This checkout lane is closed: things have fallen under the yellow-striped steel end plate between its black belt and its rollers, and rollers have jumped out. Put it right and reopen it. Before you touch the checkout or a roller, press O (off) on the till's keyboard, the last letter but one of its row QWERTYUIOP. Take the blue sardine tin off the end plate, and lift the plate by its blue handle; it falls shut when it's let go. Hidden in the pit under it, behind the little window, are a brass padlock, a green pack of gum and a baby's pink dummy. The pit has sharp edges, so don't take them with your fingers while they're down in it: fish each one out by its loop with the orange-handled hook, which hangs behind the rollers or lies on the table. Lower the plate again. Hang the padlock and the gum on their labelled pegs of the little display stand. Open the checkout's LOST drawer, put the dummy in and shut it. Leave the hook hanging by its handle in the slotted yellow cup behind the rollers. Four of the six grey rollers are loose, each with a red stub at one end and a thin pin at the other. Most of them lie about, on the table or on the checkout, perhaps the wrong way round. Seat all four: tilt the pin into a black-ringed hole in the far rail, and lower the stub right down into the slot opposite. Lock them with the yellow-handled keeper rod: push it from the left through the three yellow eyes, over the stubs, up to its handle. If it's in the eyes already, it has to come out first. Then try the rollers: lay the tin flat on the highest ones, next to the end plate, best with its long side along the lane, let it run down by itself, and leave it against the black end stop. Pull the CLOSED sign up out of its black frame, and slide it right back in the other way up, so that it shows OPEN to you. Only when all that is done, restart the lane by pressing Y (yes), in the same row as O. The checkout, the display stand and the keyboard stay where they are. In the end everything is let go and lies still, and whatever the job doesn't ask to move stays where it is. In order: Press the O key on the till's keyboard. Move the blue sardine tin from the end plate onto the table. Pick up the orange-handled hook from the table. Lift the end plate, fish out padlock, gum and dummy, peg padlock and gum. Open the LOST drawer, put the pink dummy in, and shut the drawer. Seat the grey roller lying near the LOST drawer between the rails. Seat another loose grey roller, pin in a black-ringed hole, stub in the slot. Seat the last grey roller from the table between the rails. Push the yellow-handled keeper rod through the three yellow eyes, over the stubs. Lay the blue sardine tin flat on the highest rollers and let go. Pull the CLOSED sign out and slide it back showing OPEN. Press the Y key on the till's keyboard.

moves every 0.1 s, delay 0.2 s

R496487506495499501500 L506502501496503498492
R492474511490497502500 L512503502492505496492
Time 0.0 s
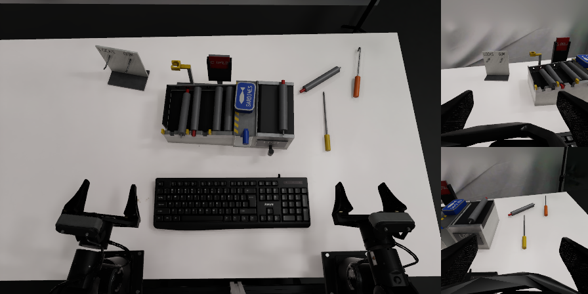C573 R578678278495527596599515501100 L434673278510518598599506489100

R489463515488496503500 L516504502488507494495
R487463521488496503494 L518502503487507493490
R485469526487497502494 L519502503487506493491
R484472530487497502500 L520503503486506493495
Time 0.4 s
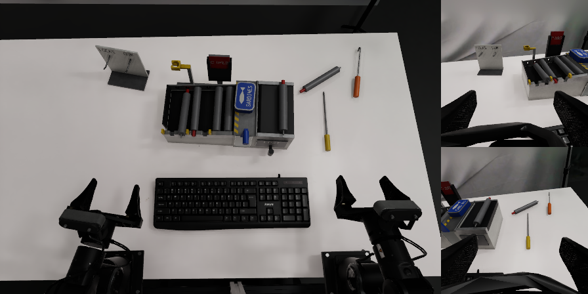C573 R576670281492536593599517502099 L438675278515526595599503483090

R489480521491499501500 L514502502490504495500
R490484523492501499500 L515503502490504496490
R488487528491501498500 L517504503488504496490
R485485535490501498500 L521505503486504496495
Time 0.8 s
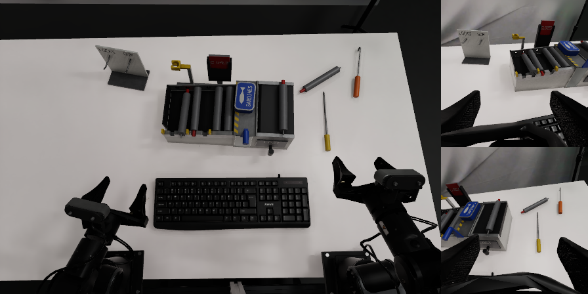C573 R570661289487547587598520504095 L443676279523537590597495477081

R489488526494501498500 L516502503490503496500
R487491526494501498495 L517504502490502497489
R484494529494501498495 L520506503488503499489
R480494536493501497500 L524507503486503500494
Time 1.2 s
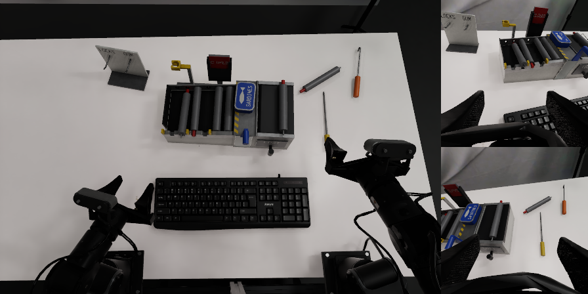C573 R566658297488555583598519502095 L448678280529546584596488474074

R486495526495501498500 L518504503490502500500
R485498526496502498500 L519506502490501501488
R481500529495502497500 L522509502489501502488
R476501535495502497500 L528511502486502502493
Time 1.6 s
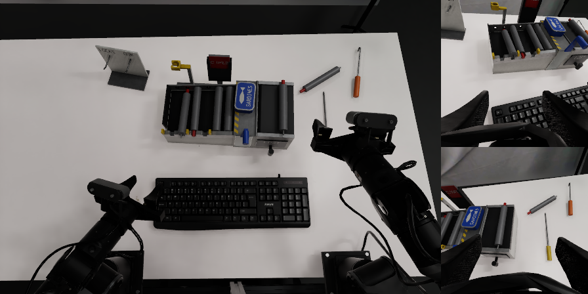C573 R560657307489561578598518500090 L454680280533556576594483472063

R484500525497501497500 L519507503490501501500
R483503524497502497495 L523510501490501503486
R480506526497502496495 L529514499489501504486
R474508531497502496500 L535518499487501505492
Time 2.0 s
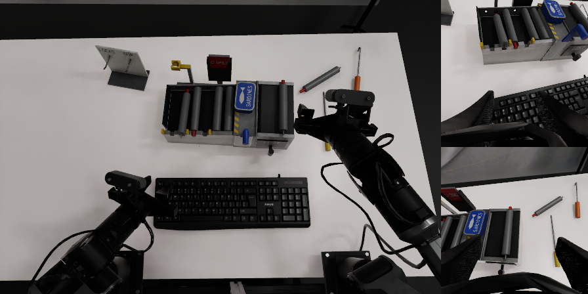C573 R553657316491565575599516497090 L461683281533566567594481472051

R482505523498502497500 L525512500491501504500
R482507522498502497500 L525514498492500505486
R479509523498503497500 L529519495492500507487
R473513528498503496500 L535521494491499507493
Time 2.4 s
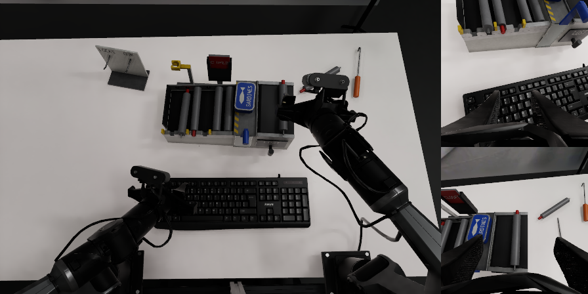C573 R544660324494569573599513496086 L471689281531577556595482473034

R481509520499502496500 L525515497494500505500
R481511519499502496500 L523516495496500506487
R478513520500502496500 L525520492497500507488
R473516523500503496500 L531525490496499509494
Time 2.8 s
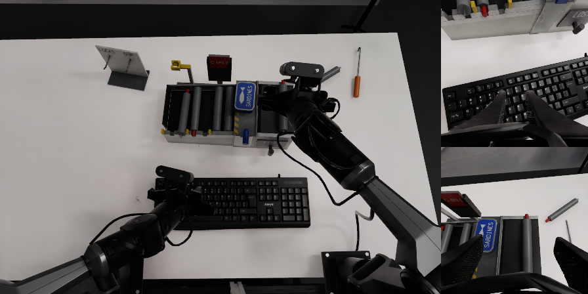C573 R536664331498570571599510494086 L481695279526583549595486474021

R480512517500502497500 L522517494497499506500
R480514515500502497495 L521518492499499506488
R478516516501503497495 L522521489500499507488
R474520519501503496500 L526526487500499508500
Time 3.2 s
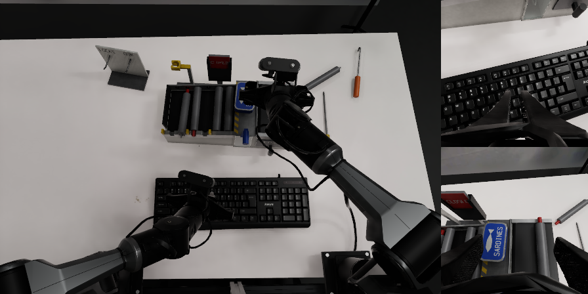C573 R527670337500571570599507492085 L490702276520587545596492473007

R480516514501502496500 L519519491500499506500
R485516511501502497500 L510513498500499504500
R489515509501502497500 L504509504
R490516508501502498500 L501508506
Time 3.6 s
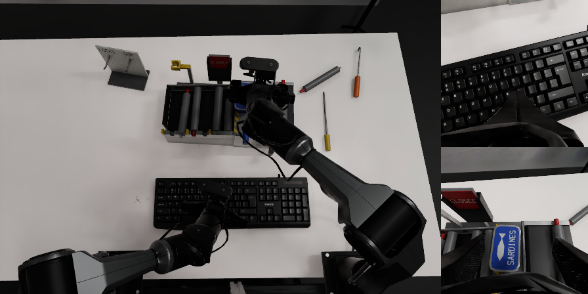C573 R519676341503571570600504491082 L497709272515588544596497473000

R492514507501502498500 L501507507
R493511506 L502506506
R494508506 L502505506
R495506506 L502504504
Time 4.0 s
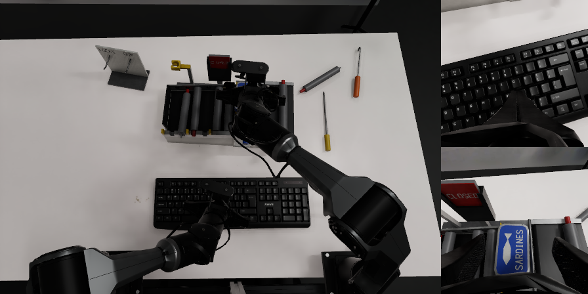C573 R516682343506571570599503489082 L497712273512589544596500473000

R497502505 L502503504
R498502504 L502502503
R499503503 L501501502
R499505503 L501501502
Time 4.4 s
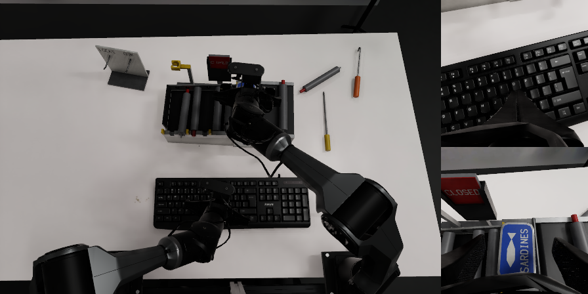C573 R514685344507571570599502488082 L497713274512589545596500473000

R499507503 L501501502
R500506502 L501501502
R500505501
R501503501
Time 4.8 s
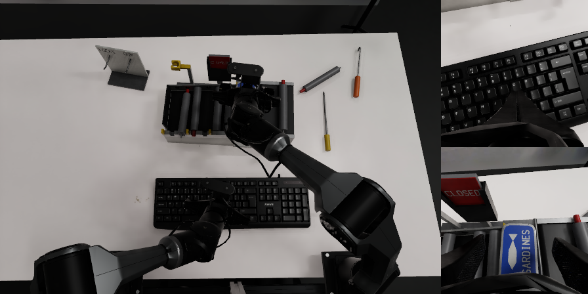C573 R514686344506571571599503488082 L497713274512589545596500474000

R501502501
R501502501
R501502501
R501502501
hold
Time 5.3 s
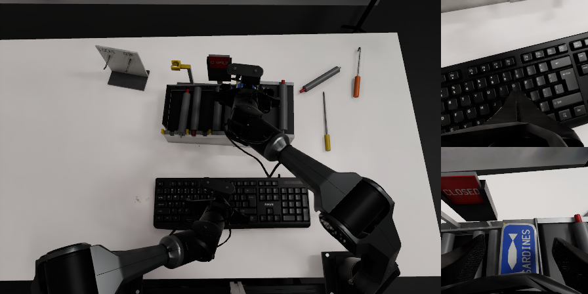C573 R514687345506570571599503488082 L497713274512589545597500474000

hold
hold
hold
L502503504
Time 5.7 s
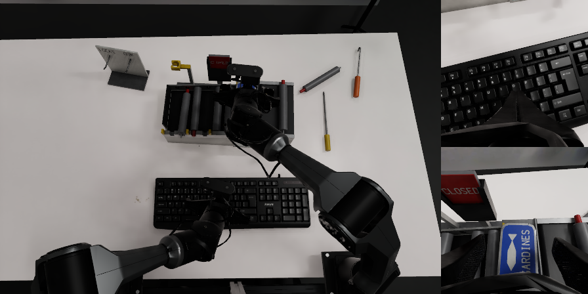C573 R514687345507570571599502488082 L497713274512589545597500474000

L503506507
L503507509
L503507508
L503506507
L502505506
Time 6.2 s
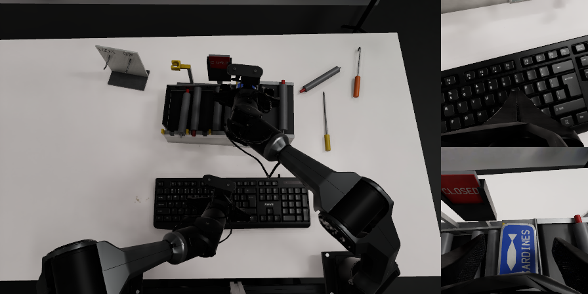C573 R514687345507570571599502488082 L498715276512589545597500474000

L502506503
L501507501
L500505500
L500503500
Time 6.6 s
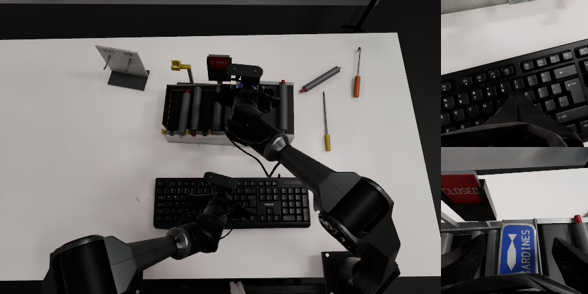C573 R514687345507570571599502488082 L499717278512589545597500474000

hold
L498501499
L498501499
L498501500
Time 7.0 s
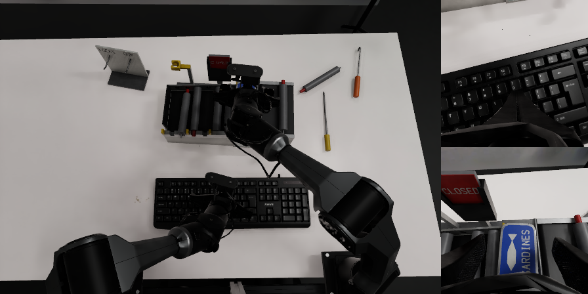C573 R514687345507570571599502488082 L500718278513589545596499473000

L498501500
L498501499
L498500499
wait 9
L498500501
L497501501
L498501501
hold
L501499501
L501499501
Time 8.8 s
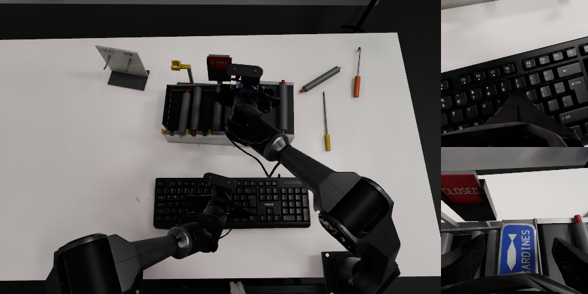C573 R514687345507570571599502488082 L498719278512589544596500474000

L502499501
L502498501
L502499500
L502499500
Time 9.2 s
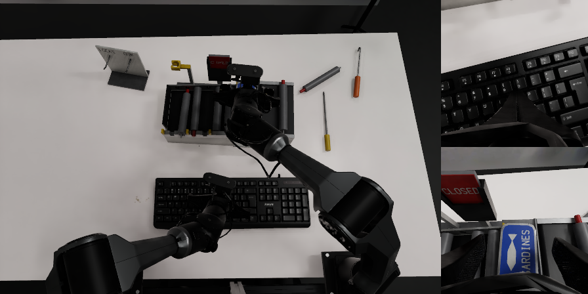C573 R514687345507570571599502488082 L498719278512589544596500474000

L502502500
L501505500
L500505500
L499508500
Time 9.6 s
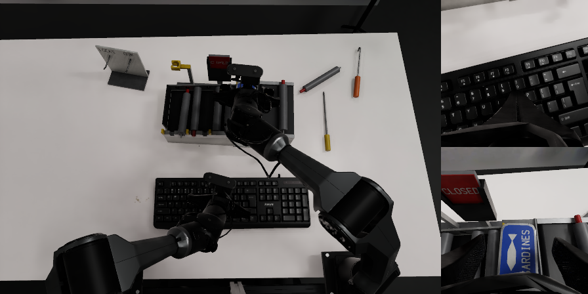C573 R514687345507570571599502488082 L499718278513589545596499474000

L498511499
L498511499
L497509499
L498506499
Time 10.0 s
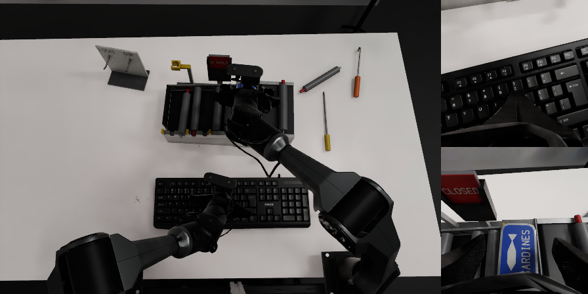C573 R514687345507570571599502488082 L499719278514588545596498473000

L497506499
L497506499
L497506499
L497505499
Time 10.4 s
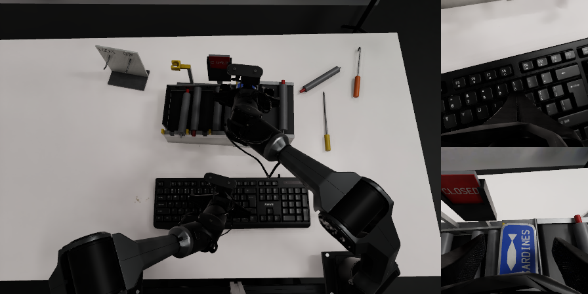C573 R514687345507570571599502488082 L499720279514588545596498473000

L498504499
L498502499
L498502499
L498502499
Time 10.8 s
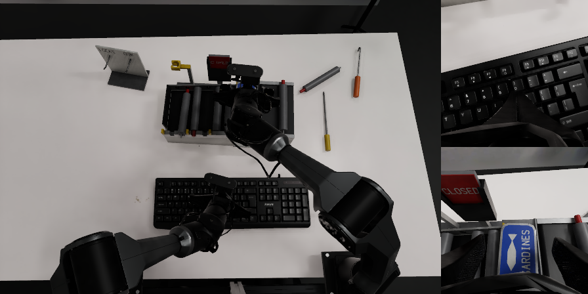C573 R514687345507570571599502488082 L499721278514588545596499473000

L498502499
L498502499
L499502499
L499501499
L499501500
L498501500
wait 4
R501509501500500499500
R502519503
R501526503
R500529502
R499520501
R499512501
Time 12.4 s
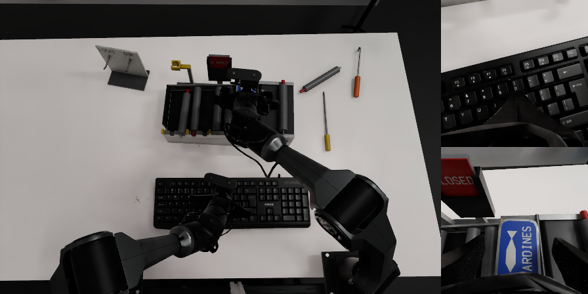C573 R514693345507570571599501489082 L499721278514588545596499473000

R500504501 L500487500
L500474499
R500500500501500500460 L499466503503505503514
R500499500501500500460 L504458510506510504507
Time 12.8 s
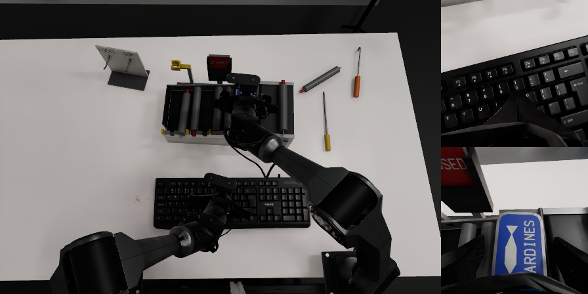C573 R514697345507570571599501489082 L498720278512589544596500473000

R500499500500500500460 L508458516508516506505
R500499500500500500460 L509460519509519507500
R500499500500500500460 L508463520510520508505
R500499500500501500460 L507464520510520508500
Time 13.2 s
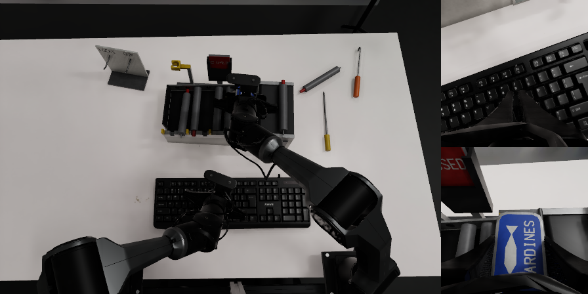C573 R514698345507570571599501489055 L495714278506589545594510466007

L507464521510520508506
L507463522510520508505
R511489498 L508464521510519507507
R521479496 L508465519510517506505
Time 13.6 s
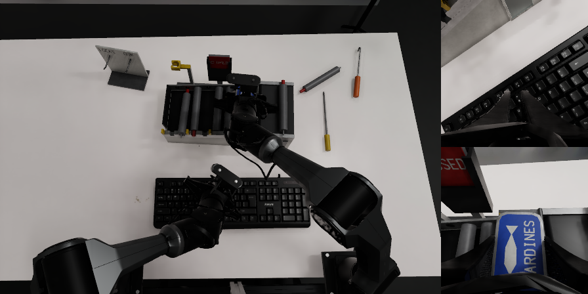C573 R514698345507570571599501489055 L493708283503587550580528446014

R526473495 L509468518509515504500
R536472496 L509468517509514503500
R542476496501500501490 L509468517509514503500
R545480494 L508467517509514503500
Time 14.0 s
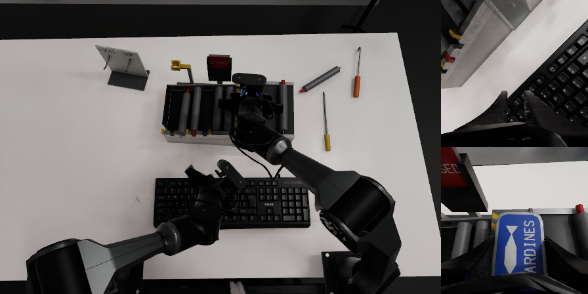C573 R519694343507570571599501489055 L492704287501584554564541435020

R532484496 L509471515508510500500
R530485496 L509470515508510500508
R533485495 L509469515508511501508
R540484493501499501490 L508468516509513502505
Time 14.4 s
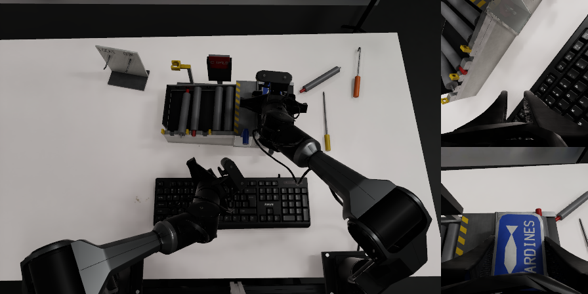C573 R532689341508571570599500489055 L491701290501582557552548429022

R531486496 L509470514508510500500
R531490496501498501490 L509470514508510500505
R533494495500497502490 L508469515508511501500
R540496493500496502490 L507467516508513502500
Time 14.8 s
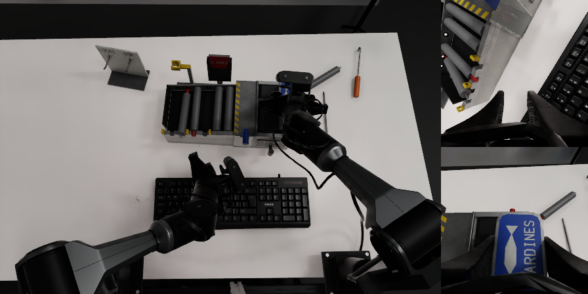C573 R543687339508571570599500489055 L491698292501580560540554426029

R530495496500498502490 L508470514508510500500
R529500496500497503490 L508470514508510500500
R530505496500496503490 L508468515508511501500
R536509494500496504490 L507467516509513502500
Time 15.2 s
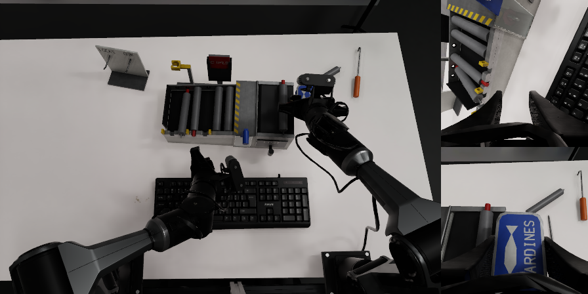C573 R555688337505573568600500492055 L490695294502579562527559424032

R526505497501497503490 L508469514508510500500
R523508498502498503490 L509469514508510500508
R524512499503498503490 L509468514508512501508
R529517498504498503490 L508466515509513502500
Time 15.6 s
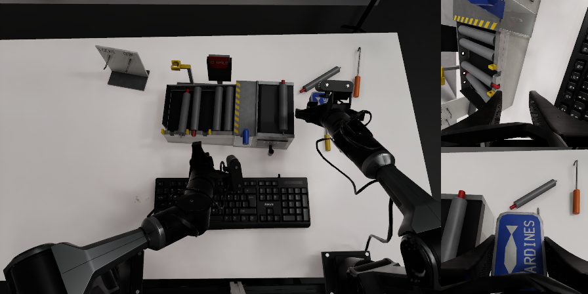C573 R565693335502576565600502495055 L489693297503577564514563424034

R522512499503498502490 L509468513508511499500
R522515499503499502490 L509468513509511499505
R524519500503500502490 L509467514509512500505
R529524499504501502490 L508466515509514502500
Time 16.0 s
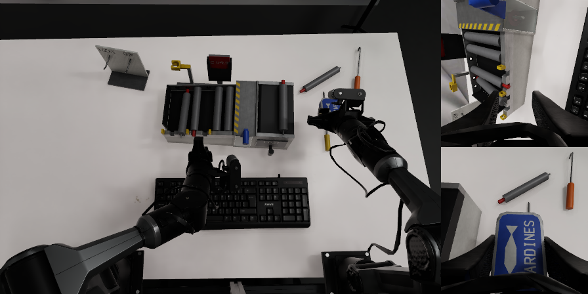C573 R573698333499575566600504497055 L488690299503575566502566425040

R522517500503500502490 L509469513508511500500
R522517500504501501490 L509469513508511500500
R525518500505502501490 L510467514509512500500
R531523499505502499490 L509464515510514501500
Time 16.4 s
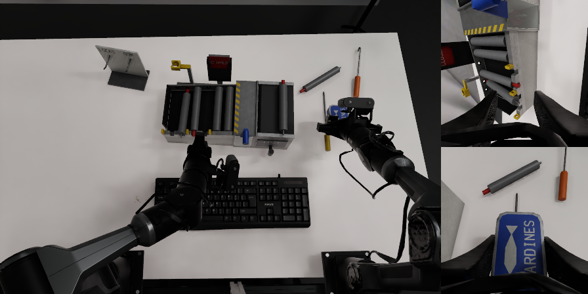C573 R581707331498575566600505497055 L486687301505573568488568428044

R524516499504502500490 L509467513509511499500
R523517500505502498490 L509466513509512500508
R522517501505502497490 L509465513509513501508
R524519501505502495490 L509464513509513501505
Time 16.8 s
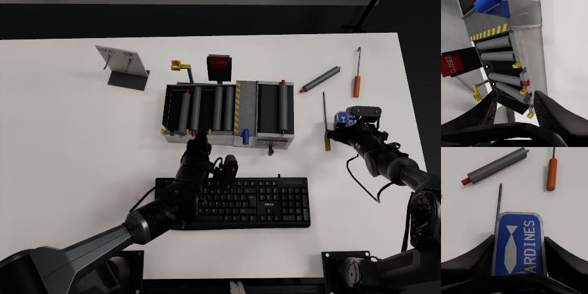C573 R589714330499574567600505496055 L486685304507571570475569432046

R520514501505503496490 L509466512509511499500
R514512502504503498490 L508466512509512500505
R509510503504502499490 L508465513509513500500
R506509503503502500490 L507464513509513501500
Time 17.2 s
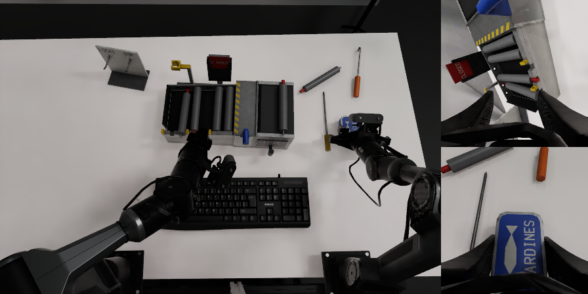C573 R594722329503572569600501495055 L485682306510570571462569438053

R505506503503501500490 L508466511508510499500
R505501503503502500490 L508467510508509498500
R505501501 L508468510508509498500
R505500500 L508467510508509498500
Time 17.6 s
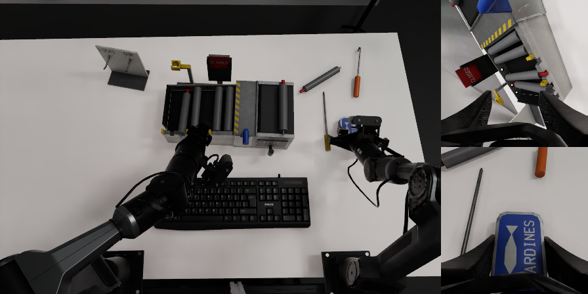C573 R595725330503571570600501495055 L484679309513569572451567445056

R504500500 L508466510509510499500
R504500499 L508466510509510499500
R504500499 L508468508508507497500
R503500499 L508470506507505495500
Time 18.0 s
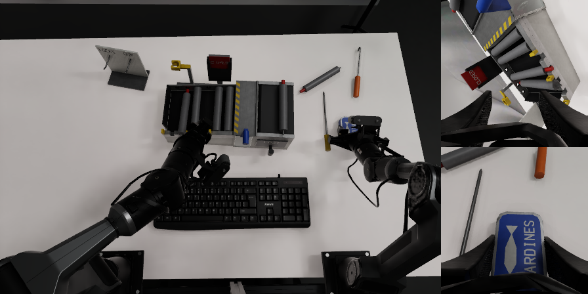C573 R595725330503571571600501495055 L484678310515568572442565451056

R503500500 L509471505506503494500
L509472505506502493500
L509472505506502493500
L508472505506502493500
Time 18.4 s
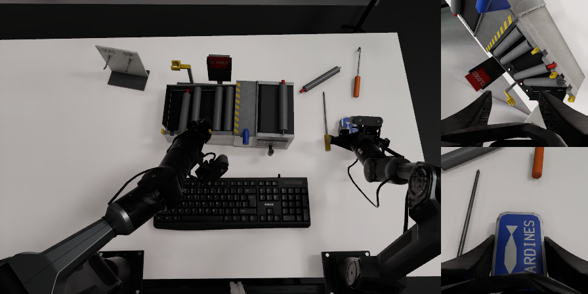C573 R596725330504570571600501493055 L484677311517567572439564454056

L507477504505501494500
L504486502503501497500
L502494501
hold
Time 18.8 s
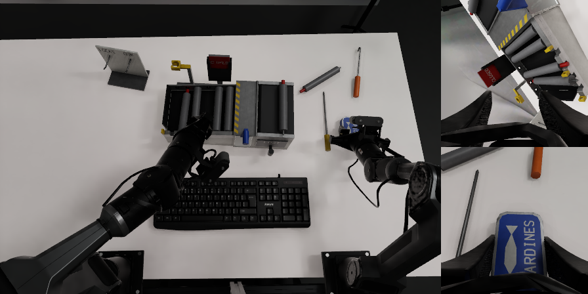C573 R596725330504570571600501493055 L486671312521563575442570457056

hold
hold
hold
R500500500500500500522
R500500500500500500522
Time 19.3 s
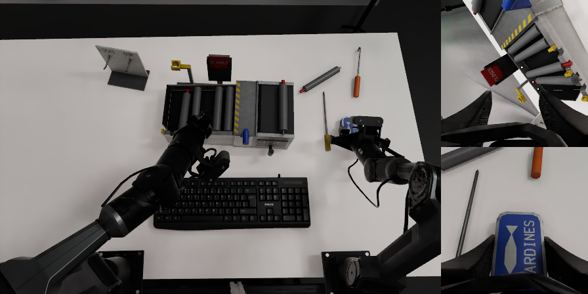C573 R596725330504570571600501493055 L486670312521563575443570458056

R500500500500500500518
hold
hold
hold
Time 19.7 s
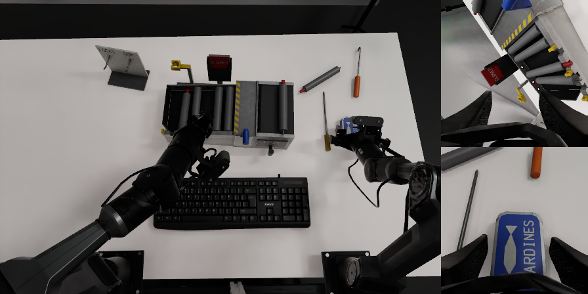C573 R596725330504570571600501493075 L486670312521562575442570458056

hold
R500480508499500497493
R502460516499500494493
R504457527498501494479
R505464535498502496482
R506474537496502498491
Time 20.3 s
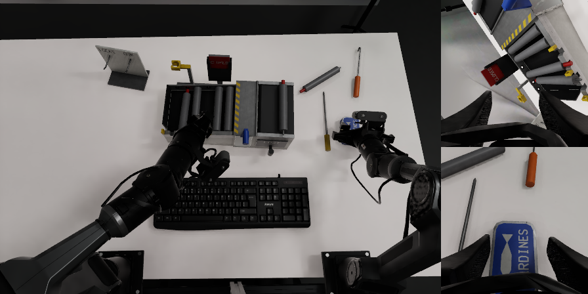C573 R598719333508570571600497492065 L486670312521562575442570458056

R503484525497501499500
R501489521496501501491
R501492520496501502491
R501493519496500502492
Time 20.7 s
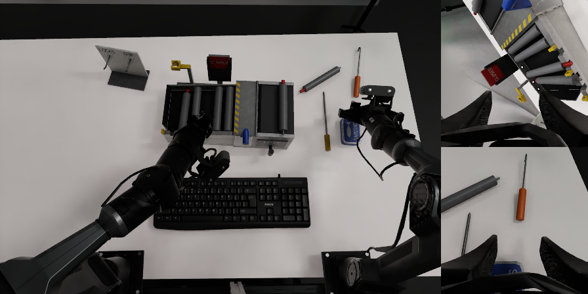C573 R601710344512571570599494489050 L486670312521562575442570458056

R500493516497500502500
R503493522497501502483
R506491531496502503484
R507490530496502502492
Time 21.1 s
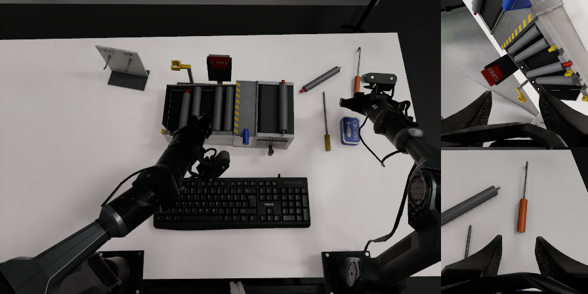C573 R601708350511572568599496489041 L486670312521562575442570458056

R508492532496502502500
R509495534496502503500
R511496538496502503500
R509497528497502502500
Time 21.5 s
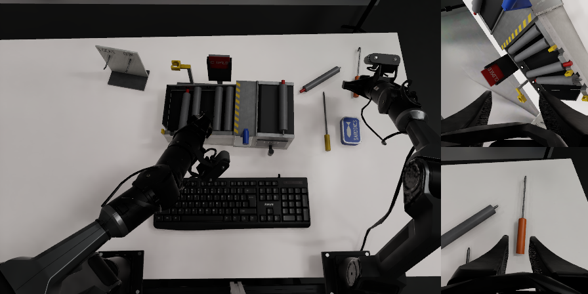C573 R603705362510575566599499487025 L486670312522562575442570458056

R508499528497502502500
R508502532496502502500
R509503537496502502500
R508502527496502501500
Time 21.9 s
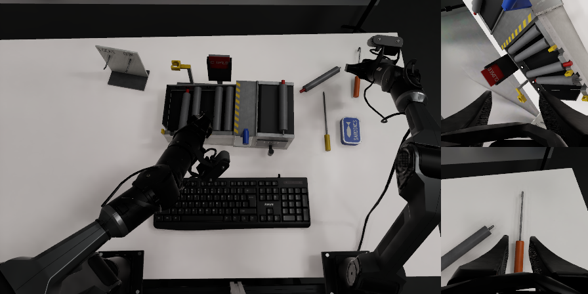C573 R606705374509577564599500485025 L486670312522562575442570458056

R507505522496502500500
R507508519497502500500
R506509518497502500500
R505508515497501500500
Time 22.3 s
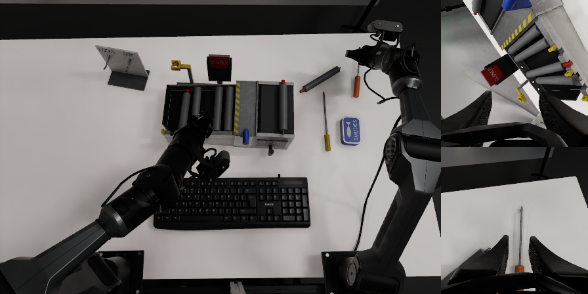C573 R608707384509578561599502483025 L486670312522562575442570458056

R504505512
R503502509
R503501507
R502502503
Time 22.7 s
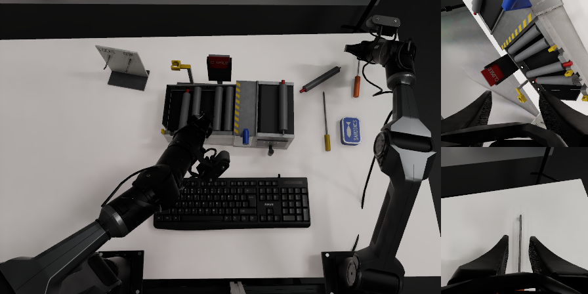C573 R609711390509580560598502482025 L486670312522562575442570458056

R502504500
R501505499
R501504499
R502502500
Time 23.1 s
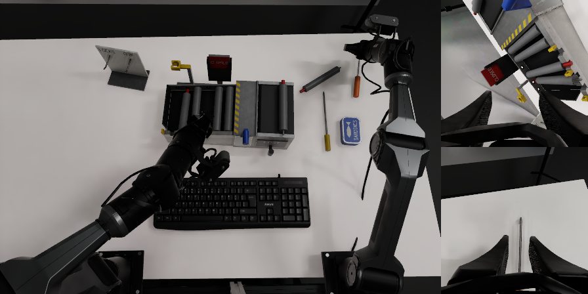C573 R610713392509580559598502482025 L486670312522562575442570458056

R502501500
hold
R501497500
R502496500
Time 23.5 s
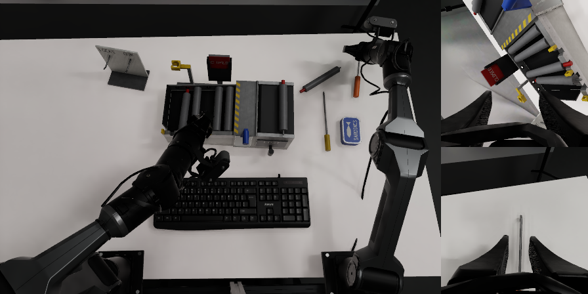C573 R610715391509581559598502482025 L486670312522562575442570458056

R502496500
R501496500
R501496500
R500496500
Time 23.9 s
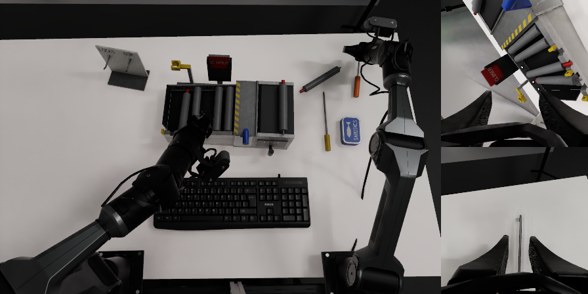C573 R610715391509581559598501482025 L486670312522562575442570458056

R500497500
R500497500
R500497501
hold
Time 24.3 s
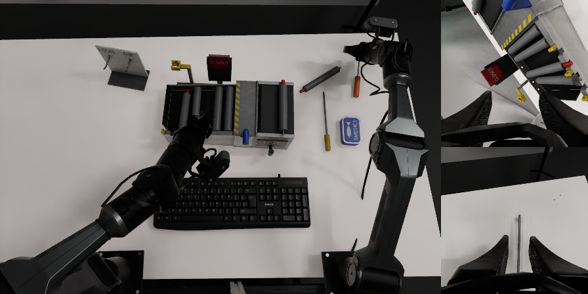C573 R610715391510581558598501482025 L486670312522562575442570458056

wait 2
R502508502500501499500
R504518502
R503528502
R501536501
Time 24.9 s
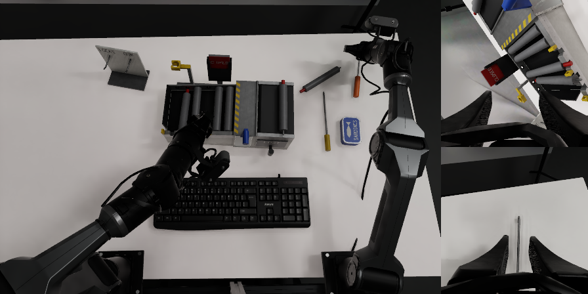C573 R610714391510580559598501482025 L486670312522562575442570458056

R501531499
R500524498
R500515498
R500510498
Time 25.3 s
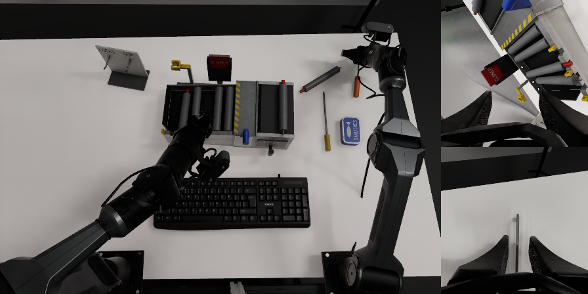C573 R611721392511580559598500481025 L486670312522562575442570458056

R500509498
R500509498
R500509498
R500508498
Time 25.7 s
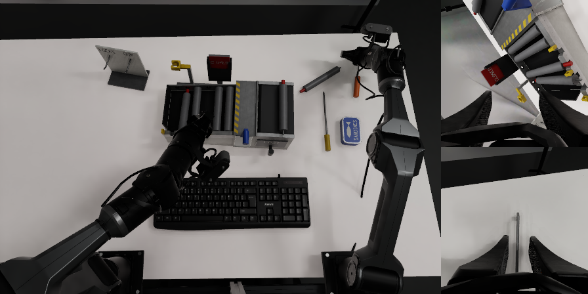C573 R611722392511580560598500481025 L486670312522562575442570458056

R500506498
R500503499
R500501500500500500475
R500500500500500500475
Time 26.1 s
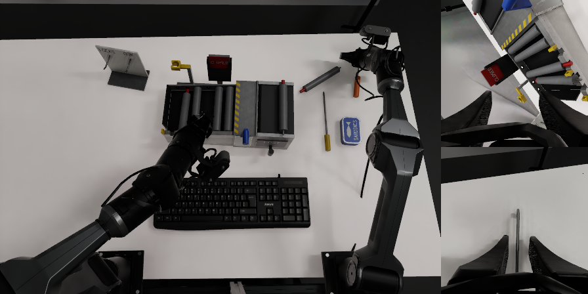C573 R611724392511580559598500481025 L486670312522562575442570458056

R500500500500500500489
hold
hold
hold
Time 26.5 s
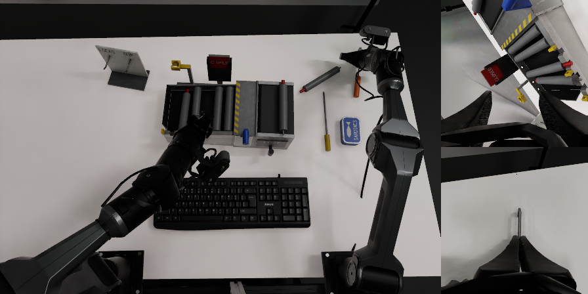C573 R611724392511580558598500481003 L486670312522562575442570458056

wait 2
R497485499
R493471498
R489458497501500500498
R489462498
R480465496502499500498
R470471492502499500498
R462471489503498500498
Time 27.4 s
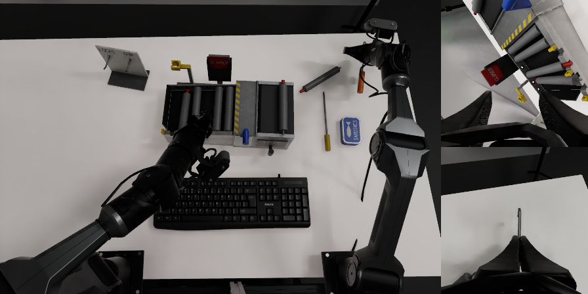C573 R611715391512580559598500480003 L486670312522562575442570458056

R469474495504499500498
R469470496505499499498
R467469494505499499498
R465467491505499499498
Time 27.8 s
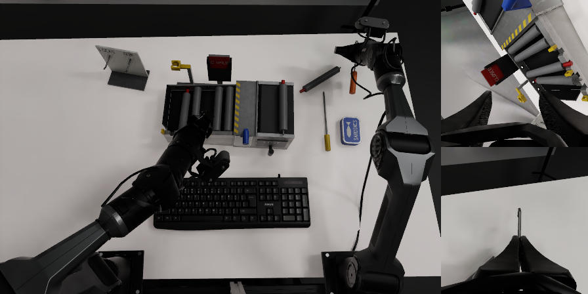C573 R601709387511579560598500482003 L486670312522562575442570458056

R473472494505499500498
R470472495505499500498 L502499501502502504500
R467471493505499500498 L504498502504504508500
R464469490505499499498 L505497504506505511500
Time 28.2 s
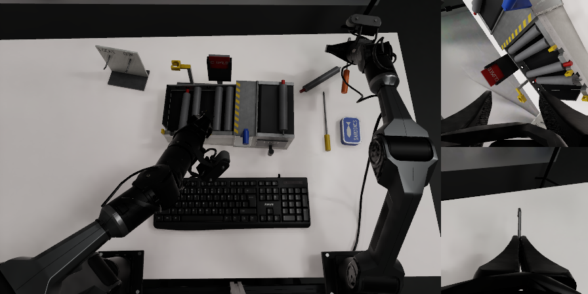C573 R592701385512577563598500482003 L486670312522562575442570458056

R472473493504499499498 L505499503504505510500
R470473494504499500498 L505501503504505511500
R467472492504499500498 L505501504505505513500
R465470489504500500498 L506500504506505514500
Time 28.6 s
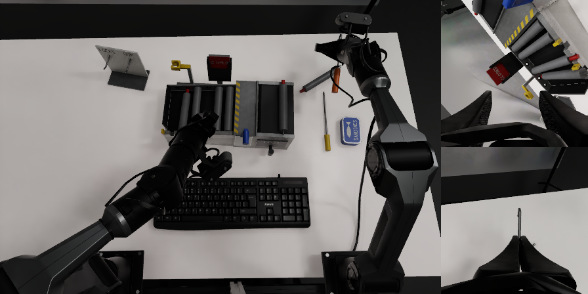C573 R582694382512574566599499483003 L487668313520560577436568464056

R474475490503500499498 L505501503504504512500
R472475489503500499498 L505500504504505512495
R469475488503500499498 L505500504505505513495
R467472486 L506500504506506514500
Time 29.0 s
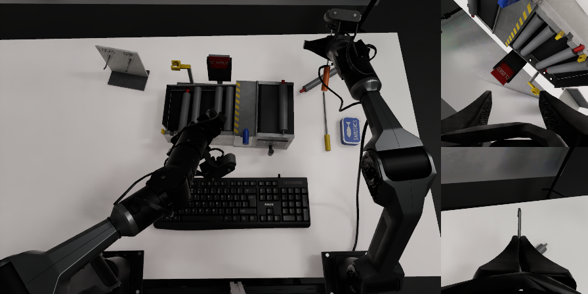C573 R574687380511571569599500484003 L489667314517558579427562470056

R475477489502500500498 L504501503504504511500
R473476488502500500498 L504500504504504512500
R470473488503500499498 L505500504505505513500
R468471486503500499498 L506499504506506515500
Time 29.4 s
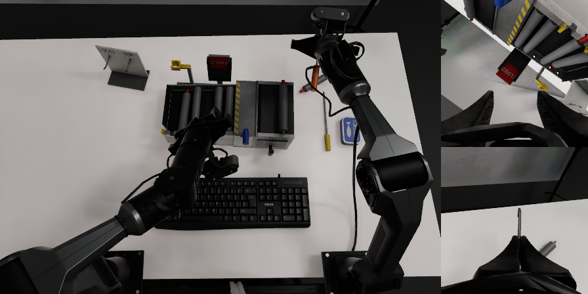C573 R563680377511569571599500485003 L491666315516556581419554478052

R475475489503500499498 L504500503505505512500
R473473489504500499498 L504500504505504512493
R470470489504500499498 L505500504505505512493
R468466488504501499498 L506499505506505514500
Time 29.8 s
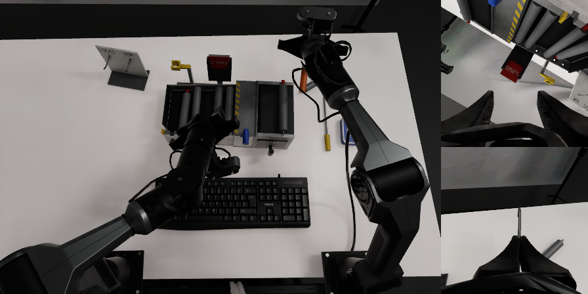C573 R554675373511567573599499486003 L492665317514554583412546485051

R475470490504501500498 L505500503505504512500
R473471489504500500498 L504499504505504512500
R470472488504500500498 L505499504505505513500
R467469486504501499498 L506498505506506515500
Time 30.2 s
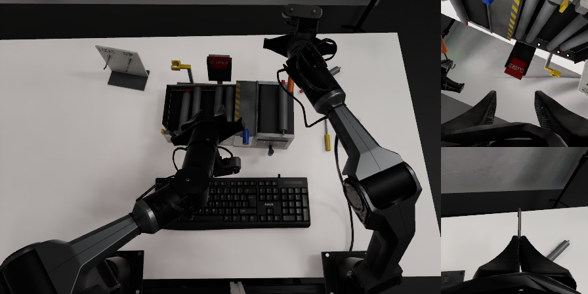C573 R544668371511565575599498487003 L494665318512551585407537491046

R475474488504501500498 L505500503505505512500
R472479488504500500498 L505500504505505512493
R468483487503500499498 L505499504506505513493
R464481486504501499498 L506499505507505515500
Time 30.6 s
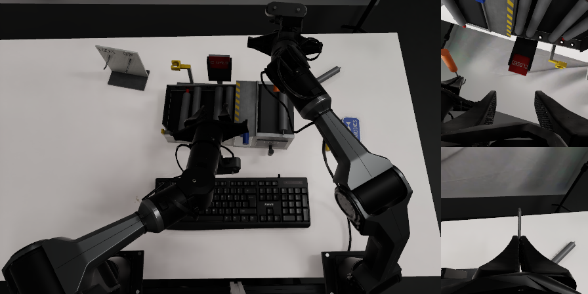C573 R534661367511562578599499487003 L495664319511548587404526498044

R472486488503501499498 L504499504505504512500
R470494488 L504500508505504511500
R467499487502501499498 L505502511505504511500
R466500487503502499498 L505503514505504512500
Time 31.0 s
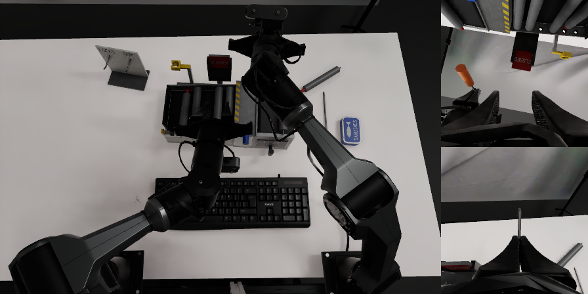C573 R523656364510558581599499489003 L497663320511545589401515504039

R472499488503501499498 L504503512504503511500
R475499489 L502503510503502507500
R479499491502501499498 L501503508502501505500
R483499492502502499498 L500504507501501503500
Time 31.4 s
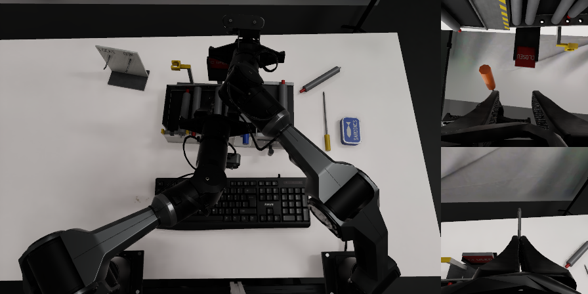C573 R513657360510556582599498489003 L499663323511542590401506509039

R485500493 L501504506
R488499493 L501504505
R490498494501501499498 L501504504
R492498494 L501504504
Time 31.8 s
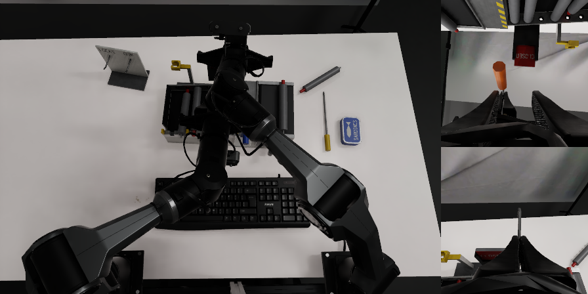C573 R507658359511555583599498489003 L498664325510541590401504509039

R492498495502501499498 L501504504
R492498495 L501503504
R492498495 L501503504
R495497495 L501503503
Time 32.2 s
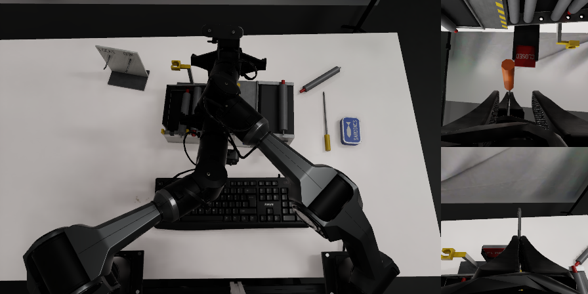C573 R504659358510554584599498489003 L498664326510541590401504509039

R498497496 L501503503
R500496497 L501503502
R501496497 L501503502
R501497497 L501503502
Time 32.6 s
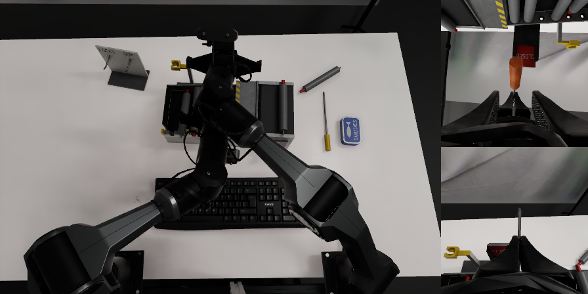C573 R501659357510553584599497490003 L499664326510541590401504509039

R501497497 L501502501
R502497498
R501497499
hold
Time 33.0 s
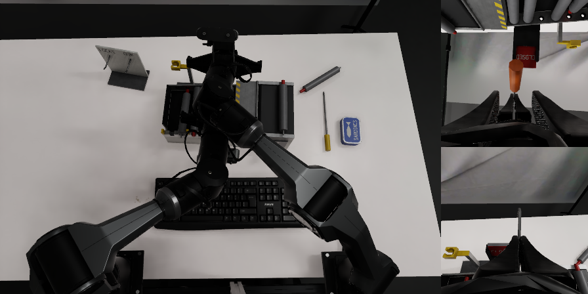C573 R502659356511553584599497488003 L499665327510541590401503510039

hold
hold
hold
hold
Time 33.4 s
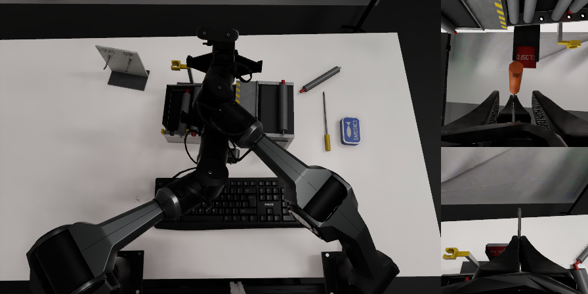C573 R502658356512553584599497488003 L499665327510541591401503510039

L501504507500499503500
L502507512500498504500
L501509513499498505500
L499507512499498505500
L497505511500498503500
L496505510
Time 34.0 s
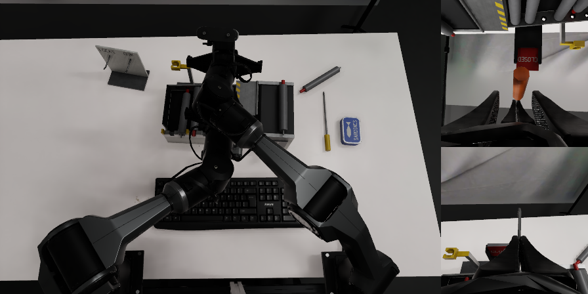C573 R502658356512553584599497488003 L501667330509542590400500509039

L496505509
L498504509
L500502508
L500501506
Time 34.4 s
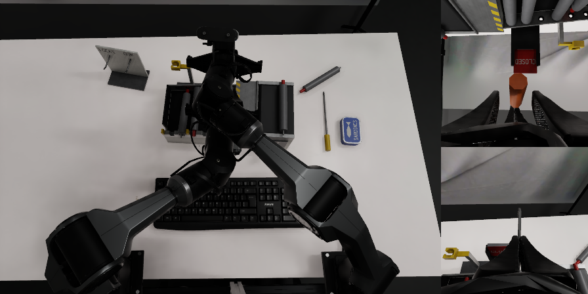C573 R502658356512553584599497488003 L500669333506542590400498508039

L500501505
L500501503
hold
L500500501500500500462
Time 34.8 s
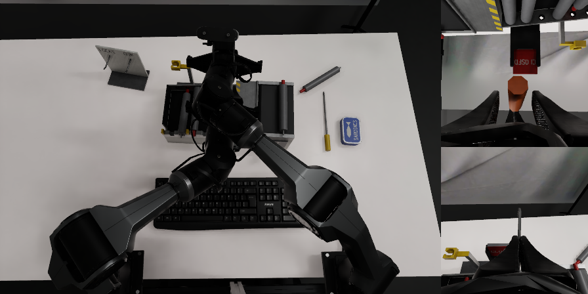C573 R502658356512553584599497488003 L500670335506542590400498508039

L500500500500500500462
L500500500500500500477
L500500500500500500485
L500500500500500500485
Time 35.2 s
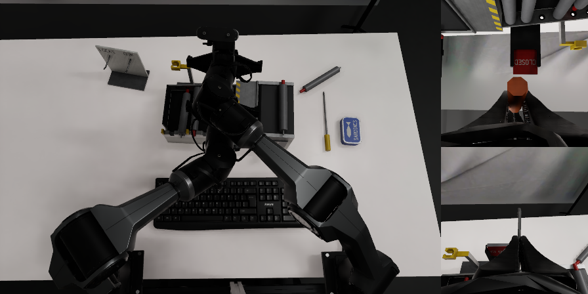C573 R502658356512553584599497488003 L500670335506542590400498508016

L500500500500500500485
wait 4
R500500500500500500520
R500500500500500500520
R500500500500500500513
hold
hold
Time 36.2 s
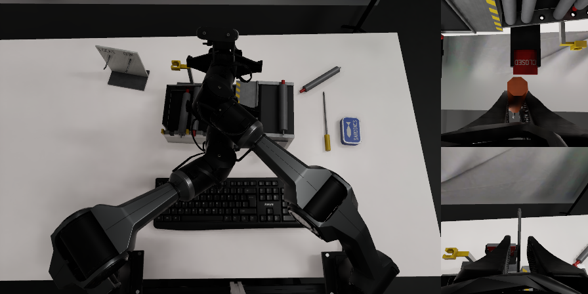C573 R502658356512553584599497488021 L500670335506542590400498508016

hold
R501489490
R503478480
R505470473
R518470478499500501500
R530475485498499501500
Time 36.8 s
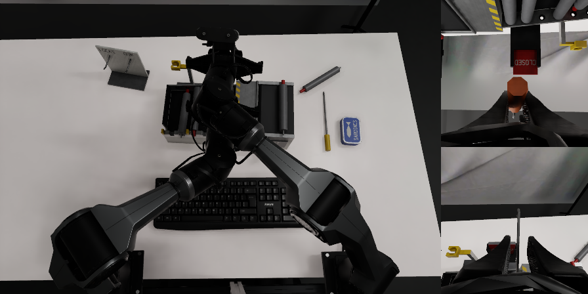C573 R502654353511552584599498488021 L500670335506542590400498508016

R538480491497499501500
R529489497
R522498492495494505500 L495498500498497493490
R516507485492488509500 L490496501496494486490
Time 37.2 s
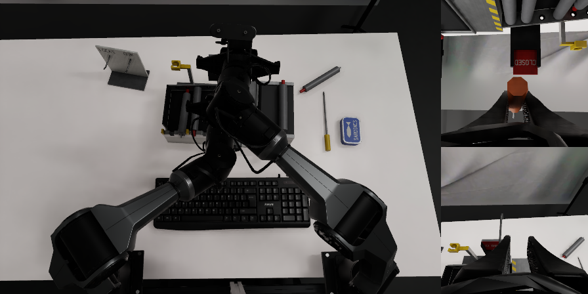C573 R510645347510553584599499489021 L500670335506542590400498508016

R511514480491485515500 L486494501495492480490
R506516479491486518500 L484492500494491477490
R501519478493488521505 L484493499494491477490
R498521477493489522505 L485496498493491477490
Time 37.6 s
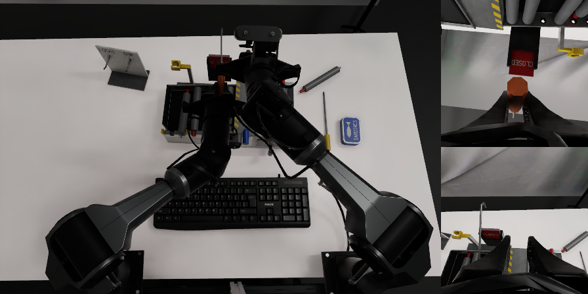C573 R516646342496560580600508499021 L498669336507544589401512502016

R497521476494492524505 L485497498493490477490
R498520476495494525500 L485497498493490476490
R498520476497498525500 L485496497493490476490
R499519476498500525500 L485496497493491476490
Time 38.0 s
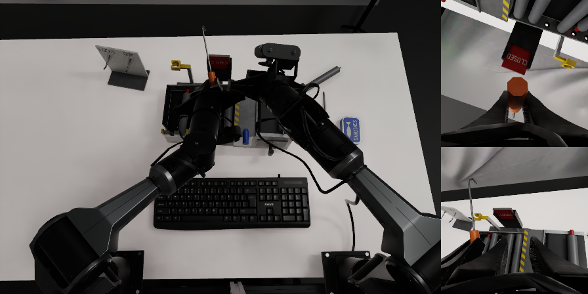C573 R517654334473564572595531508027 L493666337508548588407535490016

R499520475499503525500 L487496497493491477490
R500519475499504526500 L488497497493491477490
R501520474500507526506 L489497497493490477490
R503520474501509525506 L490497496494490476490
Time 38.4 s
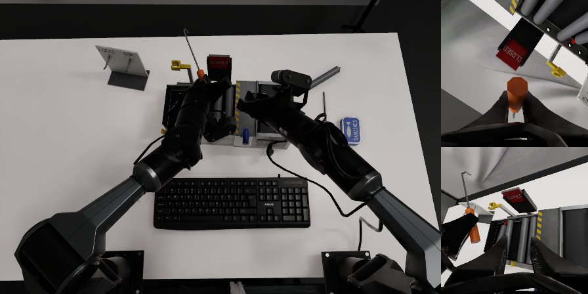C573 R516662324457558569584555506028 L488664338510551585420555477016

R504521473501510524506 L491497496494490477490
R502522471501510523500 L492497496494490478490
R501515478501507518500 L495498496495492483490
R502515478503507512500 L497498496495493484490
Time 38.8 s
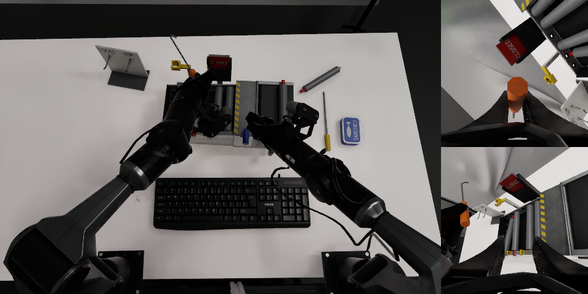C573 R517670315450547573567574498035 L484663338512553584438570465016

R504517476504509510500 L497498496496492484490
R506518477504510508500 L497497496496493484490
R506523481506510503506 L497496496496492483490
R504526486507509498506 L498496496496492483490
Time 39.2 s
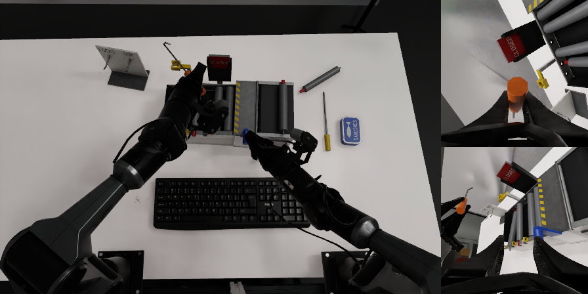C573 R516676306449539577555583495036 L482663338513555582453576456016

R504526490507509496500 L499497496496492484490
R505518501505507496500 L499497496495491482490
R505511510503505498500 L499496496495489480490
R505507510502503498500 L500495497496491484490
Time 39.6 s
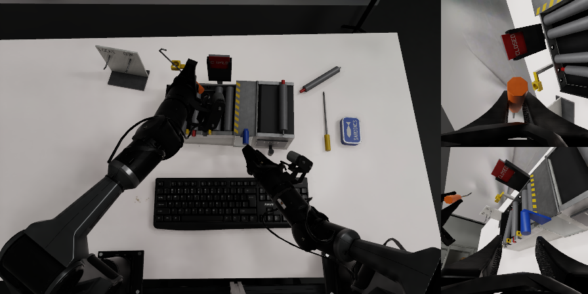C573 R515683300454533582554584496041 L481662337514557581469580449016

R504503508 L500494497496491483490
R503500506 L499493497496489482490
R503499505 L499493497495487479490
R504499505 L499492496494486477490
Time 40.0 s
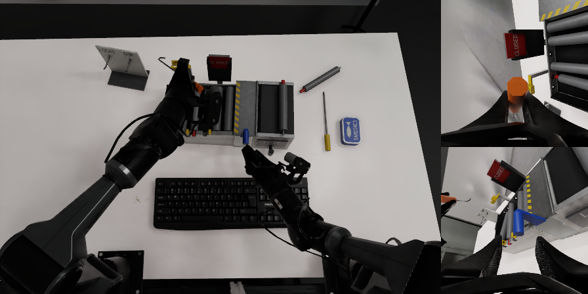C573 R515686302456533583556583496041 L480663337514559580487581443016

R504499505 L499493496494485477490
R503500504 L498493496494485477490
R502500502 L499493496494485478490
L498492497494485478490
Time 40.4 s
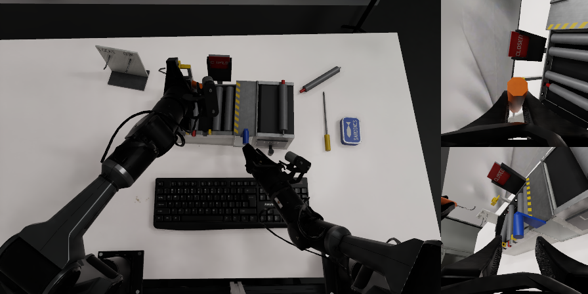C573 R516686302457533584556583496041 L480662336515561578513577438016

L499492497494485477490
L499492496494485477490
L499493496494486477490
L499493496494486478490
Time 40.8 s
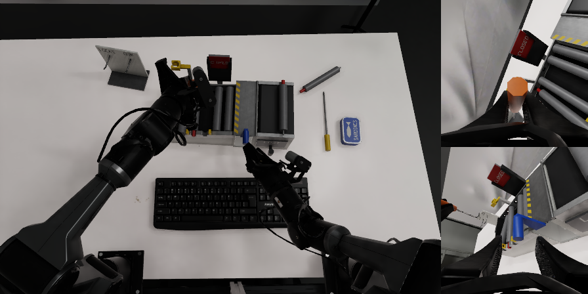C573 R516686303457532584556583496041 L479662336516562576539567437016

L500492496494486477490
L500492496494485477490
L500492496494485477490
L500492497494485477490
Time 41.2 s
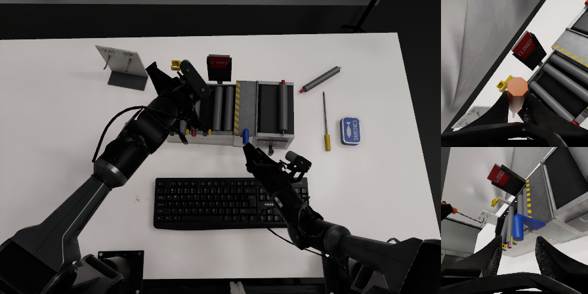C573 R516686303457532585556583496041 L478661335518564575561552441016

L500492497494486478490
L500492497494486477490
L500491496494486477490
L500491496494485477490
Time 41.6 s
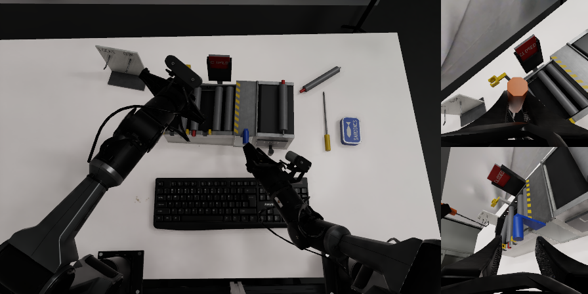C573 R516686303457532585556583496041 L477661335520565573579533449016

L500492496495485478490
L500493497495485478490
L500494497496490484490
L501495498498495490490
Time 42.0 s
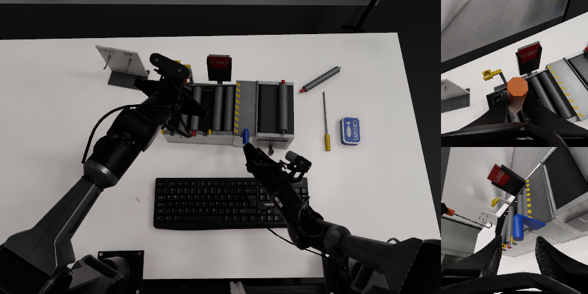C573 R516686303457532585556583496041 L476660334522566572592511462016

L502496498500498494490
L502496498501499496490
L502496498501500497490
L502496498
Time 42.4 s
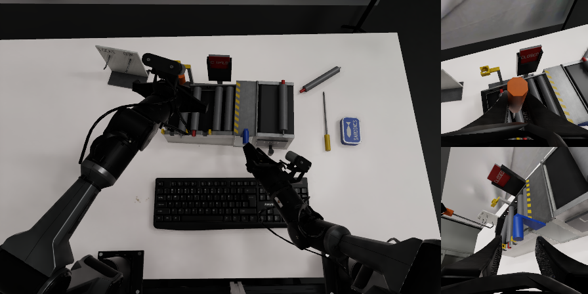C573 R516686303457532585556583496041 L476660334523566572595502468016

L502497499
L501498499
hold
hold
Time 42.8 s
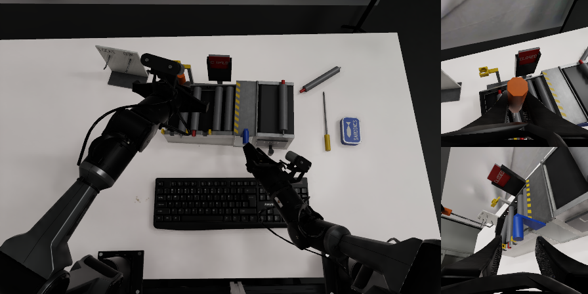C573 R516686303457532585556583496041 L476659334524565572595500468016

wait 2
R496503508
R493506517
R489507523
R486506525
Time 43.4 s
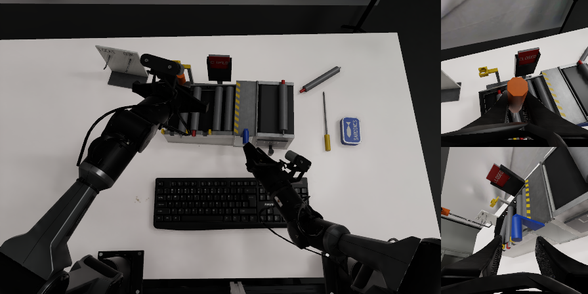C573 R516686303458533584556583496041 L476658333525565572595499468016

R488504518
R492502511
R496500505
R497498503
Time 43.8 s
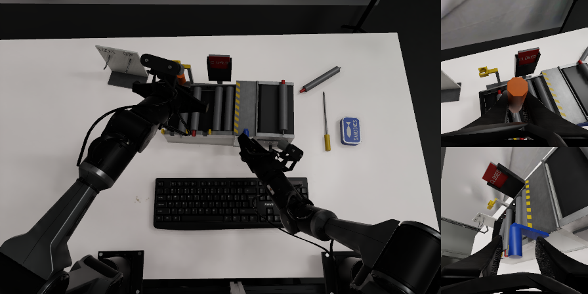C573 R513689311458533584556582496041 L476658333525565572595500468016

R497498502500501501460
R497498502500501501460
R498498501500500501474
R500501501499501500485
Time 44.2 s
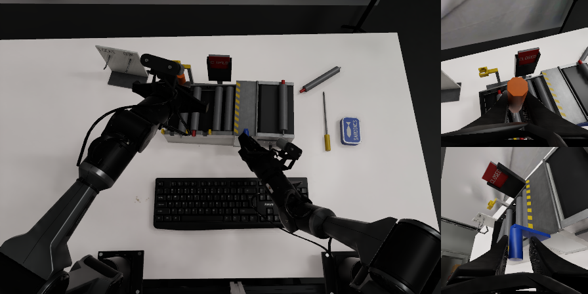C573 R512689311457532585556583497021 L476658333525565572595500468016

R500501501499501500485
R500501501499500500485
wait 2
R506499500 L512502491498499498490
R513497500 L525503483495499496490
R518495499 L533505476493499495490
R524495499 L536506473491499495490
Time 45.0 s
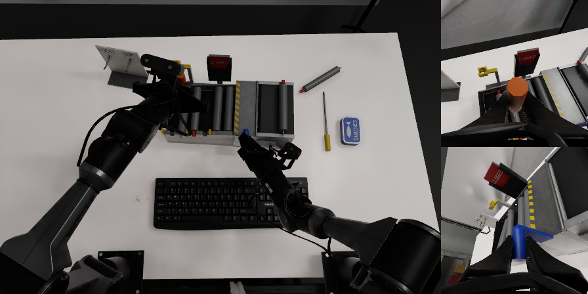C573 R512689311457532584556583497016 L478658333525565572595498469016

R527497499 L536505473491498495490
R527500499 L535503475492498495490
R527504499 L535505476492498495490
R527507499 L535507476491497496490
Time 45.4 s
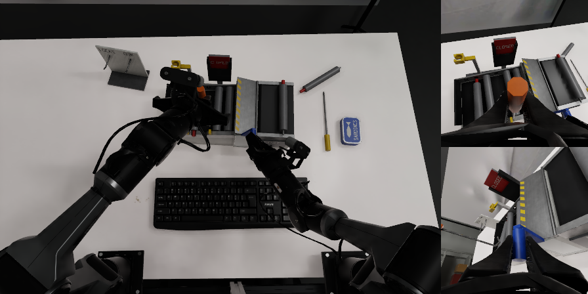C573 R517687311456532584555584497016 L489660324529569567595489470016

R526509499 L532508478492497496490
R521508500500501497490 L523507484494498498490
R518510500500501496490 L519506488495498498490
R516511500500501496490 L517505489495499499490
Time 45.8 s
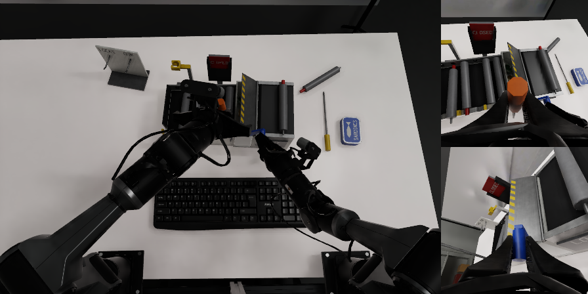C573 R523687311455531584553585497016 L500661316533572561594480473016

R516511500500502497490 L517505489496499499490
R514511500500501497490 L515505490496499499490
R513511500500501497490 L513505492496499500490
R511510500500501497490 L510504494497499500490
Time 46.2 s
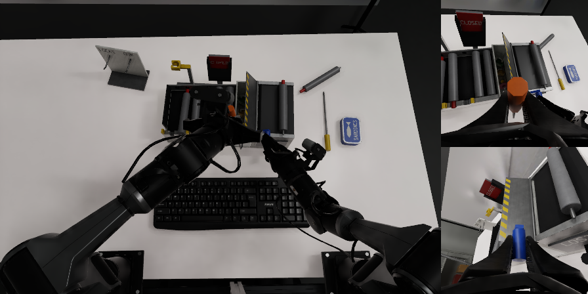C573 R526688311456531584553584497016 L505661313534573559594477474016

R509509500500501497490 L510504494
R508509500 L510504494497499500490
R507508501 L510504494
R507508501 L508504495
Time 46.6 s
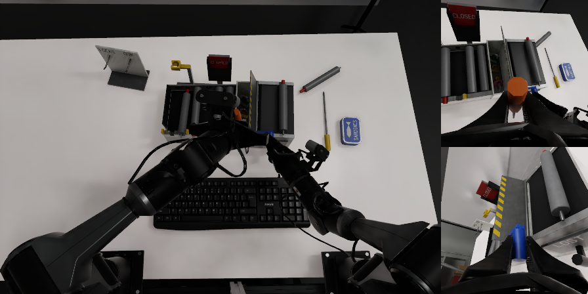C573 R528690310457531585554584497016 L508662310535574557593474476016

R505506501 L506504496
R504505501 L503504498
R502504501 L502504500
R502504501 L501503500
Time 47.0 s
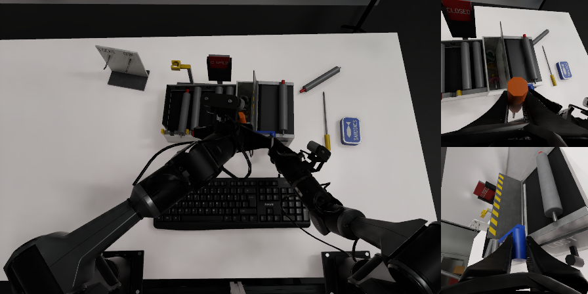C573 R530691310457532585555583497016 L511662309536574556593473476016

R502503501 L501503500
R502503501 L502503500
R502503501 L501503500
R502503501 L501502500
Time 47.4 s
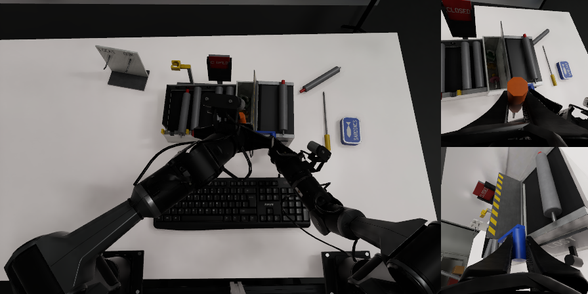C573 R530691310457532585555583497016 L511662309535575556594473477016

R502503501
R502503501
R502503501
R502503501
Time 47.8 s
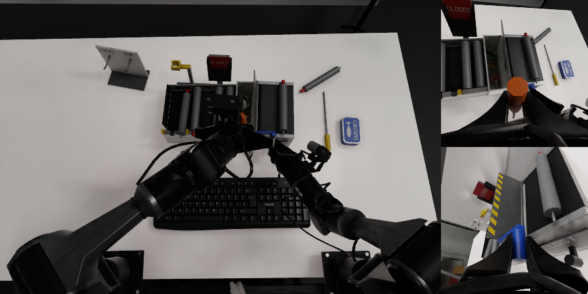C573 R530691310457532585555583497016 L511663309534575556594475477016

R502503501
R502503501 L500499515504502502490
R501503501 L500498530508503505490
R502503501 L500497541511505506490
R501503501 L500496547514506507490
R501503501 L501495548515507508490
R501503501 L502494546515507507490
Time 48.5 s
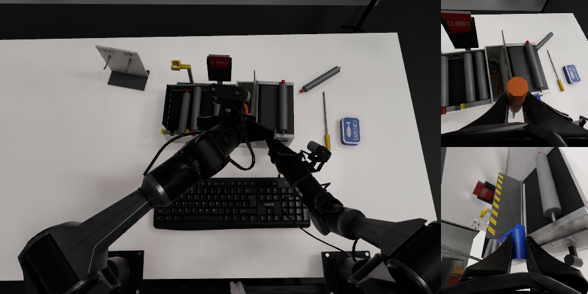C573 R530691310458532585555583496016 L511663317532573560594481472016

R501503501 L502503544514507507490
R501503501 L502511542513506507490
R501503501 L501510529509505505490
R501503501 L500519517506503502490
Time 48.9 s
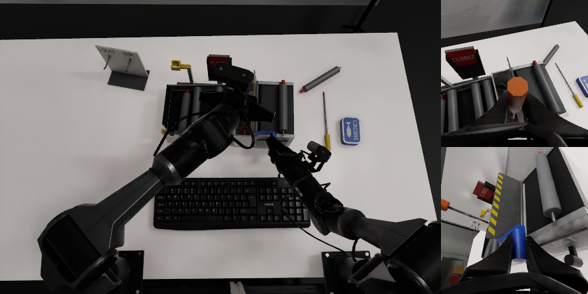C573 R530691310458532585555583496016 L512664331531567568593494464016

R501503501 L499527508503502500490
R502503501 L499526504
R501503501 L498528502
R501503501 L497526501
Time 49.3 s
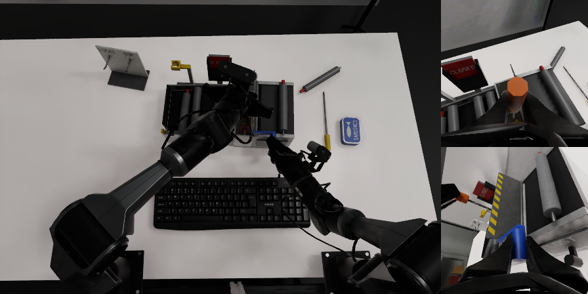C573 R530691310458532585555583496016 L513671336531563571592500460016

R501503501 L498517501
R502503501 L498510501
R501503501 L497504501
R501503501 L498502501
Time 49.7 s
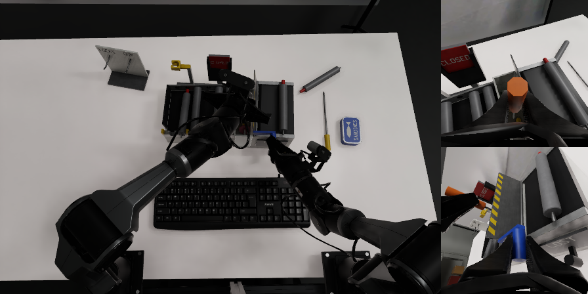C573 R530691310458532585555583496016 L513678337531564571592500460016

R502503501 L497503500
R501503501 L497503500
R501503501 L497502500
R501503501
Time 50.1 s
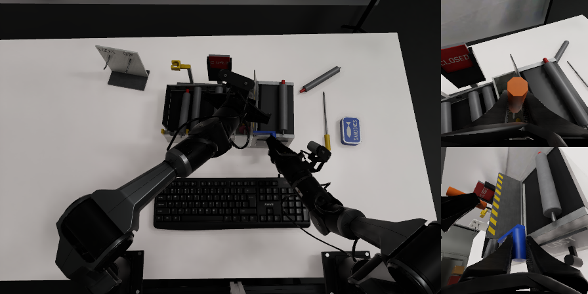C573 R530691310458532585555583496016 L513678337531563571592500460016

R501503501 L499504501
R501503501 L500509500
R501503501 L500514500
R501503501 L501517500
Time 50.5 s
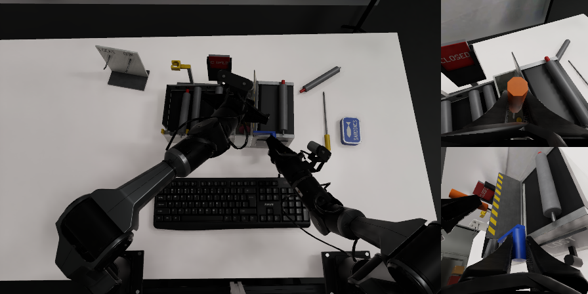C573 R530691310458532585555583496016 L512679337531563571592499460016

R501503501 L501515500
R501503501 L500511500
R501503501 L502505505
R501503501 L504502510
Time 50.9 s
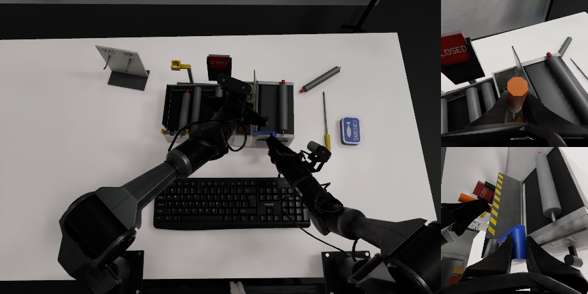C573 R530691310458532585555583496016 L512683337531563571592499460016

R501503501 L506500514
R502503501 L508497516
R501503501 L506497511
R501503501 L502498506
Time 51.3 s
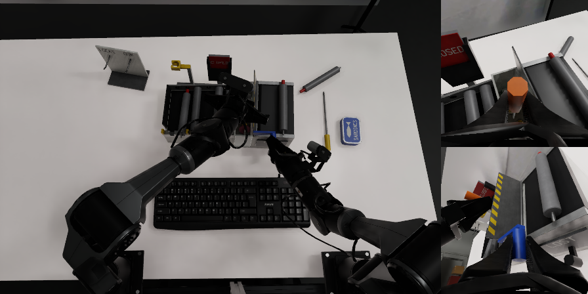C573 R530691310458532585555583496016 L513685339532563571592499460016

R501503501 L499491503
R501503501 L499483502
R501503501 L498474501
R501503501 L498467500
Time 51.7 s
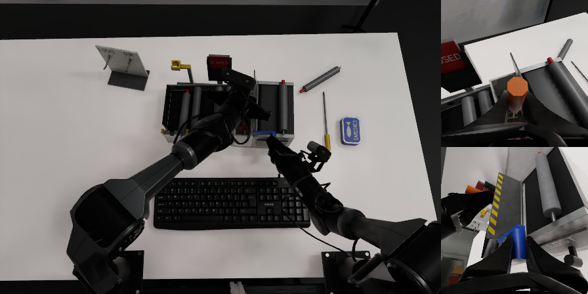C573 R530691310458532585555583496016 L514684341532563571591499459016

R501503501 L498456500
R501503501 L498448500
R501503501 L499438500
R501503501 L498434499502500498490
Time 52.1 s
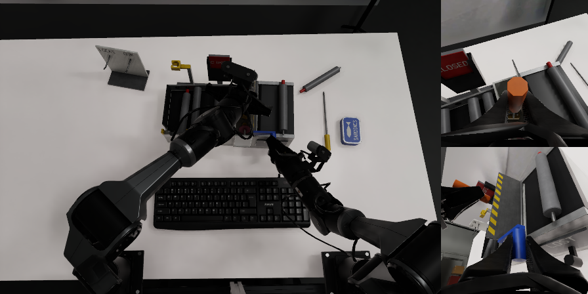C573 R530691310458532585555583496016 L514677341530566569592500461016

R501503501 L496432498
R501503501 L494433498
R502503501 L495452498
R501503501 L497470497
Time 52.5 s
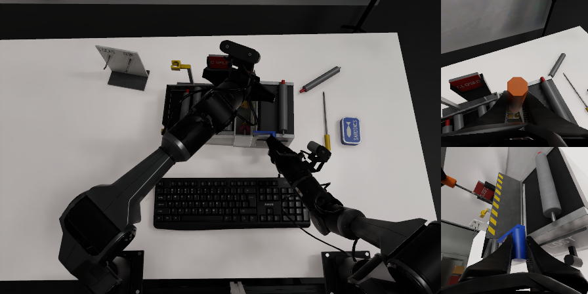C573 R530691310458532585555583496016 L513660342530565570592499461016

R501503501 L499485497
R501503501 L501490498
R501503501 L501489498
R501503501 L501489498
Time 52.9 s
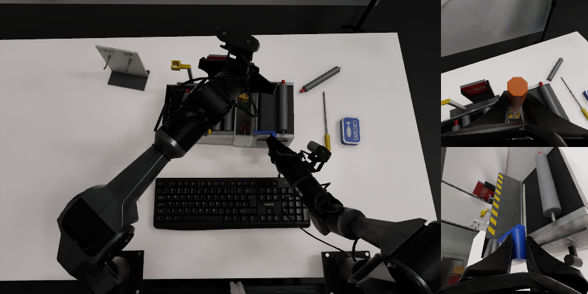C573 R530691310458532585555583496016 L512652342530565570592499461016

R501503501 L502489499
R501503501 L501490499
R501503501 L501493499
R501503501 L500497499
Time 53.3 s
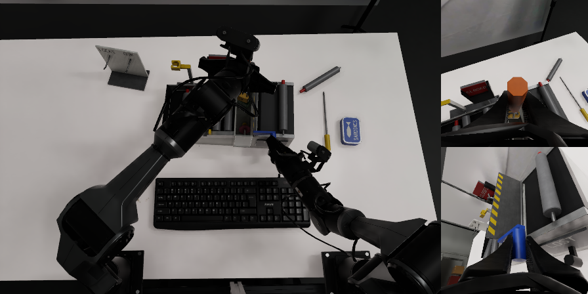C573 R530691310458532585555583496016 L512651342530565570592499461016

R501503501
R501503501
R501503501
R501503501 L485501501
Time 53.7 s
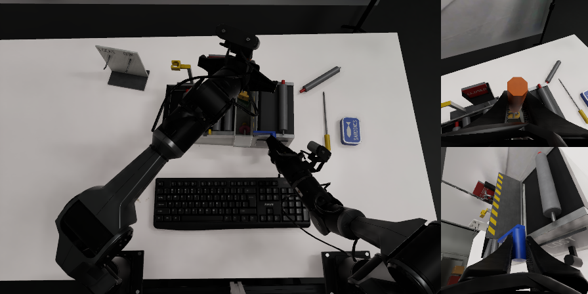C573 R530691310458532585555583496016 L512650342531564570592499461016

R501503501 L470501503
R501503501 L459501504
R501503501 L470502504
R501503501 L471501504501499500490
R501503501 L468500504
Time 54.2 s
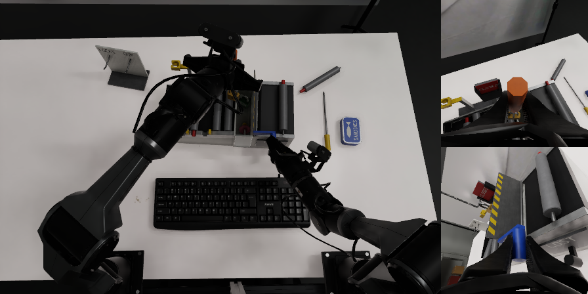C573 R530691310458532585555583496016 L503649342530564570592499461016

R501503501 L462500505501499500490
R501503501 L473500504
R501503501 L472500505
R501503501 L467500505500499500490
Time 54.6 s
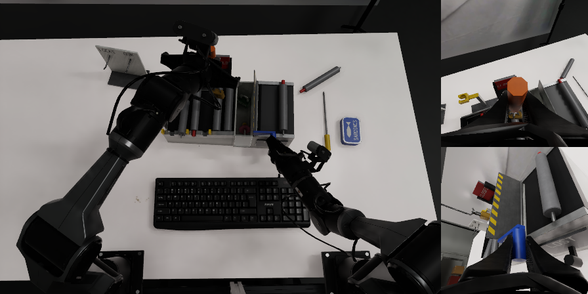C573 R530691310458532585555583496016 L493648343530564571593499462016

R501503501 L462499505500498500490
R501503501 L473500504
R501503501 L471500505
R501503501 L467502505500498500490
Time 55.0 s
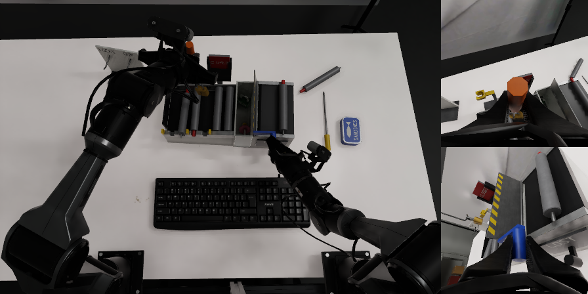C573 R530691310458532585555583496016 L480647345528564572594499465016

R501503501 L462502505
R501503501 L473502504
R501503501 L471504504500498500490
R501503501 L467506505
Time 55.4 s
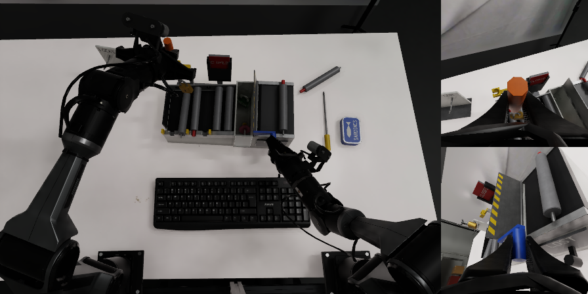C573 R530691310458532585555583496016 L471646346526563573594500466016

R501503501 L462508505499498500490
R501503501 L473507504
R501503501 L471509504499498500490
R501503501 L467512504499498500490
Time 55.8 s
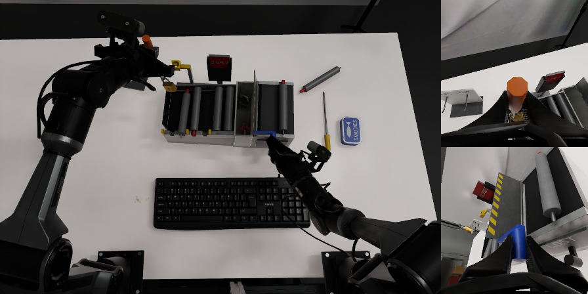C573 R530691310458532585555583496016 L458646348524563574595500469016

R501503501 L463514504499498499490
R501503501 L474512503
R501503501 L473512504500498499490
R501503501 L469515506500497500490
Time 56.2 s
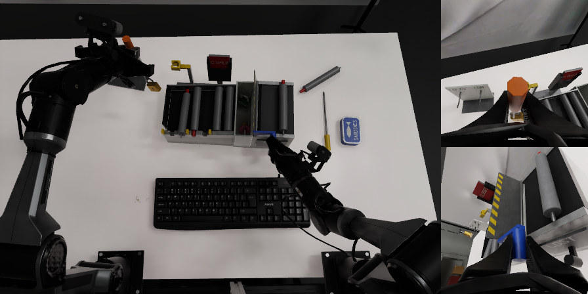C573 R530691310458532585555583496016 L449648349523564574596500471016

R501503501 L464519506
R501503501 L474516505
R501503501 L472519506499498499490
R501503501 L468523507498497499490
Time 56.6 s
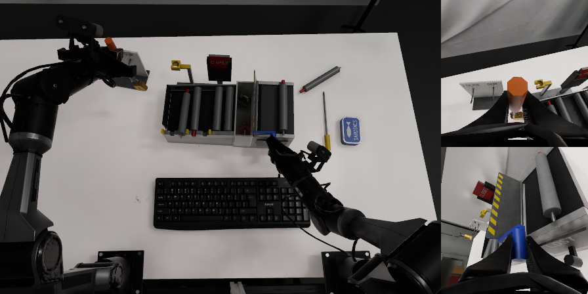C573 R530691310458532585555583496016 L437650349521563575596500473016

R501503501 L464527508498497499490
R501503501 L474523506498498498490
R501503501 L473523506498498499490
R501503501 L470523506498497499490
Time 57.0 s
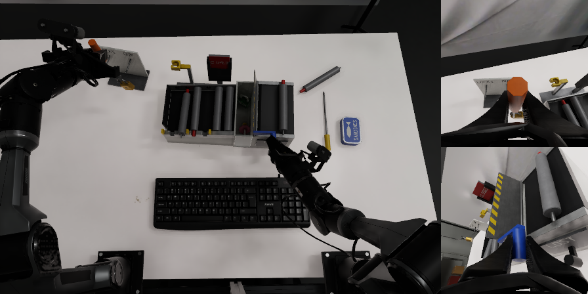C573 R530691310458532585555583496016 L428653351519563576597501475016

R501503501 L470524507498497498490
R501503501 L475522506498498498490
R501503501 L480519510
R501503501 L486515513
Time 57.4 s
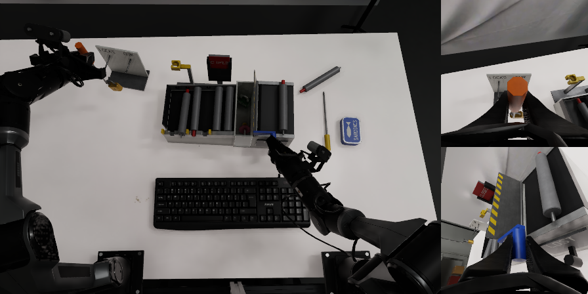C573 R530691310458532585555583496016 L417659353517563576597500478016

R501503501 L491512514
R501503501 L495510513
R501503501 L496509510
R501503501 L498508509
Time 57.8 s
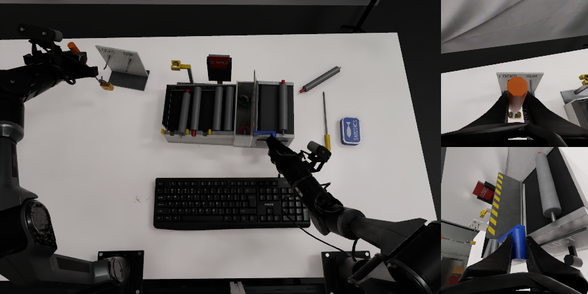C573 R530691310458532585555583496016 L411662356516563576598501479016

R501503501 L499507509
R501503501 L500507510
R501503501 L500507510
R501503501 L500508507
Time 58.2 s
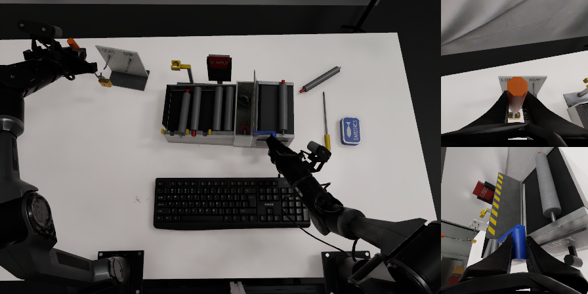C573 R530691310458532585555583496016 L410662359516563576598501478016

R501503501 L500509503498499498490
R501503501 L500509501
R501503501 L500508500
R501503501 L500508500
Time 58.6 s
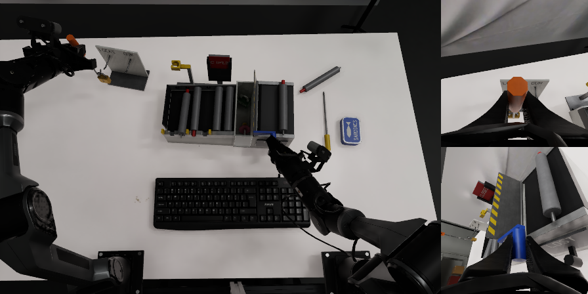C573 R530691310458532585555583496016 L410662361516562577598501479016

R501503501 L500508500
R501503501 L500508500
R501503501 L500506500
R501503501 L500504500
R501503501 L500503500
R501503501 L500501499
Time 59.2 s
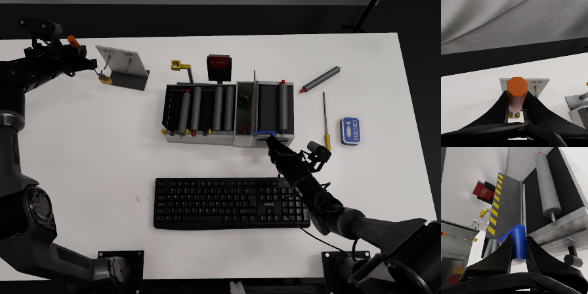C573 R530691310458532585555583496016 L410664361516563576598500479016

R501503501 L500501499
R501503501
R501503501
R501503501
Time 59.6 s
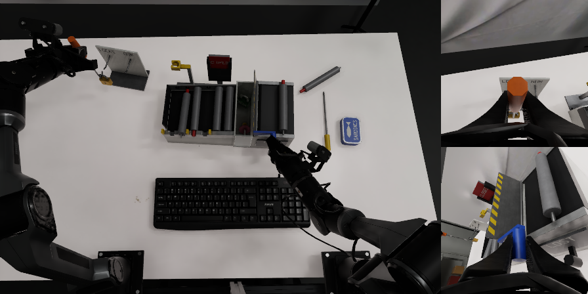C573 R530691310458532585555583496016 L410664361516563576598499479016

R501502501
R501503501 L500499503
R501503501 L499499506
R501503501 L497498509
R501503501 L496496511
R501503501 L499495514
R501503501 L501495518
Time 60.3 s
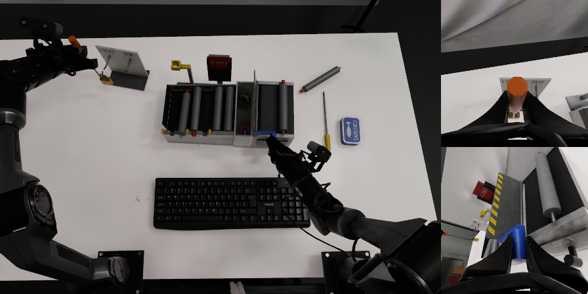C573 R530691310458532585555583496016 L409665362516564575598499480016

R501503501 L502497520
R501503501 L505497521
R501503501 L506499522
R501503501 L505499521
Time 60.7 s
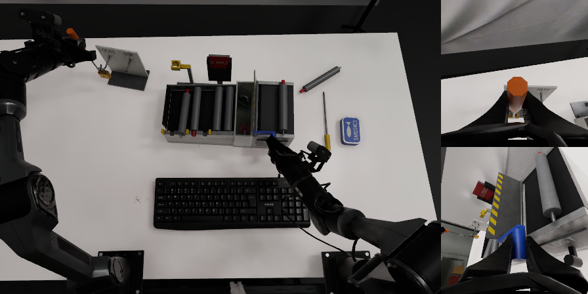C573 R530691310458532585555583496016 L408665368516564576598499481016

R501503501 L504498515
R501503501 L502496509
R501503501 L503494504
R501503501 L502499503
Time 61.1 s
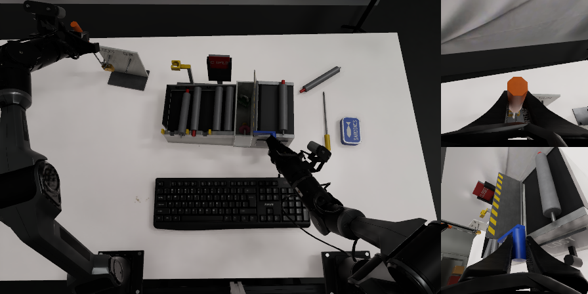C573 R530691310458532585555583496016 L408667373516564575598498480016

R501503501 L502503502
R501503501 L502506502
R501503501 L502507502
R501503501 L502508502
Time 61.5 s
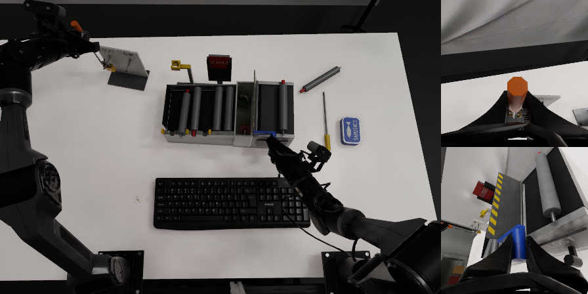C573 R530691310458532585555583496016 L408667374516564575598498480016

R501503501 L502508503
R501503501 L503510502
R501503501 L503509502
R501503501 L503507501
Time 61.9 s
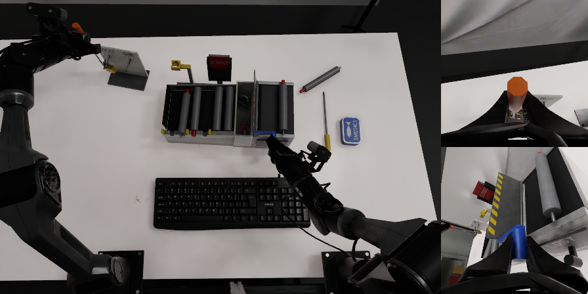C573 R530691310458532585555583496016 L408669374516563576598498480016

R501503501 L503505501
R501503501 L503504501
R501503501 L503504501
R501503501 L503504501
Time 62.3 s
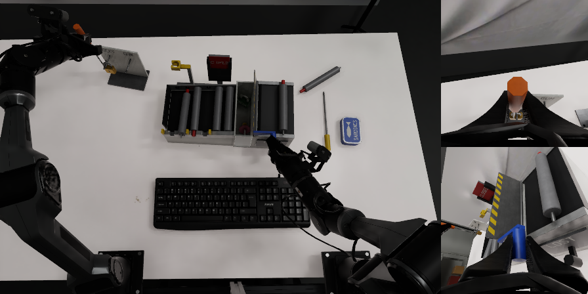C573 R530691310458532585555583496016 L408670374516563576598498481016

R501503501 L503504501
R501503501 L502503501
R501503501 L501502501
R501503501
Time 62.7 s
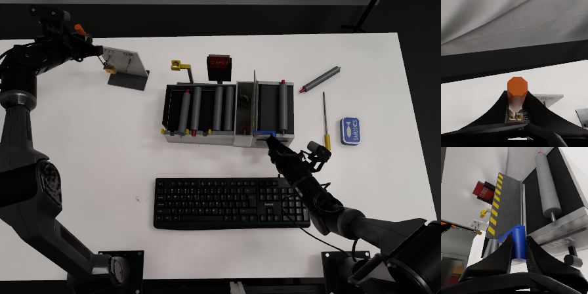C573 R530691310458532585555583496016 L409670374516563576598499480016

R501503501
R501502501
R501503501
R501503501
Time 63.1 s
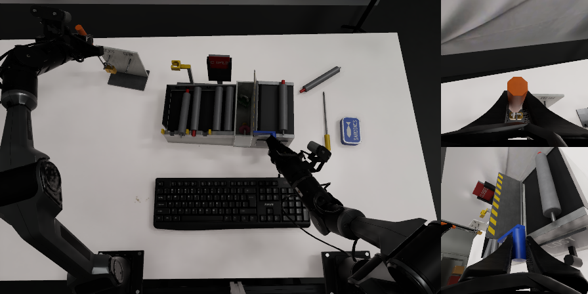C573 R530691310458532585555583496016 L409671374516563576598499480016

R501503501 L498500491
R501503501 L494500483501499500490
R501503501 L492499473
R501503501 L491497467
R501503501 L501493463499500499490
R501503501 L511488463
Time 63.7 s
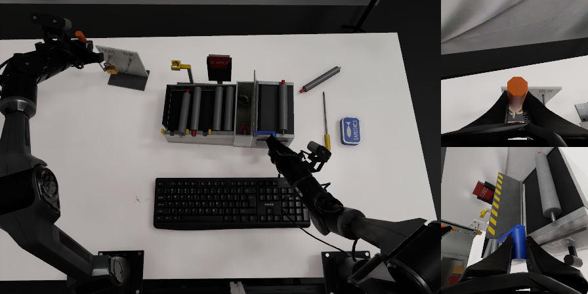C573 R530691310458532585555583496016 L409672369516563576598500479016

R501503501 L513485470500500499490
R501503501 L522483476499500498490
R501503501 L530483479
R501503501 L537483478498500497490
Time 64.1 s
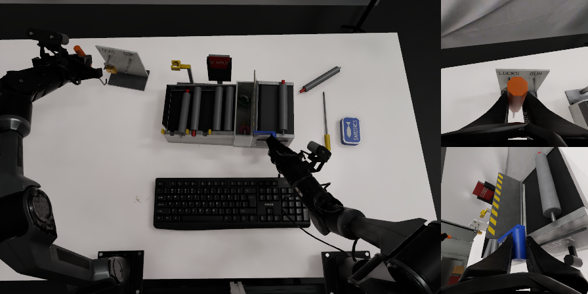C573 R530691310458532585555583496016 L411670358517564575598498479016

R501503501 L526488484
R501503501 L524487485498500498490
R501503501 L527487483497500498490
R501503501 L534485478496500498490
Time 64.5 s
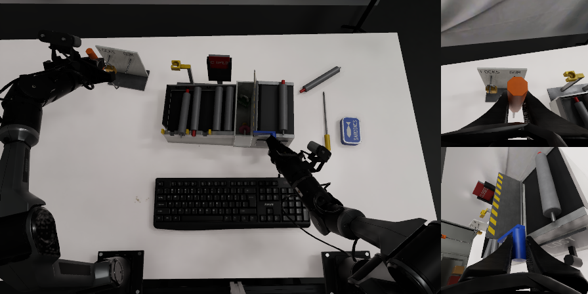C573 R530691310458532585555583496016 L422665353519565574598496478016

R501503501 L525489482497501499490
R501503501 L525490482497500498490
R501503501 L528490481497500498490
R501503501 L535487478496500497490
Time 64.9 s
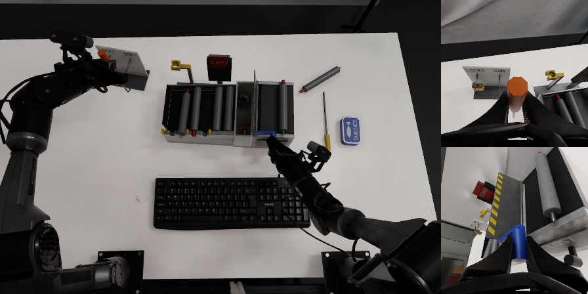C573 R530691310458532585555583496016 L431661348521566572597494478016

R501503501 L525490482497500498490
R501503501 L524491482497500499490
R501502501 L527491481497500499490
R501503501 L534489477496500498490
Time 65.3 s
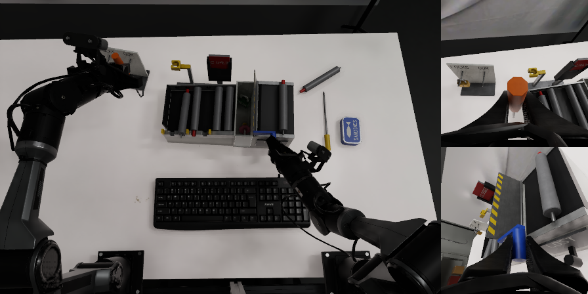C573 R530691310458532585555583496016 L441657344523567570597491478016

R501503501 L523492482497500498490
R501503501 L523494482497500498490
R501502501 L527495481497500499490
R501503501 L534495478496500498490
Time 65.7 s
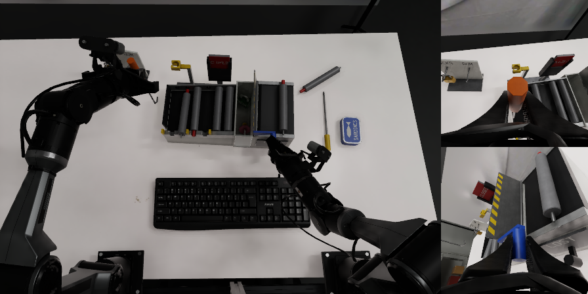C573 R530691310458532585555583496016 L451654338525569568597488477016

R501503501 L523496483497499499490
R501503501 L522499483497499499490
R501503501 L526500482497499499490
R501503501 L533501478497499498490
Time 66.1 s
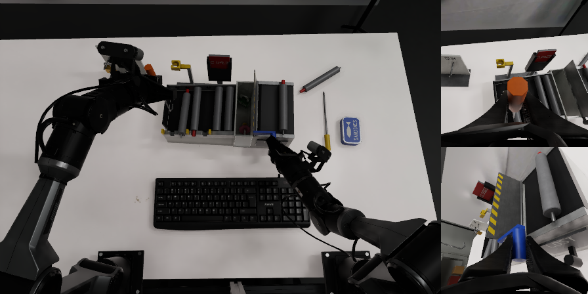C573 R530691310458532585555583496016 L462653333527570566596486476016

R501503501 L522501483
R501503501 L521503484498499499490
R501502501 L525504483498499499490
R501503501 L532506480497500499490
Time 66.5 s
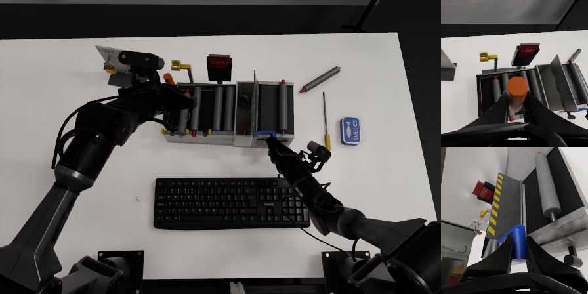C573 R530691310458532585555583496016 L471654328529571564596483476016

R501503501 L522504486
R501503501 L522505486498499499490
R501503501 L525508485497499499490
R501502501 L532511482497499499490
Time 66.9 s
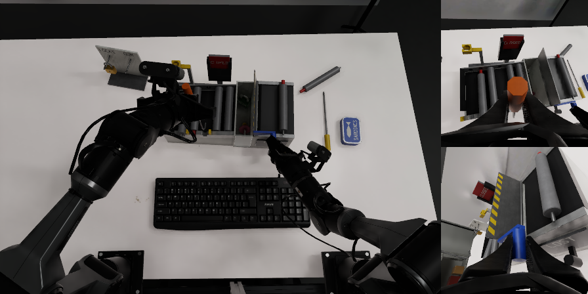C573 R530691310458532585555583496016 L482655322531572562595480476016

R501503501 L522510488
R501503501 L522510488498499500490
R501503501 L526510486497499499490
R501503501 L530511484497499499490
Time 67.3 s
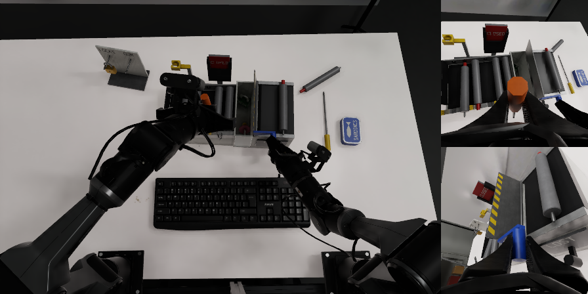C573 R530691310458532585555583496016 L492657317532573560594478476016

R501502501 L523508489
R501502501 L519505492499499499490
R501503501 L516502494
R501503501 L516500494
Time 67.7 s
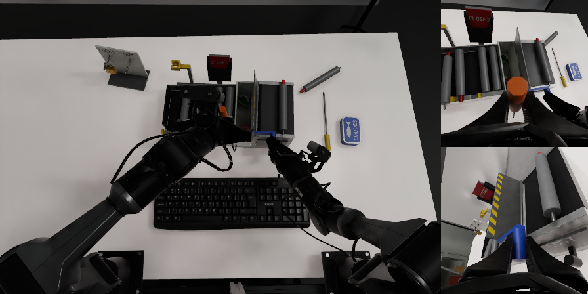C573 R530691310458532585555583496016 L501661312533575557594476477016

R501503501 L514500496500499499490
R501502501 L511499498
R501503501 L509499499
R501503501 L507499499
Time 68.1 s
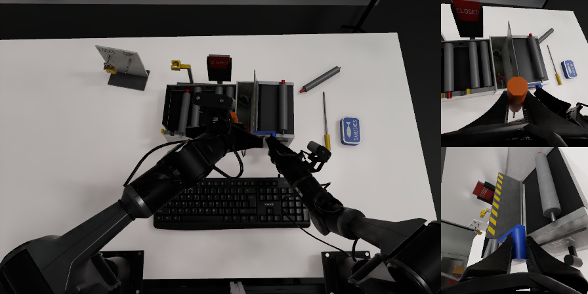C573 R530691310458532585555583496016 L507662309534575556594474477016

R501503501 L506499499500499500490
R501503501 L506499499
R501502501 L506499499
R501503501 L504499500
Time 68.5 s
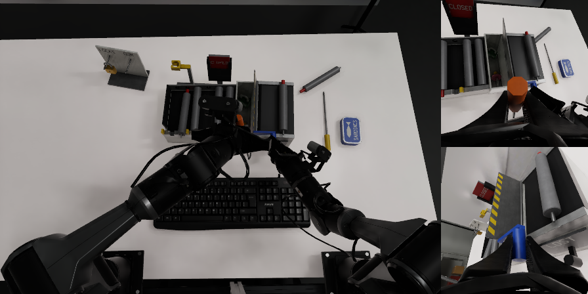C573 R530691310458532585555583496016 L510663308535575556594474477016

R501503501 L500498502
R501502501 L498498503
R501503501 L498498503
R501503501 L498498503
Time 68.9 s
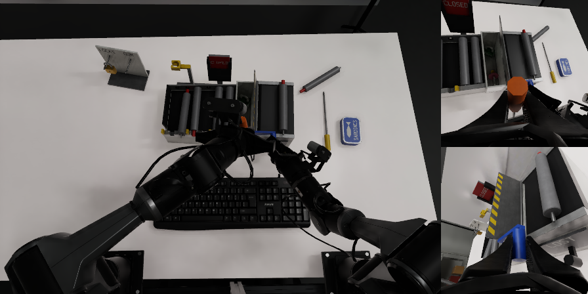C573 R530691310458532585555583496016 L511663307535575555593473477016

R501503501 L498498503
R501503501 L498498502
R501503501 L499499501
R501502501
R501503501
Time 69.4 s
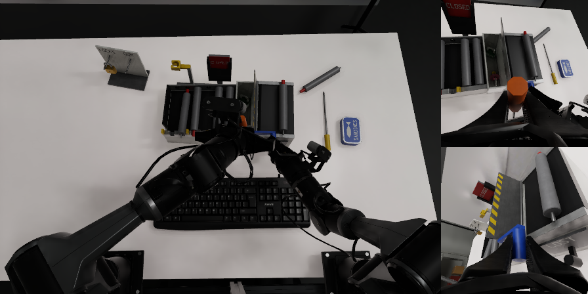C573 R530691310458532585555583496016 L511663307534575556594474477016

R501503501
R501503501
R501503501
R501503501 L500499515503503501490
R501502501 L500498531506505503490
R501503501 L501497542509507505490
R501503501 L501497532507505503490
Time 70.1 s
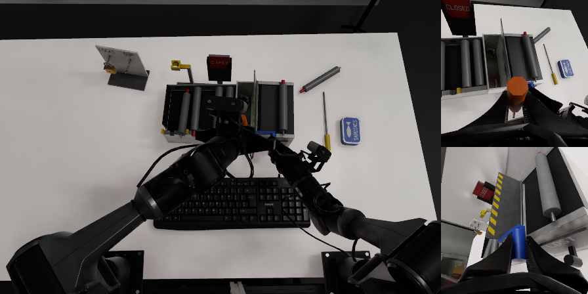C573 R530691310458532585555583496016 L511663308534575556594475477016

R501503501 L502496532508506502490
R501502501 L502496537508507503490
R501503501 L504495542510508503490
R501503501 L502495546511508504490
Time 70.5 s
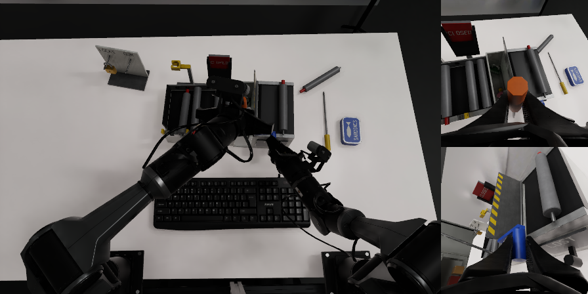C573 R530691310458532585555583496016 L511663320534572560593483468016

R501502501 L502495546511508504490
R501503501 L503494546511508504490
R501503501 L502502543510508503490
R501502501 L501511541510507503490
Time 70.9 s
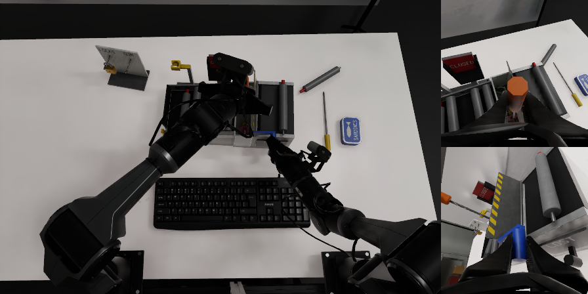C573 R530691310458532585555583496016 L512663335535568564591492459016

R501502501 L499525528507505501490
R501503501 L498534516504503500490
R501503501 L498526506
R501503501 L498523503
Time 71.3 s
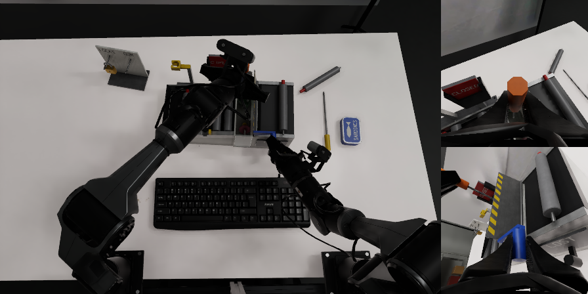C573 R530691310458532585555583496016 L512668346537564567588499452016

R501503501 L498521503
R501503501 L498513502
R501502501 L498508502
R501502501 L498503502
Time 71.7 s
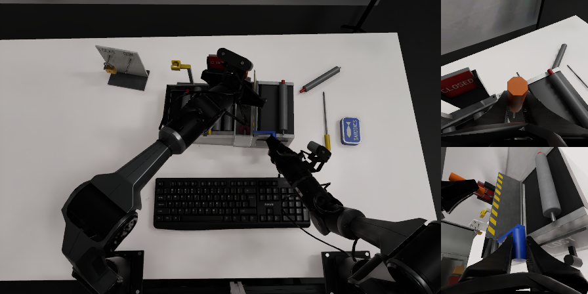C573 R530691310458532585555583496016 L512676346538564567587500451016

R501503501 L498500502
R501503501 L498500501
R501502501 L497500501
R501503501 L498501501
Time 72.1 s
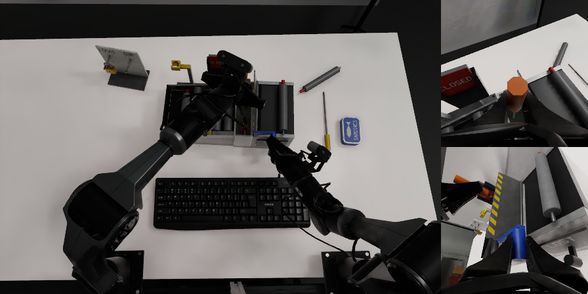C573 R530691310458532585555583496016 L512678347538564567587500451016

R501503501 L498500501
R501502501 L499504501
R501503501 L499509500
R501503501 L500514500
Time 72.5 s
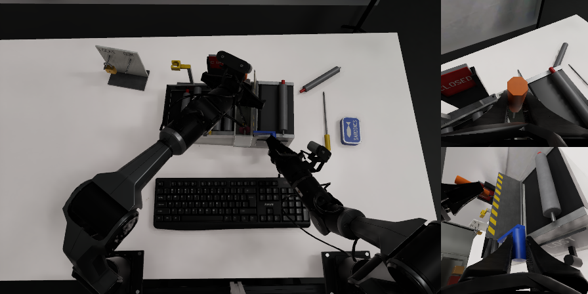C573 R530691310458532585555583496016 L512678347538563567587500451016

R501503501 L500517500
R501502501 L500514500
R501503501 L500510500
R501503501 L503505506
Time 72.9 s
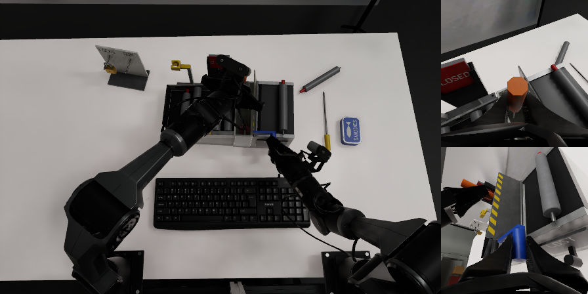C573 R530691310458532585555583496016 L512682347538563568587499451016

R501502501 L506502511
R501502501 L508499516
R501503501 L509497517
R501503501 L505497511
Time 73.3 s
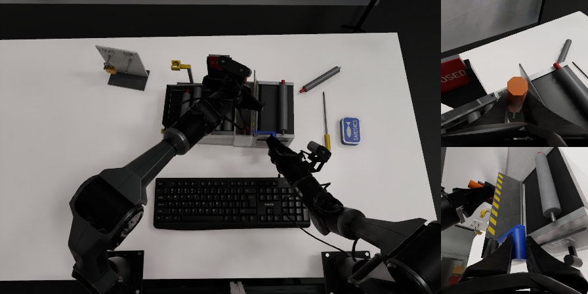C573 R530691310458532585555583496016 L513684349538563568587499451016

R501503501 L503499505
R501503501 L500492501
R501503501 L500483500
R501502501 L500474500
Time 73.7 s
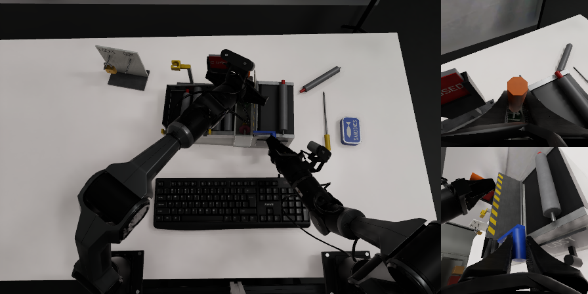C573 R530691310458532585555583496016 L515684352538563568587499451016

R501503501 L499466499
R501503501 L499455499
R501503501 L498448499
R501503501 L498442498
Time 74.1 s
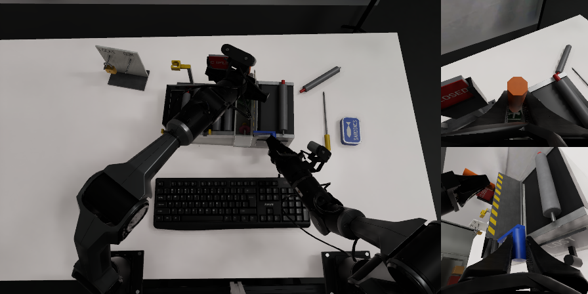C573 R530691310458532585555583496016 L514679352537564567587500452016

R501502501 L497439497
R501503501 L495438497
R501503501 L493439496
R501502501 L495457496
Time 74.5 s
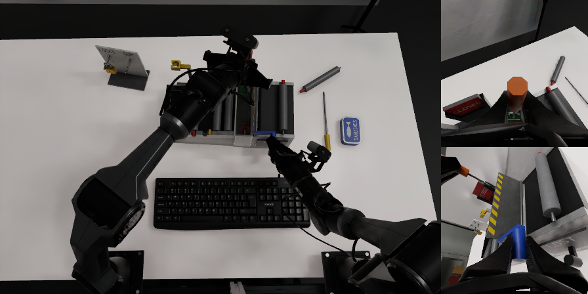C573 R530691310458532585555583496016 L514662353537564568588500452016

R501502501 L497477496
R501503501 L499493497
R501503501 L500498497
R501502501 L501497498
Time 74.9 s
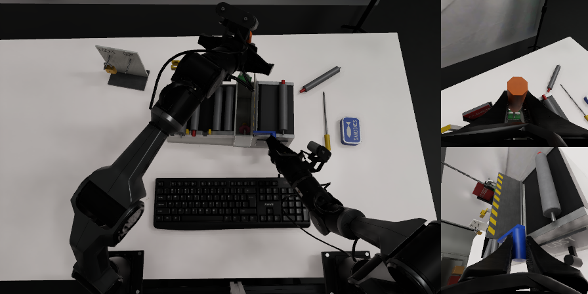C573 R530691310458532585555583496016 L513650353538562568588500452016

R501503501 L501497498
R501503501 L501497499
R501502501 L500498499
R501503501
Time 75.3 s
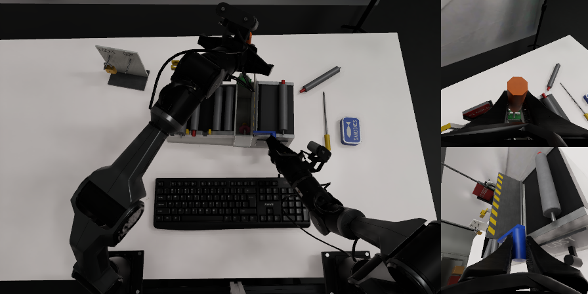C573 R530691310458532585555583496016 L513650352538563568588500452016

R501503501
R501502501
R501503501
R501503501
R501503501 L485500501
R501502501 L470500501
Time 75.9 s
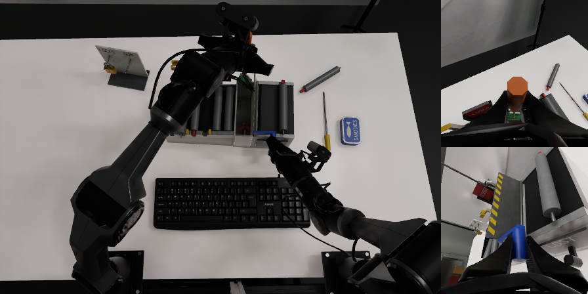C573 R530691310458532585555583496016 L513649352538563567587499451016

R501503501 L459499502500499500490
R501503501 L456496503501498499490
R501502501 L457495501502497499490
R501502501 L459495500502497499490
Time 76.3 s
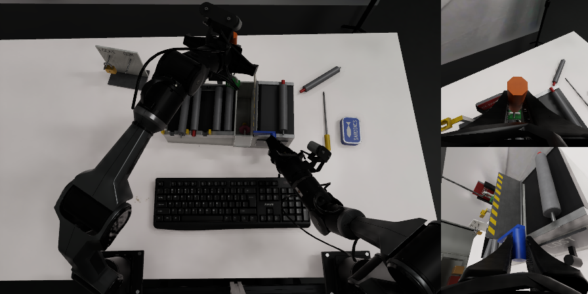C573 R530691310458532585555583496016 L503650352537565567588499452016

R501503501 L459495500502496499490
R501503501 L458494500501496500490
R501502501 L458495499501496500490
R501502501 L457495499501496500490
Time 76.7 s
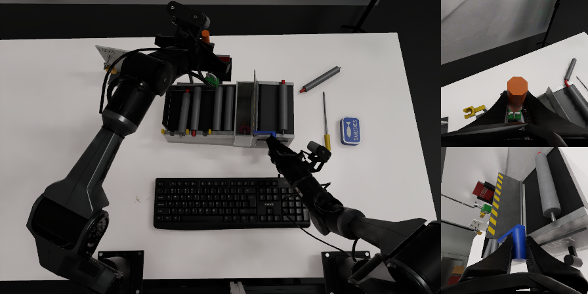C573 R530691310458532585555583496016 L488649352534564569590499456016

R501502501 L457496498501496500490
R501503501 L458496499501496499490
R501503501 L458497499501496499490
R501502501 L458497499501495499490
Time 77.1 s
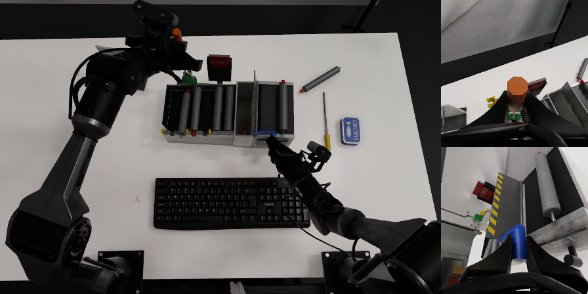C573 R530691310458532585555583496016 L473647352531564570592500460016

R501503501 L458498498501495500490
R501503501 L458502498501495500490
R501503501 L457505498501495500490
R501503501 L458508499500496500490
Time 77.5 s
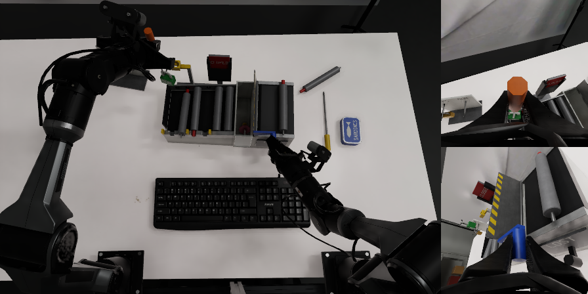C573 R530691310458532585555583496016 L460646352527564572594499465016

R501502501 L460513500500496500490
R501502501 L462518500501495500490
R501503501 L464521499501495499490
R501503501 L467525500501495499490
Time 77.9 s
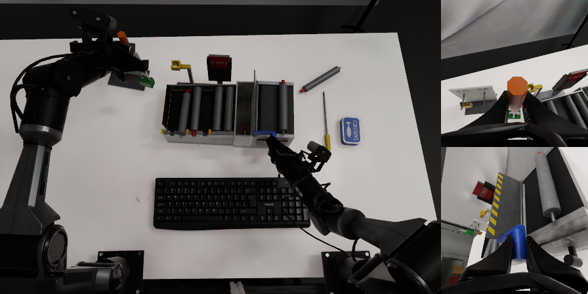C573 R530691310458532585555583496016 L444649351523564573596500471016

R501502501 L470526500501495500490
R501502501 L474525501501496500490
R501503501 L480521501501497500490
R501503501 L486516506
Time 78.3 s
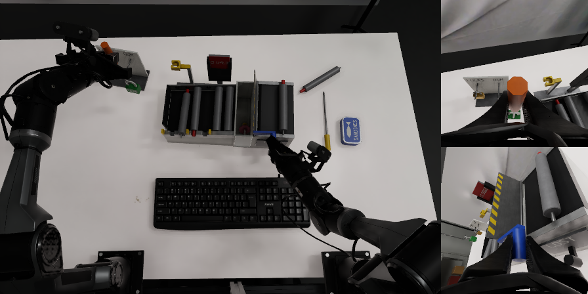C573 R530691310458532585555583496016 L432657351519564574597499476016

R501502501 L490513510500498500490
R501503501 L492513512
R501503501 L493511512
R501503501 L494507511
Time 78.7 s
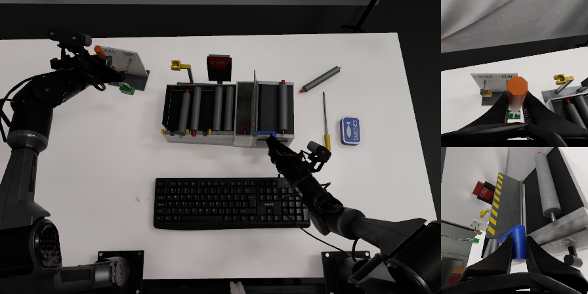C573 R530691310458532585555583496016 L428662352517563575598500478016

R501502501 L495503511
R501502501 L496502511
R501503501 L497501511
R501503501 L498502511
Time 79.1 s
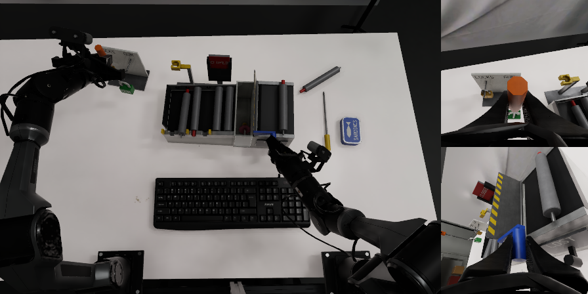C573 R530691310458532585555583496016 L426664355517564575598500478016

R501502501 L498502508
R501503501 L499502505
R501503501 L499503503
R501502501 L500503502
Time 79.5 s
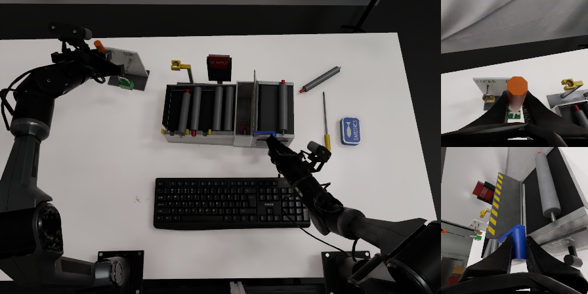C573 R530691310458532585555583496016 L426664357517563575598500478016

R501502501 L500503502
R501503501 L500503502
R501503501 L500502501
R501503501
R501502501
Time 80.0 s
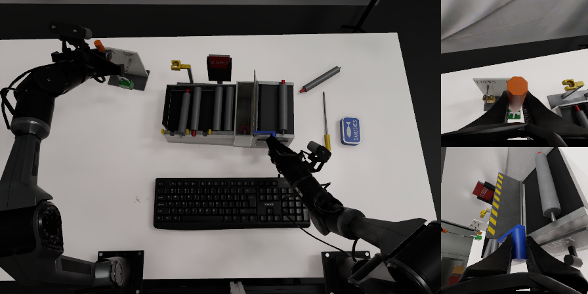C573 R530691310458532585555583496016 L426664358517564575598500478016

R501503501
R501503501
R501503501
R501503501
R501502501 L498500505501499499490
R501502501 L496500510
R501503501 L499499516
R501503501 L502498519
R501502501 L503499520
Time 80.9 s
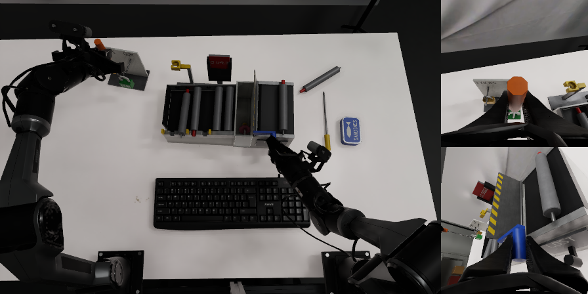C573 R530691310458532585555583496016 L425664360517563576598499479016

R501502501 L503501520
R501503501 L505503519
R501503501 L505504517
R501502501 L505503511
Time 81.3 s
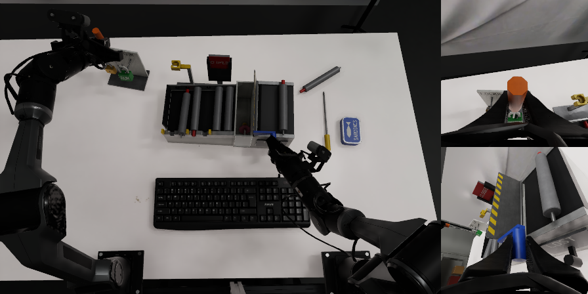C573 R530691310458532585555583496016 L424664367516562577598499481016

R501502501 L505501505
R501503501 L505500501
R501503501 L505500499
R501502501 L505500499
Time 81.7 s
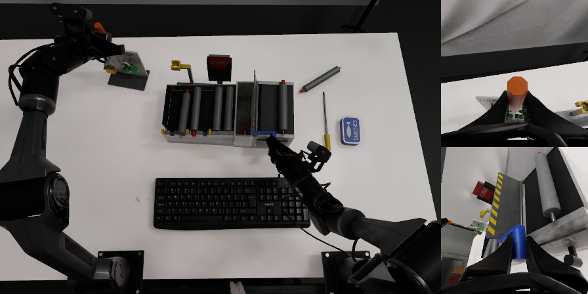C573 R530691310458532585555583496016 L424665371516563576598499481016

R501502501 L505501499
R501503501 L504501499
R501503501 L502501499
R501502501 L501500500
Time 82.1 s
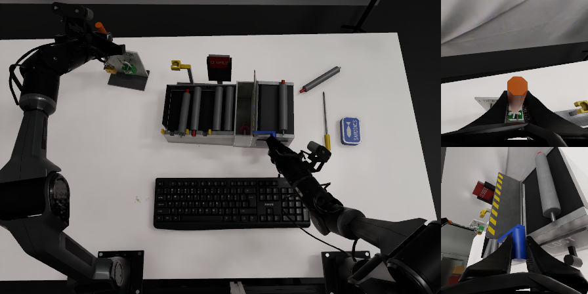C573 R530691310458532585555583496016 L424665371516563576598499480016

R501503501 L501505500
R501503501 L500508500
R501503501 L500511500
R501502501 L500512500
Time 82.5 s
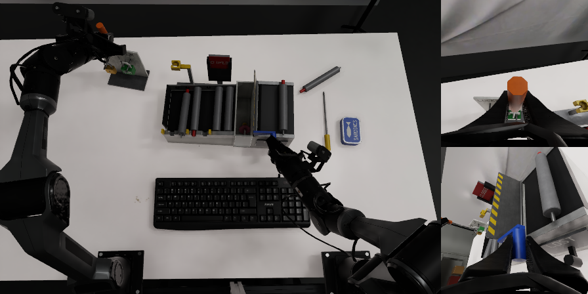C573 R530691310458532585555583496016 L425665371516563576598499480016

R501502501 L500512500
R501503501 L500512501
R501503501 L500512501
R501502501 L500511500
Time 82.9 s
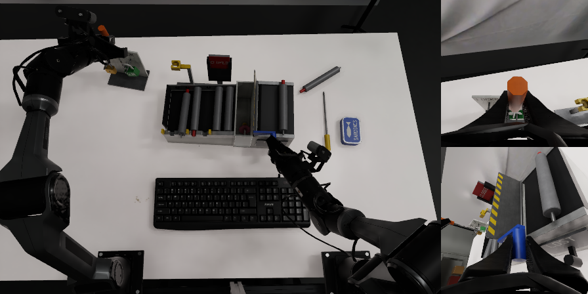C573 R530691310458532585555583496016 L425668371517563576598499479016

R501502501 L500509500
R501503501 L500506500
R501503501 L500505500
R501502501 L499505499
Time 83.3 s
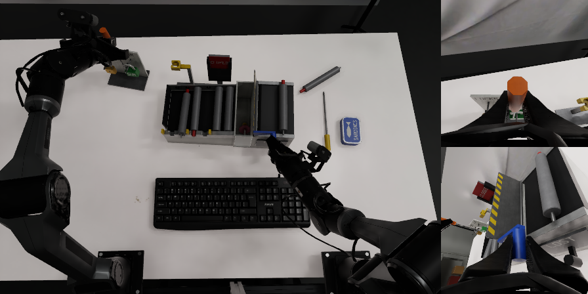C573 R530691310458532585555583496016 L425669371517563576598499479016

R501502501 L499505499
R501503501 L499504499
R501503501
R501503501
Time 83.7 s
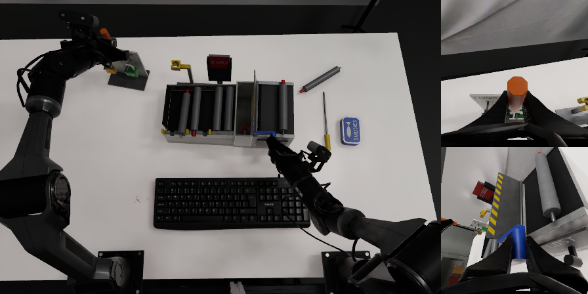C573 R530691310458532585555583496016 L425670371517563576598499480016

R501502501
R501503501
R501503501
R501503501
R501502501
R501502501 L497500491
R501502501 L494501483
R501503501 L492499471
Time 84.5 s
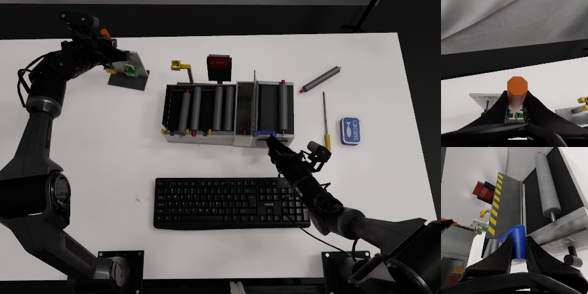C573 R530691310458532585555583496016 L425671371517563576598499480016

R501503501 L491497464
R501502501 L503490464
R501502501 L515483467500500499490
R501503501 L521480471
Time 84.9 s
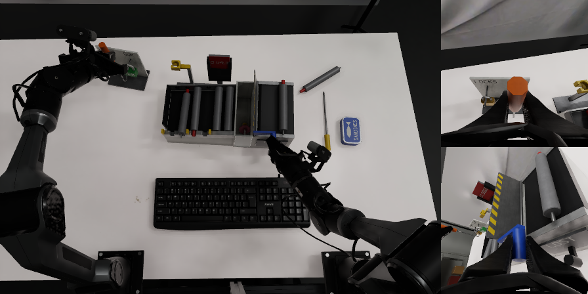C573 R530691310458532585555583496016 L424673361517564575598498479016

R501503501 L530480474498501498490
R501502501 L534481476497501498490
R501503501 L537482476496501497490
R501503501 L528487481497501498490
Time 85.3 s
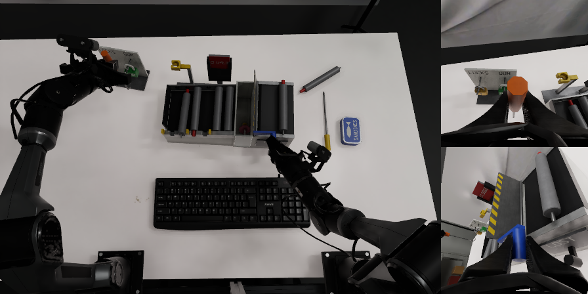C573 R530691310458532585555583496016 L430667353518564575598497480016

R501502501 L528487481496501498490
R501503501 L530486479496501498490
R501503501 L535484477496501497490
R501502501 L527485482497501498490
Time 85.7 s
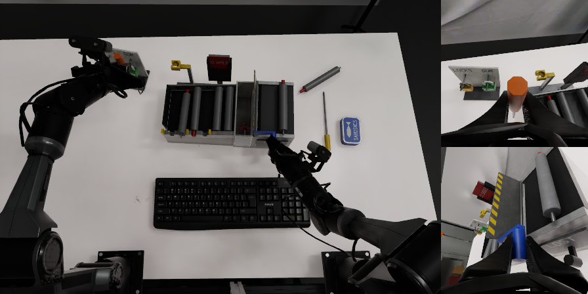C573 R530691310458532585555583496016 L441662347520566573597494479016

R501502501 L527486482497500498490
R501503501 L530485480497500498490
R501503501 L535481478497500498490
R501503501 L526482484
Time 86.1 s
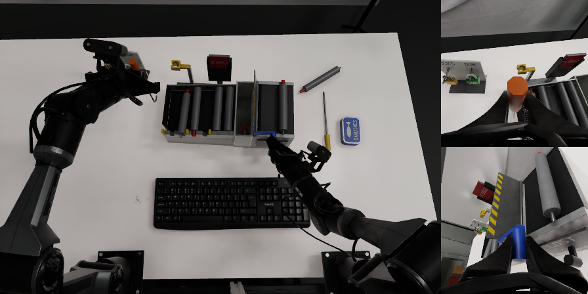C573 R530691310458532585555583496016 L451660341523568569597490478016

R501502501 L526484484499500498490
R501503501 L529487482498500498490
R501503501 L536487478498500497490
R501502501 L527488483
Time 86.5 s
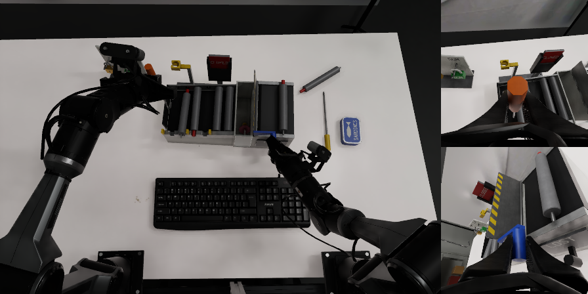C573 R530691310458532585555583496016 L461656335525570567597488477016

R501502501 L526491483499500498490
R501503501 L529493483498500498490
R501503501 L535495479498500498490
R501502501 L526494484
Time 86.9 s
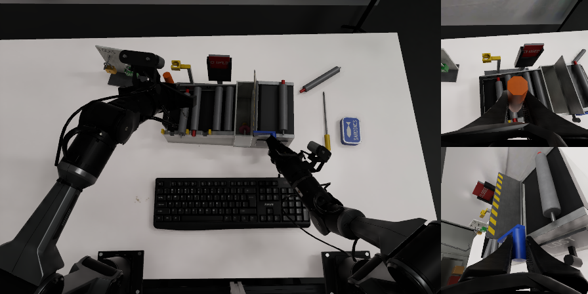C573 R530691310458532585555583496016 L471655330527571565596485477016

R501502501 L526497485499499498490
R501503501 L528500483498500498490
R501503501 L534503480498500498490
R501502501 L525504485
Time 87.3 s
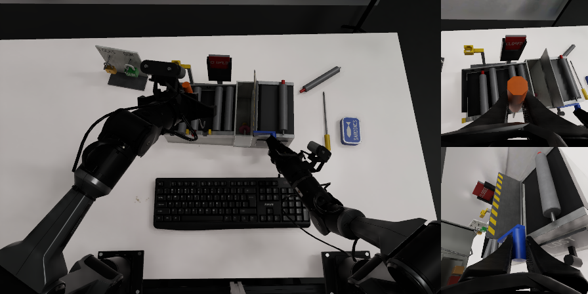C573 R530691310458532585555583496016 L483656323529573562595481477016

R501503501 L526507486498499499490
R501502501 L528509485497499499490
R501502501 L533511482496500499490
R501503501 L526508486
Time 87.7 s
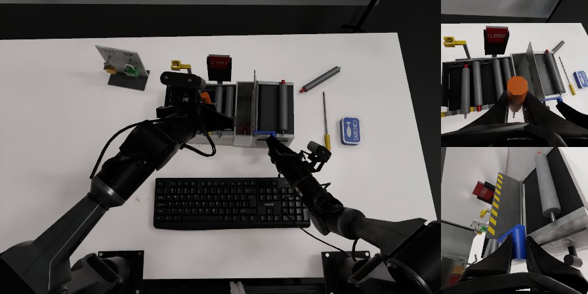C573 R530691310458532585555583496016 L491656318532573561595479476016

R501503501 L522505488498499499490
R501503501 L519503491
R501502501 L518502492499499499490
R501502501 L516501494
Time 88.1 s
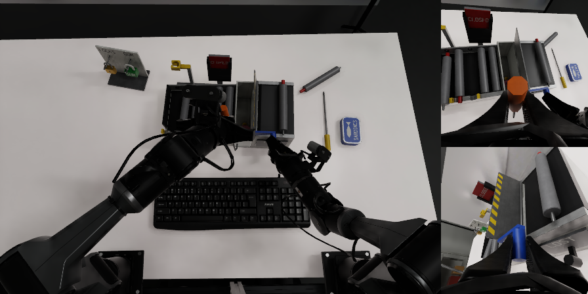C573 R530691310458532585555583496016 L502661312534575557594476477016

R501503501 L513500495
R501503501 L510499496500500500490
R501502501 L508499497
R501502501 L507499498
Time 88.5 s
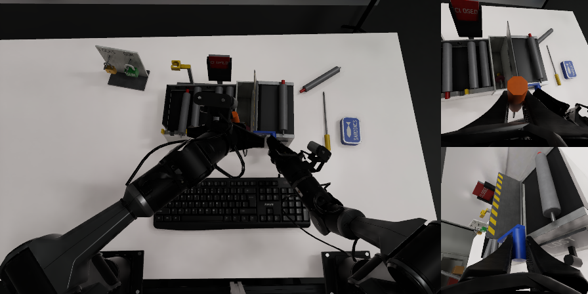C573 R530691310458532585555583496016 L507663309535575556594474477016

R501503501 L507499498
R501503501 L507499498500499500490
R501502501 L505498499
R501502501 L503497500
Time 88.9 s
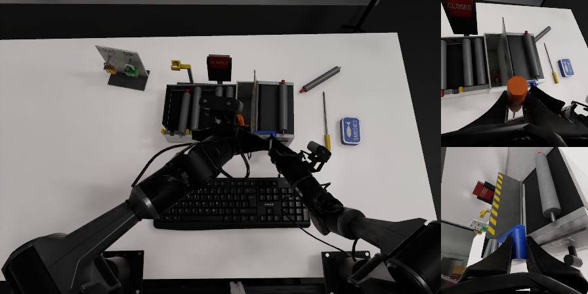C573 R530691310458532585555583496016 L510663308535576555594474477016

R501503501 L501497501
R501502501 L500497502
R501503501 L500497502
R501503501 L500497502
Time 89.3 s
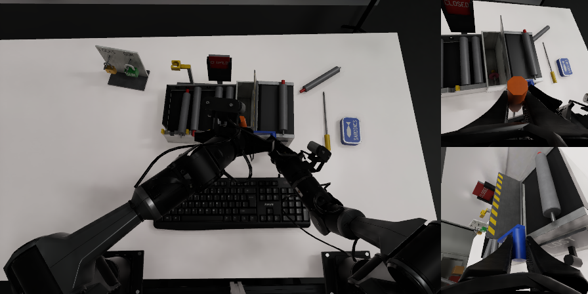C573 R530691310458532585555583496016 L511664307536576555593473477016

R501502501 L500498502
R501502501
R501502501
R501503501
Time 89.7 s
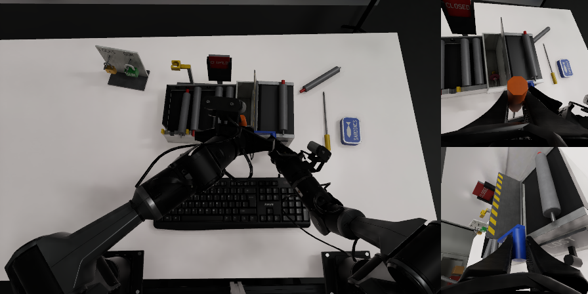C573 R530691310458532585555583496016 L511663307535575556594474477016

R501503501
R501502501
R501502501
R501502501
R501503501 L499499505503507500490
R501503501 L499499510506514501490
R501502501 L500499513508521501490
R501502501 L499499514509522501490
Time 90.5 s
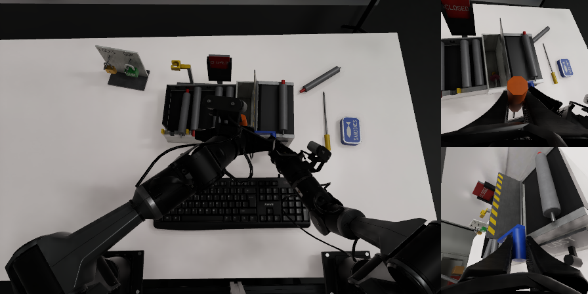C573 R530691310458532585555583496016 L511663308536575556593475473016

R501503501 L499497513509523500490
R501503501 L499495512510523500490
R501503501 L499495512510523500490
R501503501 L500497512510523500490
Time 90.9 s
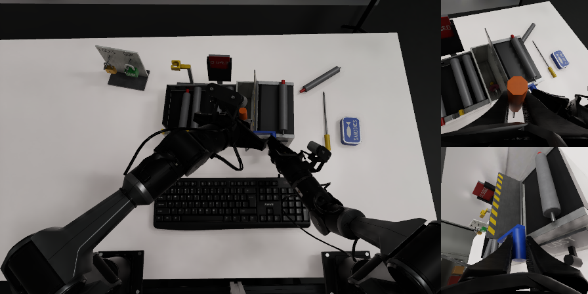C573 R530691310458532585555583496016 L511663312546572552586480453016

R501503501 L500499513509523500490
R501502501 L500500514509523500490
R501502501 L500498514509523500490
R501503501 L500496513509523500490
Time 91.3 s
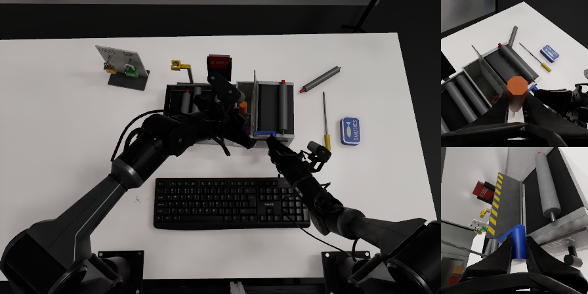C573 R530691310458532585555583496016 L511662316560567543568487428016

R501503501 L500498512509523500490
R501502501 L500500511509523501490
R501502501 L498515507506516500490
R501503501 L497529502504510499490
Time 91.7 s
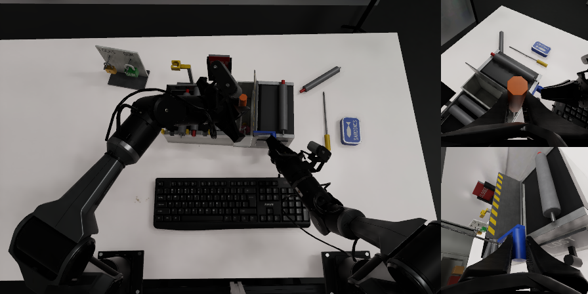C573 R530691310458532585555583496016 L511662321569565533547495412016

R501503501 L497526500501505499490
R501502501 L496529499
R501502501 L496530500
R501503501 L496531502
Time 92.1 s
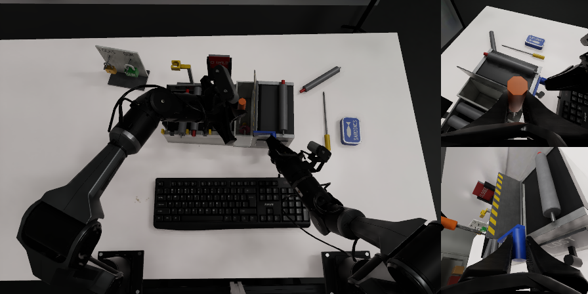C573 R530691310458532585555583496016 L511669322572564527535500406016

R501503501 L497531502
R501503501 L497520502
R501502501 L497510502
R501502501 L497503502
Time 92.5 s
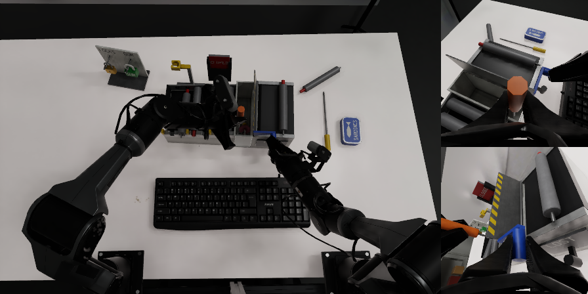C573 R530691310458532585555583496016 L511679321573564526534500406016

R501503501 L497502502
R501503501 L496502501
R501502501 L496502501
R501502501 L497502501
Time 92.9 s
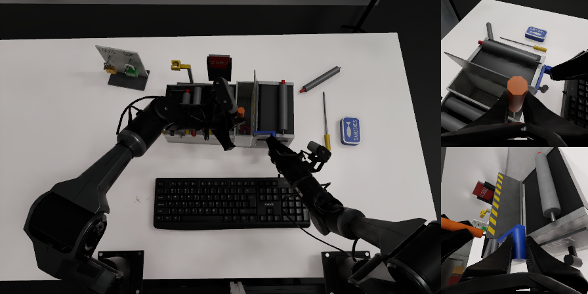C573 R530691310458532585555583496016 L511680321573563526534500406016

R501503501 L498501501
R501503501 L499505500
R501502501 L500510500
R501502501 L500514500
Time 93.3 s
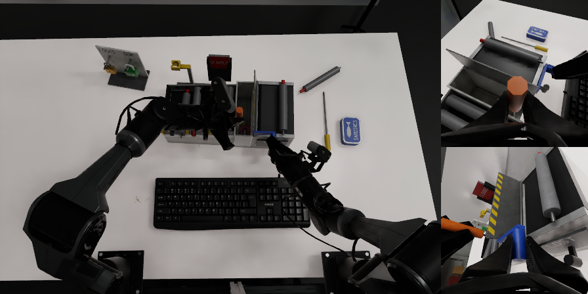C573 R530691310458532585555583496016 L510681322573563527535499406016

R501503501 L501517500
R501503501 L501513500
R501502501 L501509500
R501502501 L506504501
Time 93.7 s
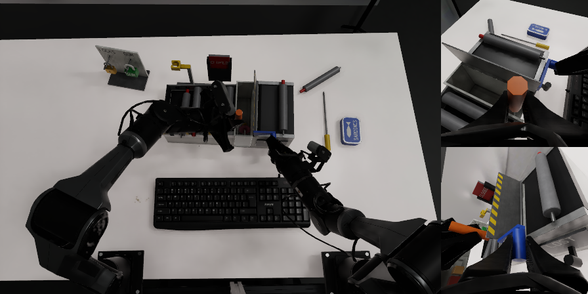C573 R530691310458532585555583496016 L510685322573563527536499407016

R501503501 L511502501
R501503501 L514500503
R501502501 L517497504
R501502501 L513496503
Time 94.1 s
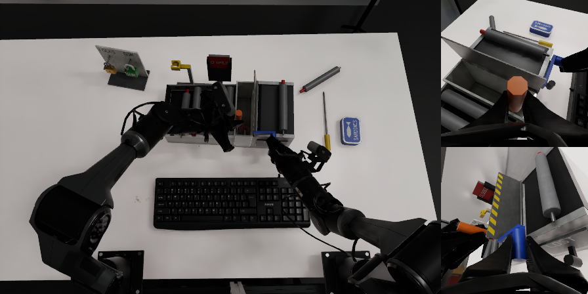C573 R530691310458532585555583496016 L511687323572564528537499407016

R501502501 L508496502
R501503501 L504489500
R501503501 L503481500
R501502501 L503474500
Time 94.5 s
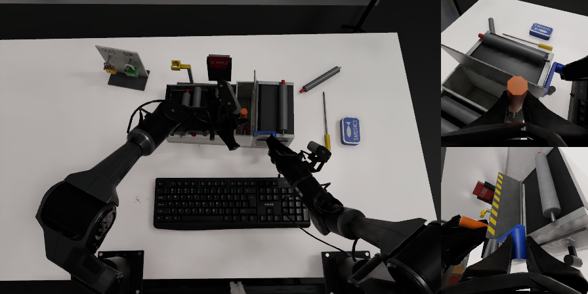C573 R530691310458532585555583496016 L513687324572563528537499407016

R501502501 L503468498
R501503501 L500460497
R501503501 L497455497
R501502501 L497452497501496499490
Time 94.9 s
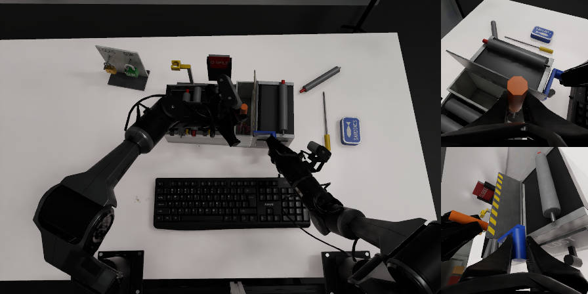C573 R530691310458532585555583496016 L513681325572564528537499407016

R501502501 L498450496501491499490
R501503501 L498451497501484499490
R501503501 L500450498501480499490
R501502501 L499446499502483499490
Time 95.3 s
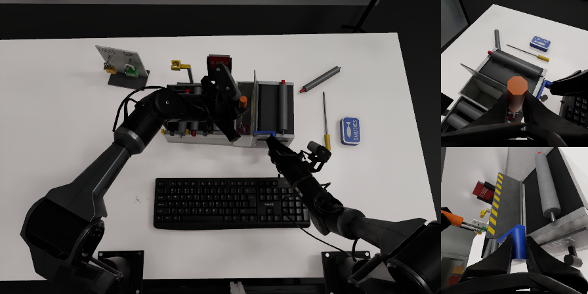C573 R530691310458532585555583496016 L512669324570564531542498409016

R501502501 L497442501502487499490
R501503501 L497457501502493499490
R501503501 L498474499501497500490
R501502501 L500489497
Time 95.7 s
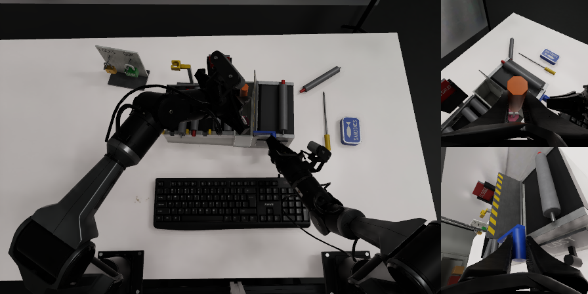C573 R530691310458532585555583496016 L511654324564564544558498418016

R501503501 L501493497
R501502501 L502492498
R501502501 L502492498
R501503501 L502493498
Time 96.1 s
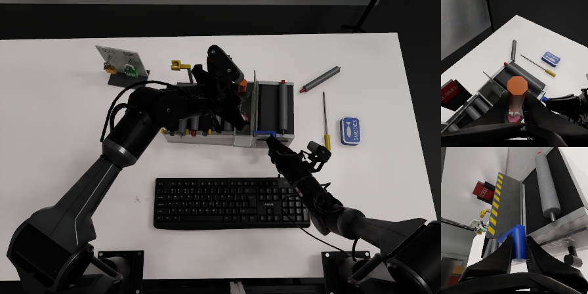C573 R530691310458532585555583496016 L511651324563564544559498419016

R501503501 L501495499
R501502501 L500496499
R501502501 L500497500
R501503501
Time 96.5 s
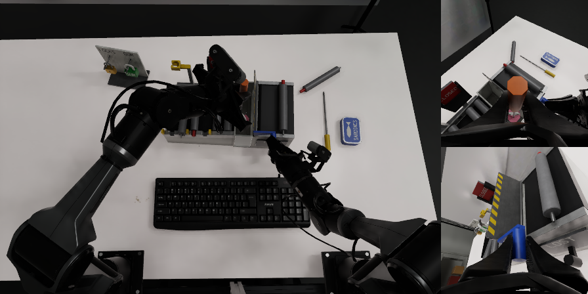C573 R530691310458532585555583496016 L511650324563564545559499419016

R501502501
R501502501
R501503501
R501503501 L485499499
R501502501 L470498497
R501502501 L462499496
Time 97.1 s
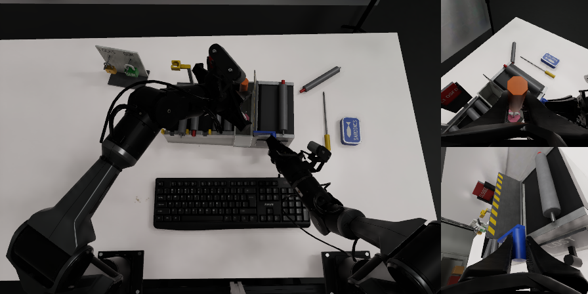C573 R530691310458532585555583496016 L511649323563563545559499419016

R501503501 L458501495
R501502501 L457502492
R501502501 L462502491
R493496501 L476503494
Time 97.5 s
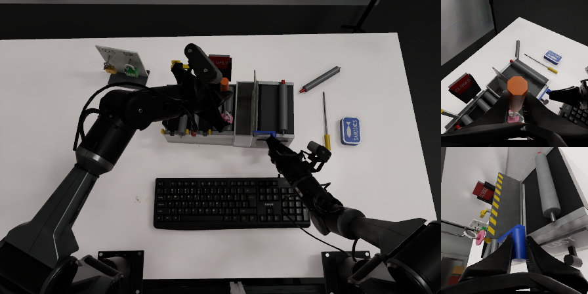C573 R530691310458532585555583496016 L499647322563563546559500419016

R484489501 L489505497
R475486502 L497506498
R469486503 L499507498
R469495503 L499506498
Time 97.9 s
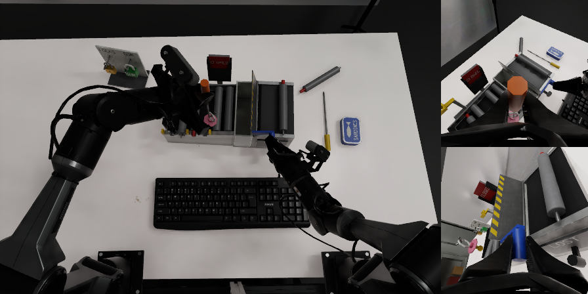C573 R528689311458532585555583496016 L492645321563562546559500419016

R471501502 L498506499
R476504502 L499505499
R481507502 L499503499
R488506501
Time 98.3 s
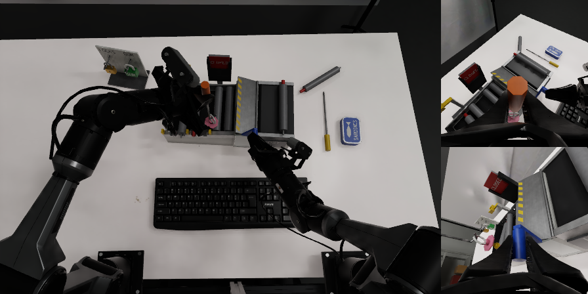C573 R516687311457532585555583497016 L492646320563563545558500419016

R492504501
R497502501
hold
R499500500500500501525
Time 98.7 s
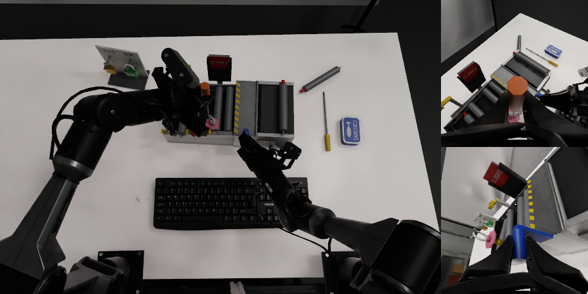C573 R512689311458533584556582496016 L491647320563563545558499419016

R499500500500500501525
R499500500500500501519
hold
R500498500
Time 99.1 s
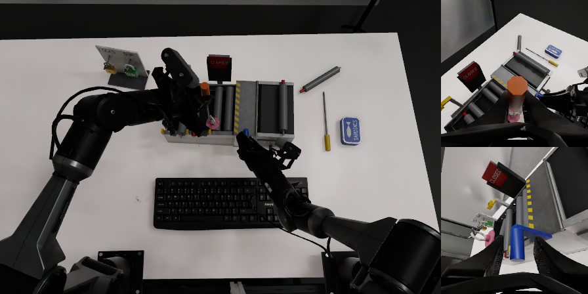C573 R512689312458533584556582496038 L491647320563563545558499419016

R500498500
R500498500
R507493488501499498500
R514488475500499496500
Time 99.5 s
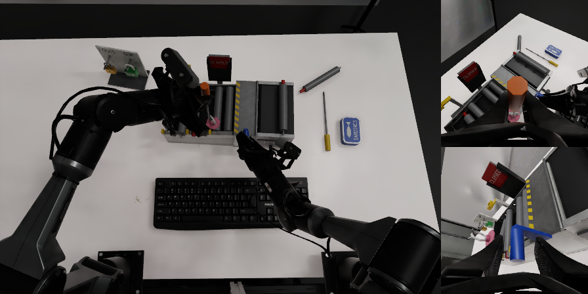C573 R512689312458533585556583495039 L491647320563563545558499419016

R520485466500499494500
R522490472498497487496
R523495481497496481500
R521506487496494476500
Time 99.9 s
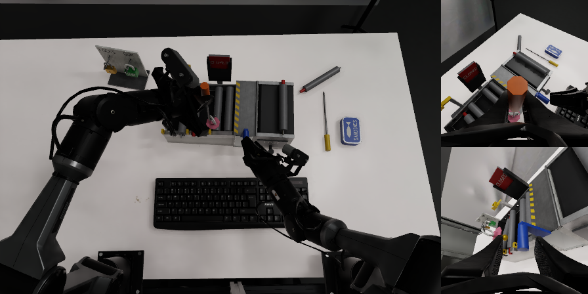C573 R515685307458532585557582497039 L491647320563563545558499419016

R520515489495494475500
R518522491495494475500
R516524492496493475500
R516525493497493475500
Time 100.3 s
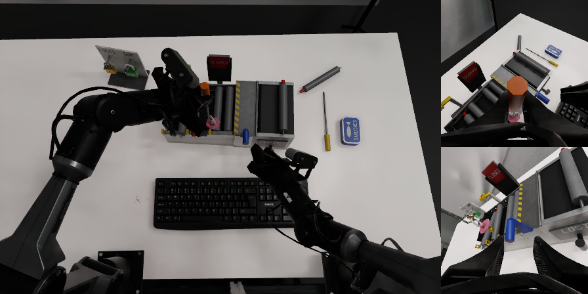C573 R521684302462542583574568500036 L491647320563563545558499419016

R515526493497493475500
R515529492496493475500
R515532491495493475500
R514533490495493475500
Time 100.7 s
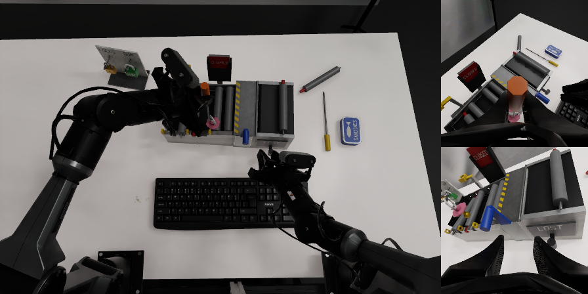C573 R526690301469552580589545505036 L491647320563563545558499419016

R514532490496493476500
R510523493497495483500
R509519497498497487500
R508519500498498489500
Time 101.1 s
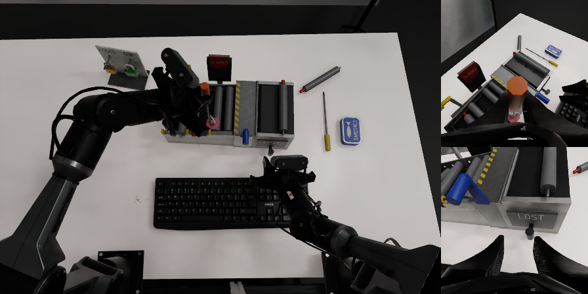C573 R531700299481562576598518510036 L491647320563563545558499419016

R507518502498498490500
R505515502499498492500
R503511503499498493500
R502507503500498495500
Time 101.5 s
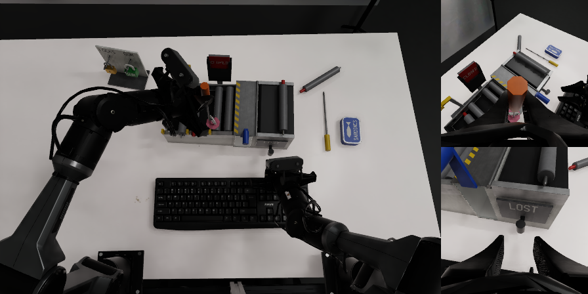C573 R534706299487565574599506512036 L491647320563563545558499419016

R501505505500498497500
R500505506
R499506507
R499506506
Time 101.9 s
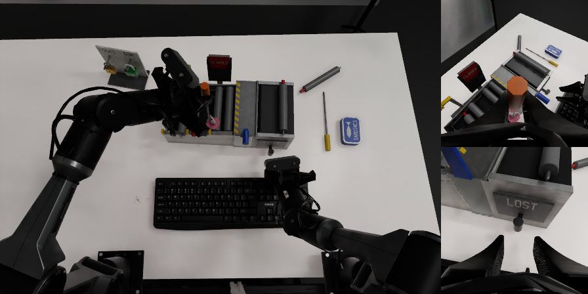C573 R534708300489566574599501514036 L491647320563563545558499419016

R499504504
R500502503
hold
hold
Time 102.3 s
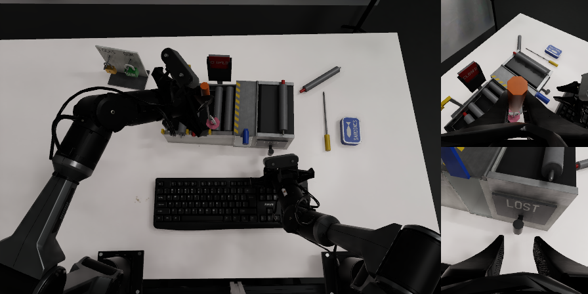C573 R534709301488566574599501515036 L491647320563563545558499419016

hold
hold
hold
hold
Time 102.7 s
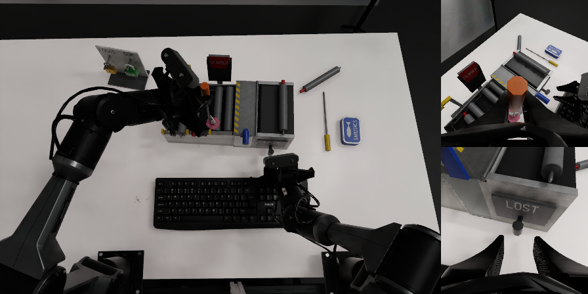C573 R534709302488566574599501515036 L491647320563563545558499419016

hold
hold
R498507506
R497513514
R496517519
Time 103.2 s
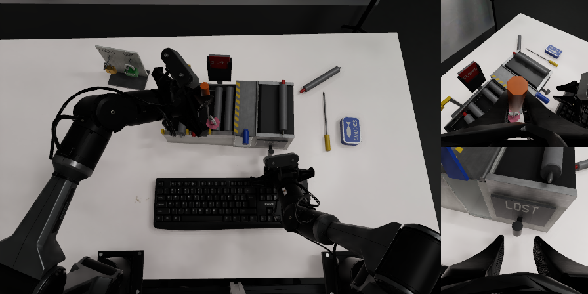C573 R534710302489566574599501515036 L491647320563563545558499419016

R496518520
R497513514
R498507509
R499502504
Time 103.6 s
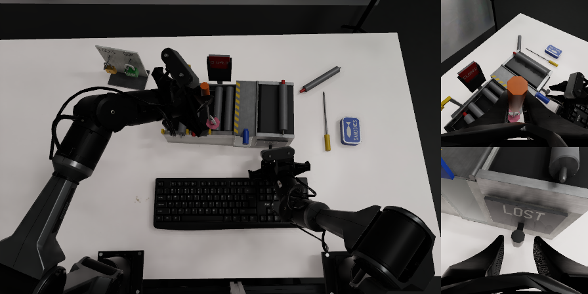C573 R533715308489567574599501515036 L491647320563563545558499419016

R500500502
R500499501501501500464
R500498501501501500464
R500498501501500500479
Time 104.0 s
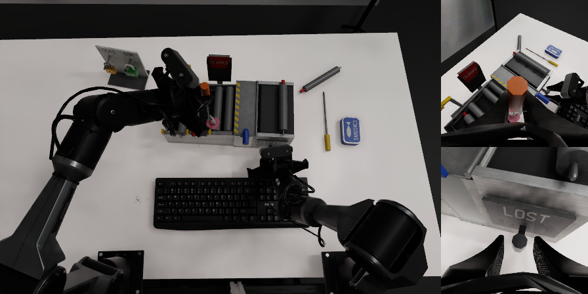C573 R533717309488567573599501515028 L491647320563563545558499419016

R501498501501501500485
R501498501501501500485
R500498501501500500485
R500498501
R500498501
R499499486
R497499471
R499499473
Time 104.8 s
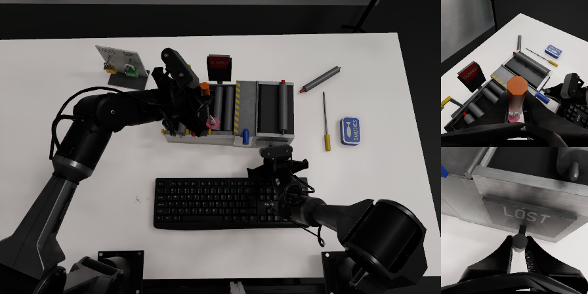C573 R532717309488567573599501515016 L491647320563563545558499419016

R498500468
R498500463
R498500470
R499500477 L506501486500504500490
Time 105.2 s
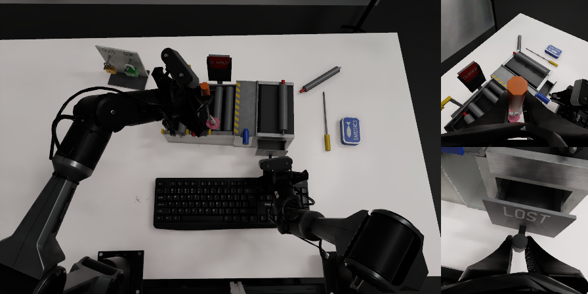C573 R532717300489566574599500514016 L491647320563563545558499419016

R499499482 L512502472500507500490
R500499482 L515503462500510500490
R500499487 L521503458500512500490
R500499492 L523503457500512500490
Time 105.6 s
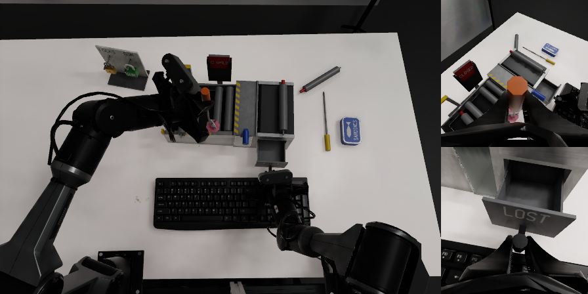C573 R532717293489566574599500514016 L492647316565563543556499417016

R501499496 L523503460500512500490
R501499497 L530503467500510500490
R501499498 L536503475500508500490
R501499498 L539504481500507500490
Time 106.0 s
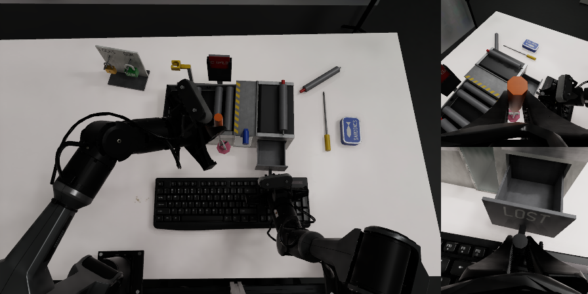C573 R532717291489566574599500514016 L500648302570563534544499410016

R501499498 L540505492500504500490
R501499498 L543507501
L544505506501501499490
L544506511
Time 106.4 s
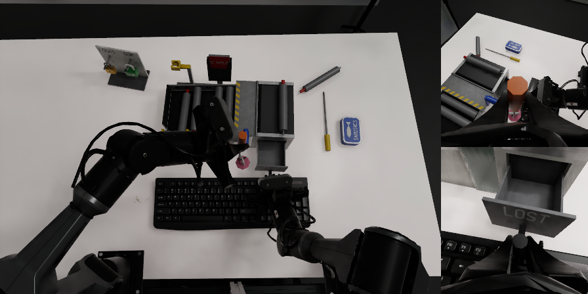C573 R531717290489566574599501514016 L512650295572564527536498407016

L541506513
L536506514
L530505512
L520502509
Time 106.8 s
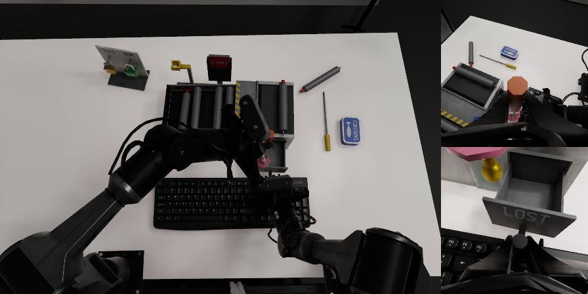C573 R531717290488566574599501515016 L525653297573564525535498406016

L516504508
L513506507
L513507507
L512507506
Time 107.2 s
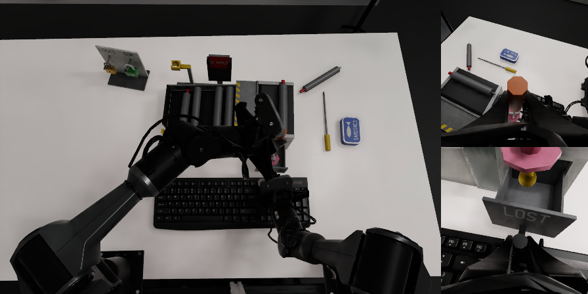C573 R531717290488566574599501515016 L530655299572564526535498406016

L512505506
L511505505
L511504505
L511504504
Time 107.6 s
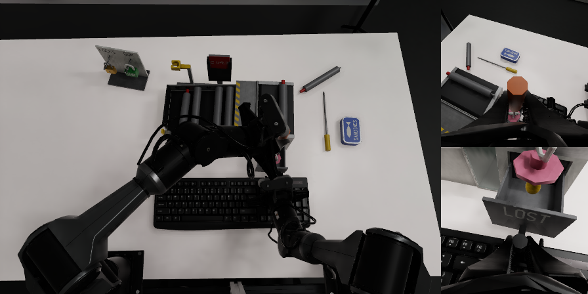C573 R531717290488566574599501515016 L533658300572564526536498407016

L510502504
L508500503
L507498502
L506497502
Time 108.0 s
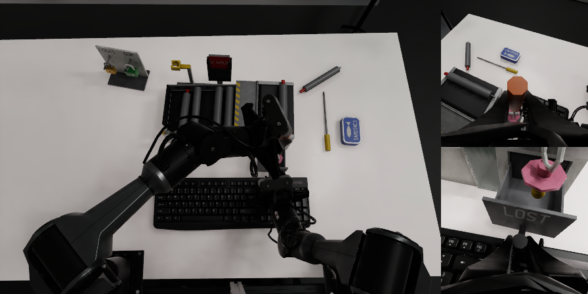C573 R531717290488566574599501515016 L534660301572564526536498407016

L506497502
L506497503
L505498502
L503499501
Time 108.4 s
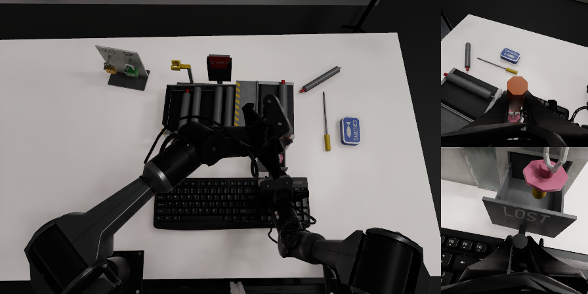C573 R531717290488566574599501515016 L535660301572564526536498407016

hold
hold
hold
hold
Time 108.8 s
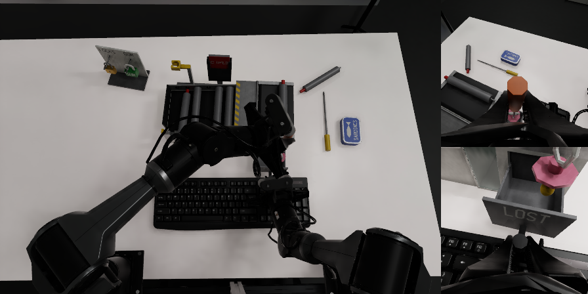C573 R531717290488566574599501515016 L536659301573563527536499407016

L500513501
L500526501
L499533501
L497536501
L495528506
L493520511
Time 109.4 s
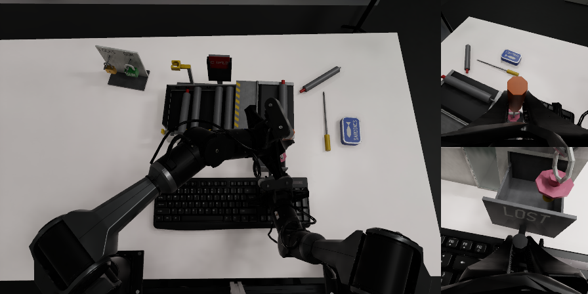C573 R531717290488566574599501515016 L536665302573562527535500406016

L491516515
L488515519
L488517518
L489518516
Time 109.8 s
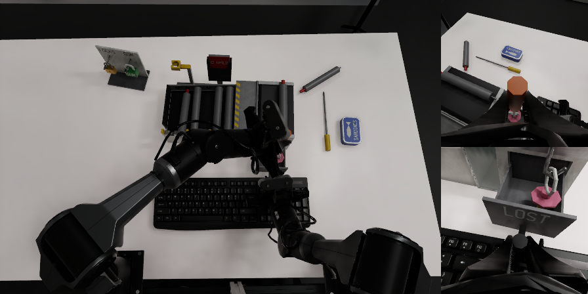C573 R531717290488566574599501515016 L536671304574562527535500406016

L493519509
L495521504
L495517501
L495512499
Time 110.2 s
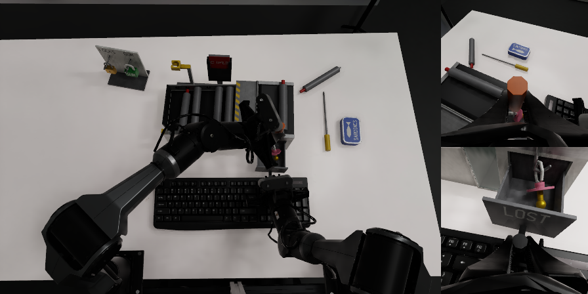C573 R531717290488566574599501515016 L534675310573562528535500406016

L490509496
L485507494
L480507493
L479503493
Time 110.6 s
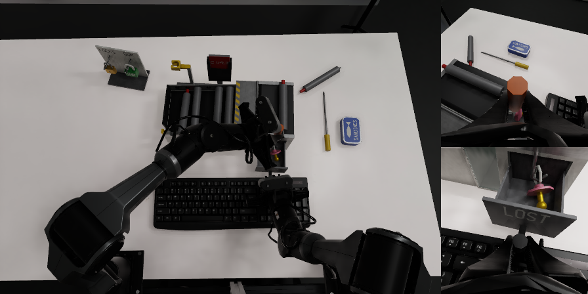C573 R531717290488566574599501515016 L533678310573562527535500406016

L485500495
L490500496
L494484497
L494468498
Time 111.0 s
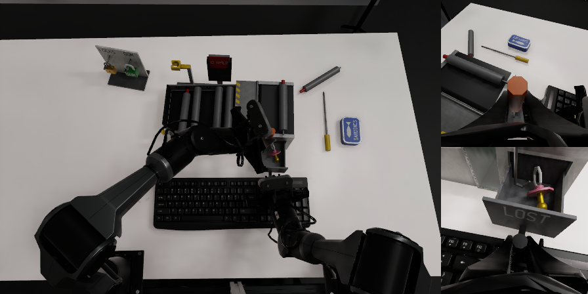C573 R531717290488566574599501515016 L529679308573563527535500406016

L494453498
L495444498
L494440498
L493439500
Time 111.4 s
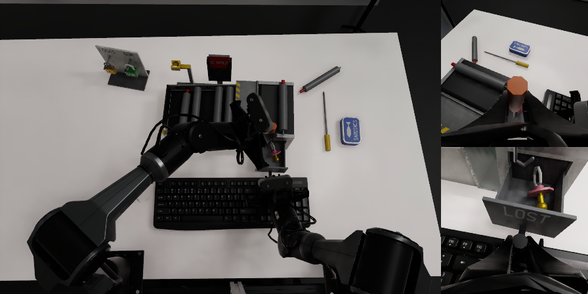C573 R531717290488566574599501515016 L529669308573562528535500406016

L493460499
L492481498
L493497498498499502490
L494502498
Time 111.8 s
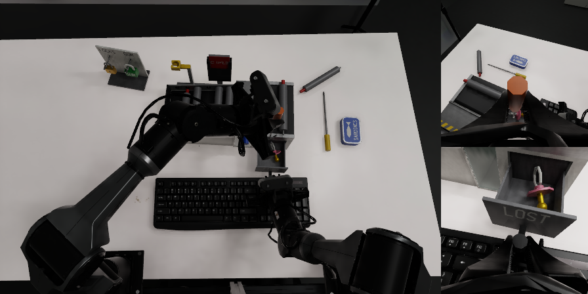C573 R531717290488566574599501515016 L529652309574561527535500406016

L494501499
L495500499
L495500499
L496499499
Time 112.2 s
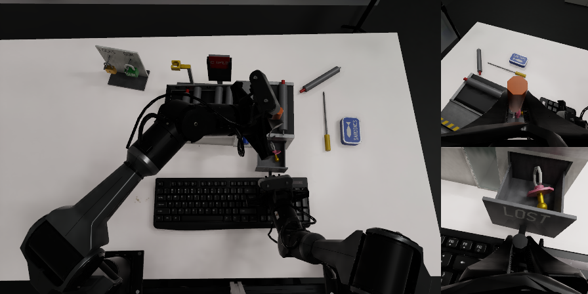C573 R531717290488566574599501515016 L528652309573563527535500406016

L498499499
hold
hold
hold
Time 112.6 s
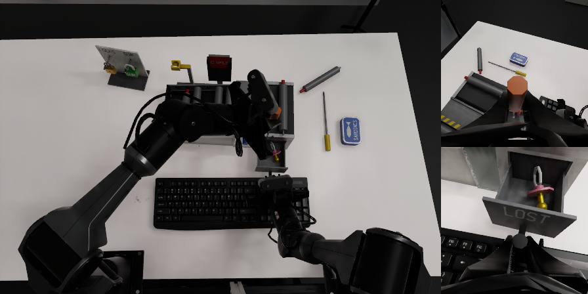C573 R531717290488566574599501515016 L527651309573563527535499406016

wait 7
R501500510 L494487505500495500490
R502500520 L488474510500490500490
R502500525 L486466513500487499490
R502499527 L479469520502487499490
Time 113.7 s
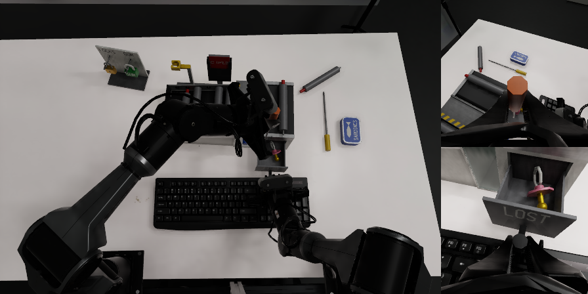C573 R531717290488567574599501515016 L527652309572564527536499407016

R502499526 L472479526501487499490
R502499527 L467488530501487499490
R502500520 L475492523501490499490
R501500517 L476493522501491499490
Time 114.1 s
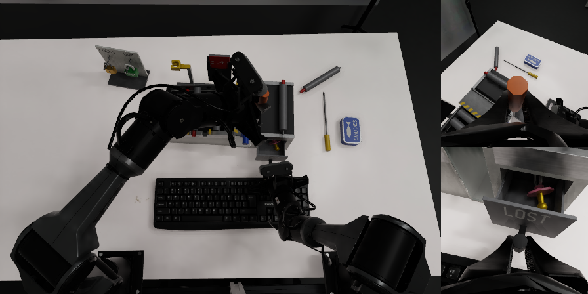C573 R532717299488567573599501516016 L519643315567564539551499414016

R501500517 L473495525501490499490
R502500519 L469496529501489499490
R501500515 L475496524501491500490
R501500512 L475495524502491500490
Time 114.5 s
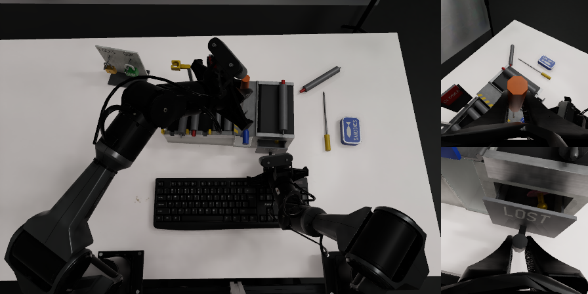C573 R532717304488567573599501516016 L510643323562564545560499420016

R501500510 L472495527502491499490
R501500511 L469494531502490499490
R501500509 L476494526502492499490
R500500507 L477495526502491499490
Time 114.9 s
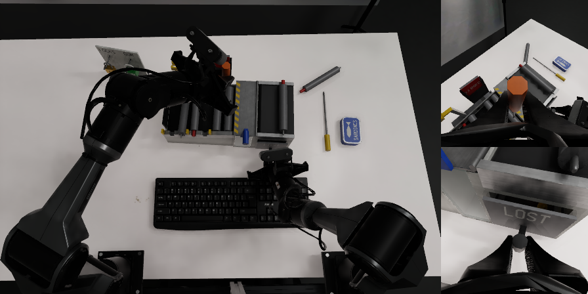C573 R532717307488567573599501516016 L502643329557564551567499426016

R500500505 L474498528501490499490
R500500504 L469499532501489500490
R500500504 L476499527501491500490
R500500504 L475499527501491500490
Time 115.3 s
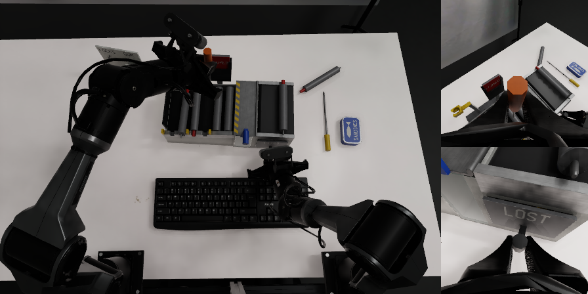C573 R532717308488567573599501516016 L491641337551564558575499434016

R500500503 L473499529501491499490
L469498532501490499490
L475499526501492500490
L475500526500491500490
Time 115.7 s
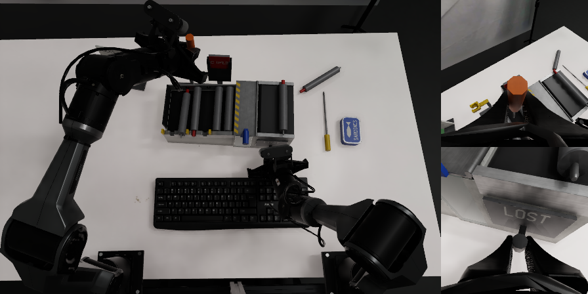C573 R532717309488567573599501516016 L482641345545563563582499442016

L472500528500490500490
L469500531500489500490
L475501524500492500490
L474504525500491500490
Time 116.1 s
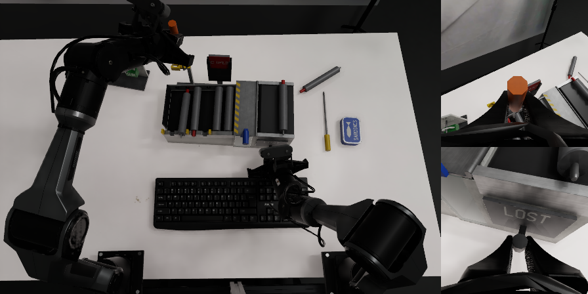C573 R532717309488567573599501516016 L474641352539563567586499450016

L472507527501489500490
L469509530501487500490
L477507524501490500490
L480515522502489500490
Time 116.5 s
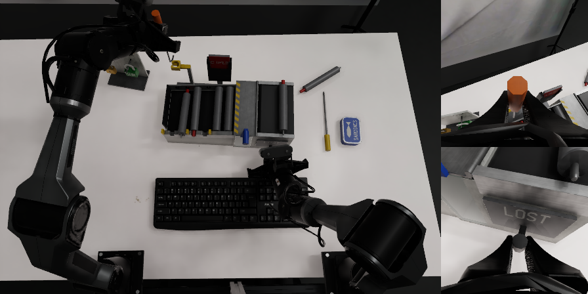C573 R532717309488567573599501516016 L463643361531564570592499461016

L484524521502487500490
L485532521502485499490
L491541516501487500490
L497546511501489500490
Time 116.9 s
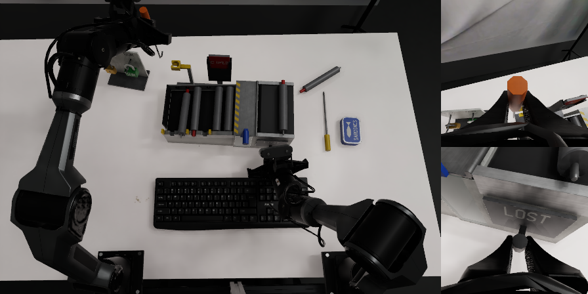C573 R532717309488567573599501516016 L455648366520564574597499475016

L502546507502490500490
L504532506502493500490
L505532506502496500490
L505533506502498500490
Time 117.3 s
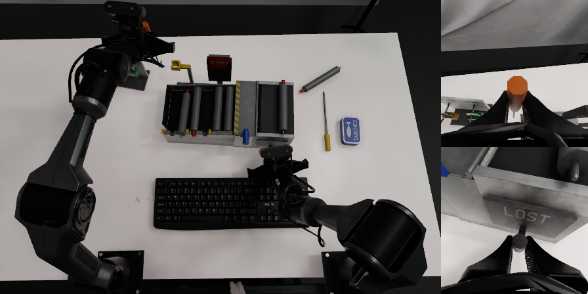C573 R532717309488567573599501516016 L453663368509565576599499489016

L505536505502498500490
L506534504
L508528504
L510521504
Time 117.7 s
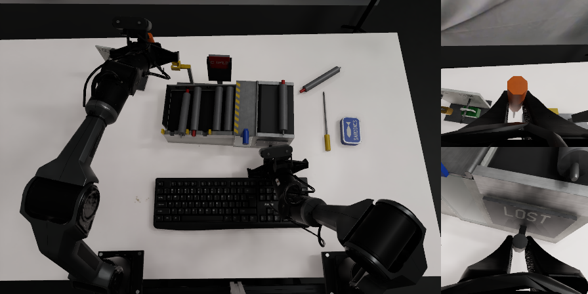C573 R532717309488567573599501516016 L452674369506564576600499493016

L511517504
L511515503
L510513502
L509511502
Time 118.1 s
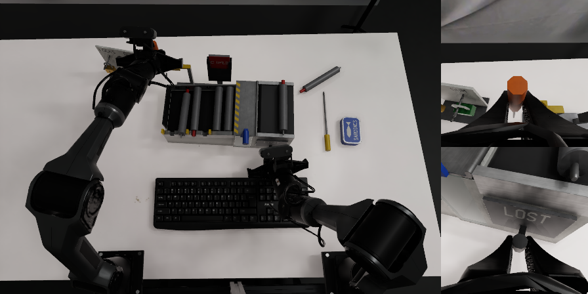C573 R532717309488567573599501516016 L454680369505564577600499494016

L511509502
L513508502
L514508502
L513507502
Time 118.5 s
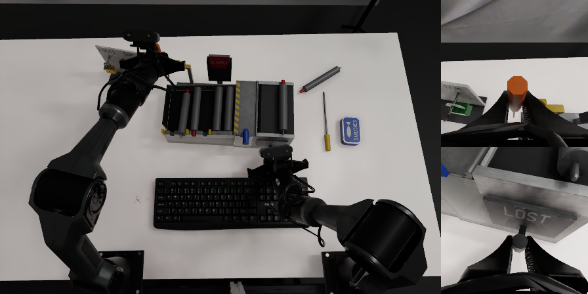C573 R532717309488567573599501516016 L455683369505564577600499495016

L510506501
L507504502
L506503502
L506503502
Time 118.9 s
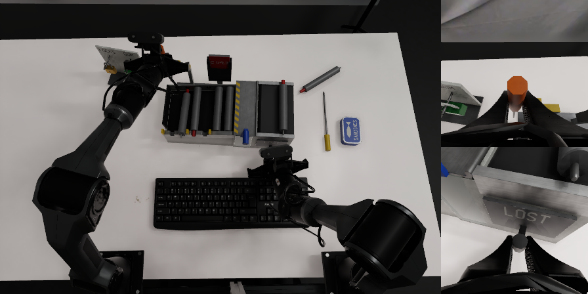C573 R532717309488567573599501516016 L457684369505564577600499495016

L506503502
L505502501
L503501501
hold
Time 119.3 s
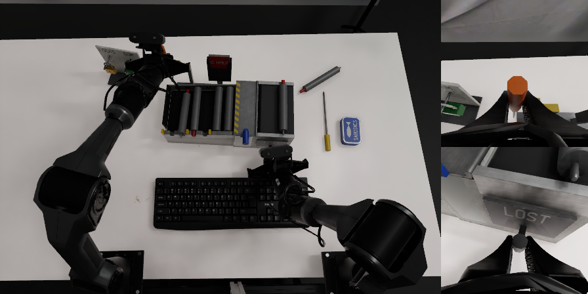C573 R532717309488567573599501516016 L458685369505564577600499494016

hold
hold
hold
R500500501500501500515 L503500500
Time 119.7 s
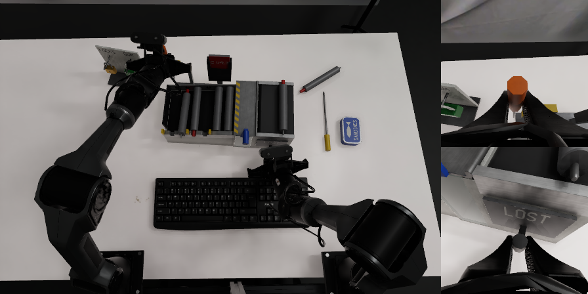C573 R532717309488567573599501516016 L458685369506563577600499493016

R500500501500501500515 L506501501
R500500501500501500512 L506500501
R497506492497498499500 L503499501
R497506492497497499500 L500497501
R497506492497497499500 L499497501
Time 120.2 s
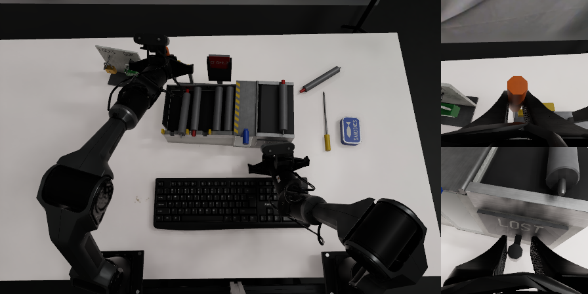C573 R533715311490565576599501512029 L460686369506564577600500492016

R498495482496497503500 L499496501
R499484472496497506500 L499496501
R500481469495498507500 L499497501
R501483475493499512500 L499498501
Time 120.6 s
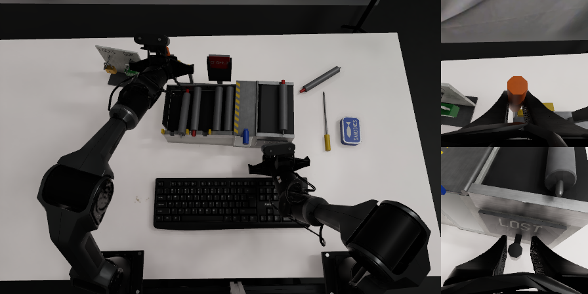C573 R533714311489565576599502513029 L460686369506564577600500492016

R502486483490499517500
R501486489488499520500
R500485492487499520500
R500478493483498515505
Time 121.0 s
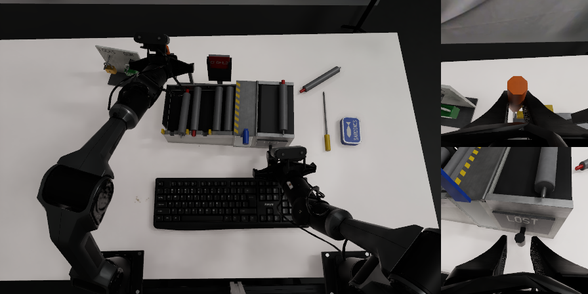C573 R534705305478565572597519512029 L460685370506563577600500493016

R500470494480497511505
R497473495484496506500
R500477494486497498500 L503500500
R505480496488497491500 L507501499
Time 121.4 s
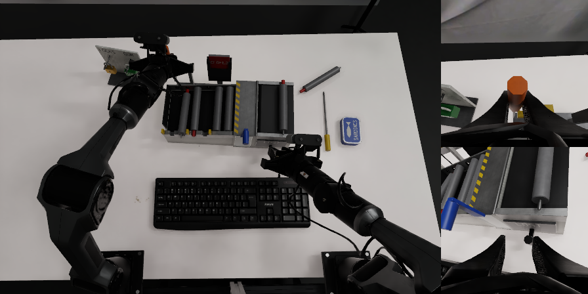C573 R533696305464570561592539508033 L460685370506563577600500493016

R507479499491499485500 L510501499
R507479501494501480500 L512503499
R509480504498504477500 L509504500
R511482507501506475500 L506505500
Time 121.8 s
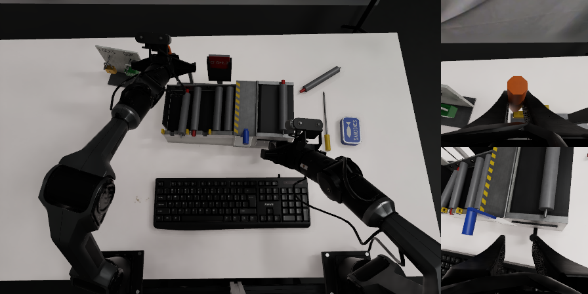C573 R533687306468579553594533507033 L462685369506563577600499493016

R516489519501508477500 L503507500
R519493529500509481500 L501508500
R517497528499508486500 L501508499
R516507524496506491500 L501508499
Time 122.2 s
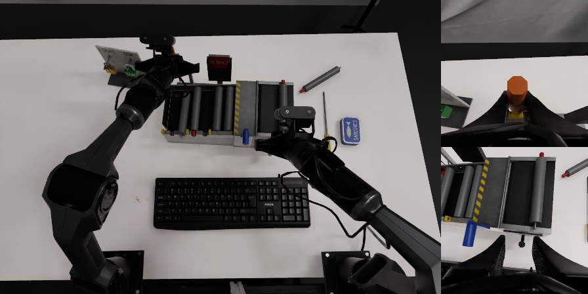C573 R534680309487582555599514504033 L464686369506563577600499493016

R515514520495505494500 L501509499
R513518517495504495500 L501509499
R510517513495503497500 L502509500
R508514510495503498500 L502508499
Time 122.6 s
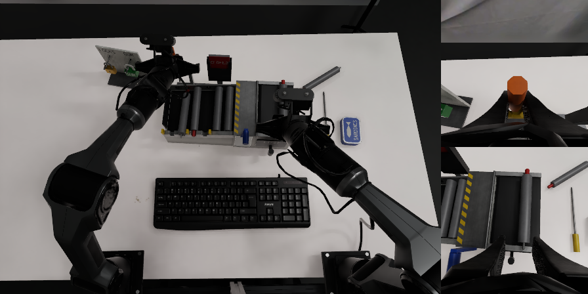C573 R537680319498583555600504497033 L463686370505563578600499494016

R506511508496502498500 L502508499
R505509506497502498500 L502508499
R504510503497501498500 L502507499
R504512501498501498500 L502507499
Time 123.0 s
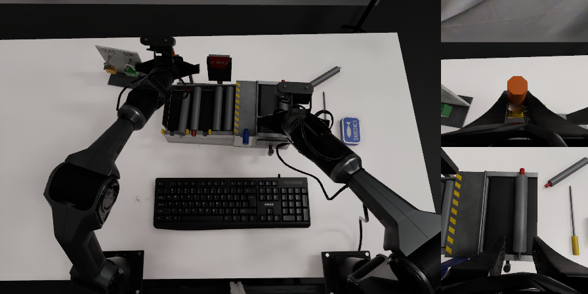C573 R539684323501585552600502495033 L463687370505563578600499495016

R503513500 L502507499
R503512499 L502507499
R504511498 L502506499
R505509497498501498500 L501504500
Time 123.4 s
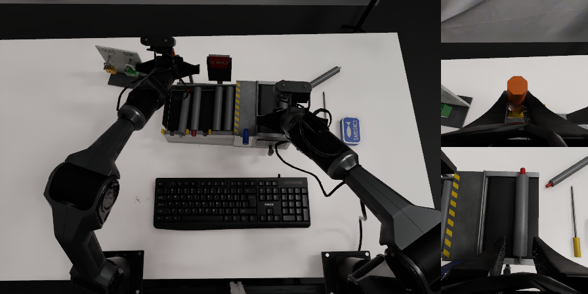C573 R539686324501586552600502495033 L464687369505563578600500494016

R506508497498501498500 L499502500
R506508497498501498500
R506507497498501498500
R505506498
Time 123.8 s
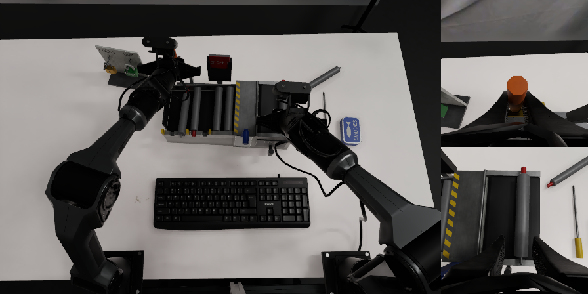C573 R539687324501586552600503495033 L464689369506563577600500493016

R503504499
R503502499
R502501499
hold
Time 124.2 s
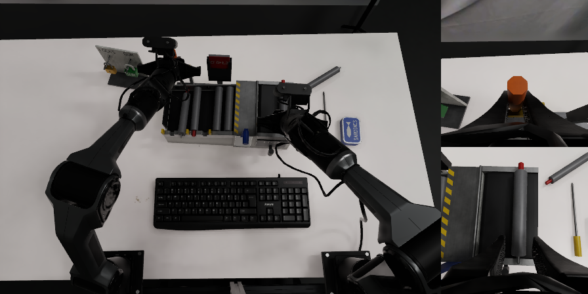C573 R539688324502586551600502494033 L464689369506563577600500493016

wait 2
R500509500 L500499500500500500527
R500518501 L500499500500500500527
R499526502 L500499500500500500521
R497527503
R497519503
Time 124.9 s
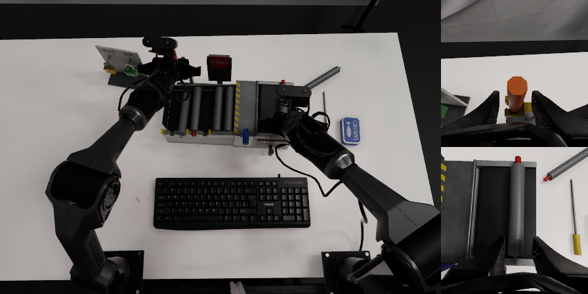C573 R541692323504587550600500493033 L464689369506563577600500493040

R496510503
R496503503 L500490488500501500500
R497500503 L500482476500503501500
R497500502 L500476468500504502500
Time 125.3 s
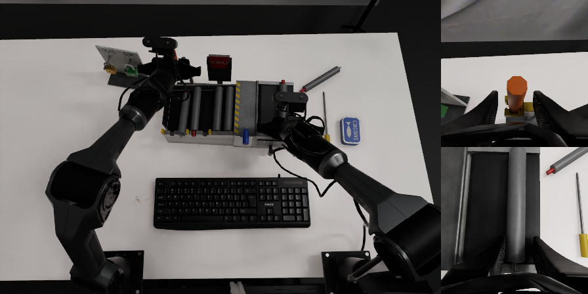C573 R541699323504587549600500493033 L464689369506563577600500492042

R497500502 L507477468502510505500
R498500501 L514483470502516508500
L518489474502520510500
L521490478503522510500
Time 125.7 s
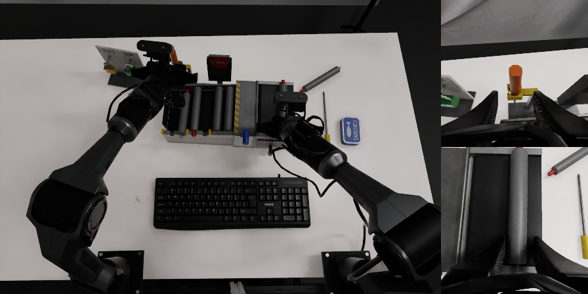C573 R540699324503587550600501493033 L464681360509563577599503486042

R500500500500500500466 L521490480503522509500
R500500500500500500466 L520490481504521508500
R500500500500500500479 L520490481504521509500
R500500500500501500479 L518490481504521509500
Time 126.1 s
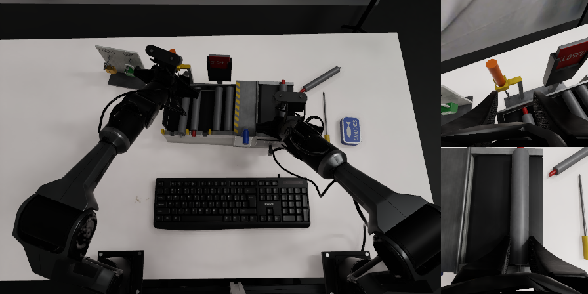C573 R540699324502586550600501494022 L469678353520563575592514464042

R500500500500501500479 L518490481504522509500
L519492479503522510500
L518493478502522510500
L517494478502521510500
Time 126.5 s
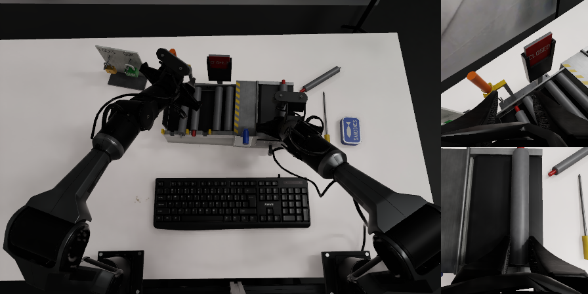C573 R540699324503586550600501493022 L476674347532562572579524444042

R499485500501497499490 L517494478501521510500
R498469499502495498490 L517494480501519509500
R497463500502494498490 L515494483501516507500
R493463501504488497490 L517491483502517507500
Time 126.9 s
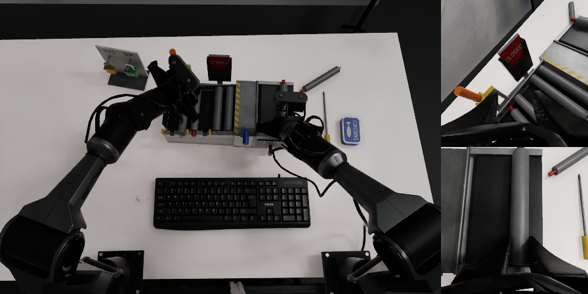C573 R540698324503586550600500494022 L480672341541564565561534428042

R489470502506482496490 L519488481503520507500
R488477501507479495490 L521487479503522508500
R488481502507477495490 L521487478503523509500
R487483502508476495490 L521487478503523509500
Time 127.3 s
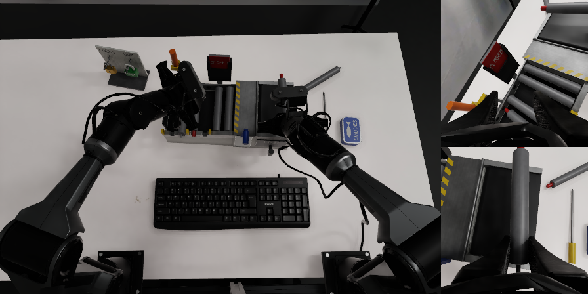C573 R540690324502585552600494506022 L484670336547567558542540419042

R487484502508476495490 L521488477503523509500
R486484501508476495490 L520489477503523510500
R487484501508477495490 L519489477503523511500
R488483502508477495490 L521495480503522510500
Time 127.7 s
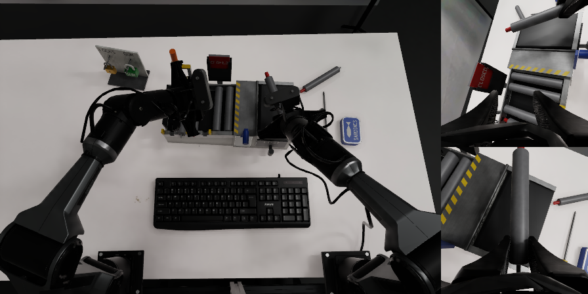C573 R537687324494582557594486531022 L491666329553570548517546413042

R489483502508477496490 L524501484502520510500
R489482503508477496490 L521510492501513507500
R489482503508477496490 L516515498499507504500
R489482502508477496490 L509513501499503502500
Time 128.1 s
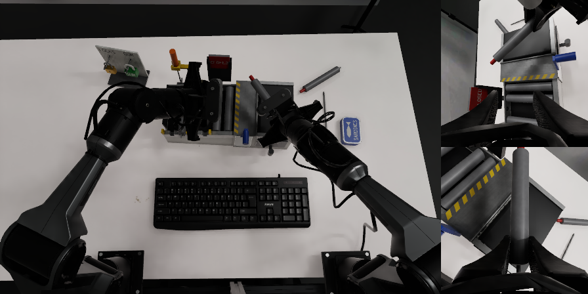C573 R534685324485580558581477553022 L497663324556573539493551414042

R489482502509478496490 L506508501
R489482502509478496490 L505503501
R489481503509478496490 L504502501
R489481503509478496490 L504503501
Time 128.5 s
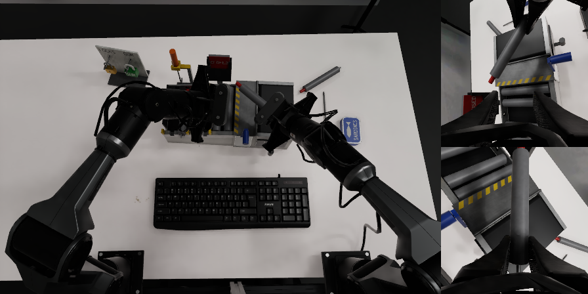C573 R532683324476579557563468571022 L499666323555575536488550414042

R489479504509478496490 L504503501
R491480505508485499490 L503502501
R491478506509486499490 L502501501
R491479505508485499490
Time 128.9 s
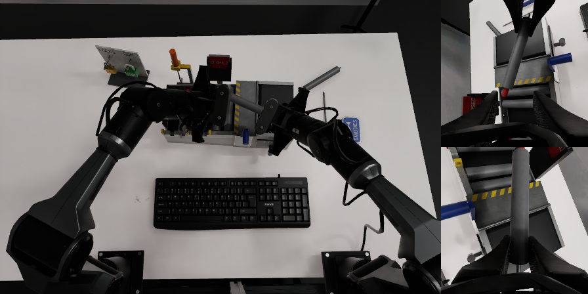C573 R529682323468578553541461582022 L500667323555575535487550414042

R492479506508487499490
R492479505507486499490
R492481504507485498490
R493483503506487499490
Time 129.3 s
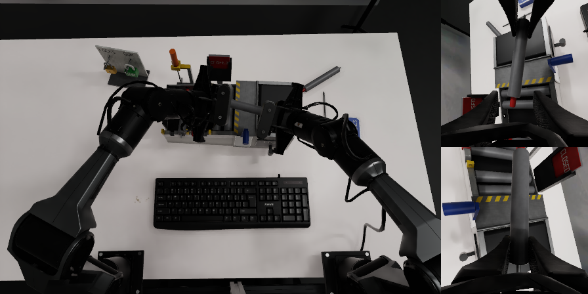C573 R527680323462577552526455585022 L500667323555575535487550414042

R494486503504492500490
R496489503502497502490
R497490504502500503490
R498491504502501503490
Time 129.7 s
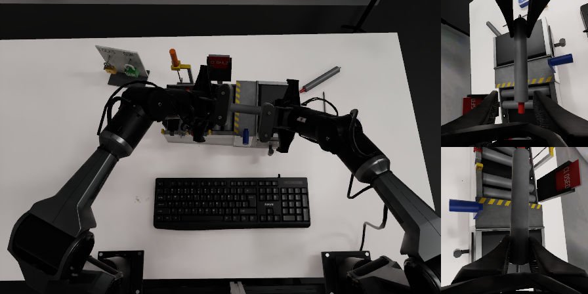C573 R526677323457576549512450586022 L500667323555575535487550414042

R498491504502501503490
R498492504
R499493503
R499495502
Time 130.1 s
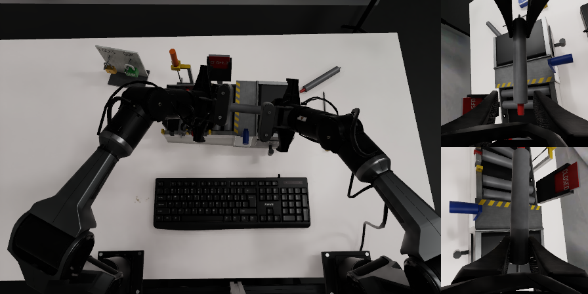C573 R525676324456575549512451586022 L500667323555575535487550414042

R500496502
R500496501
R500497501
R500498500
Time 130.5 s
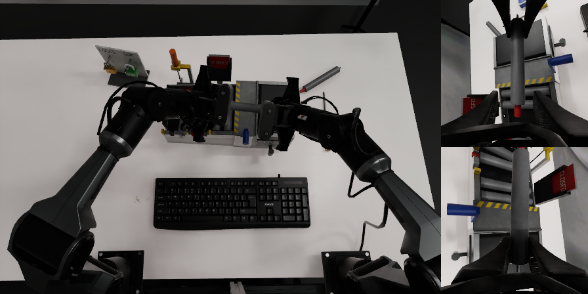C573 R525676324456575550513450586022 L500667323555575535487550414042

hold
hold
hold
hold
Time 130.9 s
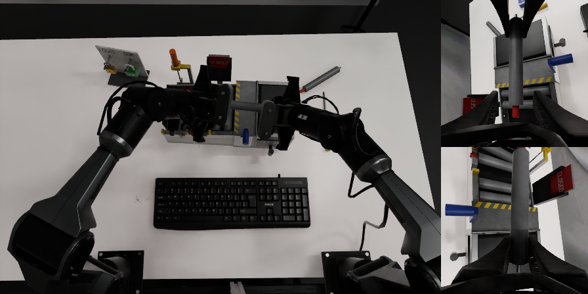C573 R525675324456574551513449585022 L500667323555575535487550414042

hold
L505506503
L509511505500499501500
L511513506
L509512506
L507509506
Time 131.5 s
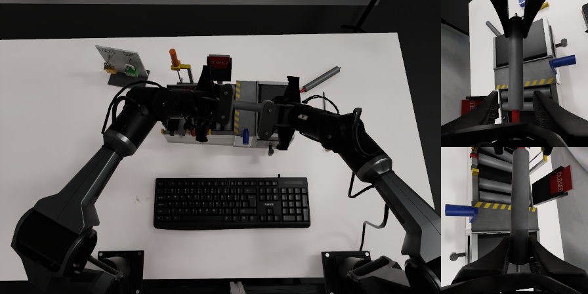C573 R525675324456574551513449585022 L502669324555576536487550414042

L506507505
L506507504
L505506503
L505506503
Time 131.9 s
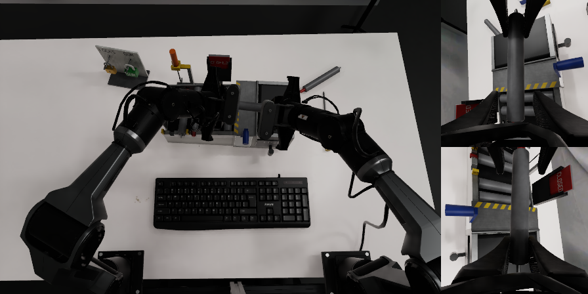C573 R525675324456574551513449585022 L505673326554576536487549414042

L504504503
L504503502
L503502501
hold
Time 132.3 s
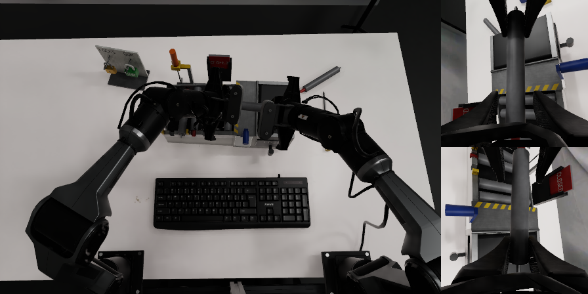C573 R525675324456574551513449585022 L506675327554576536487549414042

L501500500500499500460
L500499500500499500460
L500499500500500500474
L500499500500500500479
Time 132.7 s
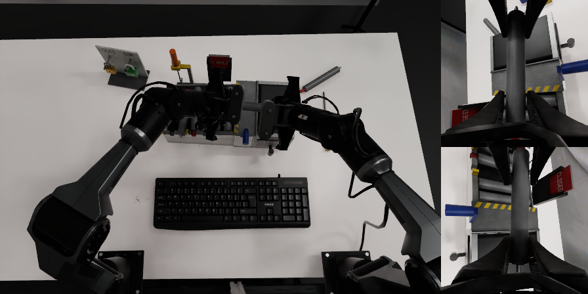C573 R525675324456574551513449585022 L506675327554576536488550414025

L500499500500500500480
L500500500500500500480
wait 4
R500500500499500500520
R500500500499500500520
R500500500499500500516
hold
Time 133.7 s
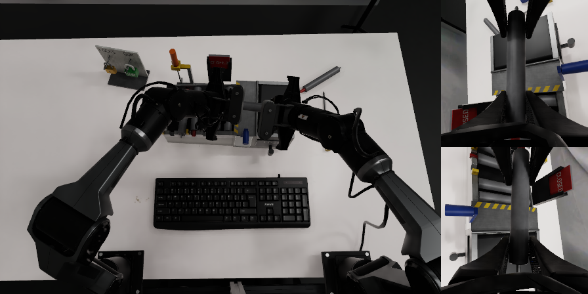C573 R525675324456574551513449585032 L506675327554576536488550414022

hold
hold
hold
R509491493
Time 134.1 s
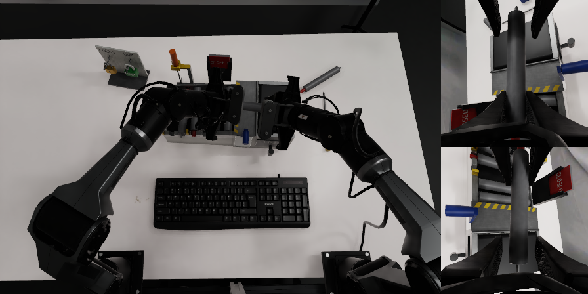C573 R525674324456574551513449585040 L506675327554576536488549414022

R518482486499500502500
R523477482498500502500
R516488489495501508505
R508502496490501513505
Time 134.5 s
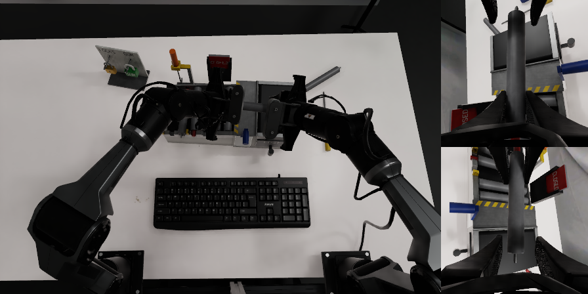C573 R528670323455573551515450585040 L506675327554576536488549414022

R500511505488502518506 L497502499497492498490
R496517508487502519500 L493505498494485497490
R493518511487502520506 L490508497492479496490
R493518512487502520505 L489508496491477496490
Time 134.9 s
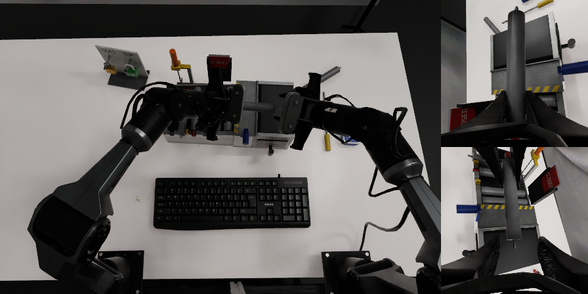C573 R531668322446570546524461589047 L506676327553576537491548413022

R493517513488502520506 L489507497491477496490
R493515513488502520500 L489506497491477495490
R492514513488502521506 L489506497492477495490
R492514513488502521505 L489506497492476495490
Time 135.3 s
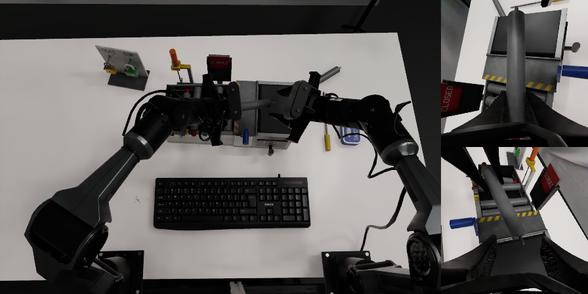C573 R530673327433563540536481591054 L503679326546579541515538409022

R494509508492501514500 L488507497492476496490
R496505503496500507500 L488506497492476496490
R498502500499499503500 L488506497492477496490
R498501499 L488506496492477496490
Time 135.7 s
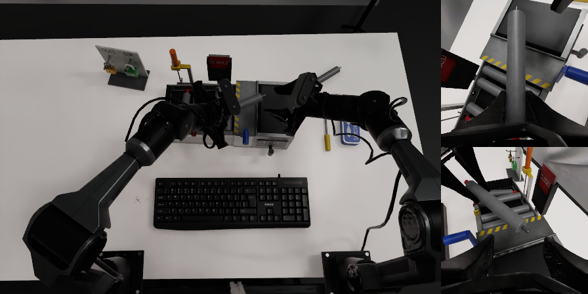C573 R528677331423554535541499591059 L500682326538582544541528413022

R498502499 L488507495492477496490
R499503499 L487508494491477496490
R499503499 L487509494491477496490
L487509494491477496490
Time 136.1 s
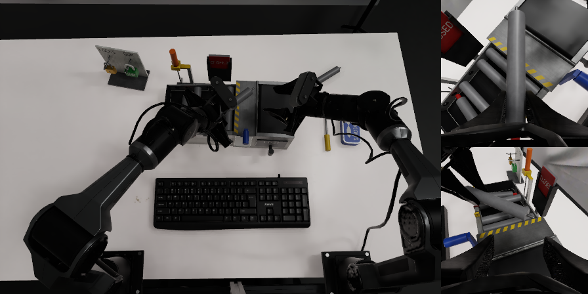C573 R528677331422553535541500591059 L496685325530584545564518425022

L488510494490477497490
L487510494490478497490
L487511494490478497490
L488511496490477497490
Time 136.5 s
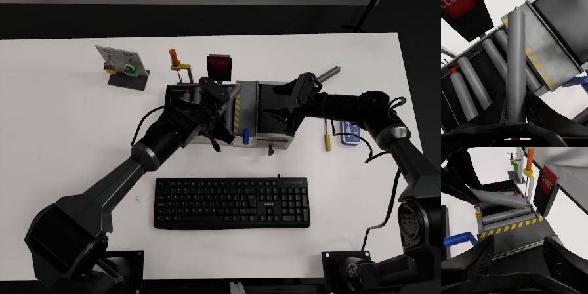C573 R528677331422552534540500591059 L493687324523587543582507443022

L487511497490477497490
L487510497491477497490
L487511498491477497490
L486513500491477497490
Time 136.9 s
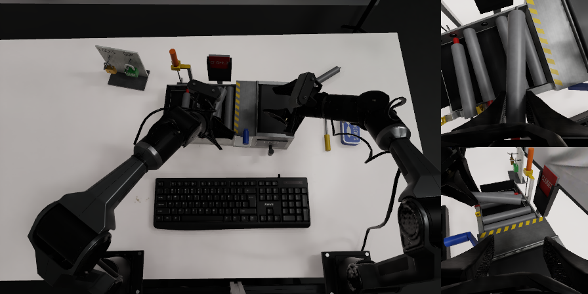C573 R528678331422552534540500591059 L489690322517591539593499463022

L489516504493483498490
L492517507496489500490
L494517508498494500490
L496514507499496500490
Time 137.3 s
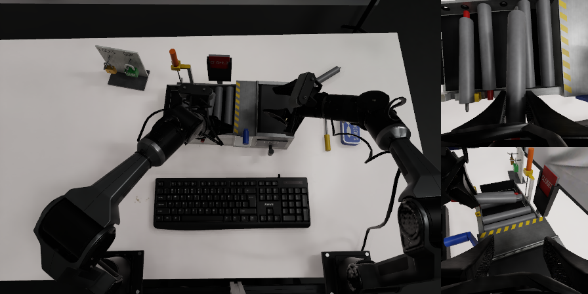C573 R528678331422552534540500591059 L487695321511594533599492488022

L496511508
L496509507500497500490
L497508508
L497507509
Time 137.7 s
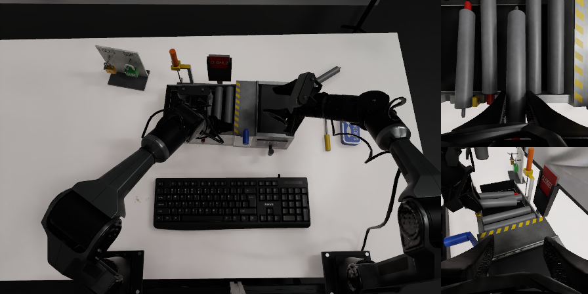C573 R528678331422552534540500591059 L486699322510594532599492492022

L497505511
L498503510
L498501508
L498500506
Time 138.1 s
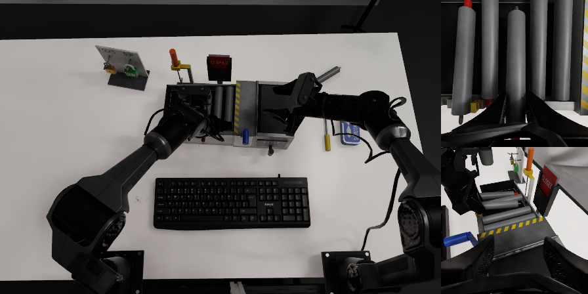C573 R528678331422552534540500591059 L486702324509595531600492494022

L498499505
L498499505
L498500504
L498500504
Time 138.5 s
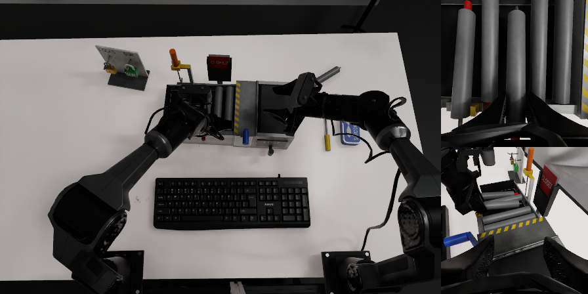C573 R528678331422552534540500591059 L486702325509595531600492495022

L498500502
hold
hold
hold
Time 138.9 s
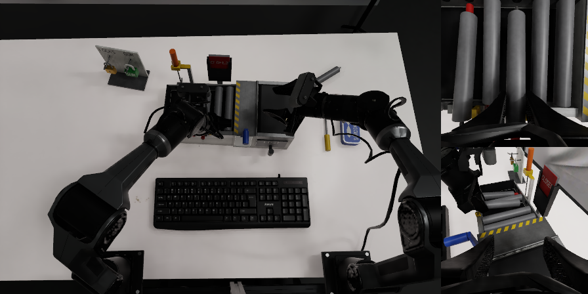C573 R528678331422552534540500591059 L485702325509594532600492495022

hold
L499502501
L499504502499500501490
L499504503
L500503503
L500501503
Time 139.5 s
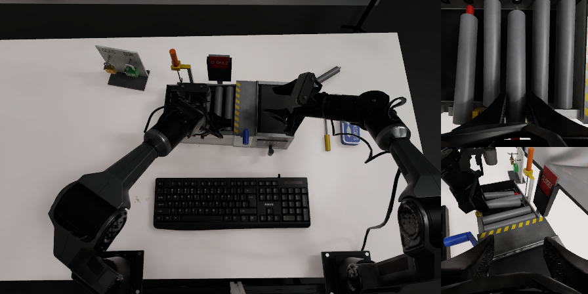C573 R528678331422552534540500591059 L485703326509594532600492494022

L501500504500500499490
L501500504
L500501504
L501501504
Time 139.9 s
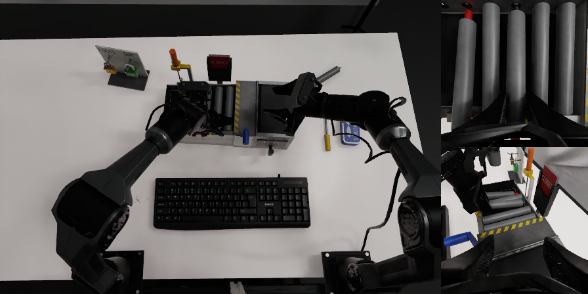C573 R528678331422552534540500591059 L485703328509594532600492494022

L501501504
L501500502
hold
hold
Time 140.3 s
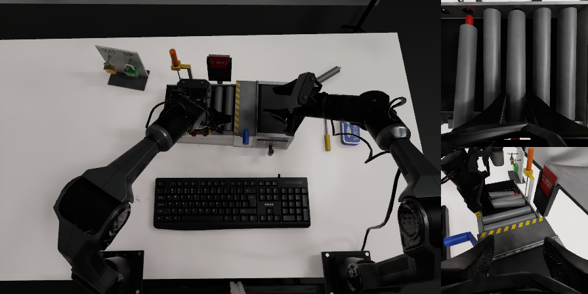C573 R528678331422552534540500591059 L485703330509594533600493493022

hold
hold
hold
hold
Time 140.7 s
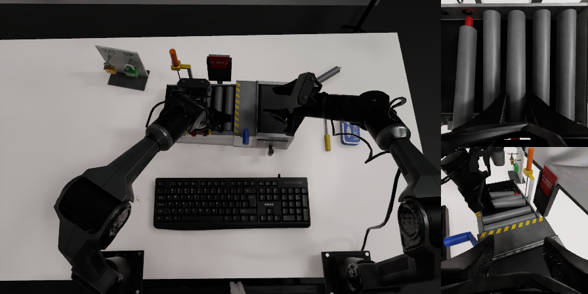C573 R528678331422552534540500591059 L485703330509594533599492493022

hold
hold
L500501501
L500501503
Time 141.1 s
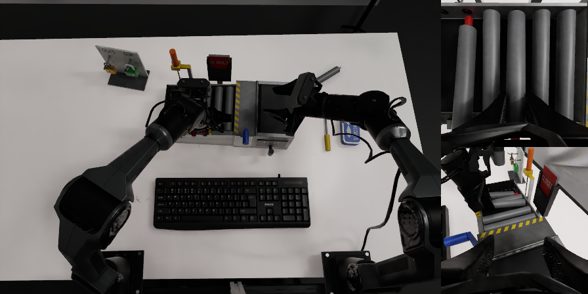C573 R528678331422552534540500591059 L485703330510594532599492494022

L500501504
L499502504
L501504502503501501490
L502507500506500500490
L502509500508500500490
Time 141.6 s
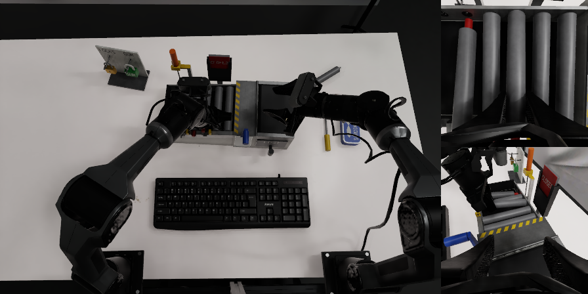C573 R528678331422552534540500591059 L485703331510594532599492494022

L501509500509499499490
L501510500509499499490
L501510501509499499490
L501510500509499500490
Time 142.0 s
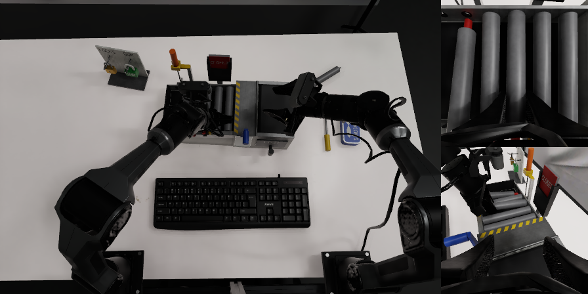C573 R528678331422552534540500591059 L486705331510592539600492494022

L501510500509500500490
L500508500507500500490
L500505500504500500490
L500503499
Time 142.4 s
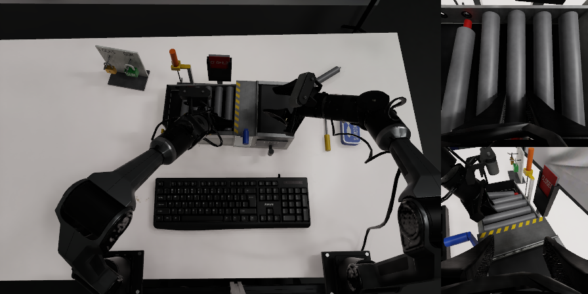C573 R528678331422552534540500591059 L486708331509588547600493495022

L501502498
L501502499
L500502499
L500502499
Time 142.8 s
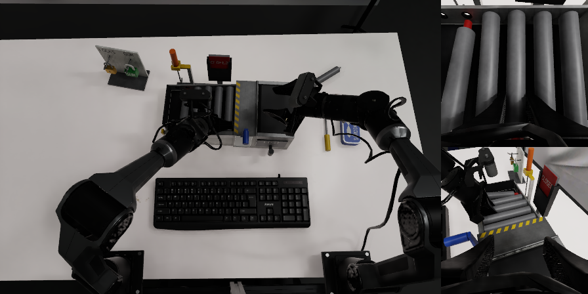C573 R528678331422552534540500591059 L486708331509587549600493495022

L500502499
L500502499
hold
hold
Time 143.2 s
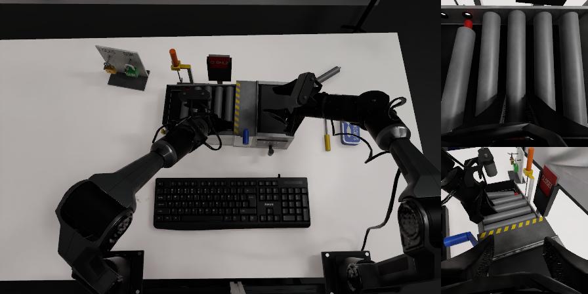C573 R528678331422552534540500591059 L486708331509586550600492495022

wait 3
L500501499499501500514
L500501499499501500505
hold
L500504498
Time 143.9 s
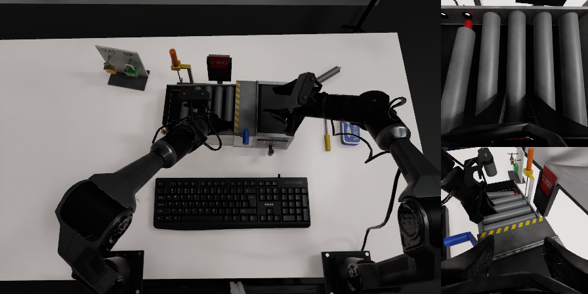C573 R528678331422552534540500591059 L486708331509586550600492495026

L500503498
L500502499
L500502499
R490502499493500497500 L497487497
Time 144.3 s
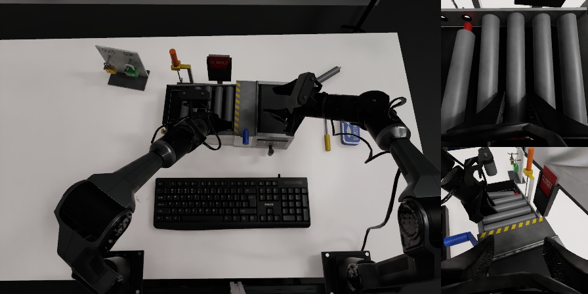C573 R528678331422552534540500591059 L486708331510586550599492494026

R479505499485501495500 L495472496
R475506499482502493494 L482467496501502501506
R475506498484503492494 L471463500504505501506
R479506499486504492500 L463464503506507500500
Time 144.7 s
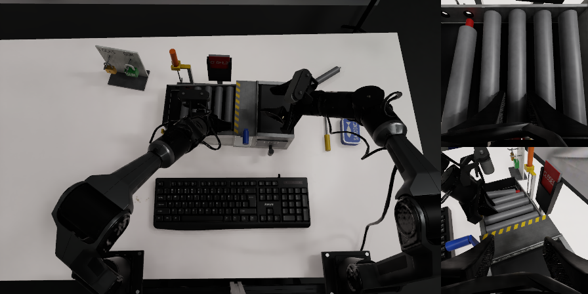C573 R525678331424557530542508591058 L485706330510587548599492493027

R486504500491503494500 L471476502504505501500
R486504501492504494500 L472478502505506500508
R484504500492505493500 L470477502505508500508
R481504501490506492500 L464474502506510500500
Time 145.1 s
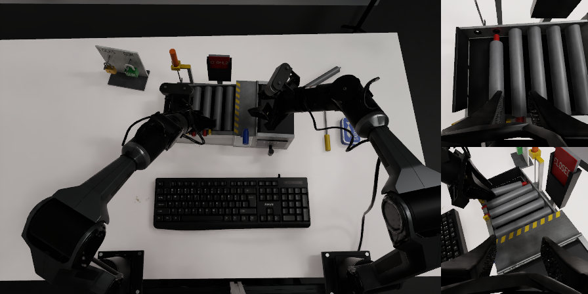C573 R518680330429566523546519587054 L475698330512586550599494487033

R485502501493505494500 L471477503506507499500
R485502501494506493494 L471477503506508500507
R483503500495507493494 L468476502506508500507
R482503502494510492500 L463474502507510500500
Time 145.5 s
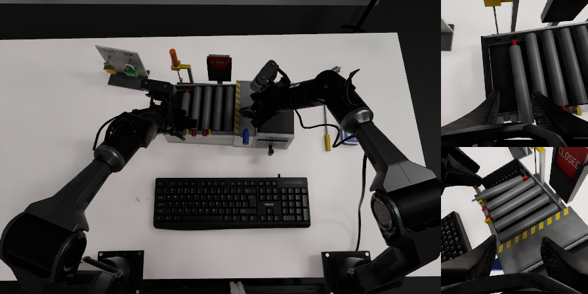C573 R513682330435573520553524581053 L465693330516584551597494479041

R485502502496507493500 L471479501505507500500
R485501502496508494500 L472480499505508500508
R484501502497509493500 L469479498504508500508
R482502503497512493500 L463476497505510501500
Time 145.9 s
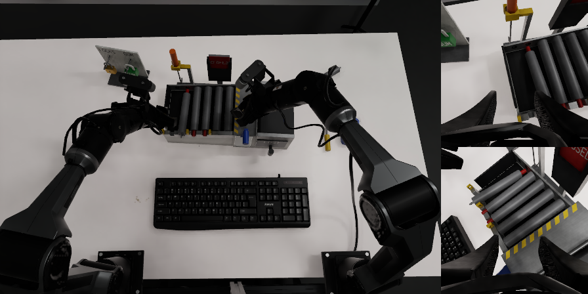C573 R508684329443580519561526574049 L454687331521581554595495470047

R485501502498509494500 L472479498504508501500
R485501502499510495493 L473477499505508501508
R484500502500511495493 L470474501506509500508
R482500504500513494500 L464470501507510500500
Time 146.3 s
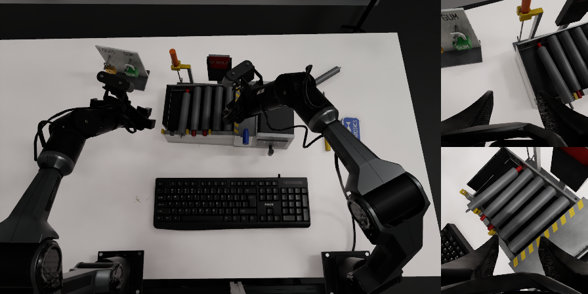C573 R503686329451584521571526566047 L443684330525580554592497462055

R485499504501510496500 L472474502506508500500
R481500504502513496500 L486480501505505500500
R477501503503517495500 L497486500503503500500
R474501506504523496494 L501490499
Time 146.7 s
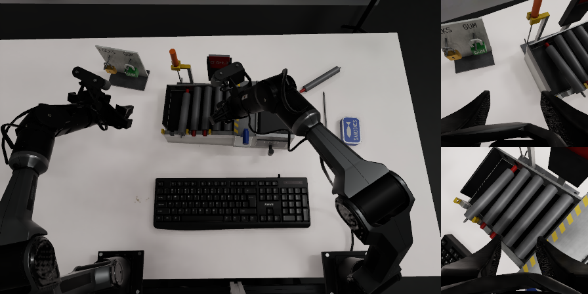C573 R499687329458587524580523556043 L433679330529578555589498455060

R471501505505524497494 L501490500
R471500505507524499494 L500490501
R472500505508524500500 L500490501
R473499506510524502495 L500491500
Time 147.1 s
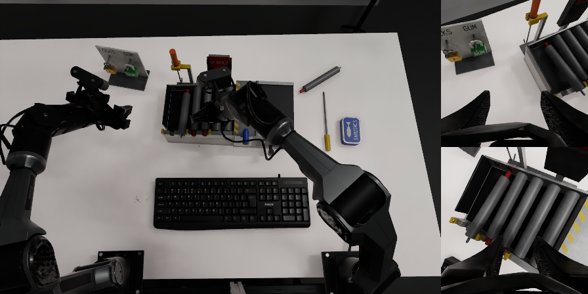C573 R491690329470589534592517534037 L433678330531578555588498453060

R473498506511523504500 L501493500
R472498505512522506495 L500496500
R472498505513521507500
R479495505510514506500
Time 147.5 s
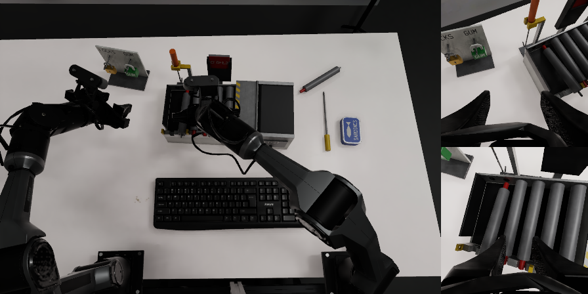C573 R483692330481586548598516510031 L433676330531577556588499452060

R482498505509510506500
R485500504508507505500
R485501505508506505500
R483500505508504505500
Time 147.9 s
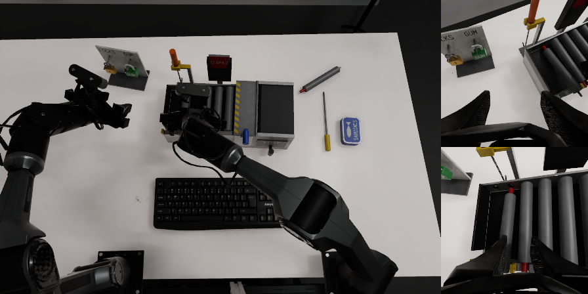C573 R477695330486581557598521494029 L433676330531577556588499452060

R483497504507503504500
R485494503506501504500
R488494502505499503500
R489496502504498502500
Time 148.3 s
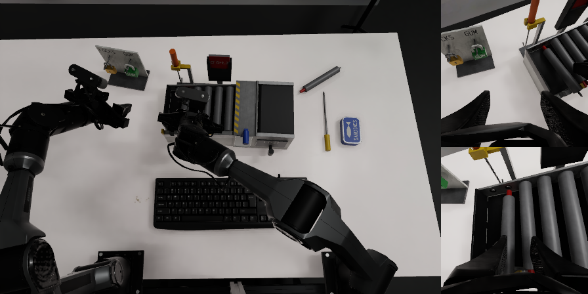C573 R476698331489578561596524487029 L433676330531577556588499452060

R489499502504498502500
R490500502504498501500
R490497503504497502500
R491494503504497502500
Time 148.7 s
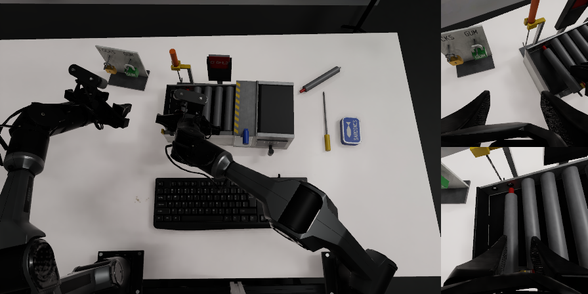C573 R474699330489578562596525486029 L433676330531577556588499452060

R491492502504497502500
R492493501503497501500
R492493501503497501500
R492493501503497501500
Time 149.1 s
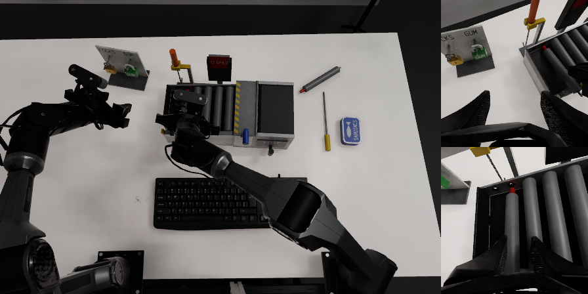C573 R474700331488577562596526486029 L433676330531577556588499452060

R494494501503498501500
R495494501
R496496500
R498497500
R500498500
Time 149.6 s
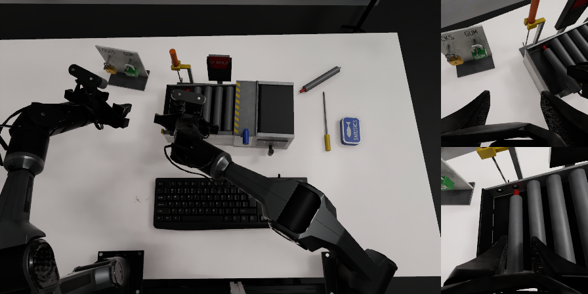C573 R473699331487576564596526489029 L433676330531577556588499452060

hold
hold
R499505501500500500495
R497510502500500500495
R496513501
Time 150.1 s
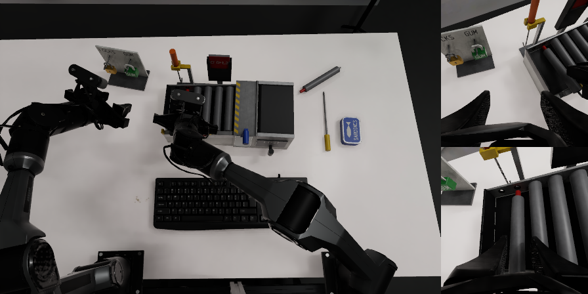C573 R472699331486575564596527489029 L433676330531577556588499452060

R496516501
R496515500
R496514500
R496511500
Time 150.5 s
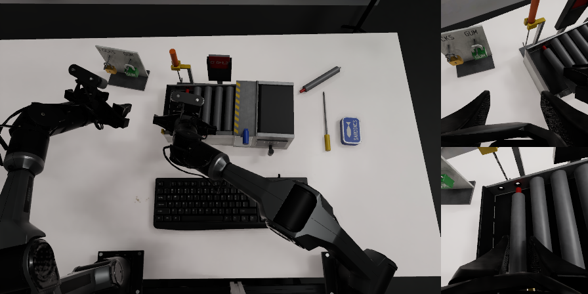C573 R471702332486575564596527489024 L433676330531577556588499452060

R497509500
R498506500
R499504500
R499502500500500500475
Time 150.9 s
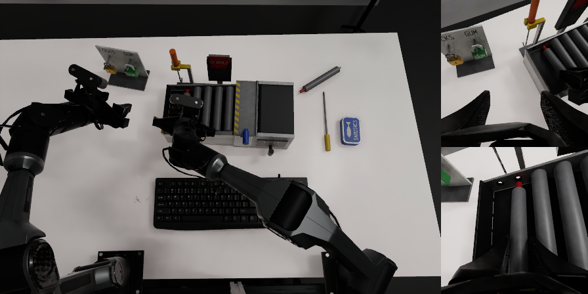C573 R470705332486575564596527489024 L433676330531577556588499452060

R499502500500500500475
R500502500500500499479
R500502500500500499479
R500502499499500500479
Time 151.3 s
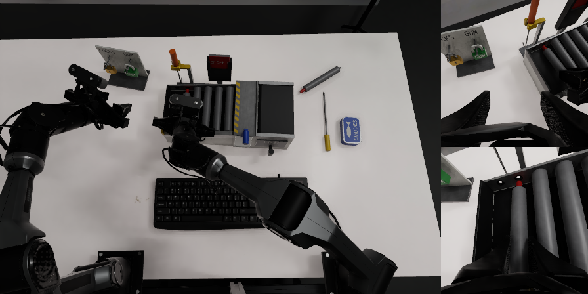C573 R470705332486575565596527489021 L433676330531577556588499452060

R500502499
R500502499
R500491498
R500481497
R506469493500498499490
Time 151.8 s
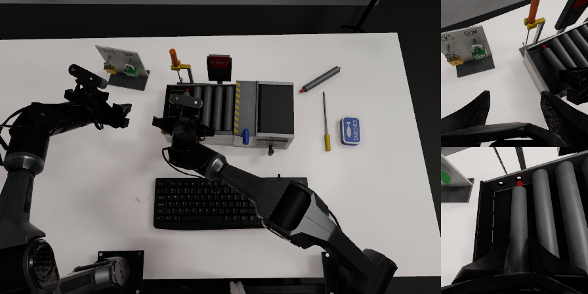C573 R470705332486575565596527489021 L433676330531577556588499452060

R513458491502496499490
R516455491503495499490
R520461494505489498490
R522468496507483496490
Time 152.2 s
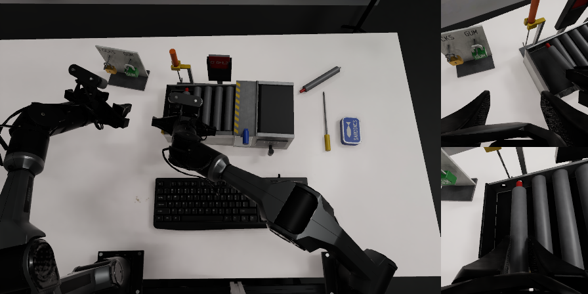C573 R471701330486576564596525491021 L433676330531577556588499452060

R524473499508479496490
R526474504510478495490
R526473505510478496490 L515497498503508503500
R525473504511478496490 L530494496505515506500
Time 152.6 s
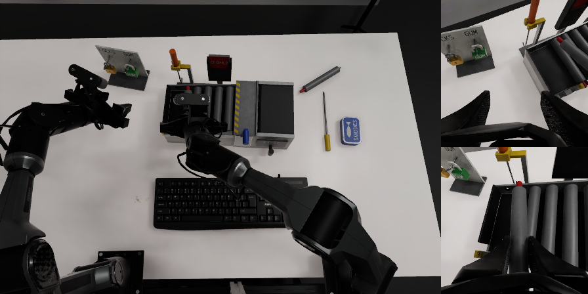C573 R477691326477574564597521511021 L433676330531577556588499452060

R517478503508484498490 L527495496505513505500
R517479502507485498490 L532495495505516506496
R519479501507483498490 L535495495506518507500
R522477500508480497490 L542494494508521508495
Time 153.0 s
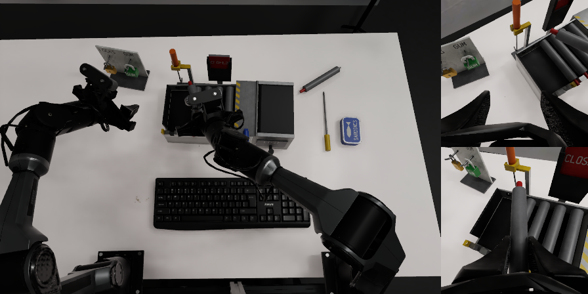C573 R484686327467570564593514534021 L440673330534575556582505443060

R523476501509480497490 L544493493509523509500
R520477500509482498490 L544492494509523509500
R518478500508483499490 L544491495509523509500
R517480500507484499490 L543491495509522509495
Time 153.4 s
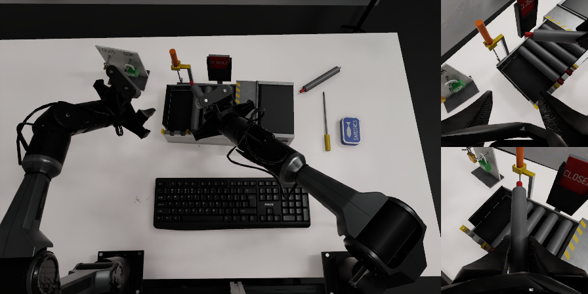C573 R491682327457568559584506554021 L453671327541574553565516426055

R517480501508485499490 L543492495509523509495
R520479501508484499490 L543494494509523509495
R522479501509483498490 L544496494508523510500
R524480500509481497490 L544498493507523510500
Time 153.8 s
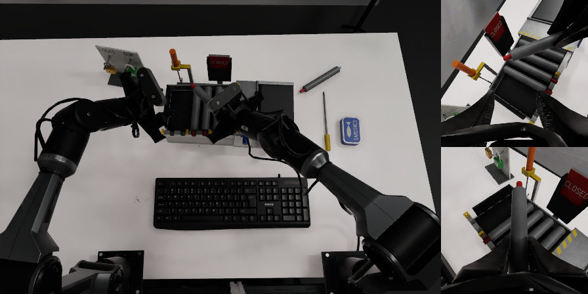C573 R496678326448566553571500570021 L467667326548573550544530415050

R525482498509479497490 L544498493507523510500
R526485496509478497490 L544498493507524510495
R525487496508479497490 L542499493507523510495
R517489496506486498490 L529502494504516507500
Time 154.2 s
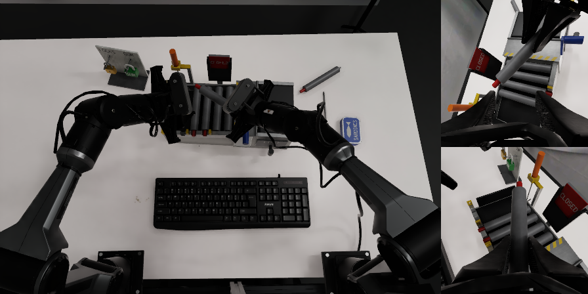C573 R502675327440565548557492582021 L480664324552573545521540411048

R514492495505488499490 L525506497503513506500
R513493496504489500490 L523509499502511505500
R513494497504489500490 L524510500503510505500
R512495497503491500490 L522510500502509505500
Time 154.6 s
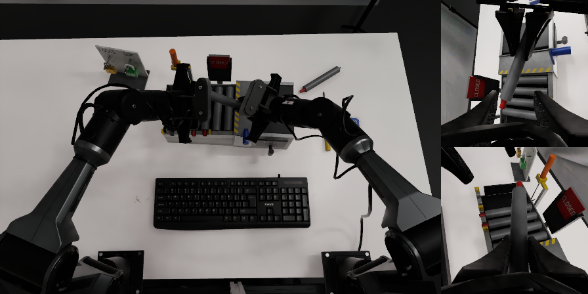C573 R508674326434564539537483591021 L492662323555574539498548412043

R508495498502494501490 L516509500501506504500
R508496498502494501490 L510509501501504503500
R508497499502494501490 L506509501
R509498498502493500490 L506510502
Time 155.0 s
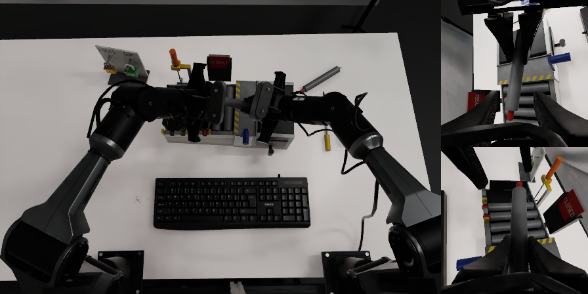C573 R512673326432564535527478594021 L498663323556575536489550414043

R509499499502493500490 L506510503
R509498499502493501490 L506509503
R508497499502494501490 L506508504
R505495500501496502490 L505506504
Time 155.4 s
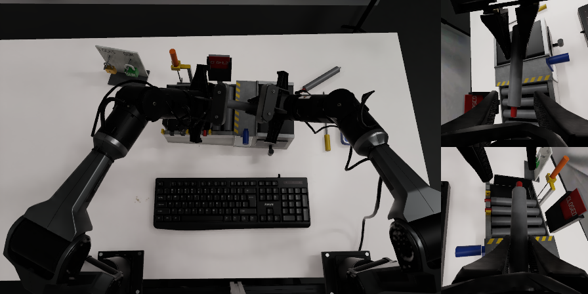C573 R515675325431565531519475595021 L499665323556575535488549414043

R502494500 L504506503
R501494500 L503505503
R500493500 L503505503
R500493500 L503505502
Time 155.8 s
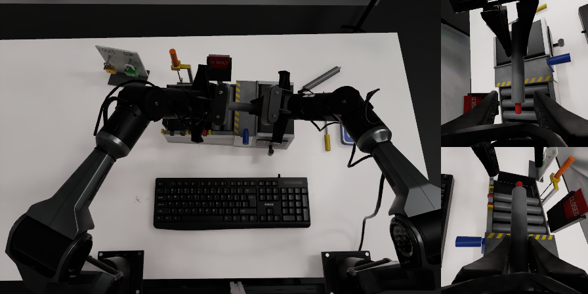C573 R516676325430565528514473595021 L499666323556575535487549414043

R500494500 L503505502
R501494501 L503504502
R500495501 L501502501
R500497500
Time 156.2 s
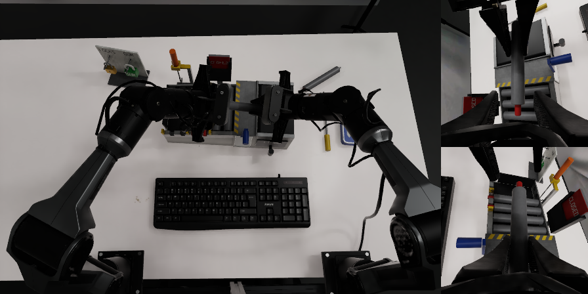C573 R516675325429565528515475596021 L500667323555575535487550414043

hold
hold
hold
L505506503
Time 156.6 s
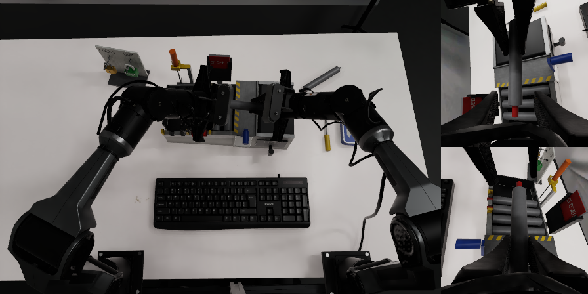C573 R517674325428564528515475596021 L500667323555576535487550414043

L509511506500499500500
L510514507
L509513506
L507510505
L506508505
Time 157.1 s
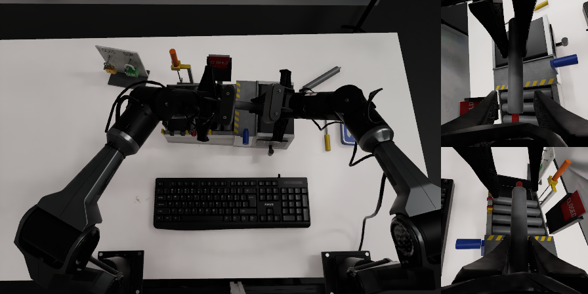C573 R516674325428564528515475596021 L503671325555576535486550414043

L505507504
L505506504
L506506503
L505505502
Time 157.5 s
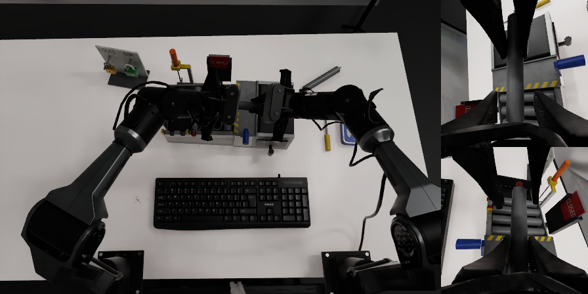C573 R516674325428564528515474595021 L504674327554576536486550414043

L504504502
L503502501
hold
L502499500499499499460
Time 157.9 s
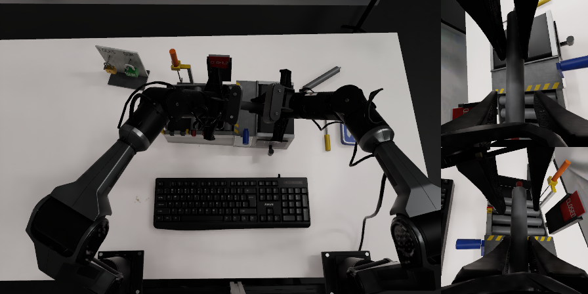C573 R517674325428564528515474595021 L505676327554576536486550414043

L501499500499499499460
L501499500499499499472
L500499500499499500479
L500499500499499500480
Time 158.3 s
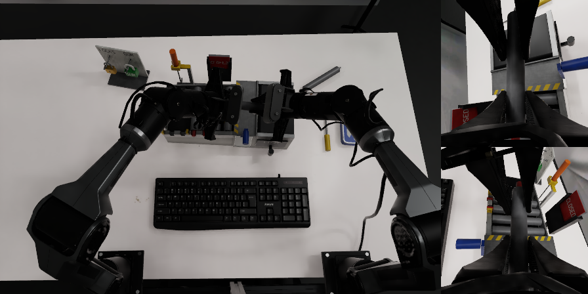C573 R517674325428564528515474595021 L506676328554576536486550415022

L500500500499499499480
L500500499
hold
hold
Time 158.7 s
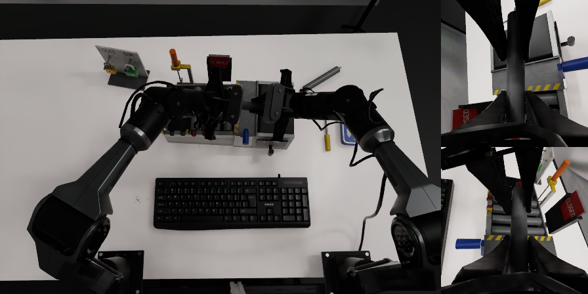C573 R517674325428564529515474595021 L506675328554576536486550414022

hold
R500500500500500500520
R500500500500500500520
R500500500500500500516
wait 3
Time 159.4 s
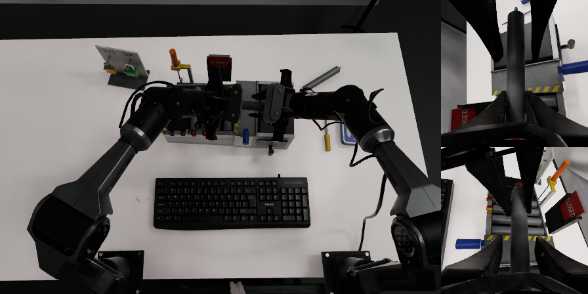C573 R517674325428564529515474595040 L506675328555576536489549413022

hold
R512493496
R524485492499501499500
R534479490
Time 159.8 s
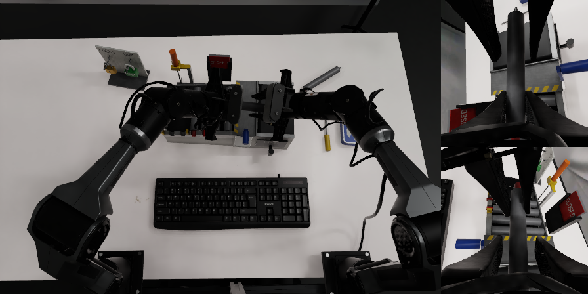C573 R517674325428564529515474595040 L506676327555576535488549414022

R536488497494506498500
R535499505488512497500
R531508513485516496500 L492503500498492500490
R528510519485519496500 L485506499496484499490
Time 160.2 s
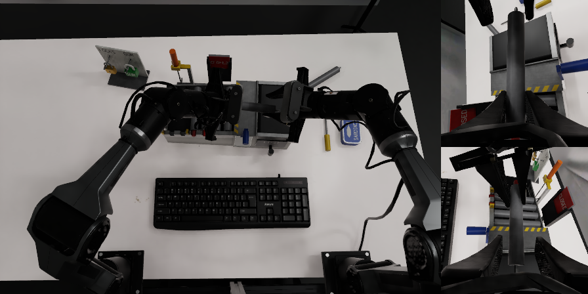C573 R526668323429565529518477596040 L506676327555576535487549414022

R525515521484519496500 L480508499493479498490
R525517521484520496500 L480507499493477497490
R525517521485520496500 L480506498493476497490
R525516521486521496500 L480506498493476496490
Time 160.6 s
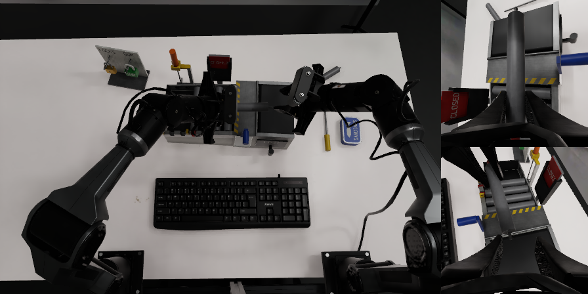C573 R533670328437572531535491593040 L501679327549578539502544410022

R525516522487521496500 L480506498493476496490
R526516522487522496500 L480506498494476497490
R526516522488522496500 L480506498494476497490
R526516522489523496500 L480506499494477497490
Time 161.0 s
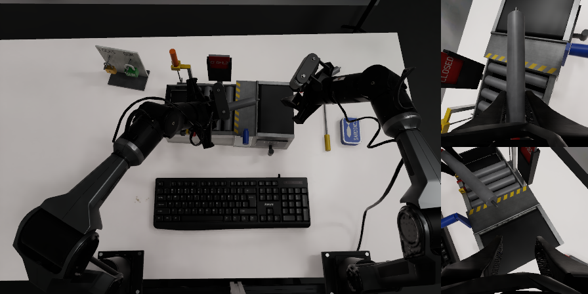C573 R539675334447579532555503584040 L494682326540580544527536411022

R526516522490523496500 L479506499494477497490
R527516522491523496500 L479506499494476497490
R527515522492523496500 L478506498493476497490
R527515522492524496500 L478507498493476497490
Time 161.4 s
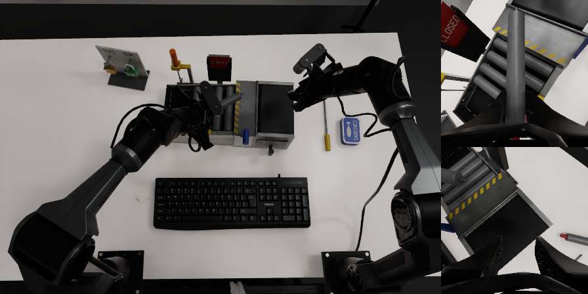C573 R545679339458585532573511568040 L487685326529583547550528419022

R527515522493524497500 L477508497493476497490
R527515522493524497500 L475508497492476497490
R526515522494524497500 L474509497492476498490
R527515522495525496500 L474509497492476498490
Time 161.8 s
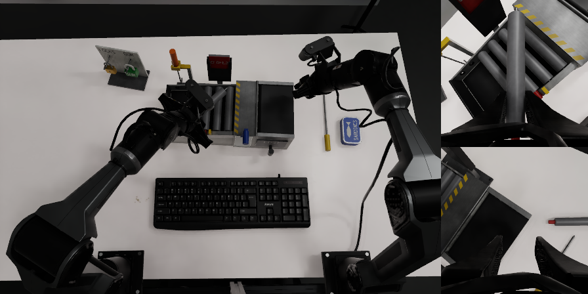C573 R552684345469589534587513547040 L481688325520586547571520433022

R527514522496525496500 L474509497492476498490
R526514522497525496500 L474510496492476499490
R525514521498524497500 L474511496492475499490
R524514521499524497500 L474512496492475499490
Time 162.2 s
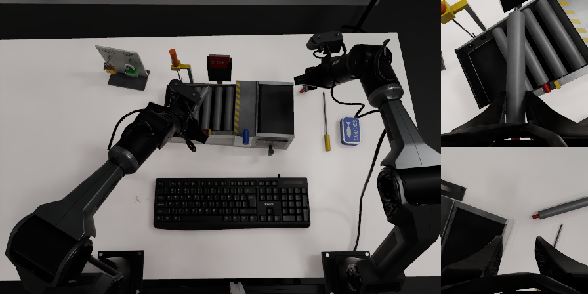C573 R558688352480592535597513521040 L473690324511589544587512452022

R524514521499524497500 L474515497491476499490
R524513522500525497500 L474517498491476499490
R524513522501524497500 L479525505493481499490
R524513521502524497500 L485532511495486500490
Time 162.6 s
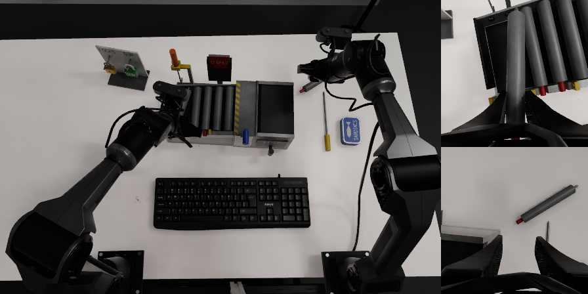C573 R565692357492593536599511495040 L466694322503592538597507476022

R524513521503524497500 L492526515498493501490
R524512521504524497500 L497516517500497501490
R523512521504524497500 L499505514
R523512521505524497500 L499499511
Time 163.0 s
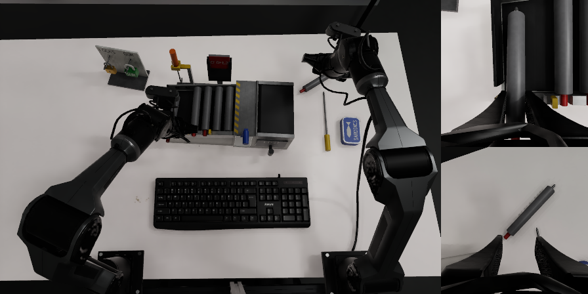C573 R571696363502593538595509472040 L461703323498595531599505490022

R524512521506523497500 L499498507
R524512521507523497500 L499499506
R523512521508523498500 L499499505
R523511521509523498500 L499500503
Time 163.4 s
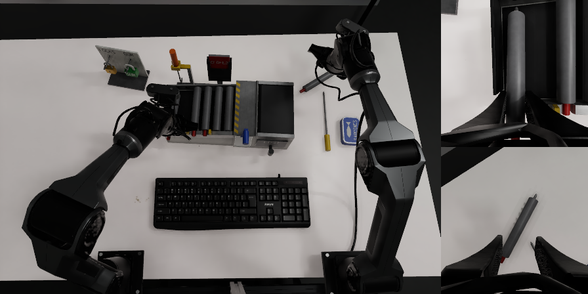C573 R578701370516590540583510445040 L461704326498595532599506491022

R524511521510523498500
R524511521510522498500
R518508515508516498500
R513510511506511498500
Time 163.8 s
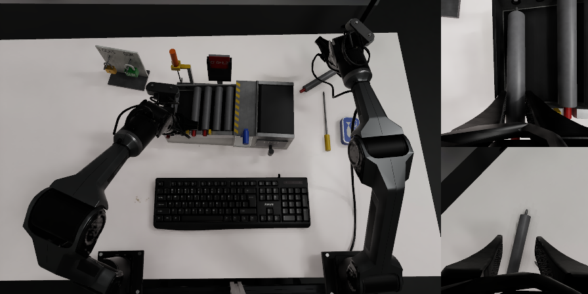C573 R584705376527587542566515427040 L461704327497594533599506491022

R512511509505508498500
R510511510506507498500
R509510511506506498500
R508507511505505498500
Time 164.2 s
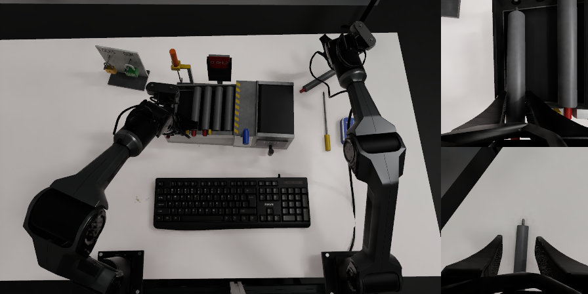C573 R588709378533585542556518419040 L461704327497594533599506491022

R506505509504503498500
R505504507503501498500
R504505506502500497500
R504507506502499497500
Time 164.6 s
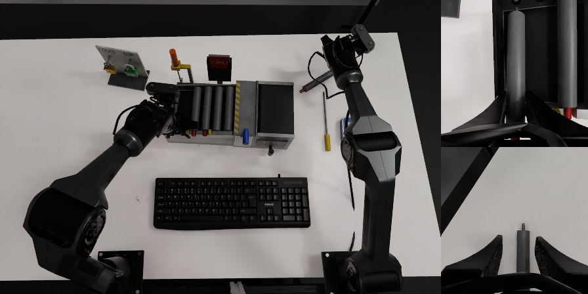C573 R589712379535584542551521416040 L461704327497594533599506491022

R503508505502499498500
R503505505502499498500
R502504504
R503503504
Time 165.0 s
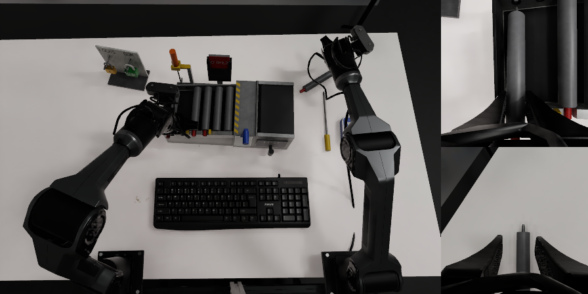C573 R589713380536583543551521417040 L461704327497594533599506491022

R503503504
R503503504
R503502504
R502500504
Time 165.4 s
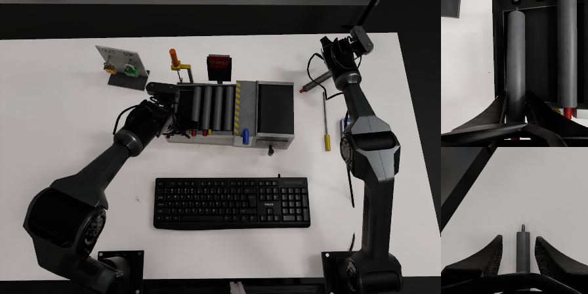C573 R589714380536583543551521417040 L461704327497594533599506491022

R501499503
R500499502
R500498502
hold
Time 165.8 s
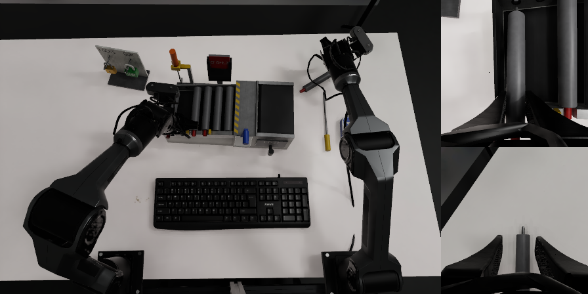C573 R590715381537582544552521417040 L461704327497594533599506491022

hold
hold
hold
hold
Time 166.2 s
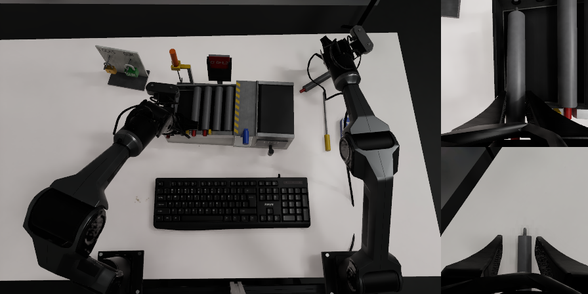C573 R590714381537582544552521417040 L461704327497594533599506491022

L499500500
L498501500499500500490
L499501501
L499501502
L501500503
L502500504500500500490
L502500504
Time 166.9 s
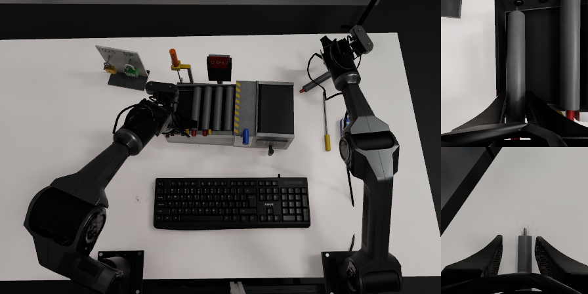C573 R590714381537582544552522417040 L460704328497594533599506492022

L502501504
L501500504
L501500504
L500500502
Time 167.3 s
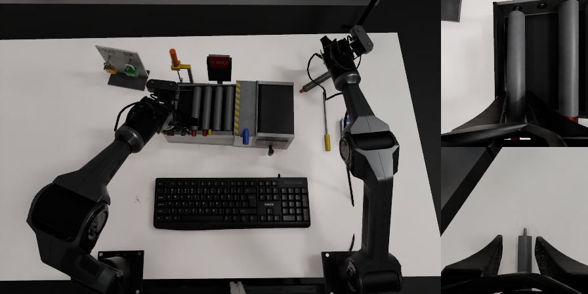C573 R590714381537582544552522417040 L461704329497594533599506492022

hold
hold
hold
hold
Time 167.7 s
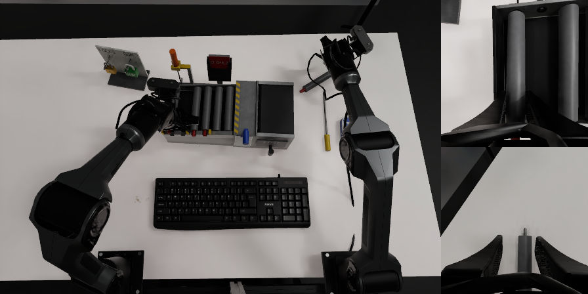C573 R590714381537582544552521417040 L461705331497594533599506492022

hold
hold
L500500500
L500500502
L500501504
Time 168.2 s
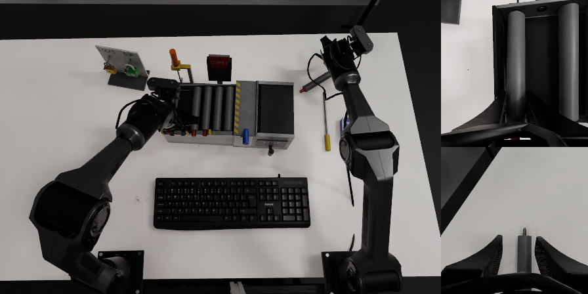C573 R590714381537582544552521417040 L461705331497594533599506491022

L500501505
L501503503503500499490
L502506501506500499490
L503509500508500499490
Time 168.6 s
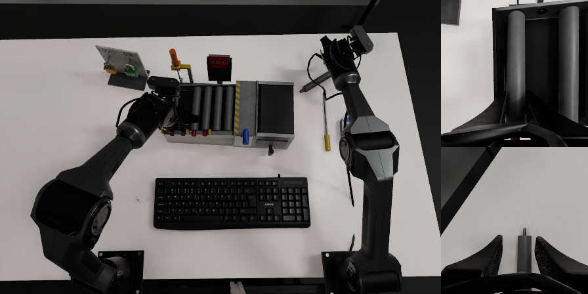C573 R590714381537582544552521417040 L461705331497595533599506491022

L502508499509499499490
L501509499509499499490
L501509499509499499490
L501509499509499499490
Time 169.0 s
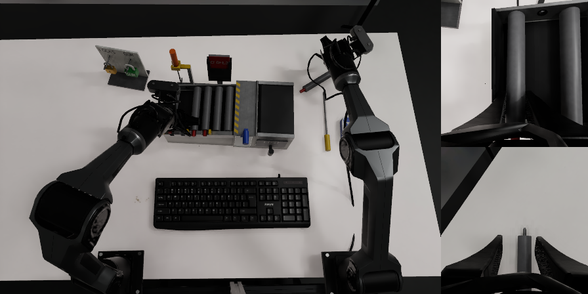C573 R590714381537582544552521417040 L461707332498592539600506493022

L501509499509499499490
L501506498506499499490
L501504498503499499490
L501502498
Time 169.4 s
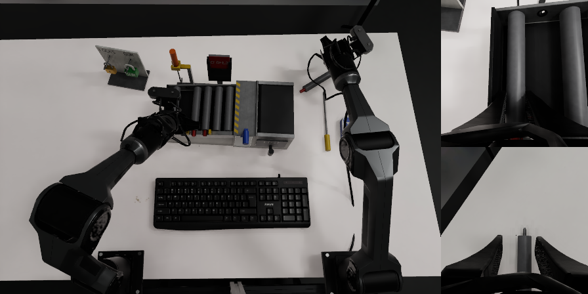C573 R590714381537582544552521417040 L462710332497588548600506494022

L501501497
L501501497
L501501497
L500501498
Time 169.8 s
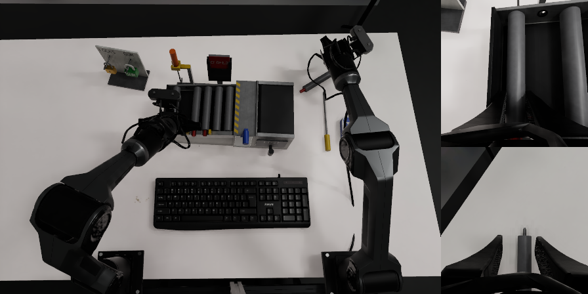C573 R590714381537582544552521417040 L462710332497587549600506495022

L500501498
L500502498
L500502498
L499501499
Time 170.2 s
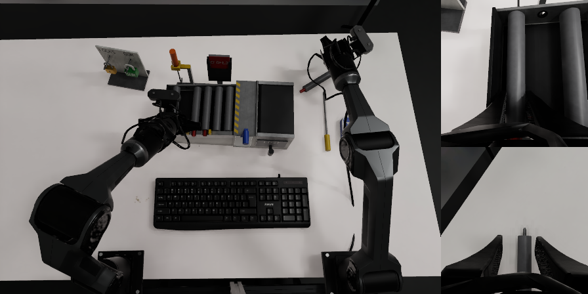C573 R590714381537582544552521417040 L462710332498587550600506495022

hold
L499501499
L500501499
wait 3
R501510499 L499501499500500501514
R502520498500501500500 L499501499500500501505
R502528499
R502532500
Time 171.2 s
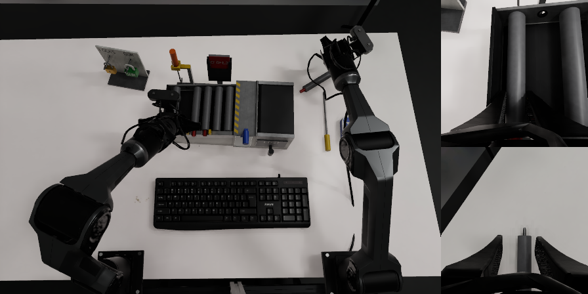C573 R590714381537582544552521417040 L462710332498587550600506495023

R502524501
R501515501
R501506502 L501485499
R501502502 L503470496
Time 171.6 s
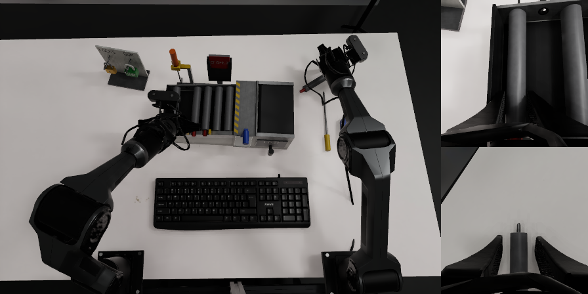C573 R590724380537582543550521416040 L462710331497587550600506495027

R501501501 L508459491498498494500
R501501501 L514454489496496487500
R501501501 L515464490496496486500
L517466489496496484505
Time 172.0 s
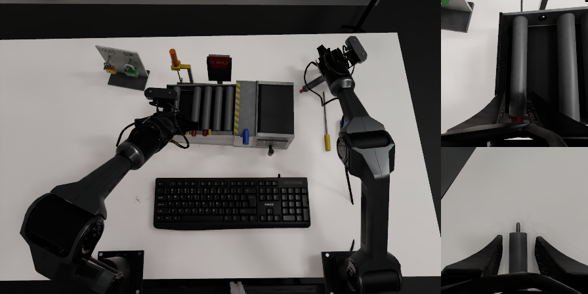C573 R590724380537582543550521416040 L462703329498588548600504497027

L517465487495494483505
L514469490496495486500
R501499501501500500460 L517466489496495484500
R501499501501500500460 L518464487495495483500
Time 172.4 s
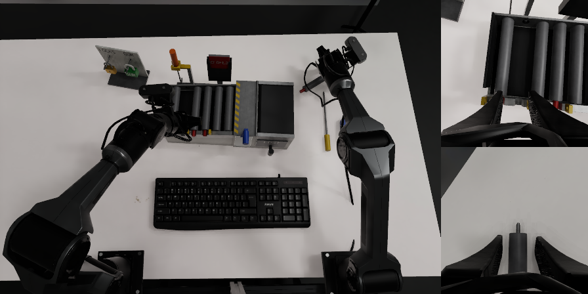C573 R590725380537582543551521417040 L467693324510590542599488504031

R501499500500500500475 L515469490496496485500
R501498500500500500479 L517466489496495484507
R501498500500500500479 L518463487495494482507
R500498500500501500479 L515468490496495485500
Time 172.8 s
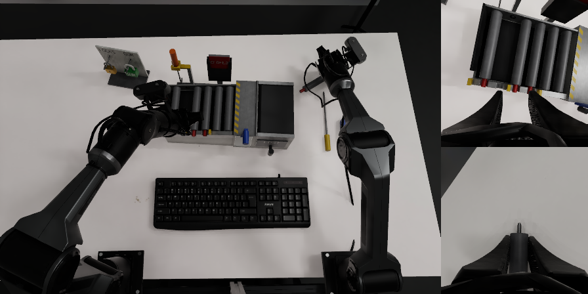C573 R590725381537582544551521417021 L471684320521590538596473511033

L519472491496495484500
L522475492496494483500
L521486497497495486500
L517494503500497491500
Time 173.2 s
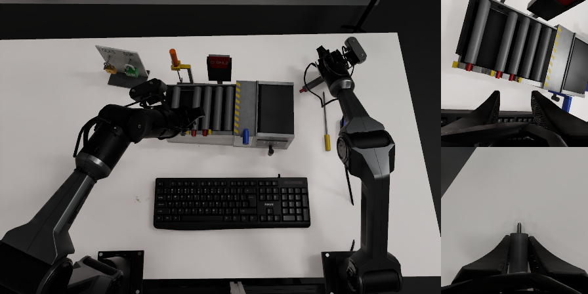C573 R590725381537582544551521417022 L476676315533588534589459519037

R499484500500500501490 L511497506501499495500
R497469499501499501490 L506498507502499497500
R495457499501498502490 L505499505
R496464500502498502490 L504499505
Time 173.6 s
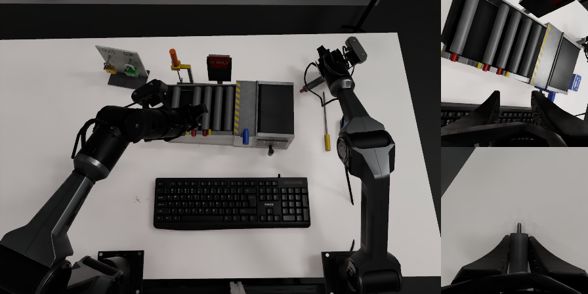C573 R591724380538582543551520416022 L479674315539586533585452524037

R490466498501495504490 L504499504
R484467495501493507490 L504499504
R480463491501491508490 L503499503
R486473493501494506490 L502500502
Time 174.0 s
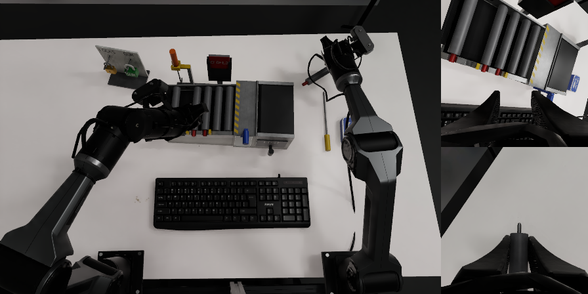C573 R589712380534582546553523418022 L480674315540585534584451524037

R484474494501493507490 L502500501
R480472494501491508490
R475468491501490510490
R483475494502493507490
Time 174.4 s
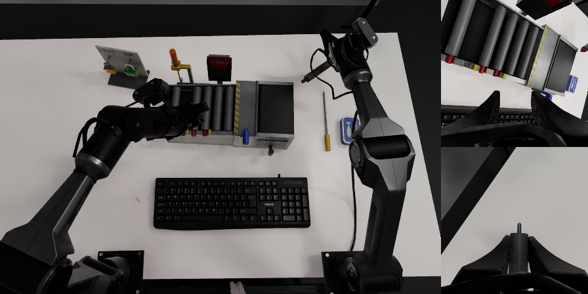C573 R583702378525584548557528423022 L480674316540585534584450524037

R479478492502492508490
R473482489501491508490
R465479488502489510490
R471482493503491508490
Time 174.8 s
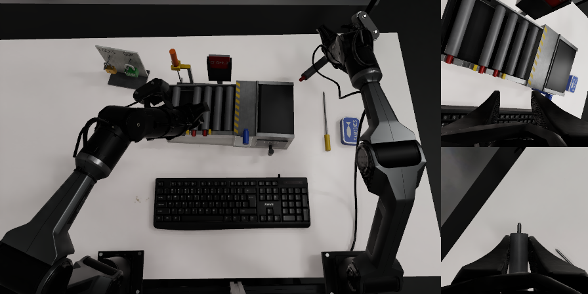C573 R576693375513585551561533428022 L481674316541585534584450523037

R467484494503491508490
R461488492503490509490
R454489488503489511490
R465491492503492508490
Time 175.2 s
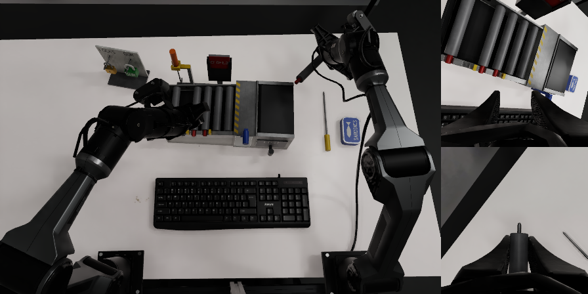C573 R568688371502586551564539434022 L481674316541585534584450523037

R464492493504492508490
R461494492504491508490
R456496489504490510490
R467496493504493508490
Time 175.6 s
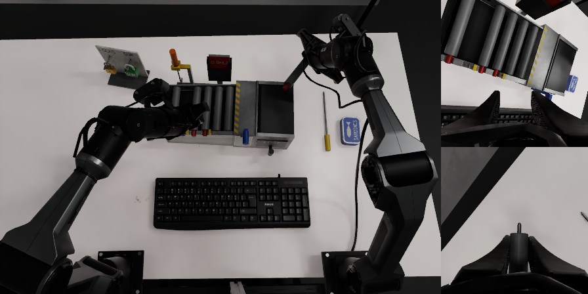C573 R557687367489585552567545440022 L481674316541585534584450523037

R464495492504493508490
R461495491504492509490
R456494489504491510490
R467494493503494508490
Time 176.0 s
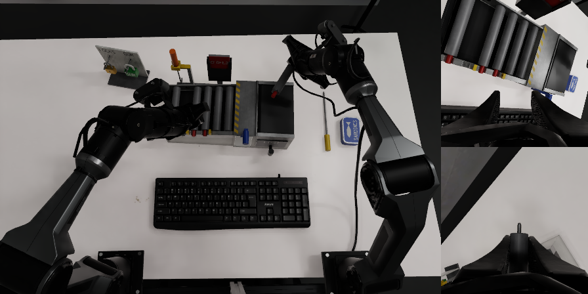C573 R545687363478583551568551447022 L481674316541585534584450523037

R465494492503493508490
R462495490504493509490
R457495488504492510490
R468495492504494508490
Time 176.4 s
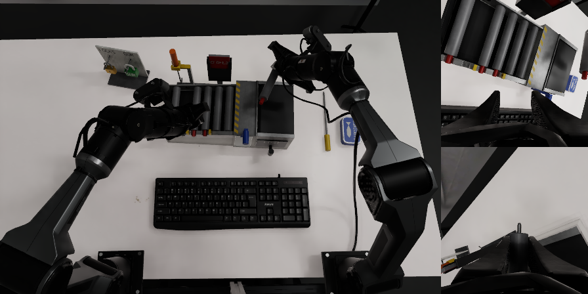C573 R534687359467580550568556453022 L481674316541585534584450523037

R465494492503493508490
R463494490503493509490
R458494489504492510490
R469496492503495508490
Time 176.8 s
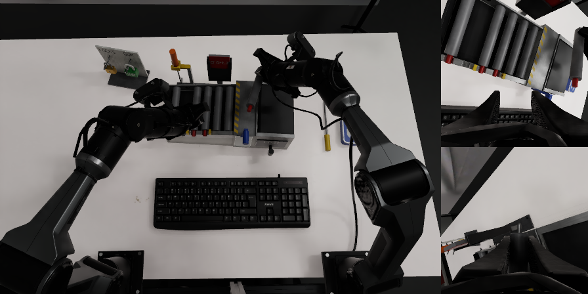C573 R524687356458577548567562459022 L481674316541585534584450523037

R466496491503494508490
R463496490503494509490
R459497488503492510490
R470499492502495508490
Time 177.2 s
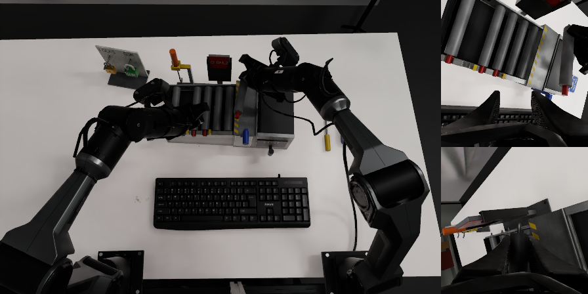C573 R512686351447572544565569466022 L481674316541585534584450523037

R468502491501495508490
R465505490501494508490
R463506489501493509490
R471505491501495507490
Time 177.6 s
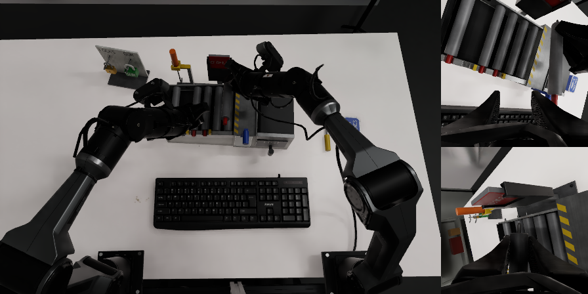C573 R500684347437566541561575473022 L481674316541585534584450523037

R474505492501496506490
R477505494501497505490
R479506495501497505490
R482506496500498504490
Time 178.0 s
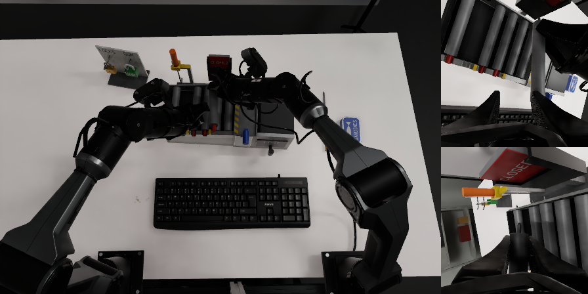C573 R490685343429561536557579479022 L481674316541585534584450523037

R485504497500499504490
R488502499500499504490
R489501500501499503490
R489501500501499503490
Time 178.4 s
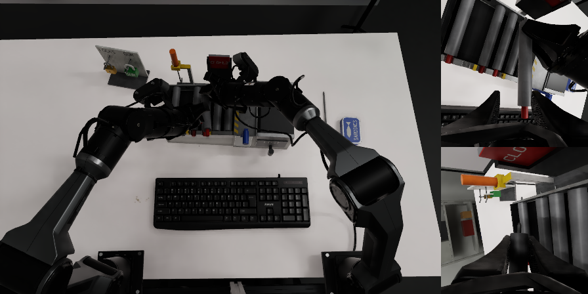C573 R485687341426558534555581481022 L481674316541585534584450523037

R489500499501499503490
R488500499501499504490
R491499500500500503490
R494499501
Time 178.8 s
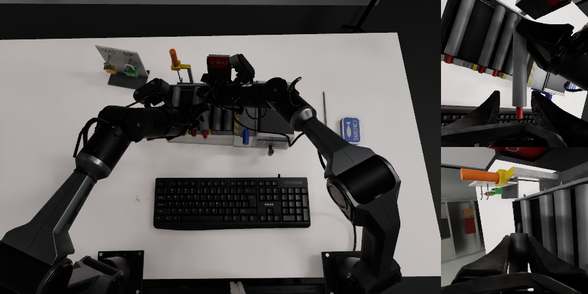C573 R483687341424556532554582483022 L481674316541585534584450523037

R496499502
R497499502
R498499502
R498499502
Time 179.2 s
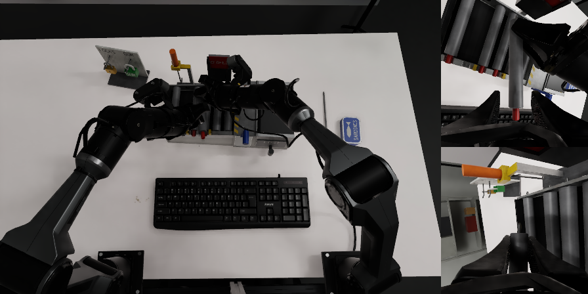C573 R482687340423555532553583483022 L481674316541585534584450523037

R499499502
hold
hold
hold
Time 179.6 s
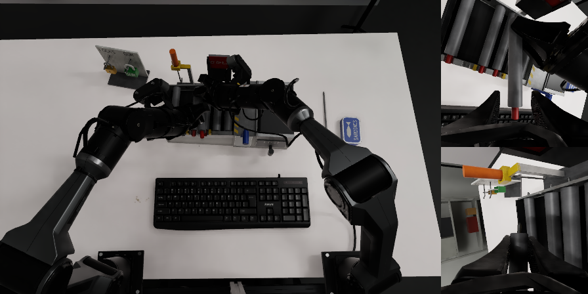C573 R481687341423555532552584482022 L481674316541585534584450523037

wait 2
L503506503
L505512505
L506514506
L506513505
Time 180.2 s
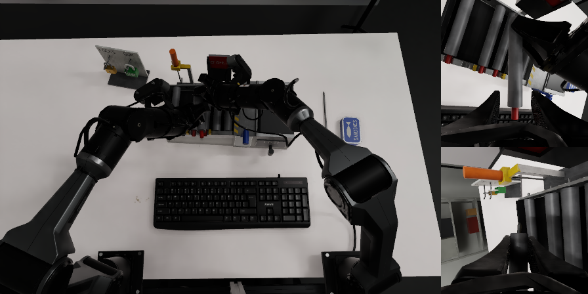C573 R481687341423555533552584482022 L481675316540585534584451523037

L505513503
L504512502
L504511502
L504510502
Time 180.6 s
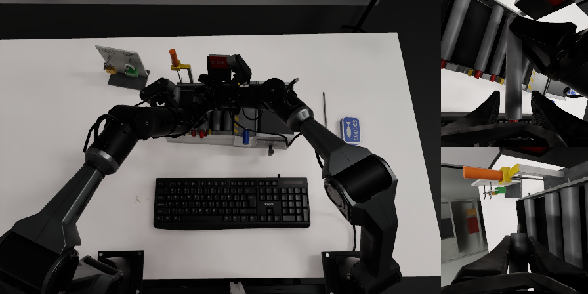C573 R481687341423555533552584482022 L483679318540585535584450523037

L503509501
L502508500
L502507500
L501506499
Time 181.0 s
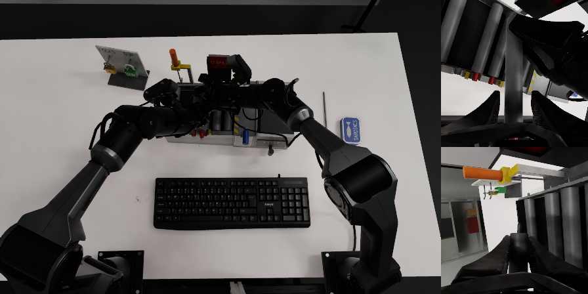C573 R481687341423555533552584482022 L484681320540585535584450523037

L500505498
L500504498499500501463
L500503498499500501463
L500503498499500500478
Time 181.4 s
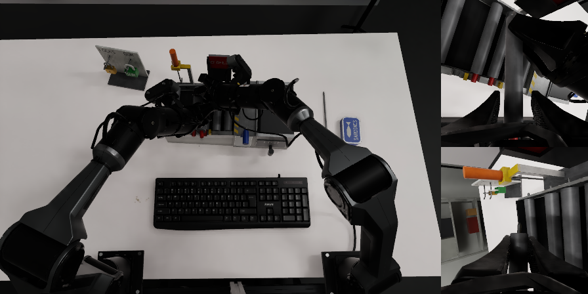C573 R481687341423555533552584482022 L484682320540585535584450523030

L500502498500500500480
L500502498500500500480
L500502498500500500480
L500501498
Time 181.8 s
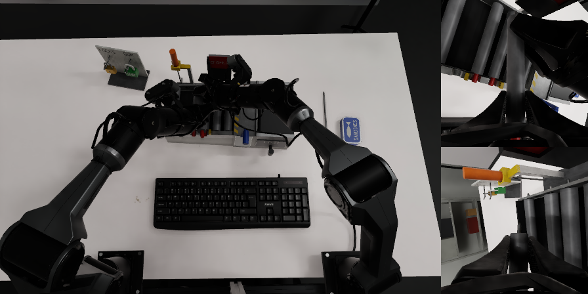C573 R481687341423555533552584482022 L484682320540585535584451523022

hold
hold
hold
hold
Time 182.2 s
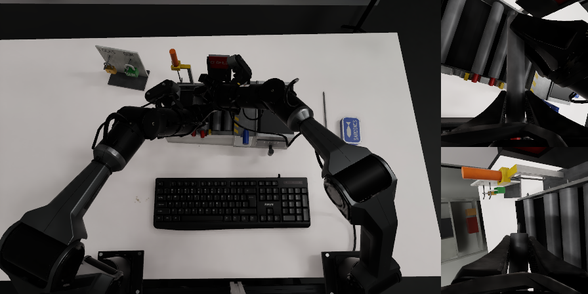C573 R481688341423555533552584482022 L484683320540585535584450523022

hold
R500499499500500500520
R500499500500500500520
R500499500501500500516
L499497503
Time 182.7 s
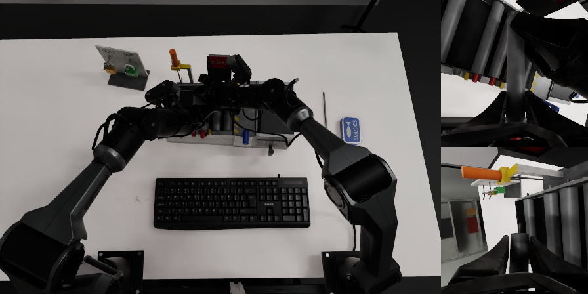C573 R481688341423555532552584482032 L485683319540585535584451524022

L499496504
L499496504
L499497504
R514494499 L499497503
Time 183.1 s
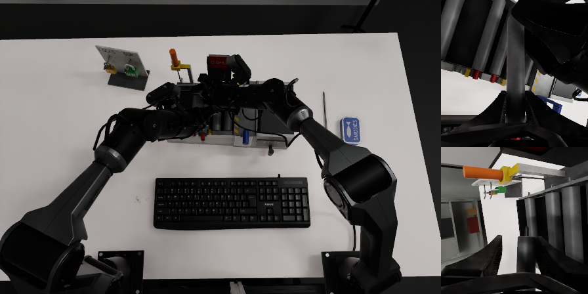C573 R481687341423555532552584482040 L485684318540585534584451524022

R528488497500500498500 L500497503
R537483496 L500498502
R531490498 L500498502
R533498497497499494495
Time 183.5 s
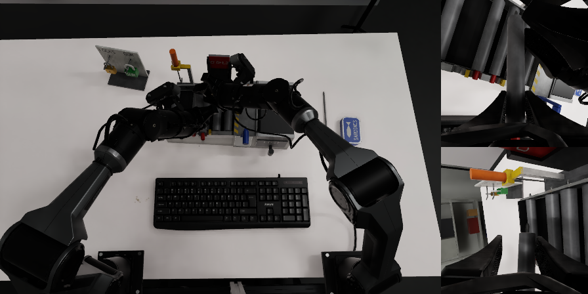C573 R485683341423554534552584484040 L485683319540585534584451523022

R537503495497497490495
R544504495496496487500
R548504496496497485495 L495504501500503504490
R549504497496497485495 L490508502501506508490
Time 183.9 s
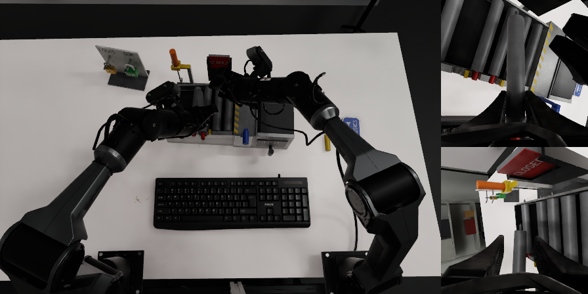C573 R495679341426558534556581484036 L485683319540585534584451523022

R548501498497497485500 L486512502501508512490
R548501499497497485494 L483516502501508514490
R549502499497498485494 L482517502501508514490
R549504499497498485500 L483517501501508514490
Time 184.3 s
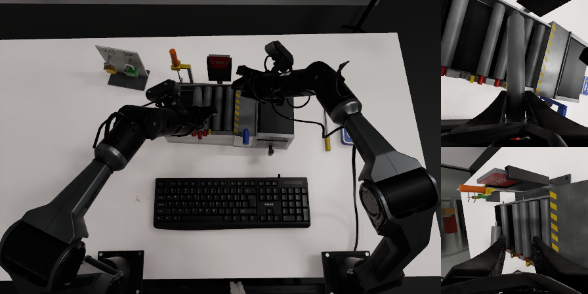C573 R510679340434569530568572485031 L483684320536587534588457517022

R550507499497498485495 L483517501501509514490
R551510499496498484495 L482517501500509514490
R550512499496498484500 L482517501500509514490
R549516499497498484500 L483518502500508514490
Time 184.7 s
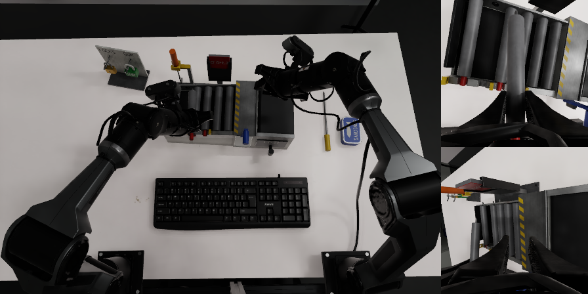C573 R522679341443577528577562486025 L478688320527590533594468510022

R549521499496498484500 L483519503501508514490
R548523499497498484500 L483520503501508514490
R547527499496498484500 L486524506500506510490
R546531499496498484500 L491528508500504507490
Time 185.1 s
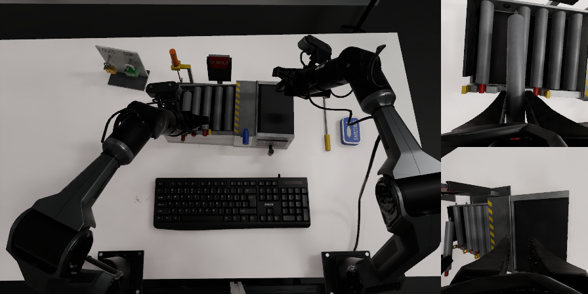C573 R538682341457586526587547488022 L472693322516593532599483499022

R545535498495498485500 L494530509500502505490
R545538497494498485500 L496524507500501503490
R545539498495498485500 L496518506
R544538498496498485500 L497513506
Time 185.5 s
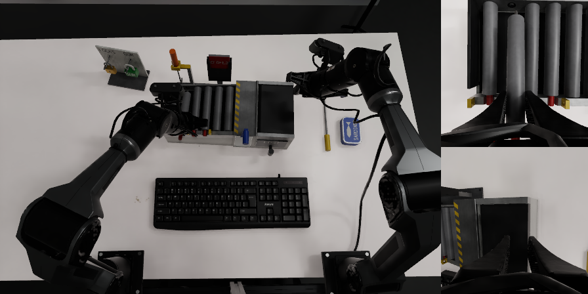C573 R551688342469592524594534490022 L470699325511594533599490494022

R545538499496498484500 L497510504
R545537499496499484500 L498506502
R545536499496499485500 L499503502
R533528498497499489500 L499503502
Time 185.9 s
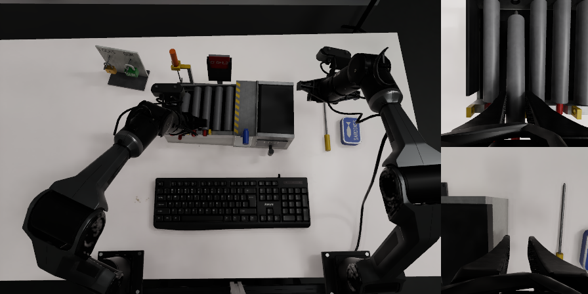C573 R562697342482596522598520493022 L469703326510594532599491494022

R528528498497500491500 L499502502
R523528498497500492500 L499503501
R523529498497500493500 L499502501
R522527497497500493500
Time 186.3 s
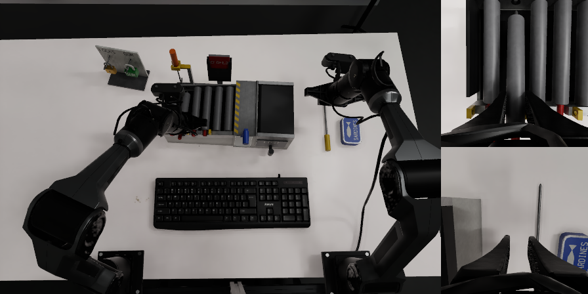C573 R571704342492597521599509494022 L469703326510594532599491494022

R520524497497500494500
R517521497497500495500
R515519496497501496500
R512518496497501497500
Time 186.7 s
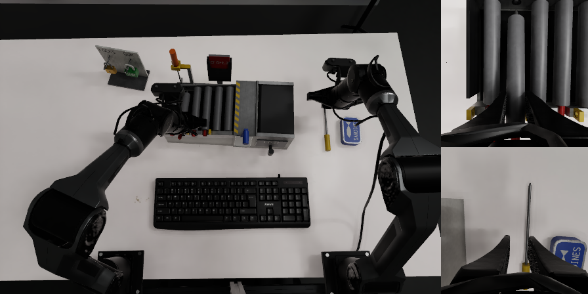C573 R575709343497598521600504495022 L469703327510594532599492494022

R510518496497501497500
R509519496497501497500
R509519496497501498500
R508516495497501498500
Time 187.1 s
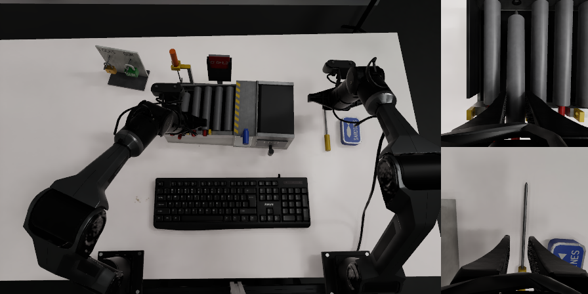C573 R577712343499598521600502495022 L469703327510594532599492494022

R507513495497501498500
R507511495497501498500
R508510495497501498500
R508510496497501498500
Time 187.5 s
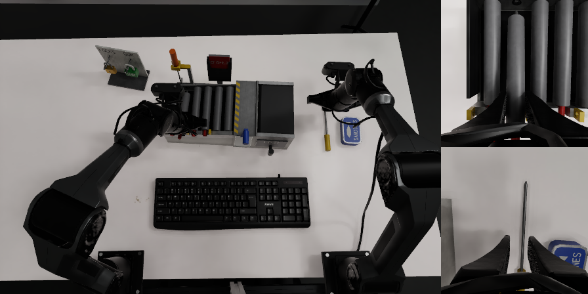C573 R577714343499598520600502496022 L469703327510594532599492494022

R507510495497501498500
R506509496
R505505497
R503502499
hold
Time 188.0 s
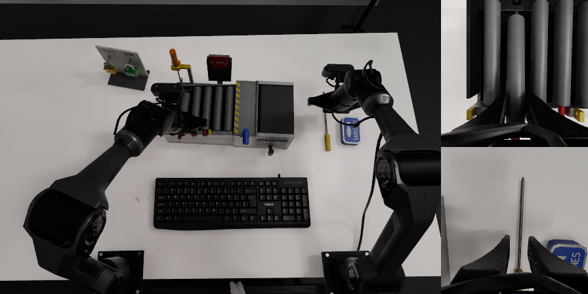C573 R578716342501598518600500496022 L469703327510594532599492494022

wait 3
L501499501499500500490
L501498502498499500490
L501498502
L500499501
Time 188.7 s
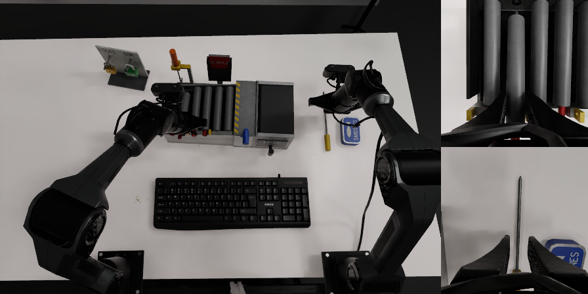C573 R579716342501598518600500495022 L469703327510594532599492494022

L500499502499500500490
L500499505500501500490
L500499505
L500499505
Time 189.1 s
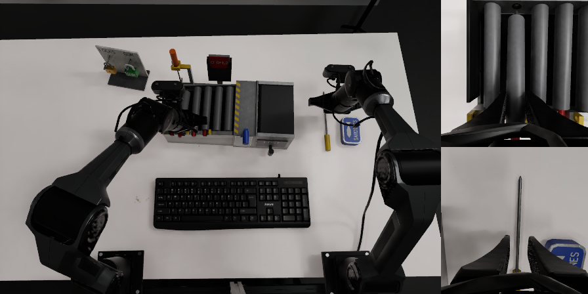C573 R579716342501598518600500495022 L469703328509594532600492494022

L501500504
L501500504
L501500502
hold
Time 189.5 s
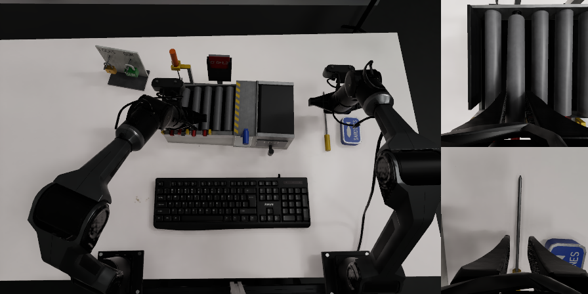C573 R579716342501598518600500495022 L469703330509594533599492493022

hold
hold
hold
hold
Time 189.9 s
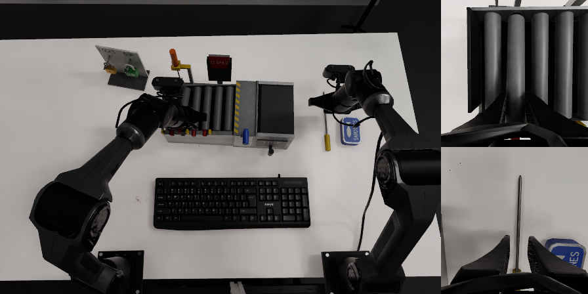C573 R579716342501598518600500495022 L469703331509594532599493493022

hold
hold
hold
L500501502501500500490
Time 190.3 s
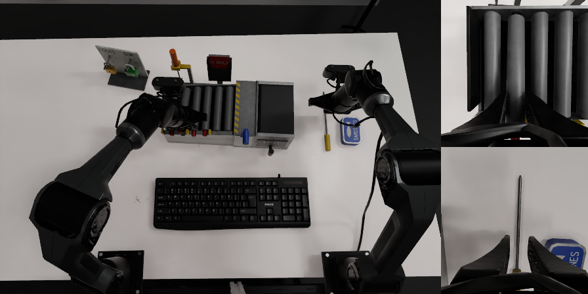C573 R579716342501598518600500495022 L469703330509594532599492493022

L500501503
L500502505502500500490
L500502506
L501504505505500500490
L502507503508500500490
L502509501510499499490
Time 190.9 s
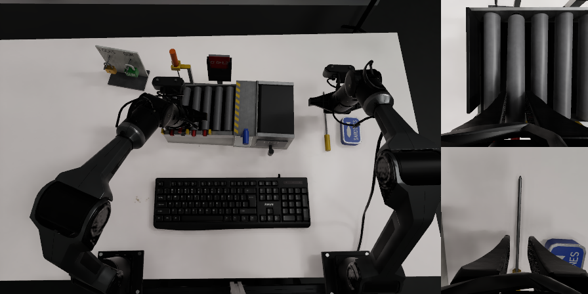C573 R579716342501598518600500495022 L469703331510594533599492493022

L502509500510499499490
L502508499510499499490
L501508499509499499490
L501509499509499499490
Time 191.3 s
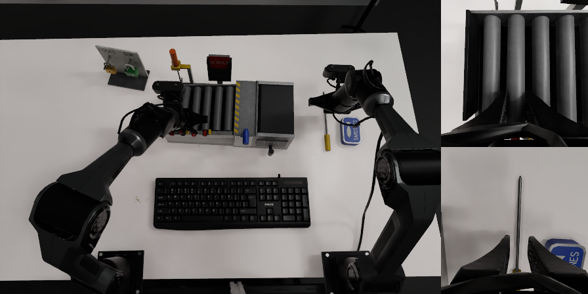C573 R579716342501598518600500495022 L469706332510591541599492493022

L501509499509499499490
L501506499506499499490
L500503498503500500490
L500501498
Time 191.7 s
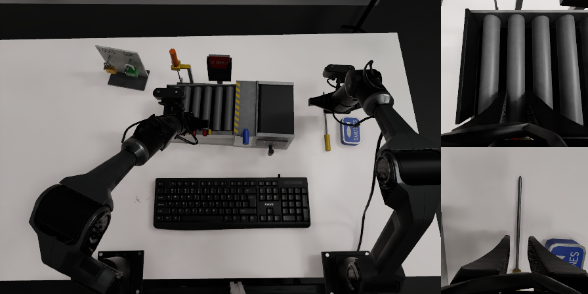C573 R579716342501598518600500495022 L470708332510586550600492494022

L501501498
L500501498
L500501498
L500501498
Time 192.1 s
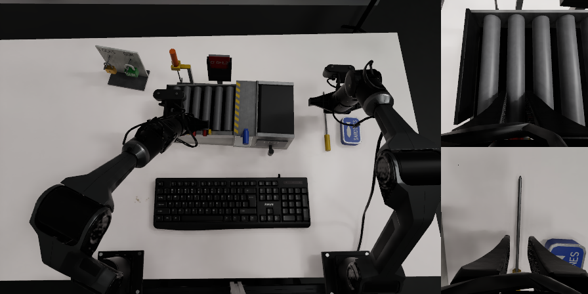C573 R579716342501598518600500495022 L470709332509586551600492494022

L500501498
hold
hold
hold
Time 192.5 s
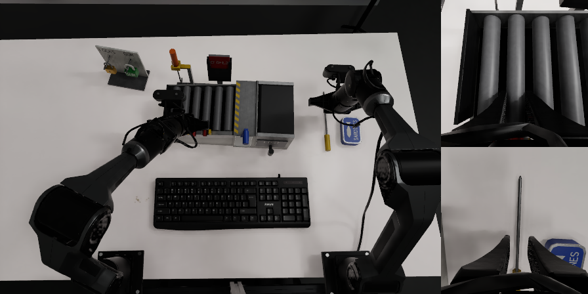C573 R579716342501598518600500495022 L470709332510585551600492494022

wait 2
R501510500 L500501499500500500514
R501520501 L499501499500500500505
R501528502
R501532501
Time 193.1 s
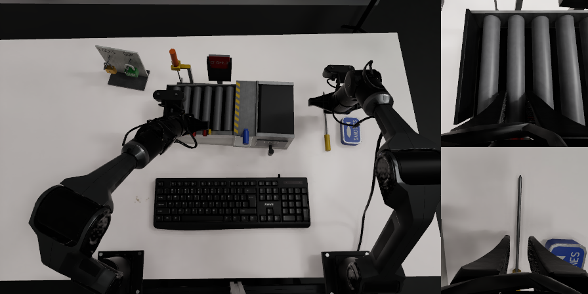C573 R579717342501598517600500495022 L470709332510585552599492494026

R501524499
R501515499
R501507500 L499486499
R501504500 L498471497
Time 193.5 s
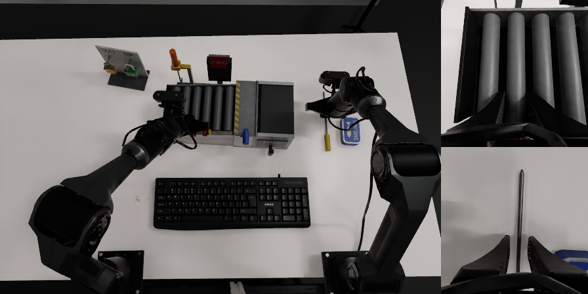C573 R579726342501599517600500495022 L470709332510585551600493493027

R501503499 L503463494497501495500
R501503499 L509461493495502490500
R501503499 L517463491493504484500
R501503499 L521464488491505481500
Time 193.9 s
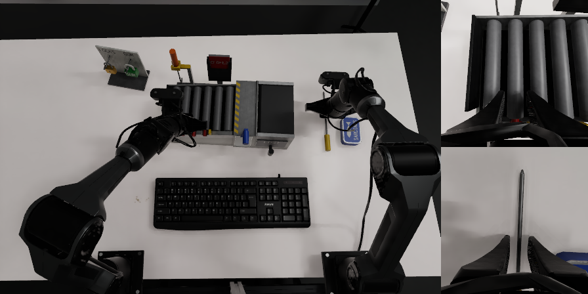C573 R579726342501598517600500495022 L469704330510586550599492493027

R501502499501501500477 L524463487490506479507
R501502499500501500477 L526462486490507478506
R501501500500500500492 L527461486491508478506
L527461486491508478500
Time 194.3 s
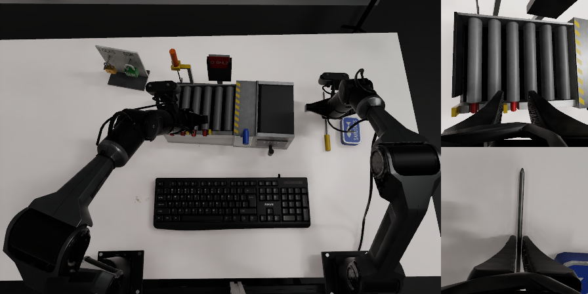C573 R579727342501598518600500495006 L475692326531587539595470491031

L526460486491508478505
L526459485490508478500
L530465487491507479500
L533471488492507479500
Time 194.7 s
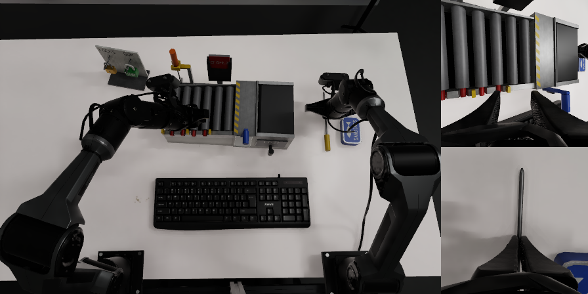C573 R579727342501598518600500495005 L483682321552581527585448490037

R499485500501500501496 L527484494495505486500
R496470500 L520496498497504492500
R494457499501500502496 L515502501499502497500
R494463500 L512501501
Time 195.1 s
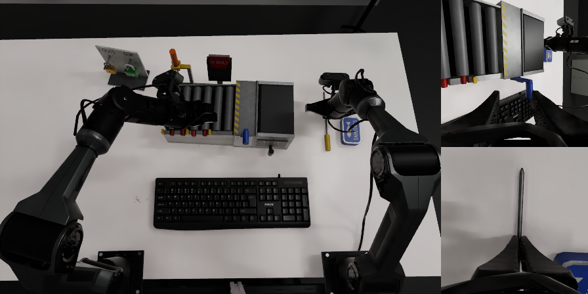C573 R579726342501598518600500495005 L490675318568571518573433492038

R485462501503498505496 L509498502
R477462501505497507496 L507497503
R470457502506497509496 L506496503
R474466501504497508496 L506496503
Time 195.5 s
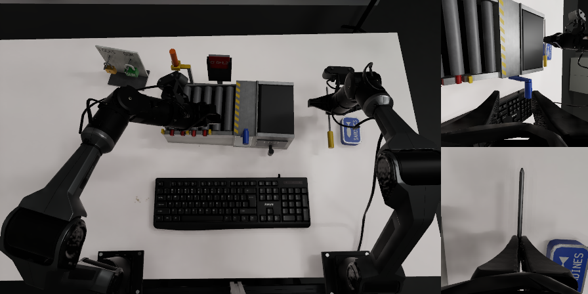C573 R578716342499598519600502495005 L492676318568571516573432492038

R472467499504497508496 L506496503
R469463500505496509496 L504497503
R466457501506496510496 L503498502
R472465500505496508496
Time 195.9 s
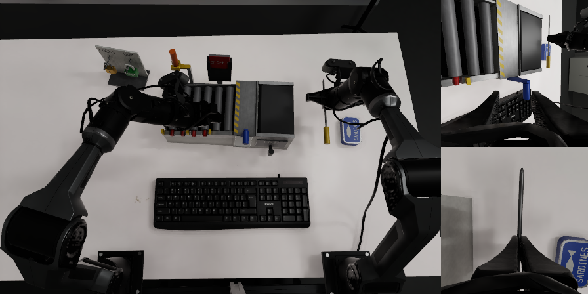C573 R572707342491597523599510496005 L493676318569571516572432491038

R472464500505497508496
R470462500505496509496
R466456501506496510496
R472464501505496508496
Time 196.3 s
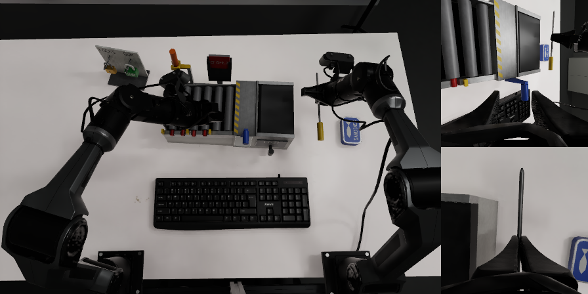C573 R565699342484595527598517498005 L494675318569570516572431491038

R471463500505496508496
R469460499506496509496
R465455498507496511496
R472463499506496509496
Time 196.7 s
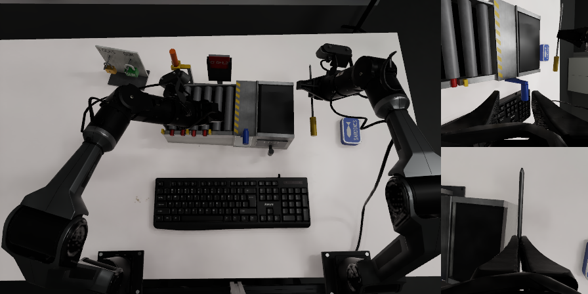C573 R557689343475592531596526501005 L494675318569570516572431491038

R469464499505495509496
R465463498505495509496
R460459498506495511496
R467466497506496509496
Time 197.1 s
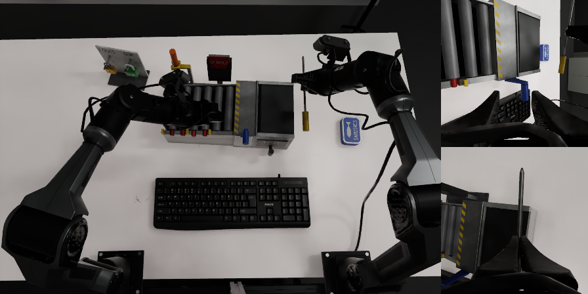C573 R550680343466587535594535504005 L494675318569570516572431491038

R464470497505495510496
R458473498505495511496
R451472499505494512496
R462477500505495509496
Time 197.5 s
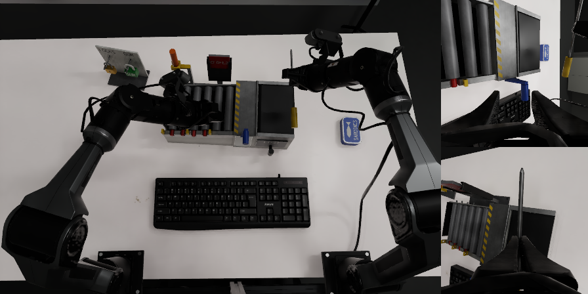C573 R541673343457583536590543509005 L494675318569570516572431491038

R460484501504495509496
R456491501504495510496
R450494502504494511496
R461494501503495509496
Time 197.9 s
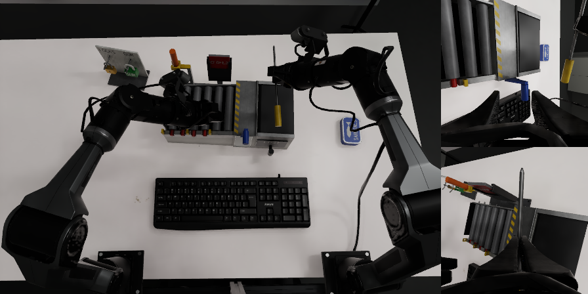C573 R529669342448577536585551514005 L494675318569570516572431491038

R461498500502495509496
R458500500502494509496
R455501501503494510496
R461499500503495508496
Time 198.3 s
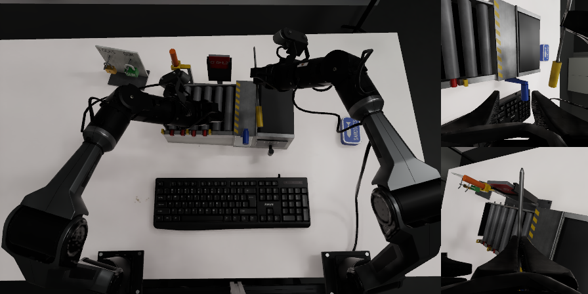C573 R518671342440572535580558517005 L494675318569570516572431491038

R465496499503495507496
R469495500502496507496
R472495501502496506496
R474494501502497506496
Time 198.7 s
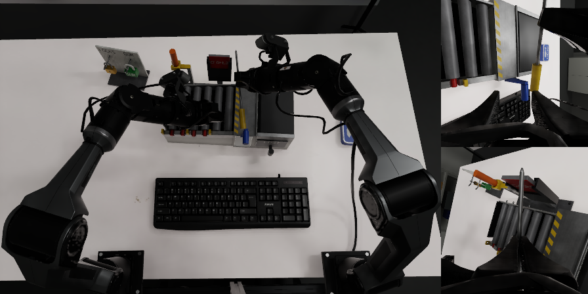C573 R507674342434568532575563521005 L494675318569570516572431491038

R477493500503497505496
R480491500503497505496
R481491499503497504496
R482491499503497504496
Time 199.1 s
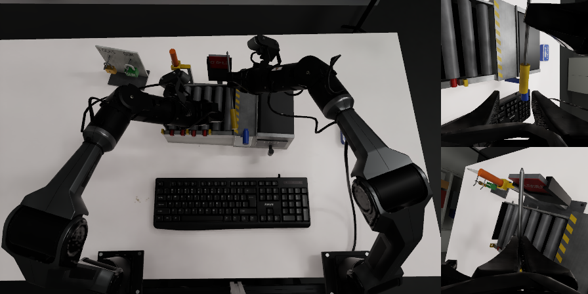C573 R502676343431566531572566522005 L494675318569570516572431491038

R483491499502498504496
R483491499502498504496
R486491499502498504496
R488490499502498503496
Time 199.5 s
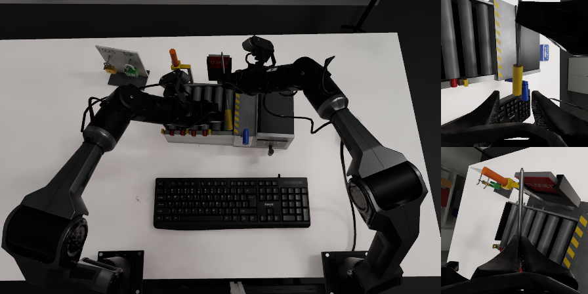C573 R499677343429564530571567523005 L494675318569570516572431491038

R490489499503498503496
R491489499503498503496
R492489499502498502496
R492490498502498502496
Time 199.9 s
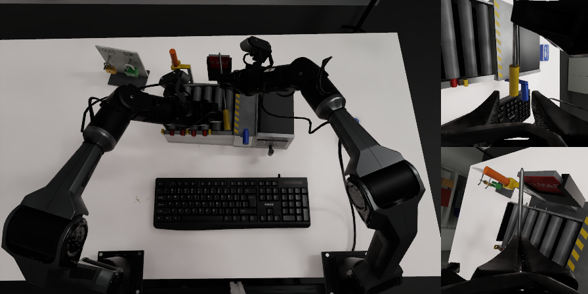C573 R498677343429563530570568523005 L494675318569570516572431491038

R493492498
R495495498
R497496499
R499497499
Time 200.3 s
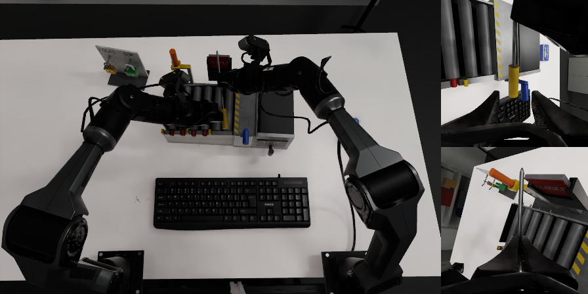C573 R496676343427562530569568525005 L494675318569570516572431491038

hold
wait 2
L504506502
L508511504501501500500
L510513504
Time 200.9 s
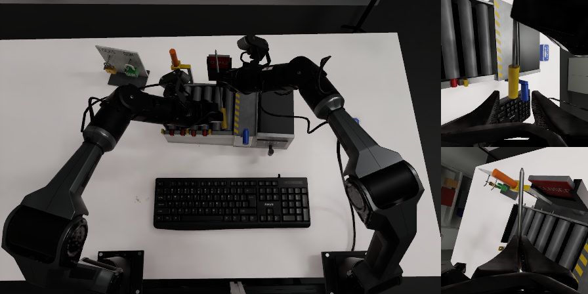C573 R496675343427561530568569526005 L494676319569570516572431491038

L510512503
L509510502
L508509501
L507508501
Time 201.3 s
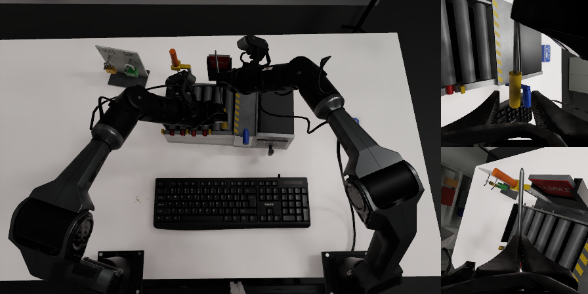C573 R496675343427561530568569526005 L497679320569570516572431489038

L506508501
L505507501
L504506501
L504504500
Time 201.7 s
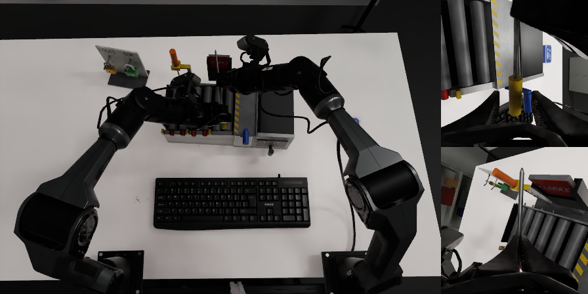C573 R496675343427561530568569526005 L499682321569570516572431489038

L503503500
L501501499
L500501499500500500462
L500501499500500500462
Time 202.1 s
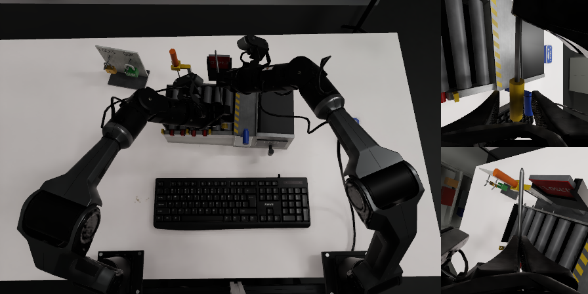C573 R496675343427561530568569526005 L500683321569570516572431489038

L500501499500500500477
L500501499500500500487
L500501499500500500487
L500501499500500500487
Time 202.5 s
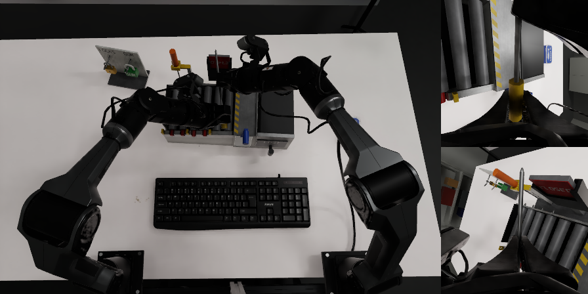C573 R496675343427561530568569526004 L500683321569570516572431489015

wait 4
R500500500500501500520
R500500501500501500520
R500500501500501500514
hold
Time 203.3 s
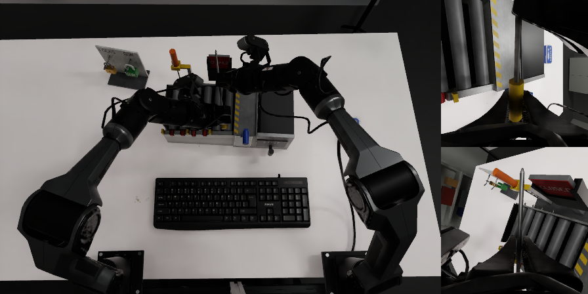C573 R496675342427561530568569526016 L500683321569570516572431489015

hold
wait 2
R513492499502499500500
R525484497503498499500
R533477495504497498500
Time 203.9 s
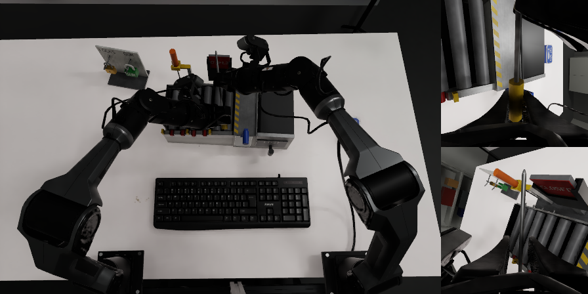C573 R496674342427561530568569526023 L500683321569570516572431489015

R535484494510494497507
R532495491515490495507
R526506490517487493509 L485498502503504504490
R521508492518487494506 L469498503506508508490
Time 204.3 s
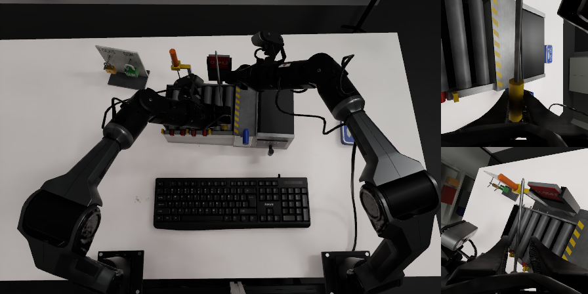C573 R504668341427560532568565533028 L500683321569570516572431489015

R516505496514490495500 L468497503507508508490
R516504497515491496505 L462494504509510510490
R518505496516490495505 L460493503511512511490
R515504497514492496500 L468494502509510509490
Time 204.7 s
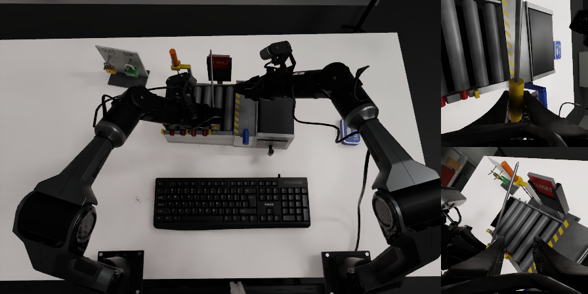C573 R510671337426559531566555551035 L494684321566574515575436483015

R516504497514492496506 L465495502509511510490
R517505497516491496506 L461495503510511511490
R515504498513492497500 L467495502508510509490
R516505497514491496506 L464494503509510510490
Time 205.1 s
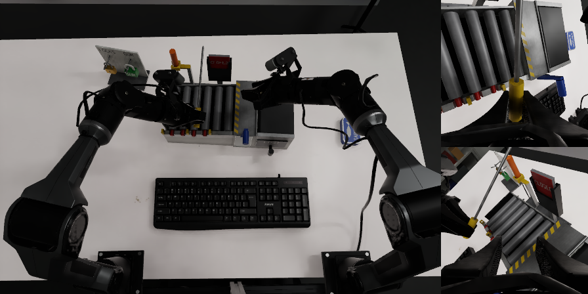C573 R514672335425558532562544565042 L484683322560579516579446470015

R518505495515490495506 L460494503510512511490
R515504496513492496500 L467495502508510510490
R516504496514492496506 L464495502509510510490
R516505494515490496505 L460495502510511511490
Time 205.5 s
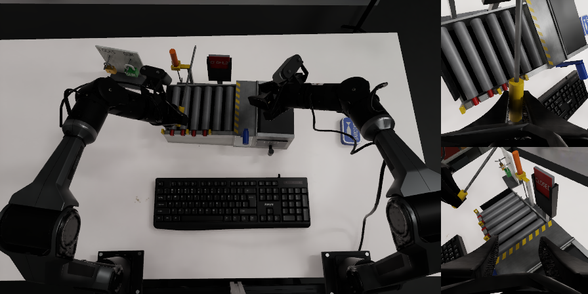C573 R519675334424556533555528579049 L471682322551584516579461454015

R514504495513492497500 L467495502508510509490
R515505494514491497506 L463495502508510510490
R515505492515489496506 L460495502509511512490
R513504493512490497500 L467495502508510510490
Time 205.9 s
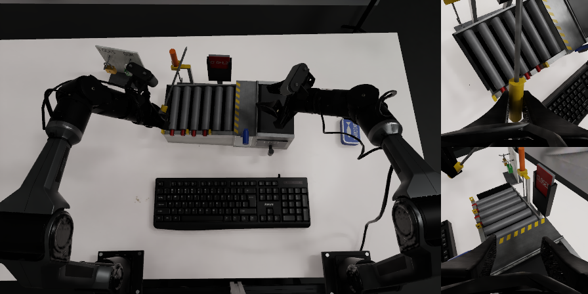C573 R524677333424555535549513586055 L460681323544588519577474442015

R507501495507493499500 L464495502509510510490
R502498496503497501500 L460496502509511511490
R501498497 L467496502508509509490
R501498497 L463500502507511511490
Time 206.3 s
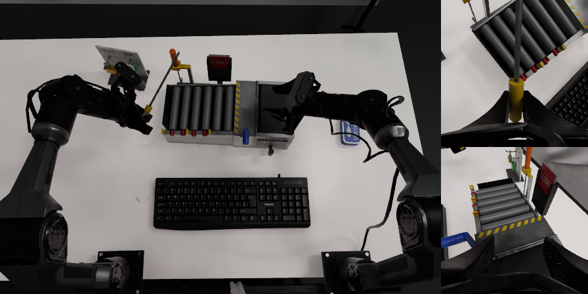C573 R527678332423554535541500591059 L451681323538590521573485433015

R501499498 L460504502507513512490
R500499498 L468503501506510510490
L466508502505511510490
L463512502505513511490
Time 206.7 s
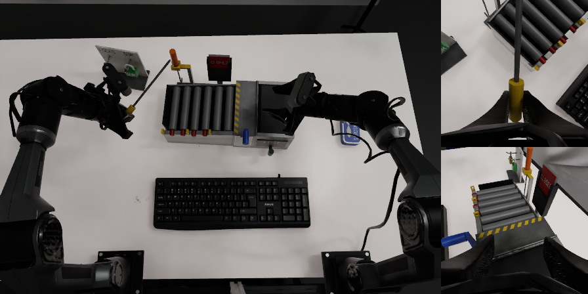C573 R528678331422553535541500591059 L438681323530592525563501422015

L471511501504511509490
L469519501502512510490
L467527501501513511490
L474524501500511509490
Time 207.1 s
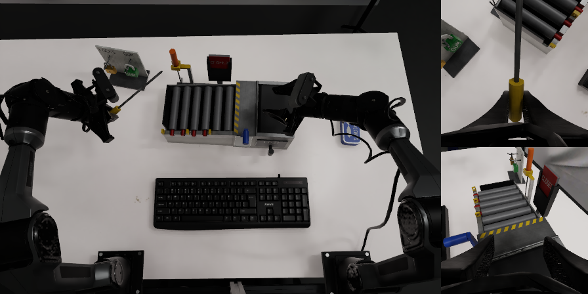C573 R527678331422552534541500591059 L429682324524593527552511415015

L473528500499512509490
L472532500498513510490
L477529500498512509490
L476533499497512509490
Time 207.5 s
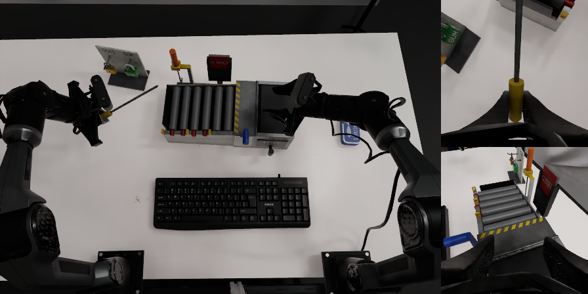C573 R527678331422552534541500591059 L420689324517595526537518409015

L474536499497513510490
L477532499497511509490
L478532498497512509490
L479530498497511508490
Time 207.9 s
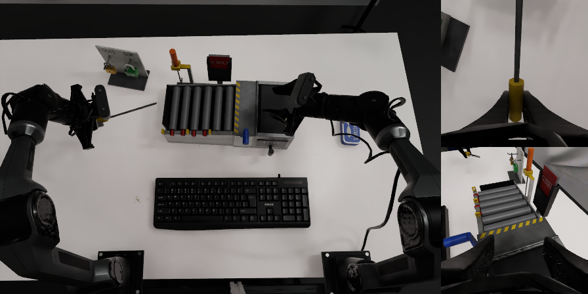C573 R527678331422552534541500591059 L413698325511597522521519404015

L480529498497510507490
L483525498497508506490
L490522497497507505490
L494520497498506505490
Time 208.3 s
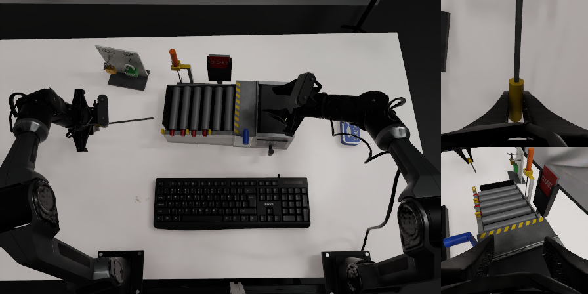C573 R527678331422552534541500591059 L408706325505598519507519402015

L497519496498505504490
L499517497498505504490
L501514497498505503490
L504511497498503502490
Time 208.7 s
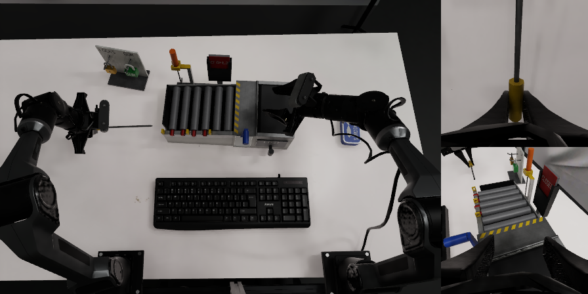C573 R527678331422552534541500591059 L406711325502598518500518402015

L507508497
L508506496
L506506496
L503505496
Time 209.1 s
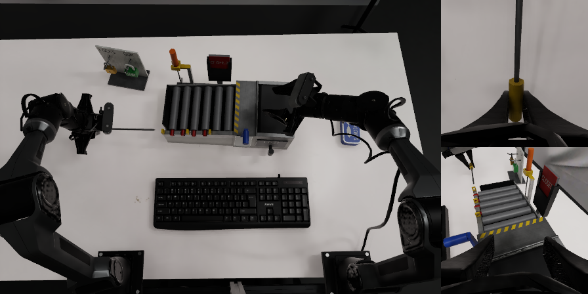C573 R527678331422552534541500591059 L407713325500598518496518402015

L501504497
L500504497
L500504497
L500504497
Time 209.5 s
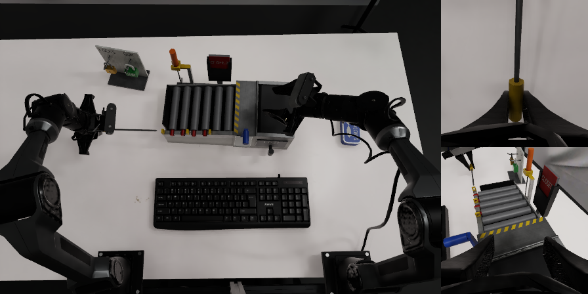C573 R527678331422552534541500591059 L408713325500598517496517402015

L500503498
L500502499
L500502499
hold
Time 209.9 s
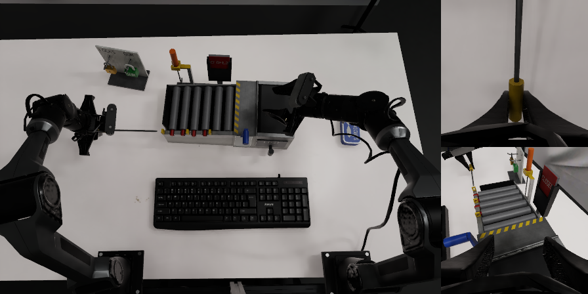C573 R527678331422552534541500591059 L408713324500599517496517402015

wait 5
L503500500
L505500499
L506500499
L505499500
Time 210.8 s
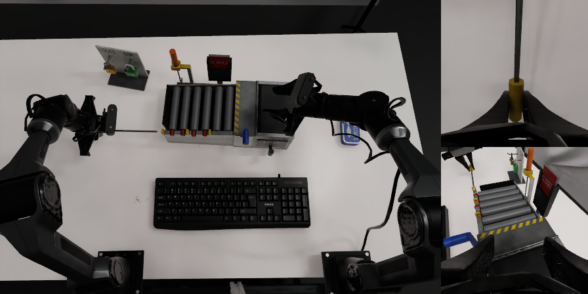C573 R527678331422552534541500591059 L408714324500599516496516401015

L503498500
L503497501
L504497501
L505496500
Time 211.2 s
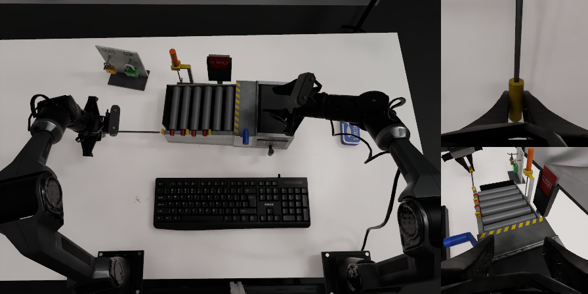C573 R527678331422552534541500591059 L410715323500599516496516401015

L505496500
L505496500
L505495501
L507494501
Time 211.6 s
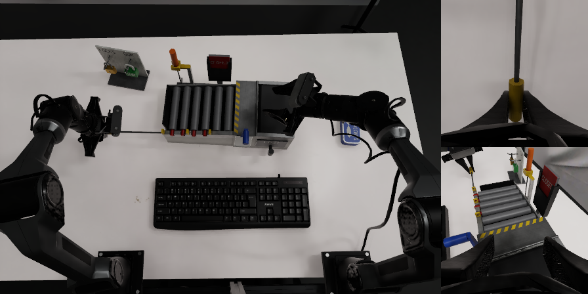C573 R527678331422552534541500591059 L411715323500599515496515401015

L507495501
L506495501
L506495501
L507496501
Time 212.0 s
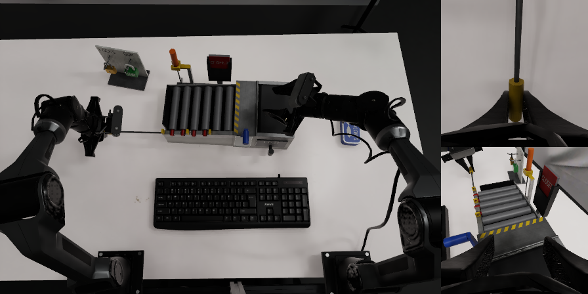C573 R527678331422552534541500591059 L411715323499599516496516401015

L507496501
L506496501
L506496500
L505497500
L505497501
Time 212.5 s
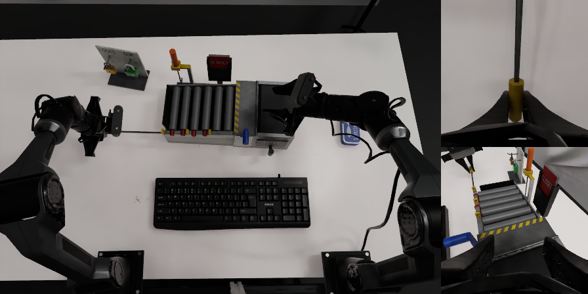C573 R527678331422552534541500591059 L411714323498599516496516401015

L505498501
L505499501
L504499501
L504499501
L504499501
L504499500
L504499500
L504499501
L504499501
L504499500
L504499500
L499500501
L494500501
L494500501500499499490
L491500501
L488500501
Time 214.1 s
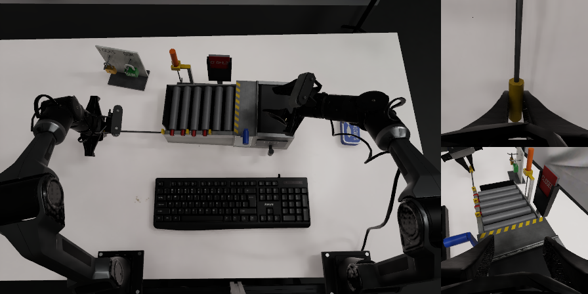C573 R527678331422552534541500591059 L411714324499599517496517402015

L486501501
L485501501
L487500501
L487500502
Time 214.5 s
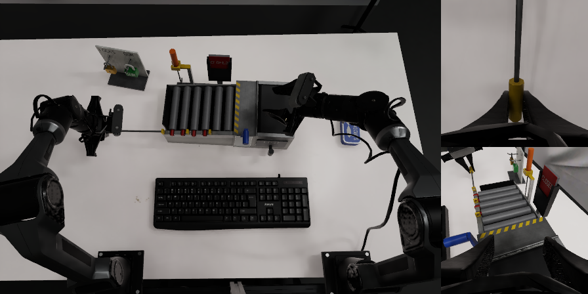C573 R527678331422552534541500591059 L413714324502599517497517401015

L488500501
L488500501
L487500501
L486500501
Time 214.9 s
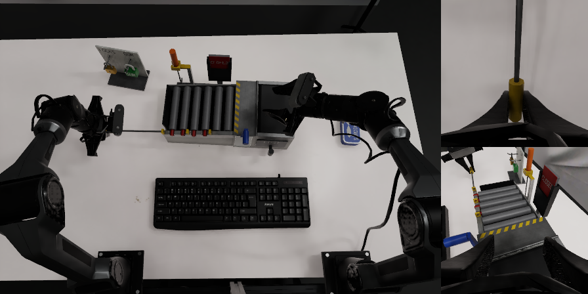C573 R527678331422552534541500591059 L414714324502599517496517402015

L484500501
L484500500
L483500500
L483500501
L485500501
L487500501
L491501501
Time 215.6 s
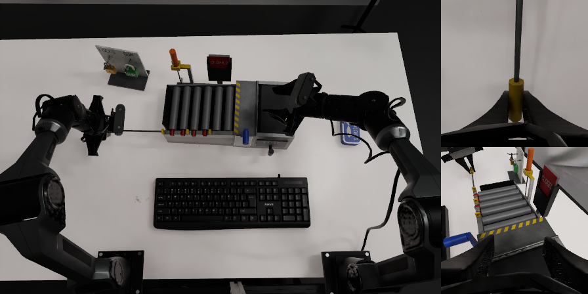C573 R527678331422552534541500591059 L414714324502599517496517401015

L496502500
L499503499
L500503499
L501503499
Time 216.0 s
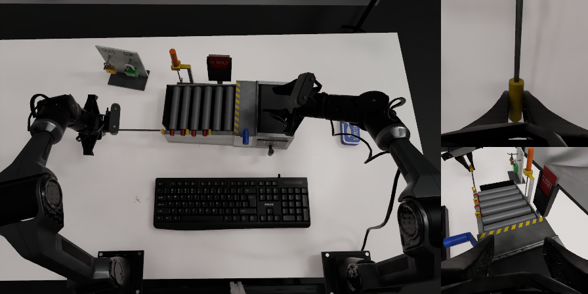C573 R527678331422552534541500591059 L411713324500598517497517402015

L501502498
L501502499
L500501499
hold
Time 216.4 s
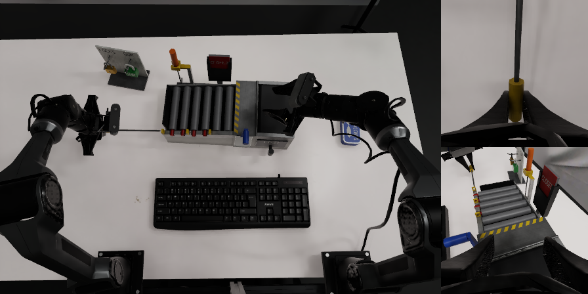C573 R527678331422552534541500591059 L410713324500599517497517401015

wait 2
L501500499
hold
L502500499
L503500499
L504500498
L505499498
L506499499
L507499499
L507498499
L507498499
L506498499
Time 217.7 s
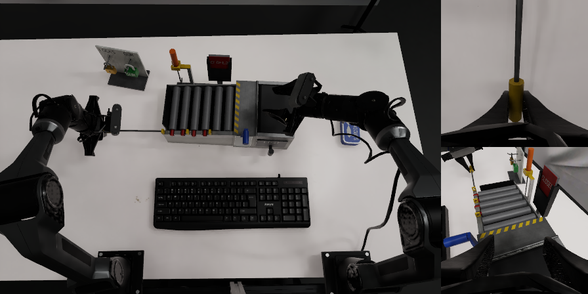C573 R527678331422552534541500591059 L411714324500599516498516401015

L506498500
L506498500
L506498500
L506498500
L506498500
L506498500
L506499499
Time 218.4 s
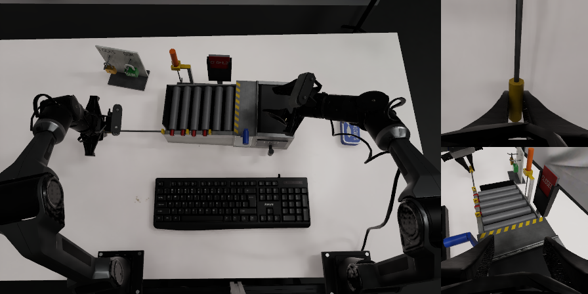C573 R527678331422552534541500591059 L411714324499599516497516401015

L505500500
hold
L498500500
L496500500
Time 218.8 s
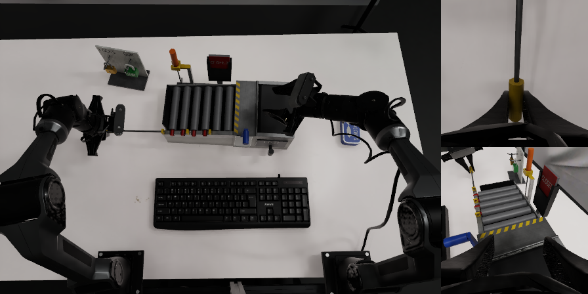C573 R527678331422552534541500591059 L414713324500599516497516401015

L496500500
L497500500
L497500500
hold
R509504500497505495500 L509499499
R517508500495509489500 L519498499
R525513501494514485500 L527497499
R528516501494517484500 L532496499
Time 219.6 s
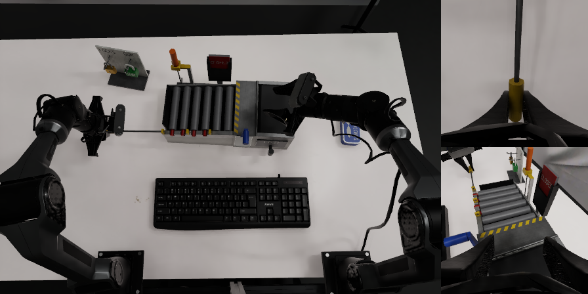C573 R529678331424554536542500591059 L414713323500599516497516401015

R529517501495518484500 L532495499
R530516501497519485500 L531495498
R532516503499520486506 L530495498
R534515504500521486506 L530495498
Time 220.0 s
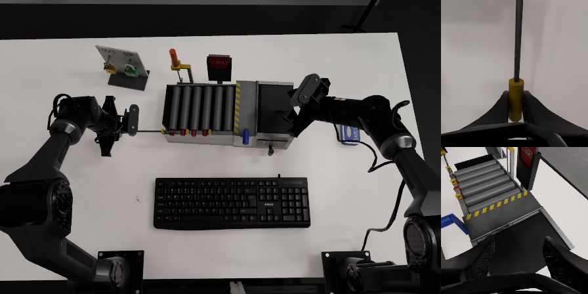C573 R538682331441568544558498582059 L424713323501599516497516401015

R536515505502521487505 L530495498
R537515504503521488500 L530495498
R538515504506521490500 L531495498
R540514505507522492500 L531495498
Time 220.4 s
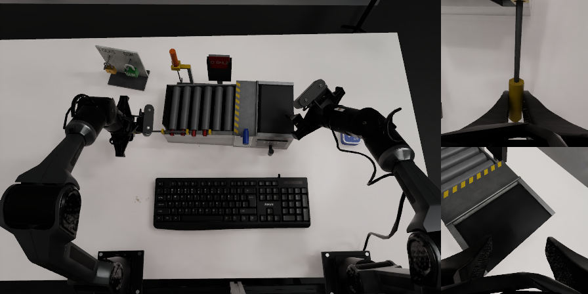C573 R548687330462576553574490567066 L434712322500599516497516401015

R542514506509521495500 L528495499
R542512507511520497500 L526495500500501500490
R530507507509514498500 L518496500
R528504507509512498506 L515496501
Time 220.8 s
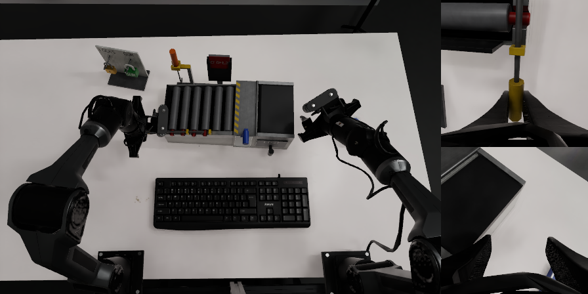C573 R561694330482575563586481547066 L443711322500599517497517401015

R526505507508512498506 L514497501
R534510505508514499505 L512497501
R541515505509517500500 L509497501
R535513505508514501500 L507498501
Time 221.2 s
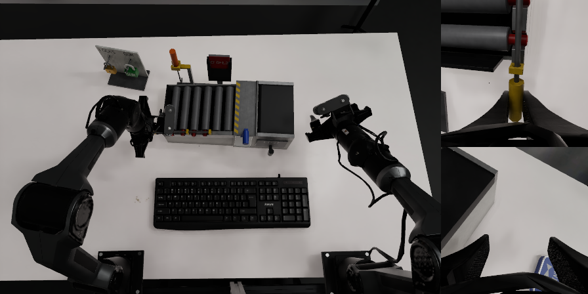C573 R570696331492570571592477533072 L446710322500599517497517401015

R534513505509513504500 L505498501
R536513505510513507500 L505498501
R527510505509510506500 L505498502
R525510505509509509505 L504498501
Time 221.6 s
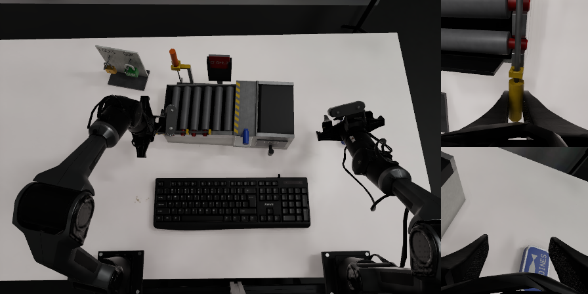C573 R582701332503564577597478514073 L447710322500599517497517401015

R524510505509508511505 L503498501
R520509504507507510500 L501499501
R514511503506504509500
R510512503505503507500 L500499502
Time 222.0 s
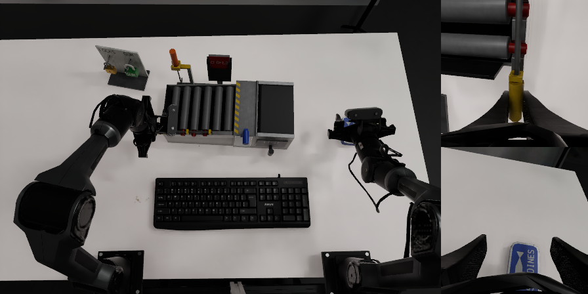C573 R590704332507559580599486501078 L448710322500599516497516401015

R508514503505502507500
R506512503504502506500
R505510502504501505500
R503507502503500503500
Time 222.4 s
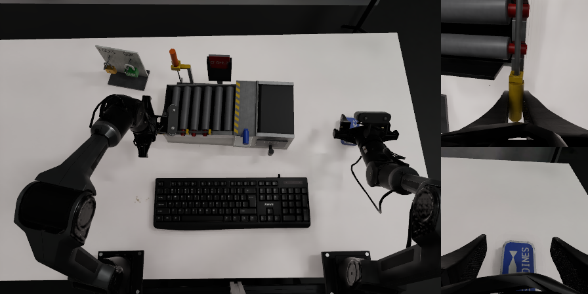C573 R595709333507556583600497494078 L448710322500599516497516401015

R501507502502499502500
R499508502
R498509502
R498508502
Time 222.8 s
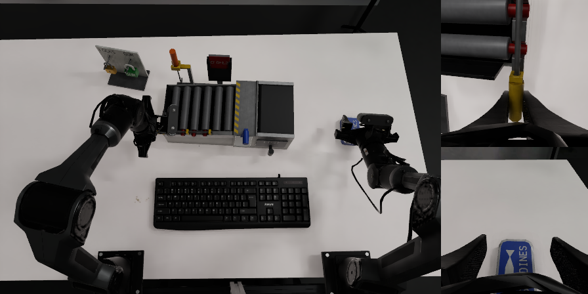C573 R597711333506555583600500492078 L448710322500599516497516401015

R499505502
R499502502
R499501502
R498501502
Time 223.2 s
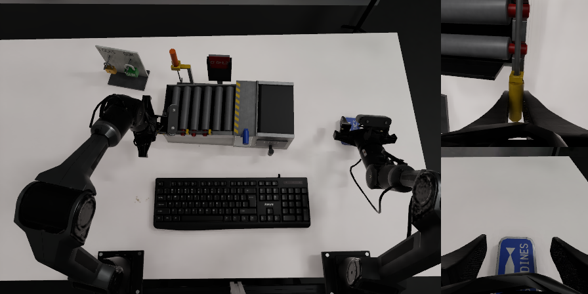C573 R597713333506555583600501492078 L448710322500599516497516401015

R498501502
R498501502
R498500501
hold
hold
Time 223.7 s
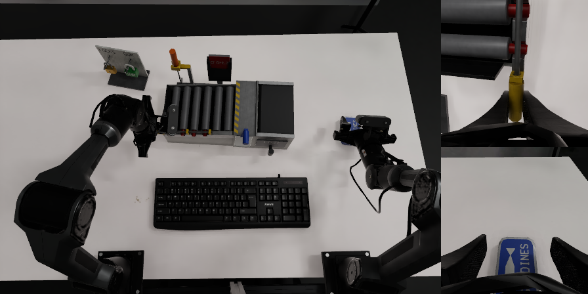C573 R597714333506554584600501493078 L448710322500599516497516401015

hold
hold
R500510500 L502500500
R499520500 L503500499
R500527500500501500500 L503500500
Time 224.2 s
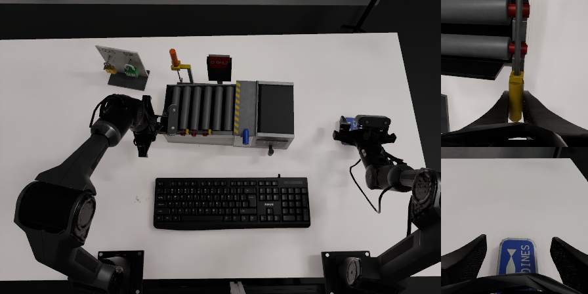C573 R596714333505554584600501494078 L448710322500599516497516401015

R501527501 L503500500
R501518501 L503500500
R501509503 L502500500
R501501504 L502500499500499500520
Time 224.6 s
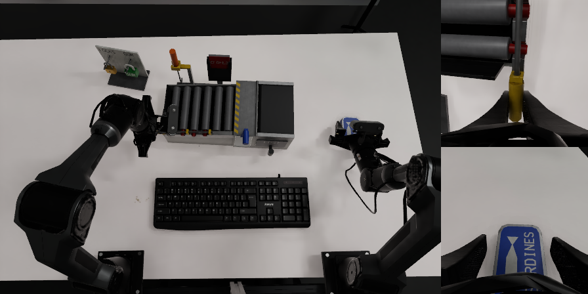C573 R596722333504555584600502494078 L448710322500599516497516401015

R500498504 L502500499500499500520
R500497504 L501500499500500500515
R501497504
R501497504 L498501499
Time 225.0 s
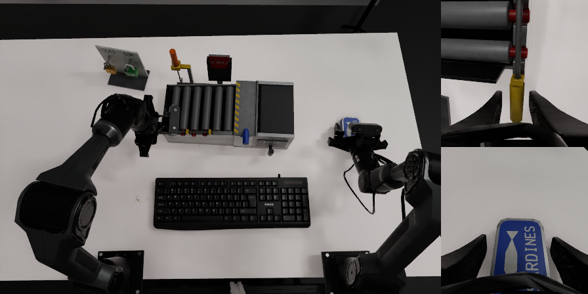C573 R596725332505555584600502493078 L449710322500599516496516401033

R500498503 L498501499
R500499502 L498501499
L496486500500496498500
L495471500501494496500
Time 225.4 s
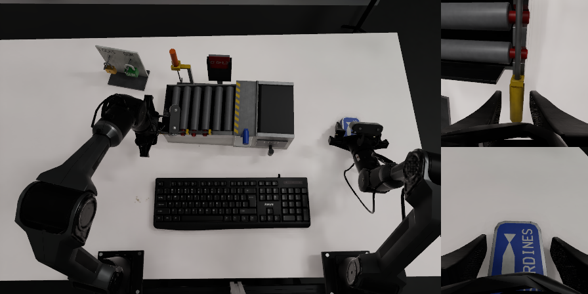C573 R597724333506554584600501492078 L450710322500599516496516401034

L496468501501494496500
L493471503502489492505
L491478504503485489505
L490481505504482487506
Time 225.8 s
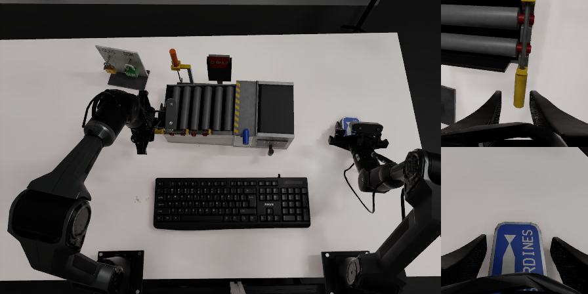C573 R597724333506554584600501492078 L449702322503598518501518402035

L491482506504482487500
R500500500500500500460 L491484505504482486500
R500500500500500500460 L491486505504482486500
R500500500500500500460 L491486505504481486505
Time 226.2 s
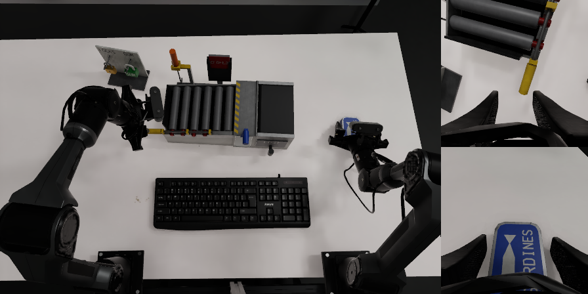C573 R597724333506554584600501492078 L446696323510597522519520404041

R500500500500500500460 L491485506504481486505
R500500500500500500460 L490485506505481486506
R500500500500500500460 L490485507505481486500
L490485507505481486505
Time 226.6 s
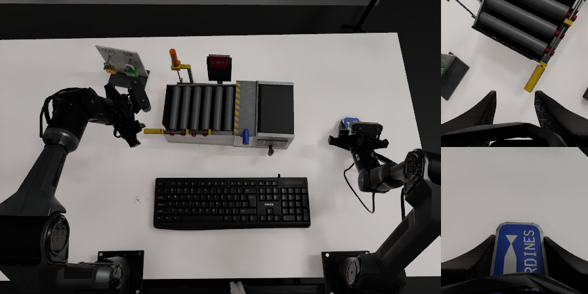C573 R597724333506554584600501492055 L443690325520594529541519411046

L490485507504481486500
R498485500 L491487506504483488500
R497470500500498500490 L492489505503485489500
R496458499500497500490 L492490505503486490500
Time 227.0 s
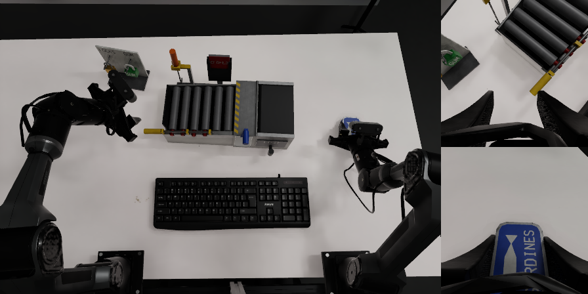C573 R597724333506554584600501492055 L439684327527588539563514424052

R496465499 L494494504502490493500
R489468497499493500490 L494493504503490493506
R484467497498489500490 L493492504503489493506
R482464498499487499490 L492491504503487492500
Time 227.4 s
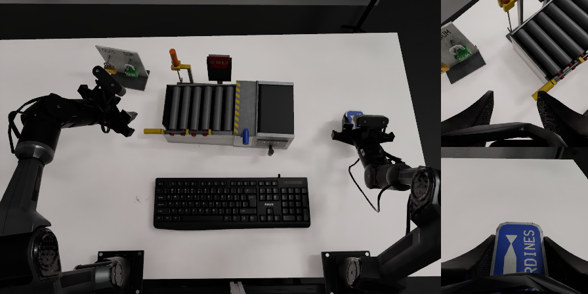C573 R595713334503553584600500496055 L437681328530584545574509433053

R481460500499486499490 L490488506504485490500
R481457501500485498490 L489487506504483488500
R488467501500489499490 L491490505503487491500
R484471501502490496490 L494495504502492495500
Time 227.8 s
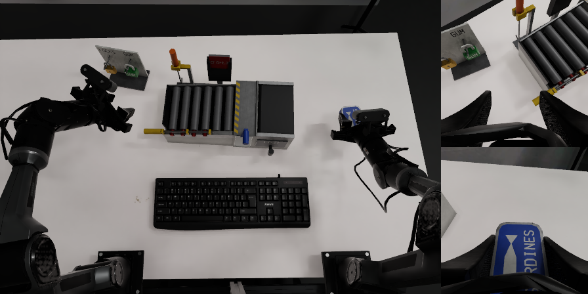C573 R588703333491555583599500511055 L435677329531580551583504444057

R479471502503490494490 L497499502501496498500
R474467503504489492490 L497501501
R466468504504488489490 L498501501
R463472504504489486490 L498501501
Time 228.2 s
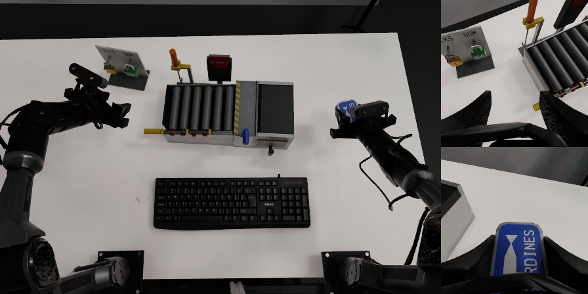C573 R582695333482555582597496524055 L433675330531577555587500451057

R469478503504492487490 L498501501
R469482503503493486490
R466485504501493485490
R469487504500494486490
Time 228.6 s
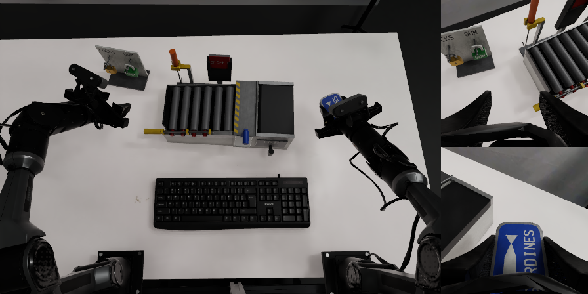C573 R569688334478555580591482537055 L433675330531577556588499452057

R466488504499493487490
R463490504497493488490
R462492504496493488490
R460496503495493488490
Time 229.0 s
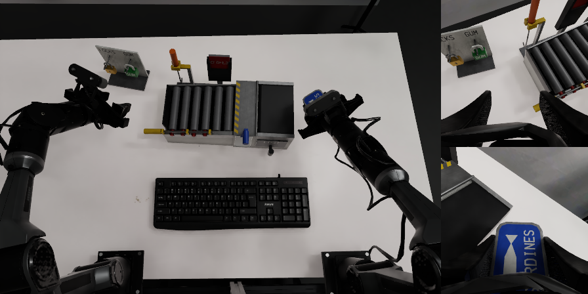C573 R558686335480560578583469546055 L433675331531577556588499452057

R459498503494493488490
R465497503495495489490
R466497503493493493490
R466497502490492496490
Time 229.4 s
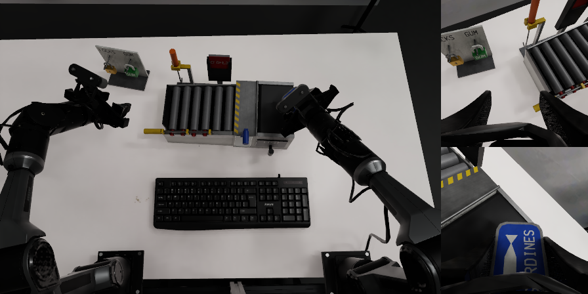C573 R544685336480567572573461556055 L433675331531577556588499452057

R465498501487488500490
R464498500486486503490
R463498499487483507490
R463497500488482510490
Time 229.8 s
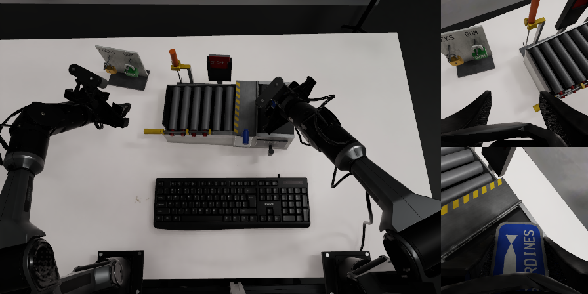C573 R532685337476575562565465567055 L433675331531577556588499452057

R465496501490481513490
R467496501492481514490
R467496501494481516490
R468496501496481517490
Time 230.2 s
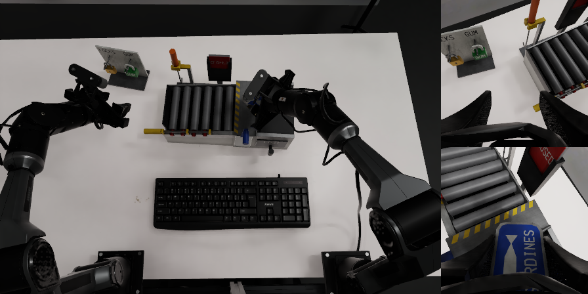C573 R519686337457579544552482583055 L433675331531577556588499452057

R467497500497481517490
R466497500498481518490
R462501500499480516490
R460503499499480513490
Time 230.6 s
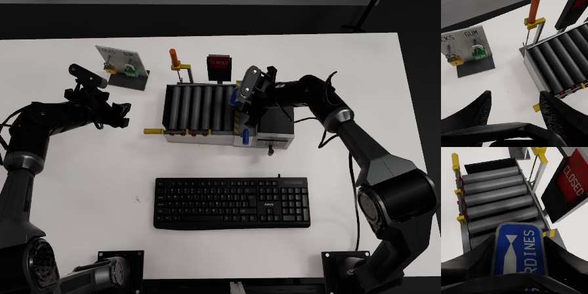C573 R509688338439573531538493592055 L433675331531577556588499452058

R467502498499484510490
R471504496499486506490
R475504495499489504490
R477504494499490503490
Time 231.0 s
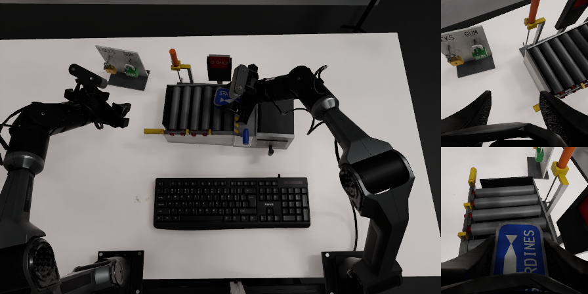C573 R498692340425564516520499598055 L433675331531577556588499452058

R480503494499491502490
R484501495499492502490
R489497495499494502490
R494498494499496501490
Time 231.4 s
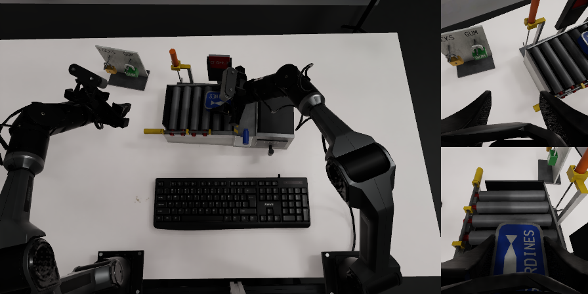C573 R491697340423563509511499599055 L433675331531577556588499452058

R496499494499497501490
R497500495500497501490
R498502495500497501490
R498502496
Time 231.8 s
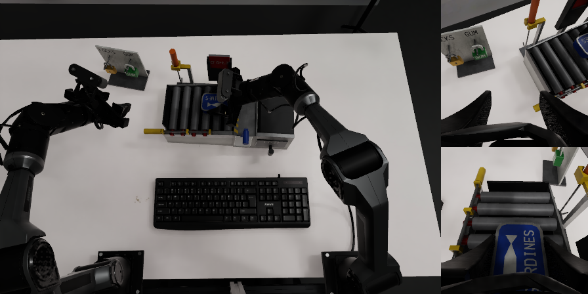C573 R489698339423563507509500600055 L433675331531577556588499452058

R497500496
R498500496
R498499496
R499499496
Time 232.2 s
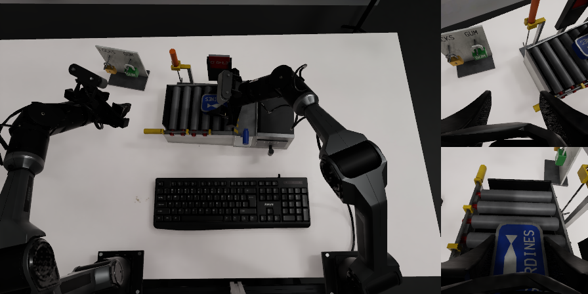C573 R489700339422563506507499600055 L433675331531577556588499452058

R499500496
R499500496
R499499496
R499500496
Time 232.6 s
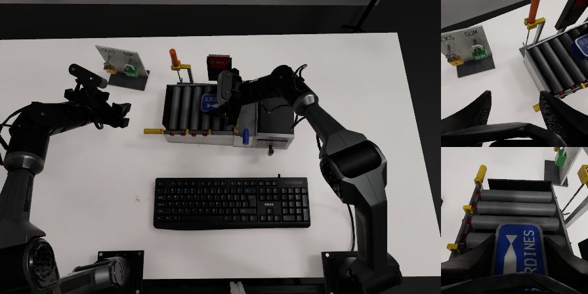C573 R489700339422563506507499600055 L433675331531577556588499452058

R500500497
R500499497
R500500497
R500499497
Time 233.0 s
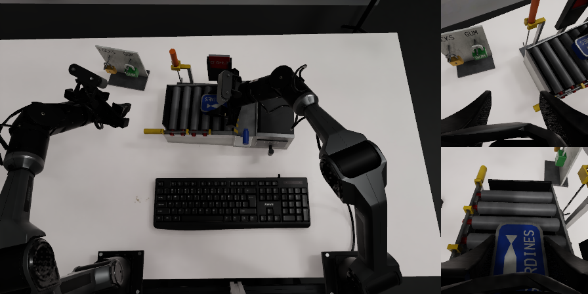C573 R489700339422562506507499600055 L433675331531577556588499452058

R500499498
hold
hold
hold
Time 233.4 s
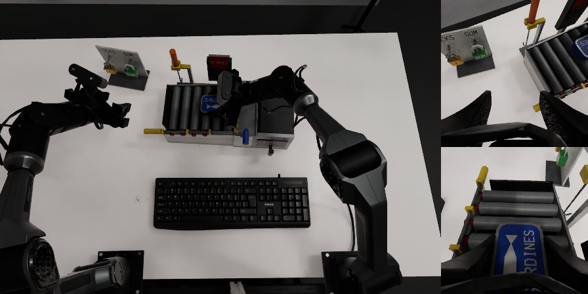C573 R488700338422562505507500600055 L433675331531577556588499452058

hold
R500499501500500500526
R500499500500500500526
R500499500500500500521
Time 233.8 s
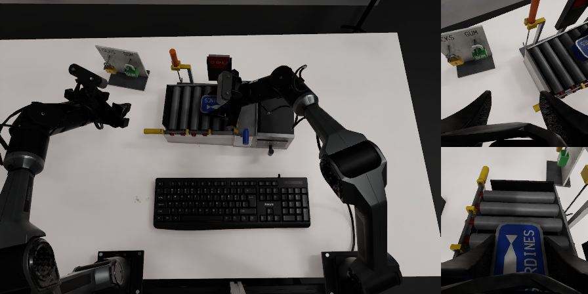C573 R488700338422562505506500600057 L433675331531577556588499452058

hold
hold
hold
hold
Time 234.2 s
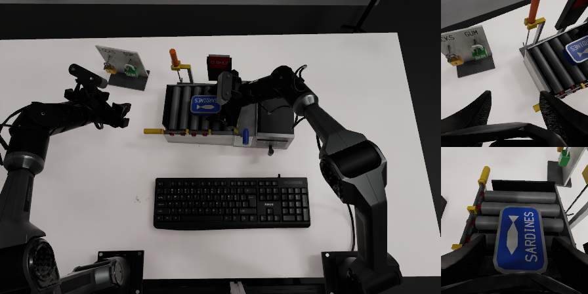C573 R488700338422562504506501600079 L433675331531577556588499452058

R501481502500503497500
R502463502498505494500
R502461504497510489500
R502469504496513486500
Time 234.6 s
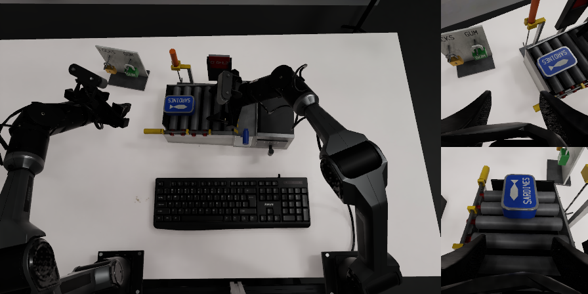C573 R489698338423564505508501600079 L433675331531577556588499452058

R502484504495517484500
R504493505495520484500
R505495506497522486500
R505493507499523487500
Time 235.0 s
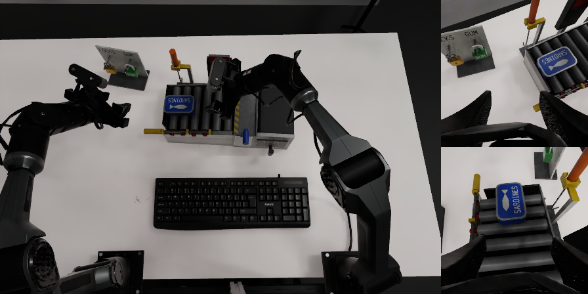C573 R489688339435575512522503598079 L433675331531577556588499452058

R504491509501524489500
R504490510503524490500
R504490510504525492500
R504490510506525493500
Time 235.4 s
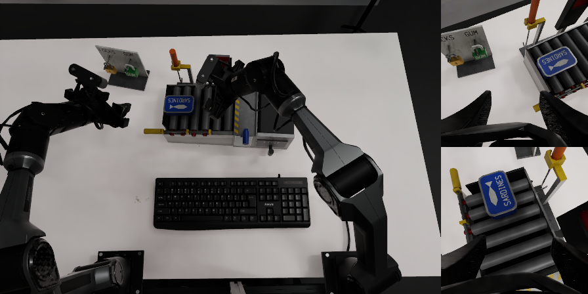C573 R491688340453585524544500590079 L433675331531577556588499452058

R504489510507525495500
R503488510508525496500
R503487511510525498500
R503487511511525499500
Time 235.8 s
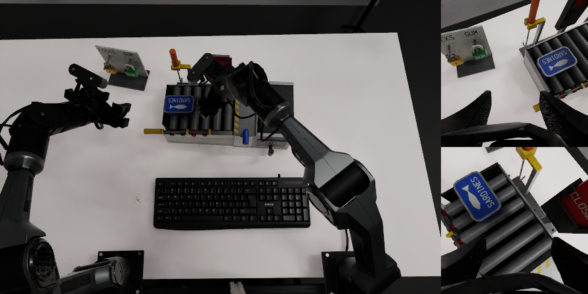C573 R492686341470587538566491574079 L433675331531577556588499452058

R503488510512524500500
R503488510513523500500
R504489509515522502500
R505491509515522502500
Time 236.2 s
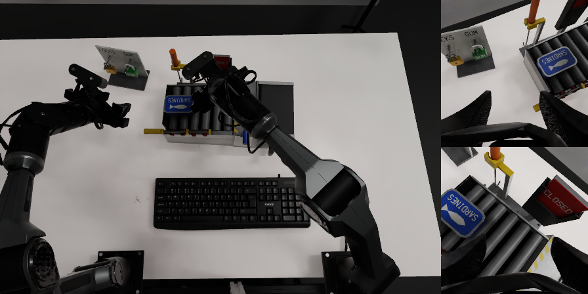C573 R493683344484583554583482553079 L433675331531577556588499452058

R504493509516521504500
R503491509518519505500
R503494508519517506500
R502494508519515507500
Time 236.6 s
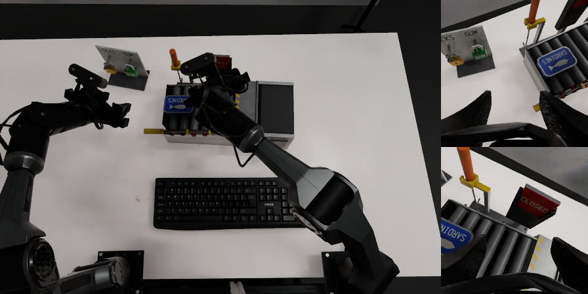C573 R494679346498573569594477527079 L433675331531577556588499452058

R500491509521513509500
R499489509522512510500
R499490509522509511500
R499491509522506512500
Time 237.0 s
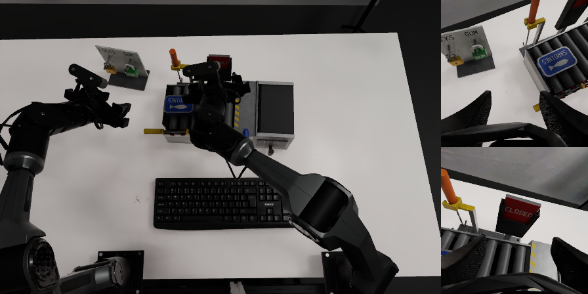C573 R496678348507557582598481505079 L433675331531577556588499452058

R500495512519503511500
R499496514515501510500
R500497514511500508500
R502500514508500506500
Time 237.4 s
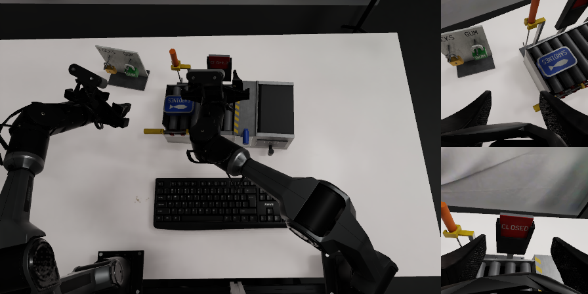C573 R496675350509540591600492494079 L433675331531577556588499452058

R503504511505500503500
R503508510
R502509510
R502510512
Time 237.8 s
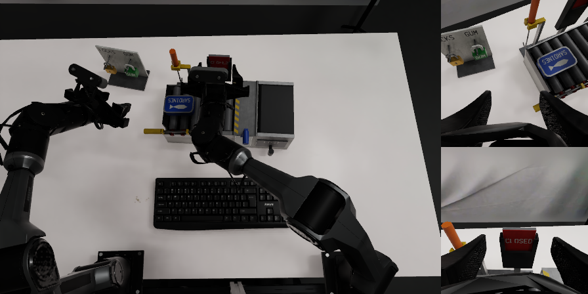C573 R495672353505530595600503494079 L433675331531577556588499452058

R502509512
R501505510
R500503507
R500502505
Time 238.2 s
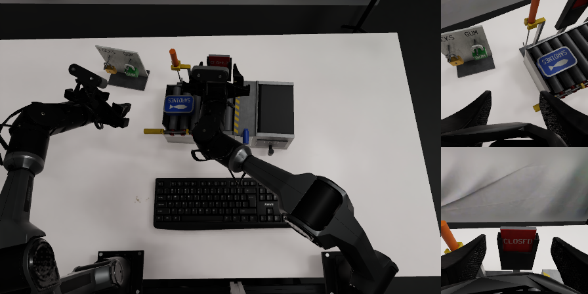C573 R496675355506530595600503493079 L433675331531577556588499452058

R500502505
R500502505
R500502505
R500502504
R500501502
hold
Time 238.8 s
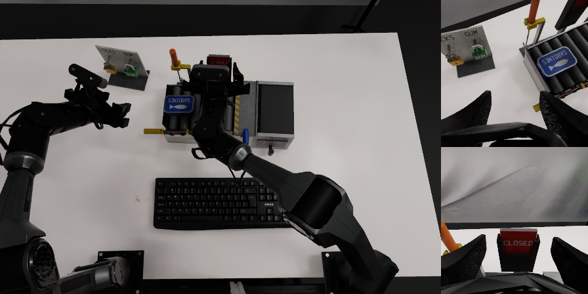C573 R496675356505530595600503494079 L433675331531577556588499452058

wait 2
R501503509
R501505519
R502508526
R503509527
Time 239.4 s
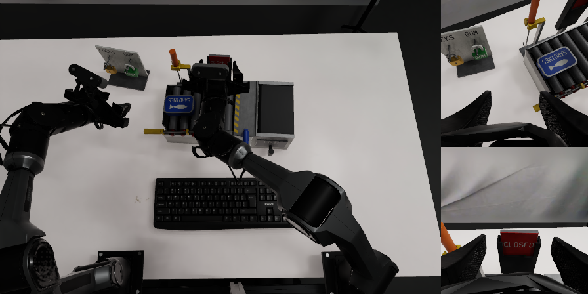C573 R495675358505530595600502494079 L433675331531577556588499452058

R502508519
R501506510
R500504503
R499503500
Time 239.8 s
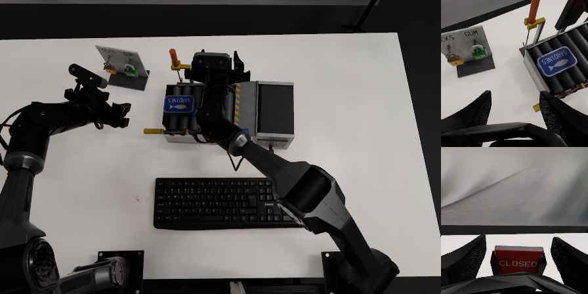C573 R496677366505529596600501494079 L433675331531577556588499452058

R499502499499500501460
R500502499499500501460
R500502499499500501460
R500503499499500501460
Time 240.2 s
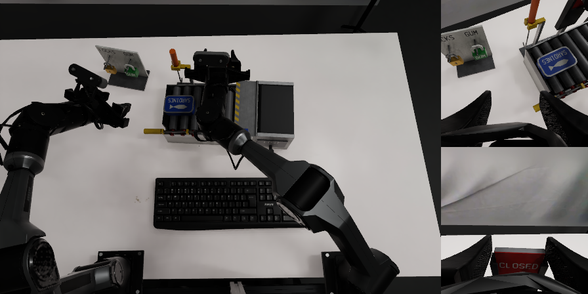C573 R496678367505529596600501495060 L433675331531577556588499452058

R500502499499500501460
R500502499499500501460
R500502499
R500502499
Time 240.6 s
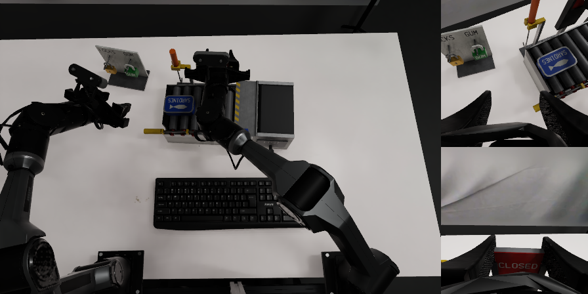C573 R496678367505529596600501495055 L433675331531577556588499452058

R500492498
R500482498
R500468498
R499455498
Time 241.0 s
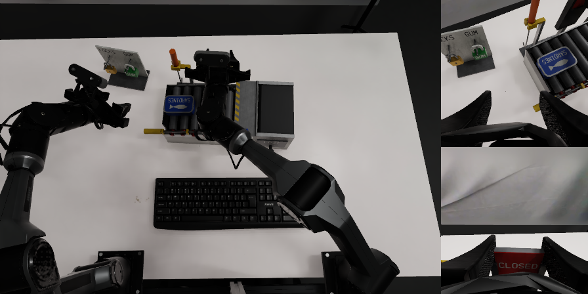C573 R496678367505530595600502494055 L433675331531577556588499452058

R499444497
R500439497
R500439497 L509497498497495495500
R500440496 L519495497494489489500
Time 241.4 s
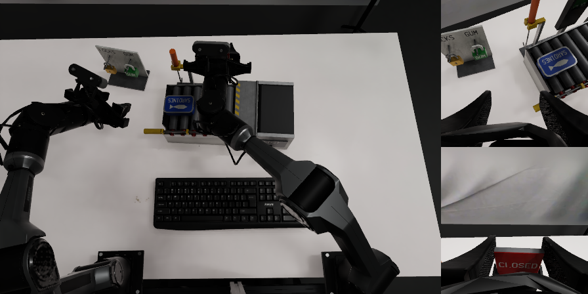C573 R496669367505532595600502495055 L433675331531577556588499452058

R500450496 L524493495491485485506
R501460496 L527493494490484484506
R500473496 L527493494490484484505
R501481497 L527493494490484484500
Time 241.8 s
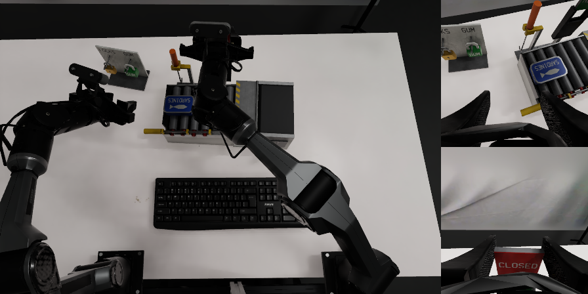C573 R496655367505531595600501494055 L437674330533576556592489462060

R506484491497503506490 L527493493490484484500
R511486485494506513490 L527493494490484484500
R515485480492508518490 L526493494490484484500
R518483479492509521490 L526493494490483484500
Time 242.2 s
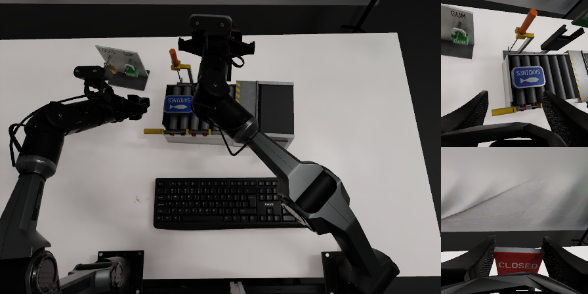C573 R497650366505533594600505493055 L446671328537576554593466484065

R519489479492509522490 L526492495490483484500
R520497481491509521490 L525492496490483484500
R520503482490510521490 L525492496491483485506
R519505483490510521490 L524491497491483485506
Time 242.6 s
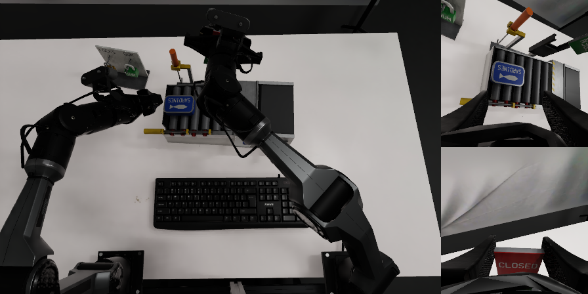C573 R501647360504544590595526483055 L454669326541575553585449507065

R518507482490509521490 L525490497492483485505
R517507482491509521490 L525491497492483484500
R516508483492509522490 L525490497492483484500
R514507484492508522490 L525491497491483485500
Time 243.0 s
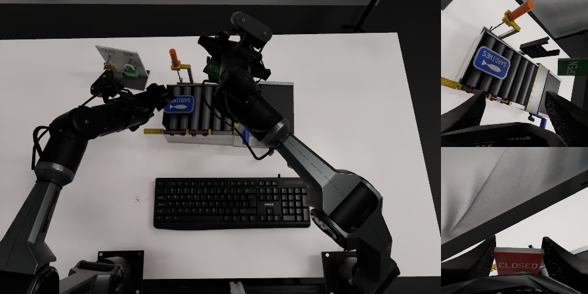C573 R507651354502556583584544469055 L463667325543573553571436529071

R513508484492508523490 L525492496491483485500
R512508484492508522490 L524491497491483485500
R512509485492508522490 L524489498492483484500
R512510485492508522490 L525489498493483484500
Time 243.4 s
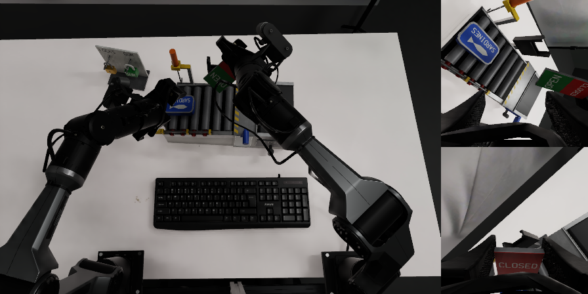C573 R512655348496565576568557455055 L471665323546571553552430549072

R512510485492508523490 L525488498493483484506
R512510485492508523490 L525488498493483485506
R511510485492508523490 L525488498492483485505
R511510485492508522490 L526487499493483484500
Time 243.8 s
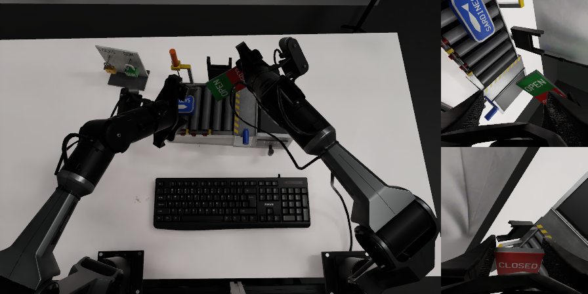C573 R516661342487572568549565441055 L479663321548568555527429565076

R509508486493507520490 L525490503494485486500
R507505488495506518490 L523494507496488488500
R506503491497505514490 L520497508497490491500
R504500495498503510490 L515500508498493494500
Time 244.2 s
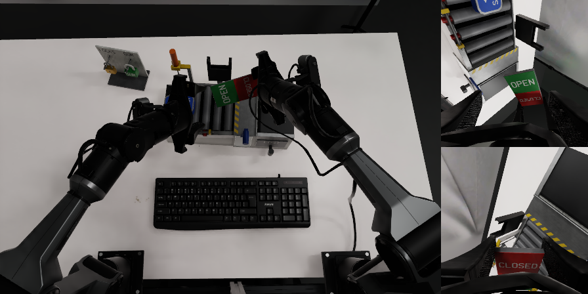C573 R521666337476575562527566430055 L487661320548566558503433574079

R503499496499502508490 L511501507500497498500
R503499496499502508490 L508501508
R503499495499502508490 L507501508
R504499496499502508490 L506501508
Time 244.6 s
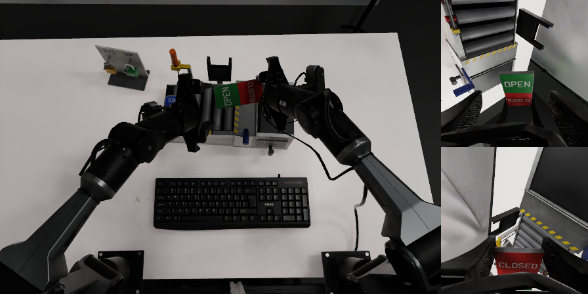C573 R522669334471575559516565426055 L491662321548565559492436577079

R504499496499502508490 L506501507
R504499497499502507490 L506501507
R502497498500501504490 L506500506
R501495500 L505499505
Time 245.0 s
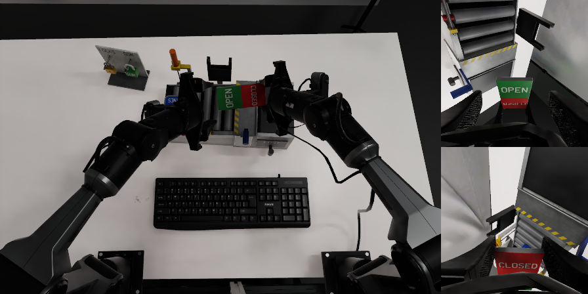C573 R523670333466575558509563423055 L491663322548565559492436577079

R500494501 L505498504
R500494501 L505498504
R500494501 L504498504
R500494501 L504498503
R500495501 L503499503
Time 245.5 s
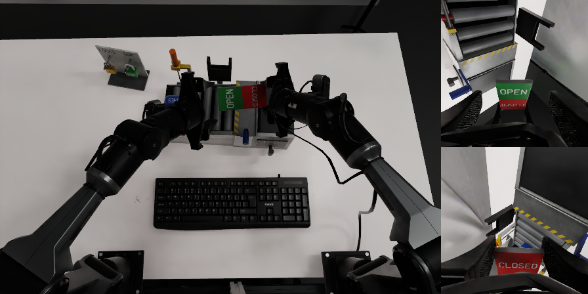C573 R524671332465575557506562422055 L492663323548565559492436577079

R500497501 L502499502
R500498501
hold
hold
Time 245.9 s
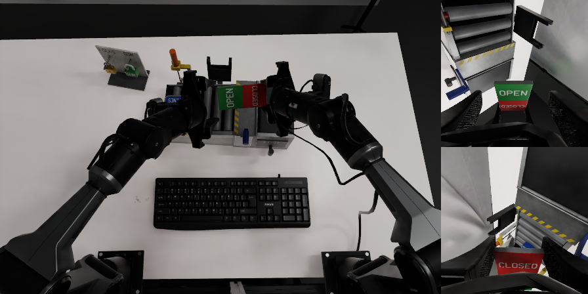C573 R524670332465574557506563423055 L493663323548564560493435576079

hold
L503506504500499500500
L505511507
L506512508
L505511508
L505508507
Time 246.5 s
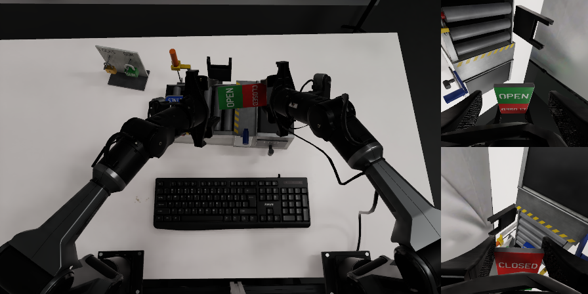C573 R524670332464574558506563423055 L494665325548564560493435575079

L505506506
L505505505
L505505505
L504504504
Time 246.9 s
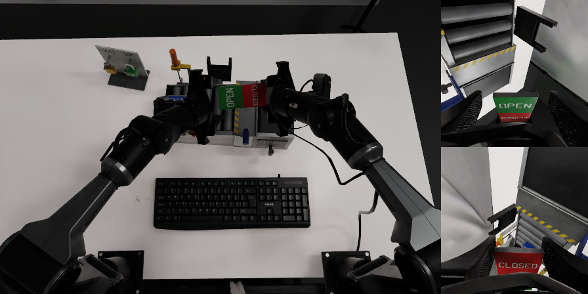C573 R524670332464574558506563423055 L495668327547565560493435575079

L504503503
L504503502
L503501501
hold
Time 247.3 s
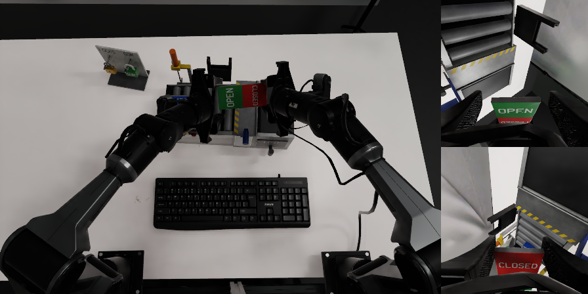C573 R524670332464574558506563423055 L496670329547565560493435575079

L500500500499499499460
L500500500499499499460
L500500500499499499460
L500500500499499499460
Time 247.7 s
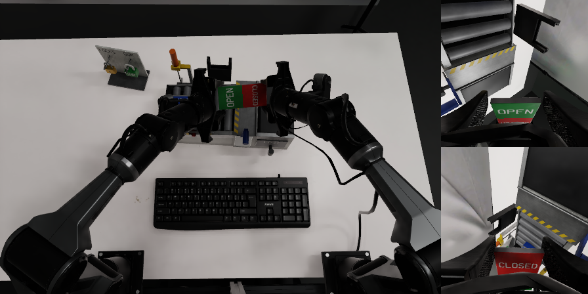C573 R524670332464574558506563423055 L497670329547564560493434575061

L500500500499500499460
L500500500499500499460
hold
hold
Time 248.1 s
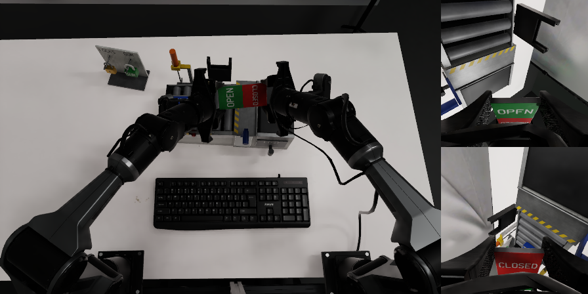C573 R524670332465574558506563423055 L497670329547564560493435575056

hold
hold
R499500500500500500520
R499500500501500500520
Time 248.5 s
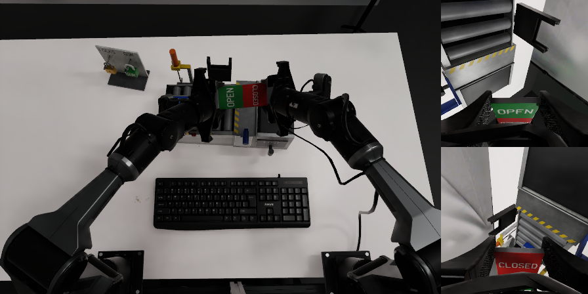C573 R524670332465574558506563423055 L497670329547564560493435575056

R499500500500500500516
hold
R499503498
R500502498
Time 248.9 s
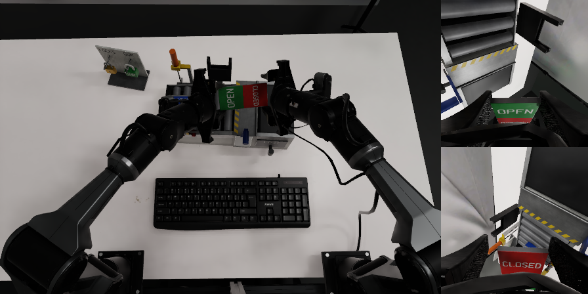C573 R524669333464573559505564424074 L497670329548565559492436577056

R500502498
R508492491500499499500
R516483483501497498500
R521477479501497497500
R519485485504492494495
R515495492506488490495
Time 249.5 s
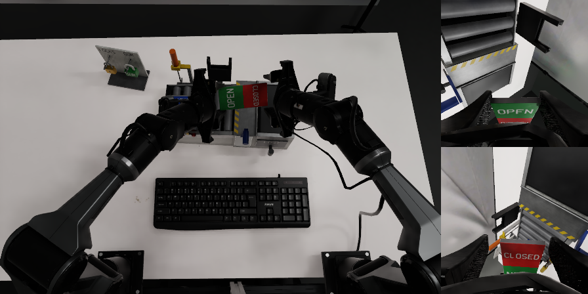C573 R526665330464572559507565425074 L497670329548565559492436577056

R510504499509484487492 L500496505504503507490
R507508502510483486494 L501493510506506513490
R505507504511483486492 L501492513508508518490
R504505506512483487494 L502494512507510519490
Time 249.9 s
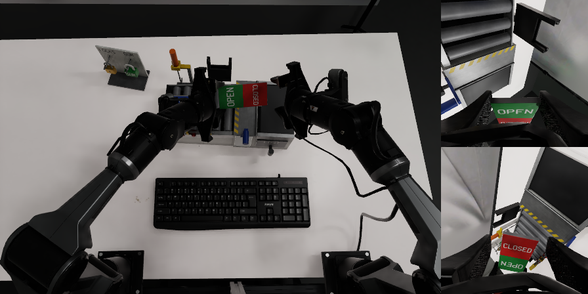C573 R530662327462571560523569432066 L497669330546565560496434575056

R504504508512483487492 L502495511507510520490
R504505508512483487494 L502495511507510520490
R504507508512483486492 L502495511507510521490
R505509508511483486494 L501495511507510521490
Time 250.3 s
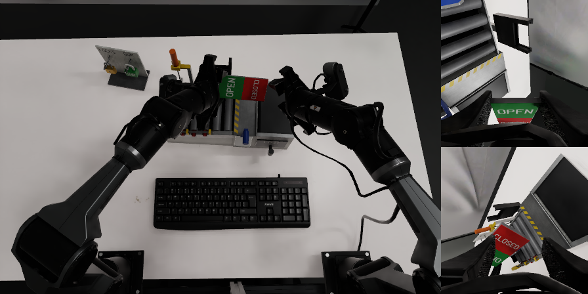C573 R530662329460569561545573448056 L497665336539568562517428567056

R505510509511484486492 L501494511507510521490
R505510509511484487494 L501494512507511521490
R504510509511484487492 L502494512508511521490
R505510508511483486495 L502494512508511521490
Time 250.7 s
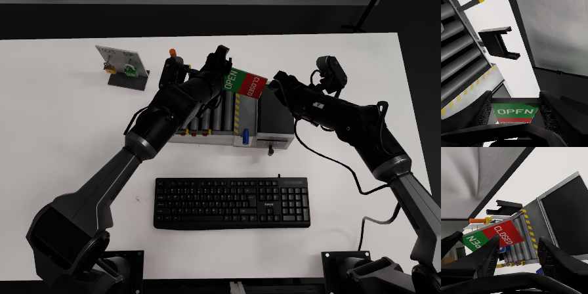C573 R530663330457566561564570469046 L497662341531570565540429558056

R505510508511483486492 L502494511508510521490
R505511508511483486494 L502494512508510522490
R505511508511484486492 L501493512508510522490
R505511508511484486495 L501493512508510521490
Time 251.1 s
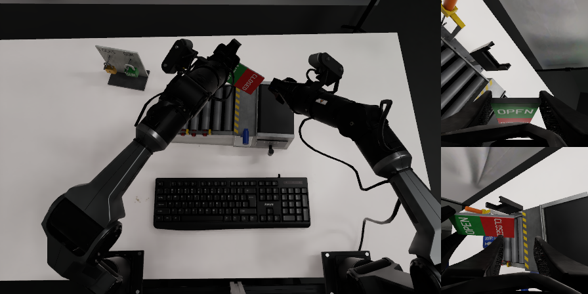C573 R530664332453564561577563492036 L498659346523569568562435545056

R505510508511484487492 L501493512507510521490
R505510508511484487494 L501493512507510521490
R505510508511484487492 L501493512508510521490
R504510508511483486494 L501493512508510521490
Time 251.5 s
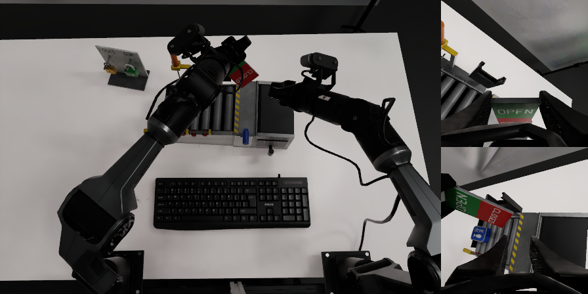C573 R531665334450563560584551516026 L498656351516567572579448531056

R504510507511483486492 L502492512508510521490
R504509507511483487495 L502491512508510521490
R503507507511483487492 L502491512508510521490
R503506507510483487494 L502491513508510521490
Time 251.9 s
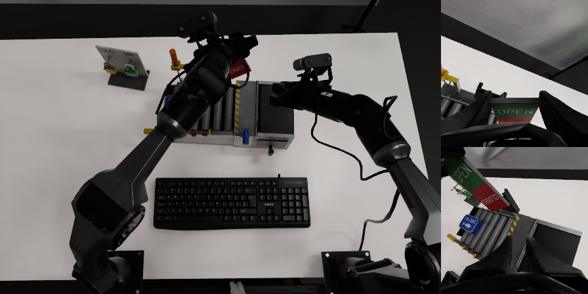C573 R531667336448562558585535538016 L499653356510563577592465517056

R503506507510483487495 L502491513508510522490
R503506507510482487500 L502491513508510522490
R503506506510484489492 L498496511507508518490
R502506505508487491494 L496501509505506513490
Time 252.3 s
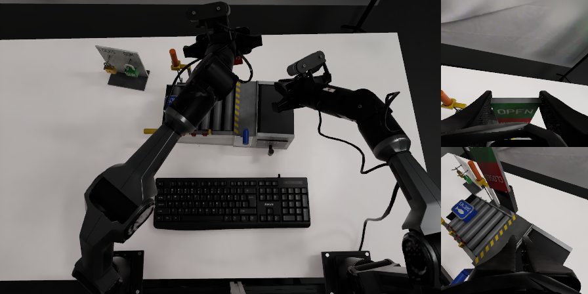C573 R532669338446563556580517558007 L499649361506558582599486503056

R502505505506490493500 L495503508504504509490
R502504504504492494500 L496505507502503507490
R502504503502495496500 L495508506501502505490
R502503502501497498500 L494510505
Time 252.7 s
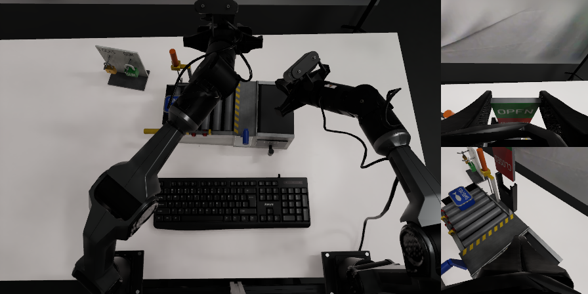C573 R532669339444563554571503570000 L499648364504553584600500495056

R503504502 L494511504
R503504502 L495509502
R502504502 L497505501
R502503501 L498500500
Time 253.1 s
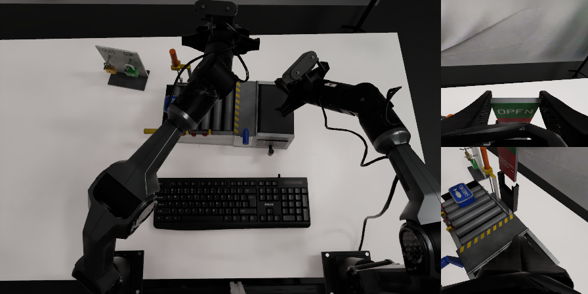C573 R532669339444563554569500573000 L498651365504554584600504493056

R502503501 L498498499
L498498499
L498499499
L498498499
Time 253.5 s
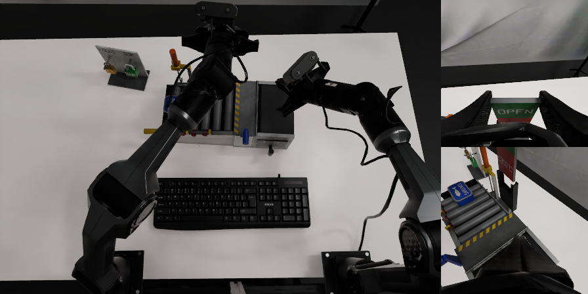C573 R532670339444564553569500573000 L498652366504554584600504493056

L498497500
L499498500
hold
hold
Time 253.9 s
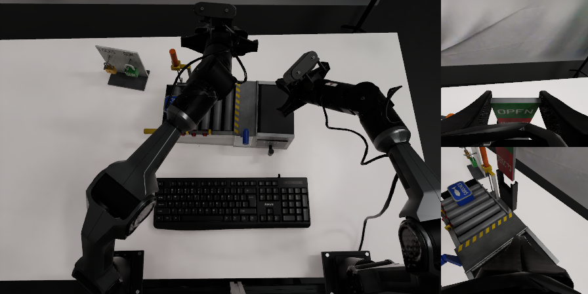C573 R532671340444564553569500573000 L497652365504553584600504493056

hold
L498500501
L497500501500501499490
L497501501
L498503501
L500505500
L501506500
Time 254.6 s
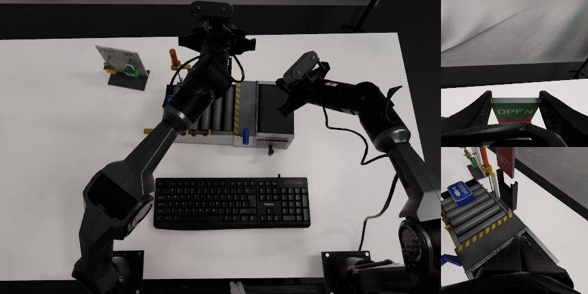C573 R532670340444563553569500573000 L496652366504553585600503493056

L501507500
L501507500
L501507500
L500507500
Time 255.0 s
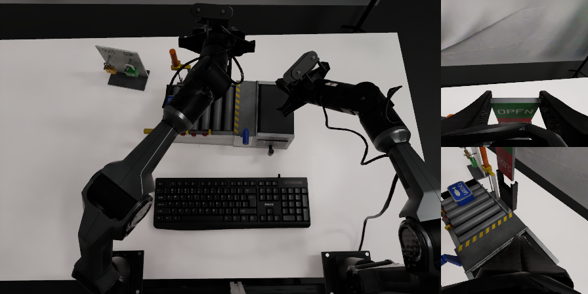C573 R532670340444563553569500573000 L496653366505553585600503493056

L499507500500500498490
L498508500499500497490
L498509500499500497490
L499508500
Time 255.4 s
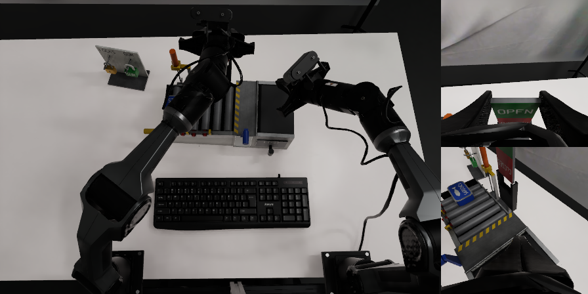C573 R532670340444563553569500573000 L496655366505553585600502493056

L500505500
L500503500
hold
hold
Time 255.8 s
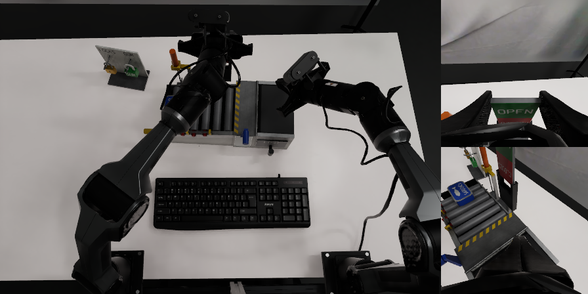C573 R532670340444563553569500573000 L495657366506553585600500493056

L501512500
L501522500
L501530500
L500533501
L500532501
L501530501
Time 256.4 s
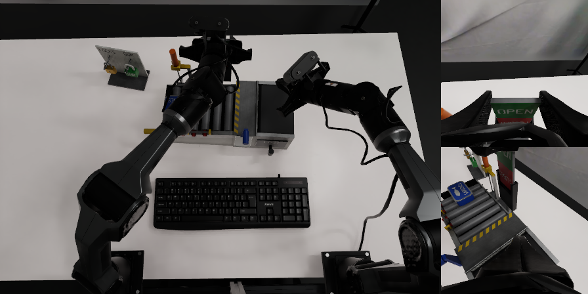C573 R532670340444563553569500573000 L495663366507553585600499493056

L501526501
L501524502
L501521502
L501519501
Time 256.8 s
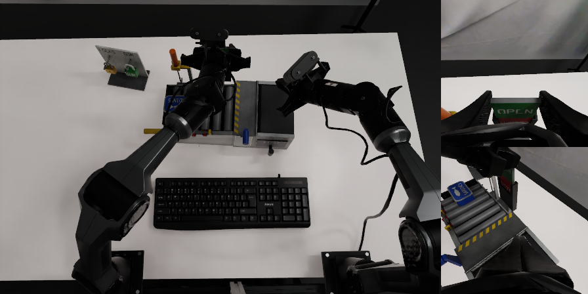C573 R532670340444563553569500573000 L495670366507552585600498493056

L501518501
L501517501
L501516501
L501517501
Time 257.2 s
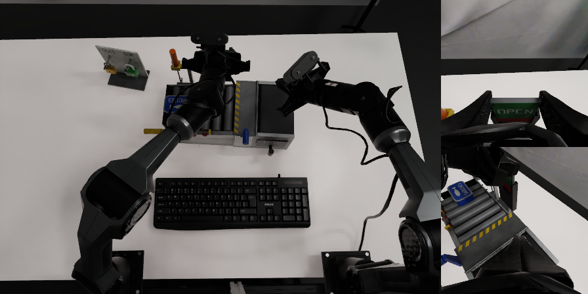C573 R532670340444563553569500573000 L495674366507552585600498493056

L500516501
L501515501
L501513501
L500510500
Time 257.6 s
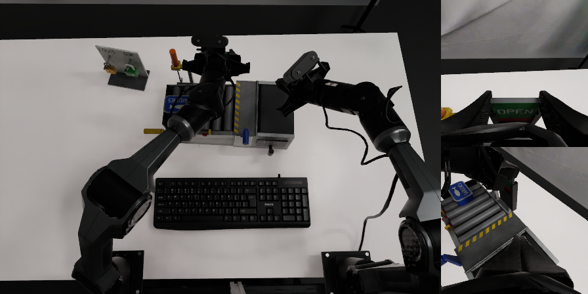C573 R532670340444563553569500573000 L495676366507552585600499493056

L500508500
L500508500
L500507500
L500505500
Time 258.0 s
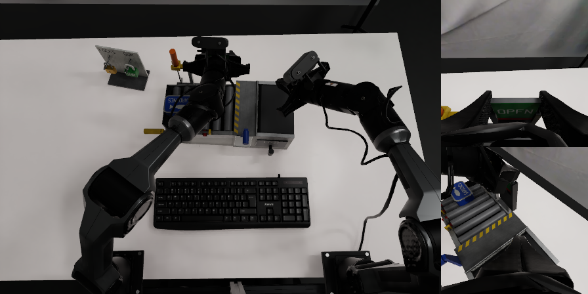C573 R532670340444563553569500573000 L495677366507552585600499493056

L500502500
hold
hold
hold
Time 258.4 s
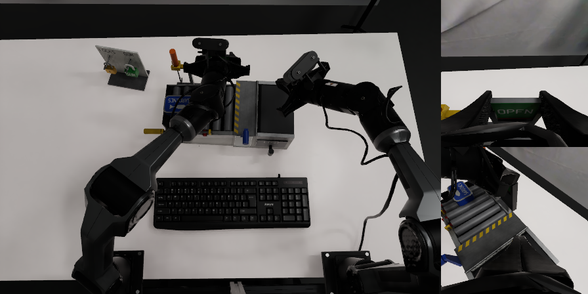C573 R532670340444563553569500573000 L495679366506553585600499493056

L499500500500500501526
L499499500500500501526
L499500500500500500521
hold
hold
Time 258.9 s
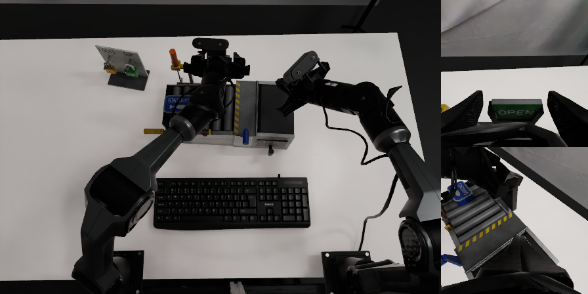C573 R532670340444563553569500573000 L495679366506553585600499493079

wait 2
R491498488498502500500 L497494488
R482497476497504499500 L495488476499501500500
R475496467496506498500 L492481468
R480496473498504498500 L496481475
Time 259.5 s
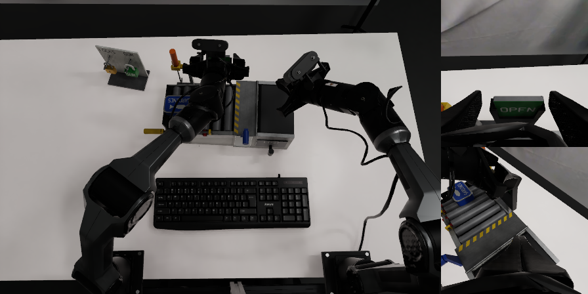C573 R532670338444564553570501572000 L494679364506554584600500493080

R482496474498504497500 L487487477499503500500
R483496472498505497500 L475493478498504501500
R480495468497507497500 L466496477497505501500
R485496477499505498500 L475495486498503500500
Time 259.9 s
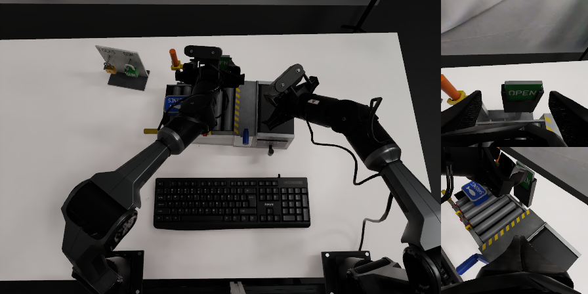C573 R524669329448568552572503569000 L491674356508554584600500491080

R486497478499505498500 L475495486498503500500
R484498476499505498500 L472495483498505500500
R481498472498506498500 L468496478498506500500
R478502468498506498500 L468496480498506499495
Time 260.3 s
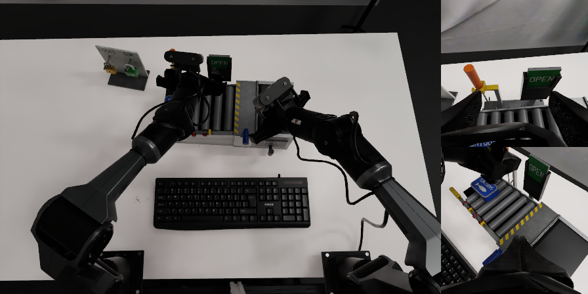C573 R519669320453571552576504565000 L481672350510557581599501487080

R478507466497507497500 L472496482498505499495
R479511466496507497500 L477496484498505499500
R480515467496507497500 L481496486499504499500
R481519468497506497500 L484496488499504499500
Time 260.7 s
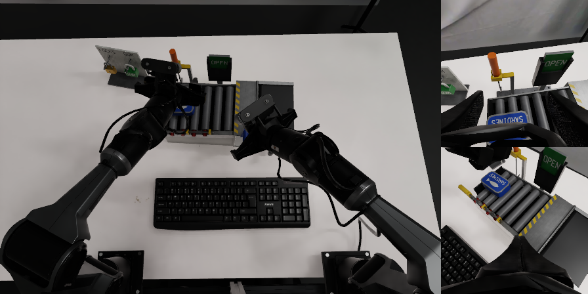C573 R511670310458574552580504559000 L470671344514560579598501481076

R481523468497506496500 L485496489499504499500
R488519478498504496500 L491496493
R489524481497505496500 L491496494
R488528480497505496500 L489496493500502499500
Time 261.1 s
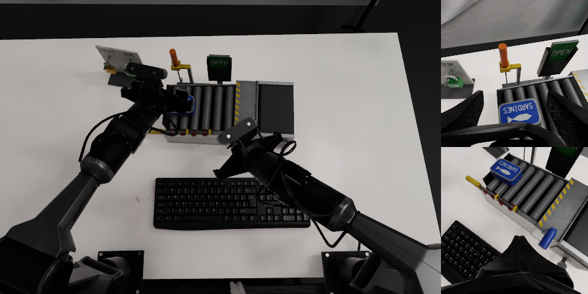C573 R504674299463577552584505553000 L464671339517562577597501477076

R486534476496506496500 L487496492
R490526481497503497500 L491496494
R490526481498503497500 L490497493500502499500
R488528480498504496500 L487497492499502500500
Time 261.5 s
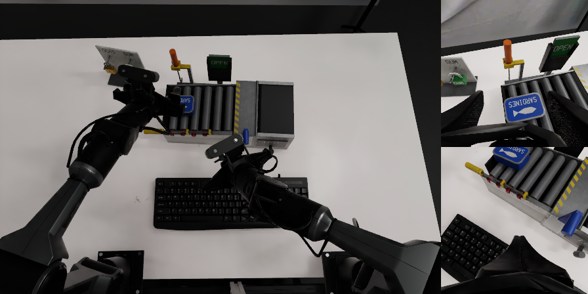C573 R499682293468580550588504548000 L460670337519562576597500475076

R486534476497505496500 L484497490499503500500
R491525482498503496500 L489498492
R490524482498503497500 L487499490499503500495
R488526480498504497500 L482499487498503500495
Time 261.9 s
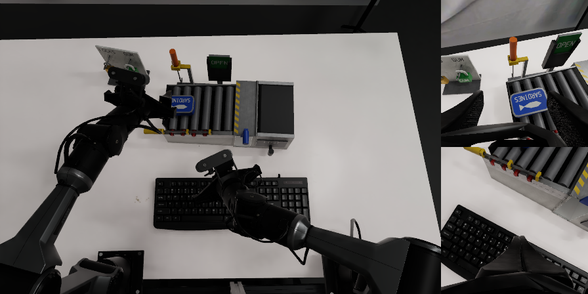C573 R495691286473583549590504543000 L456669335521563575596501473076

R485531477497505497500 L478498484498504500500
R487521483499503498500 L485498488498503499500
R488518485499503498500 L494499493
R487517486499503498500 L500500497
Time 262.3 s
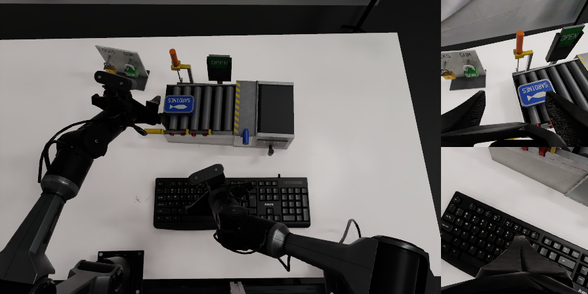C573 R492699280478586547592503539000 L450669332522564574595501470071

R488518486499503498500 L501500498
R490517486499502498500 L501500498
R492514488499502498500 L502500499
R494511490
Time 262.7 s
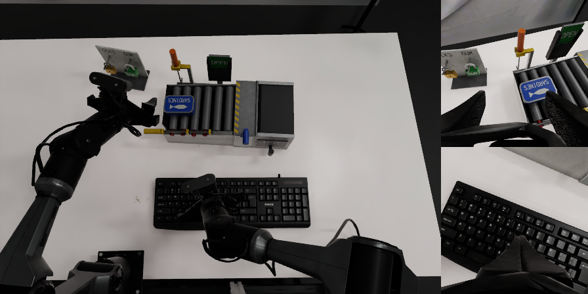C573 R487706275481587545594502535000 L448669330524564573595500468071

R496509496
R497508500
R497507503
R497506504
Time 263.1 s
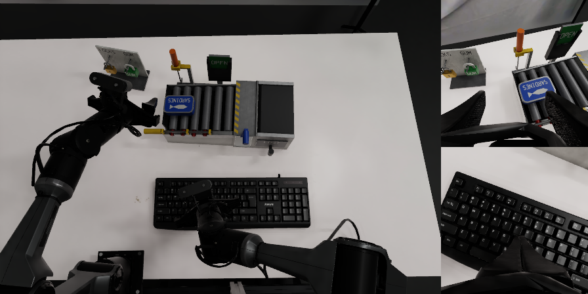C573 R486710273483588544594502533000 L449669330524564573595500468071

R497506505
R497505506
R497503505
R497500504
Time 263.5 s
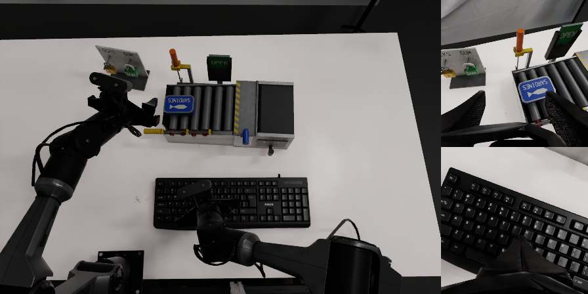C573 R486712273485589544595500533000 L449669330524564572595499469071

R497499503
R497499502
R497499502
R497499502
R497499502
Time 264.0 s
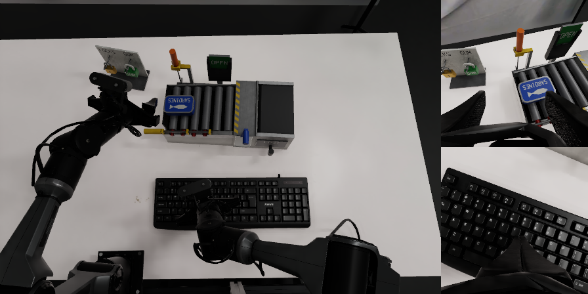C573 R486713274485589544595500532000 L449669330524564572595499469071

hold
hold
hold
hold
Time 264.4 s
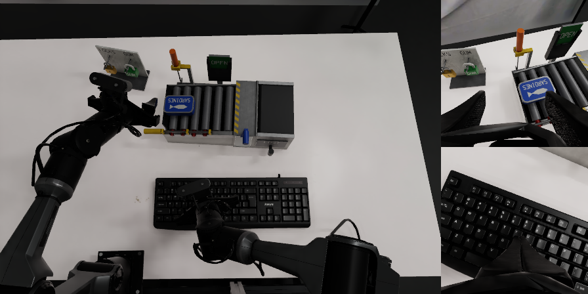C573 R485713274484588545594500533000 L449669330524564572595499469071

R499504503
R498506506
R497508508
R498507508
R497506507
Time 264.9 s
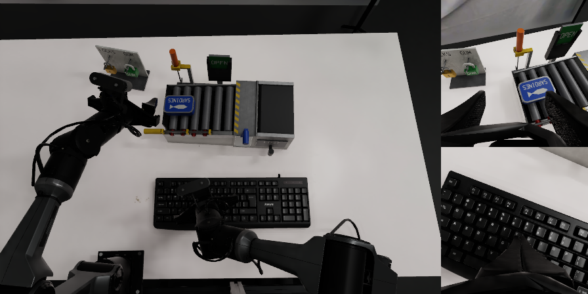C573 R485714275484588545594500533000 L449669330524564572595499469071

R498505505
R499506503
R499507501
R500505501
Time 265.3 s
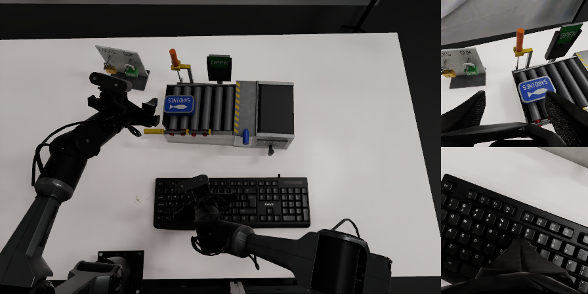C573 R484716277484588545594500533000 L449669330524564572595499469071

R501503500
hold
hold
hold
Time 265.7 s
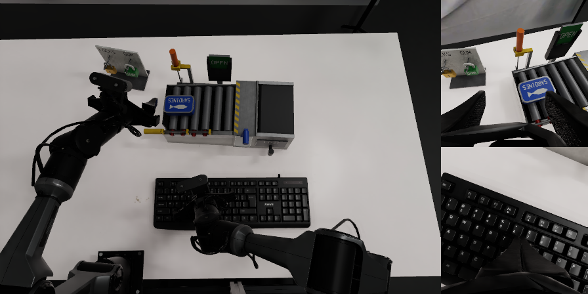C573 R483718278484588545594501534000 L449669330524564572595499469071

R502501500
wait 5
R501504499
R501507499
R500507500
R500508500
R500509500
R500508500
R501505499
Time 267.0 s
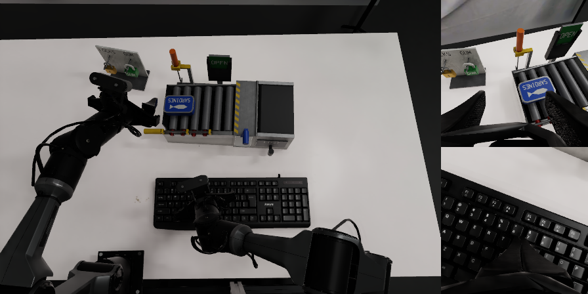C573 R483720278484588545594501534000 L449669330524564572595499469071

R501504499
R501504499
R502504499
R501504499
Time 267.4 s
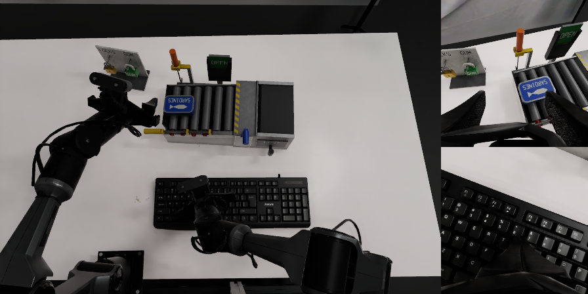C573 R483720278483588545594501534000 L449669330524564572595499469071

R502503499
R501502499
R501502499
R501502499
R501502499
hold
R501502499
R501502499
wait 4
R501488499
R501475500
R512463499500501500516
R522452501501501501516
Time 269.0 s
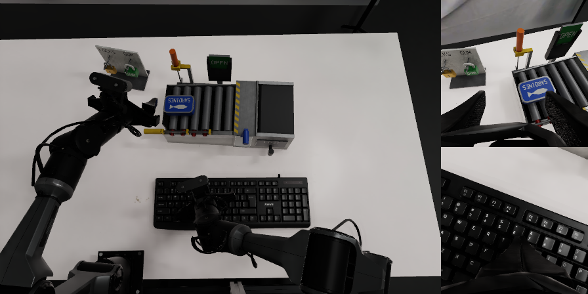C573 R483721278483588545594501534000 L449669330524564572595499469071

R536449503501501502538
R548451504501501502528
R555453504501501502540
R556454504501501502529
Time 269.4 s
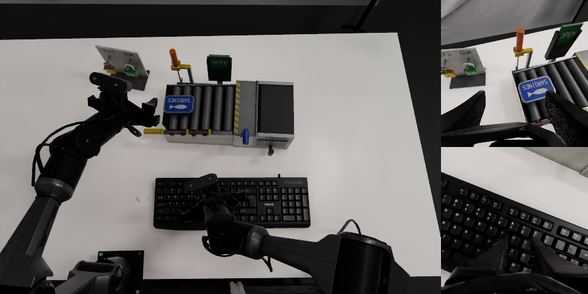C573 R492710277485589544594500534034 L449669330524564572595499469071

R536466504501500502515
R517477503
R503486502
R500488502
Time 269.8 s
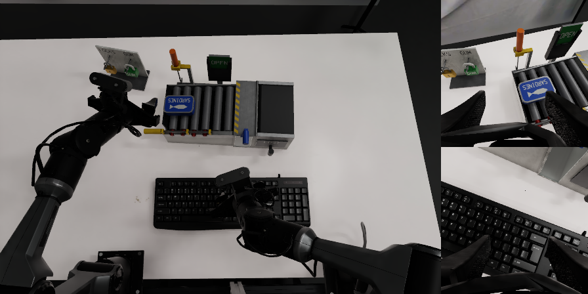C573 R508700278486589544594499533069 L449669330524564572595499469071

R499488503502501503500
R498487503502500503500
R498490503
R498493502
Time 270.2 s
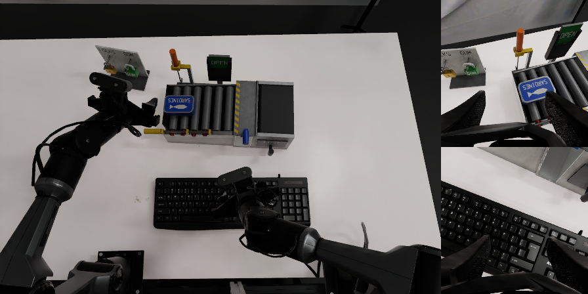C573 R509699278485589544594499533069 L449669330524564572595499469071

R499496502
R499497501
R499498501
R499498501
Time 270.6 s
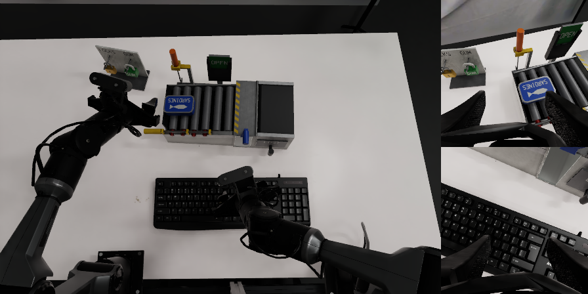C573 R509697278484588545594501533069 L449669330524564572595499469071

R499499501
R499499501
hold
hold
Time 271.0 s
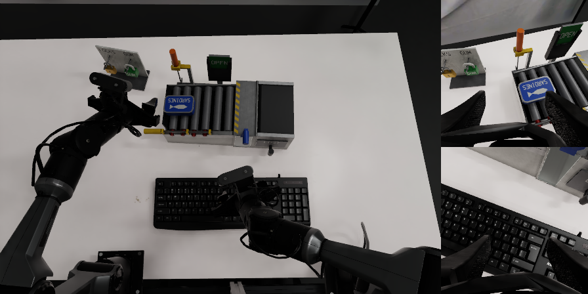C573 R509697278483588545594501533069 L449669330524564572595499469071

hold
hold
hold
hold
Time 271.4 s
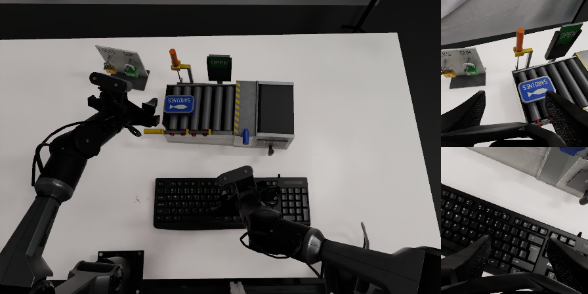C573 R508697278483588545594501533069 L449669330524564572595499469071

hold
hold
hold
hold
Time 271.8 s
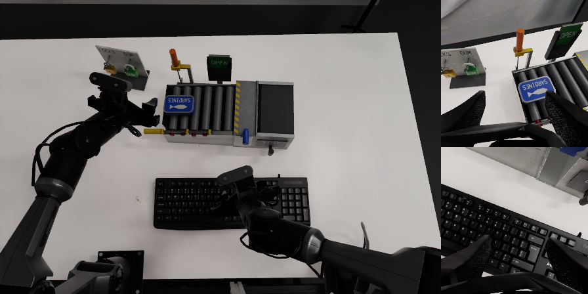C573 R508697278483588545594501533069 L449669330524564572595499469071

done
